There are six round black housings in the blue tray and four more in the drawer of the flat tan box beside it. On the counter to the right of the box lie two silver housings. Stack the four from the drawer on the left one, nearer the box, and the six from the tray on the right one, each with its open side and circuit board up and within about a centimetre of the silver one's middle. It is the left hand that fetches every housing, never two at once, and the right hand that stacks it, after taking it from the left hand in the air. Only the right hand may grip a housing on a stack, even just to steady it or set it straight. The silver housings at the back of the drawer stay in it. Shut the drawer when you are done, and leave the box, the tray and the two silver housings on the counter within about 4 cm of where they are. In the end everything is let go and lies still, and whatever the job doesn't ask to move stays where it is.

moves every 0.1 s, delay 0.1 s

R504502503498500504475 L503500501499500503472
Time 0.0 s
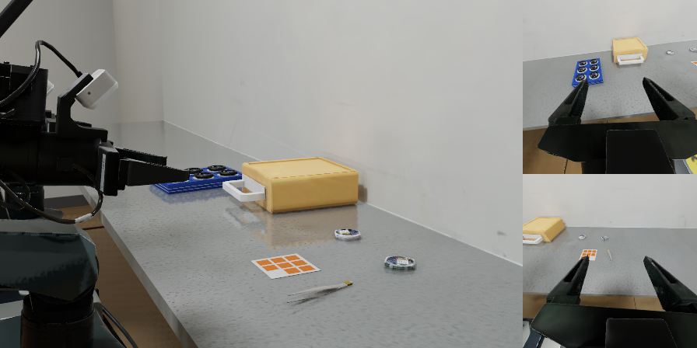C512 R473531424589516542543499410089 L406539572593512535535507406090

R508501505497499506475 L506500502498500506472
R515506511494497512486 L511499506497499509485
R519507517492494515500 L515497508496499511500
R522510523491492517500 L519498510495499513500
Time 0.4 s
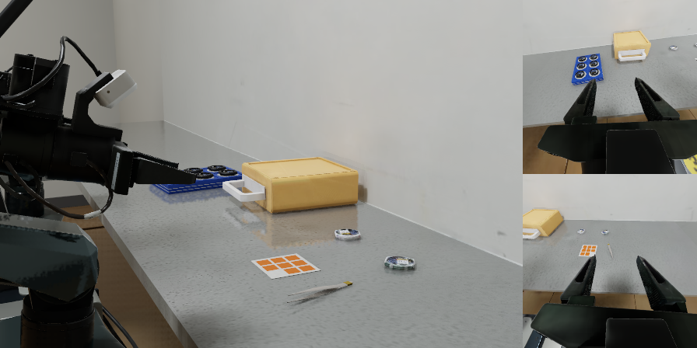C512 R477533427585530543545499411065 L409539574590524536536506407063

R523512528491490517500 L521498512495499513500
R523513530493490516500 L523500514495499514500
R523513530494490514500 L524500515496499514500
R521512532494489511500 L524502518495497514500
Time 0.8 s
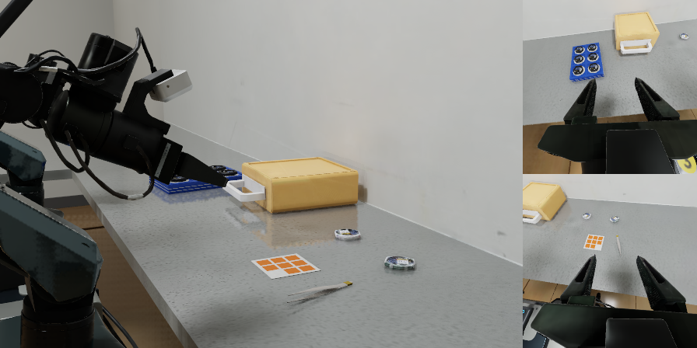C512 R485537438572549550556501417065 L418539580583542536537505407063

R521511532495490509500 L524504517495498514500
R519511535497489507500 L523508517494498514500
R518511535498489505500 L522510518494498515500
R516511536499489504500 L521512519494498515500
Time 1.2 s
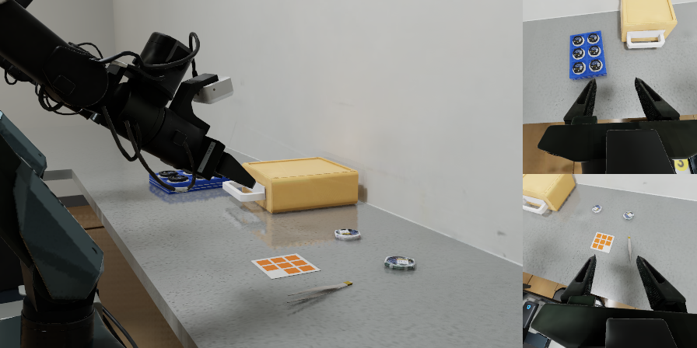C512 R492540450561556556567503425065 L427541587573560534539505408063

R515510536500489503500 L520513519494498515500
R513510537500489502500 L518516519493498515500
R513510537501489501500 L517517520493498514500
R511510538502488500500 L515518520493497514500
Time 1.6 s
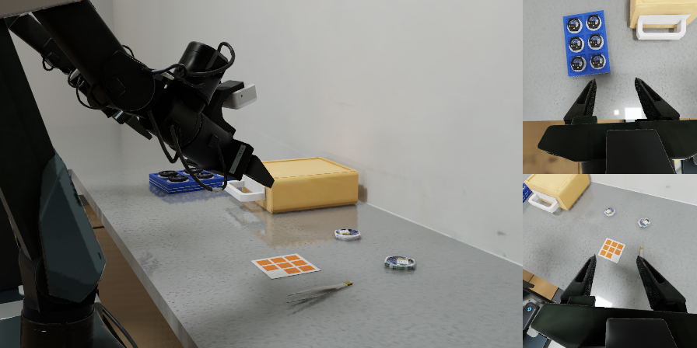C512 R497543463551556565576505436065 L434547594558576530541504409063

R510510537502489500500 L514518520493497515500
R508510538502490499500 L514518520492498514500
R506509539503489498500 L513518522492498514500
R503510540504488498500 L512519522492498513500
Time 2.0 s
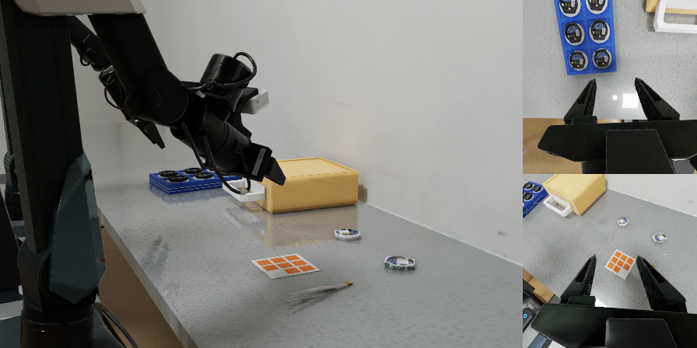C512 R500545477543552574585505447065 L438554602540589523544503410063

R503511539504489498500 L513518522493498512500
R500511539504489498500 L511516521493498511500
R498511539504489497500 L510515521493498510500
R495511539505488496500 L509513518495498508500
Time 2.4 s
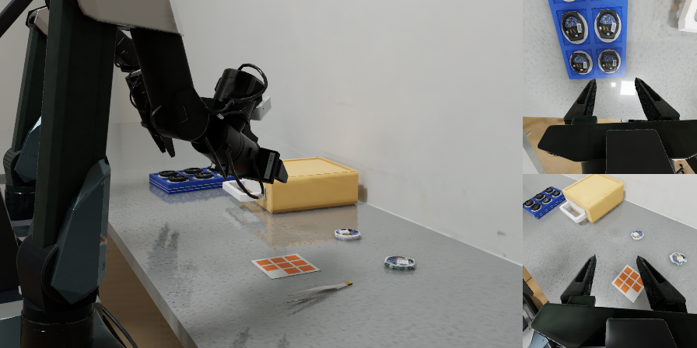C512 R500548491534545583591505460065 L442560610525596515547501412063

R494511537505488496500 L507512514497499505500
R496509525503493498500 L504507507498500503500
R495508521503494499500 L502506503
R494505521504493498500 L502506501
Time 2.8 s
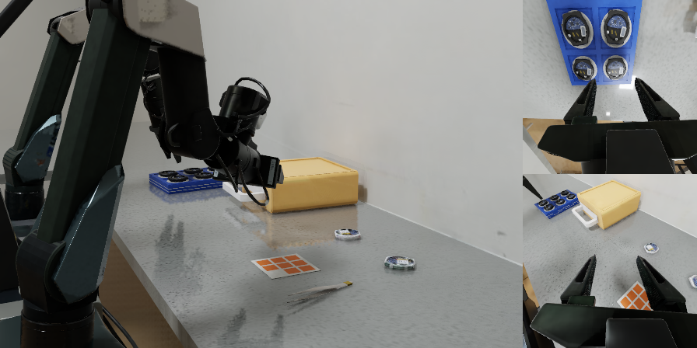C512 R498551501526539588595504470065 L444564614520597511548500413063

R494502521504493497500 L501506501
R495504517503495497500 L501505500
R495502514503496498500 L500504500
R495502512502496498500 L500503500
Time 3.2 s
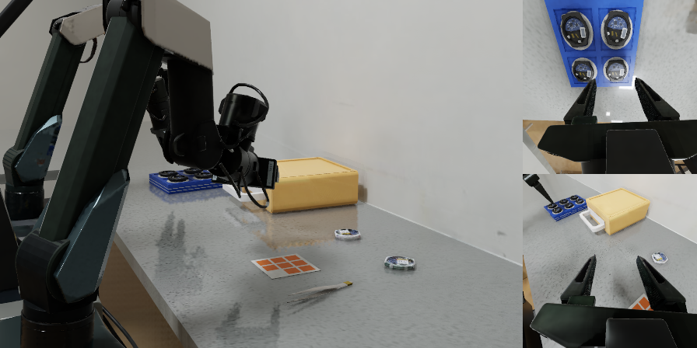C512 R496553507521534591597502476065 L445566614520597511548500413063

R496501511502496498500 L500503500
R497500510503496498500 L500503500
R497499509503497498500 L500503500
R497500509502497498500 L500502500
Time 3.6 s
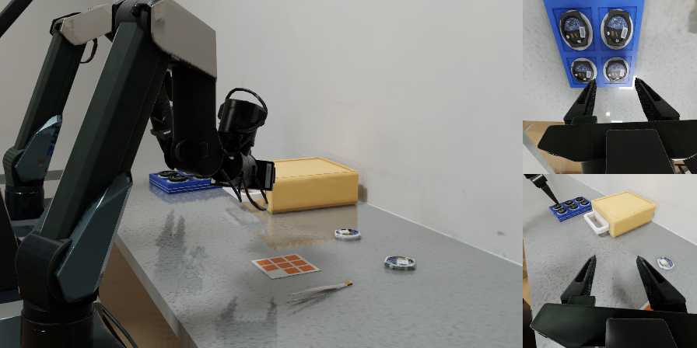C512 R495553510518532593598501480065 L445566614520597511548500413063

R497499508502497499500 L500502500
R499498505
R500497503
R500496503
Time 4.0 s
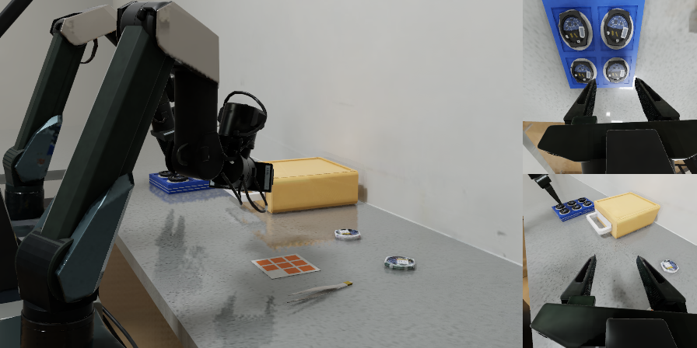C512 R494554512517531594598501482065 L445567614520597511548500412063

R500496502
R500496502
R500497502
R500498501
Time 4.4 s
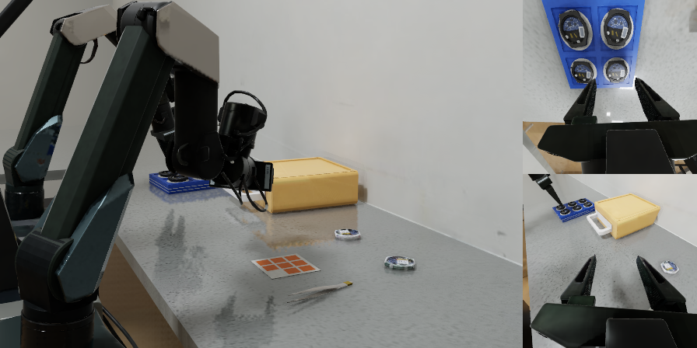C512 R494553512516530594598501483065 L445567614520597511548500412063

hold
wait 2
L502507499500492500500
L504513498500485500500
L503520495500490500500
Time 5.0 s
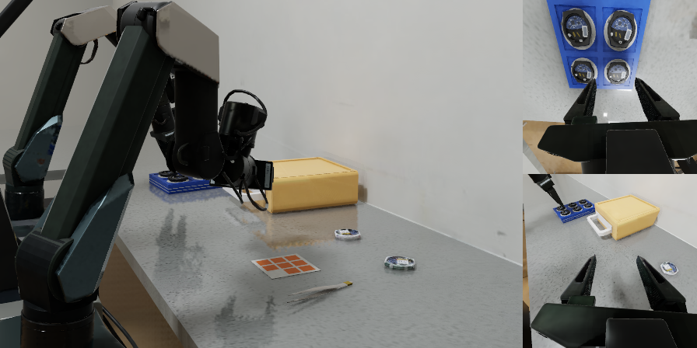C512 R494553512516530594599501483065 L445569615519597514558500419063

L503523495
L500519497
L500513498
L501506498
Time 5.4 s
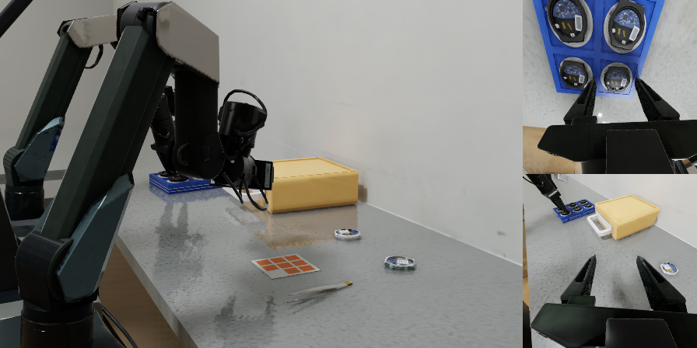C512 R494553512516530594599501483065 L446576614519597514560500420063

L501502498
L501501498500500500460
L501500499500500500460
L501500499500500500460
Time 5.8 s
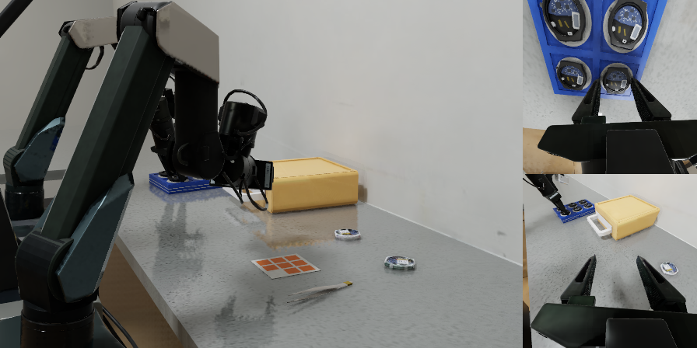C512 R494553512516530594599501483065 L446577614519597514560500420044

L501500499500500500460
L501500499500500500460
L500500499500500500460
L500494500
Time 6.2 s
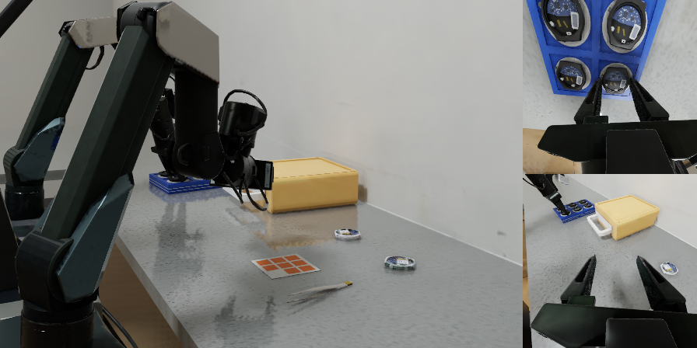C512 R494553512516530594599501483065 L446577614519597514560500420044

L499487500
L500477497
L501468496
L506470486501503499490
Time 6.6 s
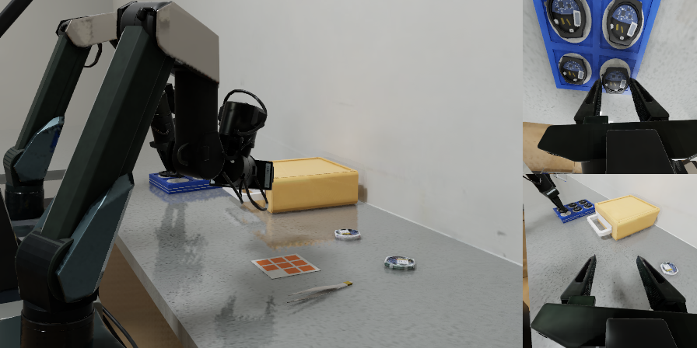C512 R494553512516530594599501483065 L445571612518597513560500420044

L509476476501506499490
L512485468500509500490
L513491466500510500490
L514494465500510500490
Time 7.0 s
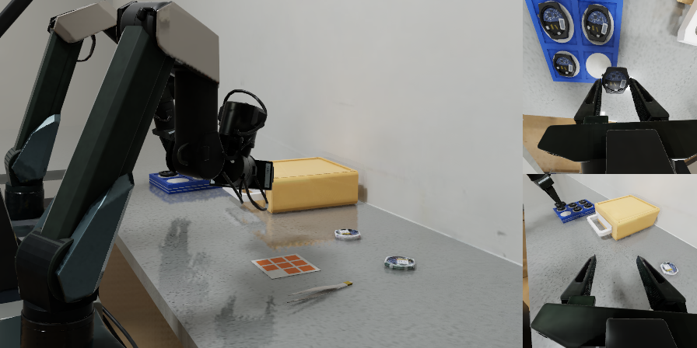C512 R494553512516530594599501483065 L450564602519597512552500414044

L513494465500510500490
L513493465500510499490
L514493465500510499490
L514493465500510500490
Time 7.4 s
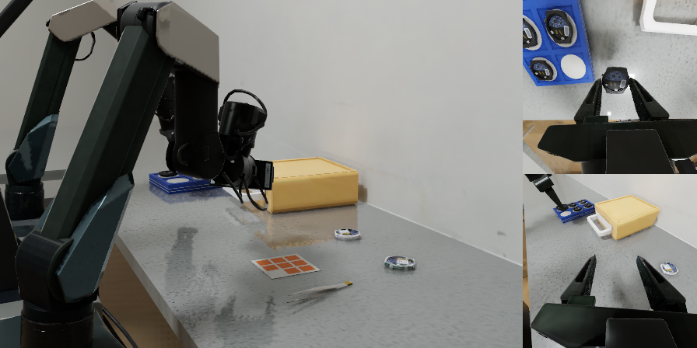C512 R494553512516530594599501483065 L455562588521597510540500408044

L514494466500510500490
L513494465500510500490
L513495465500510500490
L514495465500510500490
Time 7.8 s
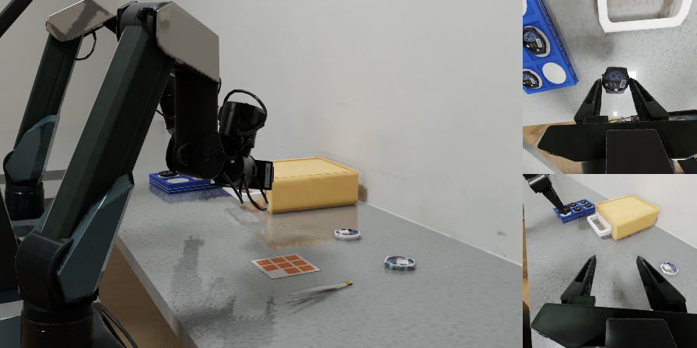C512 R494553512516530594599501483065 L461560575523597507528500404044

L513495465500510500490
L513496465500510500490
L513495465500510500490
L514495465500510501490
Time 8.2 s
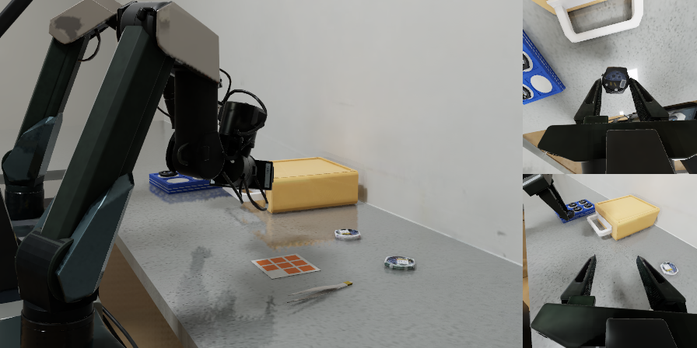C512 R494553512516530594599501483065 L466558561524597504515501401044

L514495465500510500490
L514496465500509500490
L513496466500509500490
L513495466500510500490
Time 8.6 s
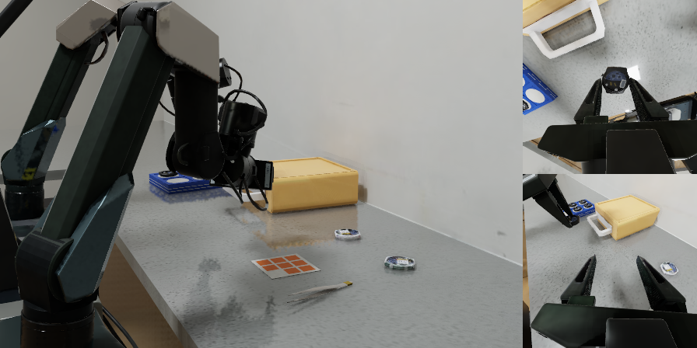C512 R494553512516530594599501483065 L472556548524597501502501400044

L512495469500509500490
L509497478500506500490
L507498483500505500490
L506498485500505500490
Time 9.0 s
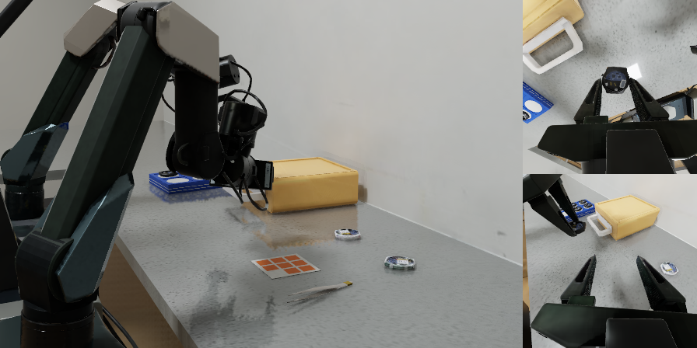C512 R494553512516530594599501483065 L476555538524597499493500400044

L506498485500505500490
L504498487500504501490
L503499491500503501490
L503499492500503500490
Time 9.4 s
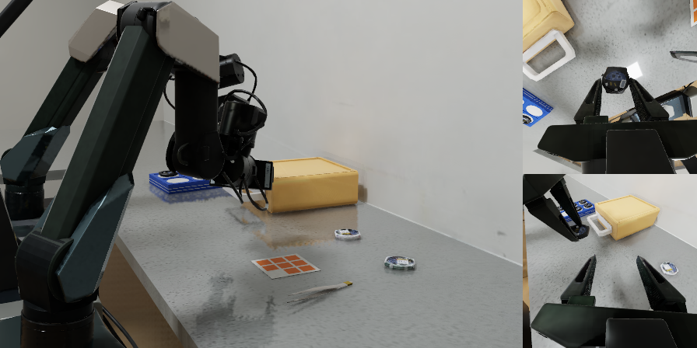C512 R494553512516530594599501483065 L478554533523597497489500401044

L502499493
L502498492500503500490
L502498493
L502499493500503500490
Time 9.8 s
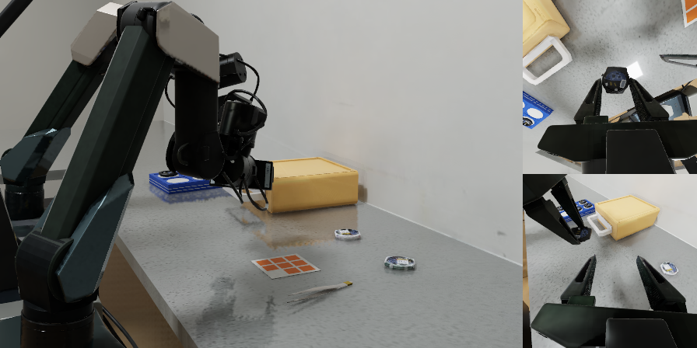C512 R494553512516530594599501483065 L479554530524597497486500401044

L501500496
hold
hold
hold
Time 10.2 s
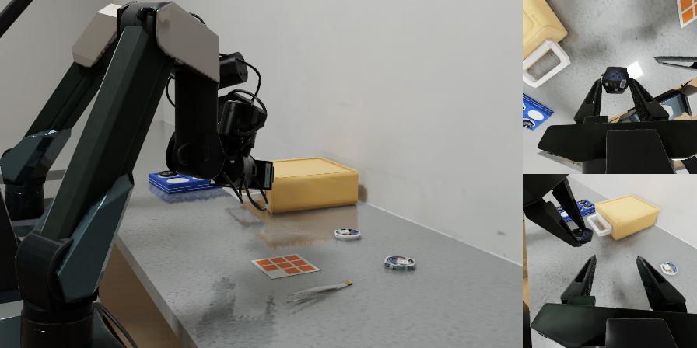C512 R494553512516530594599501483065 L480554529524597496484500401044

R493500502
R486500505
R476500507
R469500508
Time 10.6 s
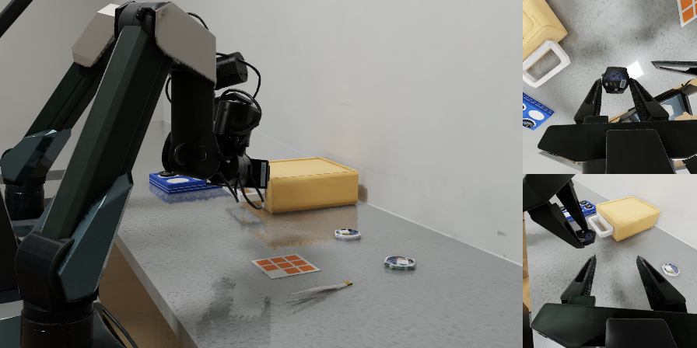C512 R491553514517529594598500482065 L479554529524597496484500401044

R466500512
R466499515
R476499523
R487500530
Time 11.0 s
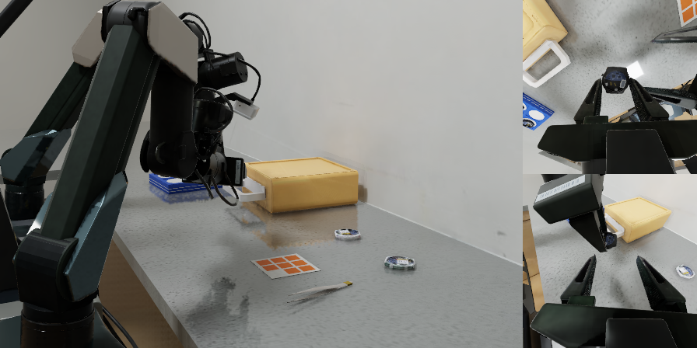C512 R480552519517529594598500482065 L479554529524597496484500401044

R497501531
R501503527
R502504519
R501503512
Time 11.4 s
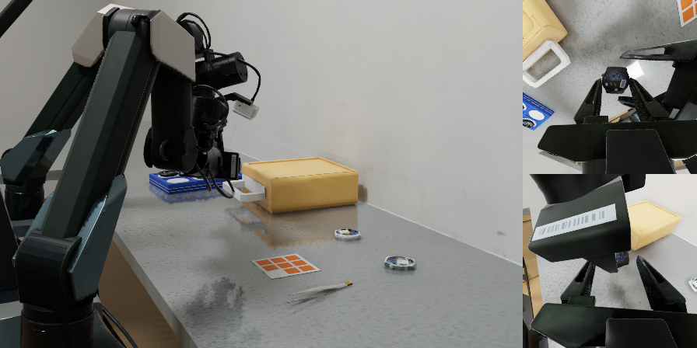C512 R480552529516529594599500483065 L479554529524597496484500401044

R501502506
R500501504
R500501502499500500460
R500502501499500500460
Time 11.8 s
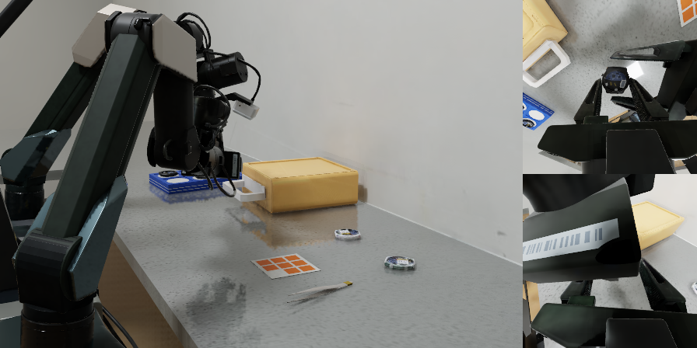C512 R480552531516530594599500483051 L479554529524597496484500401044

R500501501500500500460
R500501500500501500460
R500501500500501500460
R500501500499500500460
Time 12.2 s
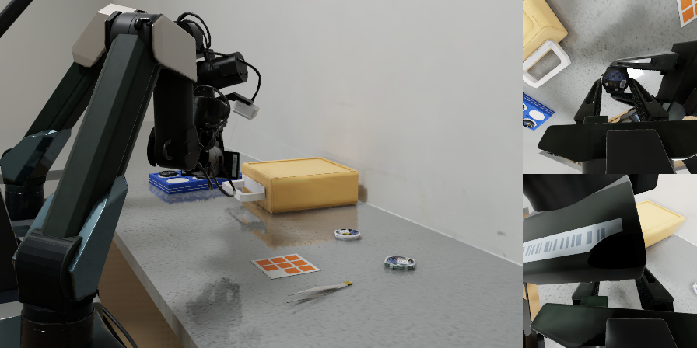C512 R479553531516530594599500483046 L479554530524597497484501401044

L500500500500499500532
L500500500500500500532
L500500499500500500527
L500499500500500500508
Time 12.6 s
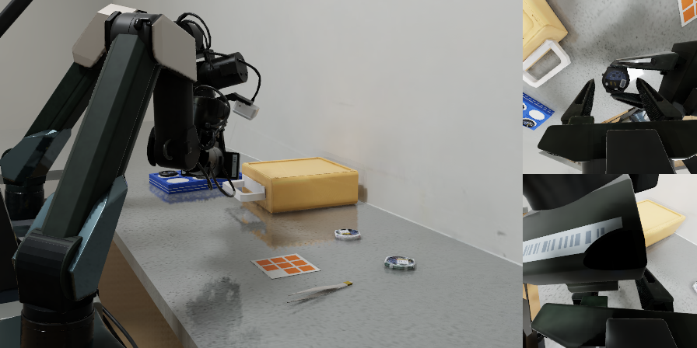C512 R479553531516530594599500483046 L479554530523597497484500401074

hold
hold
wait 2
R500502499 L501499502
R500504498 L501498505
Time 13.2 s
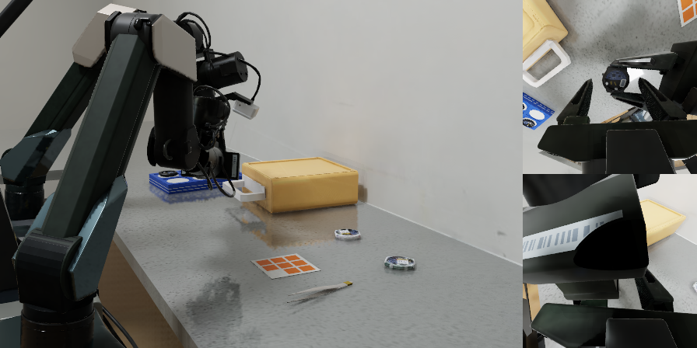C512 R479553531516530594599500483046 L479553530523597497484501401075

R499506496 L502496508
R499508494 L502494511
R498508486 L503494518
R498506480 L504497524
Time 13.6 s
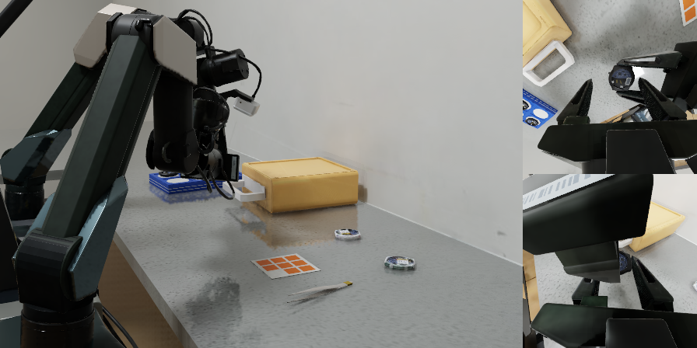C512 R479554529516529594599500483046 L480552533523597497483501402075

R505507474500502500490 L500499532500497500500
R512505471501504499490 L496499536500495500500
R519508473499506500490 L490500537500494499486
R522508477499507500490 L487502536499493499486
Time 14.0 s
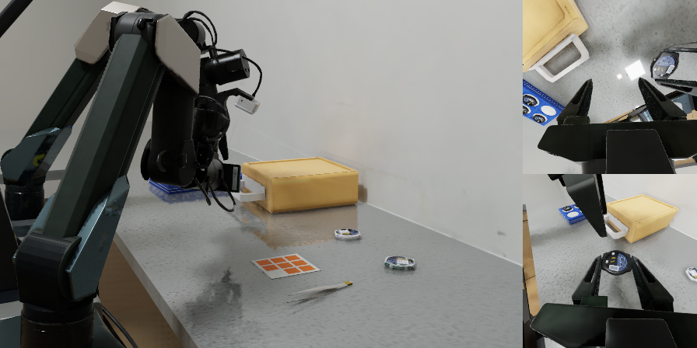C512 R482557519520530593598500479046 L479552545523597498488501401070

R524507480500507500490 L483503536499492500492
R523509480500506500490 L484503536500492500500
R523511480498506501490 L484503535500492500500
R523512480498507501490 L484503535500492500500
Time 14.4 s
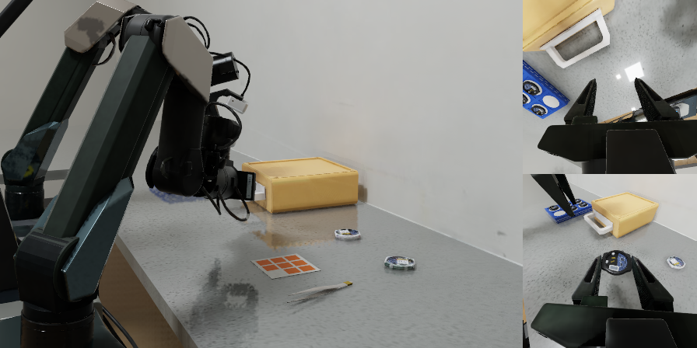C512 R491559512527529592596500472046 L472554559523597500498501400062

R523510480498507501490 L483503535500493499500
R523511480497506501490 L484503535500493499500
R523510480497507501490 L483503536500492500500
R523509480497507501490 L484503536500492500500
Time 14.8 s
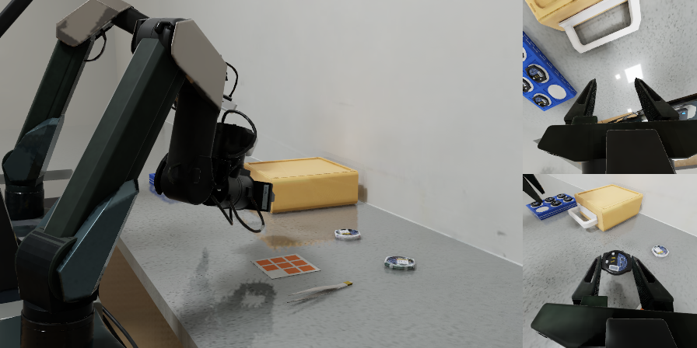C512 R500562506535531588593500463046 L466556572522597502507501400062

R522510480497506501490 L484503535500492499500
R523509480498506501490 L484503535500492499500
R523510479498507502490 L483503535500492499500
R523511479498507502490 L484503536500492499500
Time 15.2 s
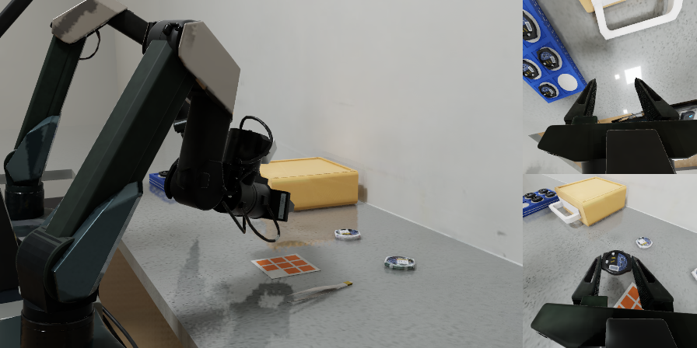C512 R508565499541534584590500456046 L459557585522597505517501401062

R523510480498507501490 L484503535500492500500
R523510480498507501490 L484503535500491500500
R522509480498506501490 L484503535500492499500
R522509480498506501490 L483503535500492499500
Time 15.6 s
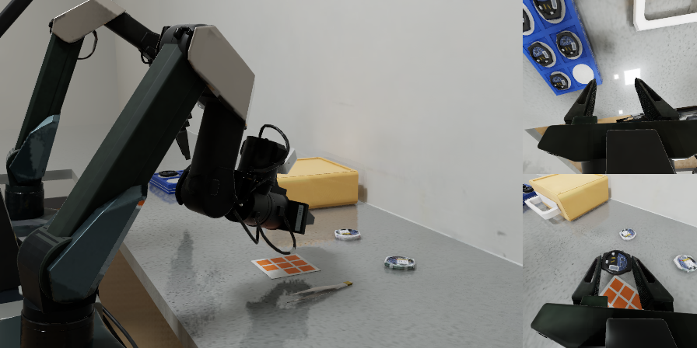C512 R516568492548537580586500449046 L453559598522597506527500404062

R523509480498507501490 L483503536500492499500
R524509480499507501490 L483504536500492500500
R523509480499506501490 L483504535500492500500
R523510480499506500490 L484505535500492500500
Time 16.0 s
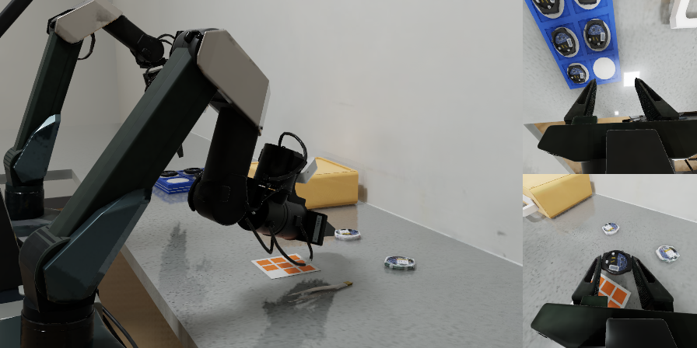C512 R525571485554538575581500442046 L446560611521597508536500407062

R523509481499507500490 L484504535500492499500
R520509483500506501490 L486504532500493499500
R514506488500504500490 L490503523501494500500
R511506490500503500490 L493505518501496500500
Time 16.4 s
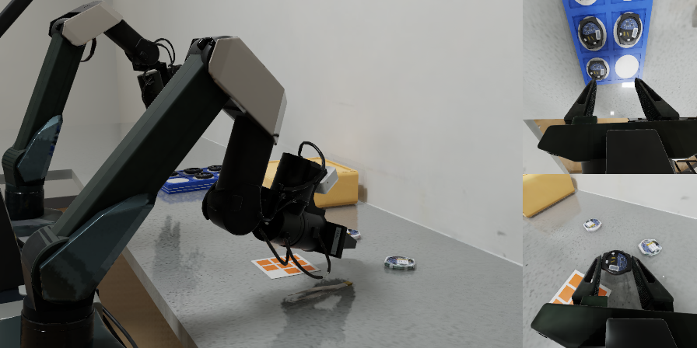C512 R532574479559539571577500436046 L441562622520597510544500410062

R510505491500503500490 L494506516
R509504492 L493507516500497499500
R507503493500502500490 L495506513
R506502495 L496505510
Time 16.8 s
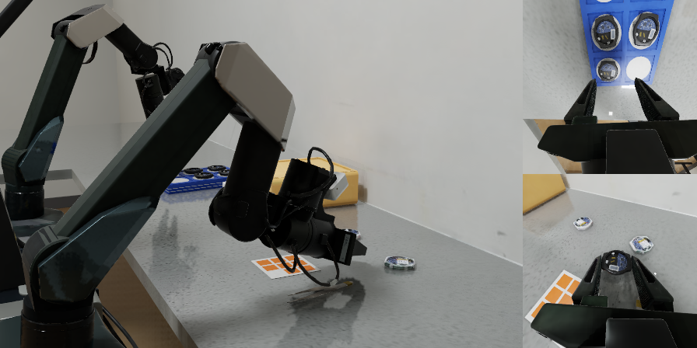C512 R535575476561539569575499434046 L438564627520597511547500412062

R505502496 L497506506
R505502496500502500490 L498507503
R505502495 L499508502
R505503495 L499508502
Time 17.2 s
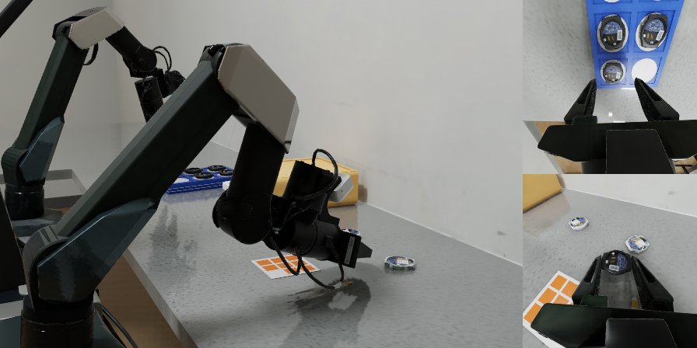C512 R537575475562539568574499433046 L438566629521597512547500412062

R505502495500502500490 L499508502
R503501497 L498505502
L498502501
hold
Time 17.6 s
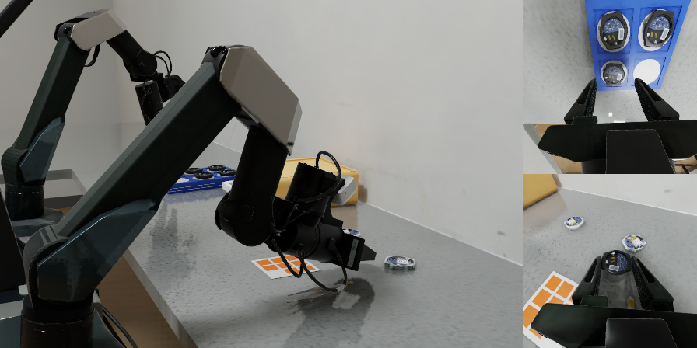C512 R538576474563539567573499432046 L438568629520597511547500412062

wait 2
R507501501501500500490 L499504501
R514501503502500499490 L499508501500499500500
R521501504502500498490 L499511500
R525503505503500497490 L499512500
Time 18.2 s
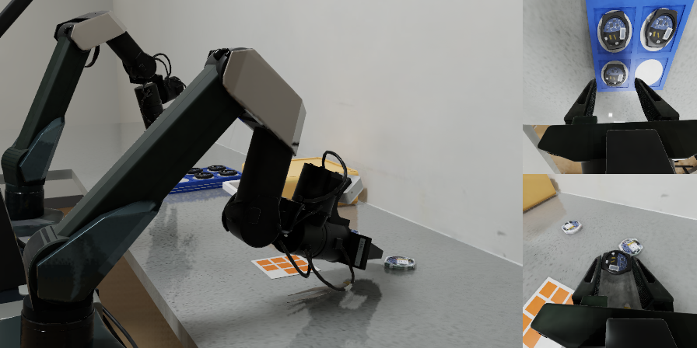C512 R543575475564536568573499432046 L438570629521597512547500412062

R529503506503500497490 L498512500
R529505506503500498490 L498513500
R524508504 L499511500
R518512503501500499490 L499509500
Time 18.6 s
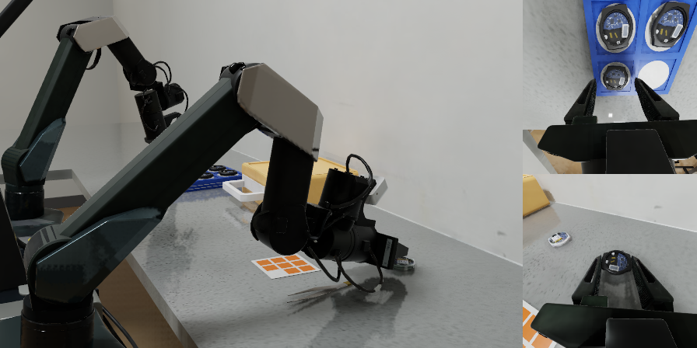C512 R554575478565530569573499432046 L437575629521597511547500412062

R508513501 L499507500
R502512500 L499505500
R500508500 L499504500
R500504500 L500503501
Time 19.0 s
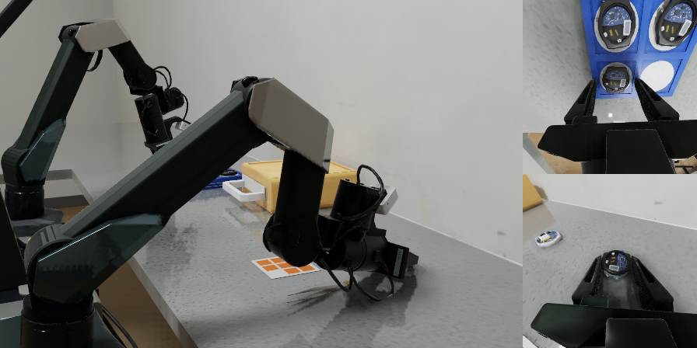C512 R556579478565530569573500432046 L437576629521597511547500412062

R499502500500500500518 L500502501500499500460
R499502500500500500518 L500501500500499500460
R499502500500499500516 L499500500500499500460
L499500500500499500460
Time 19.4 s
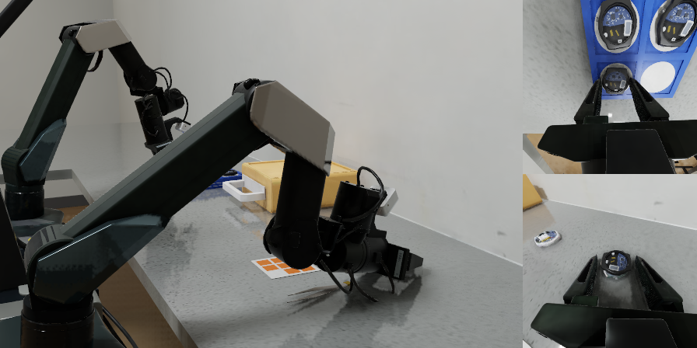C512 R556579478565530570573499432063 L437577629521597511548500412044

L500500501501499500460
L500500501501500500460
hold
R498498498 L500494500
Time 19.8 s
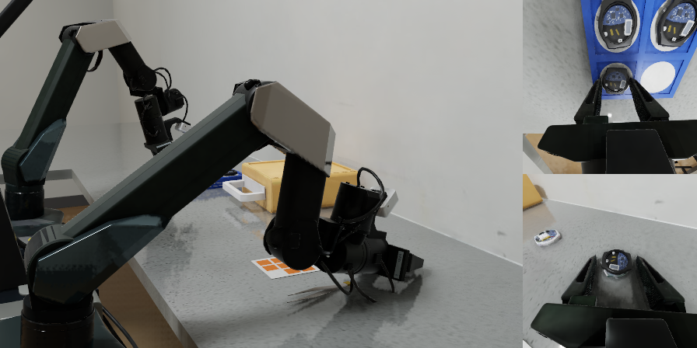C512 R556580478565530570573500432064 L437577629521597511548500412044

R495496495 L500488500
R492492491 L499478497
R490489489 L500470496
R488485488500500500500 L504471487500502500490
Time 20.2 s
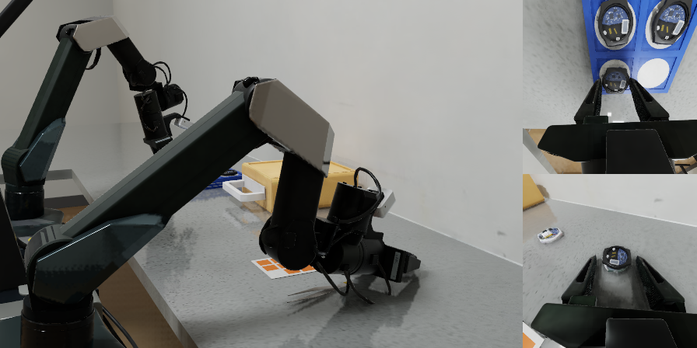C512 R553578476565530570573500432064 L437571628520597511548500412044

R486484488 L509476478500504500490
R483482491499499500500 L513486470500506500490
R481482493 L514491467501507500490
R479482501500497499500 L513495465500507500490
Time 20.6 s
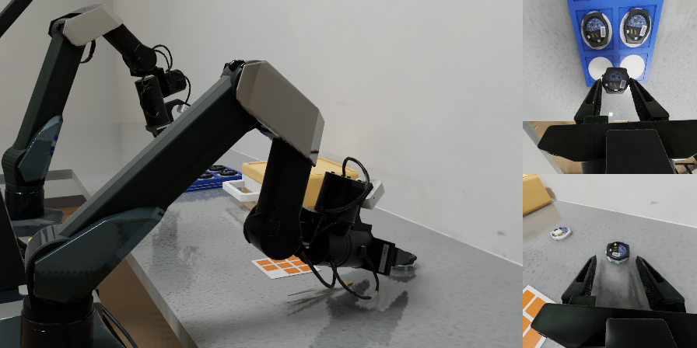C512 R547574472564532570574501433064 L441564619521597510543500410044

R478484508500495499500 L514496464500507500490
R478486514500493499500 L514496466500507500490
R477487516500493499500 L514495465500508500490
R477488516500493500500 L514495466501508500490
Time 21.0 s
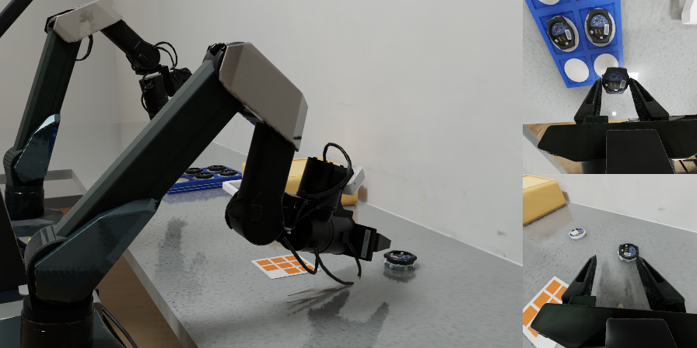C512 R539569475559532574578500438064 L447563606522597508535500406044

R477488517500493500500 L514496465501508500490
R477488517501493499500 L513496464500507501490
R477488517501493499500 L513496464500507501490
R477489517501493499500 L513495465500508500490
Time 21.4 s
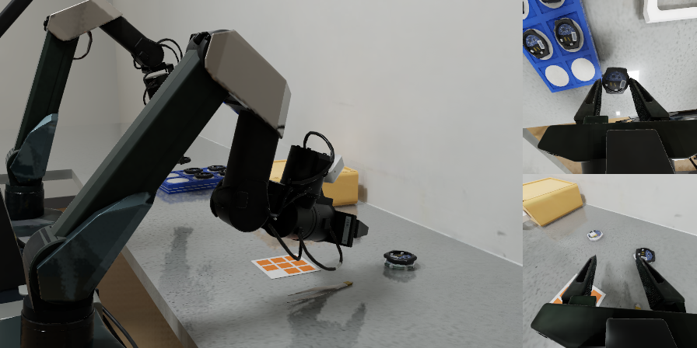C512 R531566480553531579583500445064 L452562592522597506527500404044

R477488517501493499500 L514495466500508500490
R476489517501493499500 L513495466500507500490
R476489517501493499500 L514495465500507500490
R476489517501493499500 L513496465500508501490
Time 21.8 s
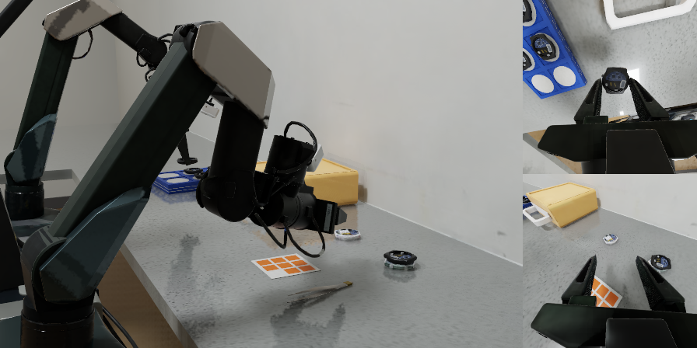C512 R523562486546530584588500452064 L458559580524597505519500402044

R476489517500493499500 L513497465500508501490
R476489517500493500500 L513497466500507501490
R476488517500493500500 L514497465500507500490
R477488516500493499500 L514497465500508500490
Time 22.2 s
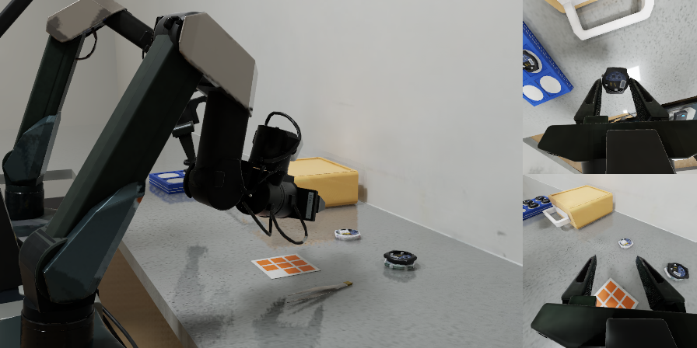C512 R514559492538530587591501460064 L464558567524597502510500400044

R477488516501493499500 L513497465500508501490
R477488517501493499500 L513496466501507501490
R477489517500493499500 L513496466501507500490
R478490518500493499500 L513497465500507500490
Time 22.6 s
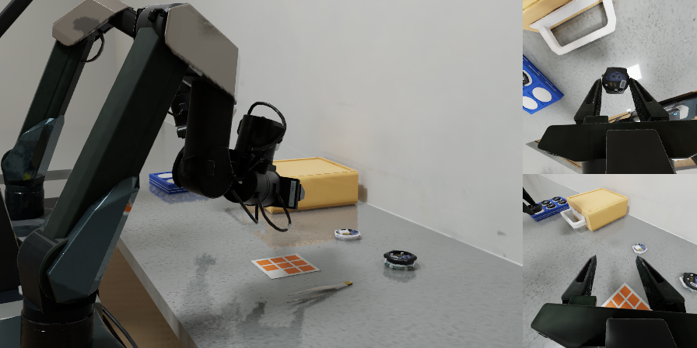C512 R505557498530531590595501468064 L469556554524597500501500400044

R479489519501493499500 L513497465500507500490
R481491521501493499500 L513497466500507501490
R484493520501494499500 L512497469500507501490
R489496515501496500500 L509498478501505500490
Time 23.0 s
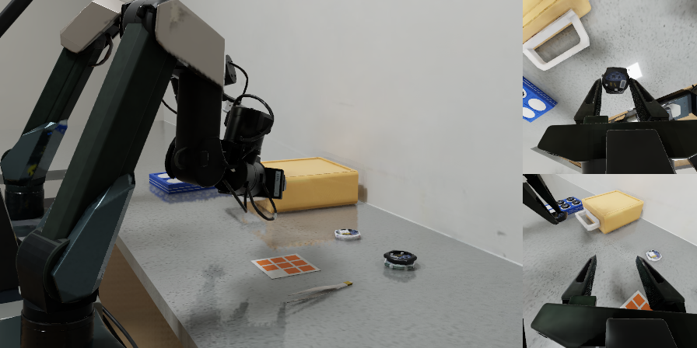C512 R499554505523530592597500476064 L475555541523597498492500400044

R492498512500497500500 L506499482501503500490
R493499510500497500500 L505498483500503500490
R493498510 L505499484500503500490
R495499508500498500500 L504499487500503501490
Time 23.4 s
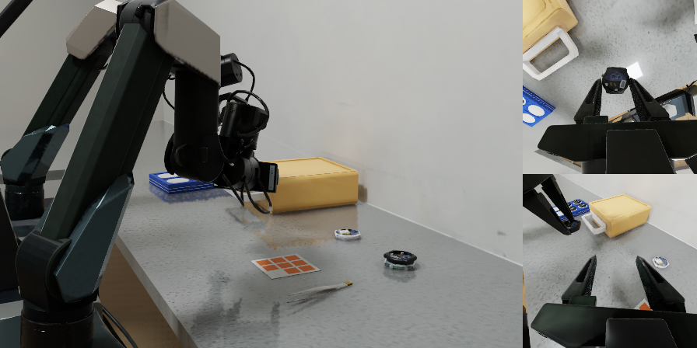C512 R496553508520529593598500479064 L477554535524597497488500401044

R495500506 L502500491
R497500506500498500500 L502500492
R496500506 L502500492501502500490
R497500507 L502499491
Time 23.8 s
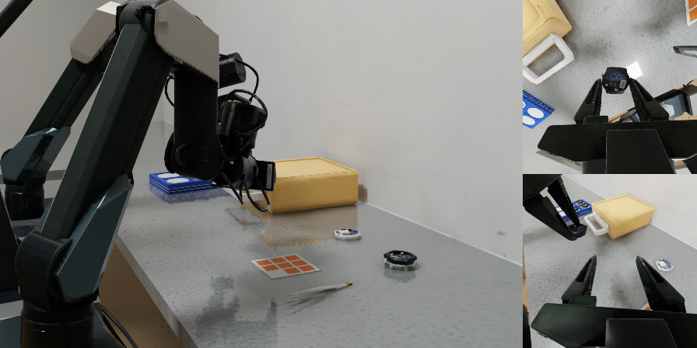C512 R495553510519529594598500481064 L479554532524597497486500401044

R496500507500498500500 L501499491500502501490
R497501506 L501500492
R498501503 L501500495
R498501502 L499500498
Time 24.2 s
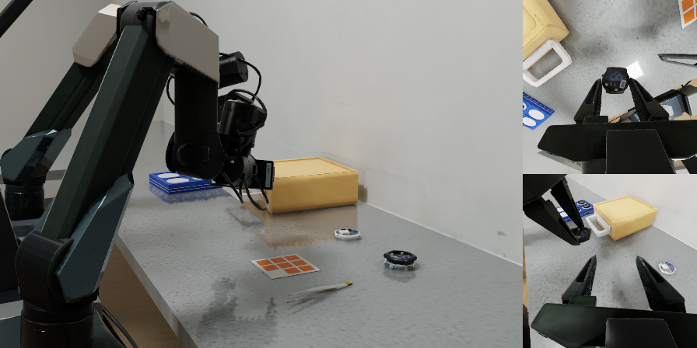C512 R495553512517530594598500482064 L480554530523597497485500401044

R498500501
R498500501
R499499501
hold
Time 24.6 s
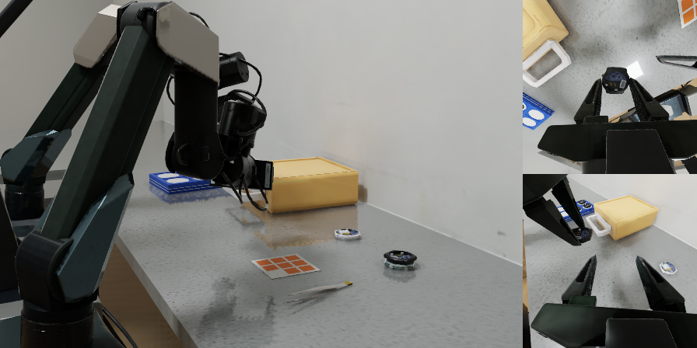C512 R494553512517530594598500482064 L480554530523597497485500401044

hold
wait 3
R493500503
R486500505
R475500507500498500500
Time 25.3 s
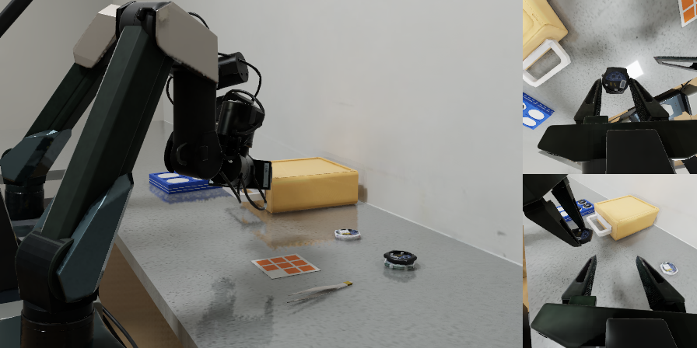C512 R493553513518529594598500482064 L479554530523597497485500401044

R469500508
R466499512
R466498515
R476499523
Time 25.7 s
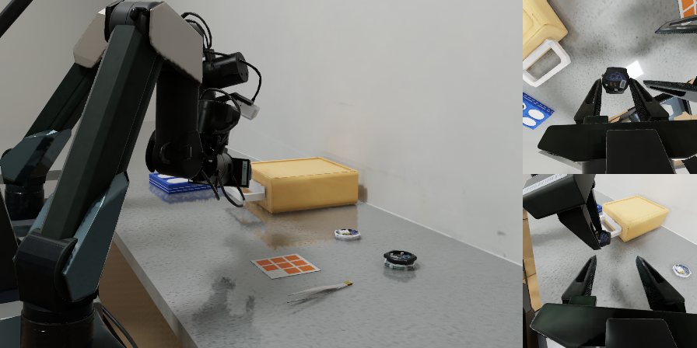C512 R482553517517530594598499482064 L479554530523597497485500401044

R487500530
R497501530
R501503527
R502503518
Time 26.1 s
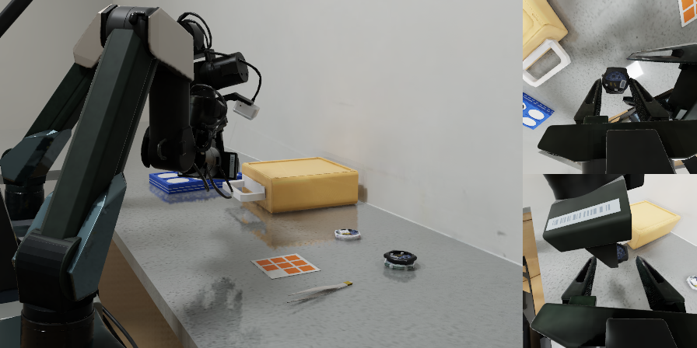C512 R479552528516529594599499484064 L479554530523597497485500401044

R501503512
R501503506
R501502503
R501502501499500500460
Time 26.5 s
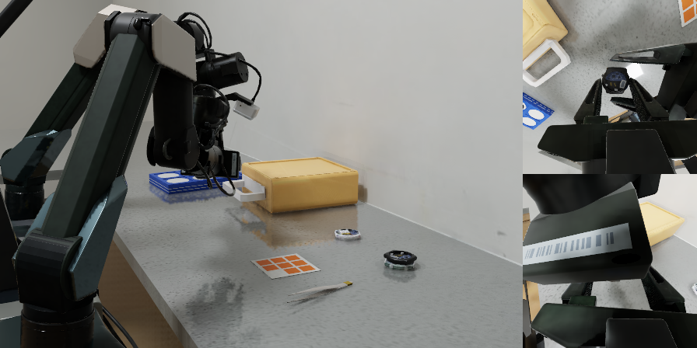C512 R479552531516529594599499484064 L479554530523597497485500401044

R500501500499500500460
R500500500500500500460
R500501500500500500460
R500501500500500500460
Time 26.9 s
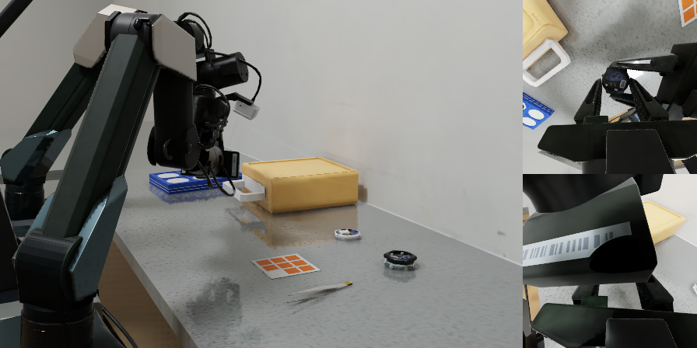C512 R479552531516530594599500484046 L479554530523597497485500401044

R500501500500500500460
L500500500500501499532
L500501500500501500532
L500501500500500500527
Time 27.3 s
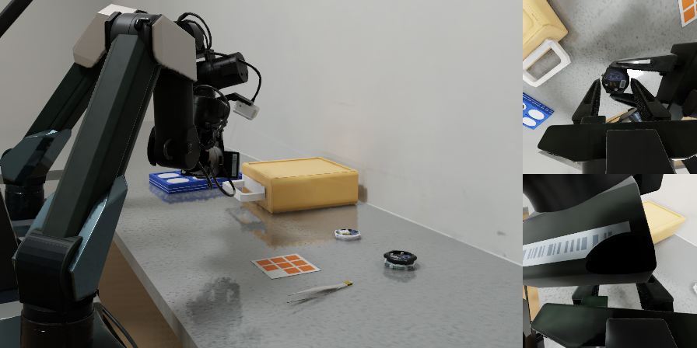C512 R479553531516530594599500484046 L479554530523597497484500401068

L501500499500500499508
hold
hold
hold
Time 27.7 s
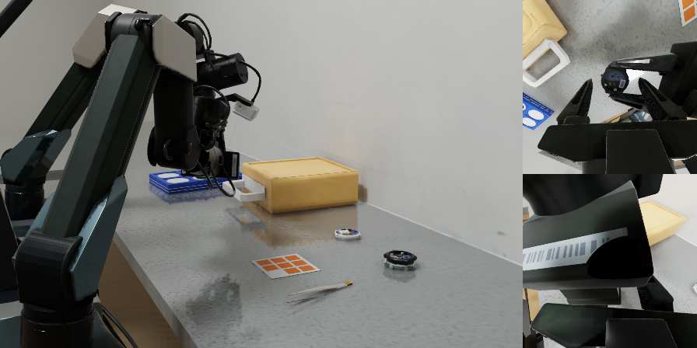C512 R479553531516530594599500484046 L479554530523597497484500401075

R500502499 L501498503
R500503498 L501497505
R500505496 L502495509
R499508494 L502494512
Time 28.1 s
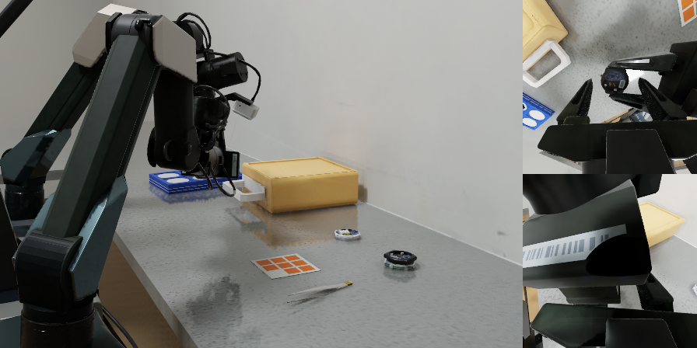C512 R479553531516529595599499484046 L480553530523597497483501401075

R499508487 L503495518
R499506480 L503496523
R506506473499502501490 L502499532500497501500
R512504470500504500490 L499501538500495501500
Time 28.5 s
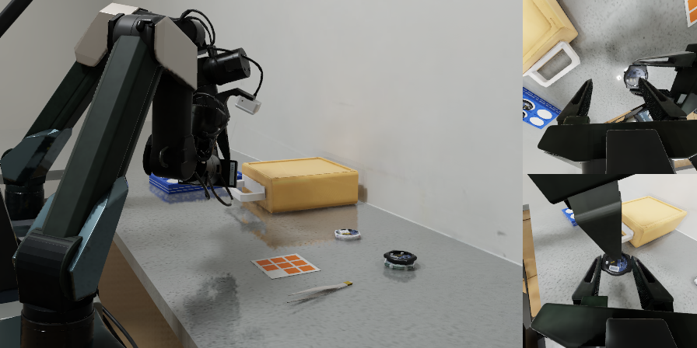C512 R479556525515530594599500484046 L481552538524597497484500401075

R521505472500507500490 L495503540500493500486
R525507475499507500490 L493503539500492500486
R527508477499508500490 L491504538500491500492
R528508477500508500490 L491505538500491500500
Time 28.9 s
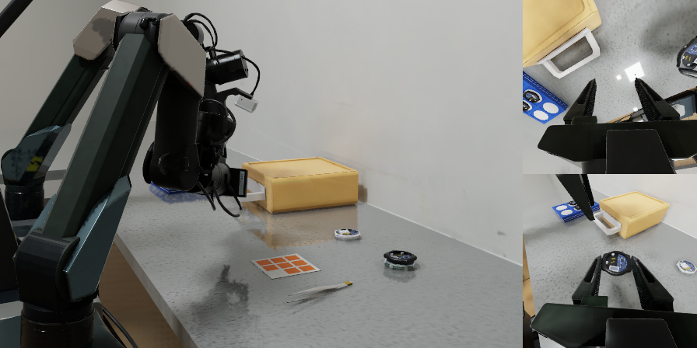C512 R487558515524529593597500475046 L478553553524597499494501400062

R528509477499508500490 L490505538500492501500
R528512476497508501490 L491505538500492500500
R527511476497508501490 L492505538500491500500
R527509477498508501490 L491505538500491500500
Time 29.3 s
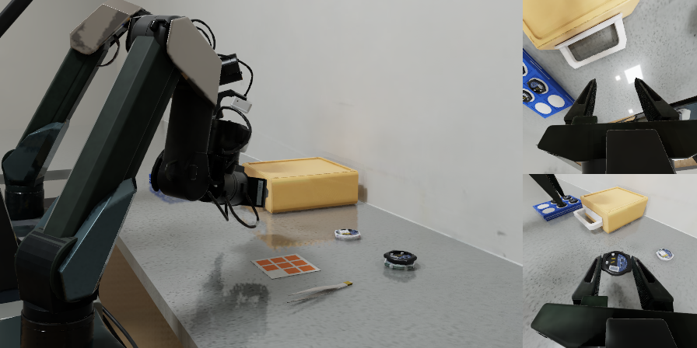C512 R497560507533531589594500466046 L475555567523597502505501400062

R527509477497508501490 L491505538500491500500
R528510476497508501490 L491504538500491500500
R527509476498508501490 L491504538500491500500
R527510476498508502490 L491505538500492500500
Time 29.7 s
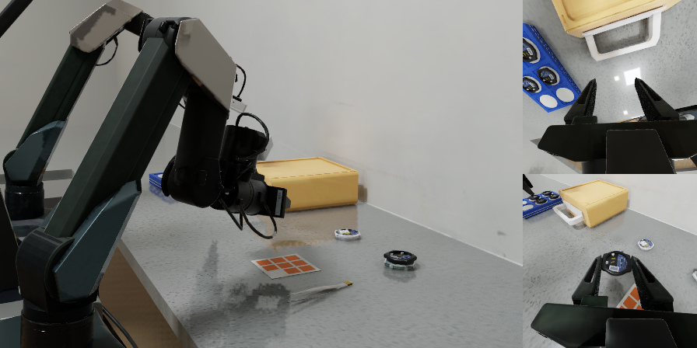C512 R507563499541533585590499457046 L471557581523597504516501401062

R527510476498508502490 L491505538500492500500
R528510476498508501490 L491505538500491500500
R527510476498508501490 L491505538500491500500
R527510476498508501490 L490506538500491500500
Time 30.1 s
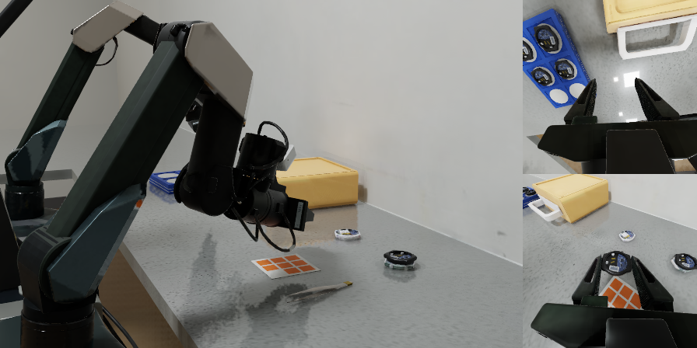C512 R517567491548536580585500448046 L468558595523597507526501404062

R527509476498507501490 L491507538500491501500
R528509477499508500490 L491507538499491501500
R528509477499508500490 L491507537499492500500
R524509479499507501490 L490506534500492500500
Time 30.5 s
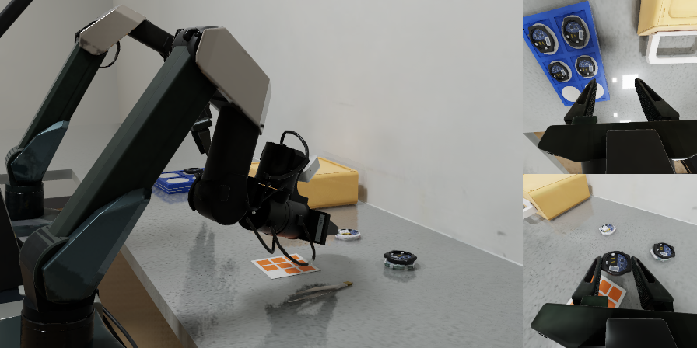C512 R526570483555537574580500440046 L464560609522597509537500407062

R517506484499505501490 L493504524500494500500
R514505488500504501490 L496506519500496500500
R513505489500504500490 L497508517
R512505490500503500490 L497509516500497500500
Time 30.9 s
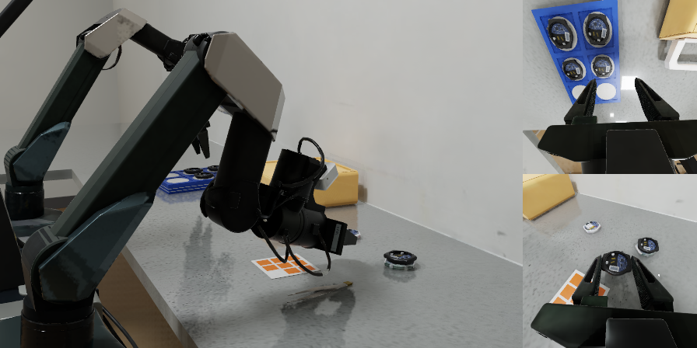C512 R532572478559538571577500436046 L462562617521597511542501409062

R510504491500503500490 L497508513
R508502493 L498505510
R507502495 L498506507
R507502495500502500490 L499508504
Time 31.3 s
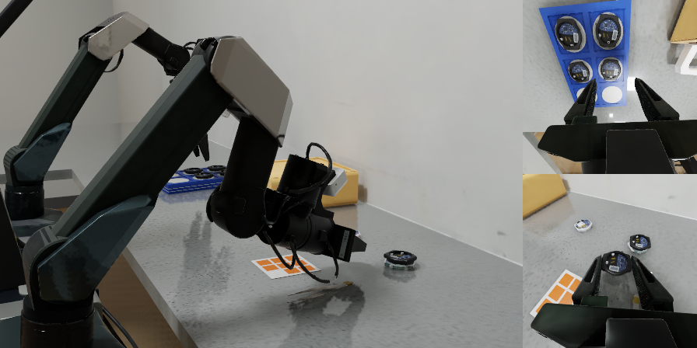C512 R535573475561538569575500434046 L462564620521597511544501410062

R507502494 L499509503
R506502494500502500490 L498510502
R507501495 L498509503
R504502497 L498506502
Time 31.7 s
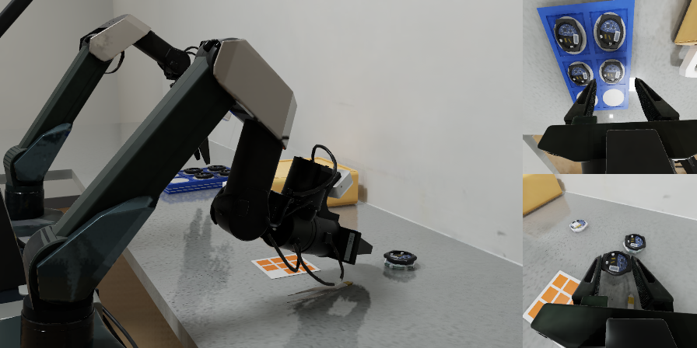C512 R537573474563538568574499433046 L462567621521597511544501410062

R503501498 L498503502
L499502502
L499501502
L499501501
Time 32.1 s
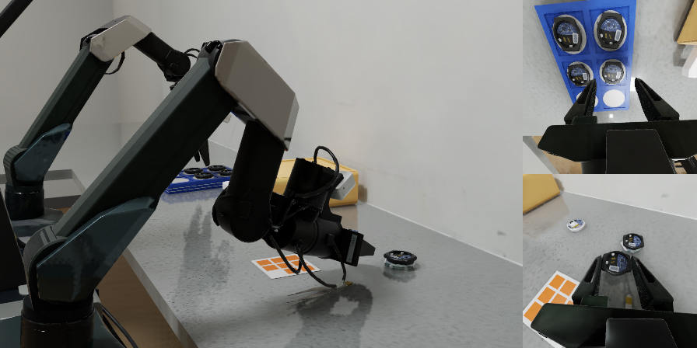C512 R538573473563538568574499432046 L461568621521597511544501410062

L499501501
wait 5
R506499502 L500504501
R513499504501501499490 L500508502
R522499506503501498490 L500512502
R527501507503500498490 L500513501499499501500
R530503507502500498490 L500513500
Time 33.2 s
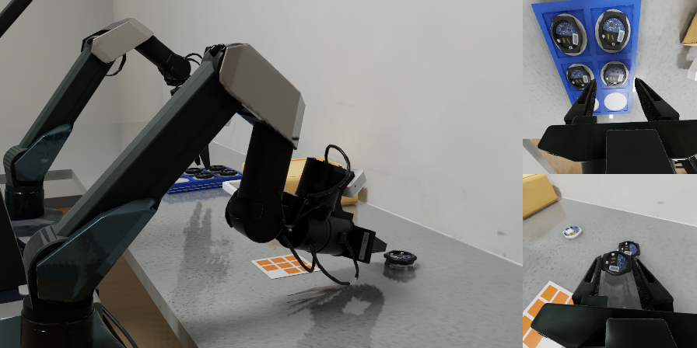C512 R545572476564534569574500432046 L462571622521597511544501410062

R531503507503501497490 L500512501
R525507506502501498490 L499511500
R518513504501500499490 L499509500
R509513502 L500507500
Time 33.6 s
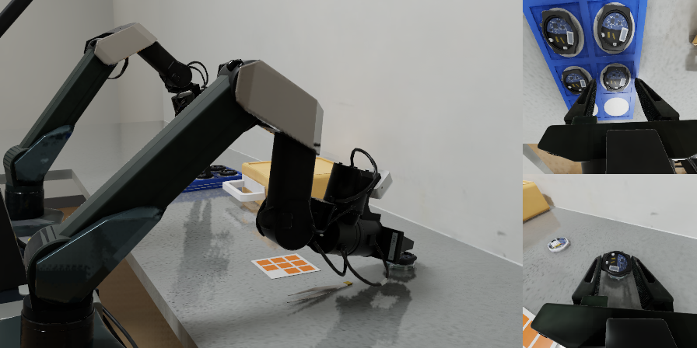C512 R555574478565529570573499432046 L462576622521597511544501410062

R503512500 L500505500
R500507500 L500503500
R500504500
R500502500500500500519 L500501500500499500460
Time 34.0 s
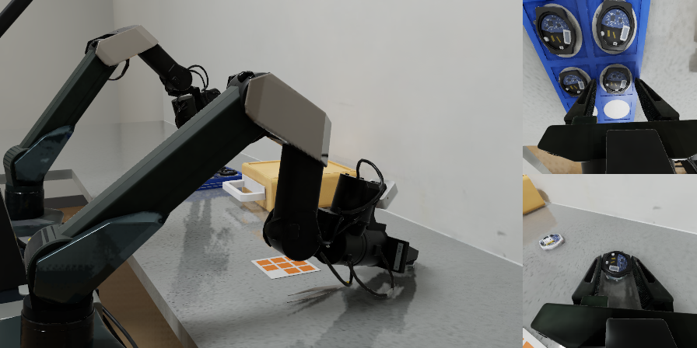C512 R556577478565530570573499432046 L462577622520597511544501410062

R500502500500500501519 L500501500500499500460
R500501500500500501516 L500501500500500500460
L500500500500500500460
L500500500500500500460
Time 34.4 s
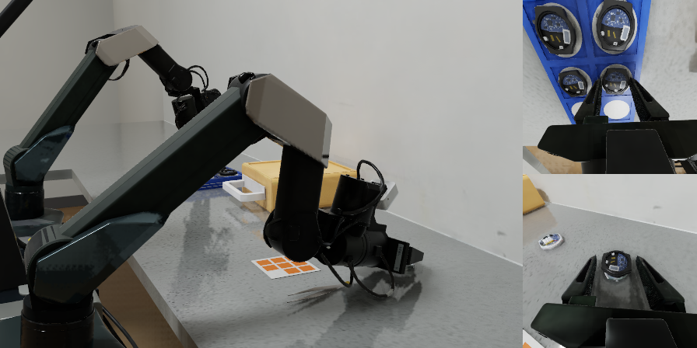C512 R556577478565530570573500432064 L462577622520597511545500411044

L500500500500500500460
hold
R497497497 L499494500
R495495494 L499488500
R491491490 L498478497
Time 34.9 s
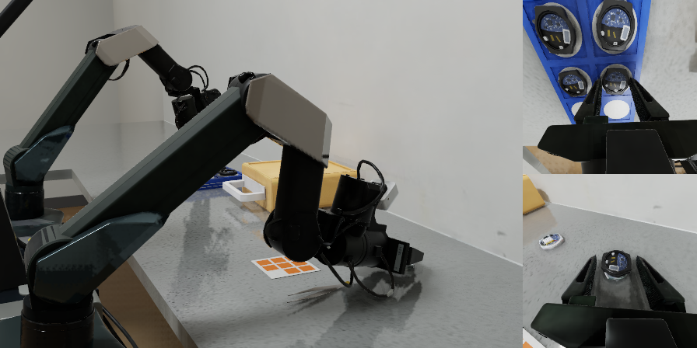C512 R555577478565530570573500432064 L461576622519598510545500411044

R488488487 L500469496
R484485487 L503469486501502498490
R482483488 L505475476501504499490
R479482493500498499500 L506484466501507500490
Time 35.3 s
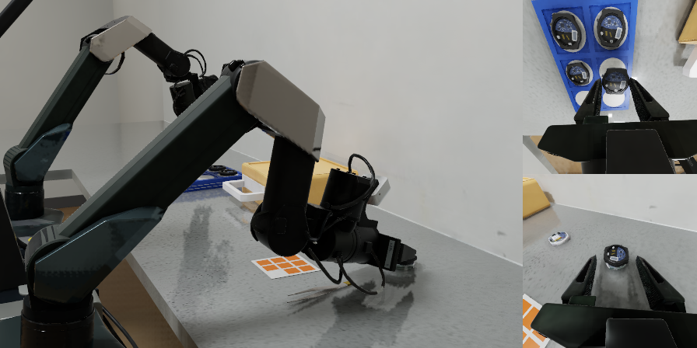C512 R549573473565531570573501432064 L462566618521597510543500410044

R477482498500496499500 L507491463500508500490
R476484506500495499500 L507494462500508500490
R475486512500494499500 L507494463500507500490
R473488518500492499500 L507493463501507500490
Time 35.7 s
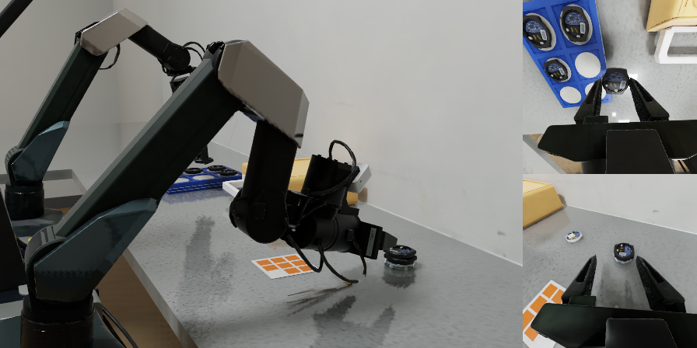C512 R541568474561531573577501436064 L464564604521597507535500406044

R474488519500492499500 L507493463501508500490
R474488519500492499500 L507494462500508499490
R474489519501492499500 L507494463500508500490
R473490519500492499500 L507494463501508500490
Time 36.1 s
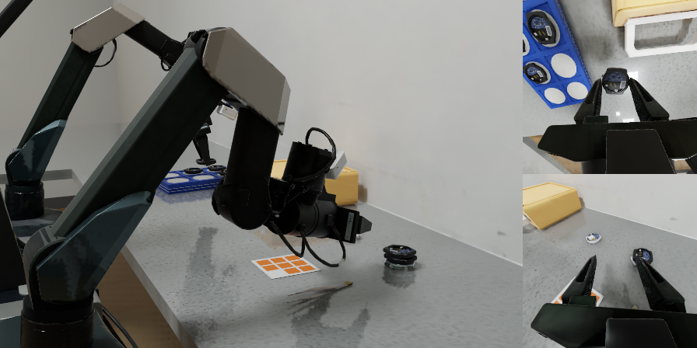C512 R532564480553530579583500444064 L467562590522597506525500403044

R473491518500492500500 L506494462500508500490
R473489518500492500500 L506493462500508500490
R473489518500492499500 L506493463500507500490
R473489519500492499500 L507493463500508499490
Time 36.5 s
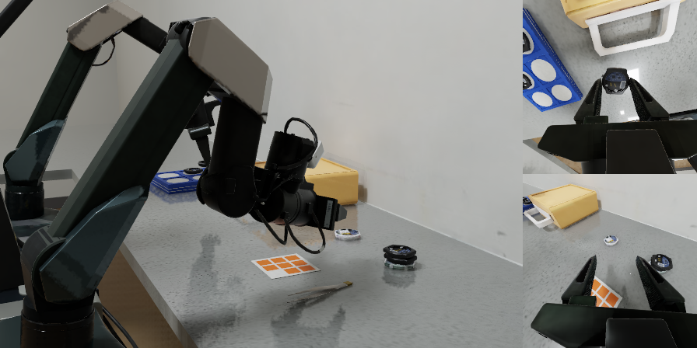C512 R522561487545530584588500452064 L470560576523597503516500401044

R473490519500493500500 L506494463501508500490
R473490518500493499500 L506494463501507500490
R473489518500492499500 L507494463500508500490
R473490518500492500500 L506496463500508500490
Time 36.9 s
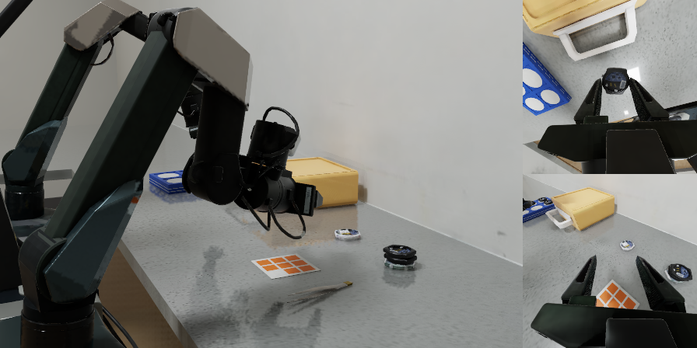C512 R513558493537530588592500461064 L473558562524597501507500400044

R473489518501492499500 L506496463500508500490
R474490519501492499500 L506495462500508500490
R475491520500492499500 L507495463501507500490
R477493522500493499500 L507495463501508500490
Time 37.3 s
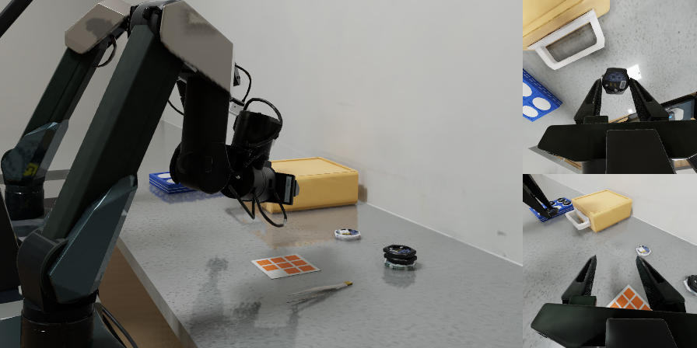C512 R503556500528531591596501470064 L476556549524597499498500400044

R481492522501493499500 L506496466500507500490
R486496515500495500500 L503497477500505500490
R490497512500496500500 L502497481501504500490
R491498512500497499500 L502497483501504500490
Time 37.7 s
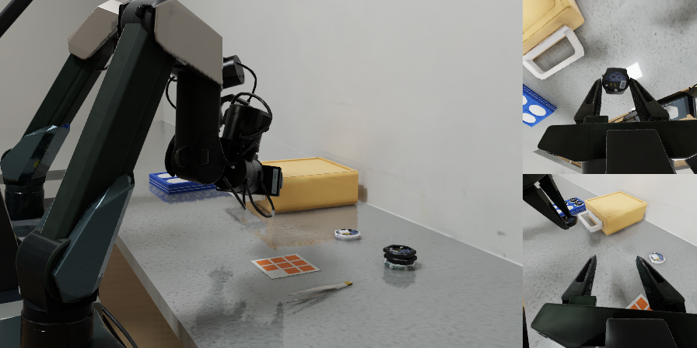C512 R498554506522531593597501477064 L478555539524597498490500400044

R492498511500497499500 L503497482500504500490
R493500510500497500500 L502498486
R495499507 L501498489
R496500506500498500500 L500499491500502500490
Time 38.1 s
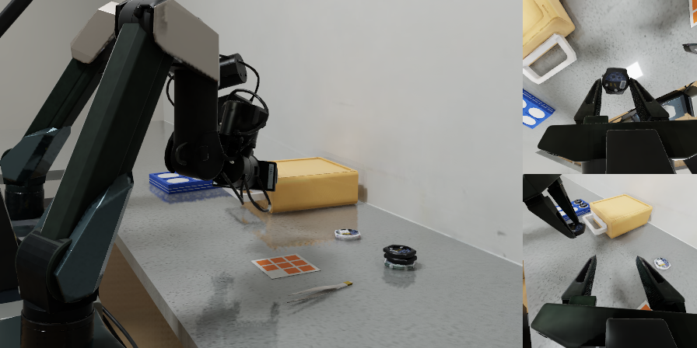C512 R496553509520530593598500479064 L479554534524597497487500401044

R496501506 L500498491
R496501507500498499500 L500498491501503501490
R495502507 L500498490
R496502506500498500500 L501499491
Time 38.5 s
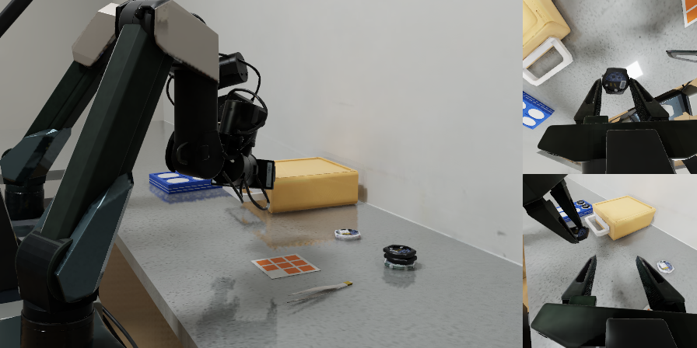C512 R495553511518529594598500481064 L479554531523597497485500401044

R497501504 L500499495
R498501502 L499499498
R498501501
hold
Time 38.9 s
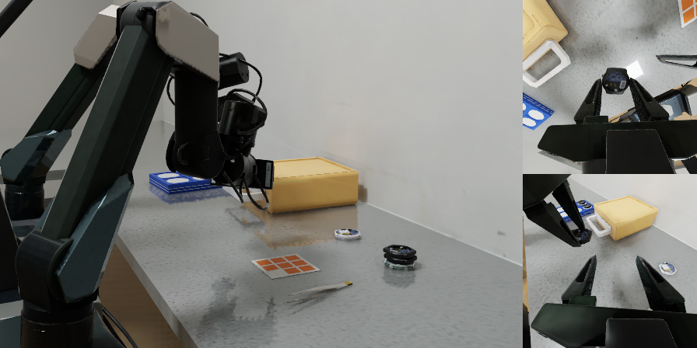C512 R494553512517530594598500482064 L480554530523597497484500401044

hold
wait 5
R493500502
R486500504
R476499508
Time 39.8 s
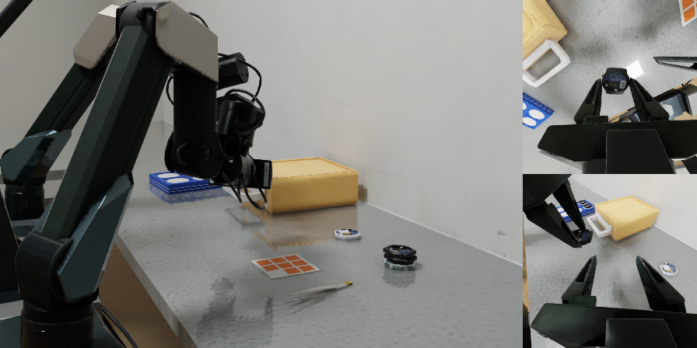C512 R492553513517529594598499482064 L479554529523597497484501401044

R469500509
R465500512
R465500514
R476499523
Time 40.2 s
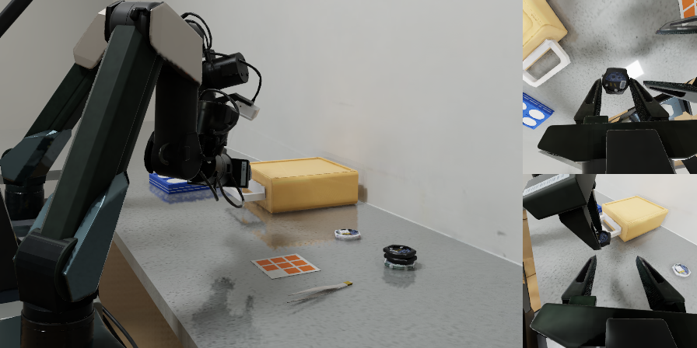C512 R482553517518529594598499481064 L479554529523597497484501401044

R487500530
R497500531
R501501527
R502502519
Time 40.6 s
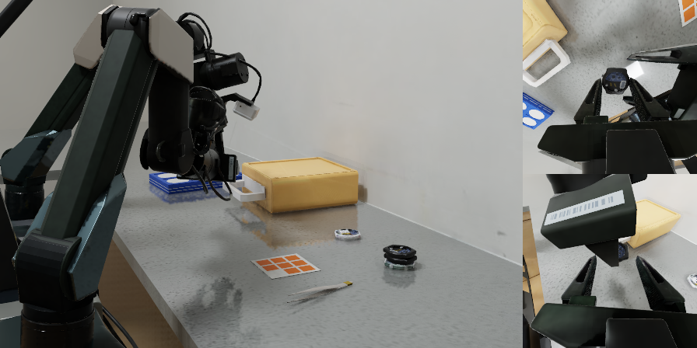C512 R479553527516529594599499483064 L479554529523597497484501401044

R502501513
R501501506
R501501503
R501501501500501500460
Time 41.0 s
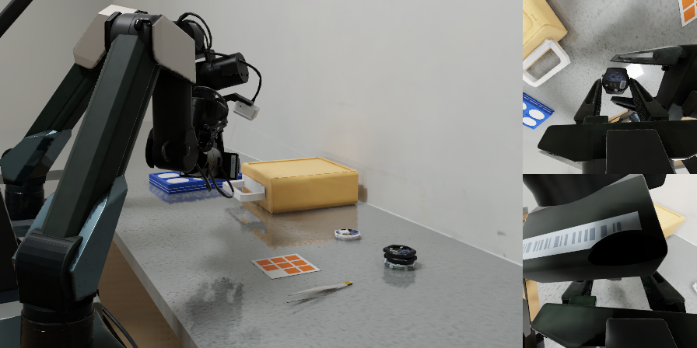C512 R479553531516530594599499483064 L479554529523597497484501401044

R501500501500501500460
R500499501500500501460
R500499501500500500460
R501499501500500500460
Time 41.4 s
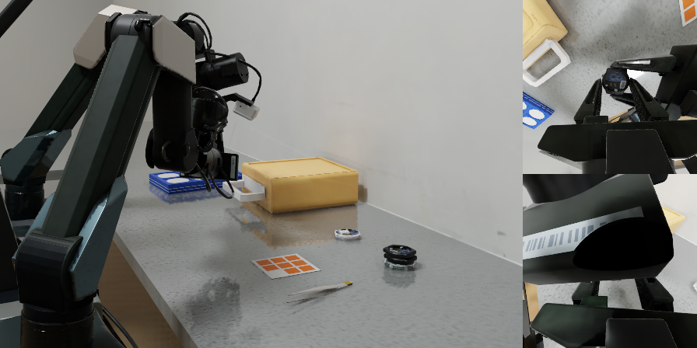C512 R479553531517530594599499483046 L479554530523597497484501401044

R501499500500500500460
L501500499499501500532
L501500500499501499532
L500500500500500499527
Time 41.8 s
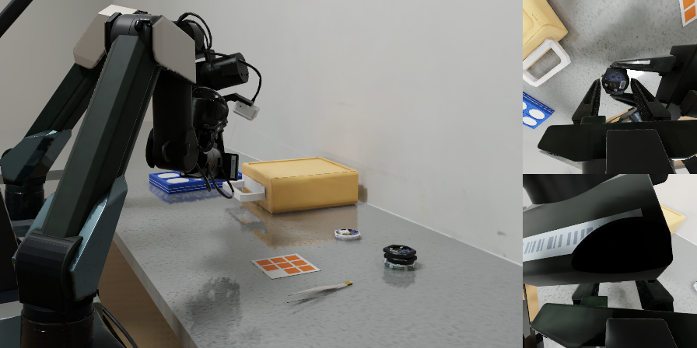C512 R479553531517530594599499483046 L480554529523597497484501401068

L500500501500500500508
hold
hold
hold
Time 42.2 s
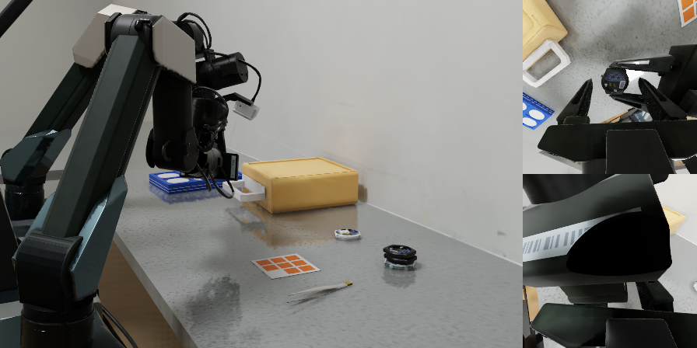C512 R479553531517530594599499483046 L479554529523597497484501401075

R499502499 L500499502
R499504498 L501498505
R499506496 L502496508
R499508494 L502494511
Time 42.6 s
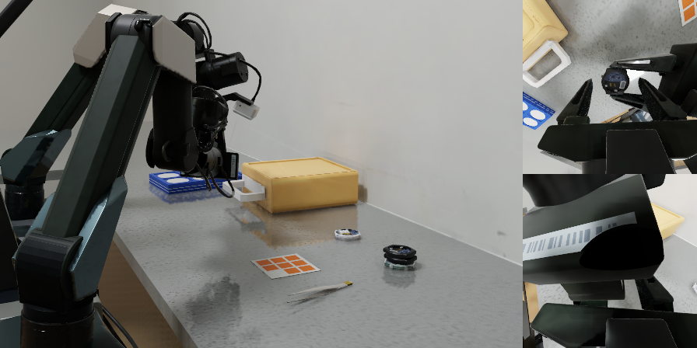C512 R479553531517529594598499483046 L480553531523597497483501401075

R498508487 L503495517
R498506481 L504497522
R505506474499502501490 L502498530500497500500
R512504470500504500490 L499499535500495500500
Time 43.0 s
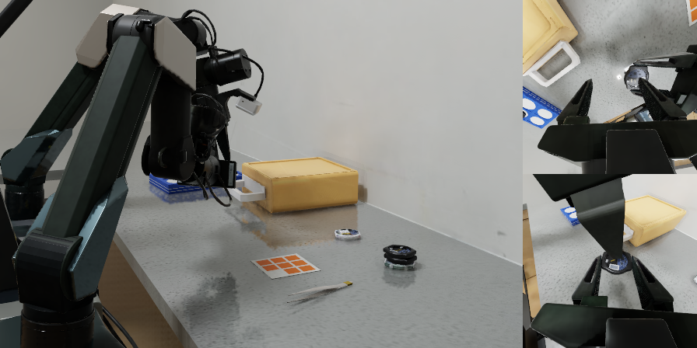C512 R479556525517530594598500482046 L481552538523597497484501401075

R518504473500506500490 L495501537500493500486
R521505478500506500490 L493503537500491500486
R522505481500506500490 L490504536500491500492
R522506481500506500490 L490503536500491500500
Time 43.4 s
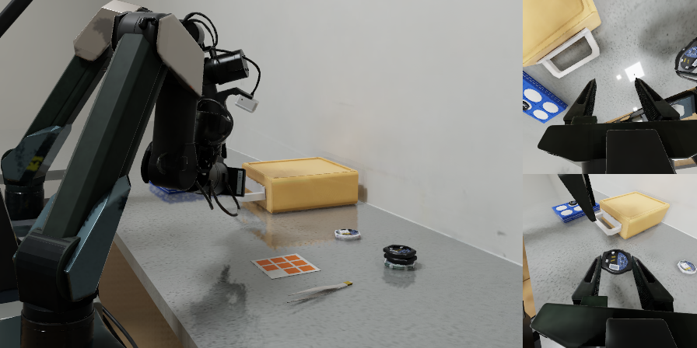C512 R486557516524529593597500475046 L478553552523597500494501400062

R521507481499506500490 L490503536500491500500
R522508481499506500490 L491503536500491500500
R522507481498506501490 L490504535499490500500
R522508481498507501490 L490503535499490499500
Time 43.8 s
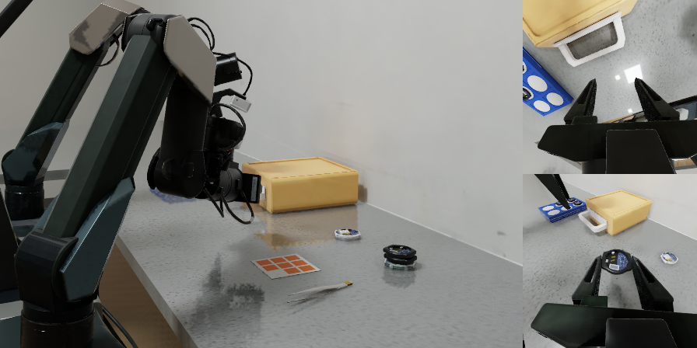C512 R494559510531530590595499468046 L474554566523597502506501400062

R521507481498506501490 L490503536500491500500
R521507481498506501490 L490503536500491500500
R522507480498506501490 L491504536500491500500
R522507481498506500490 L490504536500491500500
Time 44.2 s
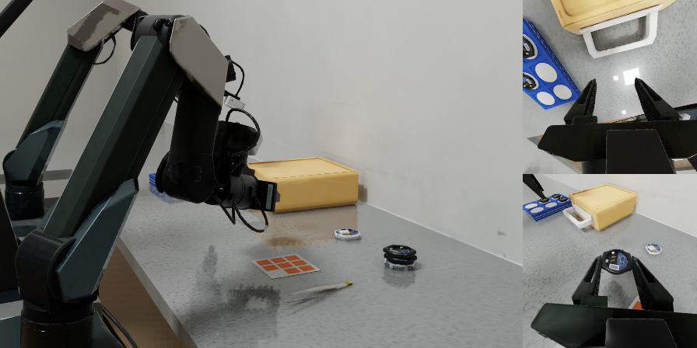C512 R502561503537532587592500461046 L470556579522597505518501402062

R522507481498507501490 L491503536500490499500
R521507481498506501490 L490503536500490500500
R521507480499506501490 L490503536500491500500
R521508480499506501490 L490504536500491500500
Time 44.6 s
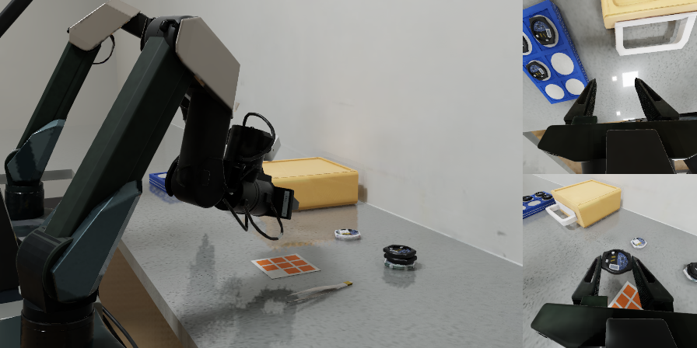C512 R510563497544533584589500454046 L466557593522597507530501405062

R521508480498506501490 L490504536500491500500
R521508481498506501490 L490505536500491500500
R521507481499506500490 L491506536500490500500
R521507481499506501490 L491505536500490500500
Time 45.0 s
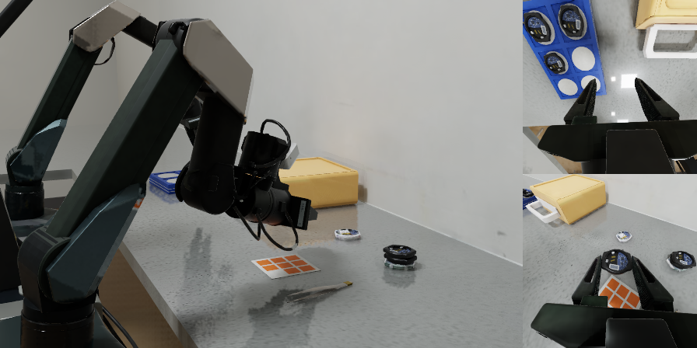C512 R517565490549535580585500447046 L462558606520597510541501409062

R522507481499507501490 L491504536500491499500
R522506481499507500490 L491504536500491500500
R522507481499506500490 L491505536500491500500
R522507481499506501490 L491505536500491500500
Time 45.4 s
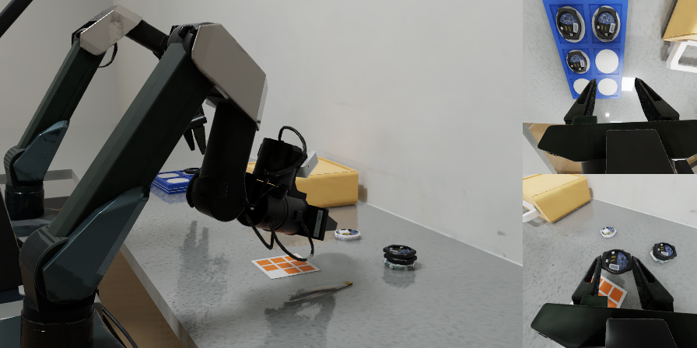C512 R525568483555536575581500441046 L459560620520597513552501414062

R521506482500506500490 L489505535500491500500
R518505484500505500490 L490505532500492500500
R513505489500504500490 L493504522499494500500
R511504491 L495506517499496500500
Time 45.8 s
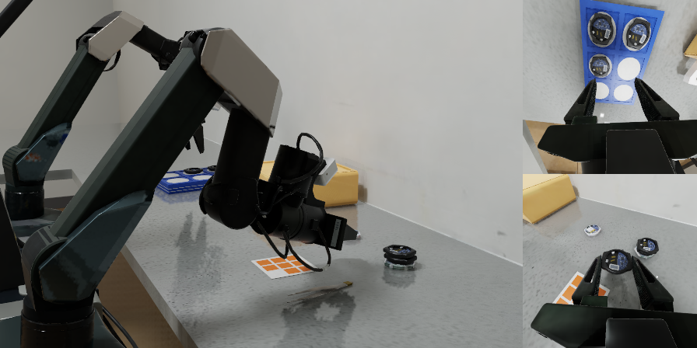C512 R532569478560536571577500436046 L455561631519597515560501420062

R509504492500502500490 L496508515500497500500
R509503492500503500490 L495509514500497501500
R507502494 L497508512
R505501496 L498505509500498500500
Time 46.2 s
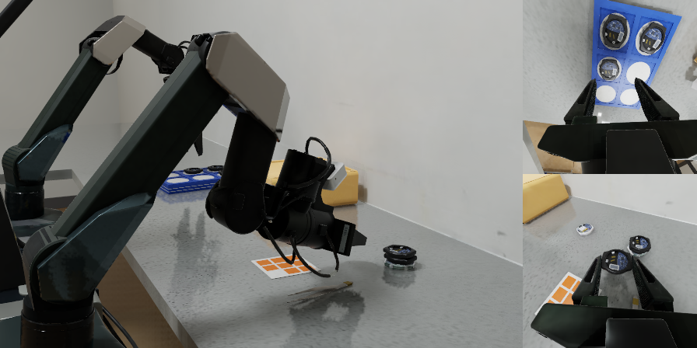C512 R535570476562536570575500434046 L454564636518597515563501422062

R505501495500502500490 L498505506
R505501495 L499507504
R505502496 L499508503
R505502496500502500490 L498510502
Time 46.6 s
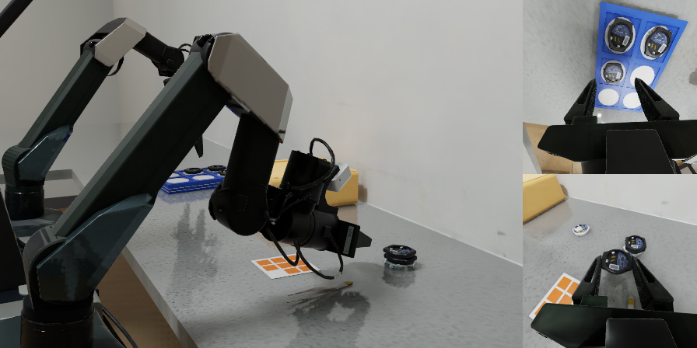C512 R537570474563536569574499433046 L454566637518597516563501423062

R504502496 L499508502
R502501497 L499505501
R502501498 L499503501
hold
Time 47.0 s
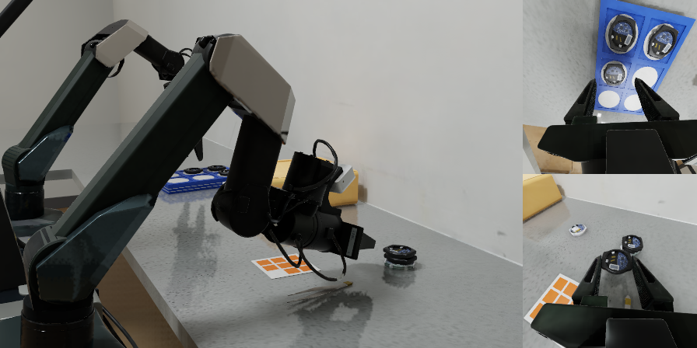C512 R537571473564536568573500432046 L453568638518597516563501423062

hold
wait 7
R506500502 L500504500
R513500504501500499490 L500508499
R522501506502500498490 L499511498
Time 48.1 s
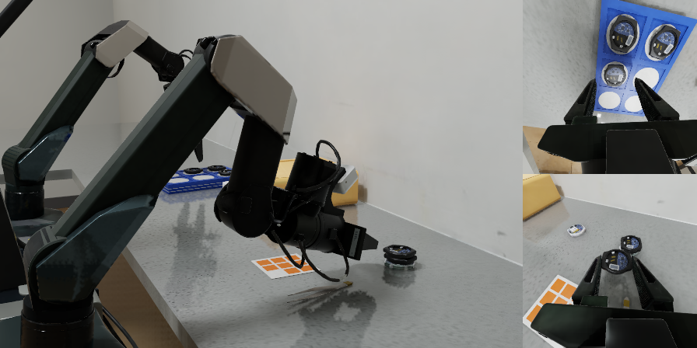C512 R540570474564535568573499432046 L453569638518597516564501423062

R527503507502500498490 L499511498
R529505507502500498490 L499512499
R530505507502500498490 L500512499
R524509505 L500511499
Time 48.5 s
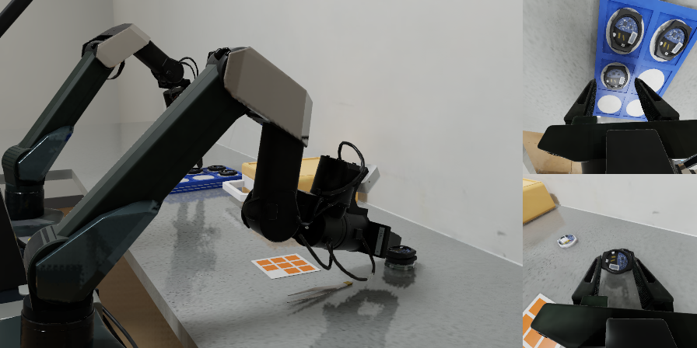C512 R551571477565531570573499432046 L453574638518597516564501423062

R518512504501500500490 L500509499
R509513502 L500506499
R503512500 L500504499
R500508500 L500502499
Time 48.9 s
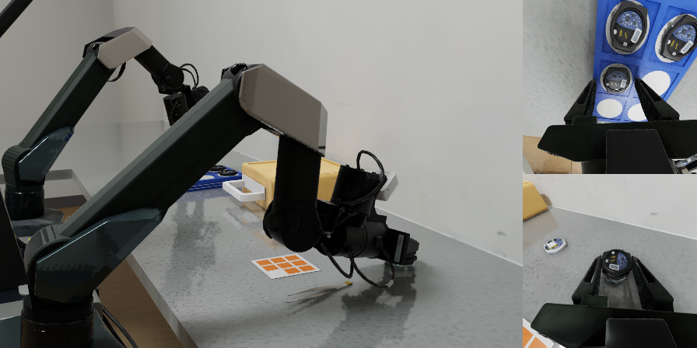C512 R556575478565530570573500432046 L453577638518597516564501423062

R500504501 L501502499
R500502500500500500518 L501501499500500500460
R500502500500500500518 L501500499500500500460
R500501500500500500516 L500500499500500500460
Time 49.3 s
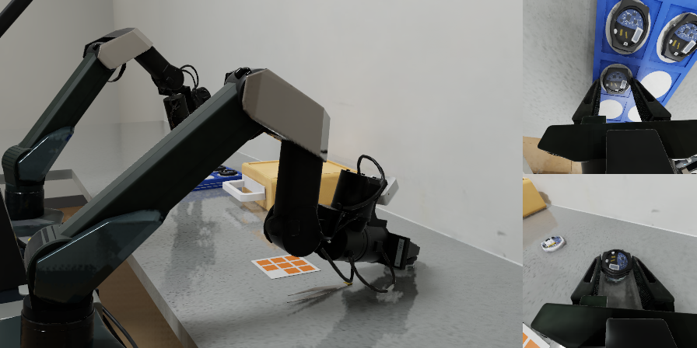C512 R556575478565530570573499432061 L453577638518597515564501423044

L500500499500500500460
L501500500500500500460
L501499500500500500460
hold
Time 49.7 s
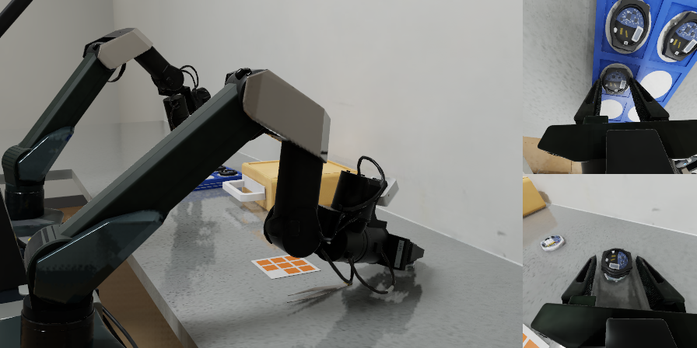C512 R556575478565530570573500432064 L453577638518597515564501423044

R497498498 L500494500
R495496495 L499487500
R492493492 L499477498
R490490489 L499469495
R487487488 L503470485501503499490
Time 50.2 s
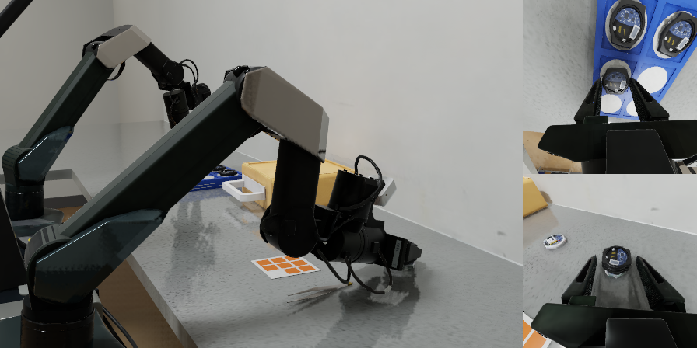C512 R553574476565530570573500432064 L452571637517598514564500423044

R486485487 L506476476501506499490
R483484490 L509486466500508500490
R480483493500498499500 L508493463500508500490
R478485501500496499500 L508496462500509500490
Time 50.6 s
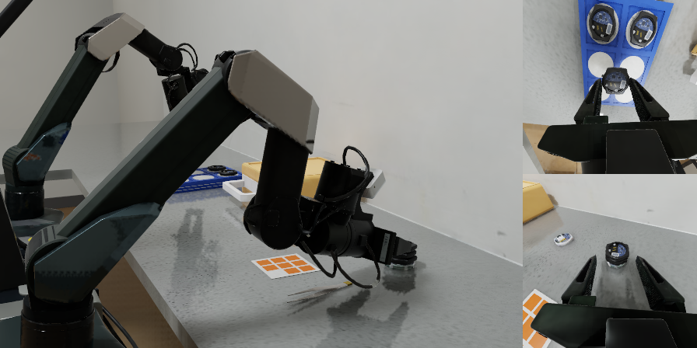C512 R547570472564530571574500433064 L455564626519597513557500418044

R478486507500495499500 L508495463500509500490
R477488512500494499500 L509494464500508500490
R476489515500493500500 L509494464501508500490
R476490516500493500500 L509495464501509500490
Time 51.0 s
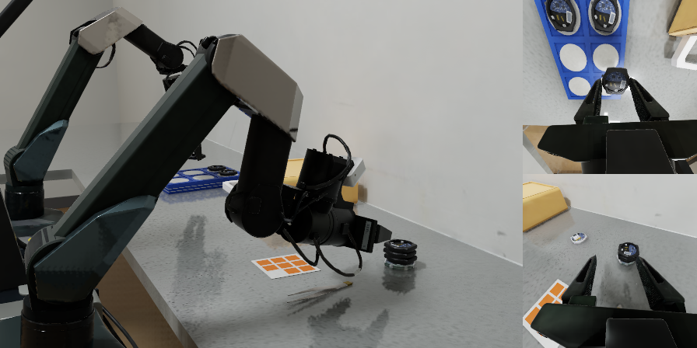C512 R539566475559530575578500438064 L459563612520597511548500412044

R476490517500493499500 L509495463501509500490
R476491517500493499500 L509495463500509500490
R476492517500493500500 L509495463500509500490
R476491517500493500500 L508495464500509500490
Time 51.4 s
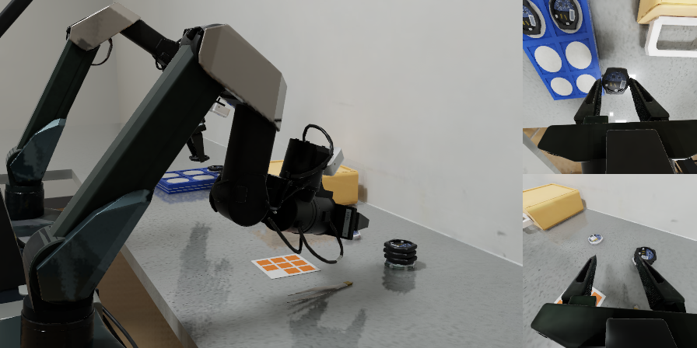C512 R531563481553530579583500444064 L463561598522597509538500407044

R476491517500493500500 L508495463501509500490
R475491517500493500500 L507495463501509500490
R475492516500493499500 L507495462500509500490
R476492516500493499500 L507496463500508500490
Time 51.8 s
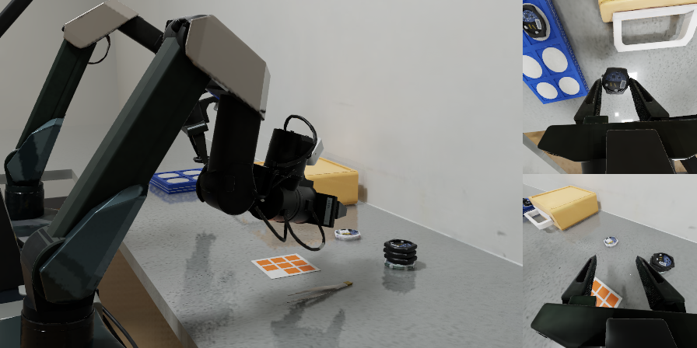C512 R523560487546530584588500452064 L466560584523597506527500404044

R476492516500493500500 L507495464500509500490
R476491516500493500500 L508495464500509500490
R476491516500493499500 L509495464501509500490
R476492516500493499500 L509496463501509500490
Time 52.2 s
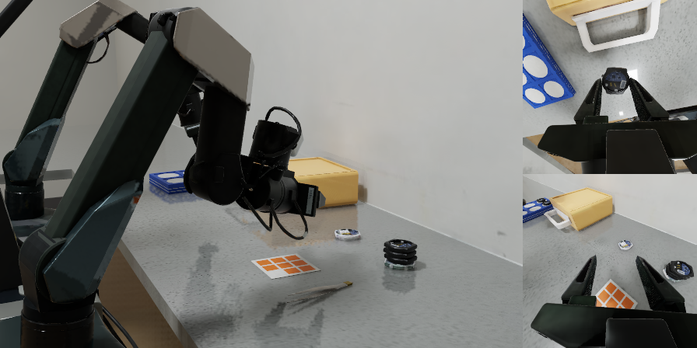C512 R514557492539530587591500460064 L469558570524597504516500401044

R475492516500493500500 L508497463500509501490
R476492516500493500500 L508496463500509501490
R476492516500493499500 L508496463500509500490
R477493518500493499500 L508496463500509500490
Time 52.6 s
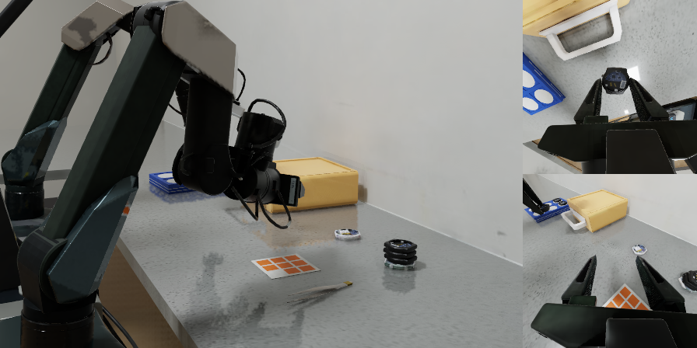C512 R506555498531530590595500467064 L473556556524597501505500400044

R478493519500493500500 L508496464501508500490
R481494520500493500500 L509497464501508500490
R484495519501494499500 L507497466500508500490
R489497514500496499500 L505498477500506500490
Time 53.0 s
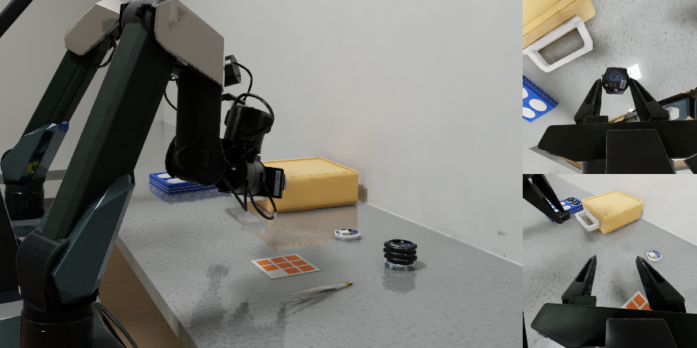C512 R499554505523530592597501475064 L476555542524597498494500400044

R491499511500496499500 L504498482501505500490
R493499510500497500500 L503498483501504501490
R493500509 L503499483500504501490
R494500508500498500500 L503499486500503500490
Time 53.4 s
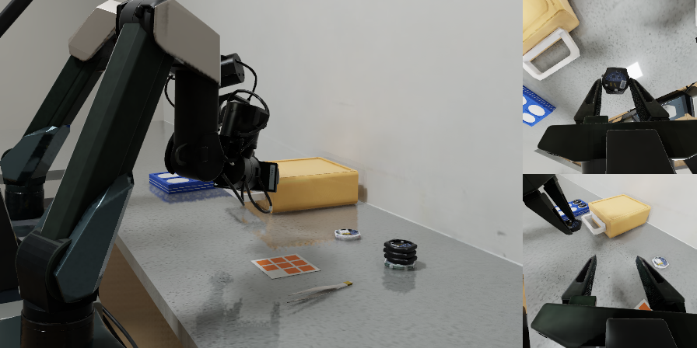C512 R496553508520530593598500479064 L478554535523597497489500401044

R495500506 L502499490
R496501505499498500500 L501499491500502500490
R496501506 L501499493501503500490
R496500506500498500500 L501499492
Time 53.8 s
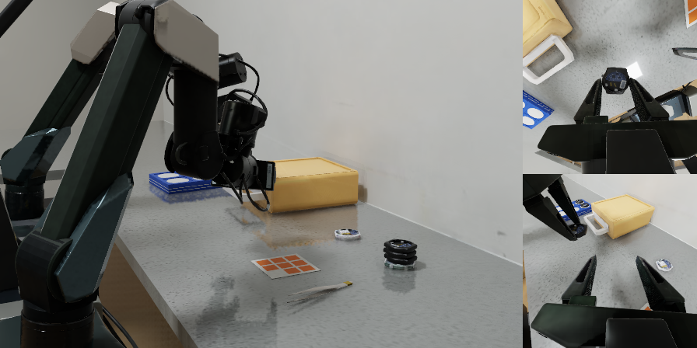C512 R495553510519530593598500480064 L479554532524597497487500401044

R496501506 L501499492501502500490
R497502505 L501500492500502500490
R497501504 L500500495
R498500502 L499500498
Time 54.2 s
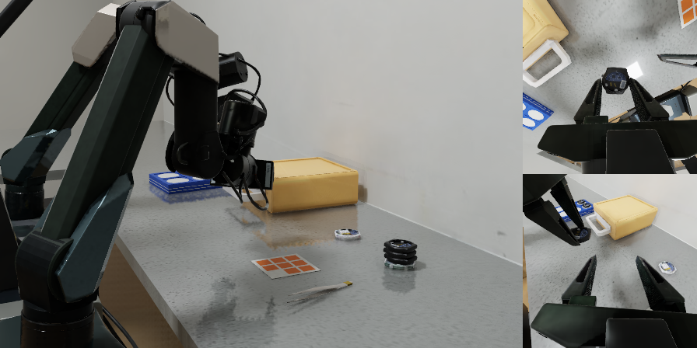C512 R494553512517530594598500482064 L480554530524597496485500401044

hold
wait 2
R492500503500499500500
R485500505
R475501507
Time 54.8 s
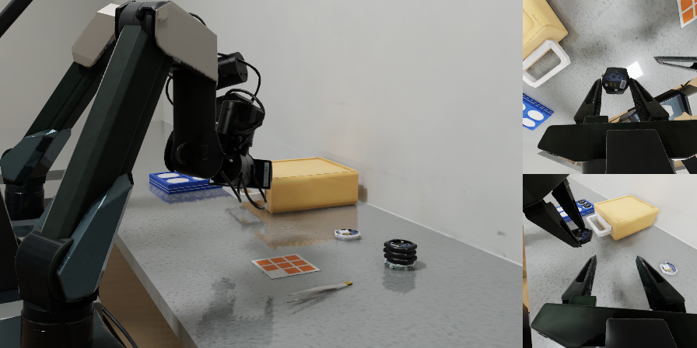C512 R493552513518529594598499482064 L479554530524597496484500401044

R468501509
R465501512
R464500515500497500500
R476500523500497500500
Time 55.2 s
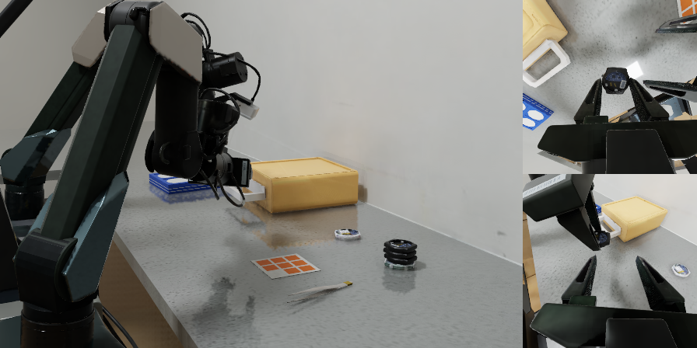C512 R482552517518529594598499481064 L479554530524597496484500401044

R487501530
R497501530
R500502527
R501503519
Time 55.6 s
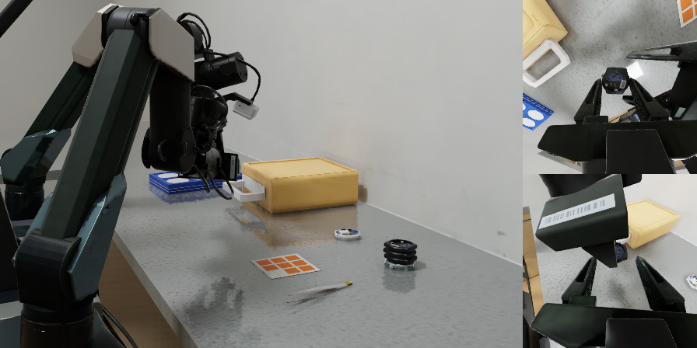C512 R479552528516529594599499483064 L479554530524597496484500401044

R501502512
R500503506
R500502503
R499502501500500500460
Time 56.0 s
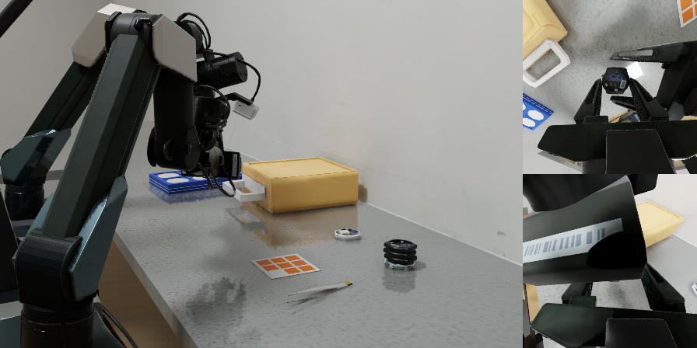C512 R480553531516530594599499483064 L479554529524597496484500401044

R499501500500500500460
R499501500499500500460
R500501500499500500460
R500500500500500500460
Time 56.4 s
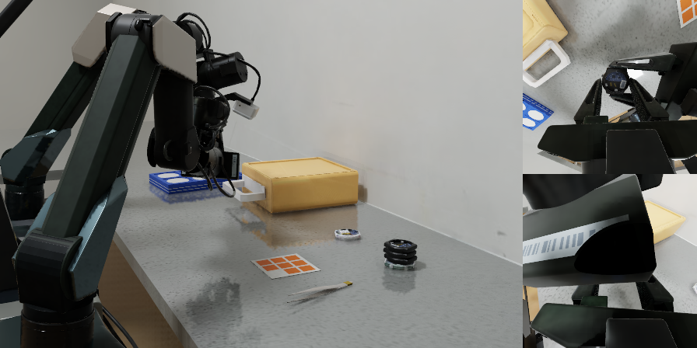C512 R479553531516530594599499484047 L479554530524597496484500401044

R500500500500500500460
L500500500500500500532
L500500500500500501532
L500500500500500501527
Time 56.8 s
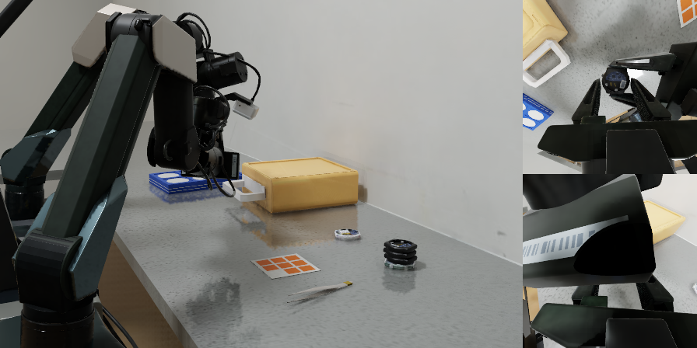C512 R479553531516530594599499483047 L479553530523597497484500401068

L501500500500500500508
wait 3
R500502499 L501499503
R500504498 L501498505
R500506496 L501495508
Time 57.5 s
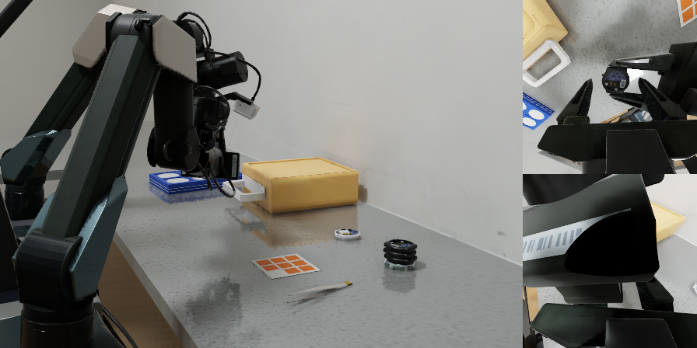C512 R479553531516529594599499483047 L479553530523597497484500401075

R499507494 L502493511
R499507487 L504495518
R498505481 L505497523
R505504474500502500490 L503499531500498500500
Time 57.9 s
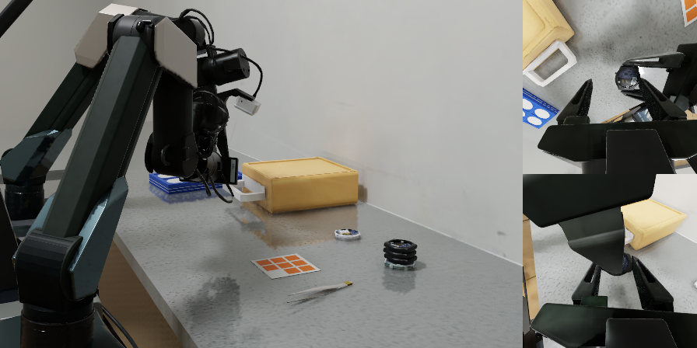C512 R479556527516530594599500484047 L481552535523597497483501401075

R512502470500504500490 L502500536500496499500
R520503472500506500490 L501501539500494498486
R524503476500507500490 L500502539500493499486
R526504479500507500490 L498503538500493499492
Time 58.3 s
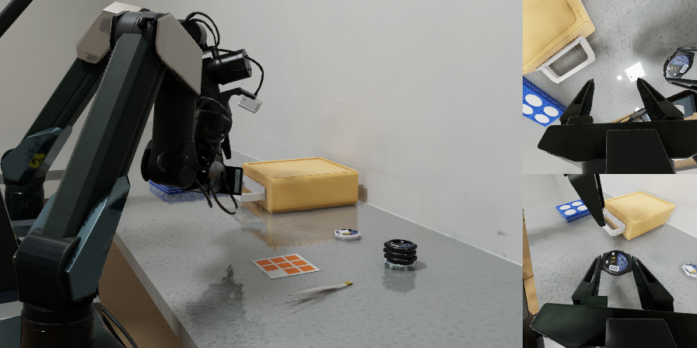C512 R484557517521530593597500478047 L481553549524597498489501401063

R526504479500507500490 L499503538500493499500
R526504478500507500490 L498503538500493499500
R526505478500508500490 L499503538500492498500
R526506478500508500490 L499504538500492499500
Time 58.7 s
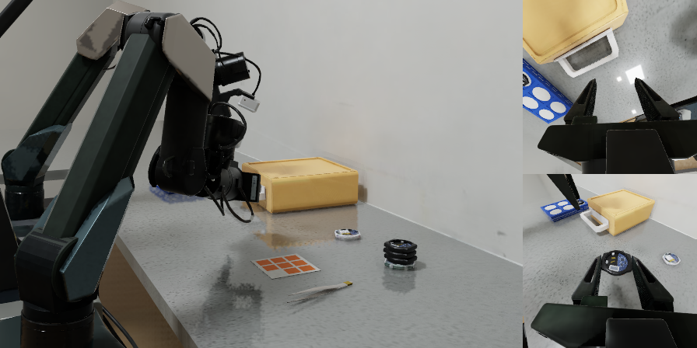C512 R494558510530529591595499469047 L480554563525597501499501400062

R525507479499507500490 L498504538500493499500
R525508478498507501490 L499504539500493498500
R525506478498507501490 L498504539500493499500
R525505478498507501490 L498503539500492499500
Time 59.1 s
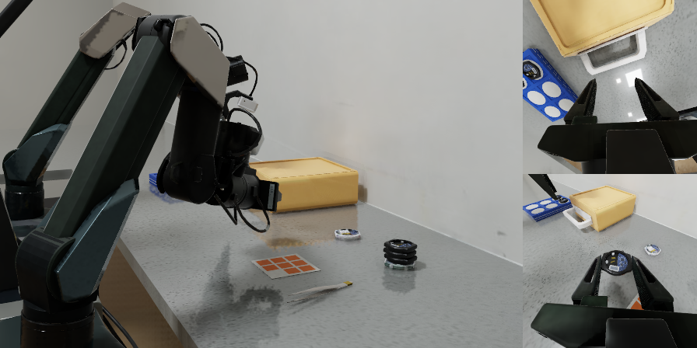C512 R503561503537531588592500461047 L479556578526596503508501400062

R525505478499508501490 L499503538500492498500
R525506478499508500490 L500504538500493498500
R525506478498507501490 L499505538500493499500
R525507478498507501490 L498506539500493499500
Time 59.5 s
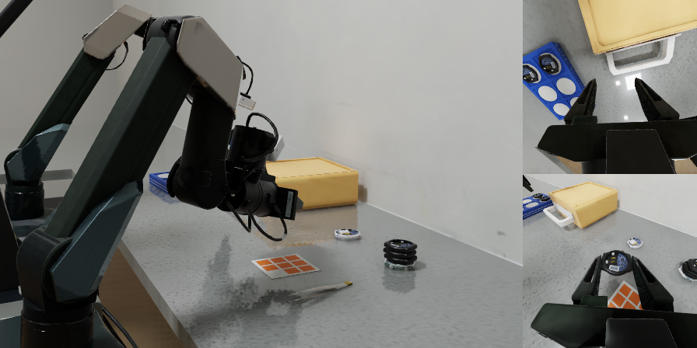C512 R512563495545533583588500453047 L478557592527596506517501402062

R526505478499507500490 L499505539500493499500
R525505478500507500490 L499504539500492499500
R526505478499508500490 L499505538500493499500
R526505479499508500490 L498505538500493499500
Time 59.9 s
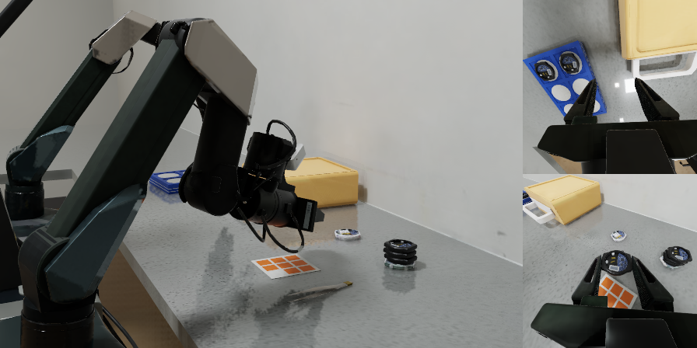C512 R521565487552535578583500445047 L478559606529595509526501404062

R526504479500507500490 L498505539500493499500
R525506479500507500490 L498505538500493499500
R523506480500507500490 L498505534500493499500
R516504486500505500490 L498504524500495500500
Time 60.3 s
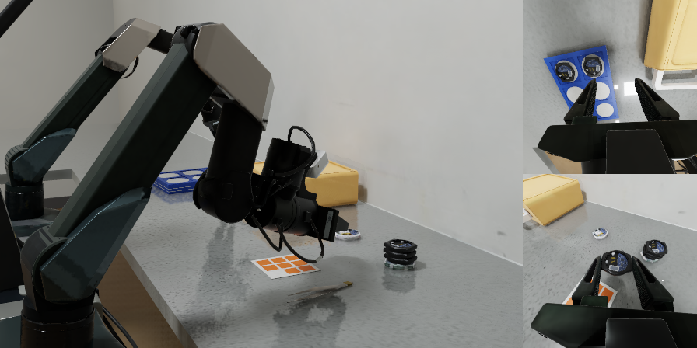C512 R529567480558535573578500438047 L478561620529595512535501407062

R513502489500503500490 L498506518500497500500
R511501491500503500490 L499508516
R511502491500503500490 L499508516500498499500
R509502493500503500490 L500507514
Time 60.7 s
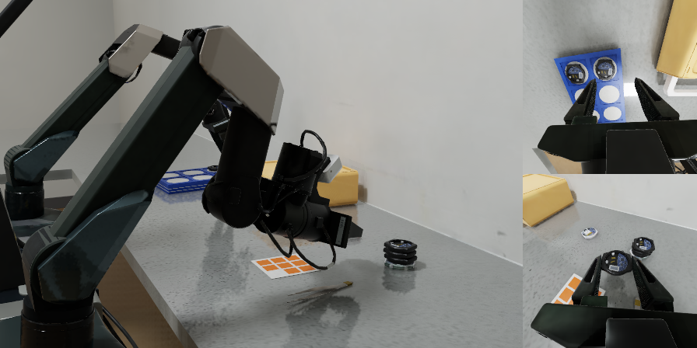C512 R534567477561535571576499435047 L477564626528595513538501408062

R507502494 L500504510500498499500
R506501495 L500505506
R506501495501502500490 L500506504
R506501495 L499507503
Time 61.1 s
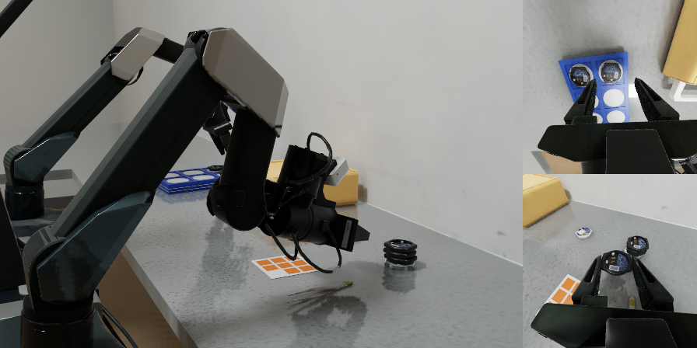C512 R536568475563535570574500433047 L477565629529595514539501408062

R506501495 L499508503
R506501495500502499490 L499507503
R504500496 L499505503
R501500498 L499503502
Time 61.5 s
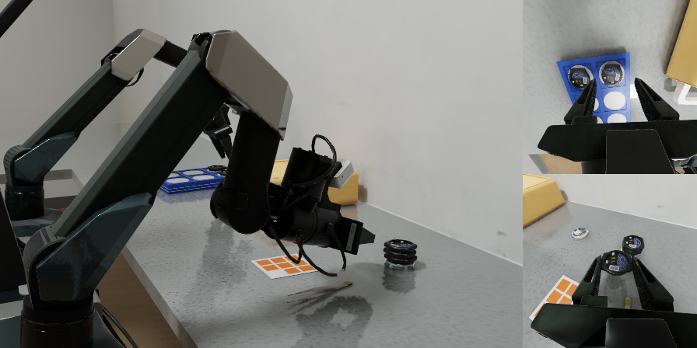C512 R537568474564534569573500432047 L477568629529595513540501408062

hold
hold
hold
hold
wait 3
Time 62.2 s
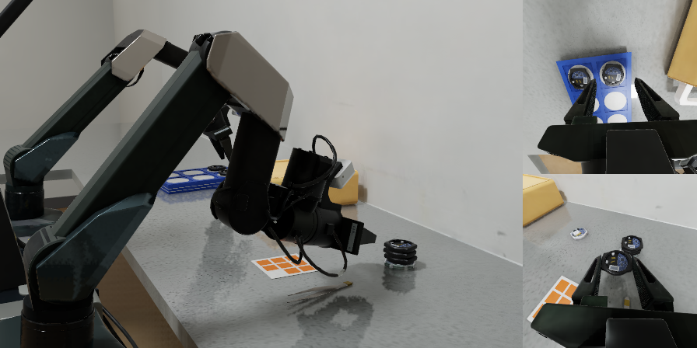C512 R538568473564534569573500432047 L477568630529595513540501408062

hold
R507501502 L500504501
R514501504501500500490 L500508502
R523501506502499499490 L499511502
R528503507 L499512501
R531505507501500499490 L499512501
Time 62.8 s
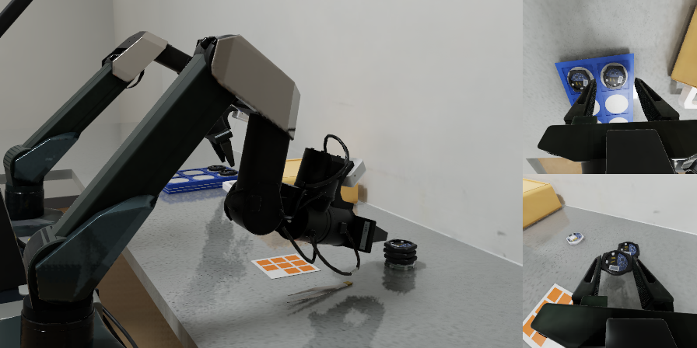C512 R545568475564532569573500432047 L477571630530595514540501408062

R531504508501500499490 L499513500
R525509507 L499511500
R519512506501500499490 L499509499
R510514503 L500506500
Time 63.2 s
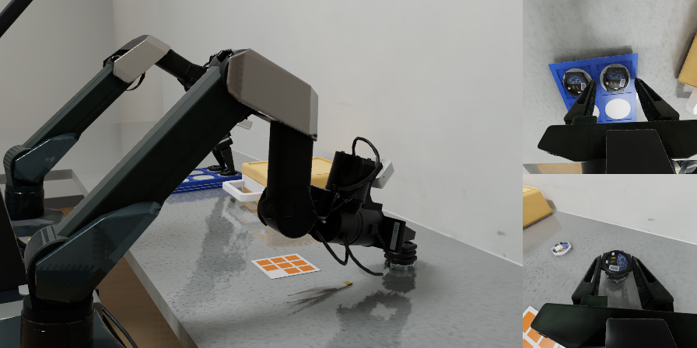C512 R555569478565529570573499432047 L477575631529595514540501408062

R503513501 L500505500
R500508500 L500504499
R500504501 L499503499
R500503501500500501518 L499501499500500501460
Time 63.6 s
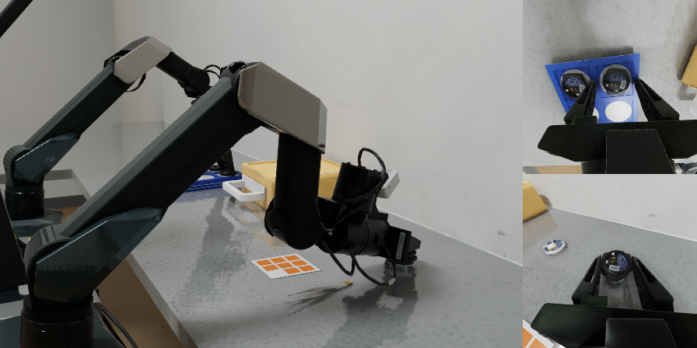C512 R556572478565530570573499432047 L477577631529595513540501408062

R500502501500500501518 L500500500500500501460
R499502501500500501515 L500500500500500500460
L499500499500500500460
L499499499500500500460
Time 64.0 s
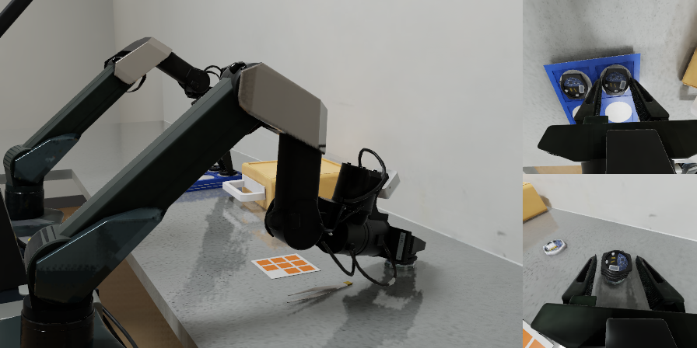C512 R556572478565530570573499432063 L477577631529595513540501408044

L499500499500500501460
hold
R498498498 L499494499
R495496495 L499488499
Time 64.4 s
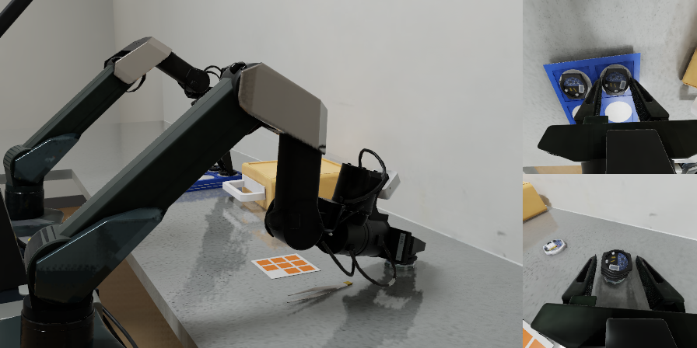C512 R556573478565530570573500432063 L477577630528595513540500408044

R492491491 L500478498
R489488488 L500470497
R487484487 L501469487501501498490
R484483487501499499500 L502474477501503498490
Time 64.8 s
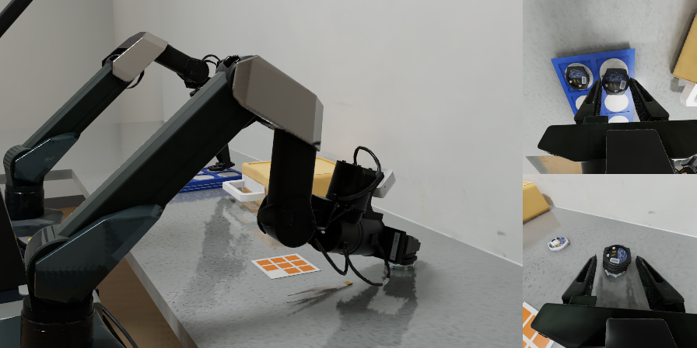C512 R552571475565531569573500432063 L476568629529595513540500408044

R481482491501498499500 L502484467500505499490
R480482493500498498500 L501492464500506500490
R477484503500496498500 L502495463500506500490
R476486510500494499500 L502494463500506500490
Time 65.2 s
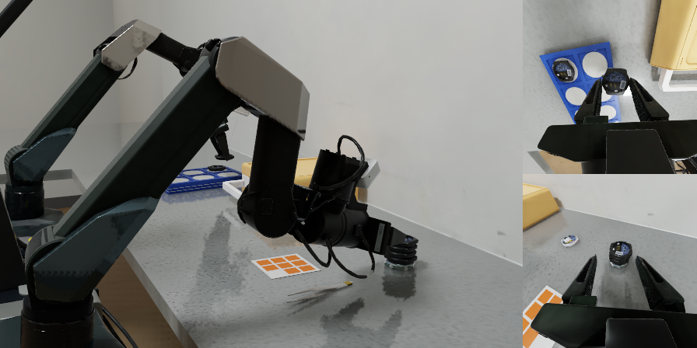C512 R545566472563531571575500433063 L476564615529595510533500406044

R475489516500493499500 L503494463501506499490
R476489517500493499500 L503494464501506499490
R475491517500492499500 L502494463501506499490
R475490517501492499500 L502494464501506499490
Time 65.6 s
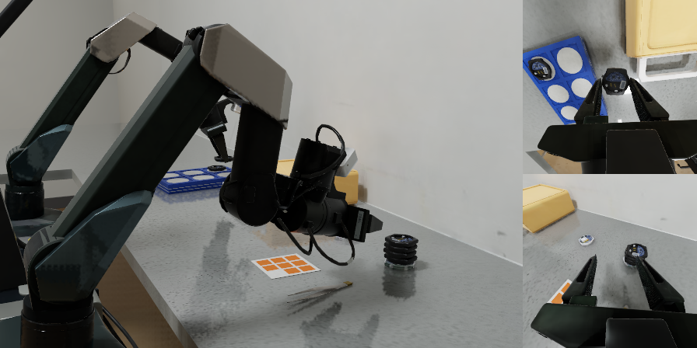C512 R536563478557530577580500441063 L477562601530595508525500403044

R475491517501493499500 L502494463500506499490
R475491518500493499500 L503494463500506499490
R475491518500492499500 L503494464501506499490
R475491517500492499500 L503494464501506499490
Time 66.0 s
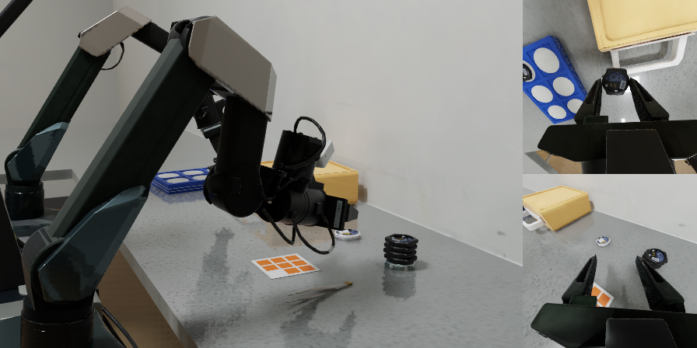C512 R527560484549530582586500448063 L477561587530595505517500402044

R475491517500493500500 L502494463500507499490
R475491517500493500500 L502494463500507499490
R475490517501492499500 L502494463500506500490
R475491517501492499500 L502495463500506500490
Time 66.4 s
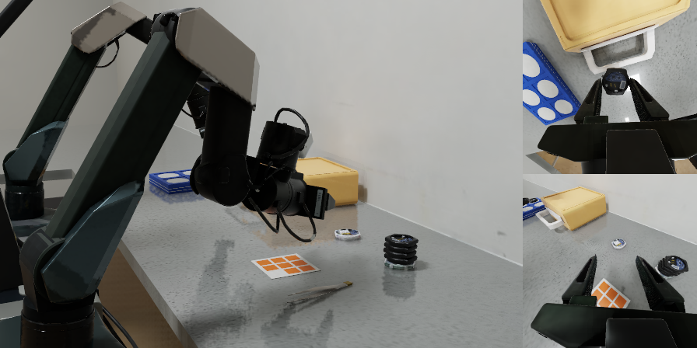C512 R518558490542530586590500456063 L478559573531595503509500400044

R474492517500493499500 L502495463500506499490
R474492517500493499500 L502494463500506499490
R474492517500492499500 L501493463501506499490
R475492516500492500500 L502494463501506499490
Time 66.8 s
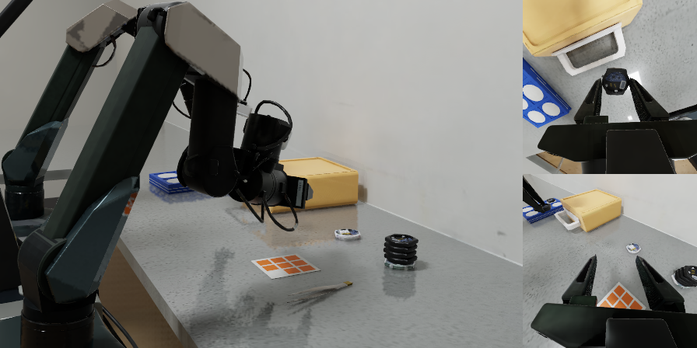C512 R509556496534530589594500465063 L478558559531595501501500400044

R476492518501493500500 L502495462500507499490
R477492520501493499500 L502495462500507500490
R479494521500493499500 L501496463500506500490
R483494520501493499500 L502496466500505500490
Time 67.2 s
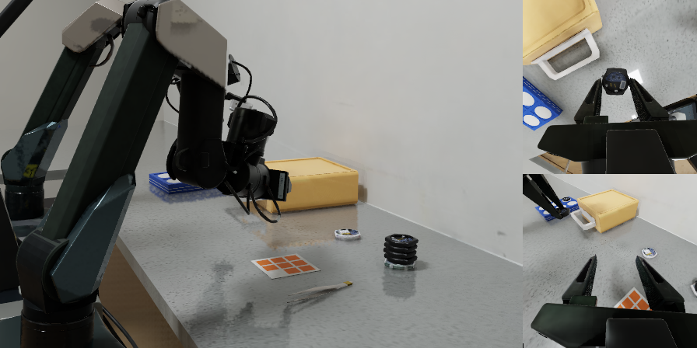C512 R501555503525531592596501473063 L479555545531595498493500400044

R488495515501495499500 L501497477500504500490
R491497512500497499500 L502498481500503499490
R492498511500497499500 L501498483500502499490
R493498510501497499500 L501498482500503500490
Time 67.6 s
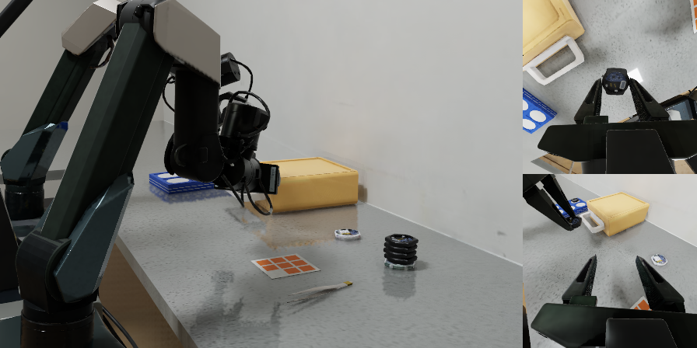C512 R497553507521530593598500478063 L479554537532595496488500401044

R495499508500497500500 L501498486
R496500506 L502499489
R496499506 L501499491500501499490
R496499506501498499500 L501499491
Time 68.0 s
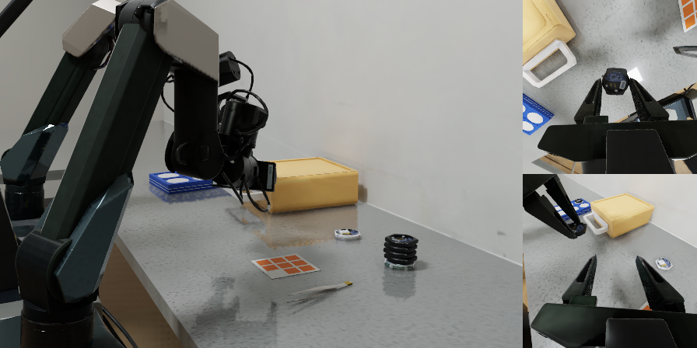C512 R495553510519530593598500480063 L479554533531595495486500401044

R496500506 L501498491500502499490
R497500506500498500500 L501498491
R497499506 L501499492
R498499504 L501500495
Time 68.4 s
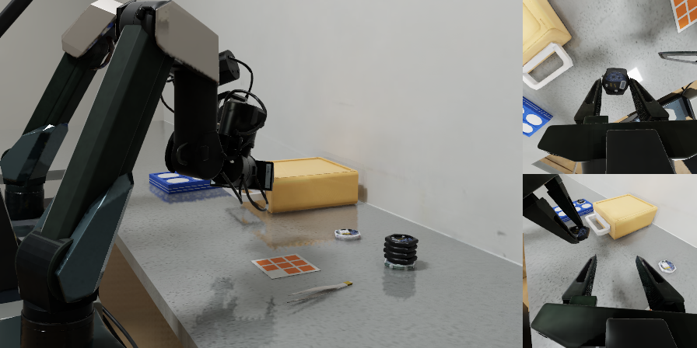C512 R495553512518530594598500481063 L479553530532595495484500401044

R498500502 L501500497
hold
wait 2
R493499503
R485499505
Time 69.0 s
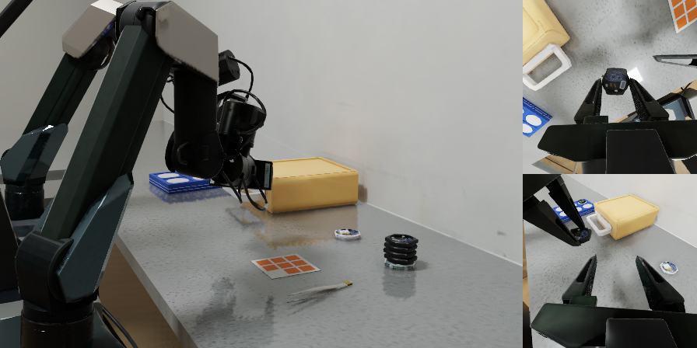C512 R494553512517530594598500482063 L480553529532595495484500401044

R475499507
R468500508
R465500512
R465499515
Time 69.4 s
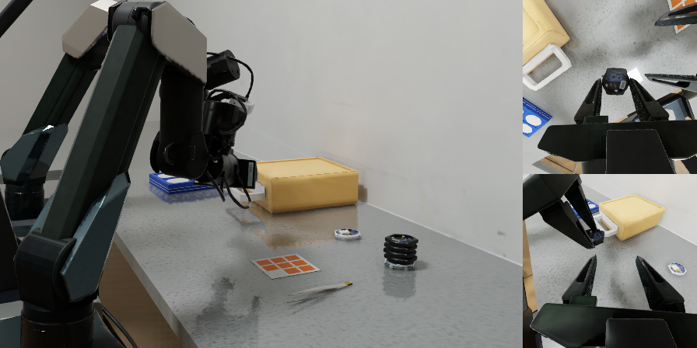C512 R485553516519530593598500481063 L480553529532595495484500401044

R475499523
R486500530
R497500530
R501502527
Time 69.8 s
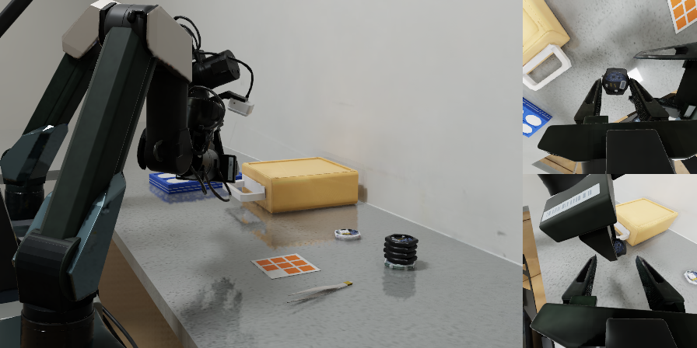C512 R478552525517530594598500482063 L480553529532595495484500401044

R502502519
R501502512
R500502506
R500501503
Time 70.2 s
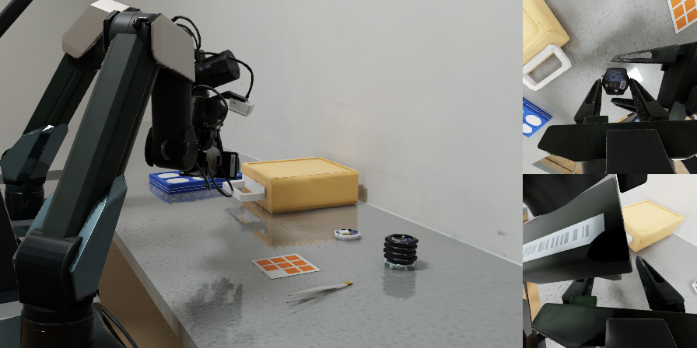C512 R479553531517530594598500483063 L480553529532595495484500401044

R500501501500500500460
R501501501500500500460
R501501500500500500460
R500500500500500500460
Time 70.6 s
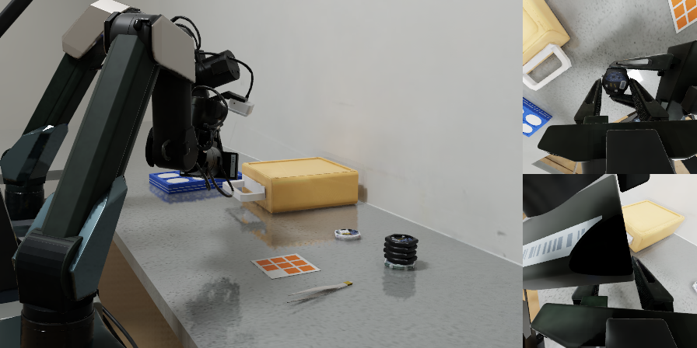C512 R479553531517530594598499482046 L480554529532595495484500401044

R500500500500500500460
R500500500500500500460
L500500500500500500532
L500500500500500500532
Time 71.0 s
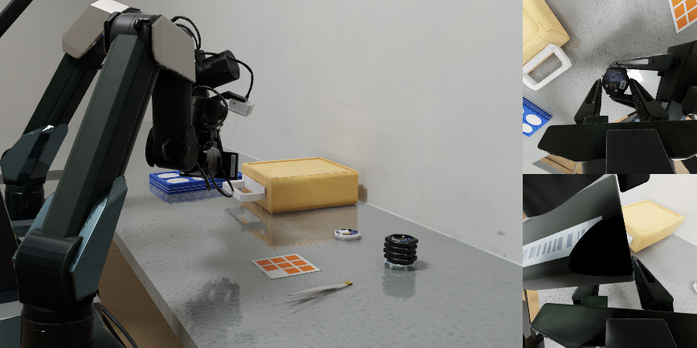C512 R479553531517530594598500482046 L480554529532595495484500401048

L500500500500500500527
L500500500500501500508
hold
hold
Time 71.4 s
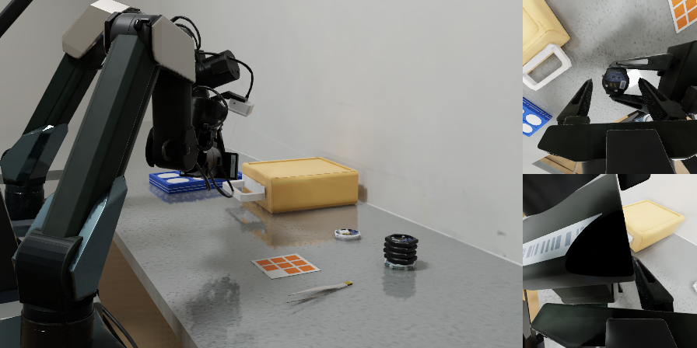C512 R479553531517530594598500482046 L480554529532595495484500401075

hold
R500501499 L500499503
R500503498 L501497506
R499506496 L502495508
R499509494 L502493511
R498509487 L503495518
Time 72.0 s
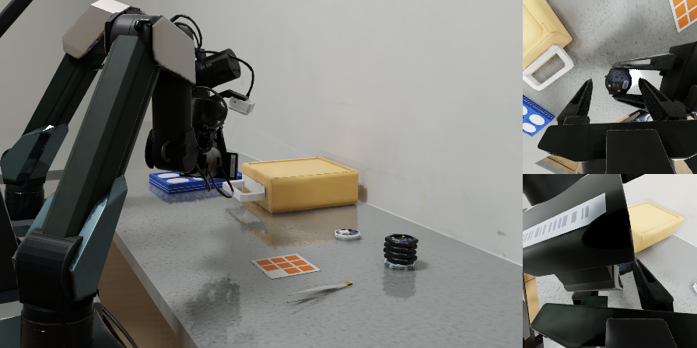C512 R479553530517529594598499483046 L480552531531595495483501401075

R498506481 L504497524
R505505474499502500490 L503498532500497500500
R512502470500504500490 L501499537500495500500
R519502473500506500490 L498501539500494500486
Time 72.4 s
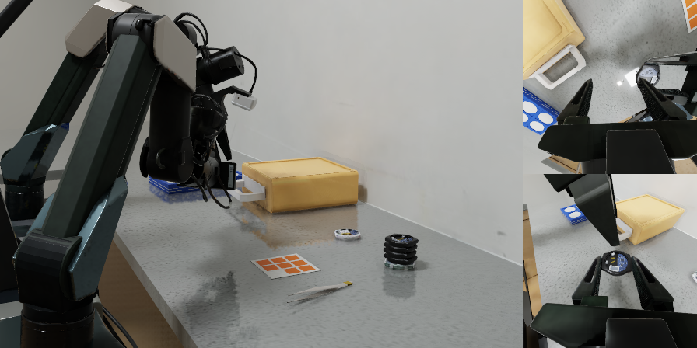C512 R480556522518530594598500481046 L481552542531595496485501401075

R521503478500506500490 L497502539500493500486
R522503481500506500490 L496503539500493500492
R523504481500506500490 L496503539500493500500
R523504481500506500490 L496503539499492500500
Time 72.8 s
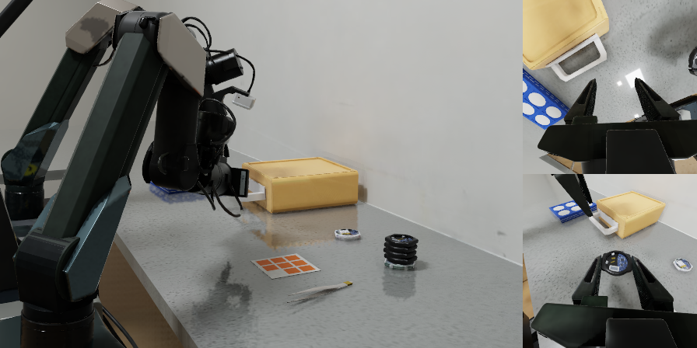C512 R488557515525529592597500474046 L480553557531595499493501400062

R523505481499507500490 L496503539499492500500
R522505481499507500490 L496503539500493500500
R522504481500506500490 L496503539500493500500
R522505481499506500490 L496503539500493499500
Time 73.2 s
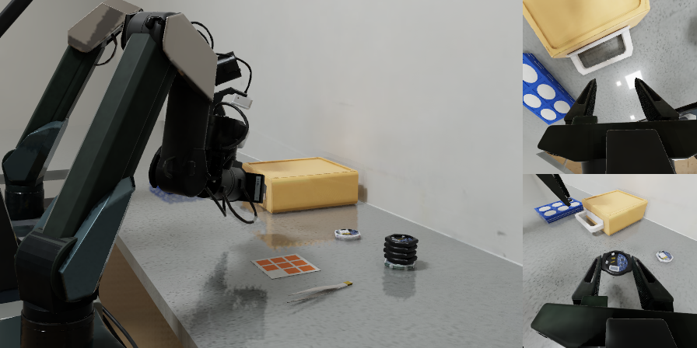C512 R496558508532529590594499467046 L478555571531595501503501400062

R522506480498507501490 L496503539500493499500
R521505481499506501490 L495503539500493500500
R522505481499506500490 L495503539500492500500
R523505480499507500490 L496504539500492500500
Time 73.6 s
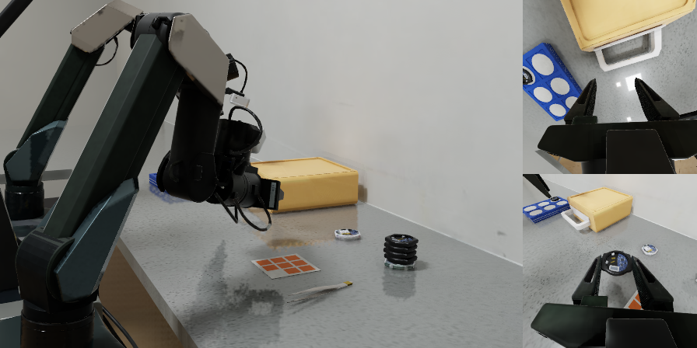C512 R503559503538530588592500460046 L476555584531595504511501401062

R522506480499506501490 L497505539500493500500
R521505481499506501490 L496505539500493500500
R522505480498507501490 L496504539499493500500
R522505481498506501490 L496504539499493500500
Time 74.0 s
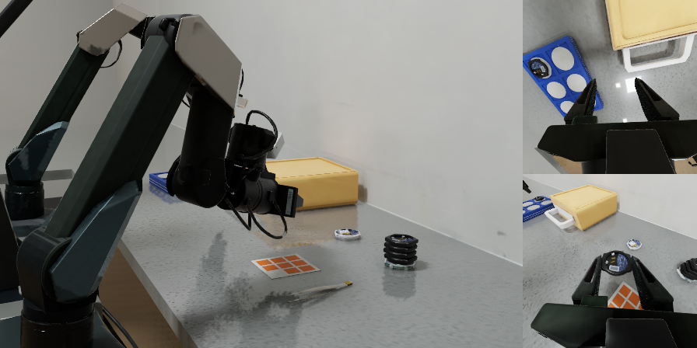C512 R512561495545531583588500452046 L475557601531595507521501402062

R522505481499506501490 L495505539500493500500
R522504481499507500490 L495505538500493500500
R522504481499507500490 L495504538500493500500
R522504481500506500490 L495504539500493500500
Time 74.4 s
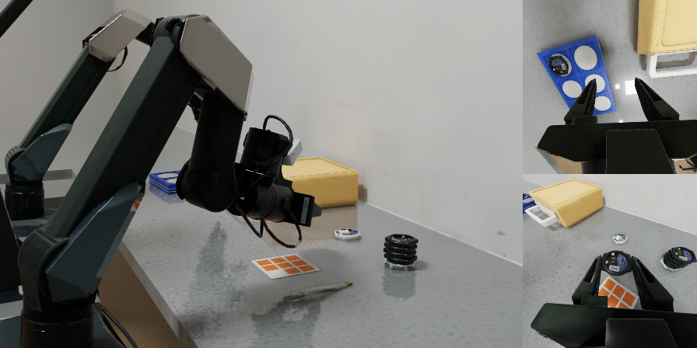C512 R519563488551533579584500446046 L473558615530595510529501404062

R523504481500506500490 L495505539499493500500
R523505481500507500490 L495505539499493500500
R522505481500506500490 L495505539500492500500
R521505482499506500490 L495505538500493500500
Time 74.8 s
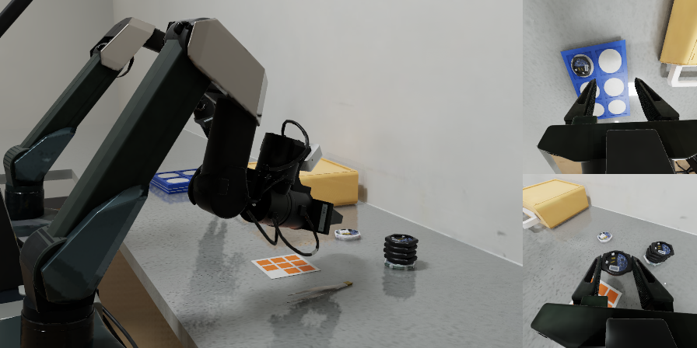C512 R527564482557533575580500440046 L471560630529595513538501408062

R520504483499506500490 L495505535500494500500
R514503488500504500490 L496504525500495500500
R511503490500503500490 L497506519499497500500
R509503492 L498507516499498500500
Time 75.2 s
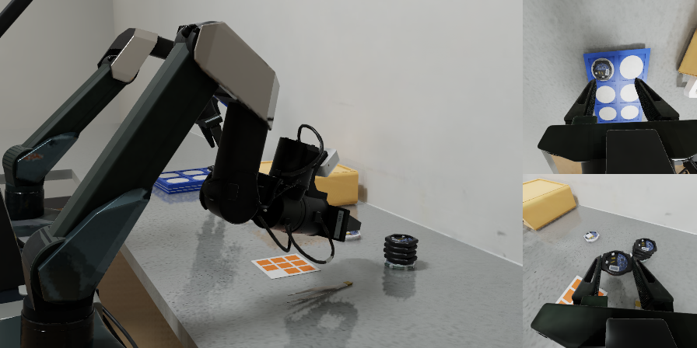C512 R533565477561533572576500435046 L470561640528595514544501410062

R508502493500502500490 L498508516500497500500
R507502493500503500490 L497508513
R505502495 L497505509
R505501496 L498505506
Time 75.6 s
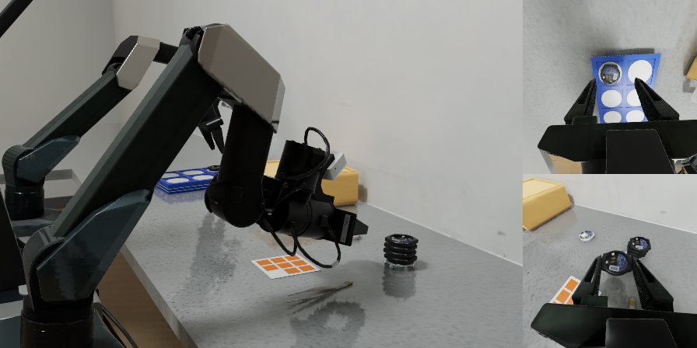C512 R535566475562533571575500434046 L469564645528595515546501411062

R506501496500502500490 L498506503
R506501495 L499508503
R505501496 L498508503
R505501495501502500490 L499507503
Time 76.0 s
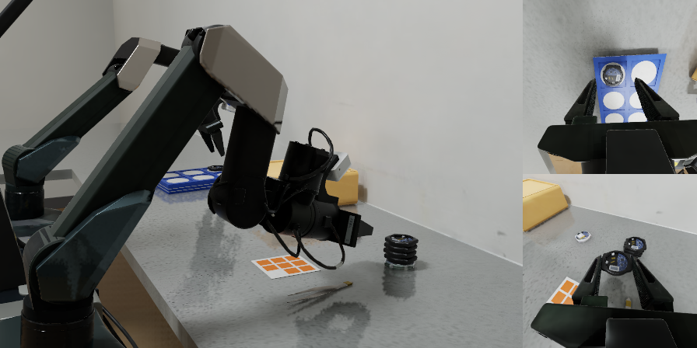C512 R537566474564533570574499433046 L469566646528595515546501411062

R503501497 L498505501
R501502498 L499502501
R500502499
hold
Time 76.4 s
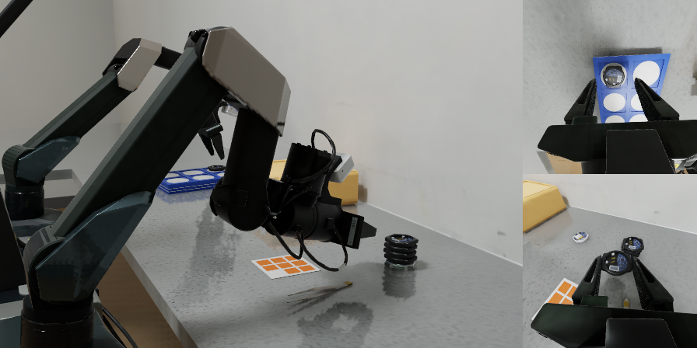C512 R538566474564532570573500432046 L469568646527595515546501411062

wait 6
R507500501 L499504500
R514500503 L499508500
R523501506500500499490 L498511499
R528501508 L498511499
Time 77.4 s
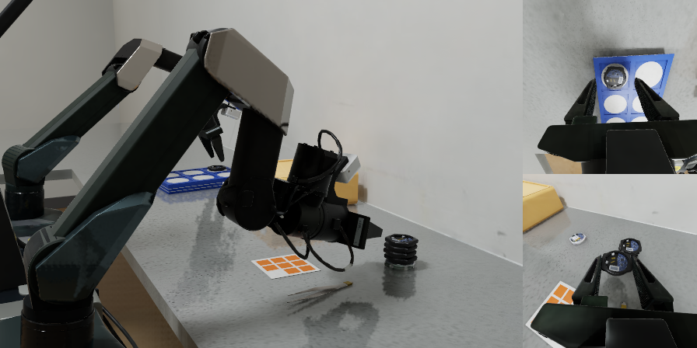C512 R542566475565532569573500432046 L469571646528595515546501411062

R530502508501500499490 L498511500
R531502508 L498511499
R525507507 L499510499
R520511505501499499490 L499508499
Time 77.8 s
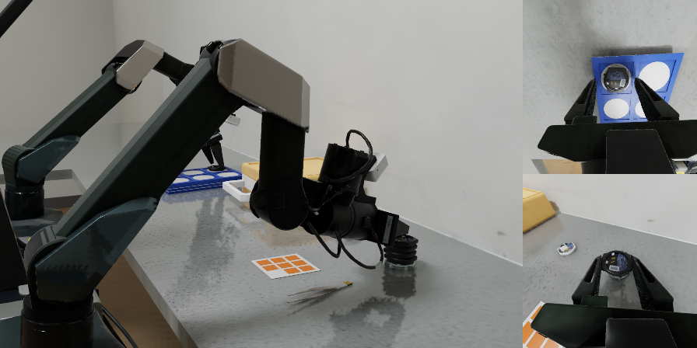C512 R554566478566530569573499431046 L468575646528595515546500411062

R510512503 L500505500
R504513500 L500504499
R501508500 L500503499
R500503501 L500503499
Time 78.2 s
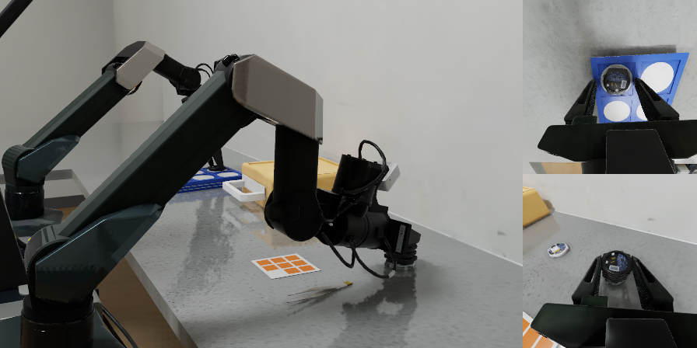C512 R556570478565529570573500432046 L468577646528595515546501411062

R500502501499500500519 L500502499500499500460
R500502501499500500519 L500501499500499500460
R500501501500500501516 L499501499500500501460
L500500499500500501460
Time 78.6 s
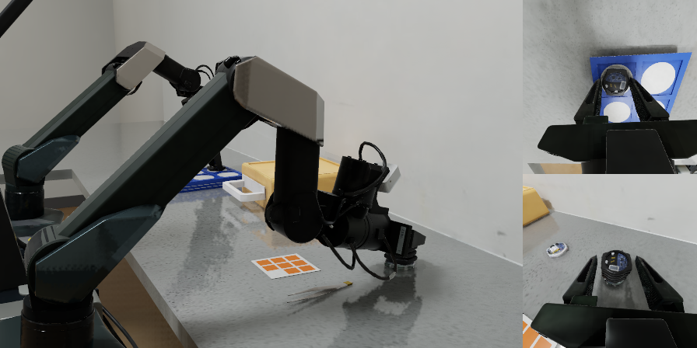C512 R556570478565530570573500432064 L468577646528595515546501411044

L500500499499500500460
L500500499500500500460
hold
R497498498 L500494499
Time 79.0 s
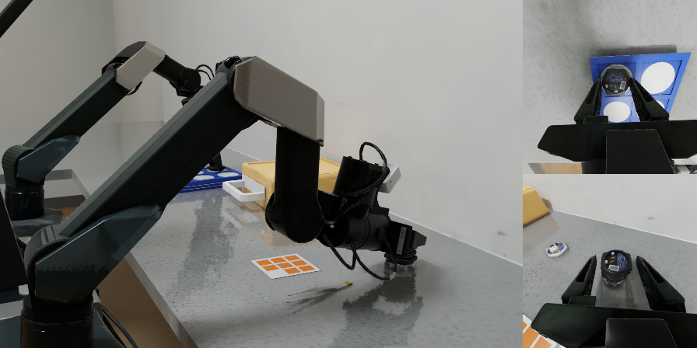C512 R556570478565530570573500432064 L468577646528595515546500411044

R495496496 L499487500
R493493492 L499477498
R491491490 L499470496
R490488487 L501471486501502499490
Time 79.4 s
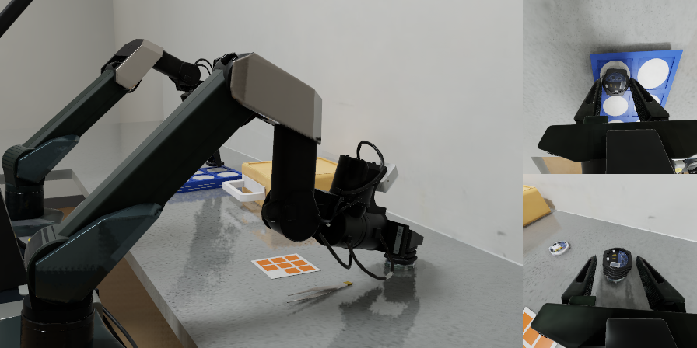C512 R554569476565530570573500432064 L467571645527595514546500411044

R488487487 L502476476500503499490
R484485489500499499500 L503486465500505500490
R481485492 L504493462500506500490
R480486498500498499500 L504496462500506500490
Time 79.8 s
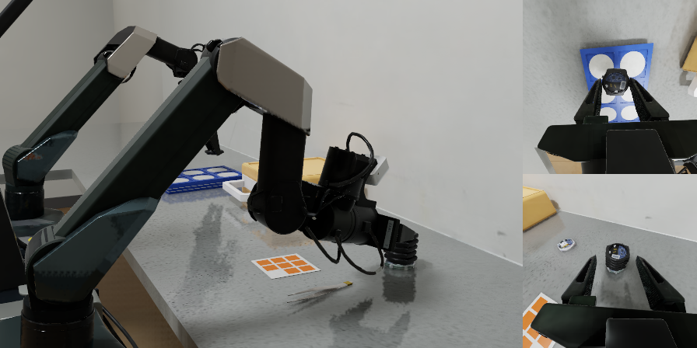C512 R548565473564531570574500433064 L469564634529595513541500409044

R479488503500496499500 L504496463500506500490
R478490509500494499500 L503495463500506500490
R478492512500494499500 L504495463500506500490
R477492514501494500500 L504495463501506500490
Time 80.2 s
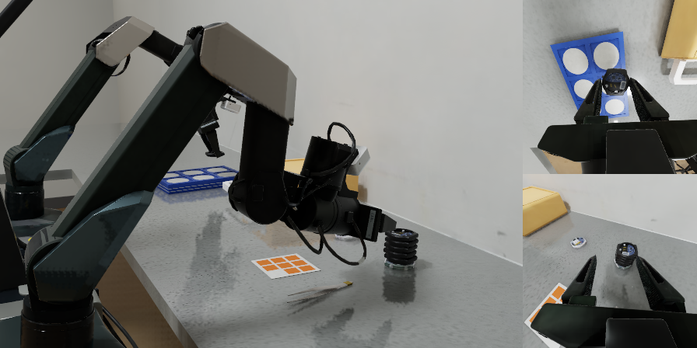C512 R541562474560530574578500437064 L470563620529595510534499406044

R477493515501494500500 L504496463501507500490
R477494515500493500500 L504496462500507500490
R477494516500493500500 L504496463500506500490
R478494515500494500500 L504495463501506499490
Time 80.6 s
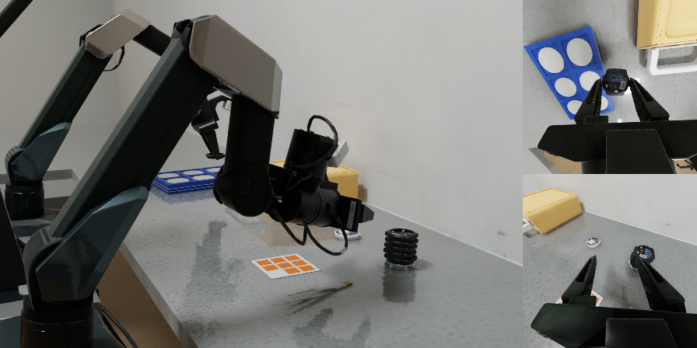C512 R533560480554530579582500443064 L472561606530595508526500404044

R477494515500494500500 L504495462501506499490
R477495515500493500500 L503495462500506500490
R477495515500493499500 L504496463500507500490
R477495515500494500500 L503496463500507500490
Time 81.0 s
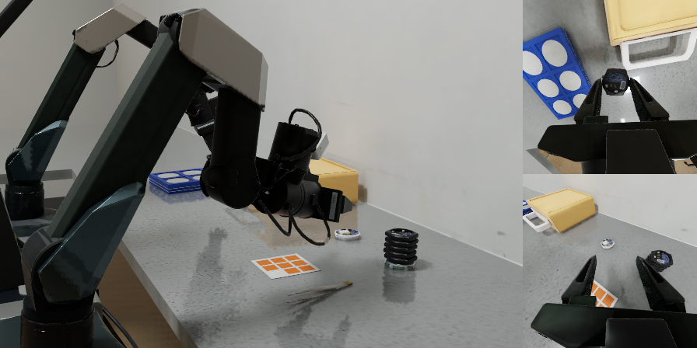C512 R525558485548530583587500450064 L473560592531595506519500402044

R477495515500494500500 L503496462500506500490
R477494515500493500500 L503496462500506499490
R477495515500493500500 L503496463500507499490
R477495515500494500500 L503496463501507500490
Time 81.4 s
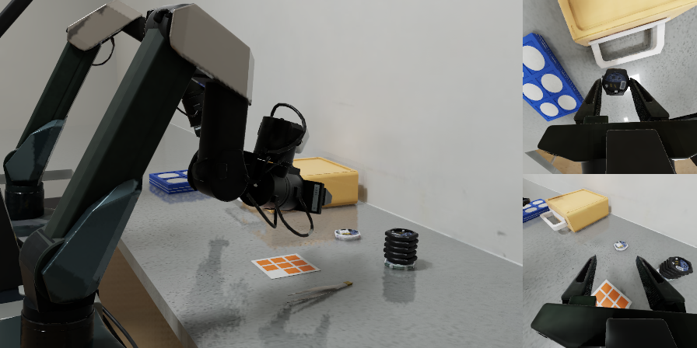C512 R517556491540530586591500458064 L475558577531595503511500401044

R477495515500494500500 L504496463501506500490
R477495515500493500500 L503496462500506500490
R477495514500493500500 L504496463500507500490
R477495515500494500500 L503496463500507500490
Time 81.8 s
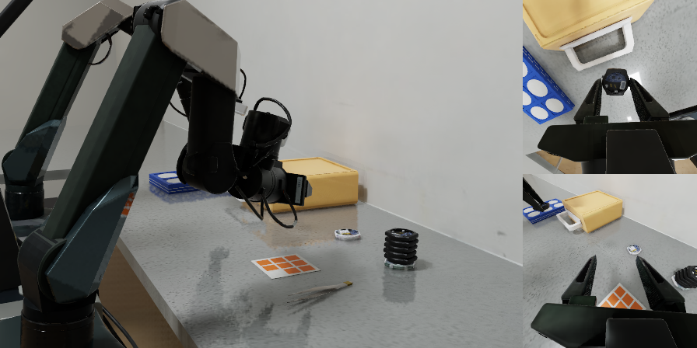C512 R509555496533530589594500465064 L476557563532595501503500400044

R478495516500494500500 L504496462500506500490
R478496517500493500500 L503497462500506500490
R480496517500493499500 L504497462500507500490
R483497519501494499500 L503497463500507500490
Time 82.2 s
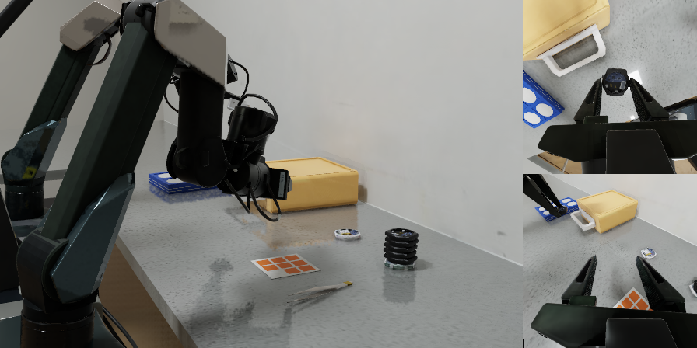C512 R501554502526531592596500473064 L478555549532595498495500400044

R486497518501495500500 L503498466500506500490
R490499513500496500500 L502499476501504500490
R493501510499497500500 L502499481501503500490
R494501509500498500500 L501499483500503500490
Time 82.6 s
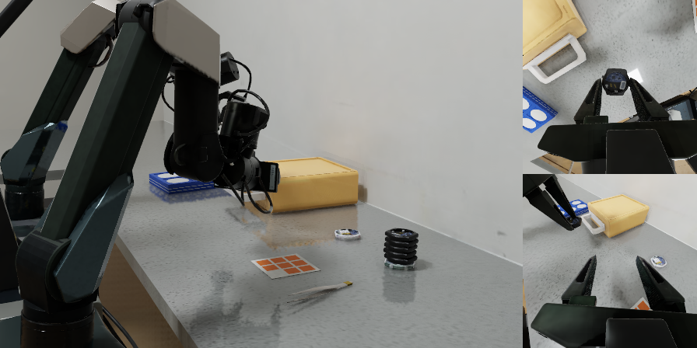C512 R497553507521530593598500478064 L479554539532595497489500401044

R495501508500498500500 L501499483
R495501507 L501499486500502500490
R497500505500498500500 L501500489
R497501505 L501500492
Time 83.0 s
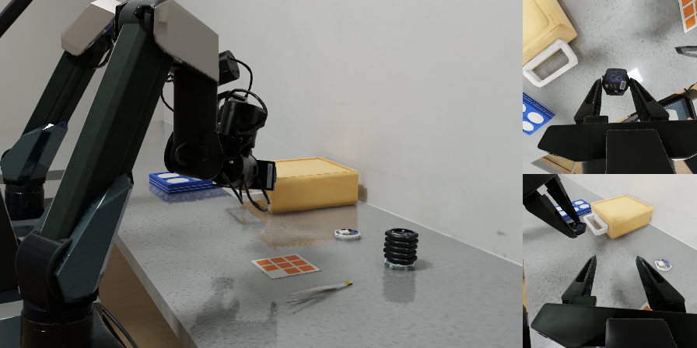C512 R496553510519530594598500480064 L479554533532595495486500401044

R497501505 L500500492501502500490
R497502505500498501500 L500500491
R497501505 L500500491
R498502504 L501500492500501500490
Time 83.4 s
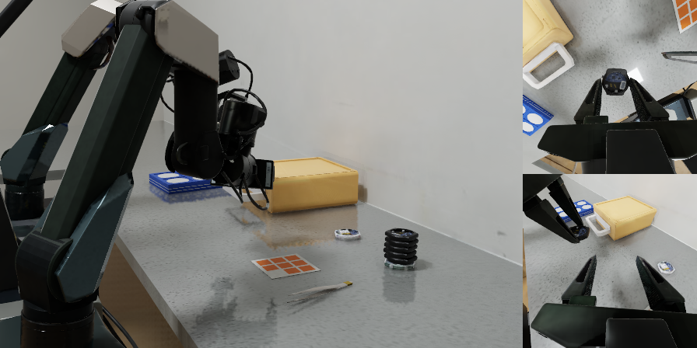C512 R495553511517529594598500482064 L480553531532595495485500401044

R498501503 L501500495
R498501502 L500501498
hold
hold
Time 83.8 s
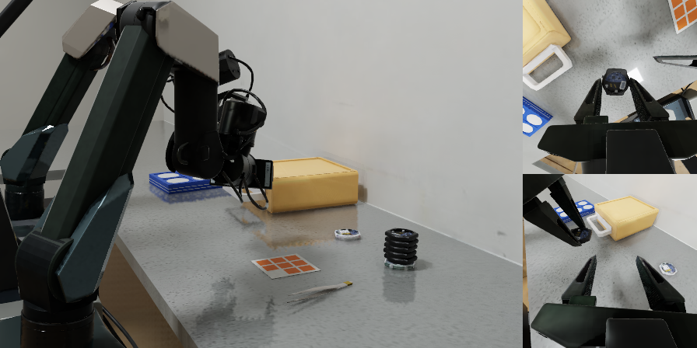C512 R494553512517529594598500483064 L480553530532595495484500401044

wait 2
R493501502
R486501504499499500500
R475500507
R469500508
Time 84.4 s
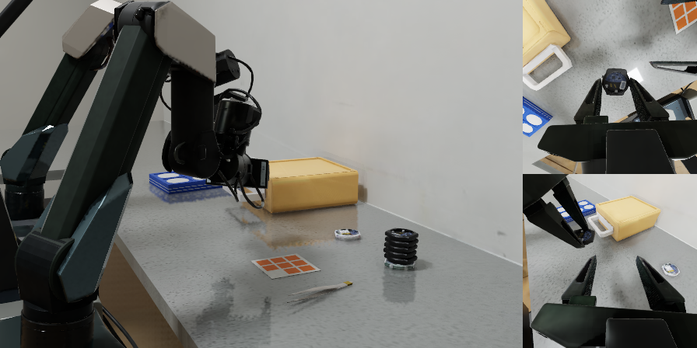C512 R491553514517531594598500482064 L480553529532595495484500401044

R465499512
R465499514
R475499523501497500500
R486500530
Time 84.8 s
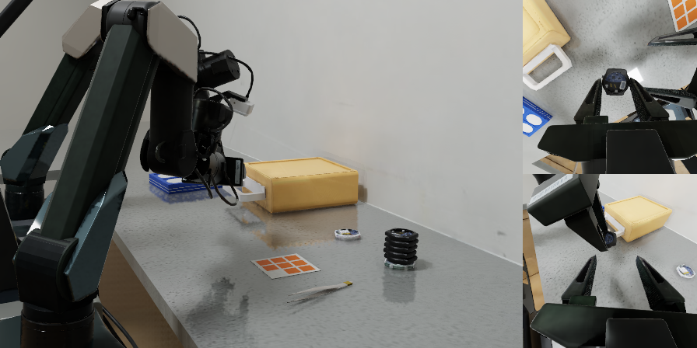C512 R479553519516530594599500483064 L480553529532595495484500401044

R497501530
R500502527
R501502518
R501502512
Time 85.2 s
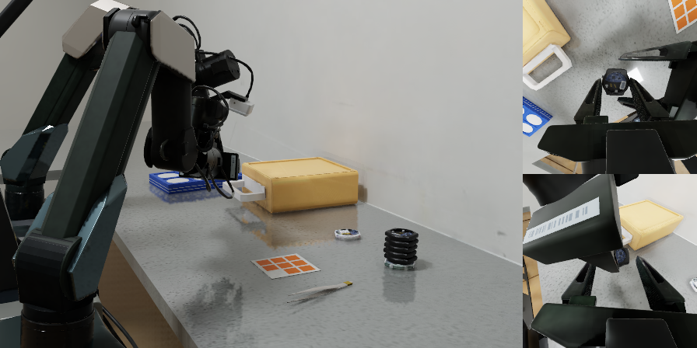C512 R479552529515530594599500484064 L480553529532595495484500401044

R501502506
R500501503
R500501501500500500460
R500500501500500500460
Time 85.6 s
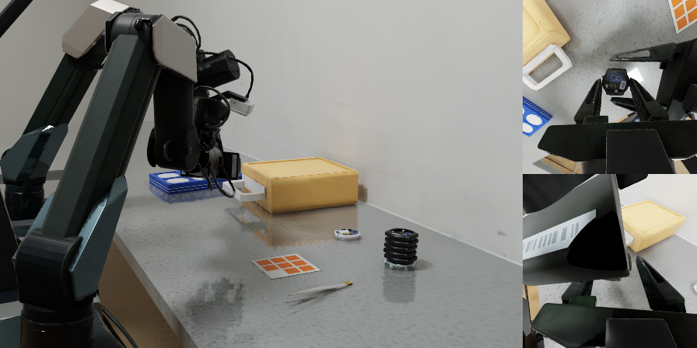C512 R479553531515530594599500484051 L480553529532595495484500401044

R500500500500500500460
R500500500500500500460
R500500500500500500460
R500500500500500500460
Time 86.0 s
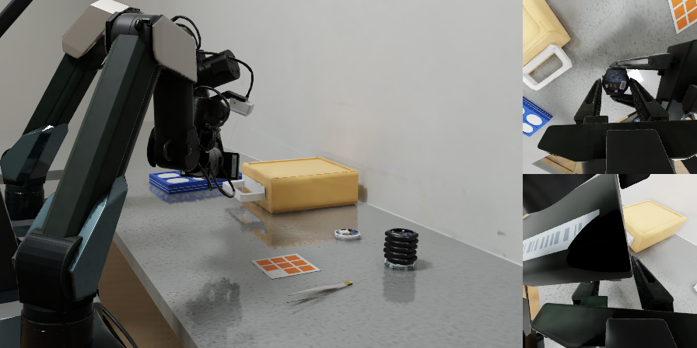C512 R479553531515530594599500484046 L480553530532595495484500401044

L500500500500501500532
L500500500500501500532
L500499500500500500527
L500499500500500500508
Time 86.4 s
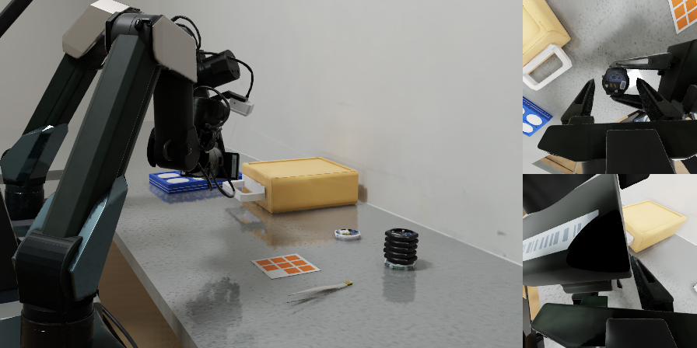C512 R479553531515530594599500484046 L480553530532595495484500401074

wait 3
R500501499 L500499502
R500503498 L501498505
R500506496 L502495509
R499508494 L502493511
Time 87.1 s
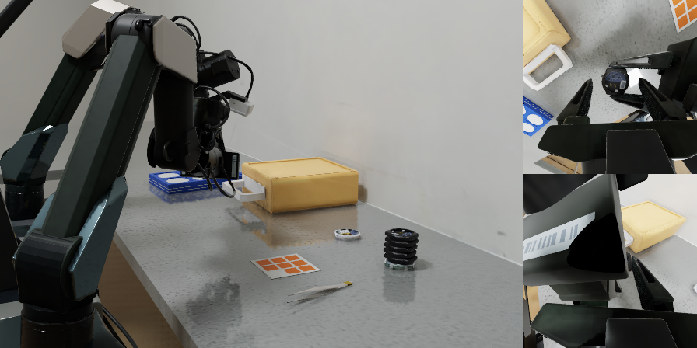C512 R479553531515529595599499484046 L480553530532595496483501401075

R498508486 L503494517
R498506480 L504496522
R506505474499502500490 L505497530500496500500
R512502470500504500490 L504499534500493501500
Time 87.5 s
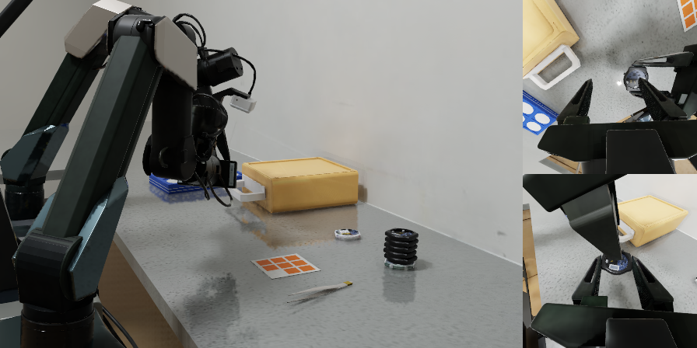C512 R479556525515530594599500484046 L481552538531595496484501401075

R521502471500507500490 L501501530499492502474
R527502473500508500490 L500501525499492501474
R530502474500508499490 L500501521500492501486
R531503474500509499490 L500501521500492501500
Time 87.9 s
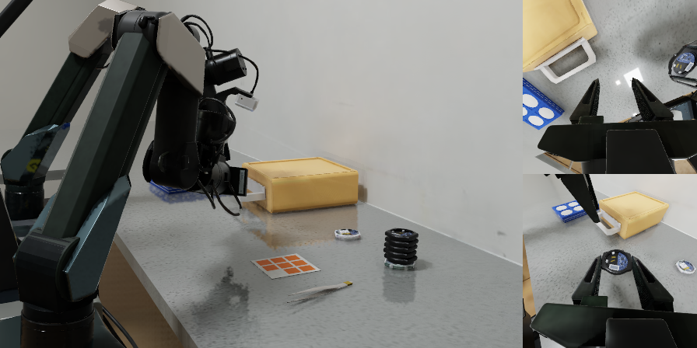C512 R487557515524530592597500475046 L481553547530595498494500400051

R530504474500509500490 L500502521500492501500
R530504474499508500490 L499502522500491501500
R530505474499508500490 L499503521500491502500
R530504474500509500490 L499502521500491502500
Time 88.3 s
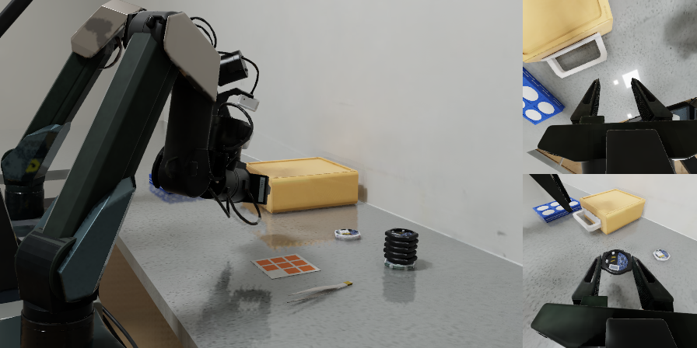C512 R498558506533530589594500465046 L481554554528596501504500400051

R530505474499509500490 L499502522500492501500
R529506474498508501490 L500503522500492501500
R530505474498509501490 L500503522500491501500
R530505473499509501490 L501504522500491501500
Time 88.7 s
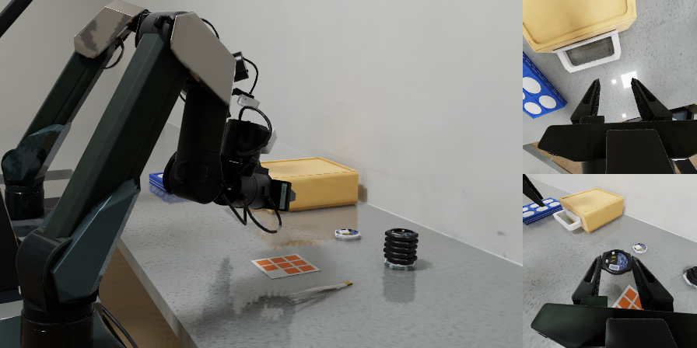C512 R509559497543530585589499455046 L481554562526596503515500401051

R529505474499508501490 L500504522500491502500
R530506473499509501490 L500503522500491502500
R530505474499509500490 L502505520500493501500
R529505474500509500490 L503507518501494501500
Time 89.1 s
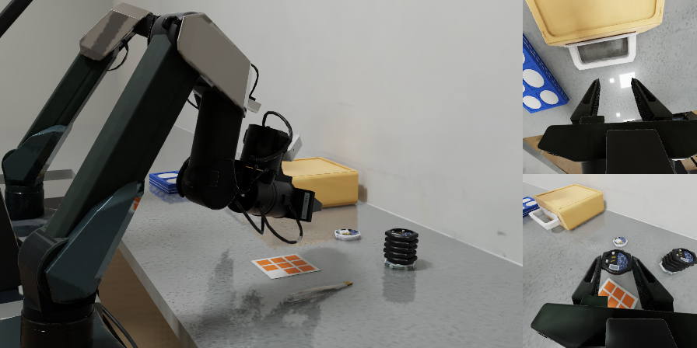C512 R520561488552532580584500446046 L481556569524597506524500403051

R529504475500508500490 L505508516500495501500
R527504476500507500490 L505508514500496501500
R520503483500506500490 L504506511500497500500
R516504486500505500490 L503504507
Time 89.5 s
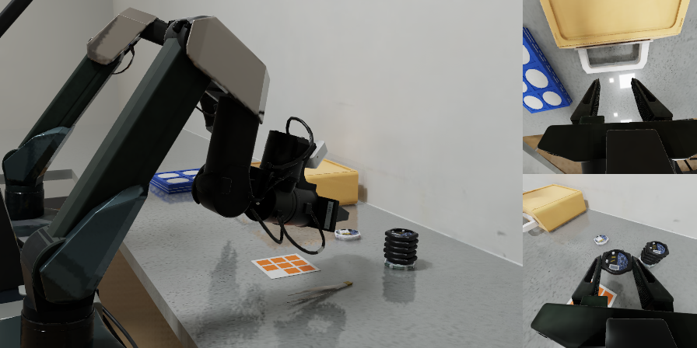C512 R529562480559531575579500438046 L482559574522597507529501404051

R514503488500504500490 L503503505
R513502487500504500490 L504503504
R511501490500503500490 L504503504
R508502492 L503502504
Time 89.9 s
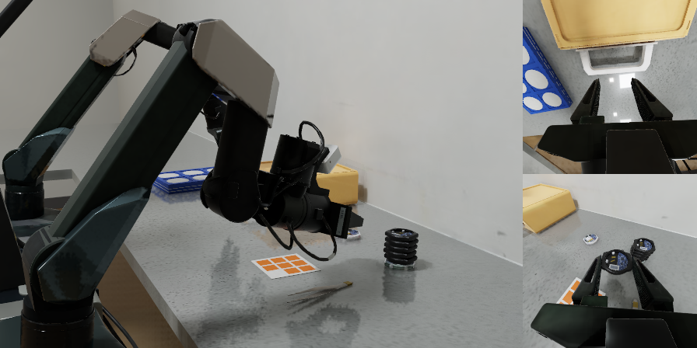C512 R534563477562531572576500435046 L483560574522597507529501404051

R507501494500502500490 L503502504
R507502493 L503502503
R507501494500502500490 L503503503
R507502493 L504503503
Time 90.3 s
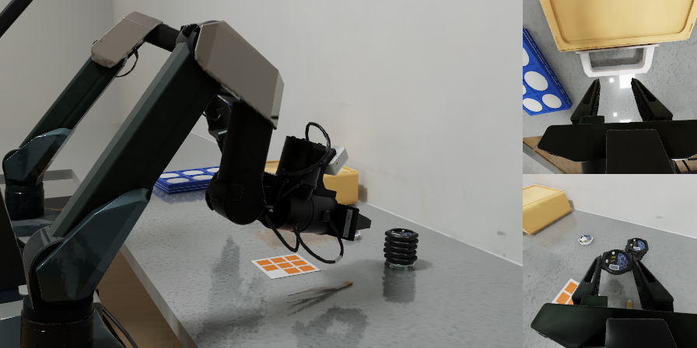C512 R536563475563531571575500433046 L483561575522597507530501404051

R505501494500502500490 L504503504
R503501496 L503501503
R501501498 L502500503
L501499502
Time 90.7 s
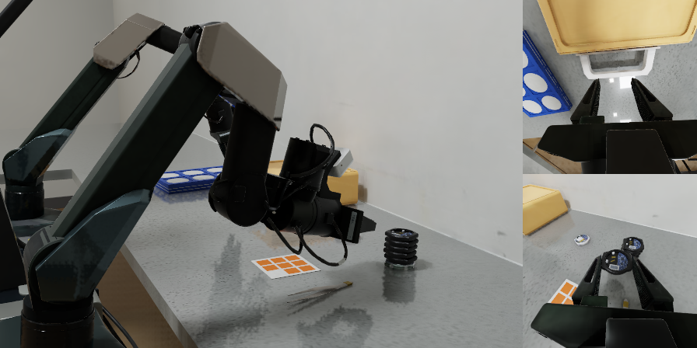C512 R537564474564531570574500432046 L484562575522597508530501405051

L501499502
L501499502
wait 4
R507500502 L503504500500499500500
R514501504 L506509499
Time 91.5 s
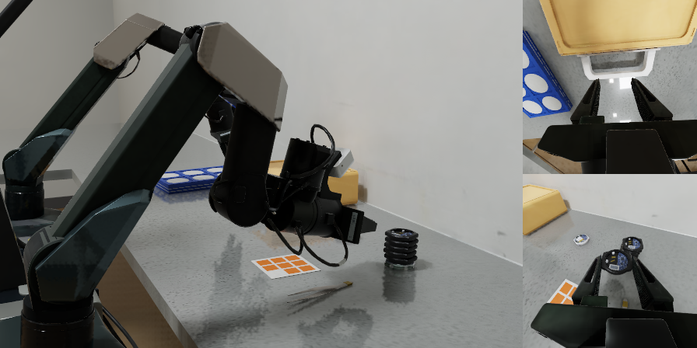C512 R538564474565531570573500432046 L484562576522597508530500405051

R522501506 L508514499500498500500
R527502508 L509516498500497501500
R530502508 L508516497
R531503509501500499490 L506517497
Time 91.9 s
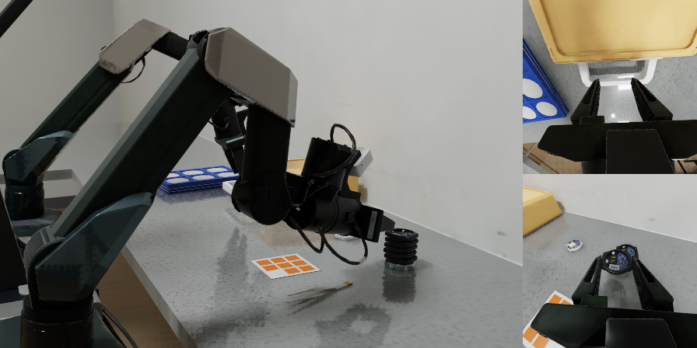C512 R548564476565531570573500432046 L488568576522597507533500406051

R526507507 L504518497
R519512505 L501518498
R510514502 L498519497
R503512501 L497518497
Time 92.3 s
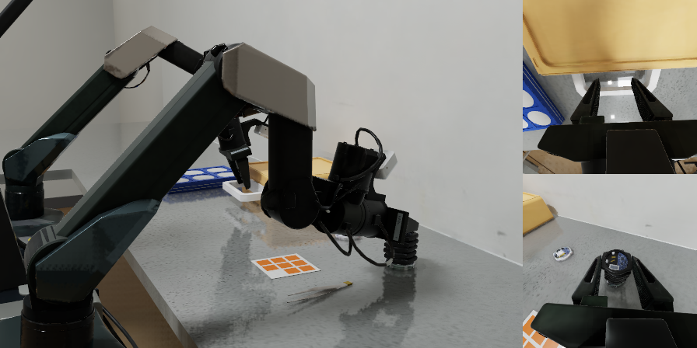C512 R556566478566529570573499432046 L489574576523597507533500406051

R500508501 L491512496
R500503501 L486507494
R500502501500499500518 L482502493
R500502501500499500518 L481499492
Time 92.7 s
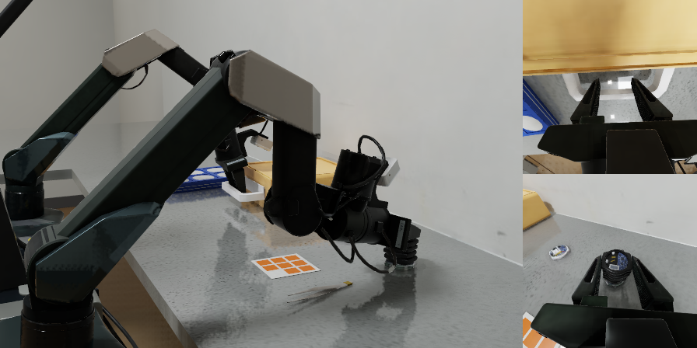C512 R556568478565529570573500432048 L486577574523597508533500406051

R500502501500500500516 L476500490
R500500500 L474500489
L471501489
L471501489
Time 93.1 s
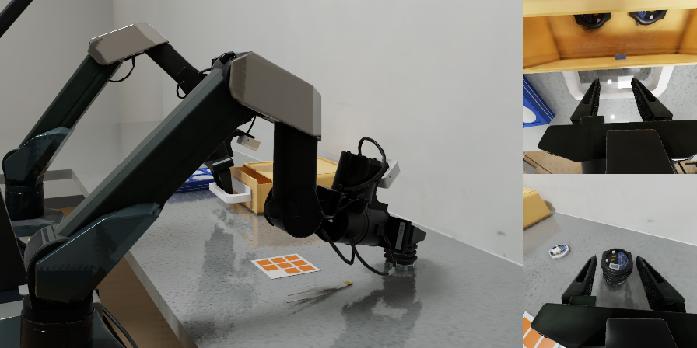C512 R556569479565530570573500432064 L478577571523597508533499406051

R496496497 L470501489
R493494494 L469501489
R488489487 L469501489
R485483482 L469500489
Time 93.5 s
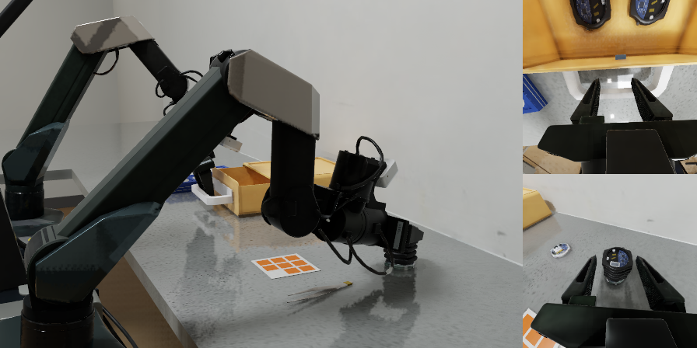C512 R554567477565530570573500432064 L467577567523597507533499406051

R478480484500499500500 L469501489
R474478488 L469501490
R471481501500495498500 L471501491
R469485512500492498500 L474501491
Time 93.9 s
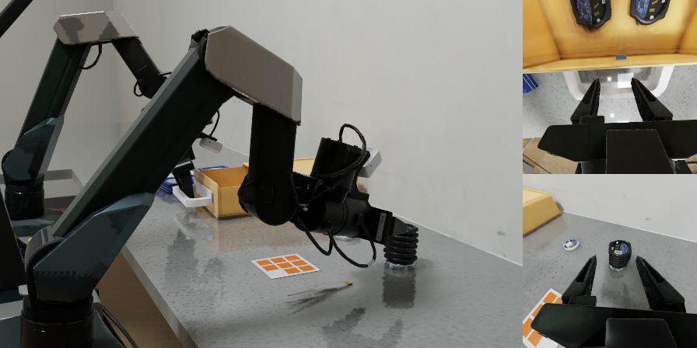C512 R545562472563530571575500434064 L457577564523597507533499406051

R468489519500491499500 L479501493
R468492522500491500500 L482501494
R468492523501491500500 L486499496
R468492523501490499500 L490497497
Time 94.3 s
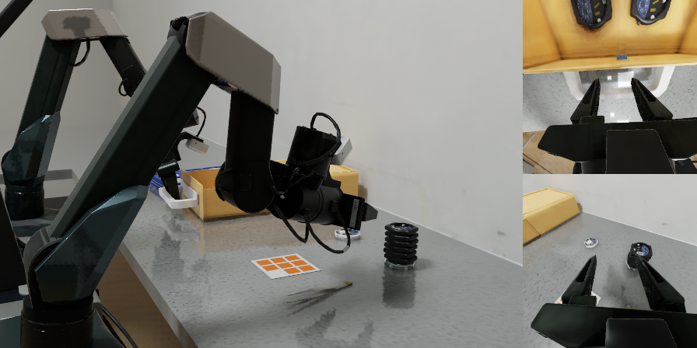C512 R533559479555530578582500443064 L451577562523597507533499406051

R467493523500490499500 L494492498
R468493522500491500500 L496489498
R467493522500491500500 L498481499
R468493522500491500500 L501475499
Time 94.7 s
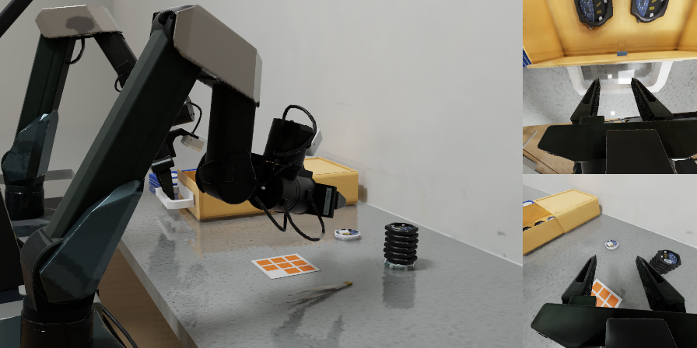C512 R522557488545530584588500453064 L449573561520598507533500405051

R467493522500490500500 L503470500
R467493522500490499500 L503469500
R467494522500491500500 L508471501501499499511
R467494522500491500500 L512474503501499499511
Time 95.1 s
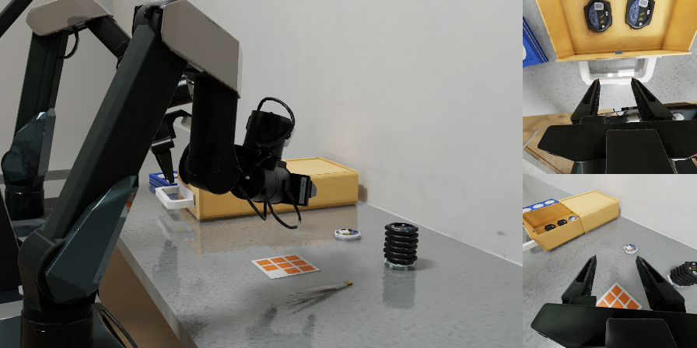C512 R510555496535530589593500464064 L450562562521597508533500406055

R469495523500491500500 L518480505500500499507
R473495522501491500500 L519487506
R481497517500494500500 L514494505
R487498515500495500500 L511498504
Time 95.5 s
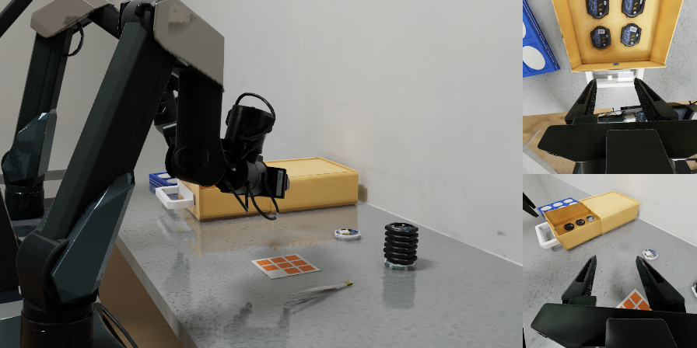C512 R500554503525531592596501473064 L457556564523597508533500406061

R489498515500495499500 L511500504
R491499514501496499500 L511501504
R491500512500496500500 L508501503
R493501509 L505501502
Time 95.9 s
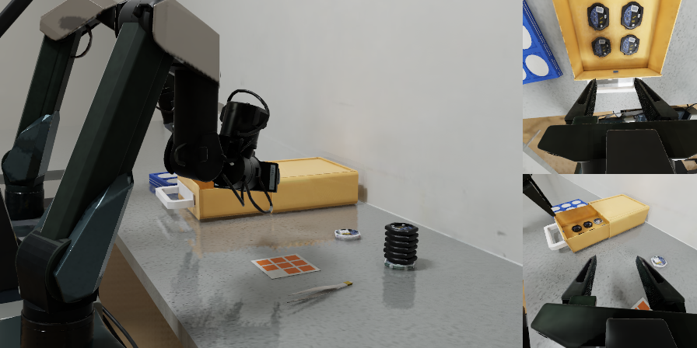C512 R497553508521530593598500479064 L461556565523597508533500406061

R495500508 L505501502
R496500508500498500500 L505501502
R496501508 L505501503
R496501508500497500500 L505501502
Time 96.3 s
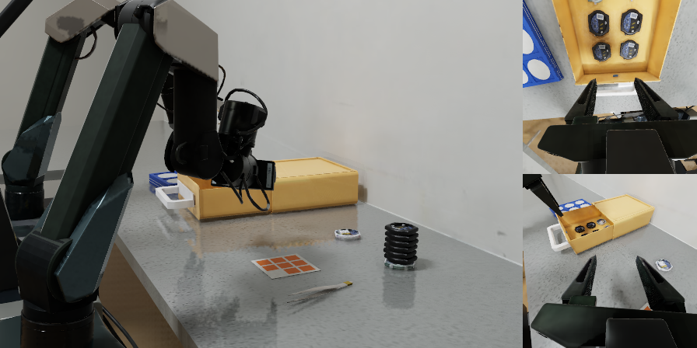C512 R495553510519530594598500481064 L464556566523597508533500406061

R495501507 L504501502
R498501504 L502501501
R498501502
hold
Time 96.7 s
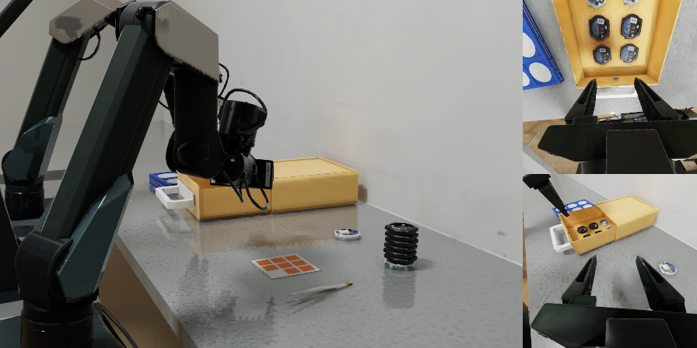C512 R494553512517530594598500483064 L465556566523597508533500406061

hold
hold
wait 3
L503506498
L507512495
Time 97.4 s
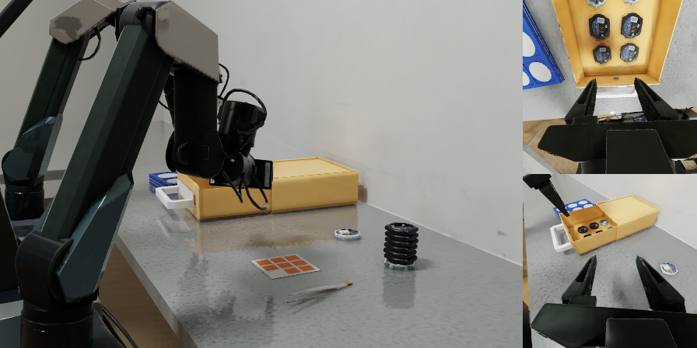C512 R494553512516530594599500483064 L465556566522597508533500406061

L512520492
L513525489
L514528487
L514529487
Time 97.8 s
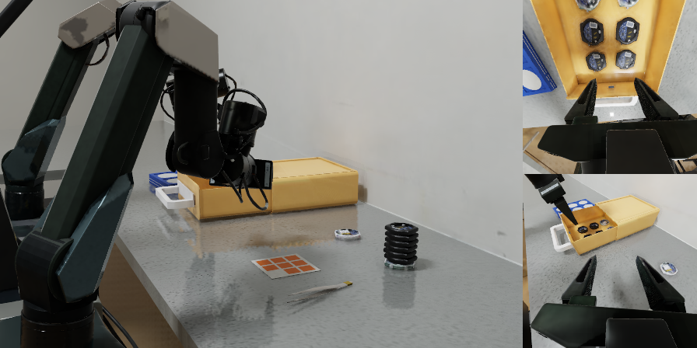C512 R494553512516530594599500483064 L470565563522597507533499406061

L514529488
L513530489501501501500
L509528493
L504525496
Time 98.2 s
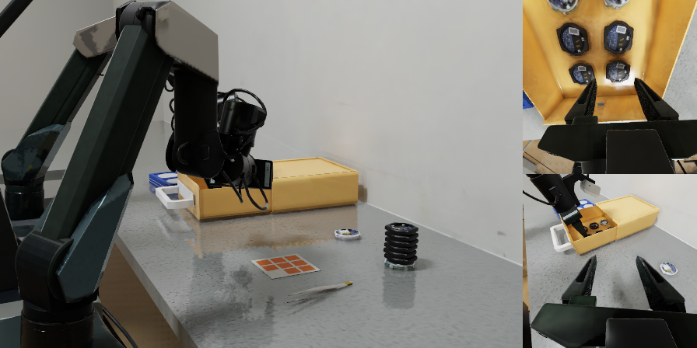C512 R494553512516530594599500483064 L475576560522597507532500405061

L500517498
L499511498
L501505498
L501503499
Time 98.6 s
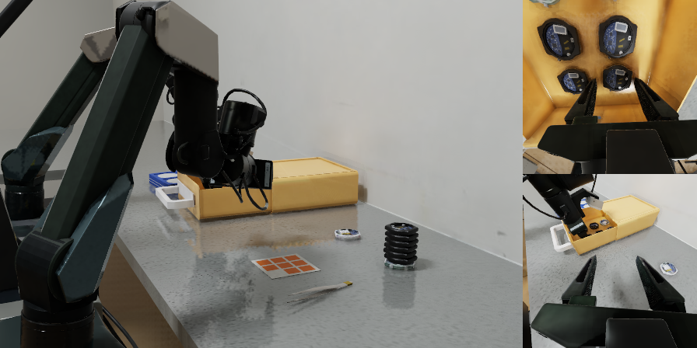C512 R494553512516530594599500483064 L475581560521597508532500405061

L500501499500500499460
L500500499500500499460
L500500499501500500460
L500500499501500500460
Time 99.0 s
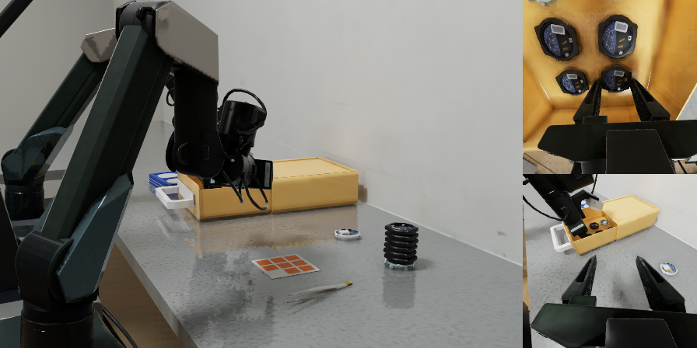C512 R494553512516530594599500483064 L476581560522597508532500405046

L500499499500500499460
L500500499500500500460
L500495499
L500488499
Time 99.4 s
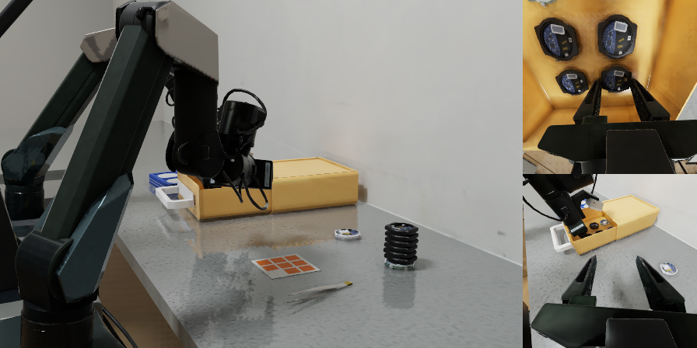C512 R494553512516530594599500483064 L475581559521597508532501405046

L500478499
L500470499
L501464499
L500463499
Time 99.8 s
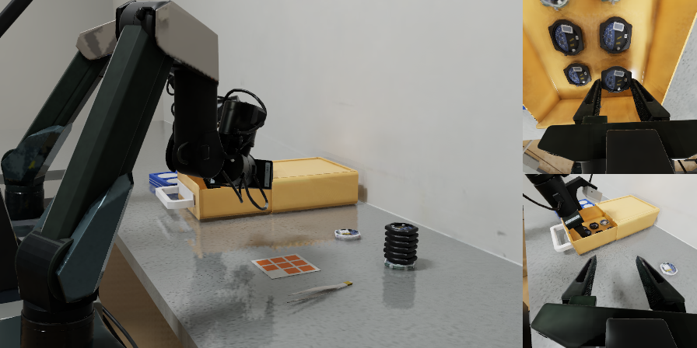C512 R494553512516530594599500483064 L474572559520598508532501405046

L500463498
L500463496
L501469486500505498490
L502475477500510498490
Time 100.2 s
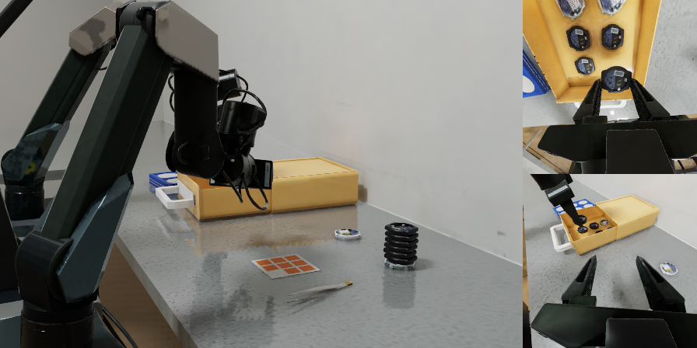C512 R494553512516530594599500483064 L474559557521597507531501405046

L502485469500515499490
L503492466500517500490
L503496465500517500490
L504499468500515500490
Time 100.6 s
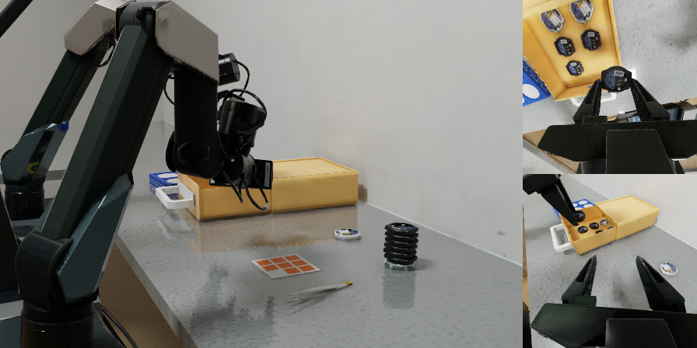C512 R494553512516530594599500483064 L476554545524597503510501400046

L503499477500510500490
L504500482499509501490
L504500484499509501490
L505500485500507500490
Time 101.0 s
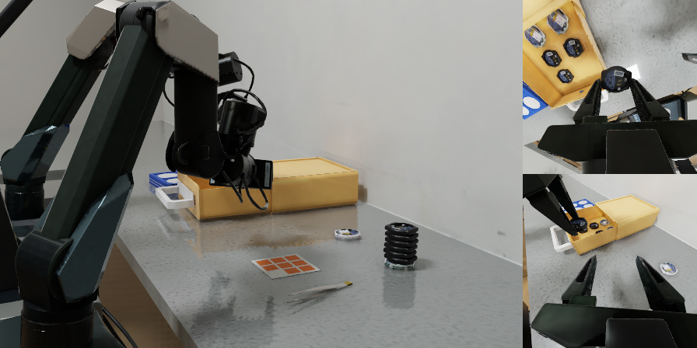C512 R494553512516530594599500483064 L477554537523597500496501400046

L503500487500506500490
L502500490500505500490
L502500492500504500490
L502500492500505500490
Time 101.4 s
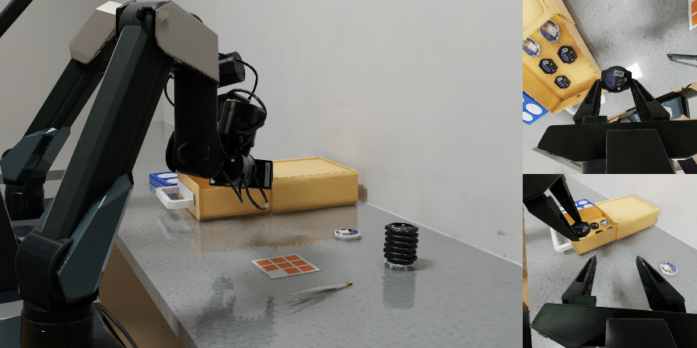C512 R494553512516530594599500483064 L478553533524597499490501400046

L502501492500505500490
L502501492500504501490
L502501493499504501490
L501500495
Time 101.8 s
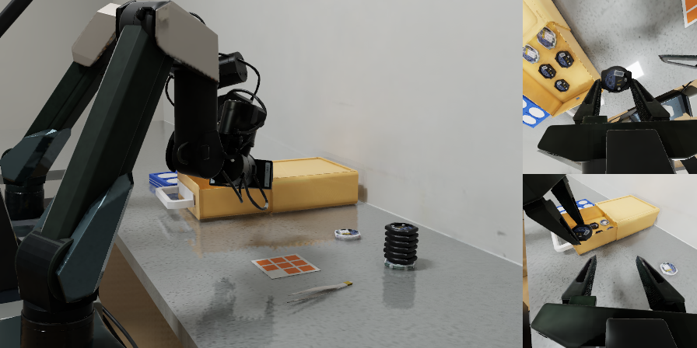C512 R494553512516530594599500483064 L479554530523597497485501401046

hold
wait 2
R493500502
R487499504
R476498507
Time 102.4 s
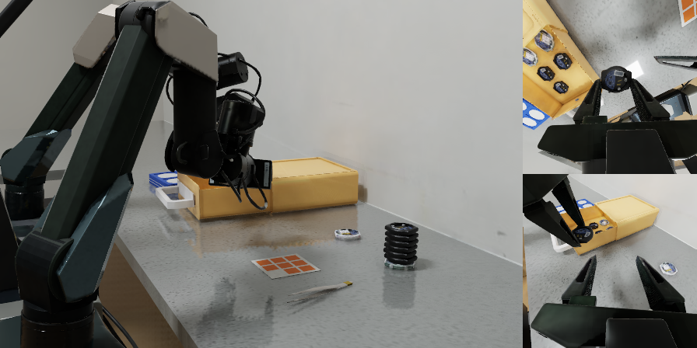C512 R493553513517530594598499482064 L479554530523597497484500401046

R470499509
R467498513501497500500
R467497516501497500500
R478499523
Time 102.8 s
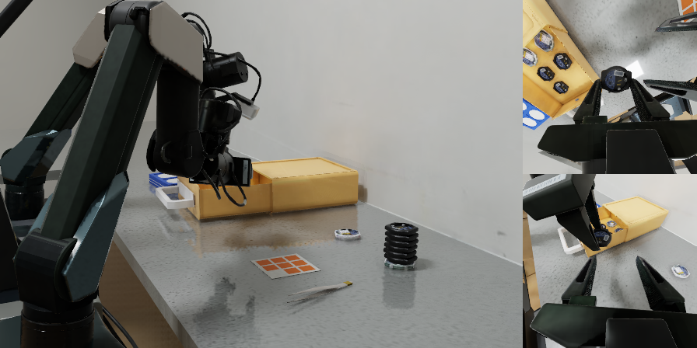C512 R483552517517530594598499482064 L479554530523597496484500401046

R488499530
R497500530
R501502526
R502503518
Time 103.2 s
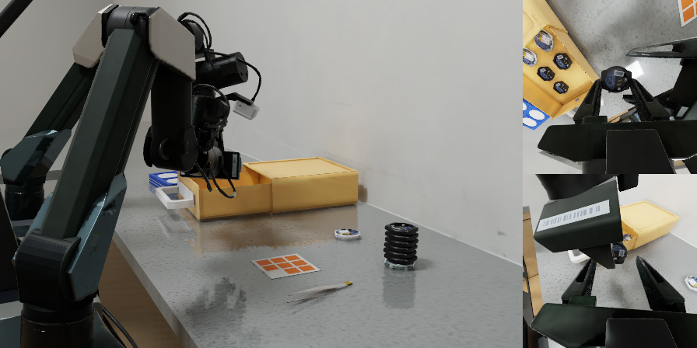C512 R480552528516529594599499484064 L479554530523597496484500401046

R501503512
R500502506
R500501503
R500501501500500501460
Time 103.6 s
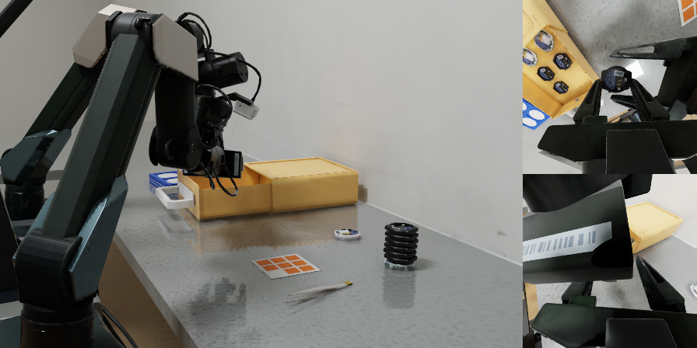C512 R480552531516530594599499484064 L479554530523597496484500401046

R500500500500500501460
R500500500500500501460
R500500500500500500460
R500500500500500500460
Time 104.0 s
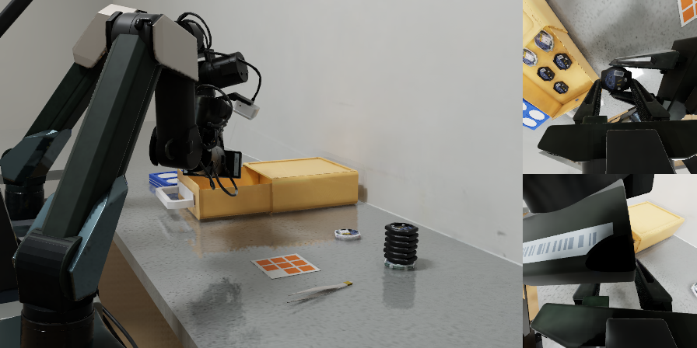C512 R480552531515530594599499484044 L479554530523597496484500401046

R500500500500500500460
L500500500501500500530
L500500500500500500531
L500500500500500500525
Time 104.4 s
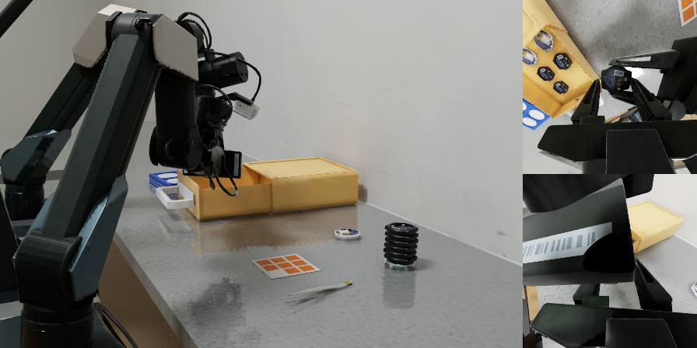C512 R480552531515530594599499484044 L479554530523597497484500401059

L501501500500499500507
hold
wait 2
R500501499 L500499503
R500503498 L501498505
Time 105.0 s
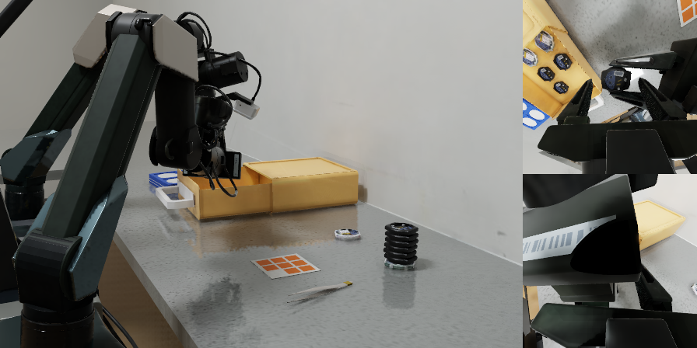C512 R480552531515530594599499484044 L480553529523597497484500401075

R499506496 L501496509
R499509494 L501494512
R498510486 L503495518
R498508479 L505496522
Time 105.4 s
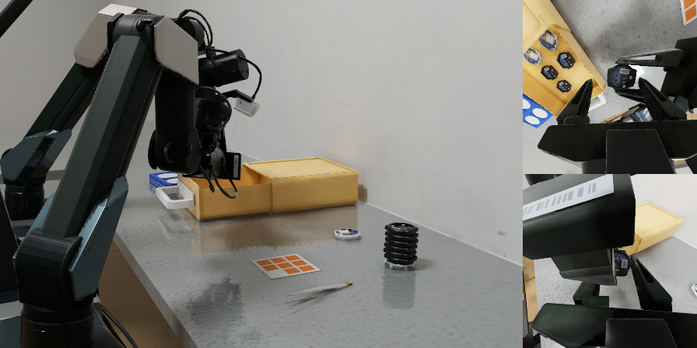C512 R480553529516528595599499484044 L480552532522597496483500401075

R507510475498501501490 L503498531501496499500
R517510475499503500490 L500498535500492499500
R528514479499506500490 L495500536500487499486
R532517483499507501490 L492501535500482499486
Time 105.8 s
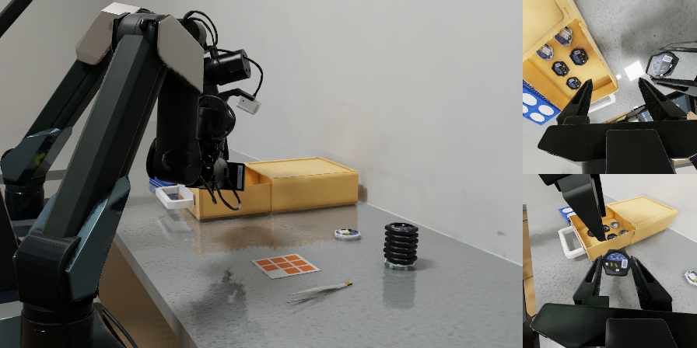C512 R485556521519528594598499481044 L479553544523597499493500400070

R533521485498507501490 L489502535500481500492
R533522485498507501490 L489502535500482499500
R533522485498507501490 L489503536501482499500
R534522485498507501490 L489503536501481499500
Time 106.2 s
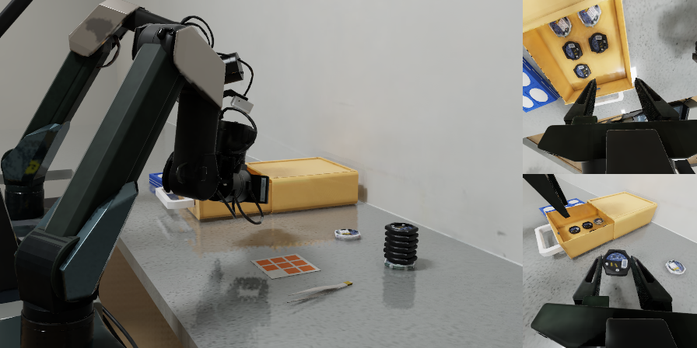C512 R498562516527528592596499472044 L475554557522597504518500402062

R534521486498506501490 L490503535501481499500
R534521486498506501490 L489502536501481500500
R534519487499507501490 L491507533500483500500
R531518488499507501490 L493511529500486499500
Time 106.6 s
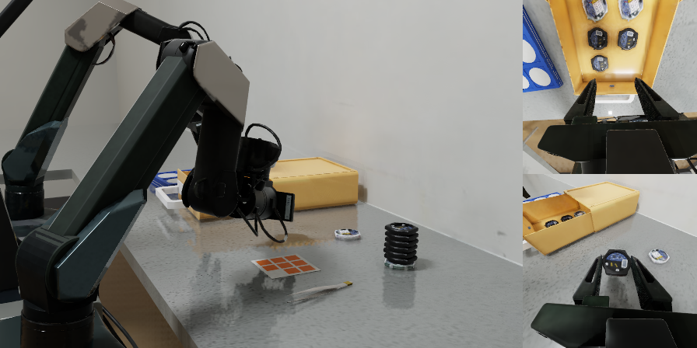C512 R510568512535529589593499464044 L471556569520597510542500409062

R521514491499504501490 L495510519501491499500
R517512492499503501490 L497511511501496499500
R516510493499503500490 L500512507
R515510494500503500490 L500513506
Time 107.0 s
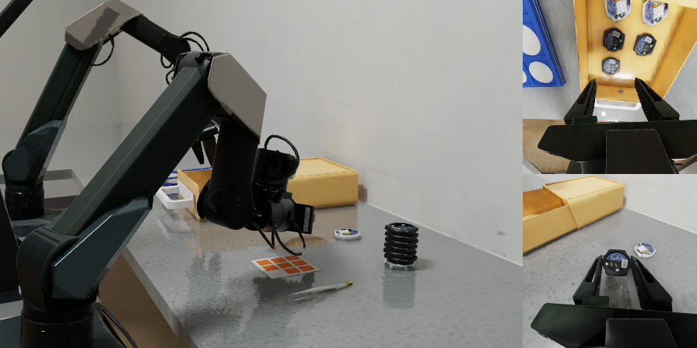C512 R518572509539530587591499459044 L469561574520597512549500413062

R512509495 L501511505
R508508496499501501490 L501508504
R507506496 L500507504
R506505497499502501490 L501507503
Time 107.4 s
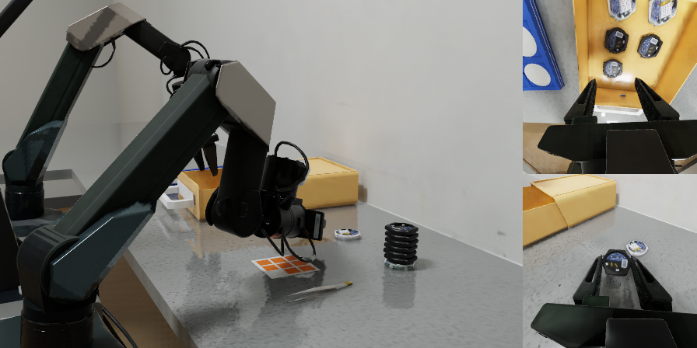C512 R521573508541529586590499457044 L470564575520597512549501413062

R507506496 L501507503
R506506497 L501507503
R507505496500502501490 L501507503
R504504497 L500504503
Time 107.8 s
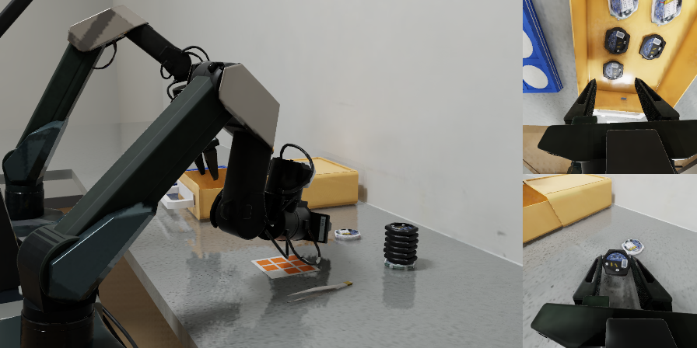C512 R524575507543530585589500455044 L470567575520597512549501413062

R501504498 L500502502
R500502499 L501500502
R500502499 L501499502
R500502499 L501499502
R500502499 L501500502
L501500502
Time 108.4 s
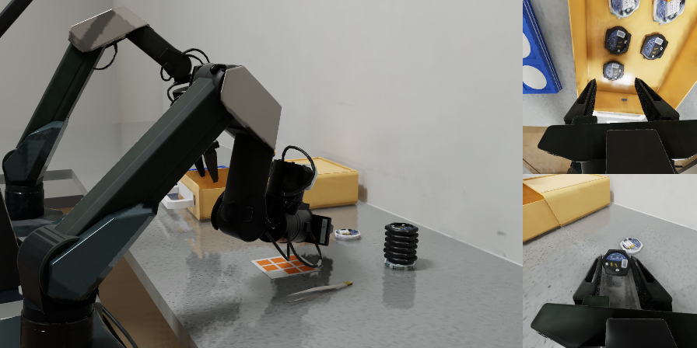C512 R524575506543530585589500455044 L470568575520597512549501413062

hold
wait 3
R506500504 L500505500
R512501508 L499510500
R519501512 L498515500
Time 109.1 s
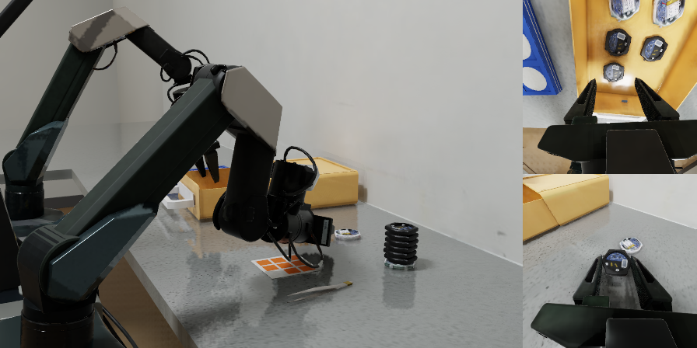C512 R526576508543530585589500454044 L470569576521597512549500413062

R523501515 L498518501
R526502517 L498519500
R527502517 L498519500
R522506514 L498517500
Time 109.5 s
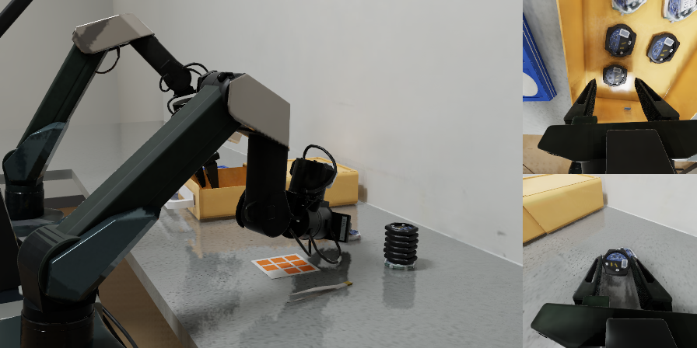C512 R536576514543530585589500454044 L470576576521597512549500413062

R516510510 L499515500
R508512506 L499510500
R502512502 L499506500
R500507501 L500503500
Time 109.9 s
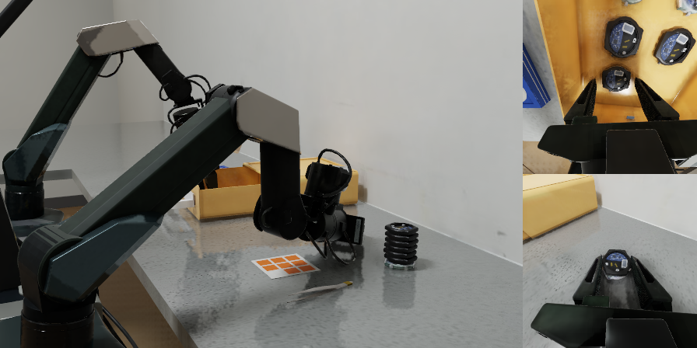C512 R540579516544530585589500454044 L469580576521597512549501413062

R500504501 L500502500
R500502500500499499520 L500502500500500501460
R500502500499499500520 L500501500500500501460
R499502500499499500517 L500501500500500500460
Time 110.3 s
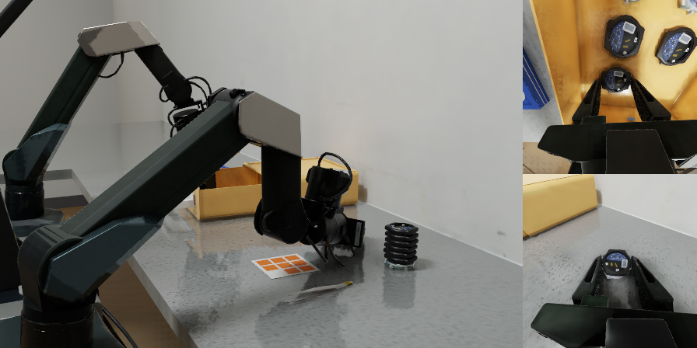C512 R540580516543530585589500455060 L469581576520597512549501413046

L500501500500500500460
L500500500500500500460
L500500500500500500460
hold
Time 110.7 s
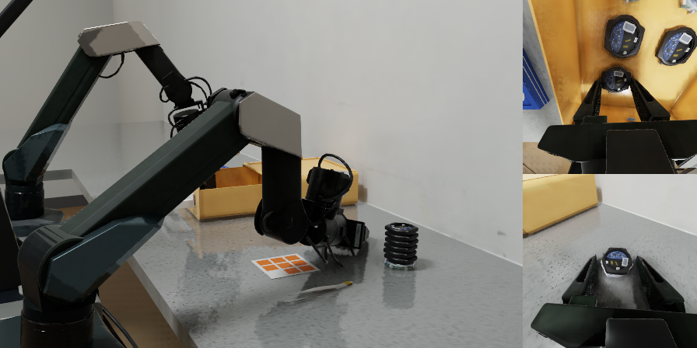C512 R540581517543530585589500455063 L469581576520597512549501413046

R498497496 L499494500
R496494492 L499488500
R493490485 L499477499
R491485481 L501468499
R487481479 L501462499
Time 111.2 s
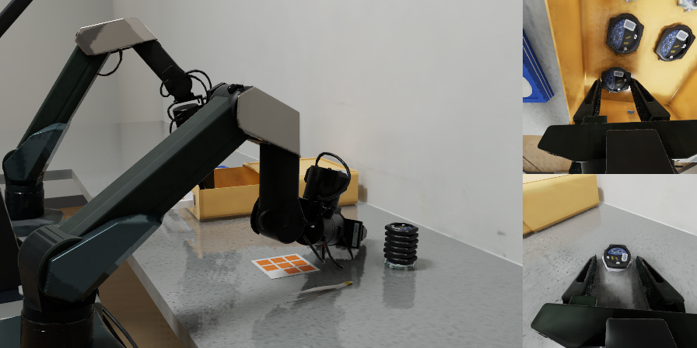C512 R537578512542531585590500456063 L468574576519597512549501413046

R484478480 L500461498
R479477485501498499500 L501461495
R475476489501496499500 L502463491
R472477493500495500500 L504472480500506499490
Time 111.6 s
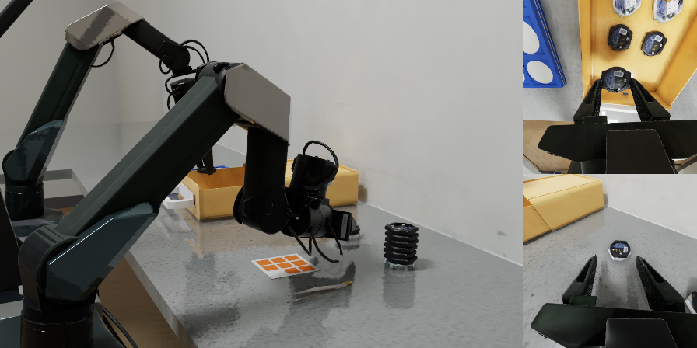C512 R530572506540531586591500457063 L468560575519597512549501413046

R471477496500494499500 L506480471500512499490
R469477498501494499500 L507489464500515499490
R469479498501494500500 L507494462500515499490
R468479499501494500500 L506497461500516500490
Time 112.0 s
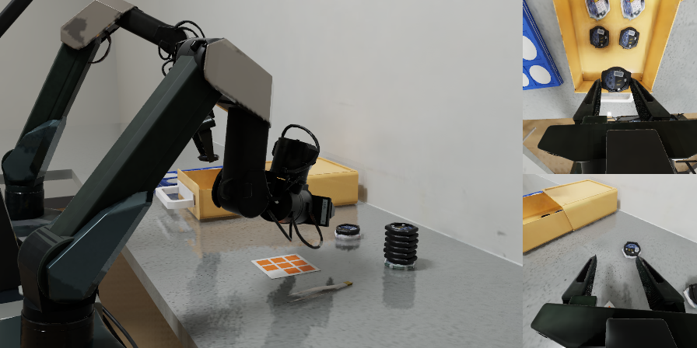C512 R519565504534531589593500464063 L471555563522597509534501406046

R468478499501494499500 L506498461500516501490
R468478500501493499500 L507498461499516500490
R468479500500493499500 L507498462499516500490
R469481504500494499500 L507498462500515500490
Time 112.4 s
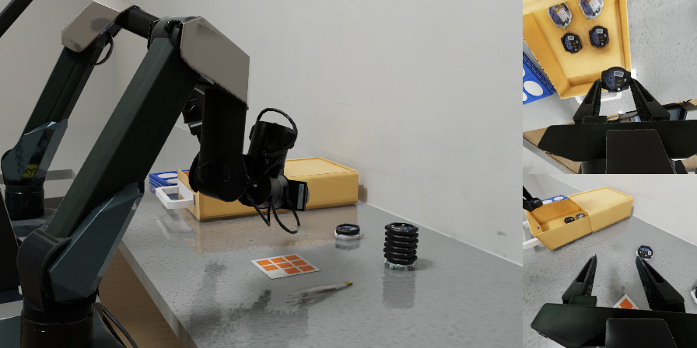C512 R508558503527531591596500472063 L474554549523597504512501401046

R472483507501495500500 L507499465500514500490
R480488506501496500500 L505499475500510500490
R484493508500497500500 L504500480499507500490
R487496510500497500500 L505499481499507500490
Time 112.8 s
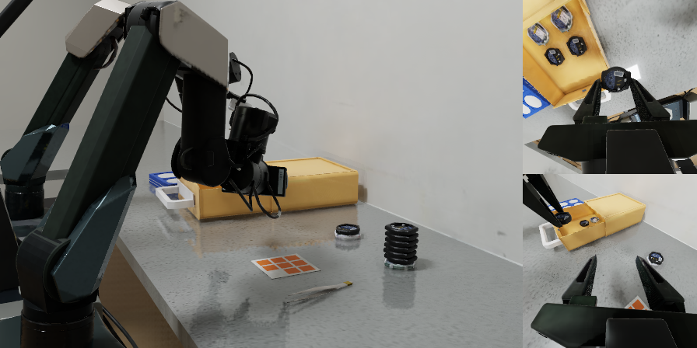C512 R500554506522530593597499477063 L476554539524597501498501400046

R488497511500497500500 L504500482500507500490
R491498510500498500500 L504500484500506500490
R493498508 L502500488500505500490
R494499507500498500500 L502499490500504500490
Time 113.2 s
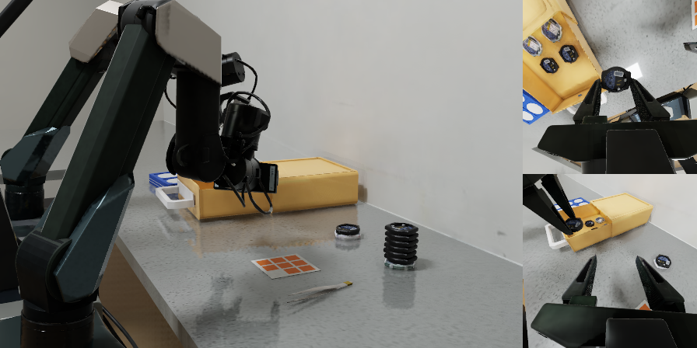C512 R496553509519530593598499480063 L478554534524597499490501400046

R495500507 L501499490500504501490
R496500507 L502500490499504500490
R496500507500498501500 L502501490499504500490
R496501507 L501500491500503500490
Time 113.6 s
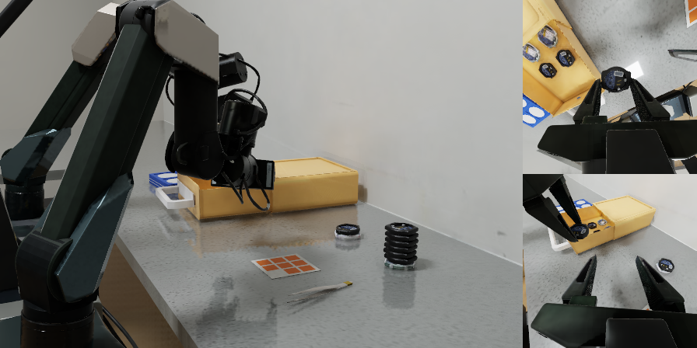C512 R495553511518530594598499482063 L479554532523597498486501401046

R497501504 L501499492
R498502502 L499499495
R499502501 L499499498
L499500498
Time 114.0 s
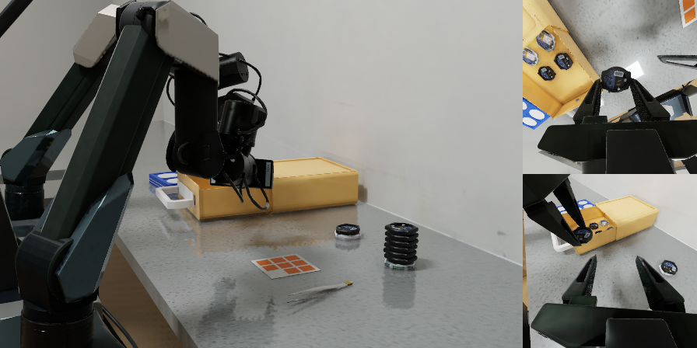C512 R494553512516530594599499483063 L480554530523597497485501401046

L499500498
L499499498
L499499498
hold
hold
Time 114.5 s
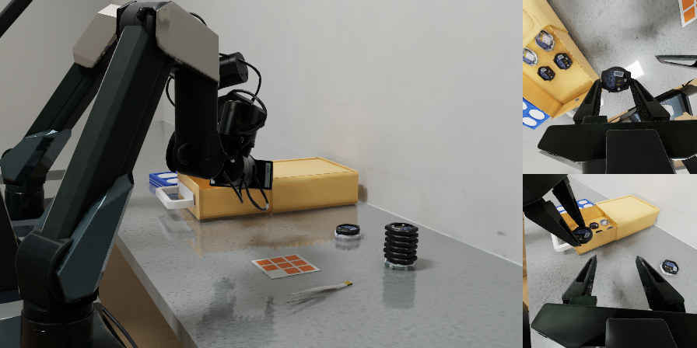C512 R494553512516530594599500483063 L479554530523597497484501401046

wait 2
R493499502
R486499504
R475499507
R469500508500498500500
R466499512500497500500
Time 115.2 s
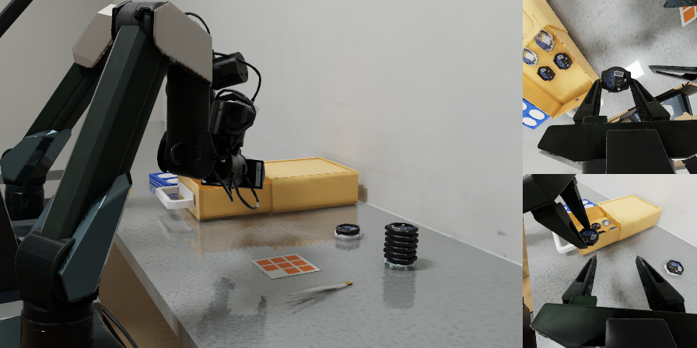C512 R488553515517530594598500482063 L479554530523597497484501401046

R467499515500497500500
R477498523
R488499529
R497500529
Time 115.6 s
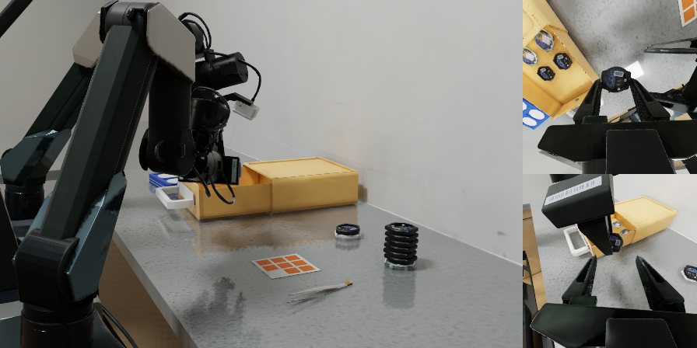C512 R480552522516530594599499484063 L479554530523597497484501401046

R500502526
R501503518
R501502512
R500503506
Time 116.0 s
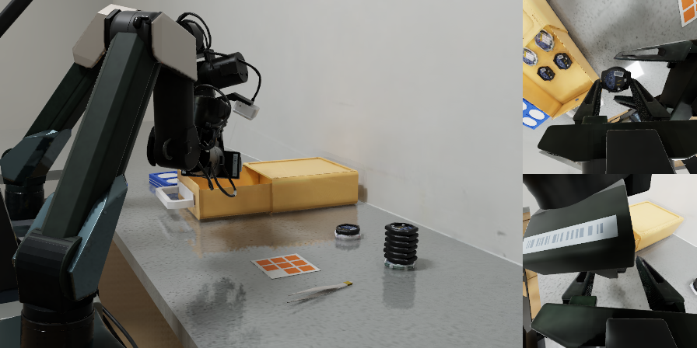C512 R480552530515530594599499484063 L479554529523597497484501401046

R500501503
R500501501500500500460
R500501500500500500460
R500501499500500500460
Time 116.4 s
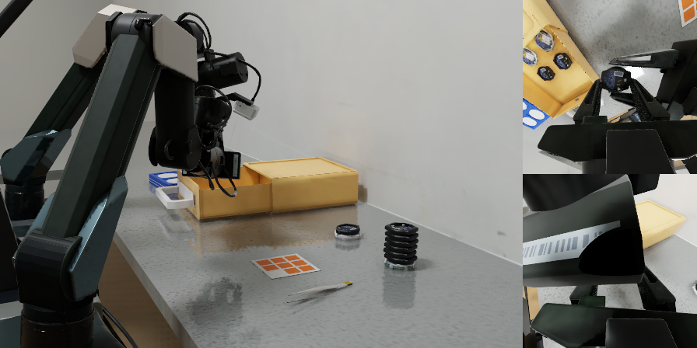C512 R480553531515530594599499484045 L479554530523597497484501401046

R500501499500500500460
R500500500500500500460
R500500500500500500460
L500500500500500500530
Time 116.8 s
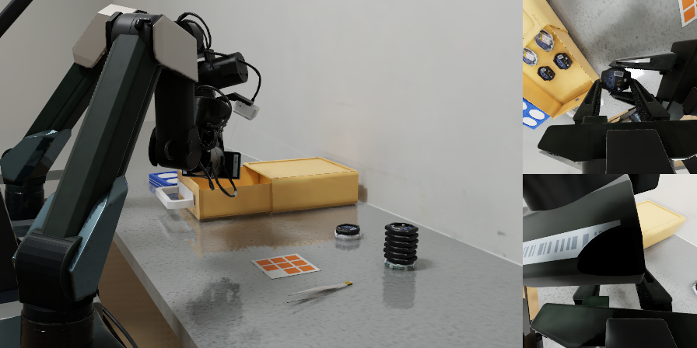C512 R480553531515530594599499484044 L479554530523597497484501401046

L500500500500500500530
L501500500500500500525
L500500500500500500507
hold
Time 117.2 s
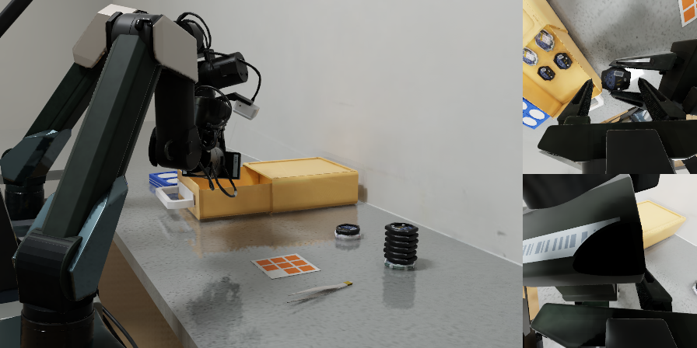C512 R480553531515530594599499484044 L479554530523597497484501401075

hold
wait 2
R500501499 L501499503
R500503498 L501498505
R500505496 L502496508
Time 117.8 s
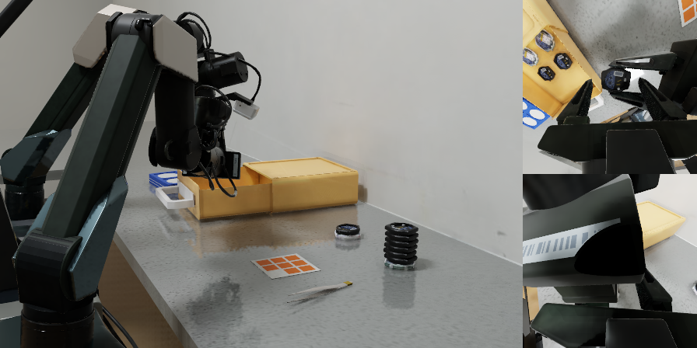C512 R480552531515529594599499484044 L479554530523597497484501401075

R499509494 L502494511
R499508487 L504495519
R498506481 L504497524
R508507476499502500490 L506499531500494500500
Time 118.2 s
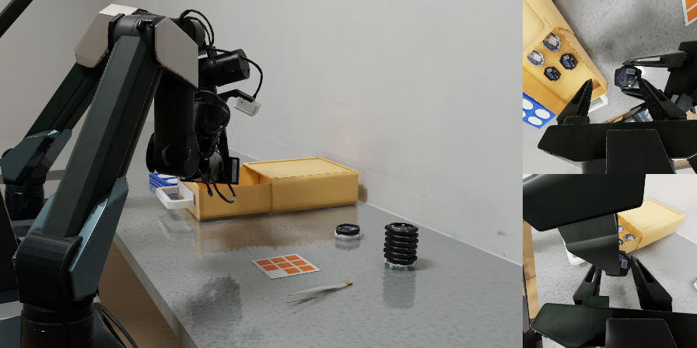C512 R479556527515530594599500484044 L481552535523597497483501401075

R517507475500503500490 L507500534499489500500
R528510479500506500490 L507503532499487500486
R533513483500507500490 L507505528500485500486
R534515486499507500490 L507505524500485500492
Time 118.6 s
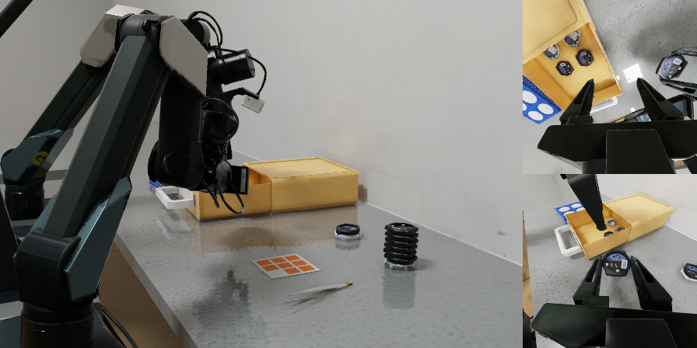C512 R487557520520528594598500479044 L483552547523597500499500400063

R534518486498507500490 L508505524500485500500
R534517486499507500490 L508506525501485500500
R535516486499507500490 L508507525501485500500
R535517486499507500490 L507509524500486500500
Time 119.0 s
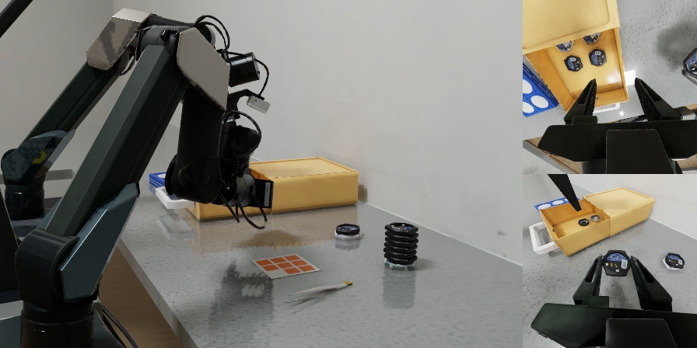C512 R500564514528530591596500470044 L486554555523597505520500402062

R536515487500507500490 L506511523500486501500
R535515487500507500490 L506516519501490501500
R532514487499507500490 L505518513501495500500
R522511491499504500490 L502514508
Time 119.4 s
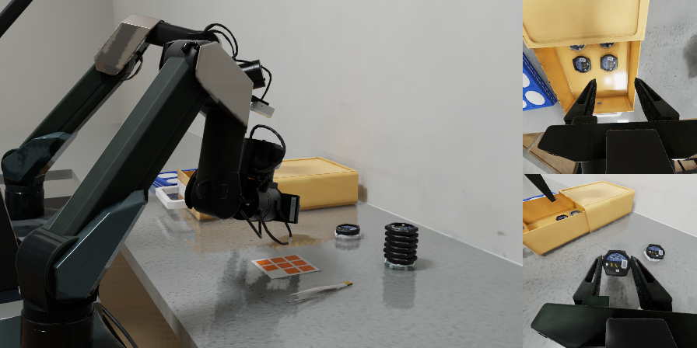C512 R512568510536530588592500462044 L488559561523597508532500405062

R518508493500503500490 L500512506
R517507494500503500490 L502511505
R516507494500503500490 L501510505
R513506495500503500490 L501508505
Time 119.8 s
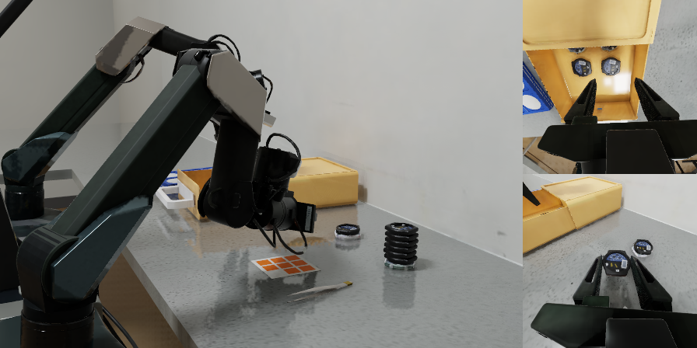C512 R518571508540530587591500459044 L488563562522597508533500406062

R509505496 L500507504
R508503497 L501506504
R508502497500502500490 L501507503
R509502497 L501507503
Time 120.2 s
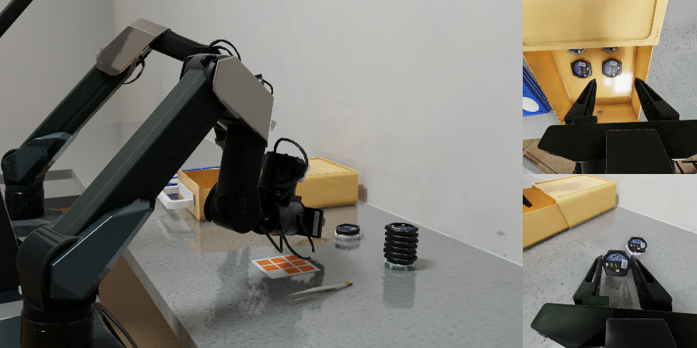C512 R521572507541530586590500457044 L489565563522597508533500406062

R508503497 L500508503
R508503497500502500490 L500507503
R505503498 L500504503
R502501499 L500502503
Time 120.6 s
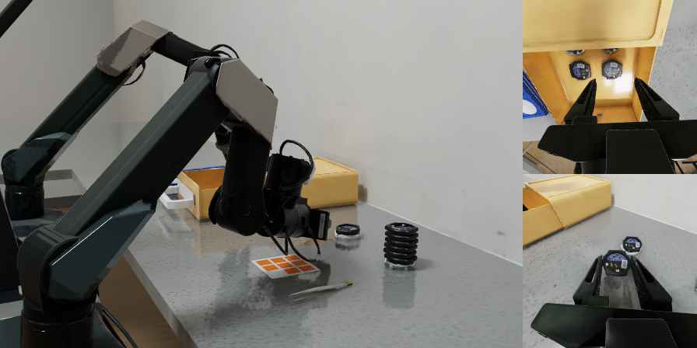C512 R523573506543530585589500455044 L489567563522597508533500406062

L500501503
L500501503
L500501503
L500501502
hold
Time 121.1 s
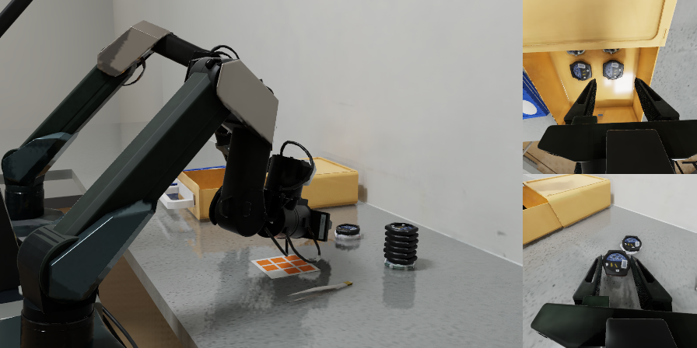C512 R524573506543530585589500455044 L489567563522597508534501406062

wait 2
R506500504 L501505501
R512501508 L501510501
R519501513 L499516501
R523503515 L499518501
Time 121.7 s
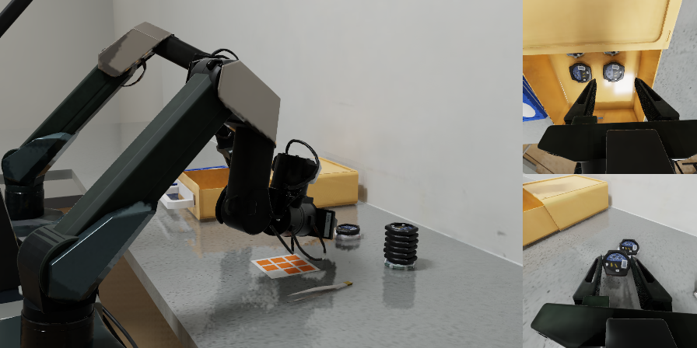C512 R528573509544530585589499454044 L489571564523597509534500406062

R525502516 L499519501
R526503517 L499519501
R521507514 L499516501
R516512511 L499514501
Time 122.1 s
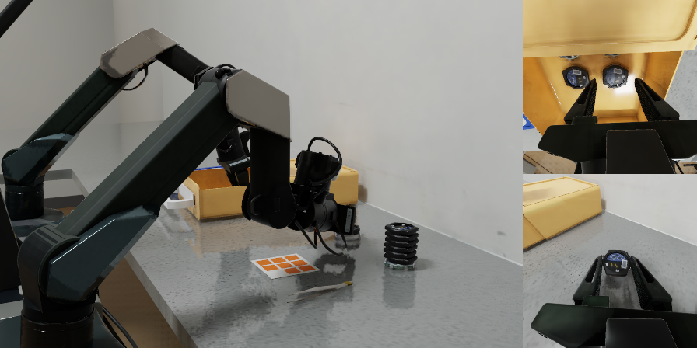C512 R538573515544529585589499454044 L489578564522597509534501406062

R508514505 L499510500
R502513501 L499507500
R499509500 L500503500
R499505500 L500502500
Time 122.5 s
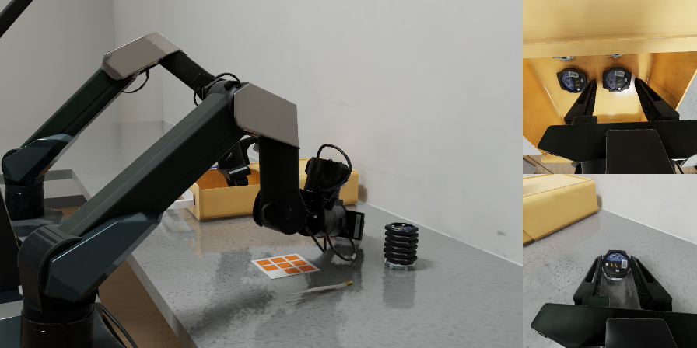C512 R540577516544530585589500454044 L489580564522597509534501406062

R499503501500499500520 L500501500500500500460
R499503501499499500520 L500501500500500500460
R499503500499499500517 L500500500500500500460
L500500500500500500460
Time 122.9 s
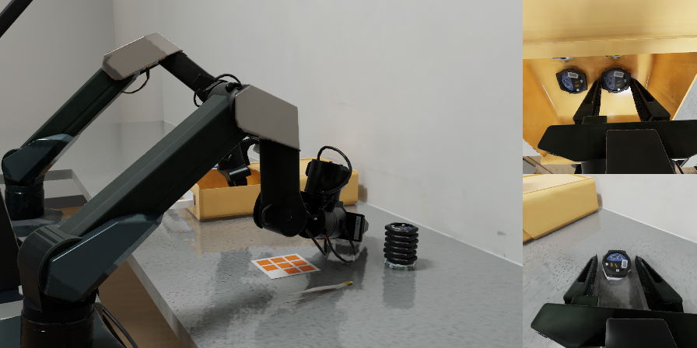C512 R540577516543530585589500455063 L489581564522597509534501406046

L500500500500500500460
L500500500500500500460
hold
R497498496 L499494500
R495495491 L499488500
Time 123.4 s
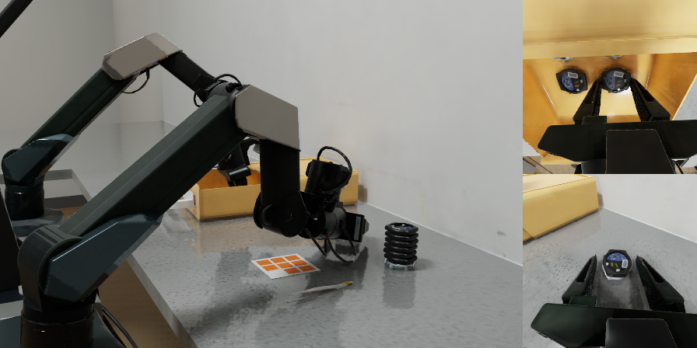C512 R539577516543530585589499455063 L489581564522597509534501406046

R492488484 L499479499
R490481479 L501469499
R486476477 L501463498
R481474478501499499500 L500462498
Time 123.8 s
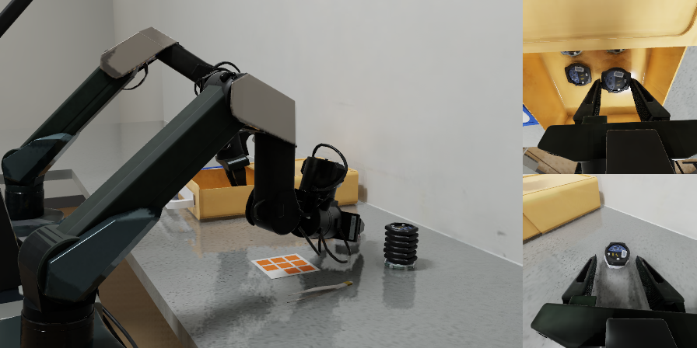C512 R535574509543531585589500455063 L488572565521597509534501406046

R475475485501497499500 L499462496
R471475491501495499500 L498463493
R468476496501494499500 L494469483499504499490
R466476499501493499500 L490476476499509499490
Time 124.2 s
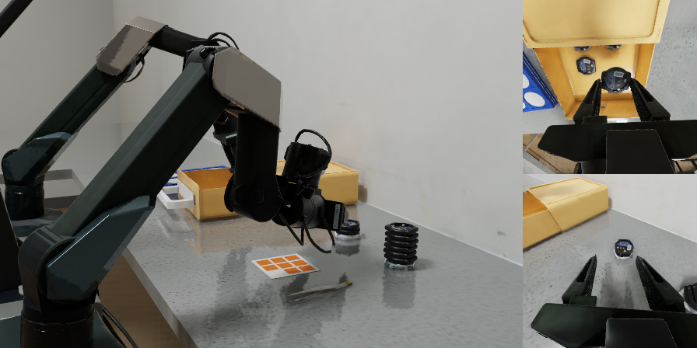C512 R525567504538531587592500460063 L487559563521597508533501405046

R465477500501493499500 L485485470500513499490
R465478499501493499500 L483492467500514500490
R465478499501493499500 L482495465500514500490
R465477499501493499500 L483495465499514500490
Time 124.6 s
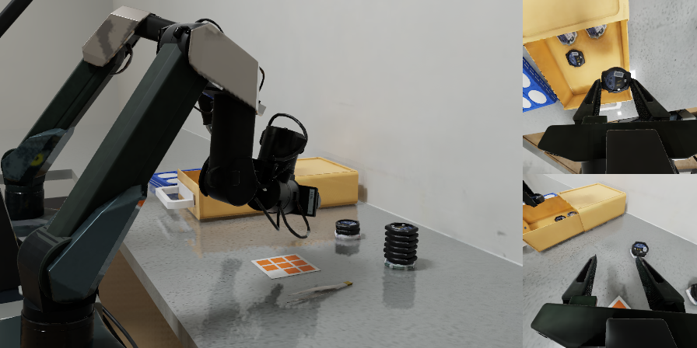C512 R512561503530531590595500468063 L481555552522597505515502401046

R465478503501493499500 L486495465499514500490
R468481506501494499500 L491496467499513499490
R477486506501495499500 L495498475499509499490
R482491509501496500500 L499498480500508500490
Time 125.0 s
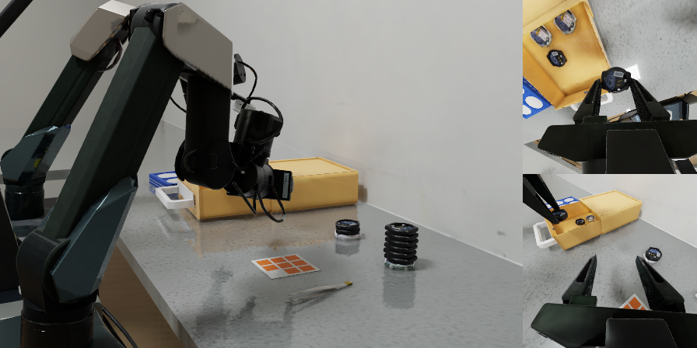C512 R502555504524530592597500475063 L477554541523597501500501400046

R486495511501497500500 L502498482500507500490
R487497512500497500500 L502498482499506499490
R489498511500497500500 L501500484500506500490
R492497509 L501499488500505500490
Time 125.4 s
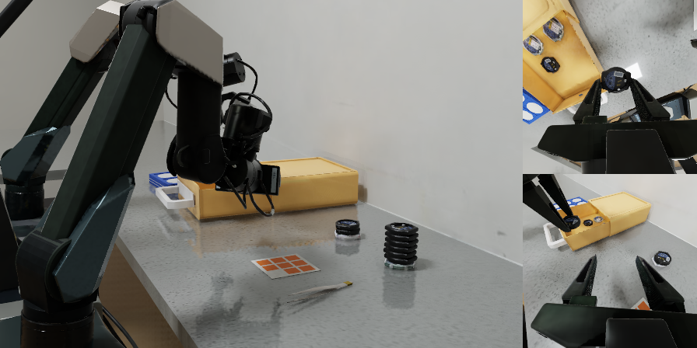C512 R497554508519531593598500480063 L478554535524597499491501400046

R494498508 L501500490500504500490
R495499508500498500500 L500500491500503500490
R495499508 L501499490500503500490
R496499508 L501499490500504501490
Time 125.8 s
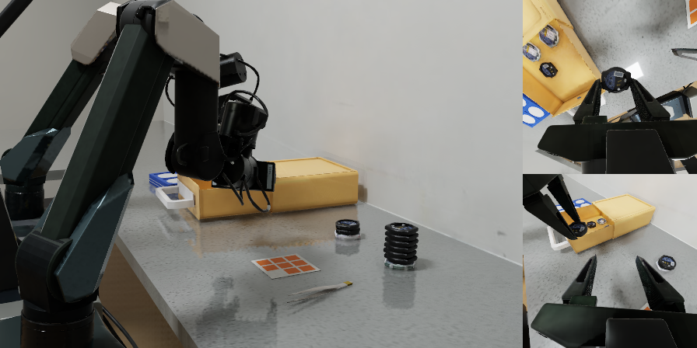C512 R495553510518530594598499481063 L479554532524597498487501401046

R496500507500498500500 L501500491500503501490
R497500505 L501500493
R498500503 L499500496
R498500501 L499499497
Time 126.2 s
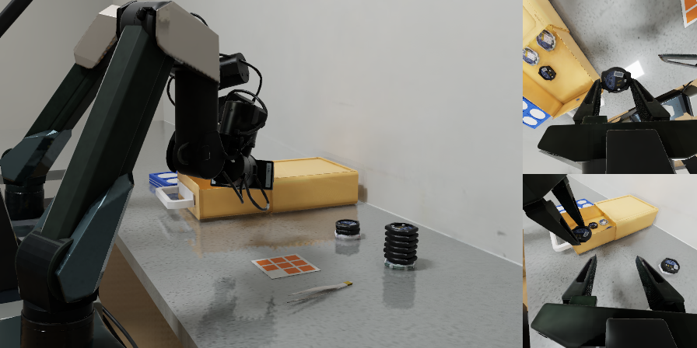C512 R495553512517530594598500483063 L480554530523597498485501401046

L499499497
L499499497
L498499497
L499499498
hold
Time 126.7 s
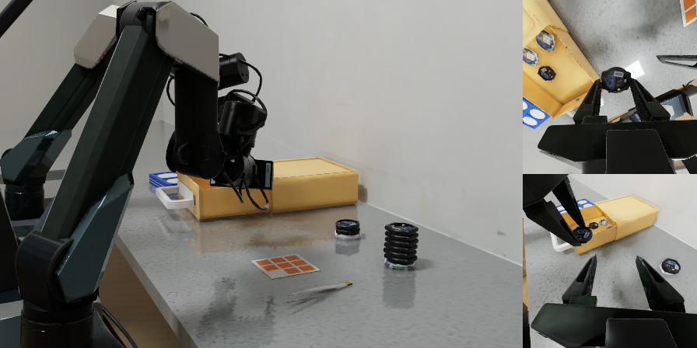C512 R494553512517530594599500483063 L480554530523597498484501401046

hold
hold
hold
R493499503
R486499505
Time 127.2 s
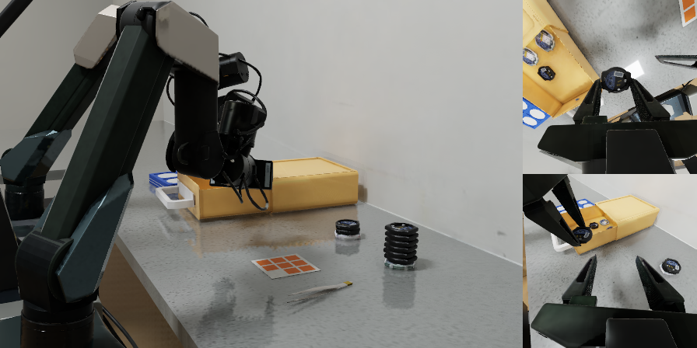C512 R494553513517530594598499483063 L480554530523597497484501401046

R476499508
R470500508
R467499512500497501500
R467498515501497501500
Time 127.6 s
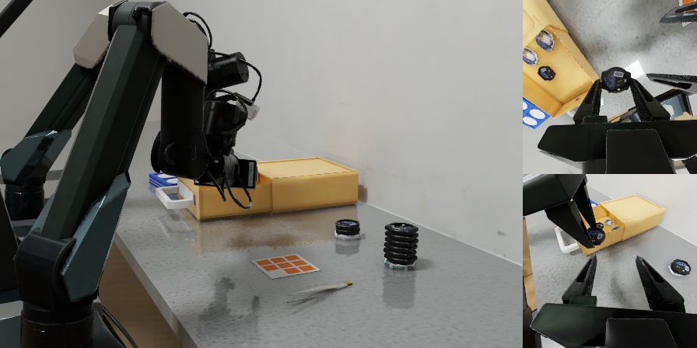C512 R484553516517531594599500483063 L480554530523597497484501401046

R479498523
R488500530
R498501530
R501502527
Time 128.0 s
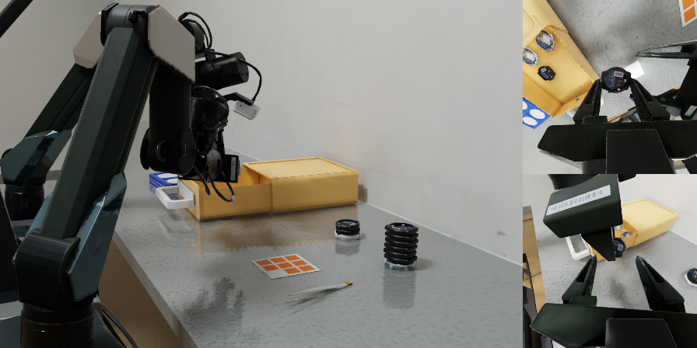C512 R479552525515529594599500484063 L480554530523597497484501401046

R502502519
R502502512
R501502506
R501501504
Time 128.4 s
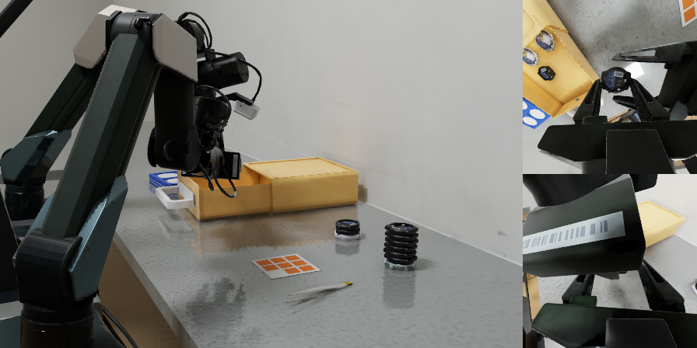C512 R480553530515529594599500485063 L480554530523597497484501401046

R501501502499500500460
R501501501499500500460
R501500500500500500460
R500499500501500500460
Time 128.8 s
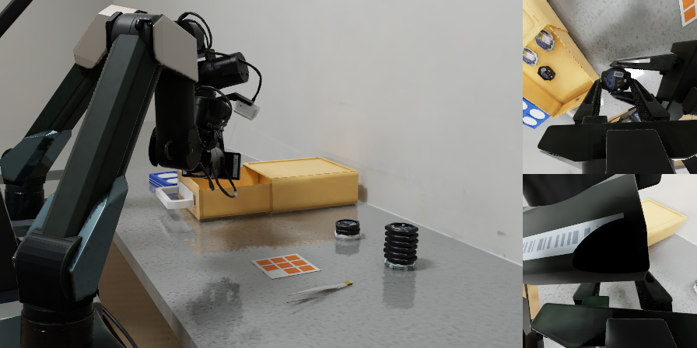C512 R480553531515530594599500485045 L480554530523597497484501401046

R501499500500501500460
R501500500500501500460
L500500500499500499530
L500500500499500499530
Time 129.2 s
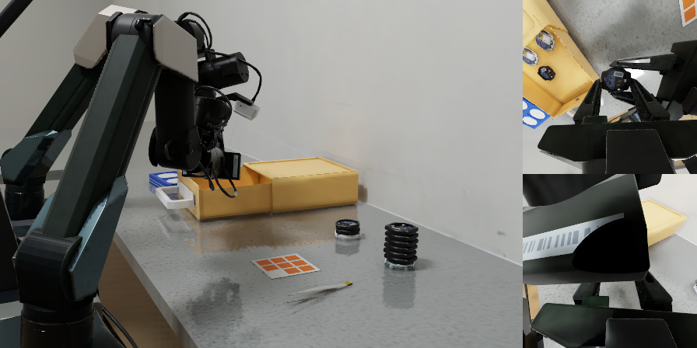C512 R480553531515530594599500484045 L480554529523597497484501401050

L499500500500500500525
L500499501500500500506
hold
hold
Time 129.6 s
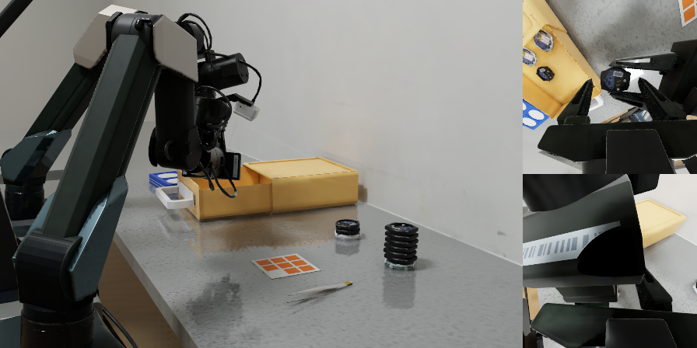C512 R480553531515530594599500484045 L479554529523597497484501401074

hold
R500501499 L501498503
R500503498 L501497505
R499506496 L501495508
R499509494 L502493511
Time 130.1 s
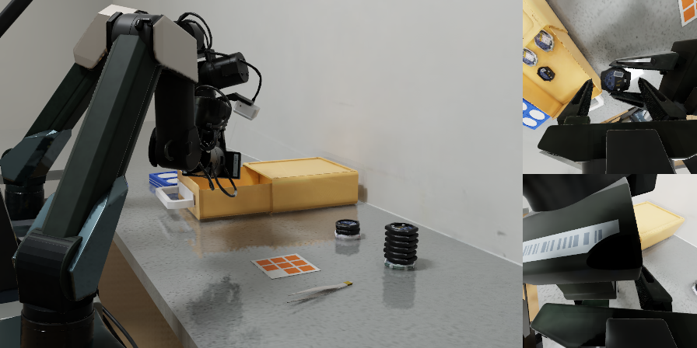C512 R480553531516529594599500484045 L479553530522597497484500401074

R498508487 L504494518
R498506481 L504497523
R508507476499501500490 L504500531500496500500
R518506475500503499490 L504501535500493500500
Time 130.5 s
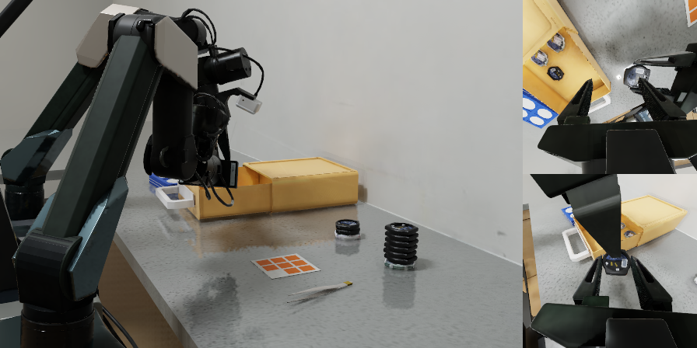C512 R479556525515530594599500484045 L481552538523597497485500401074

R528509478500506499490 L503503539500489500487
R533511483500507500490 L502504538500487500487
R535513486499507500490 L502504538500486500493
R535516485498507501490 L502504538500486500500
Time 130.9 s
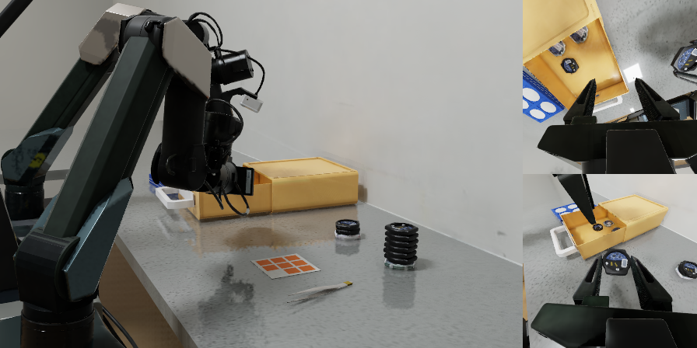C512 R490558518523529593597500477045 L481553553523597500500500400063

R535515486499507500490 L502504539501485500500
R536514486499507500490 L502504539501485500500
R535515486499507500490 L502505538500486499500
R536514486500507500490 L502506539500485500500
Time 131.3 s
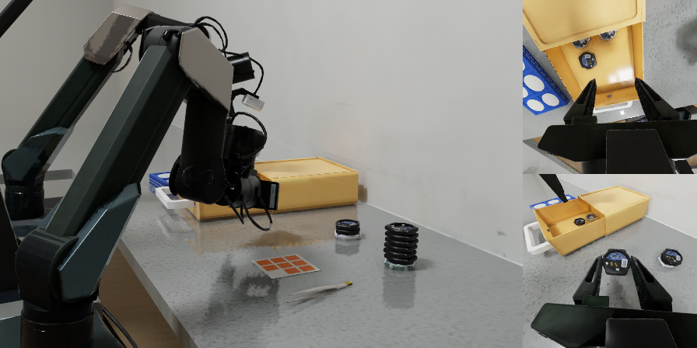C512 R503563513530530591595500468045 L482554567523597504520500402063

R535514486499507500490 L501510537501486501500
R533514487499507500490 L502512533501488500500
R523509491500505500490 L501511522500492500500
R518508492499503500490 L501514513500496501500
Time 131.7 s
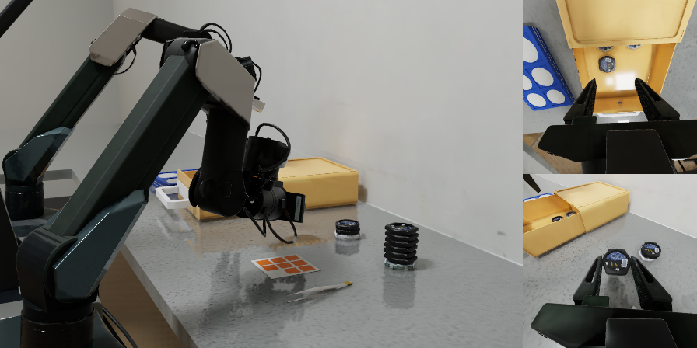C512 R514567509538530588592500460045 L482557578522597508535500406063

R516507493500503500490 L502516507
R517506493500503500490 L501518506
R514506495499502500490 L500516505
R511504496 L500511505
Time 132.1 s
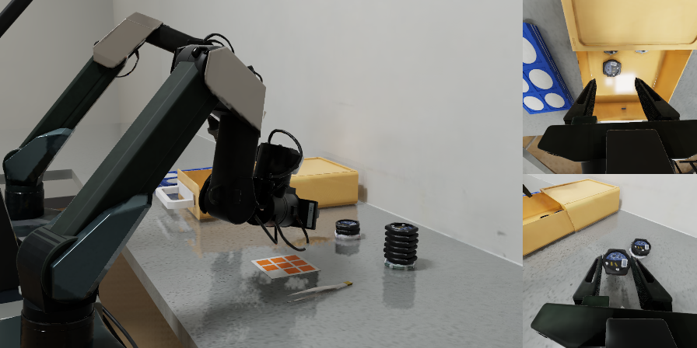C512 R519569507540530586591500458045 L483562580522597509536500407063

R508503497500502500490 L500509503
R508503496 L500509502
R508503497 L500510502
R509503496500502500490 L500510502
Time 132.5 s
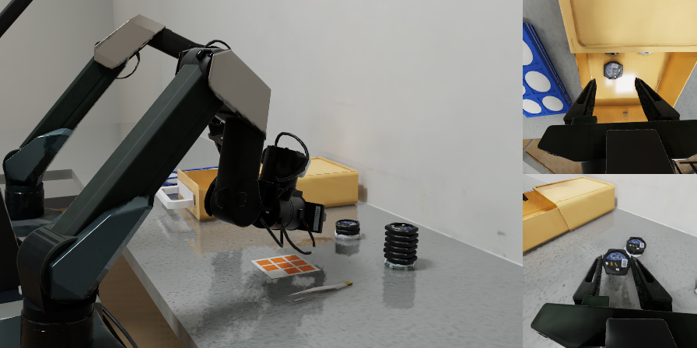C512 R522570507542530586590500456044 L483565581522597509536500407063

R508503497 L500509502
R504503498 L500506502
R503501499 L500504502
R502501499 L500502502
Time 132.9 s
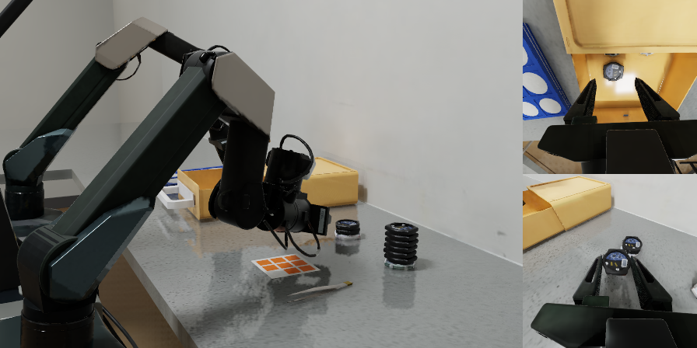C512 R523571506543530585589500455044 L483567581522597509536500407063

L500502502
L500502502
L500502502
L500501502
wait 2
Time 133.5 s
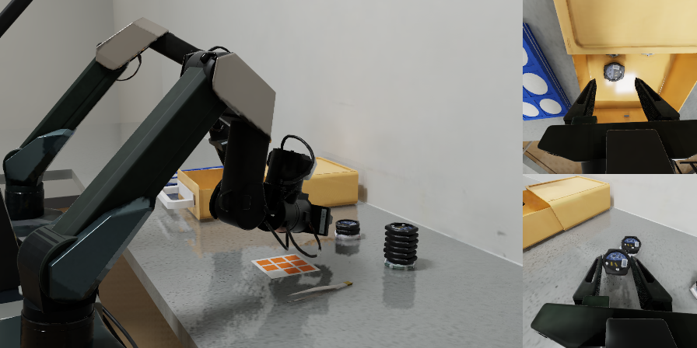C512 R524571506543530585589500455044 L483568581521597509536500407063

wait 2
R505500503 L499505500
R511500507 L499510500
R519501512 L497516500
R523502515 L497518500
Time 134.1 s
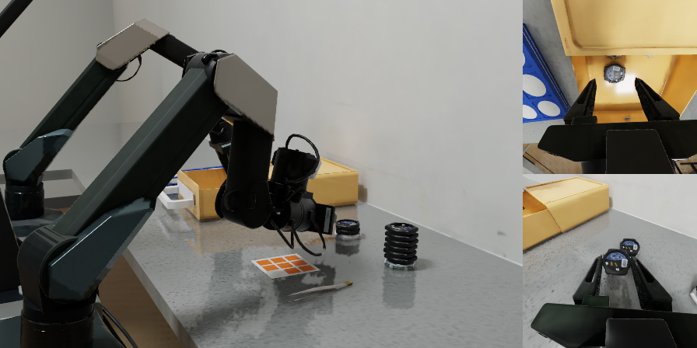C512 R528571508543530585589500455044 L484571581522597509536500407063

R526502515 L497519500
R527503516 L498519500
R522507513 L498517500
R516511510 L498515500
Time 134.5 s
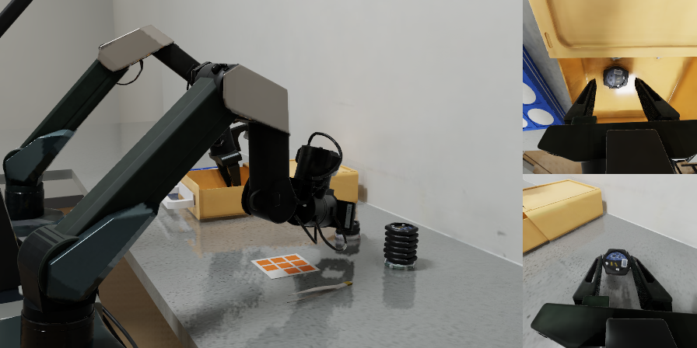C512 R536571514543529585589500455044 L483577581522597509536500407063

R508513505 L498510500
R503512501 L499506500
R500508499 L499503500
R500505500 L500502500
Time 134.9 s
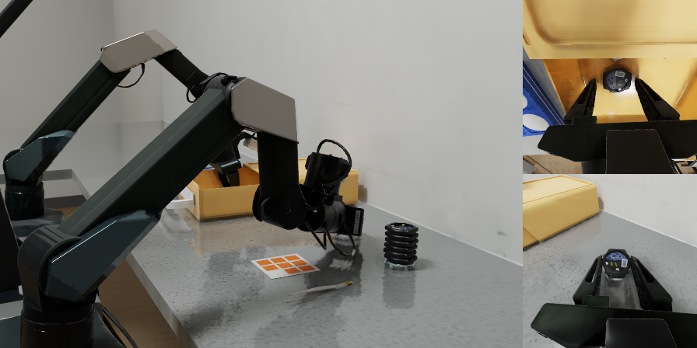C512 R539575516543530585589500455044 L483580581522597509536500407063

R500502500500500500520 L499502500500499500460
R500502500499500500520 L500501500500499500460
R500502500499500500517 L499500499500500500460
L499500499500500500460
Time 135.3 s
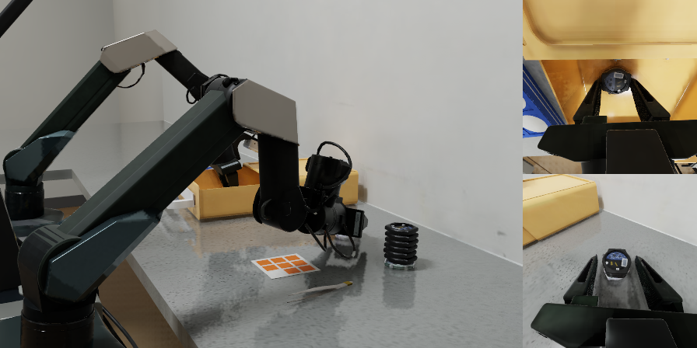C512 R539575516543530585589500455063 L483581581522597509536500407046

L500500499500500500460
L500500499500500500460
hold
R498497496 L500493499
R496495493 L499488499
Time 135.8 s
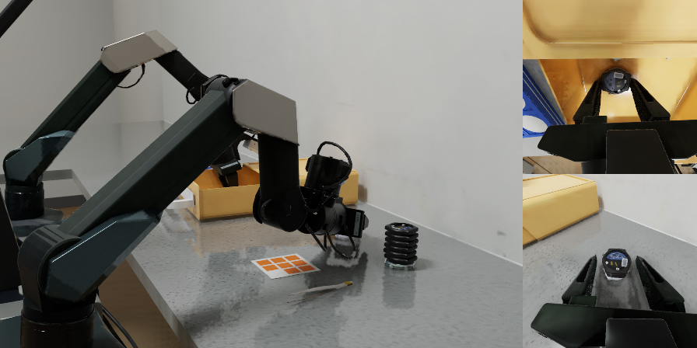C512 R539575516543530585589500455063 L483581581521597509536500407046

R494491487 L499478500
R492486484 L500469500
R490483482 L500464499
R487481481 L500462499
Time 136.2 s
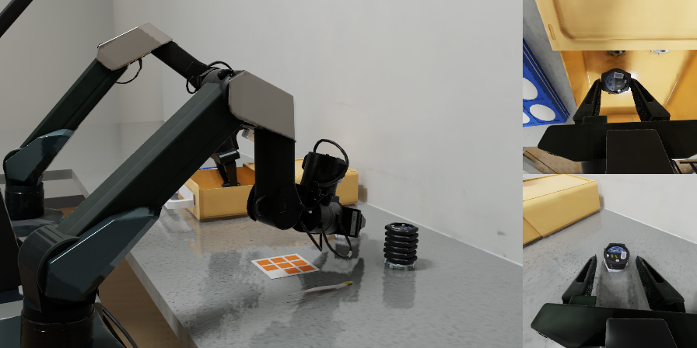C512 R536573510543531585589500455063 L482571581521597509537501407046

R483480483501499499500 L500463496
R480480486501498499500 L500463493
R477481491501496499500 L498471483500504499490
R474481494501495499500 L496478474500507499490
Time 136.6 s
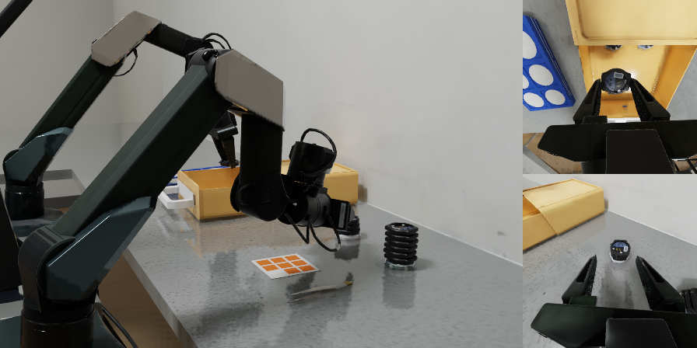C512 R529567505540531586591500458063 L481558579522597508536500407046

R472482496501495500500 L494488466500510500490
R470483499501494500500 L494494464501511500490
R470483500501494499500 L494497463501512500490
R470483499500494499500 L494498463500512500490
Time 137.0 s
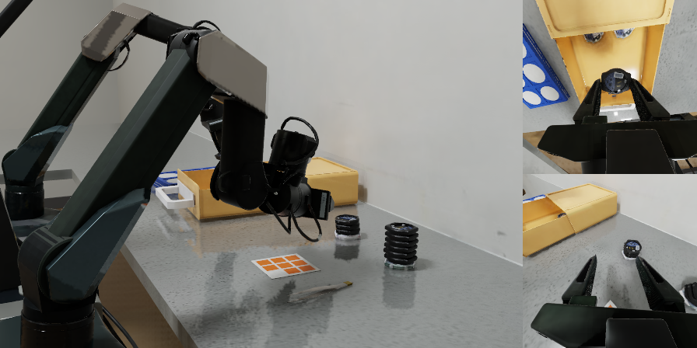C512 R519562504534531589593500464063 L479555566522597505523500403046

R470483499500494499500 L494497464500512500490
R470483499501494499500 L494497464500512500490
R470484501501494500500 L495497464500512499490
R470485503501494500500 L494497463501512499490
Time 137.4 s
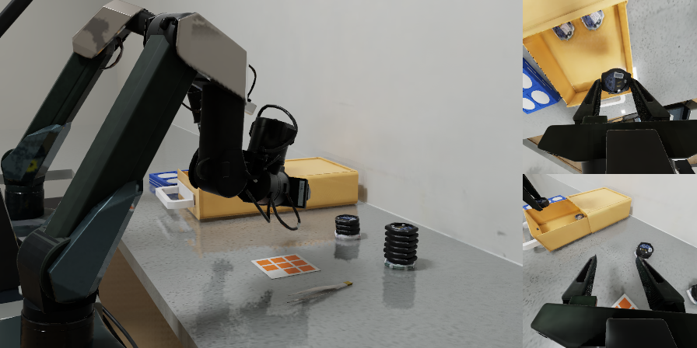C512 R508558503528531591596500471063 L477555552523597501508500400046

R472486508501494499500 L497498464501511499490
R475490510500494500500 L499498466500511500490
R482493508500496500500 L500498477500508500490
R487495508501497500500 L502500482500506500490
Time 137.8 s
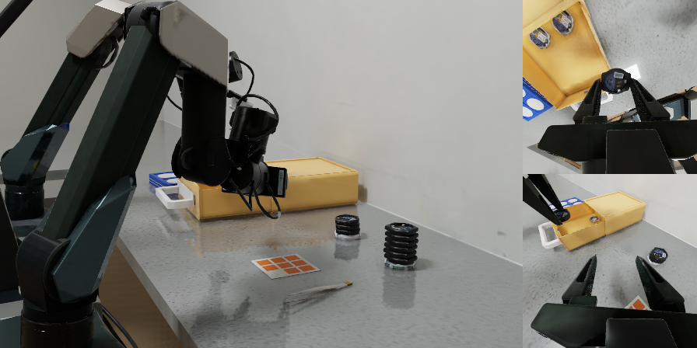C512 R500554506521530593597500477063 L477553540524597499496500400046

R490496509 L503501483501506500490
R491498510500498500500 L503501483501506500490
R492498509 L502501486500505501490
R494498506500498500500 L502500490500503501490
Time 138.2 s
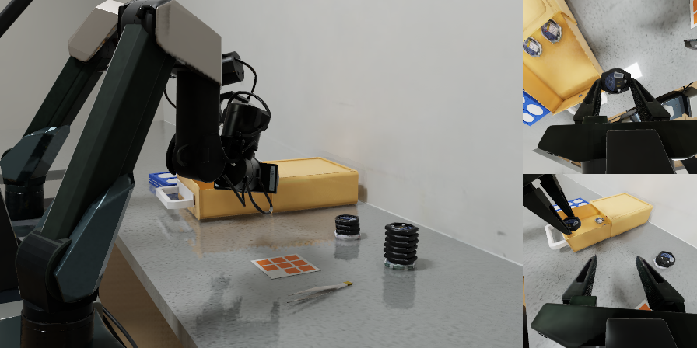C512 R496553509519530593598500480063 L478554534524597498489500401046

R495499505 L502500492500503500490
R496499506500498500500 L502501491500503500490
R496499507 L502501491501503500490
R496499507 L502501491501503500490
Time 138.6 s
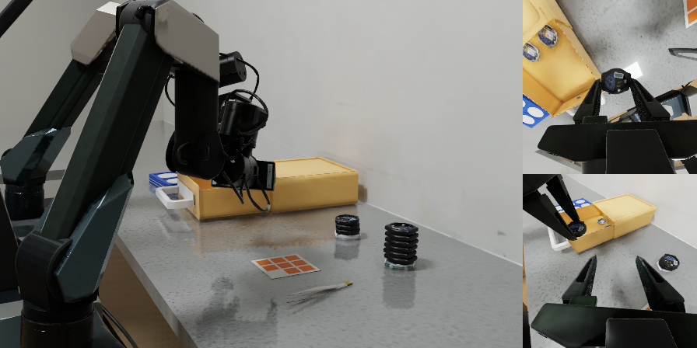C512 R495553511518530594598500481063 L479554531524597497487500401046

R496501506 L501501492500503500490
R497501503 L501500496
R498501501
hold
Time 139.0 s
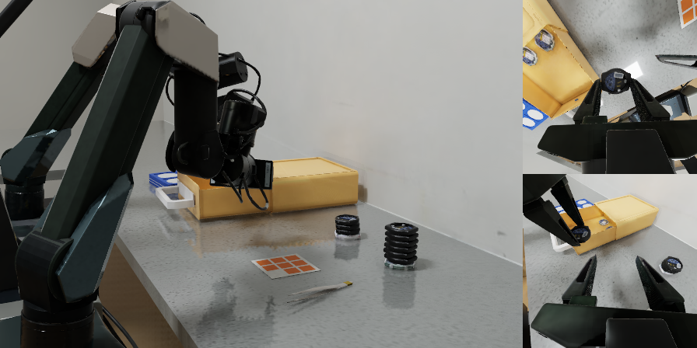C512 R494553512517530594598500482063 L480554530524597496485500401046

hold
hold
R492500503500499500500
R486499505
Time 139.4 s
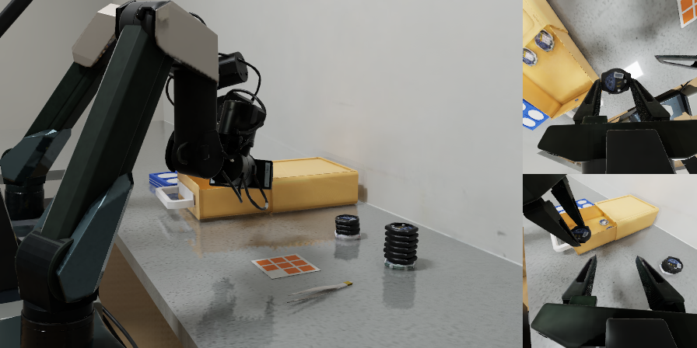C512 R494553513517530594598499482063 L479554530524597496485500401046

R476498508501497500500
R469498509501497500500
R467498512500497501500
R466498515500496501500
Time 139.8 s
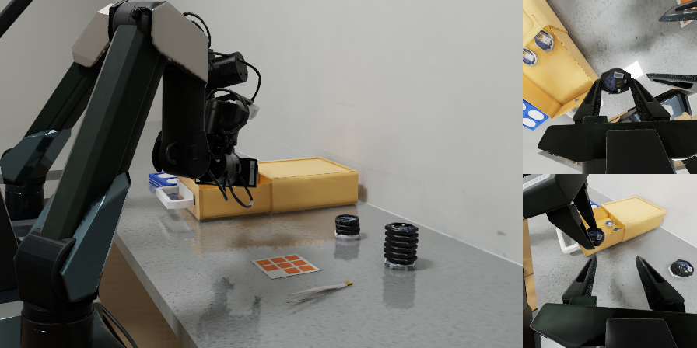C512 R485553516516530594599499484063 L479554530524597496484500401046

R477497524500497500500
R488498531
R497498531
R500502527
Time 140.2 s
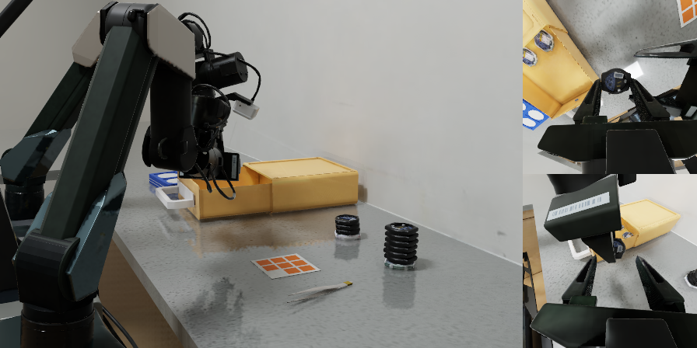C512 R479552526514530594599499486063 L479554529524597496484500401046

R501503518
R500502512
R500502506
R500500504
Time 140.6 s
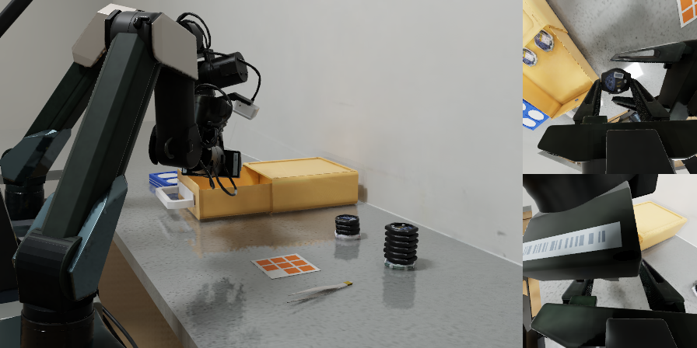C512 R479552531513530594599499486063 L479554529524597496484500401046

R500500502500500500460
R500500501500500500460
R500500500500500500460
R500500500500500500460
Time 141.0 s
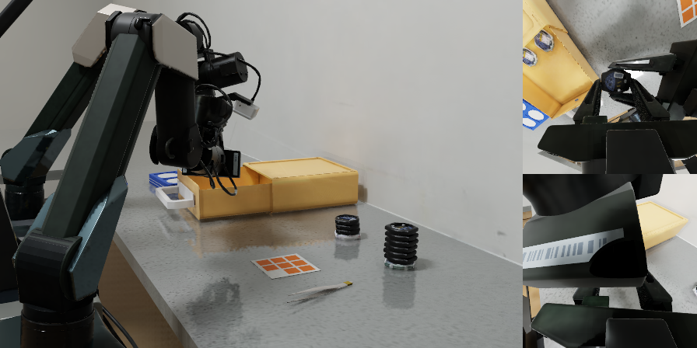C512 R479552531513530594599499486045 L479554529524597496484500401046

R500500500500500500460
R500500500500500500460
L500500500500500500530
L500500500500500500530
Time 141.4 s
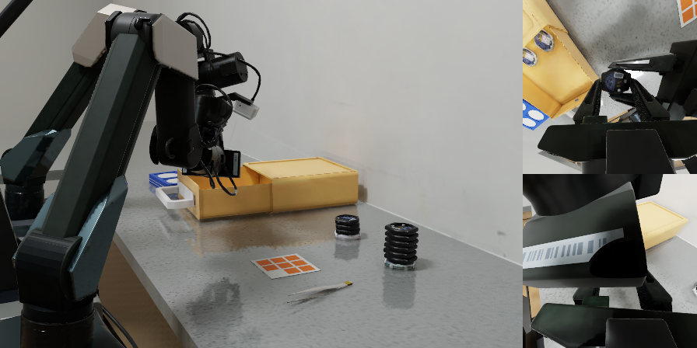C512 R479552531513530594599499486044 L479554529524597496484500401050

L500500500500500500525
L500500500500500500507
hold
hold
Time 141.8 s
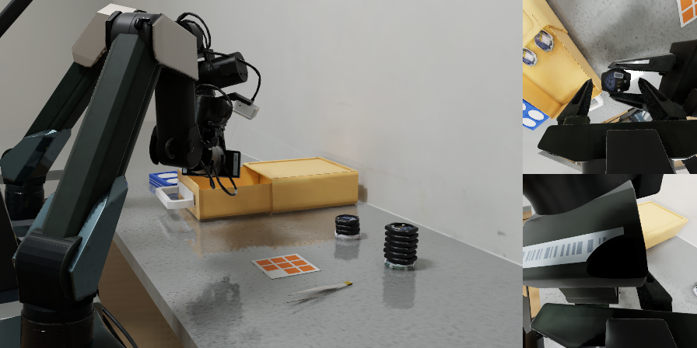C512 R479552531513530594599499486044 L479554529524597496484500401075

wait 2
R500501499 L500499502
R500503498 L501497505
R500506496 L501495509
R500508494 L502493512
R499508487 L503495518
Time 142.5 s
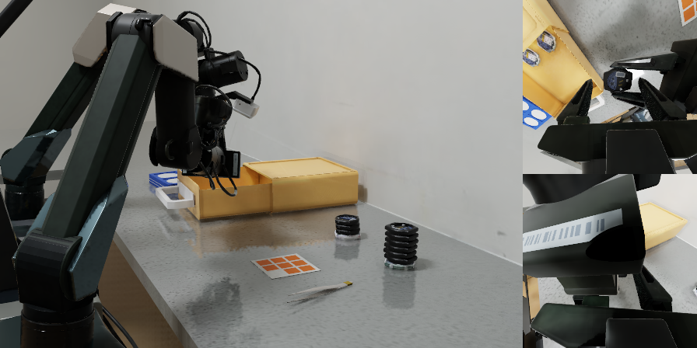C512 R479553531513529595599499486044 L479553531523597497483501401075

R499506480 L504497522
R508506476500502500490 L497499528500496500500
R518505474501504500490 L490500532500493500500
R528508478500506500490 L483501529500490500474
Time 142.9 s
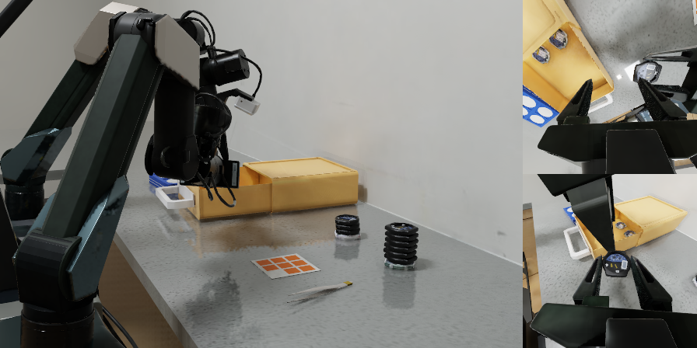C512 R481556523514529595599500485044 L478552541523597498487501401075

R533510482499507500490 L480502524500487500474
R535510485500507500490 L477503521500487500486
R536513485499508500490 L477503522500487500500
R536514485499508500490 L477503522500487499500
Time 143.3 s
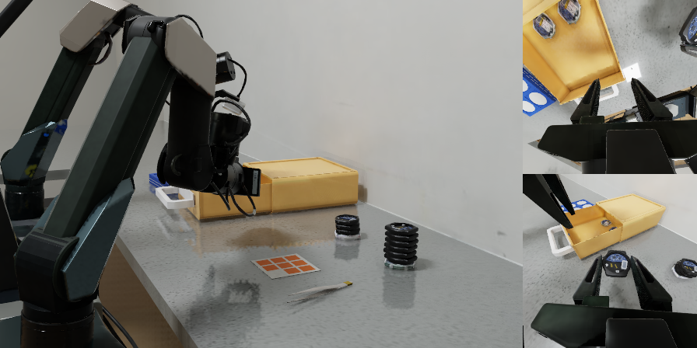C512 R493558518523529593597500476044 L470554548522597501504500400051

R535513485499508500490 L477503522500487499500
R536512485499508500490 L477504522500487500500
R536511486500507500490 L477504522501487500500
R535511486500507500490 L478506520501488500500
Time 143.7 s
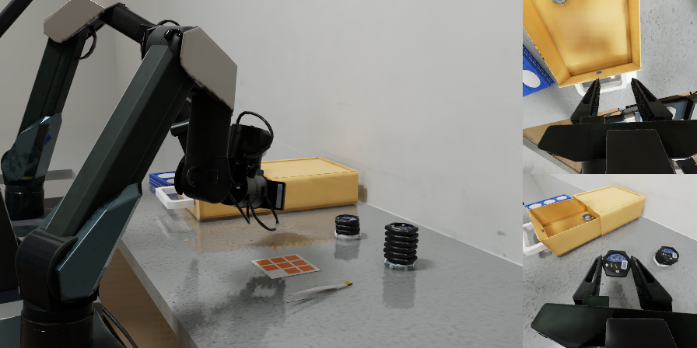C512 R506563513531530590595500467044 L461556556522597505521500402051

R533511486500507500490 L480507516500490499500
R523508490500505500490 L487505512500493499500
R519507492500504500490 L490506509500495500500
R517505493500504500490 L492507506500496499500
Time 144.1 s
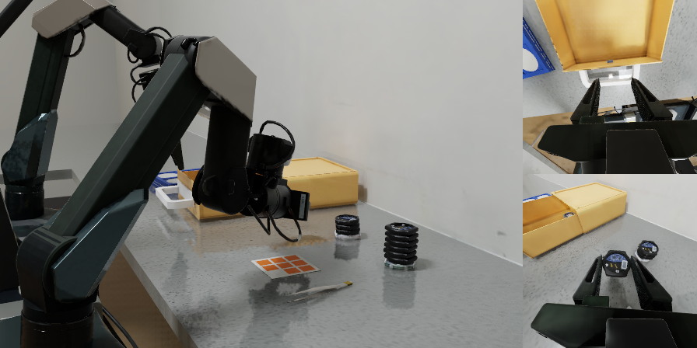C512 R515566509537530588592499461044 L455558560522597507529500404051

R516505493500504500490 L491508505500497500500
R514504495 L493505505
R510503496500502501490 L496504505501497499500
R509502496 L497504503
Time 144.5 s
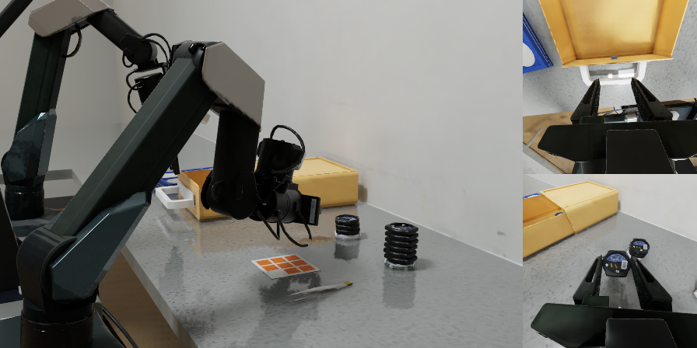C512 R520567507541530586591500458044 L452561561521597508532500405051

R508503496500502500490 L497505502
R509503496 L497505501
R508503496500502500490 L497505501
R508502496 L498504501
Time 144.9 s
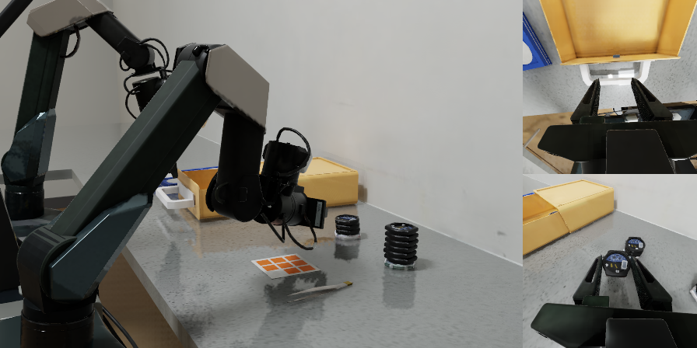C512 R522568506542530586590500456044 L451563561521597508533501405051

R505501497 L499502501
R503500498
hold
hold
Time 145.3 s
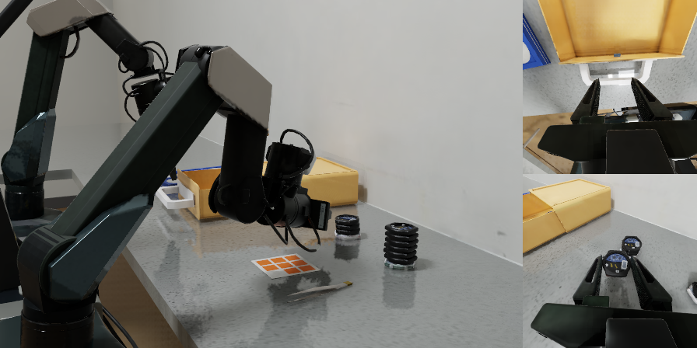C512 R523569506543530585589500455044 L451563561521597508533501406051

hold
hold
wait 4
R506500504 L501506500
R512500508 L502512499
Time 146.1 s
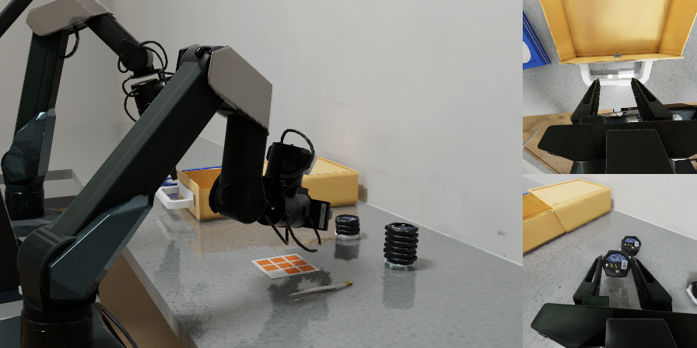C512 R524568506543529585589500455044 L451564561523597508533500406051

R520502512 L501518499
R524503514 L500522499
R527504516 L499523499
R527504517 L499522499
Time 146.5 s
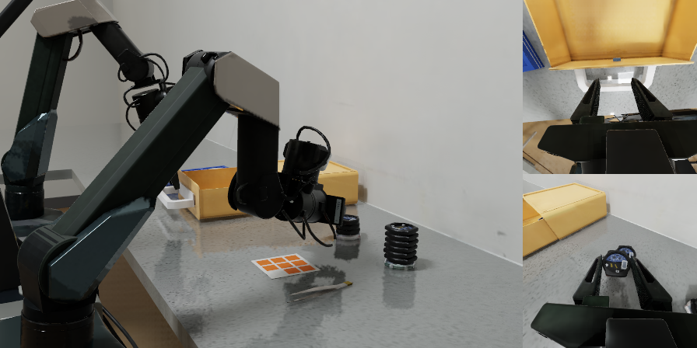C512 R533568512543529586589500455044 L452570561523597508533500406051

R522508514 L502520501
R517512510 L505519502
R509515505 L511512504
R503514501 L515506506
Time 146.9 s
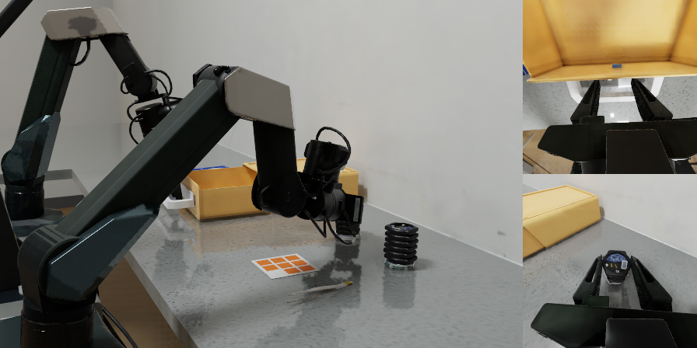C512 R540570516543529586589500455044 L454577562522597509533501406050

R500510500 L521501508
R500506500 L523501509
R500503500499500500520 L530501511
R500503500499500500520 L534501512
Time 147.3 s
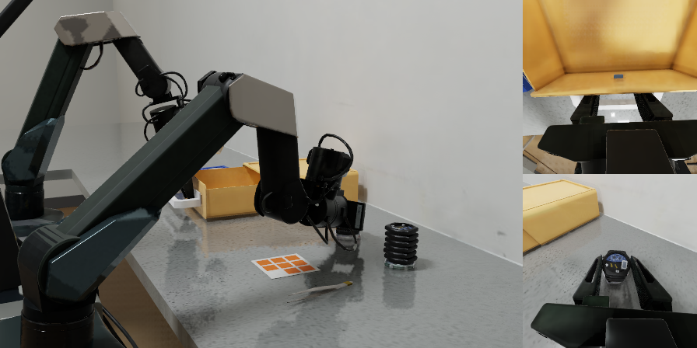C512 R540572516543529585589500455046 L462577565522597509533502406050

R500502500499500500517 L536501512
R499502500 L537501512
L537501513
L537500513
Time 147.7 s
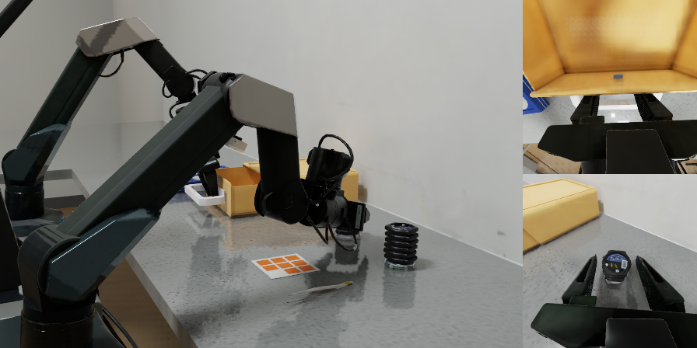C512 R540572516543530585589500455063 L476577570521597509534502406050

R498499497 L537501513
R497497495 L537501512
R496494493 L534501511
R497492492 L530501510
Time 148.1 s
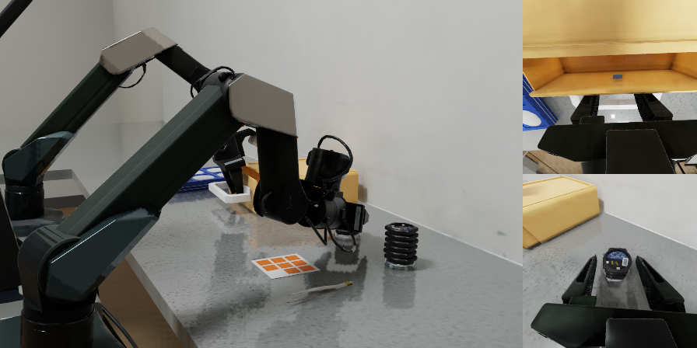C512 R539573515543531585589500455063 L489577574521597509534502406050

R496489489 L521501507
R495488487 L514501505
R494485486 L506501502
R494483486 L504500502
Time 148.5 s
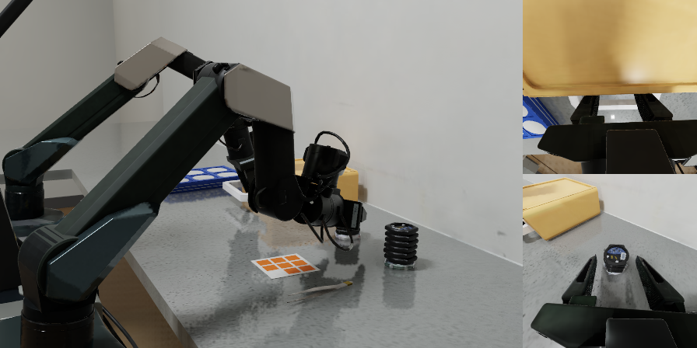C512 R537570511543531585589500455063 L494577576521597509534502406050

R494481486 L501496501
R494480486 L498492500
R495479487 L492484498
R495479488 L489476496
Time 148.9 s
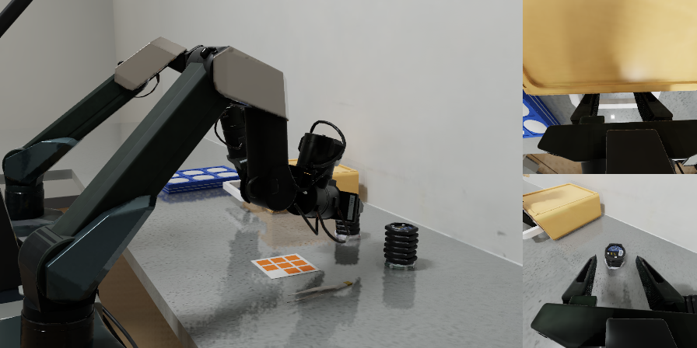C512 R535564506543531585589500455063 L493575576522597509534501406050

R495479489 L489469496
R495481490 L491469496
R497485493 L496478497
R498489494 L498482497
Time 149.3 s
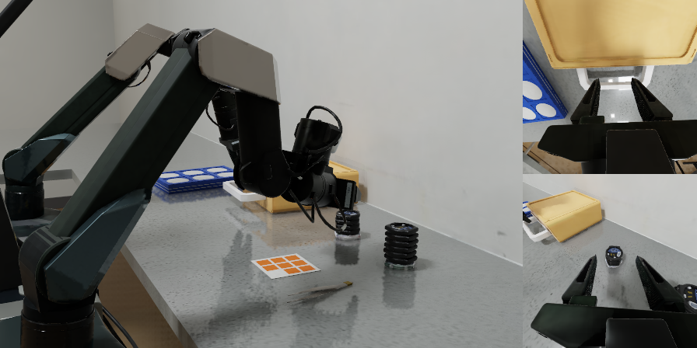C512 R533558503543530585589500455063 L490564575522597509534501406050

R498492495 L497484497
R498493496 L497485497
R498494497 L498488497
R498496497 L498490497
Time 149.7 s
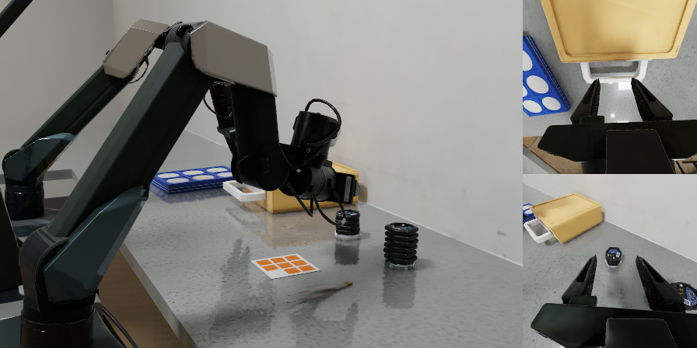C512 R533556501543530585589500455063 L488559575522597509534501406050

R498496497 L498492497
R498496497 L498492498
R498495497 L498492498
R498495496 L499492498
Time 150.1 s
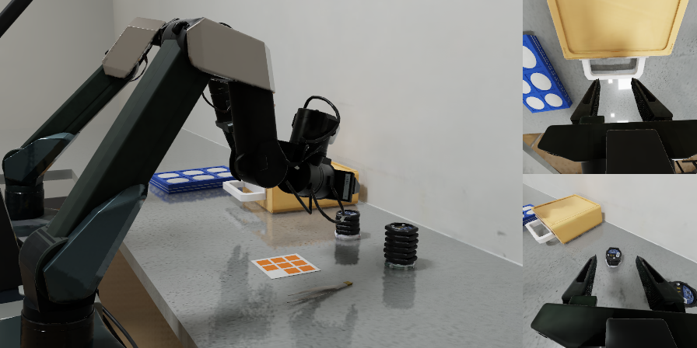C512 R532555501543530585589500455063 L488556575522597509534501406050

R499495497 L498494497
R499496498 L499496497
R499497499 L499499498
hold
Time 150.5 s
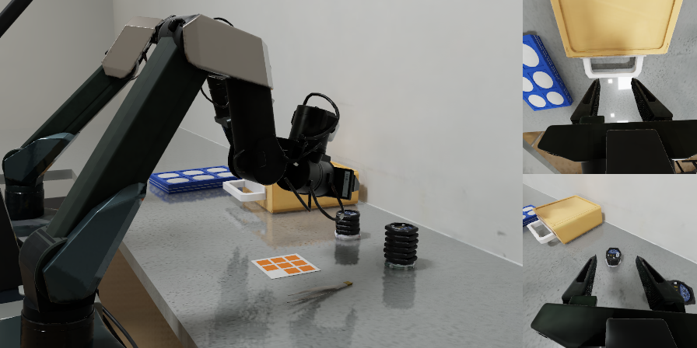C512 R532554500543530585589500455063 L488554574522597509534501406050

hold
hold
hold
hold
hold
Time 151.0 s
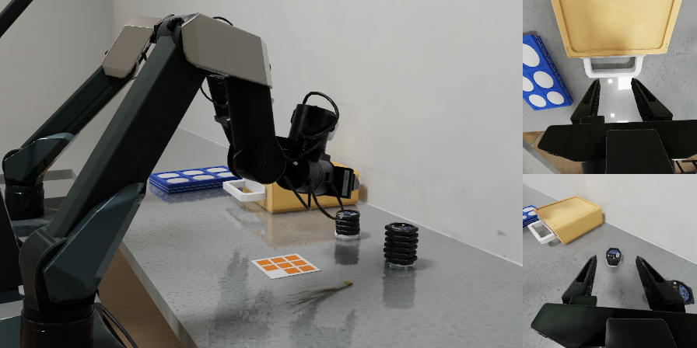C512 R532554500543530585589500455063 L488554574522597509534501406050

hold
hold
hold
hold
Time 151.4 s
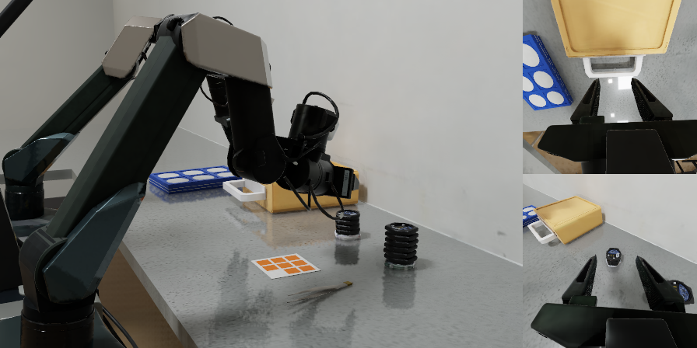C512 R532554500543530585589500455063 L487554574522597509534501406050

hold
hold
hold
hold
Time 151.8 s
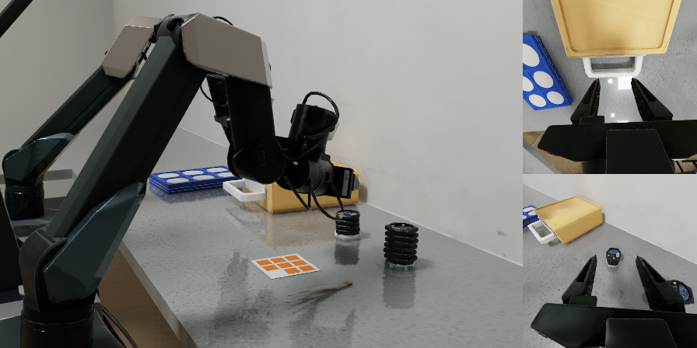C512 R532554500543530585589500455063 L487554574522597509534501406050

hold
hold
hold
hold
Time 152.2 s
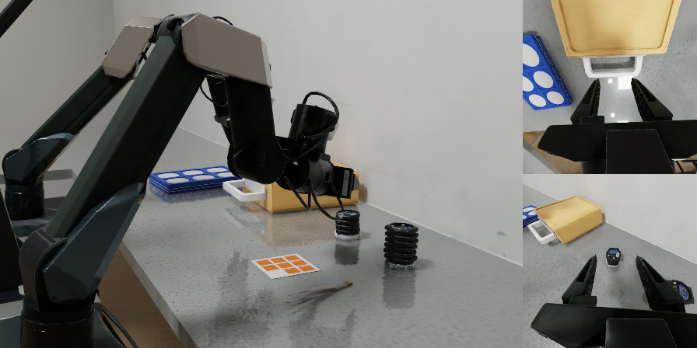C512 R532554500543530585589500455063 L487554574522597509534501406050

done
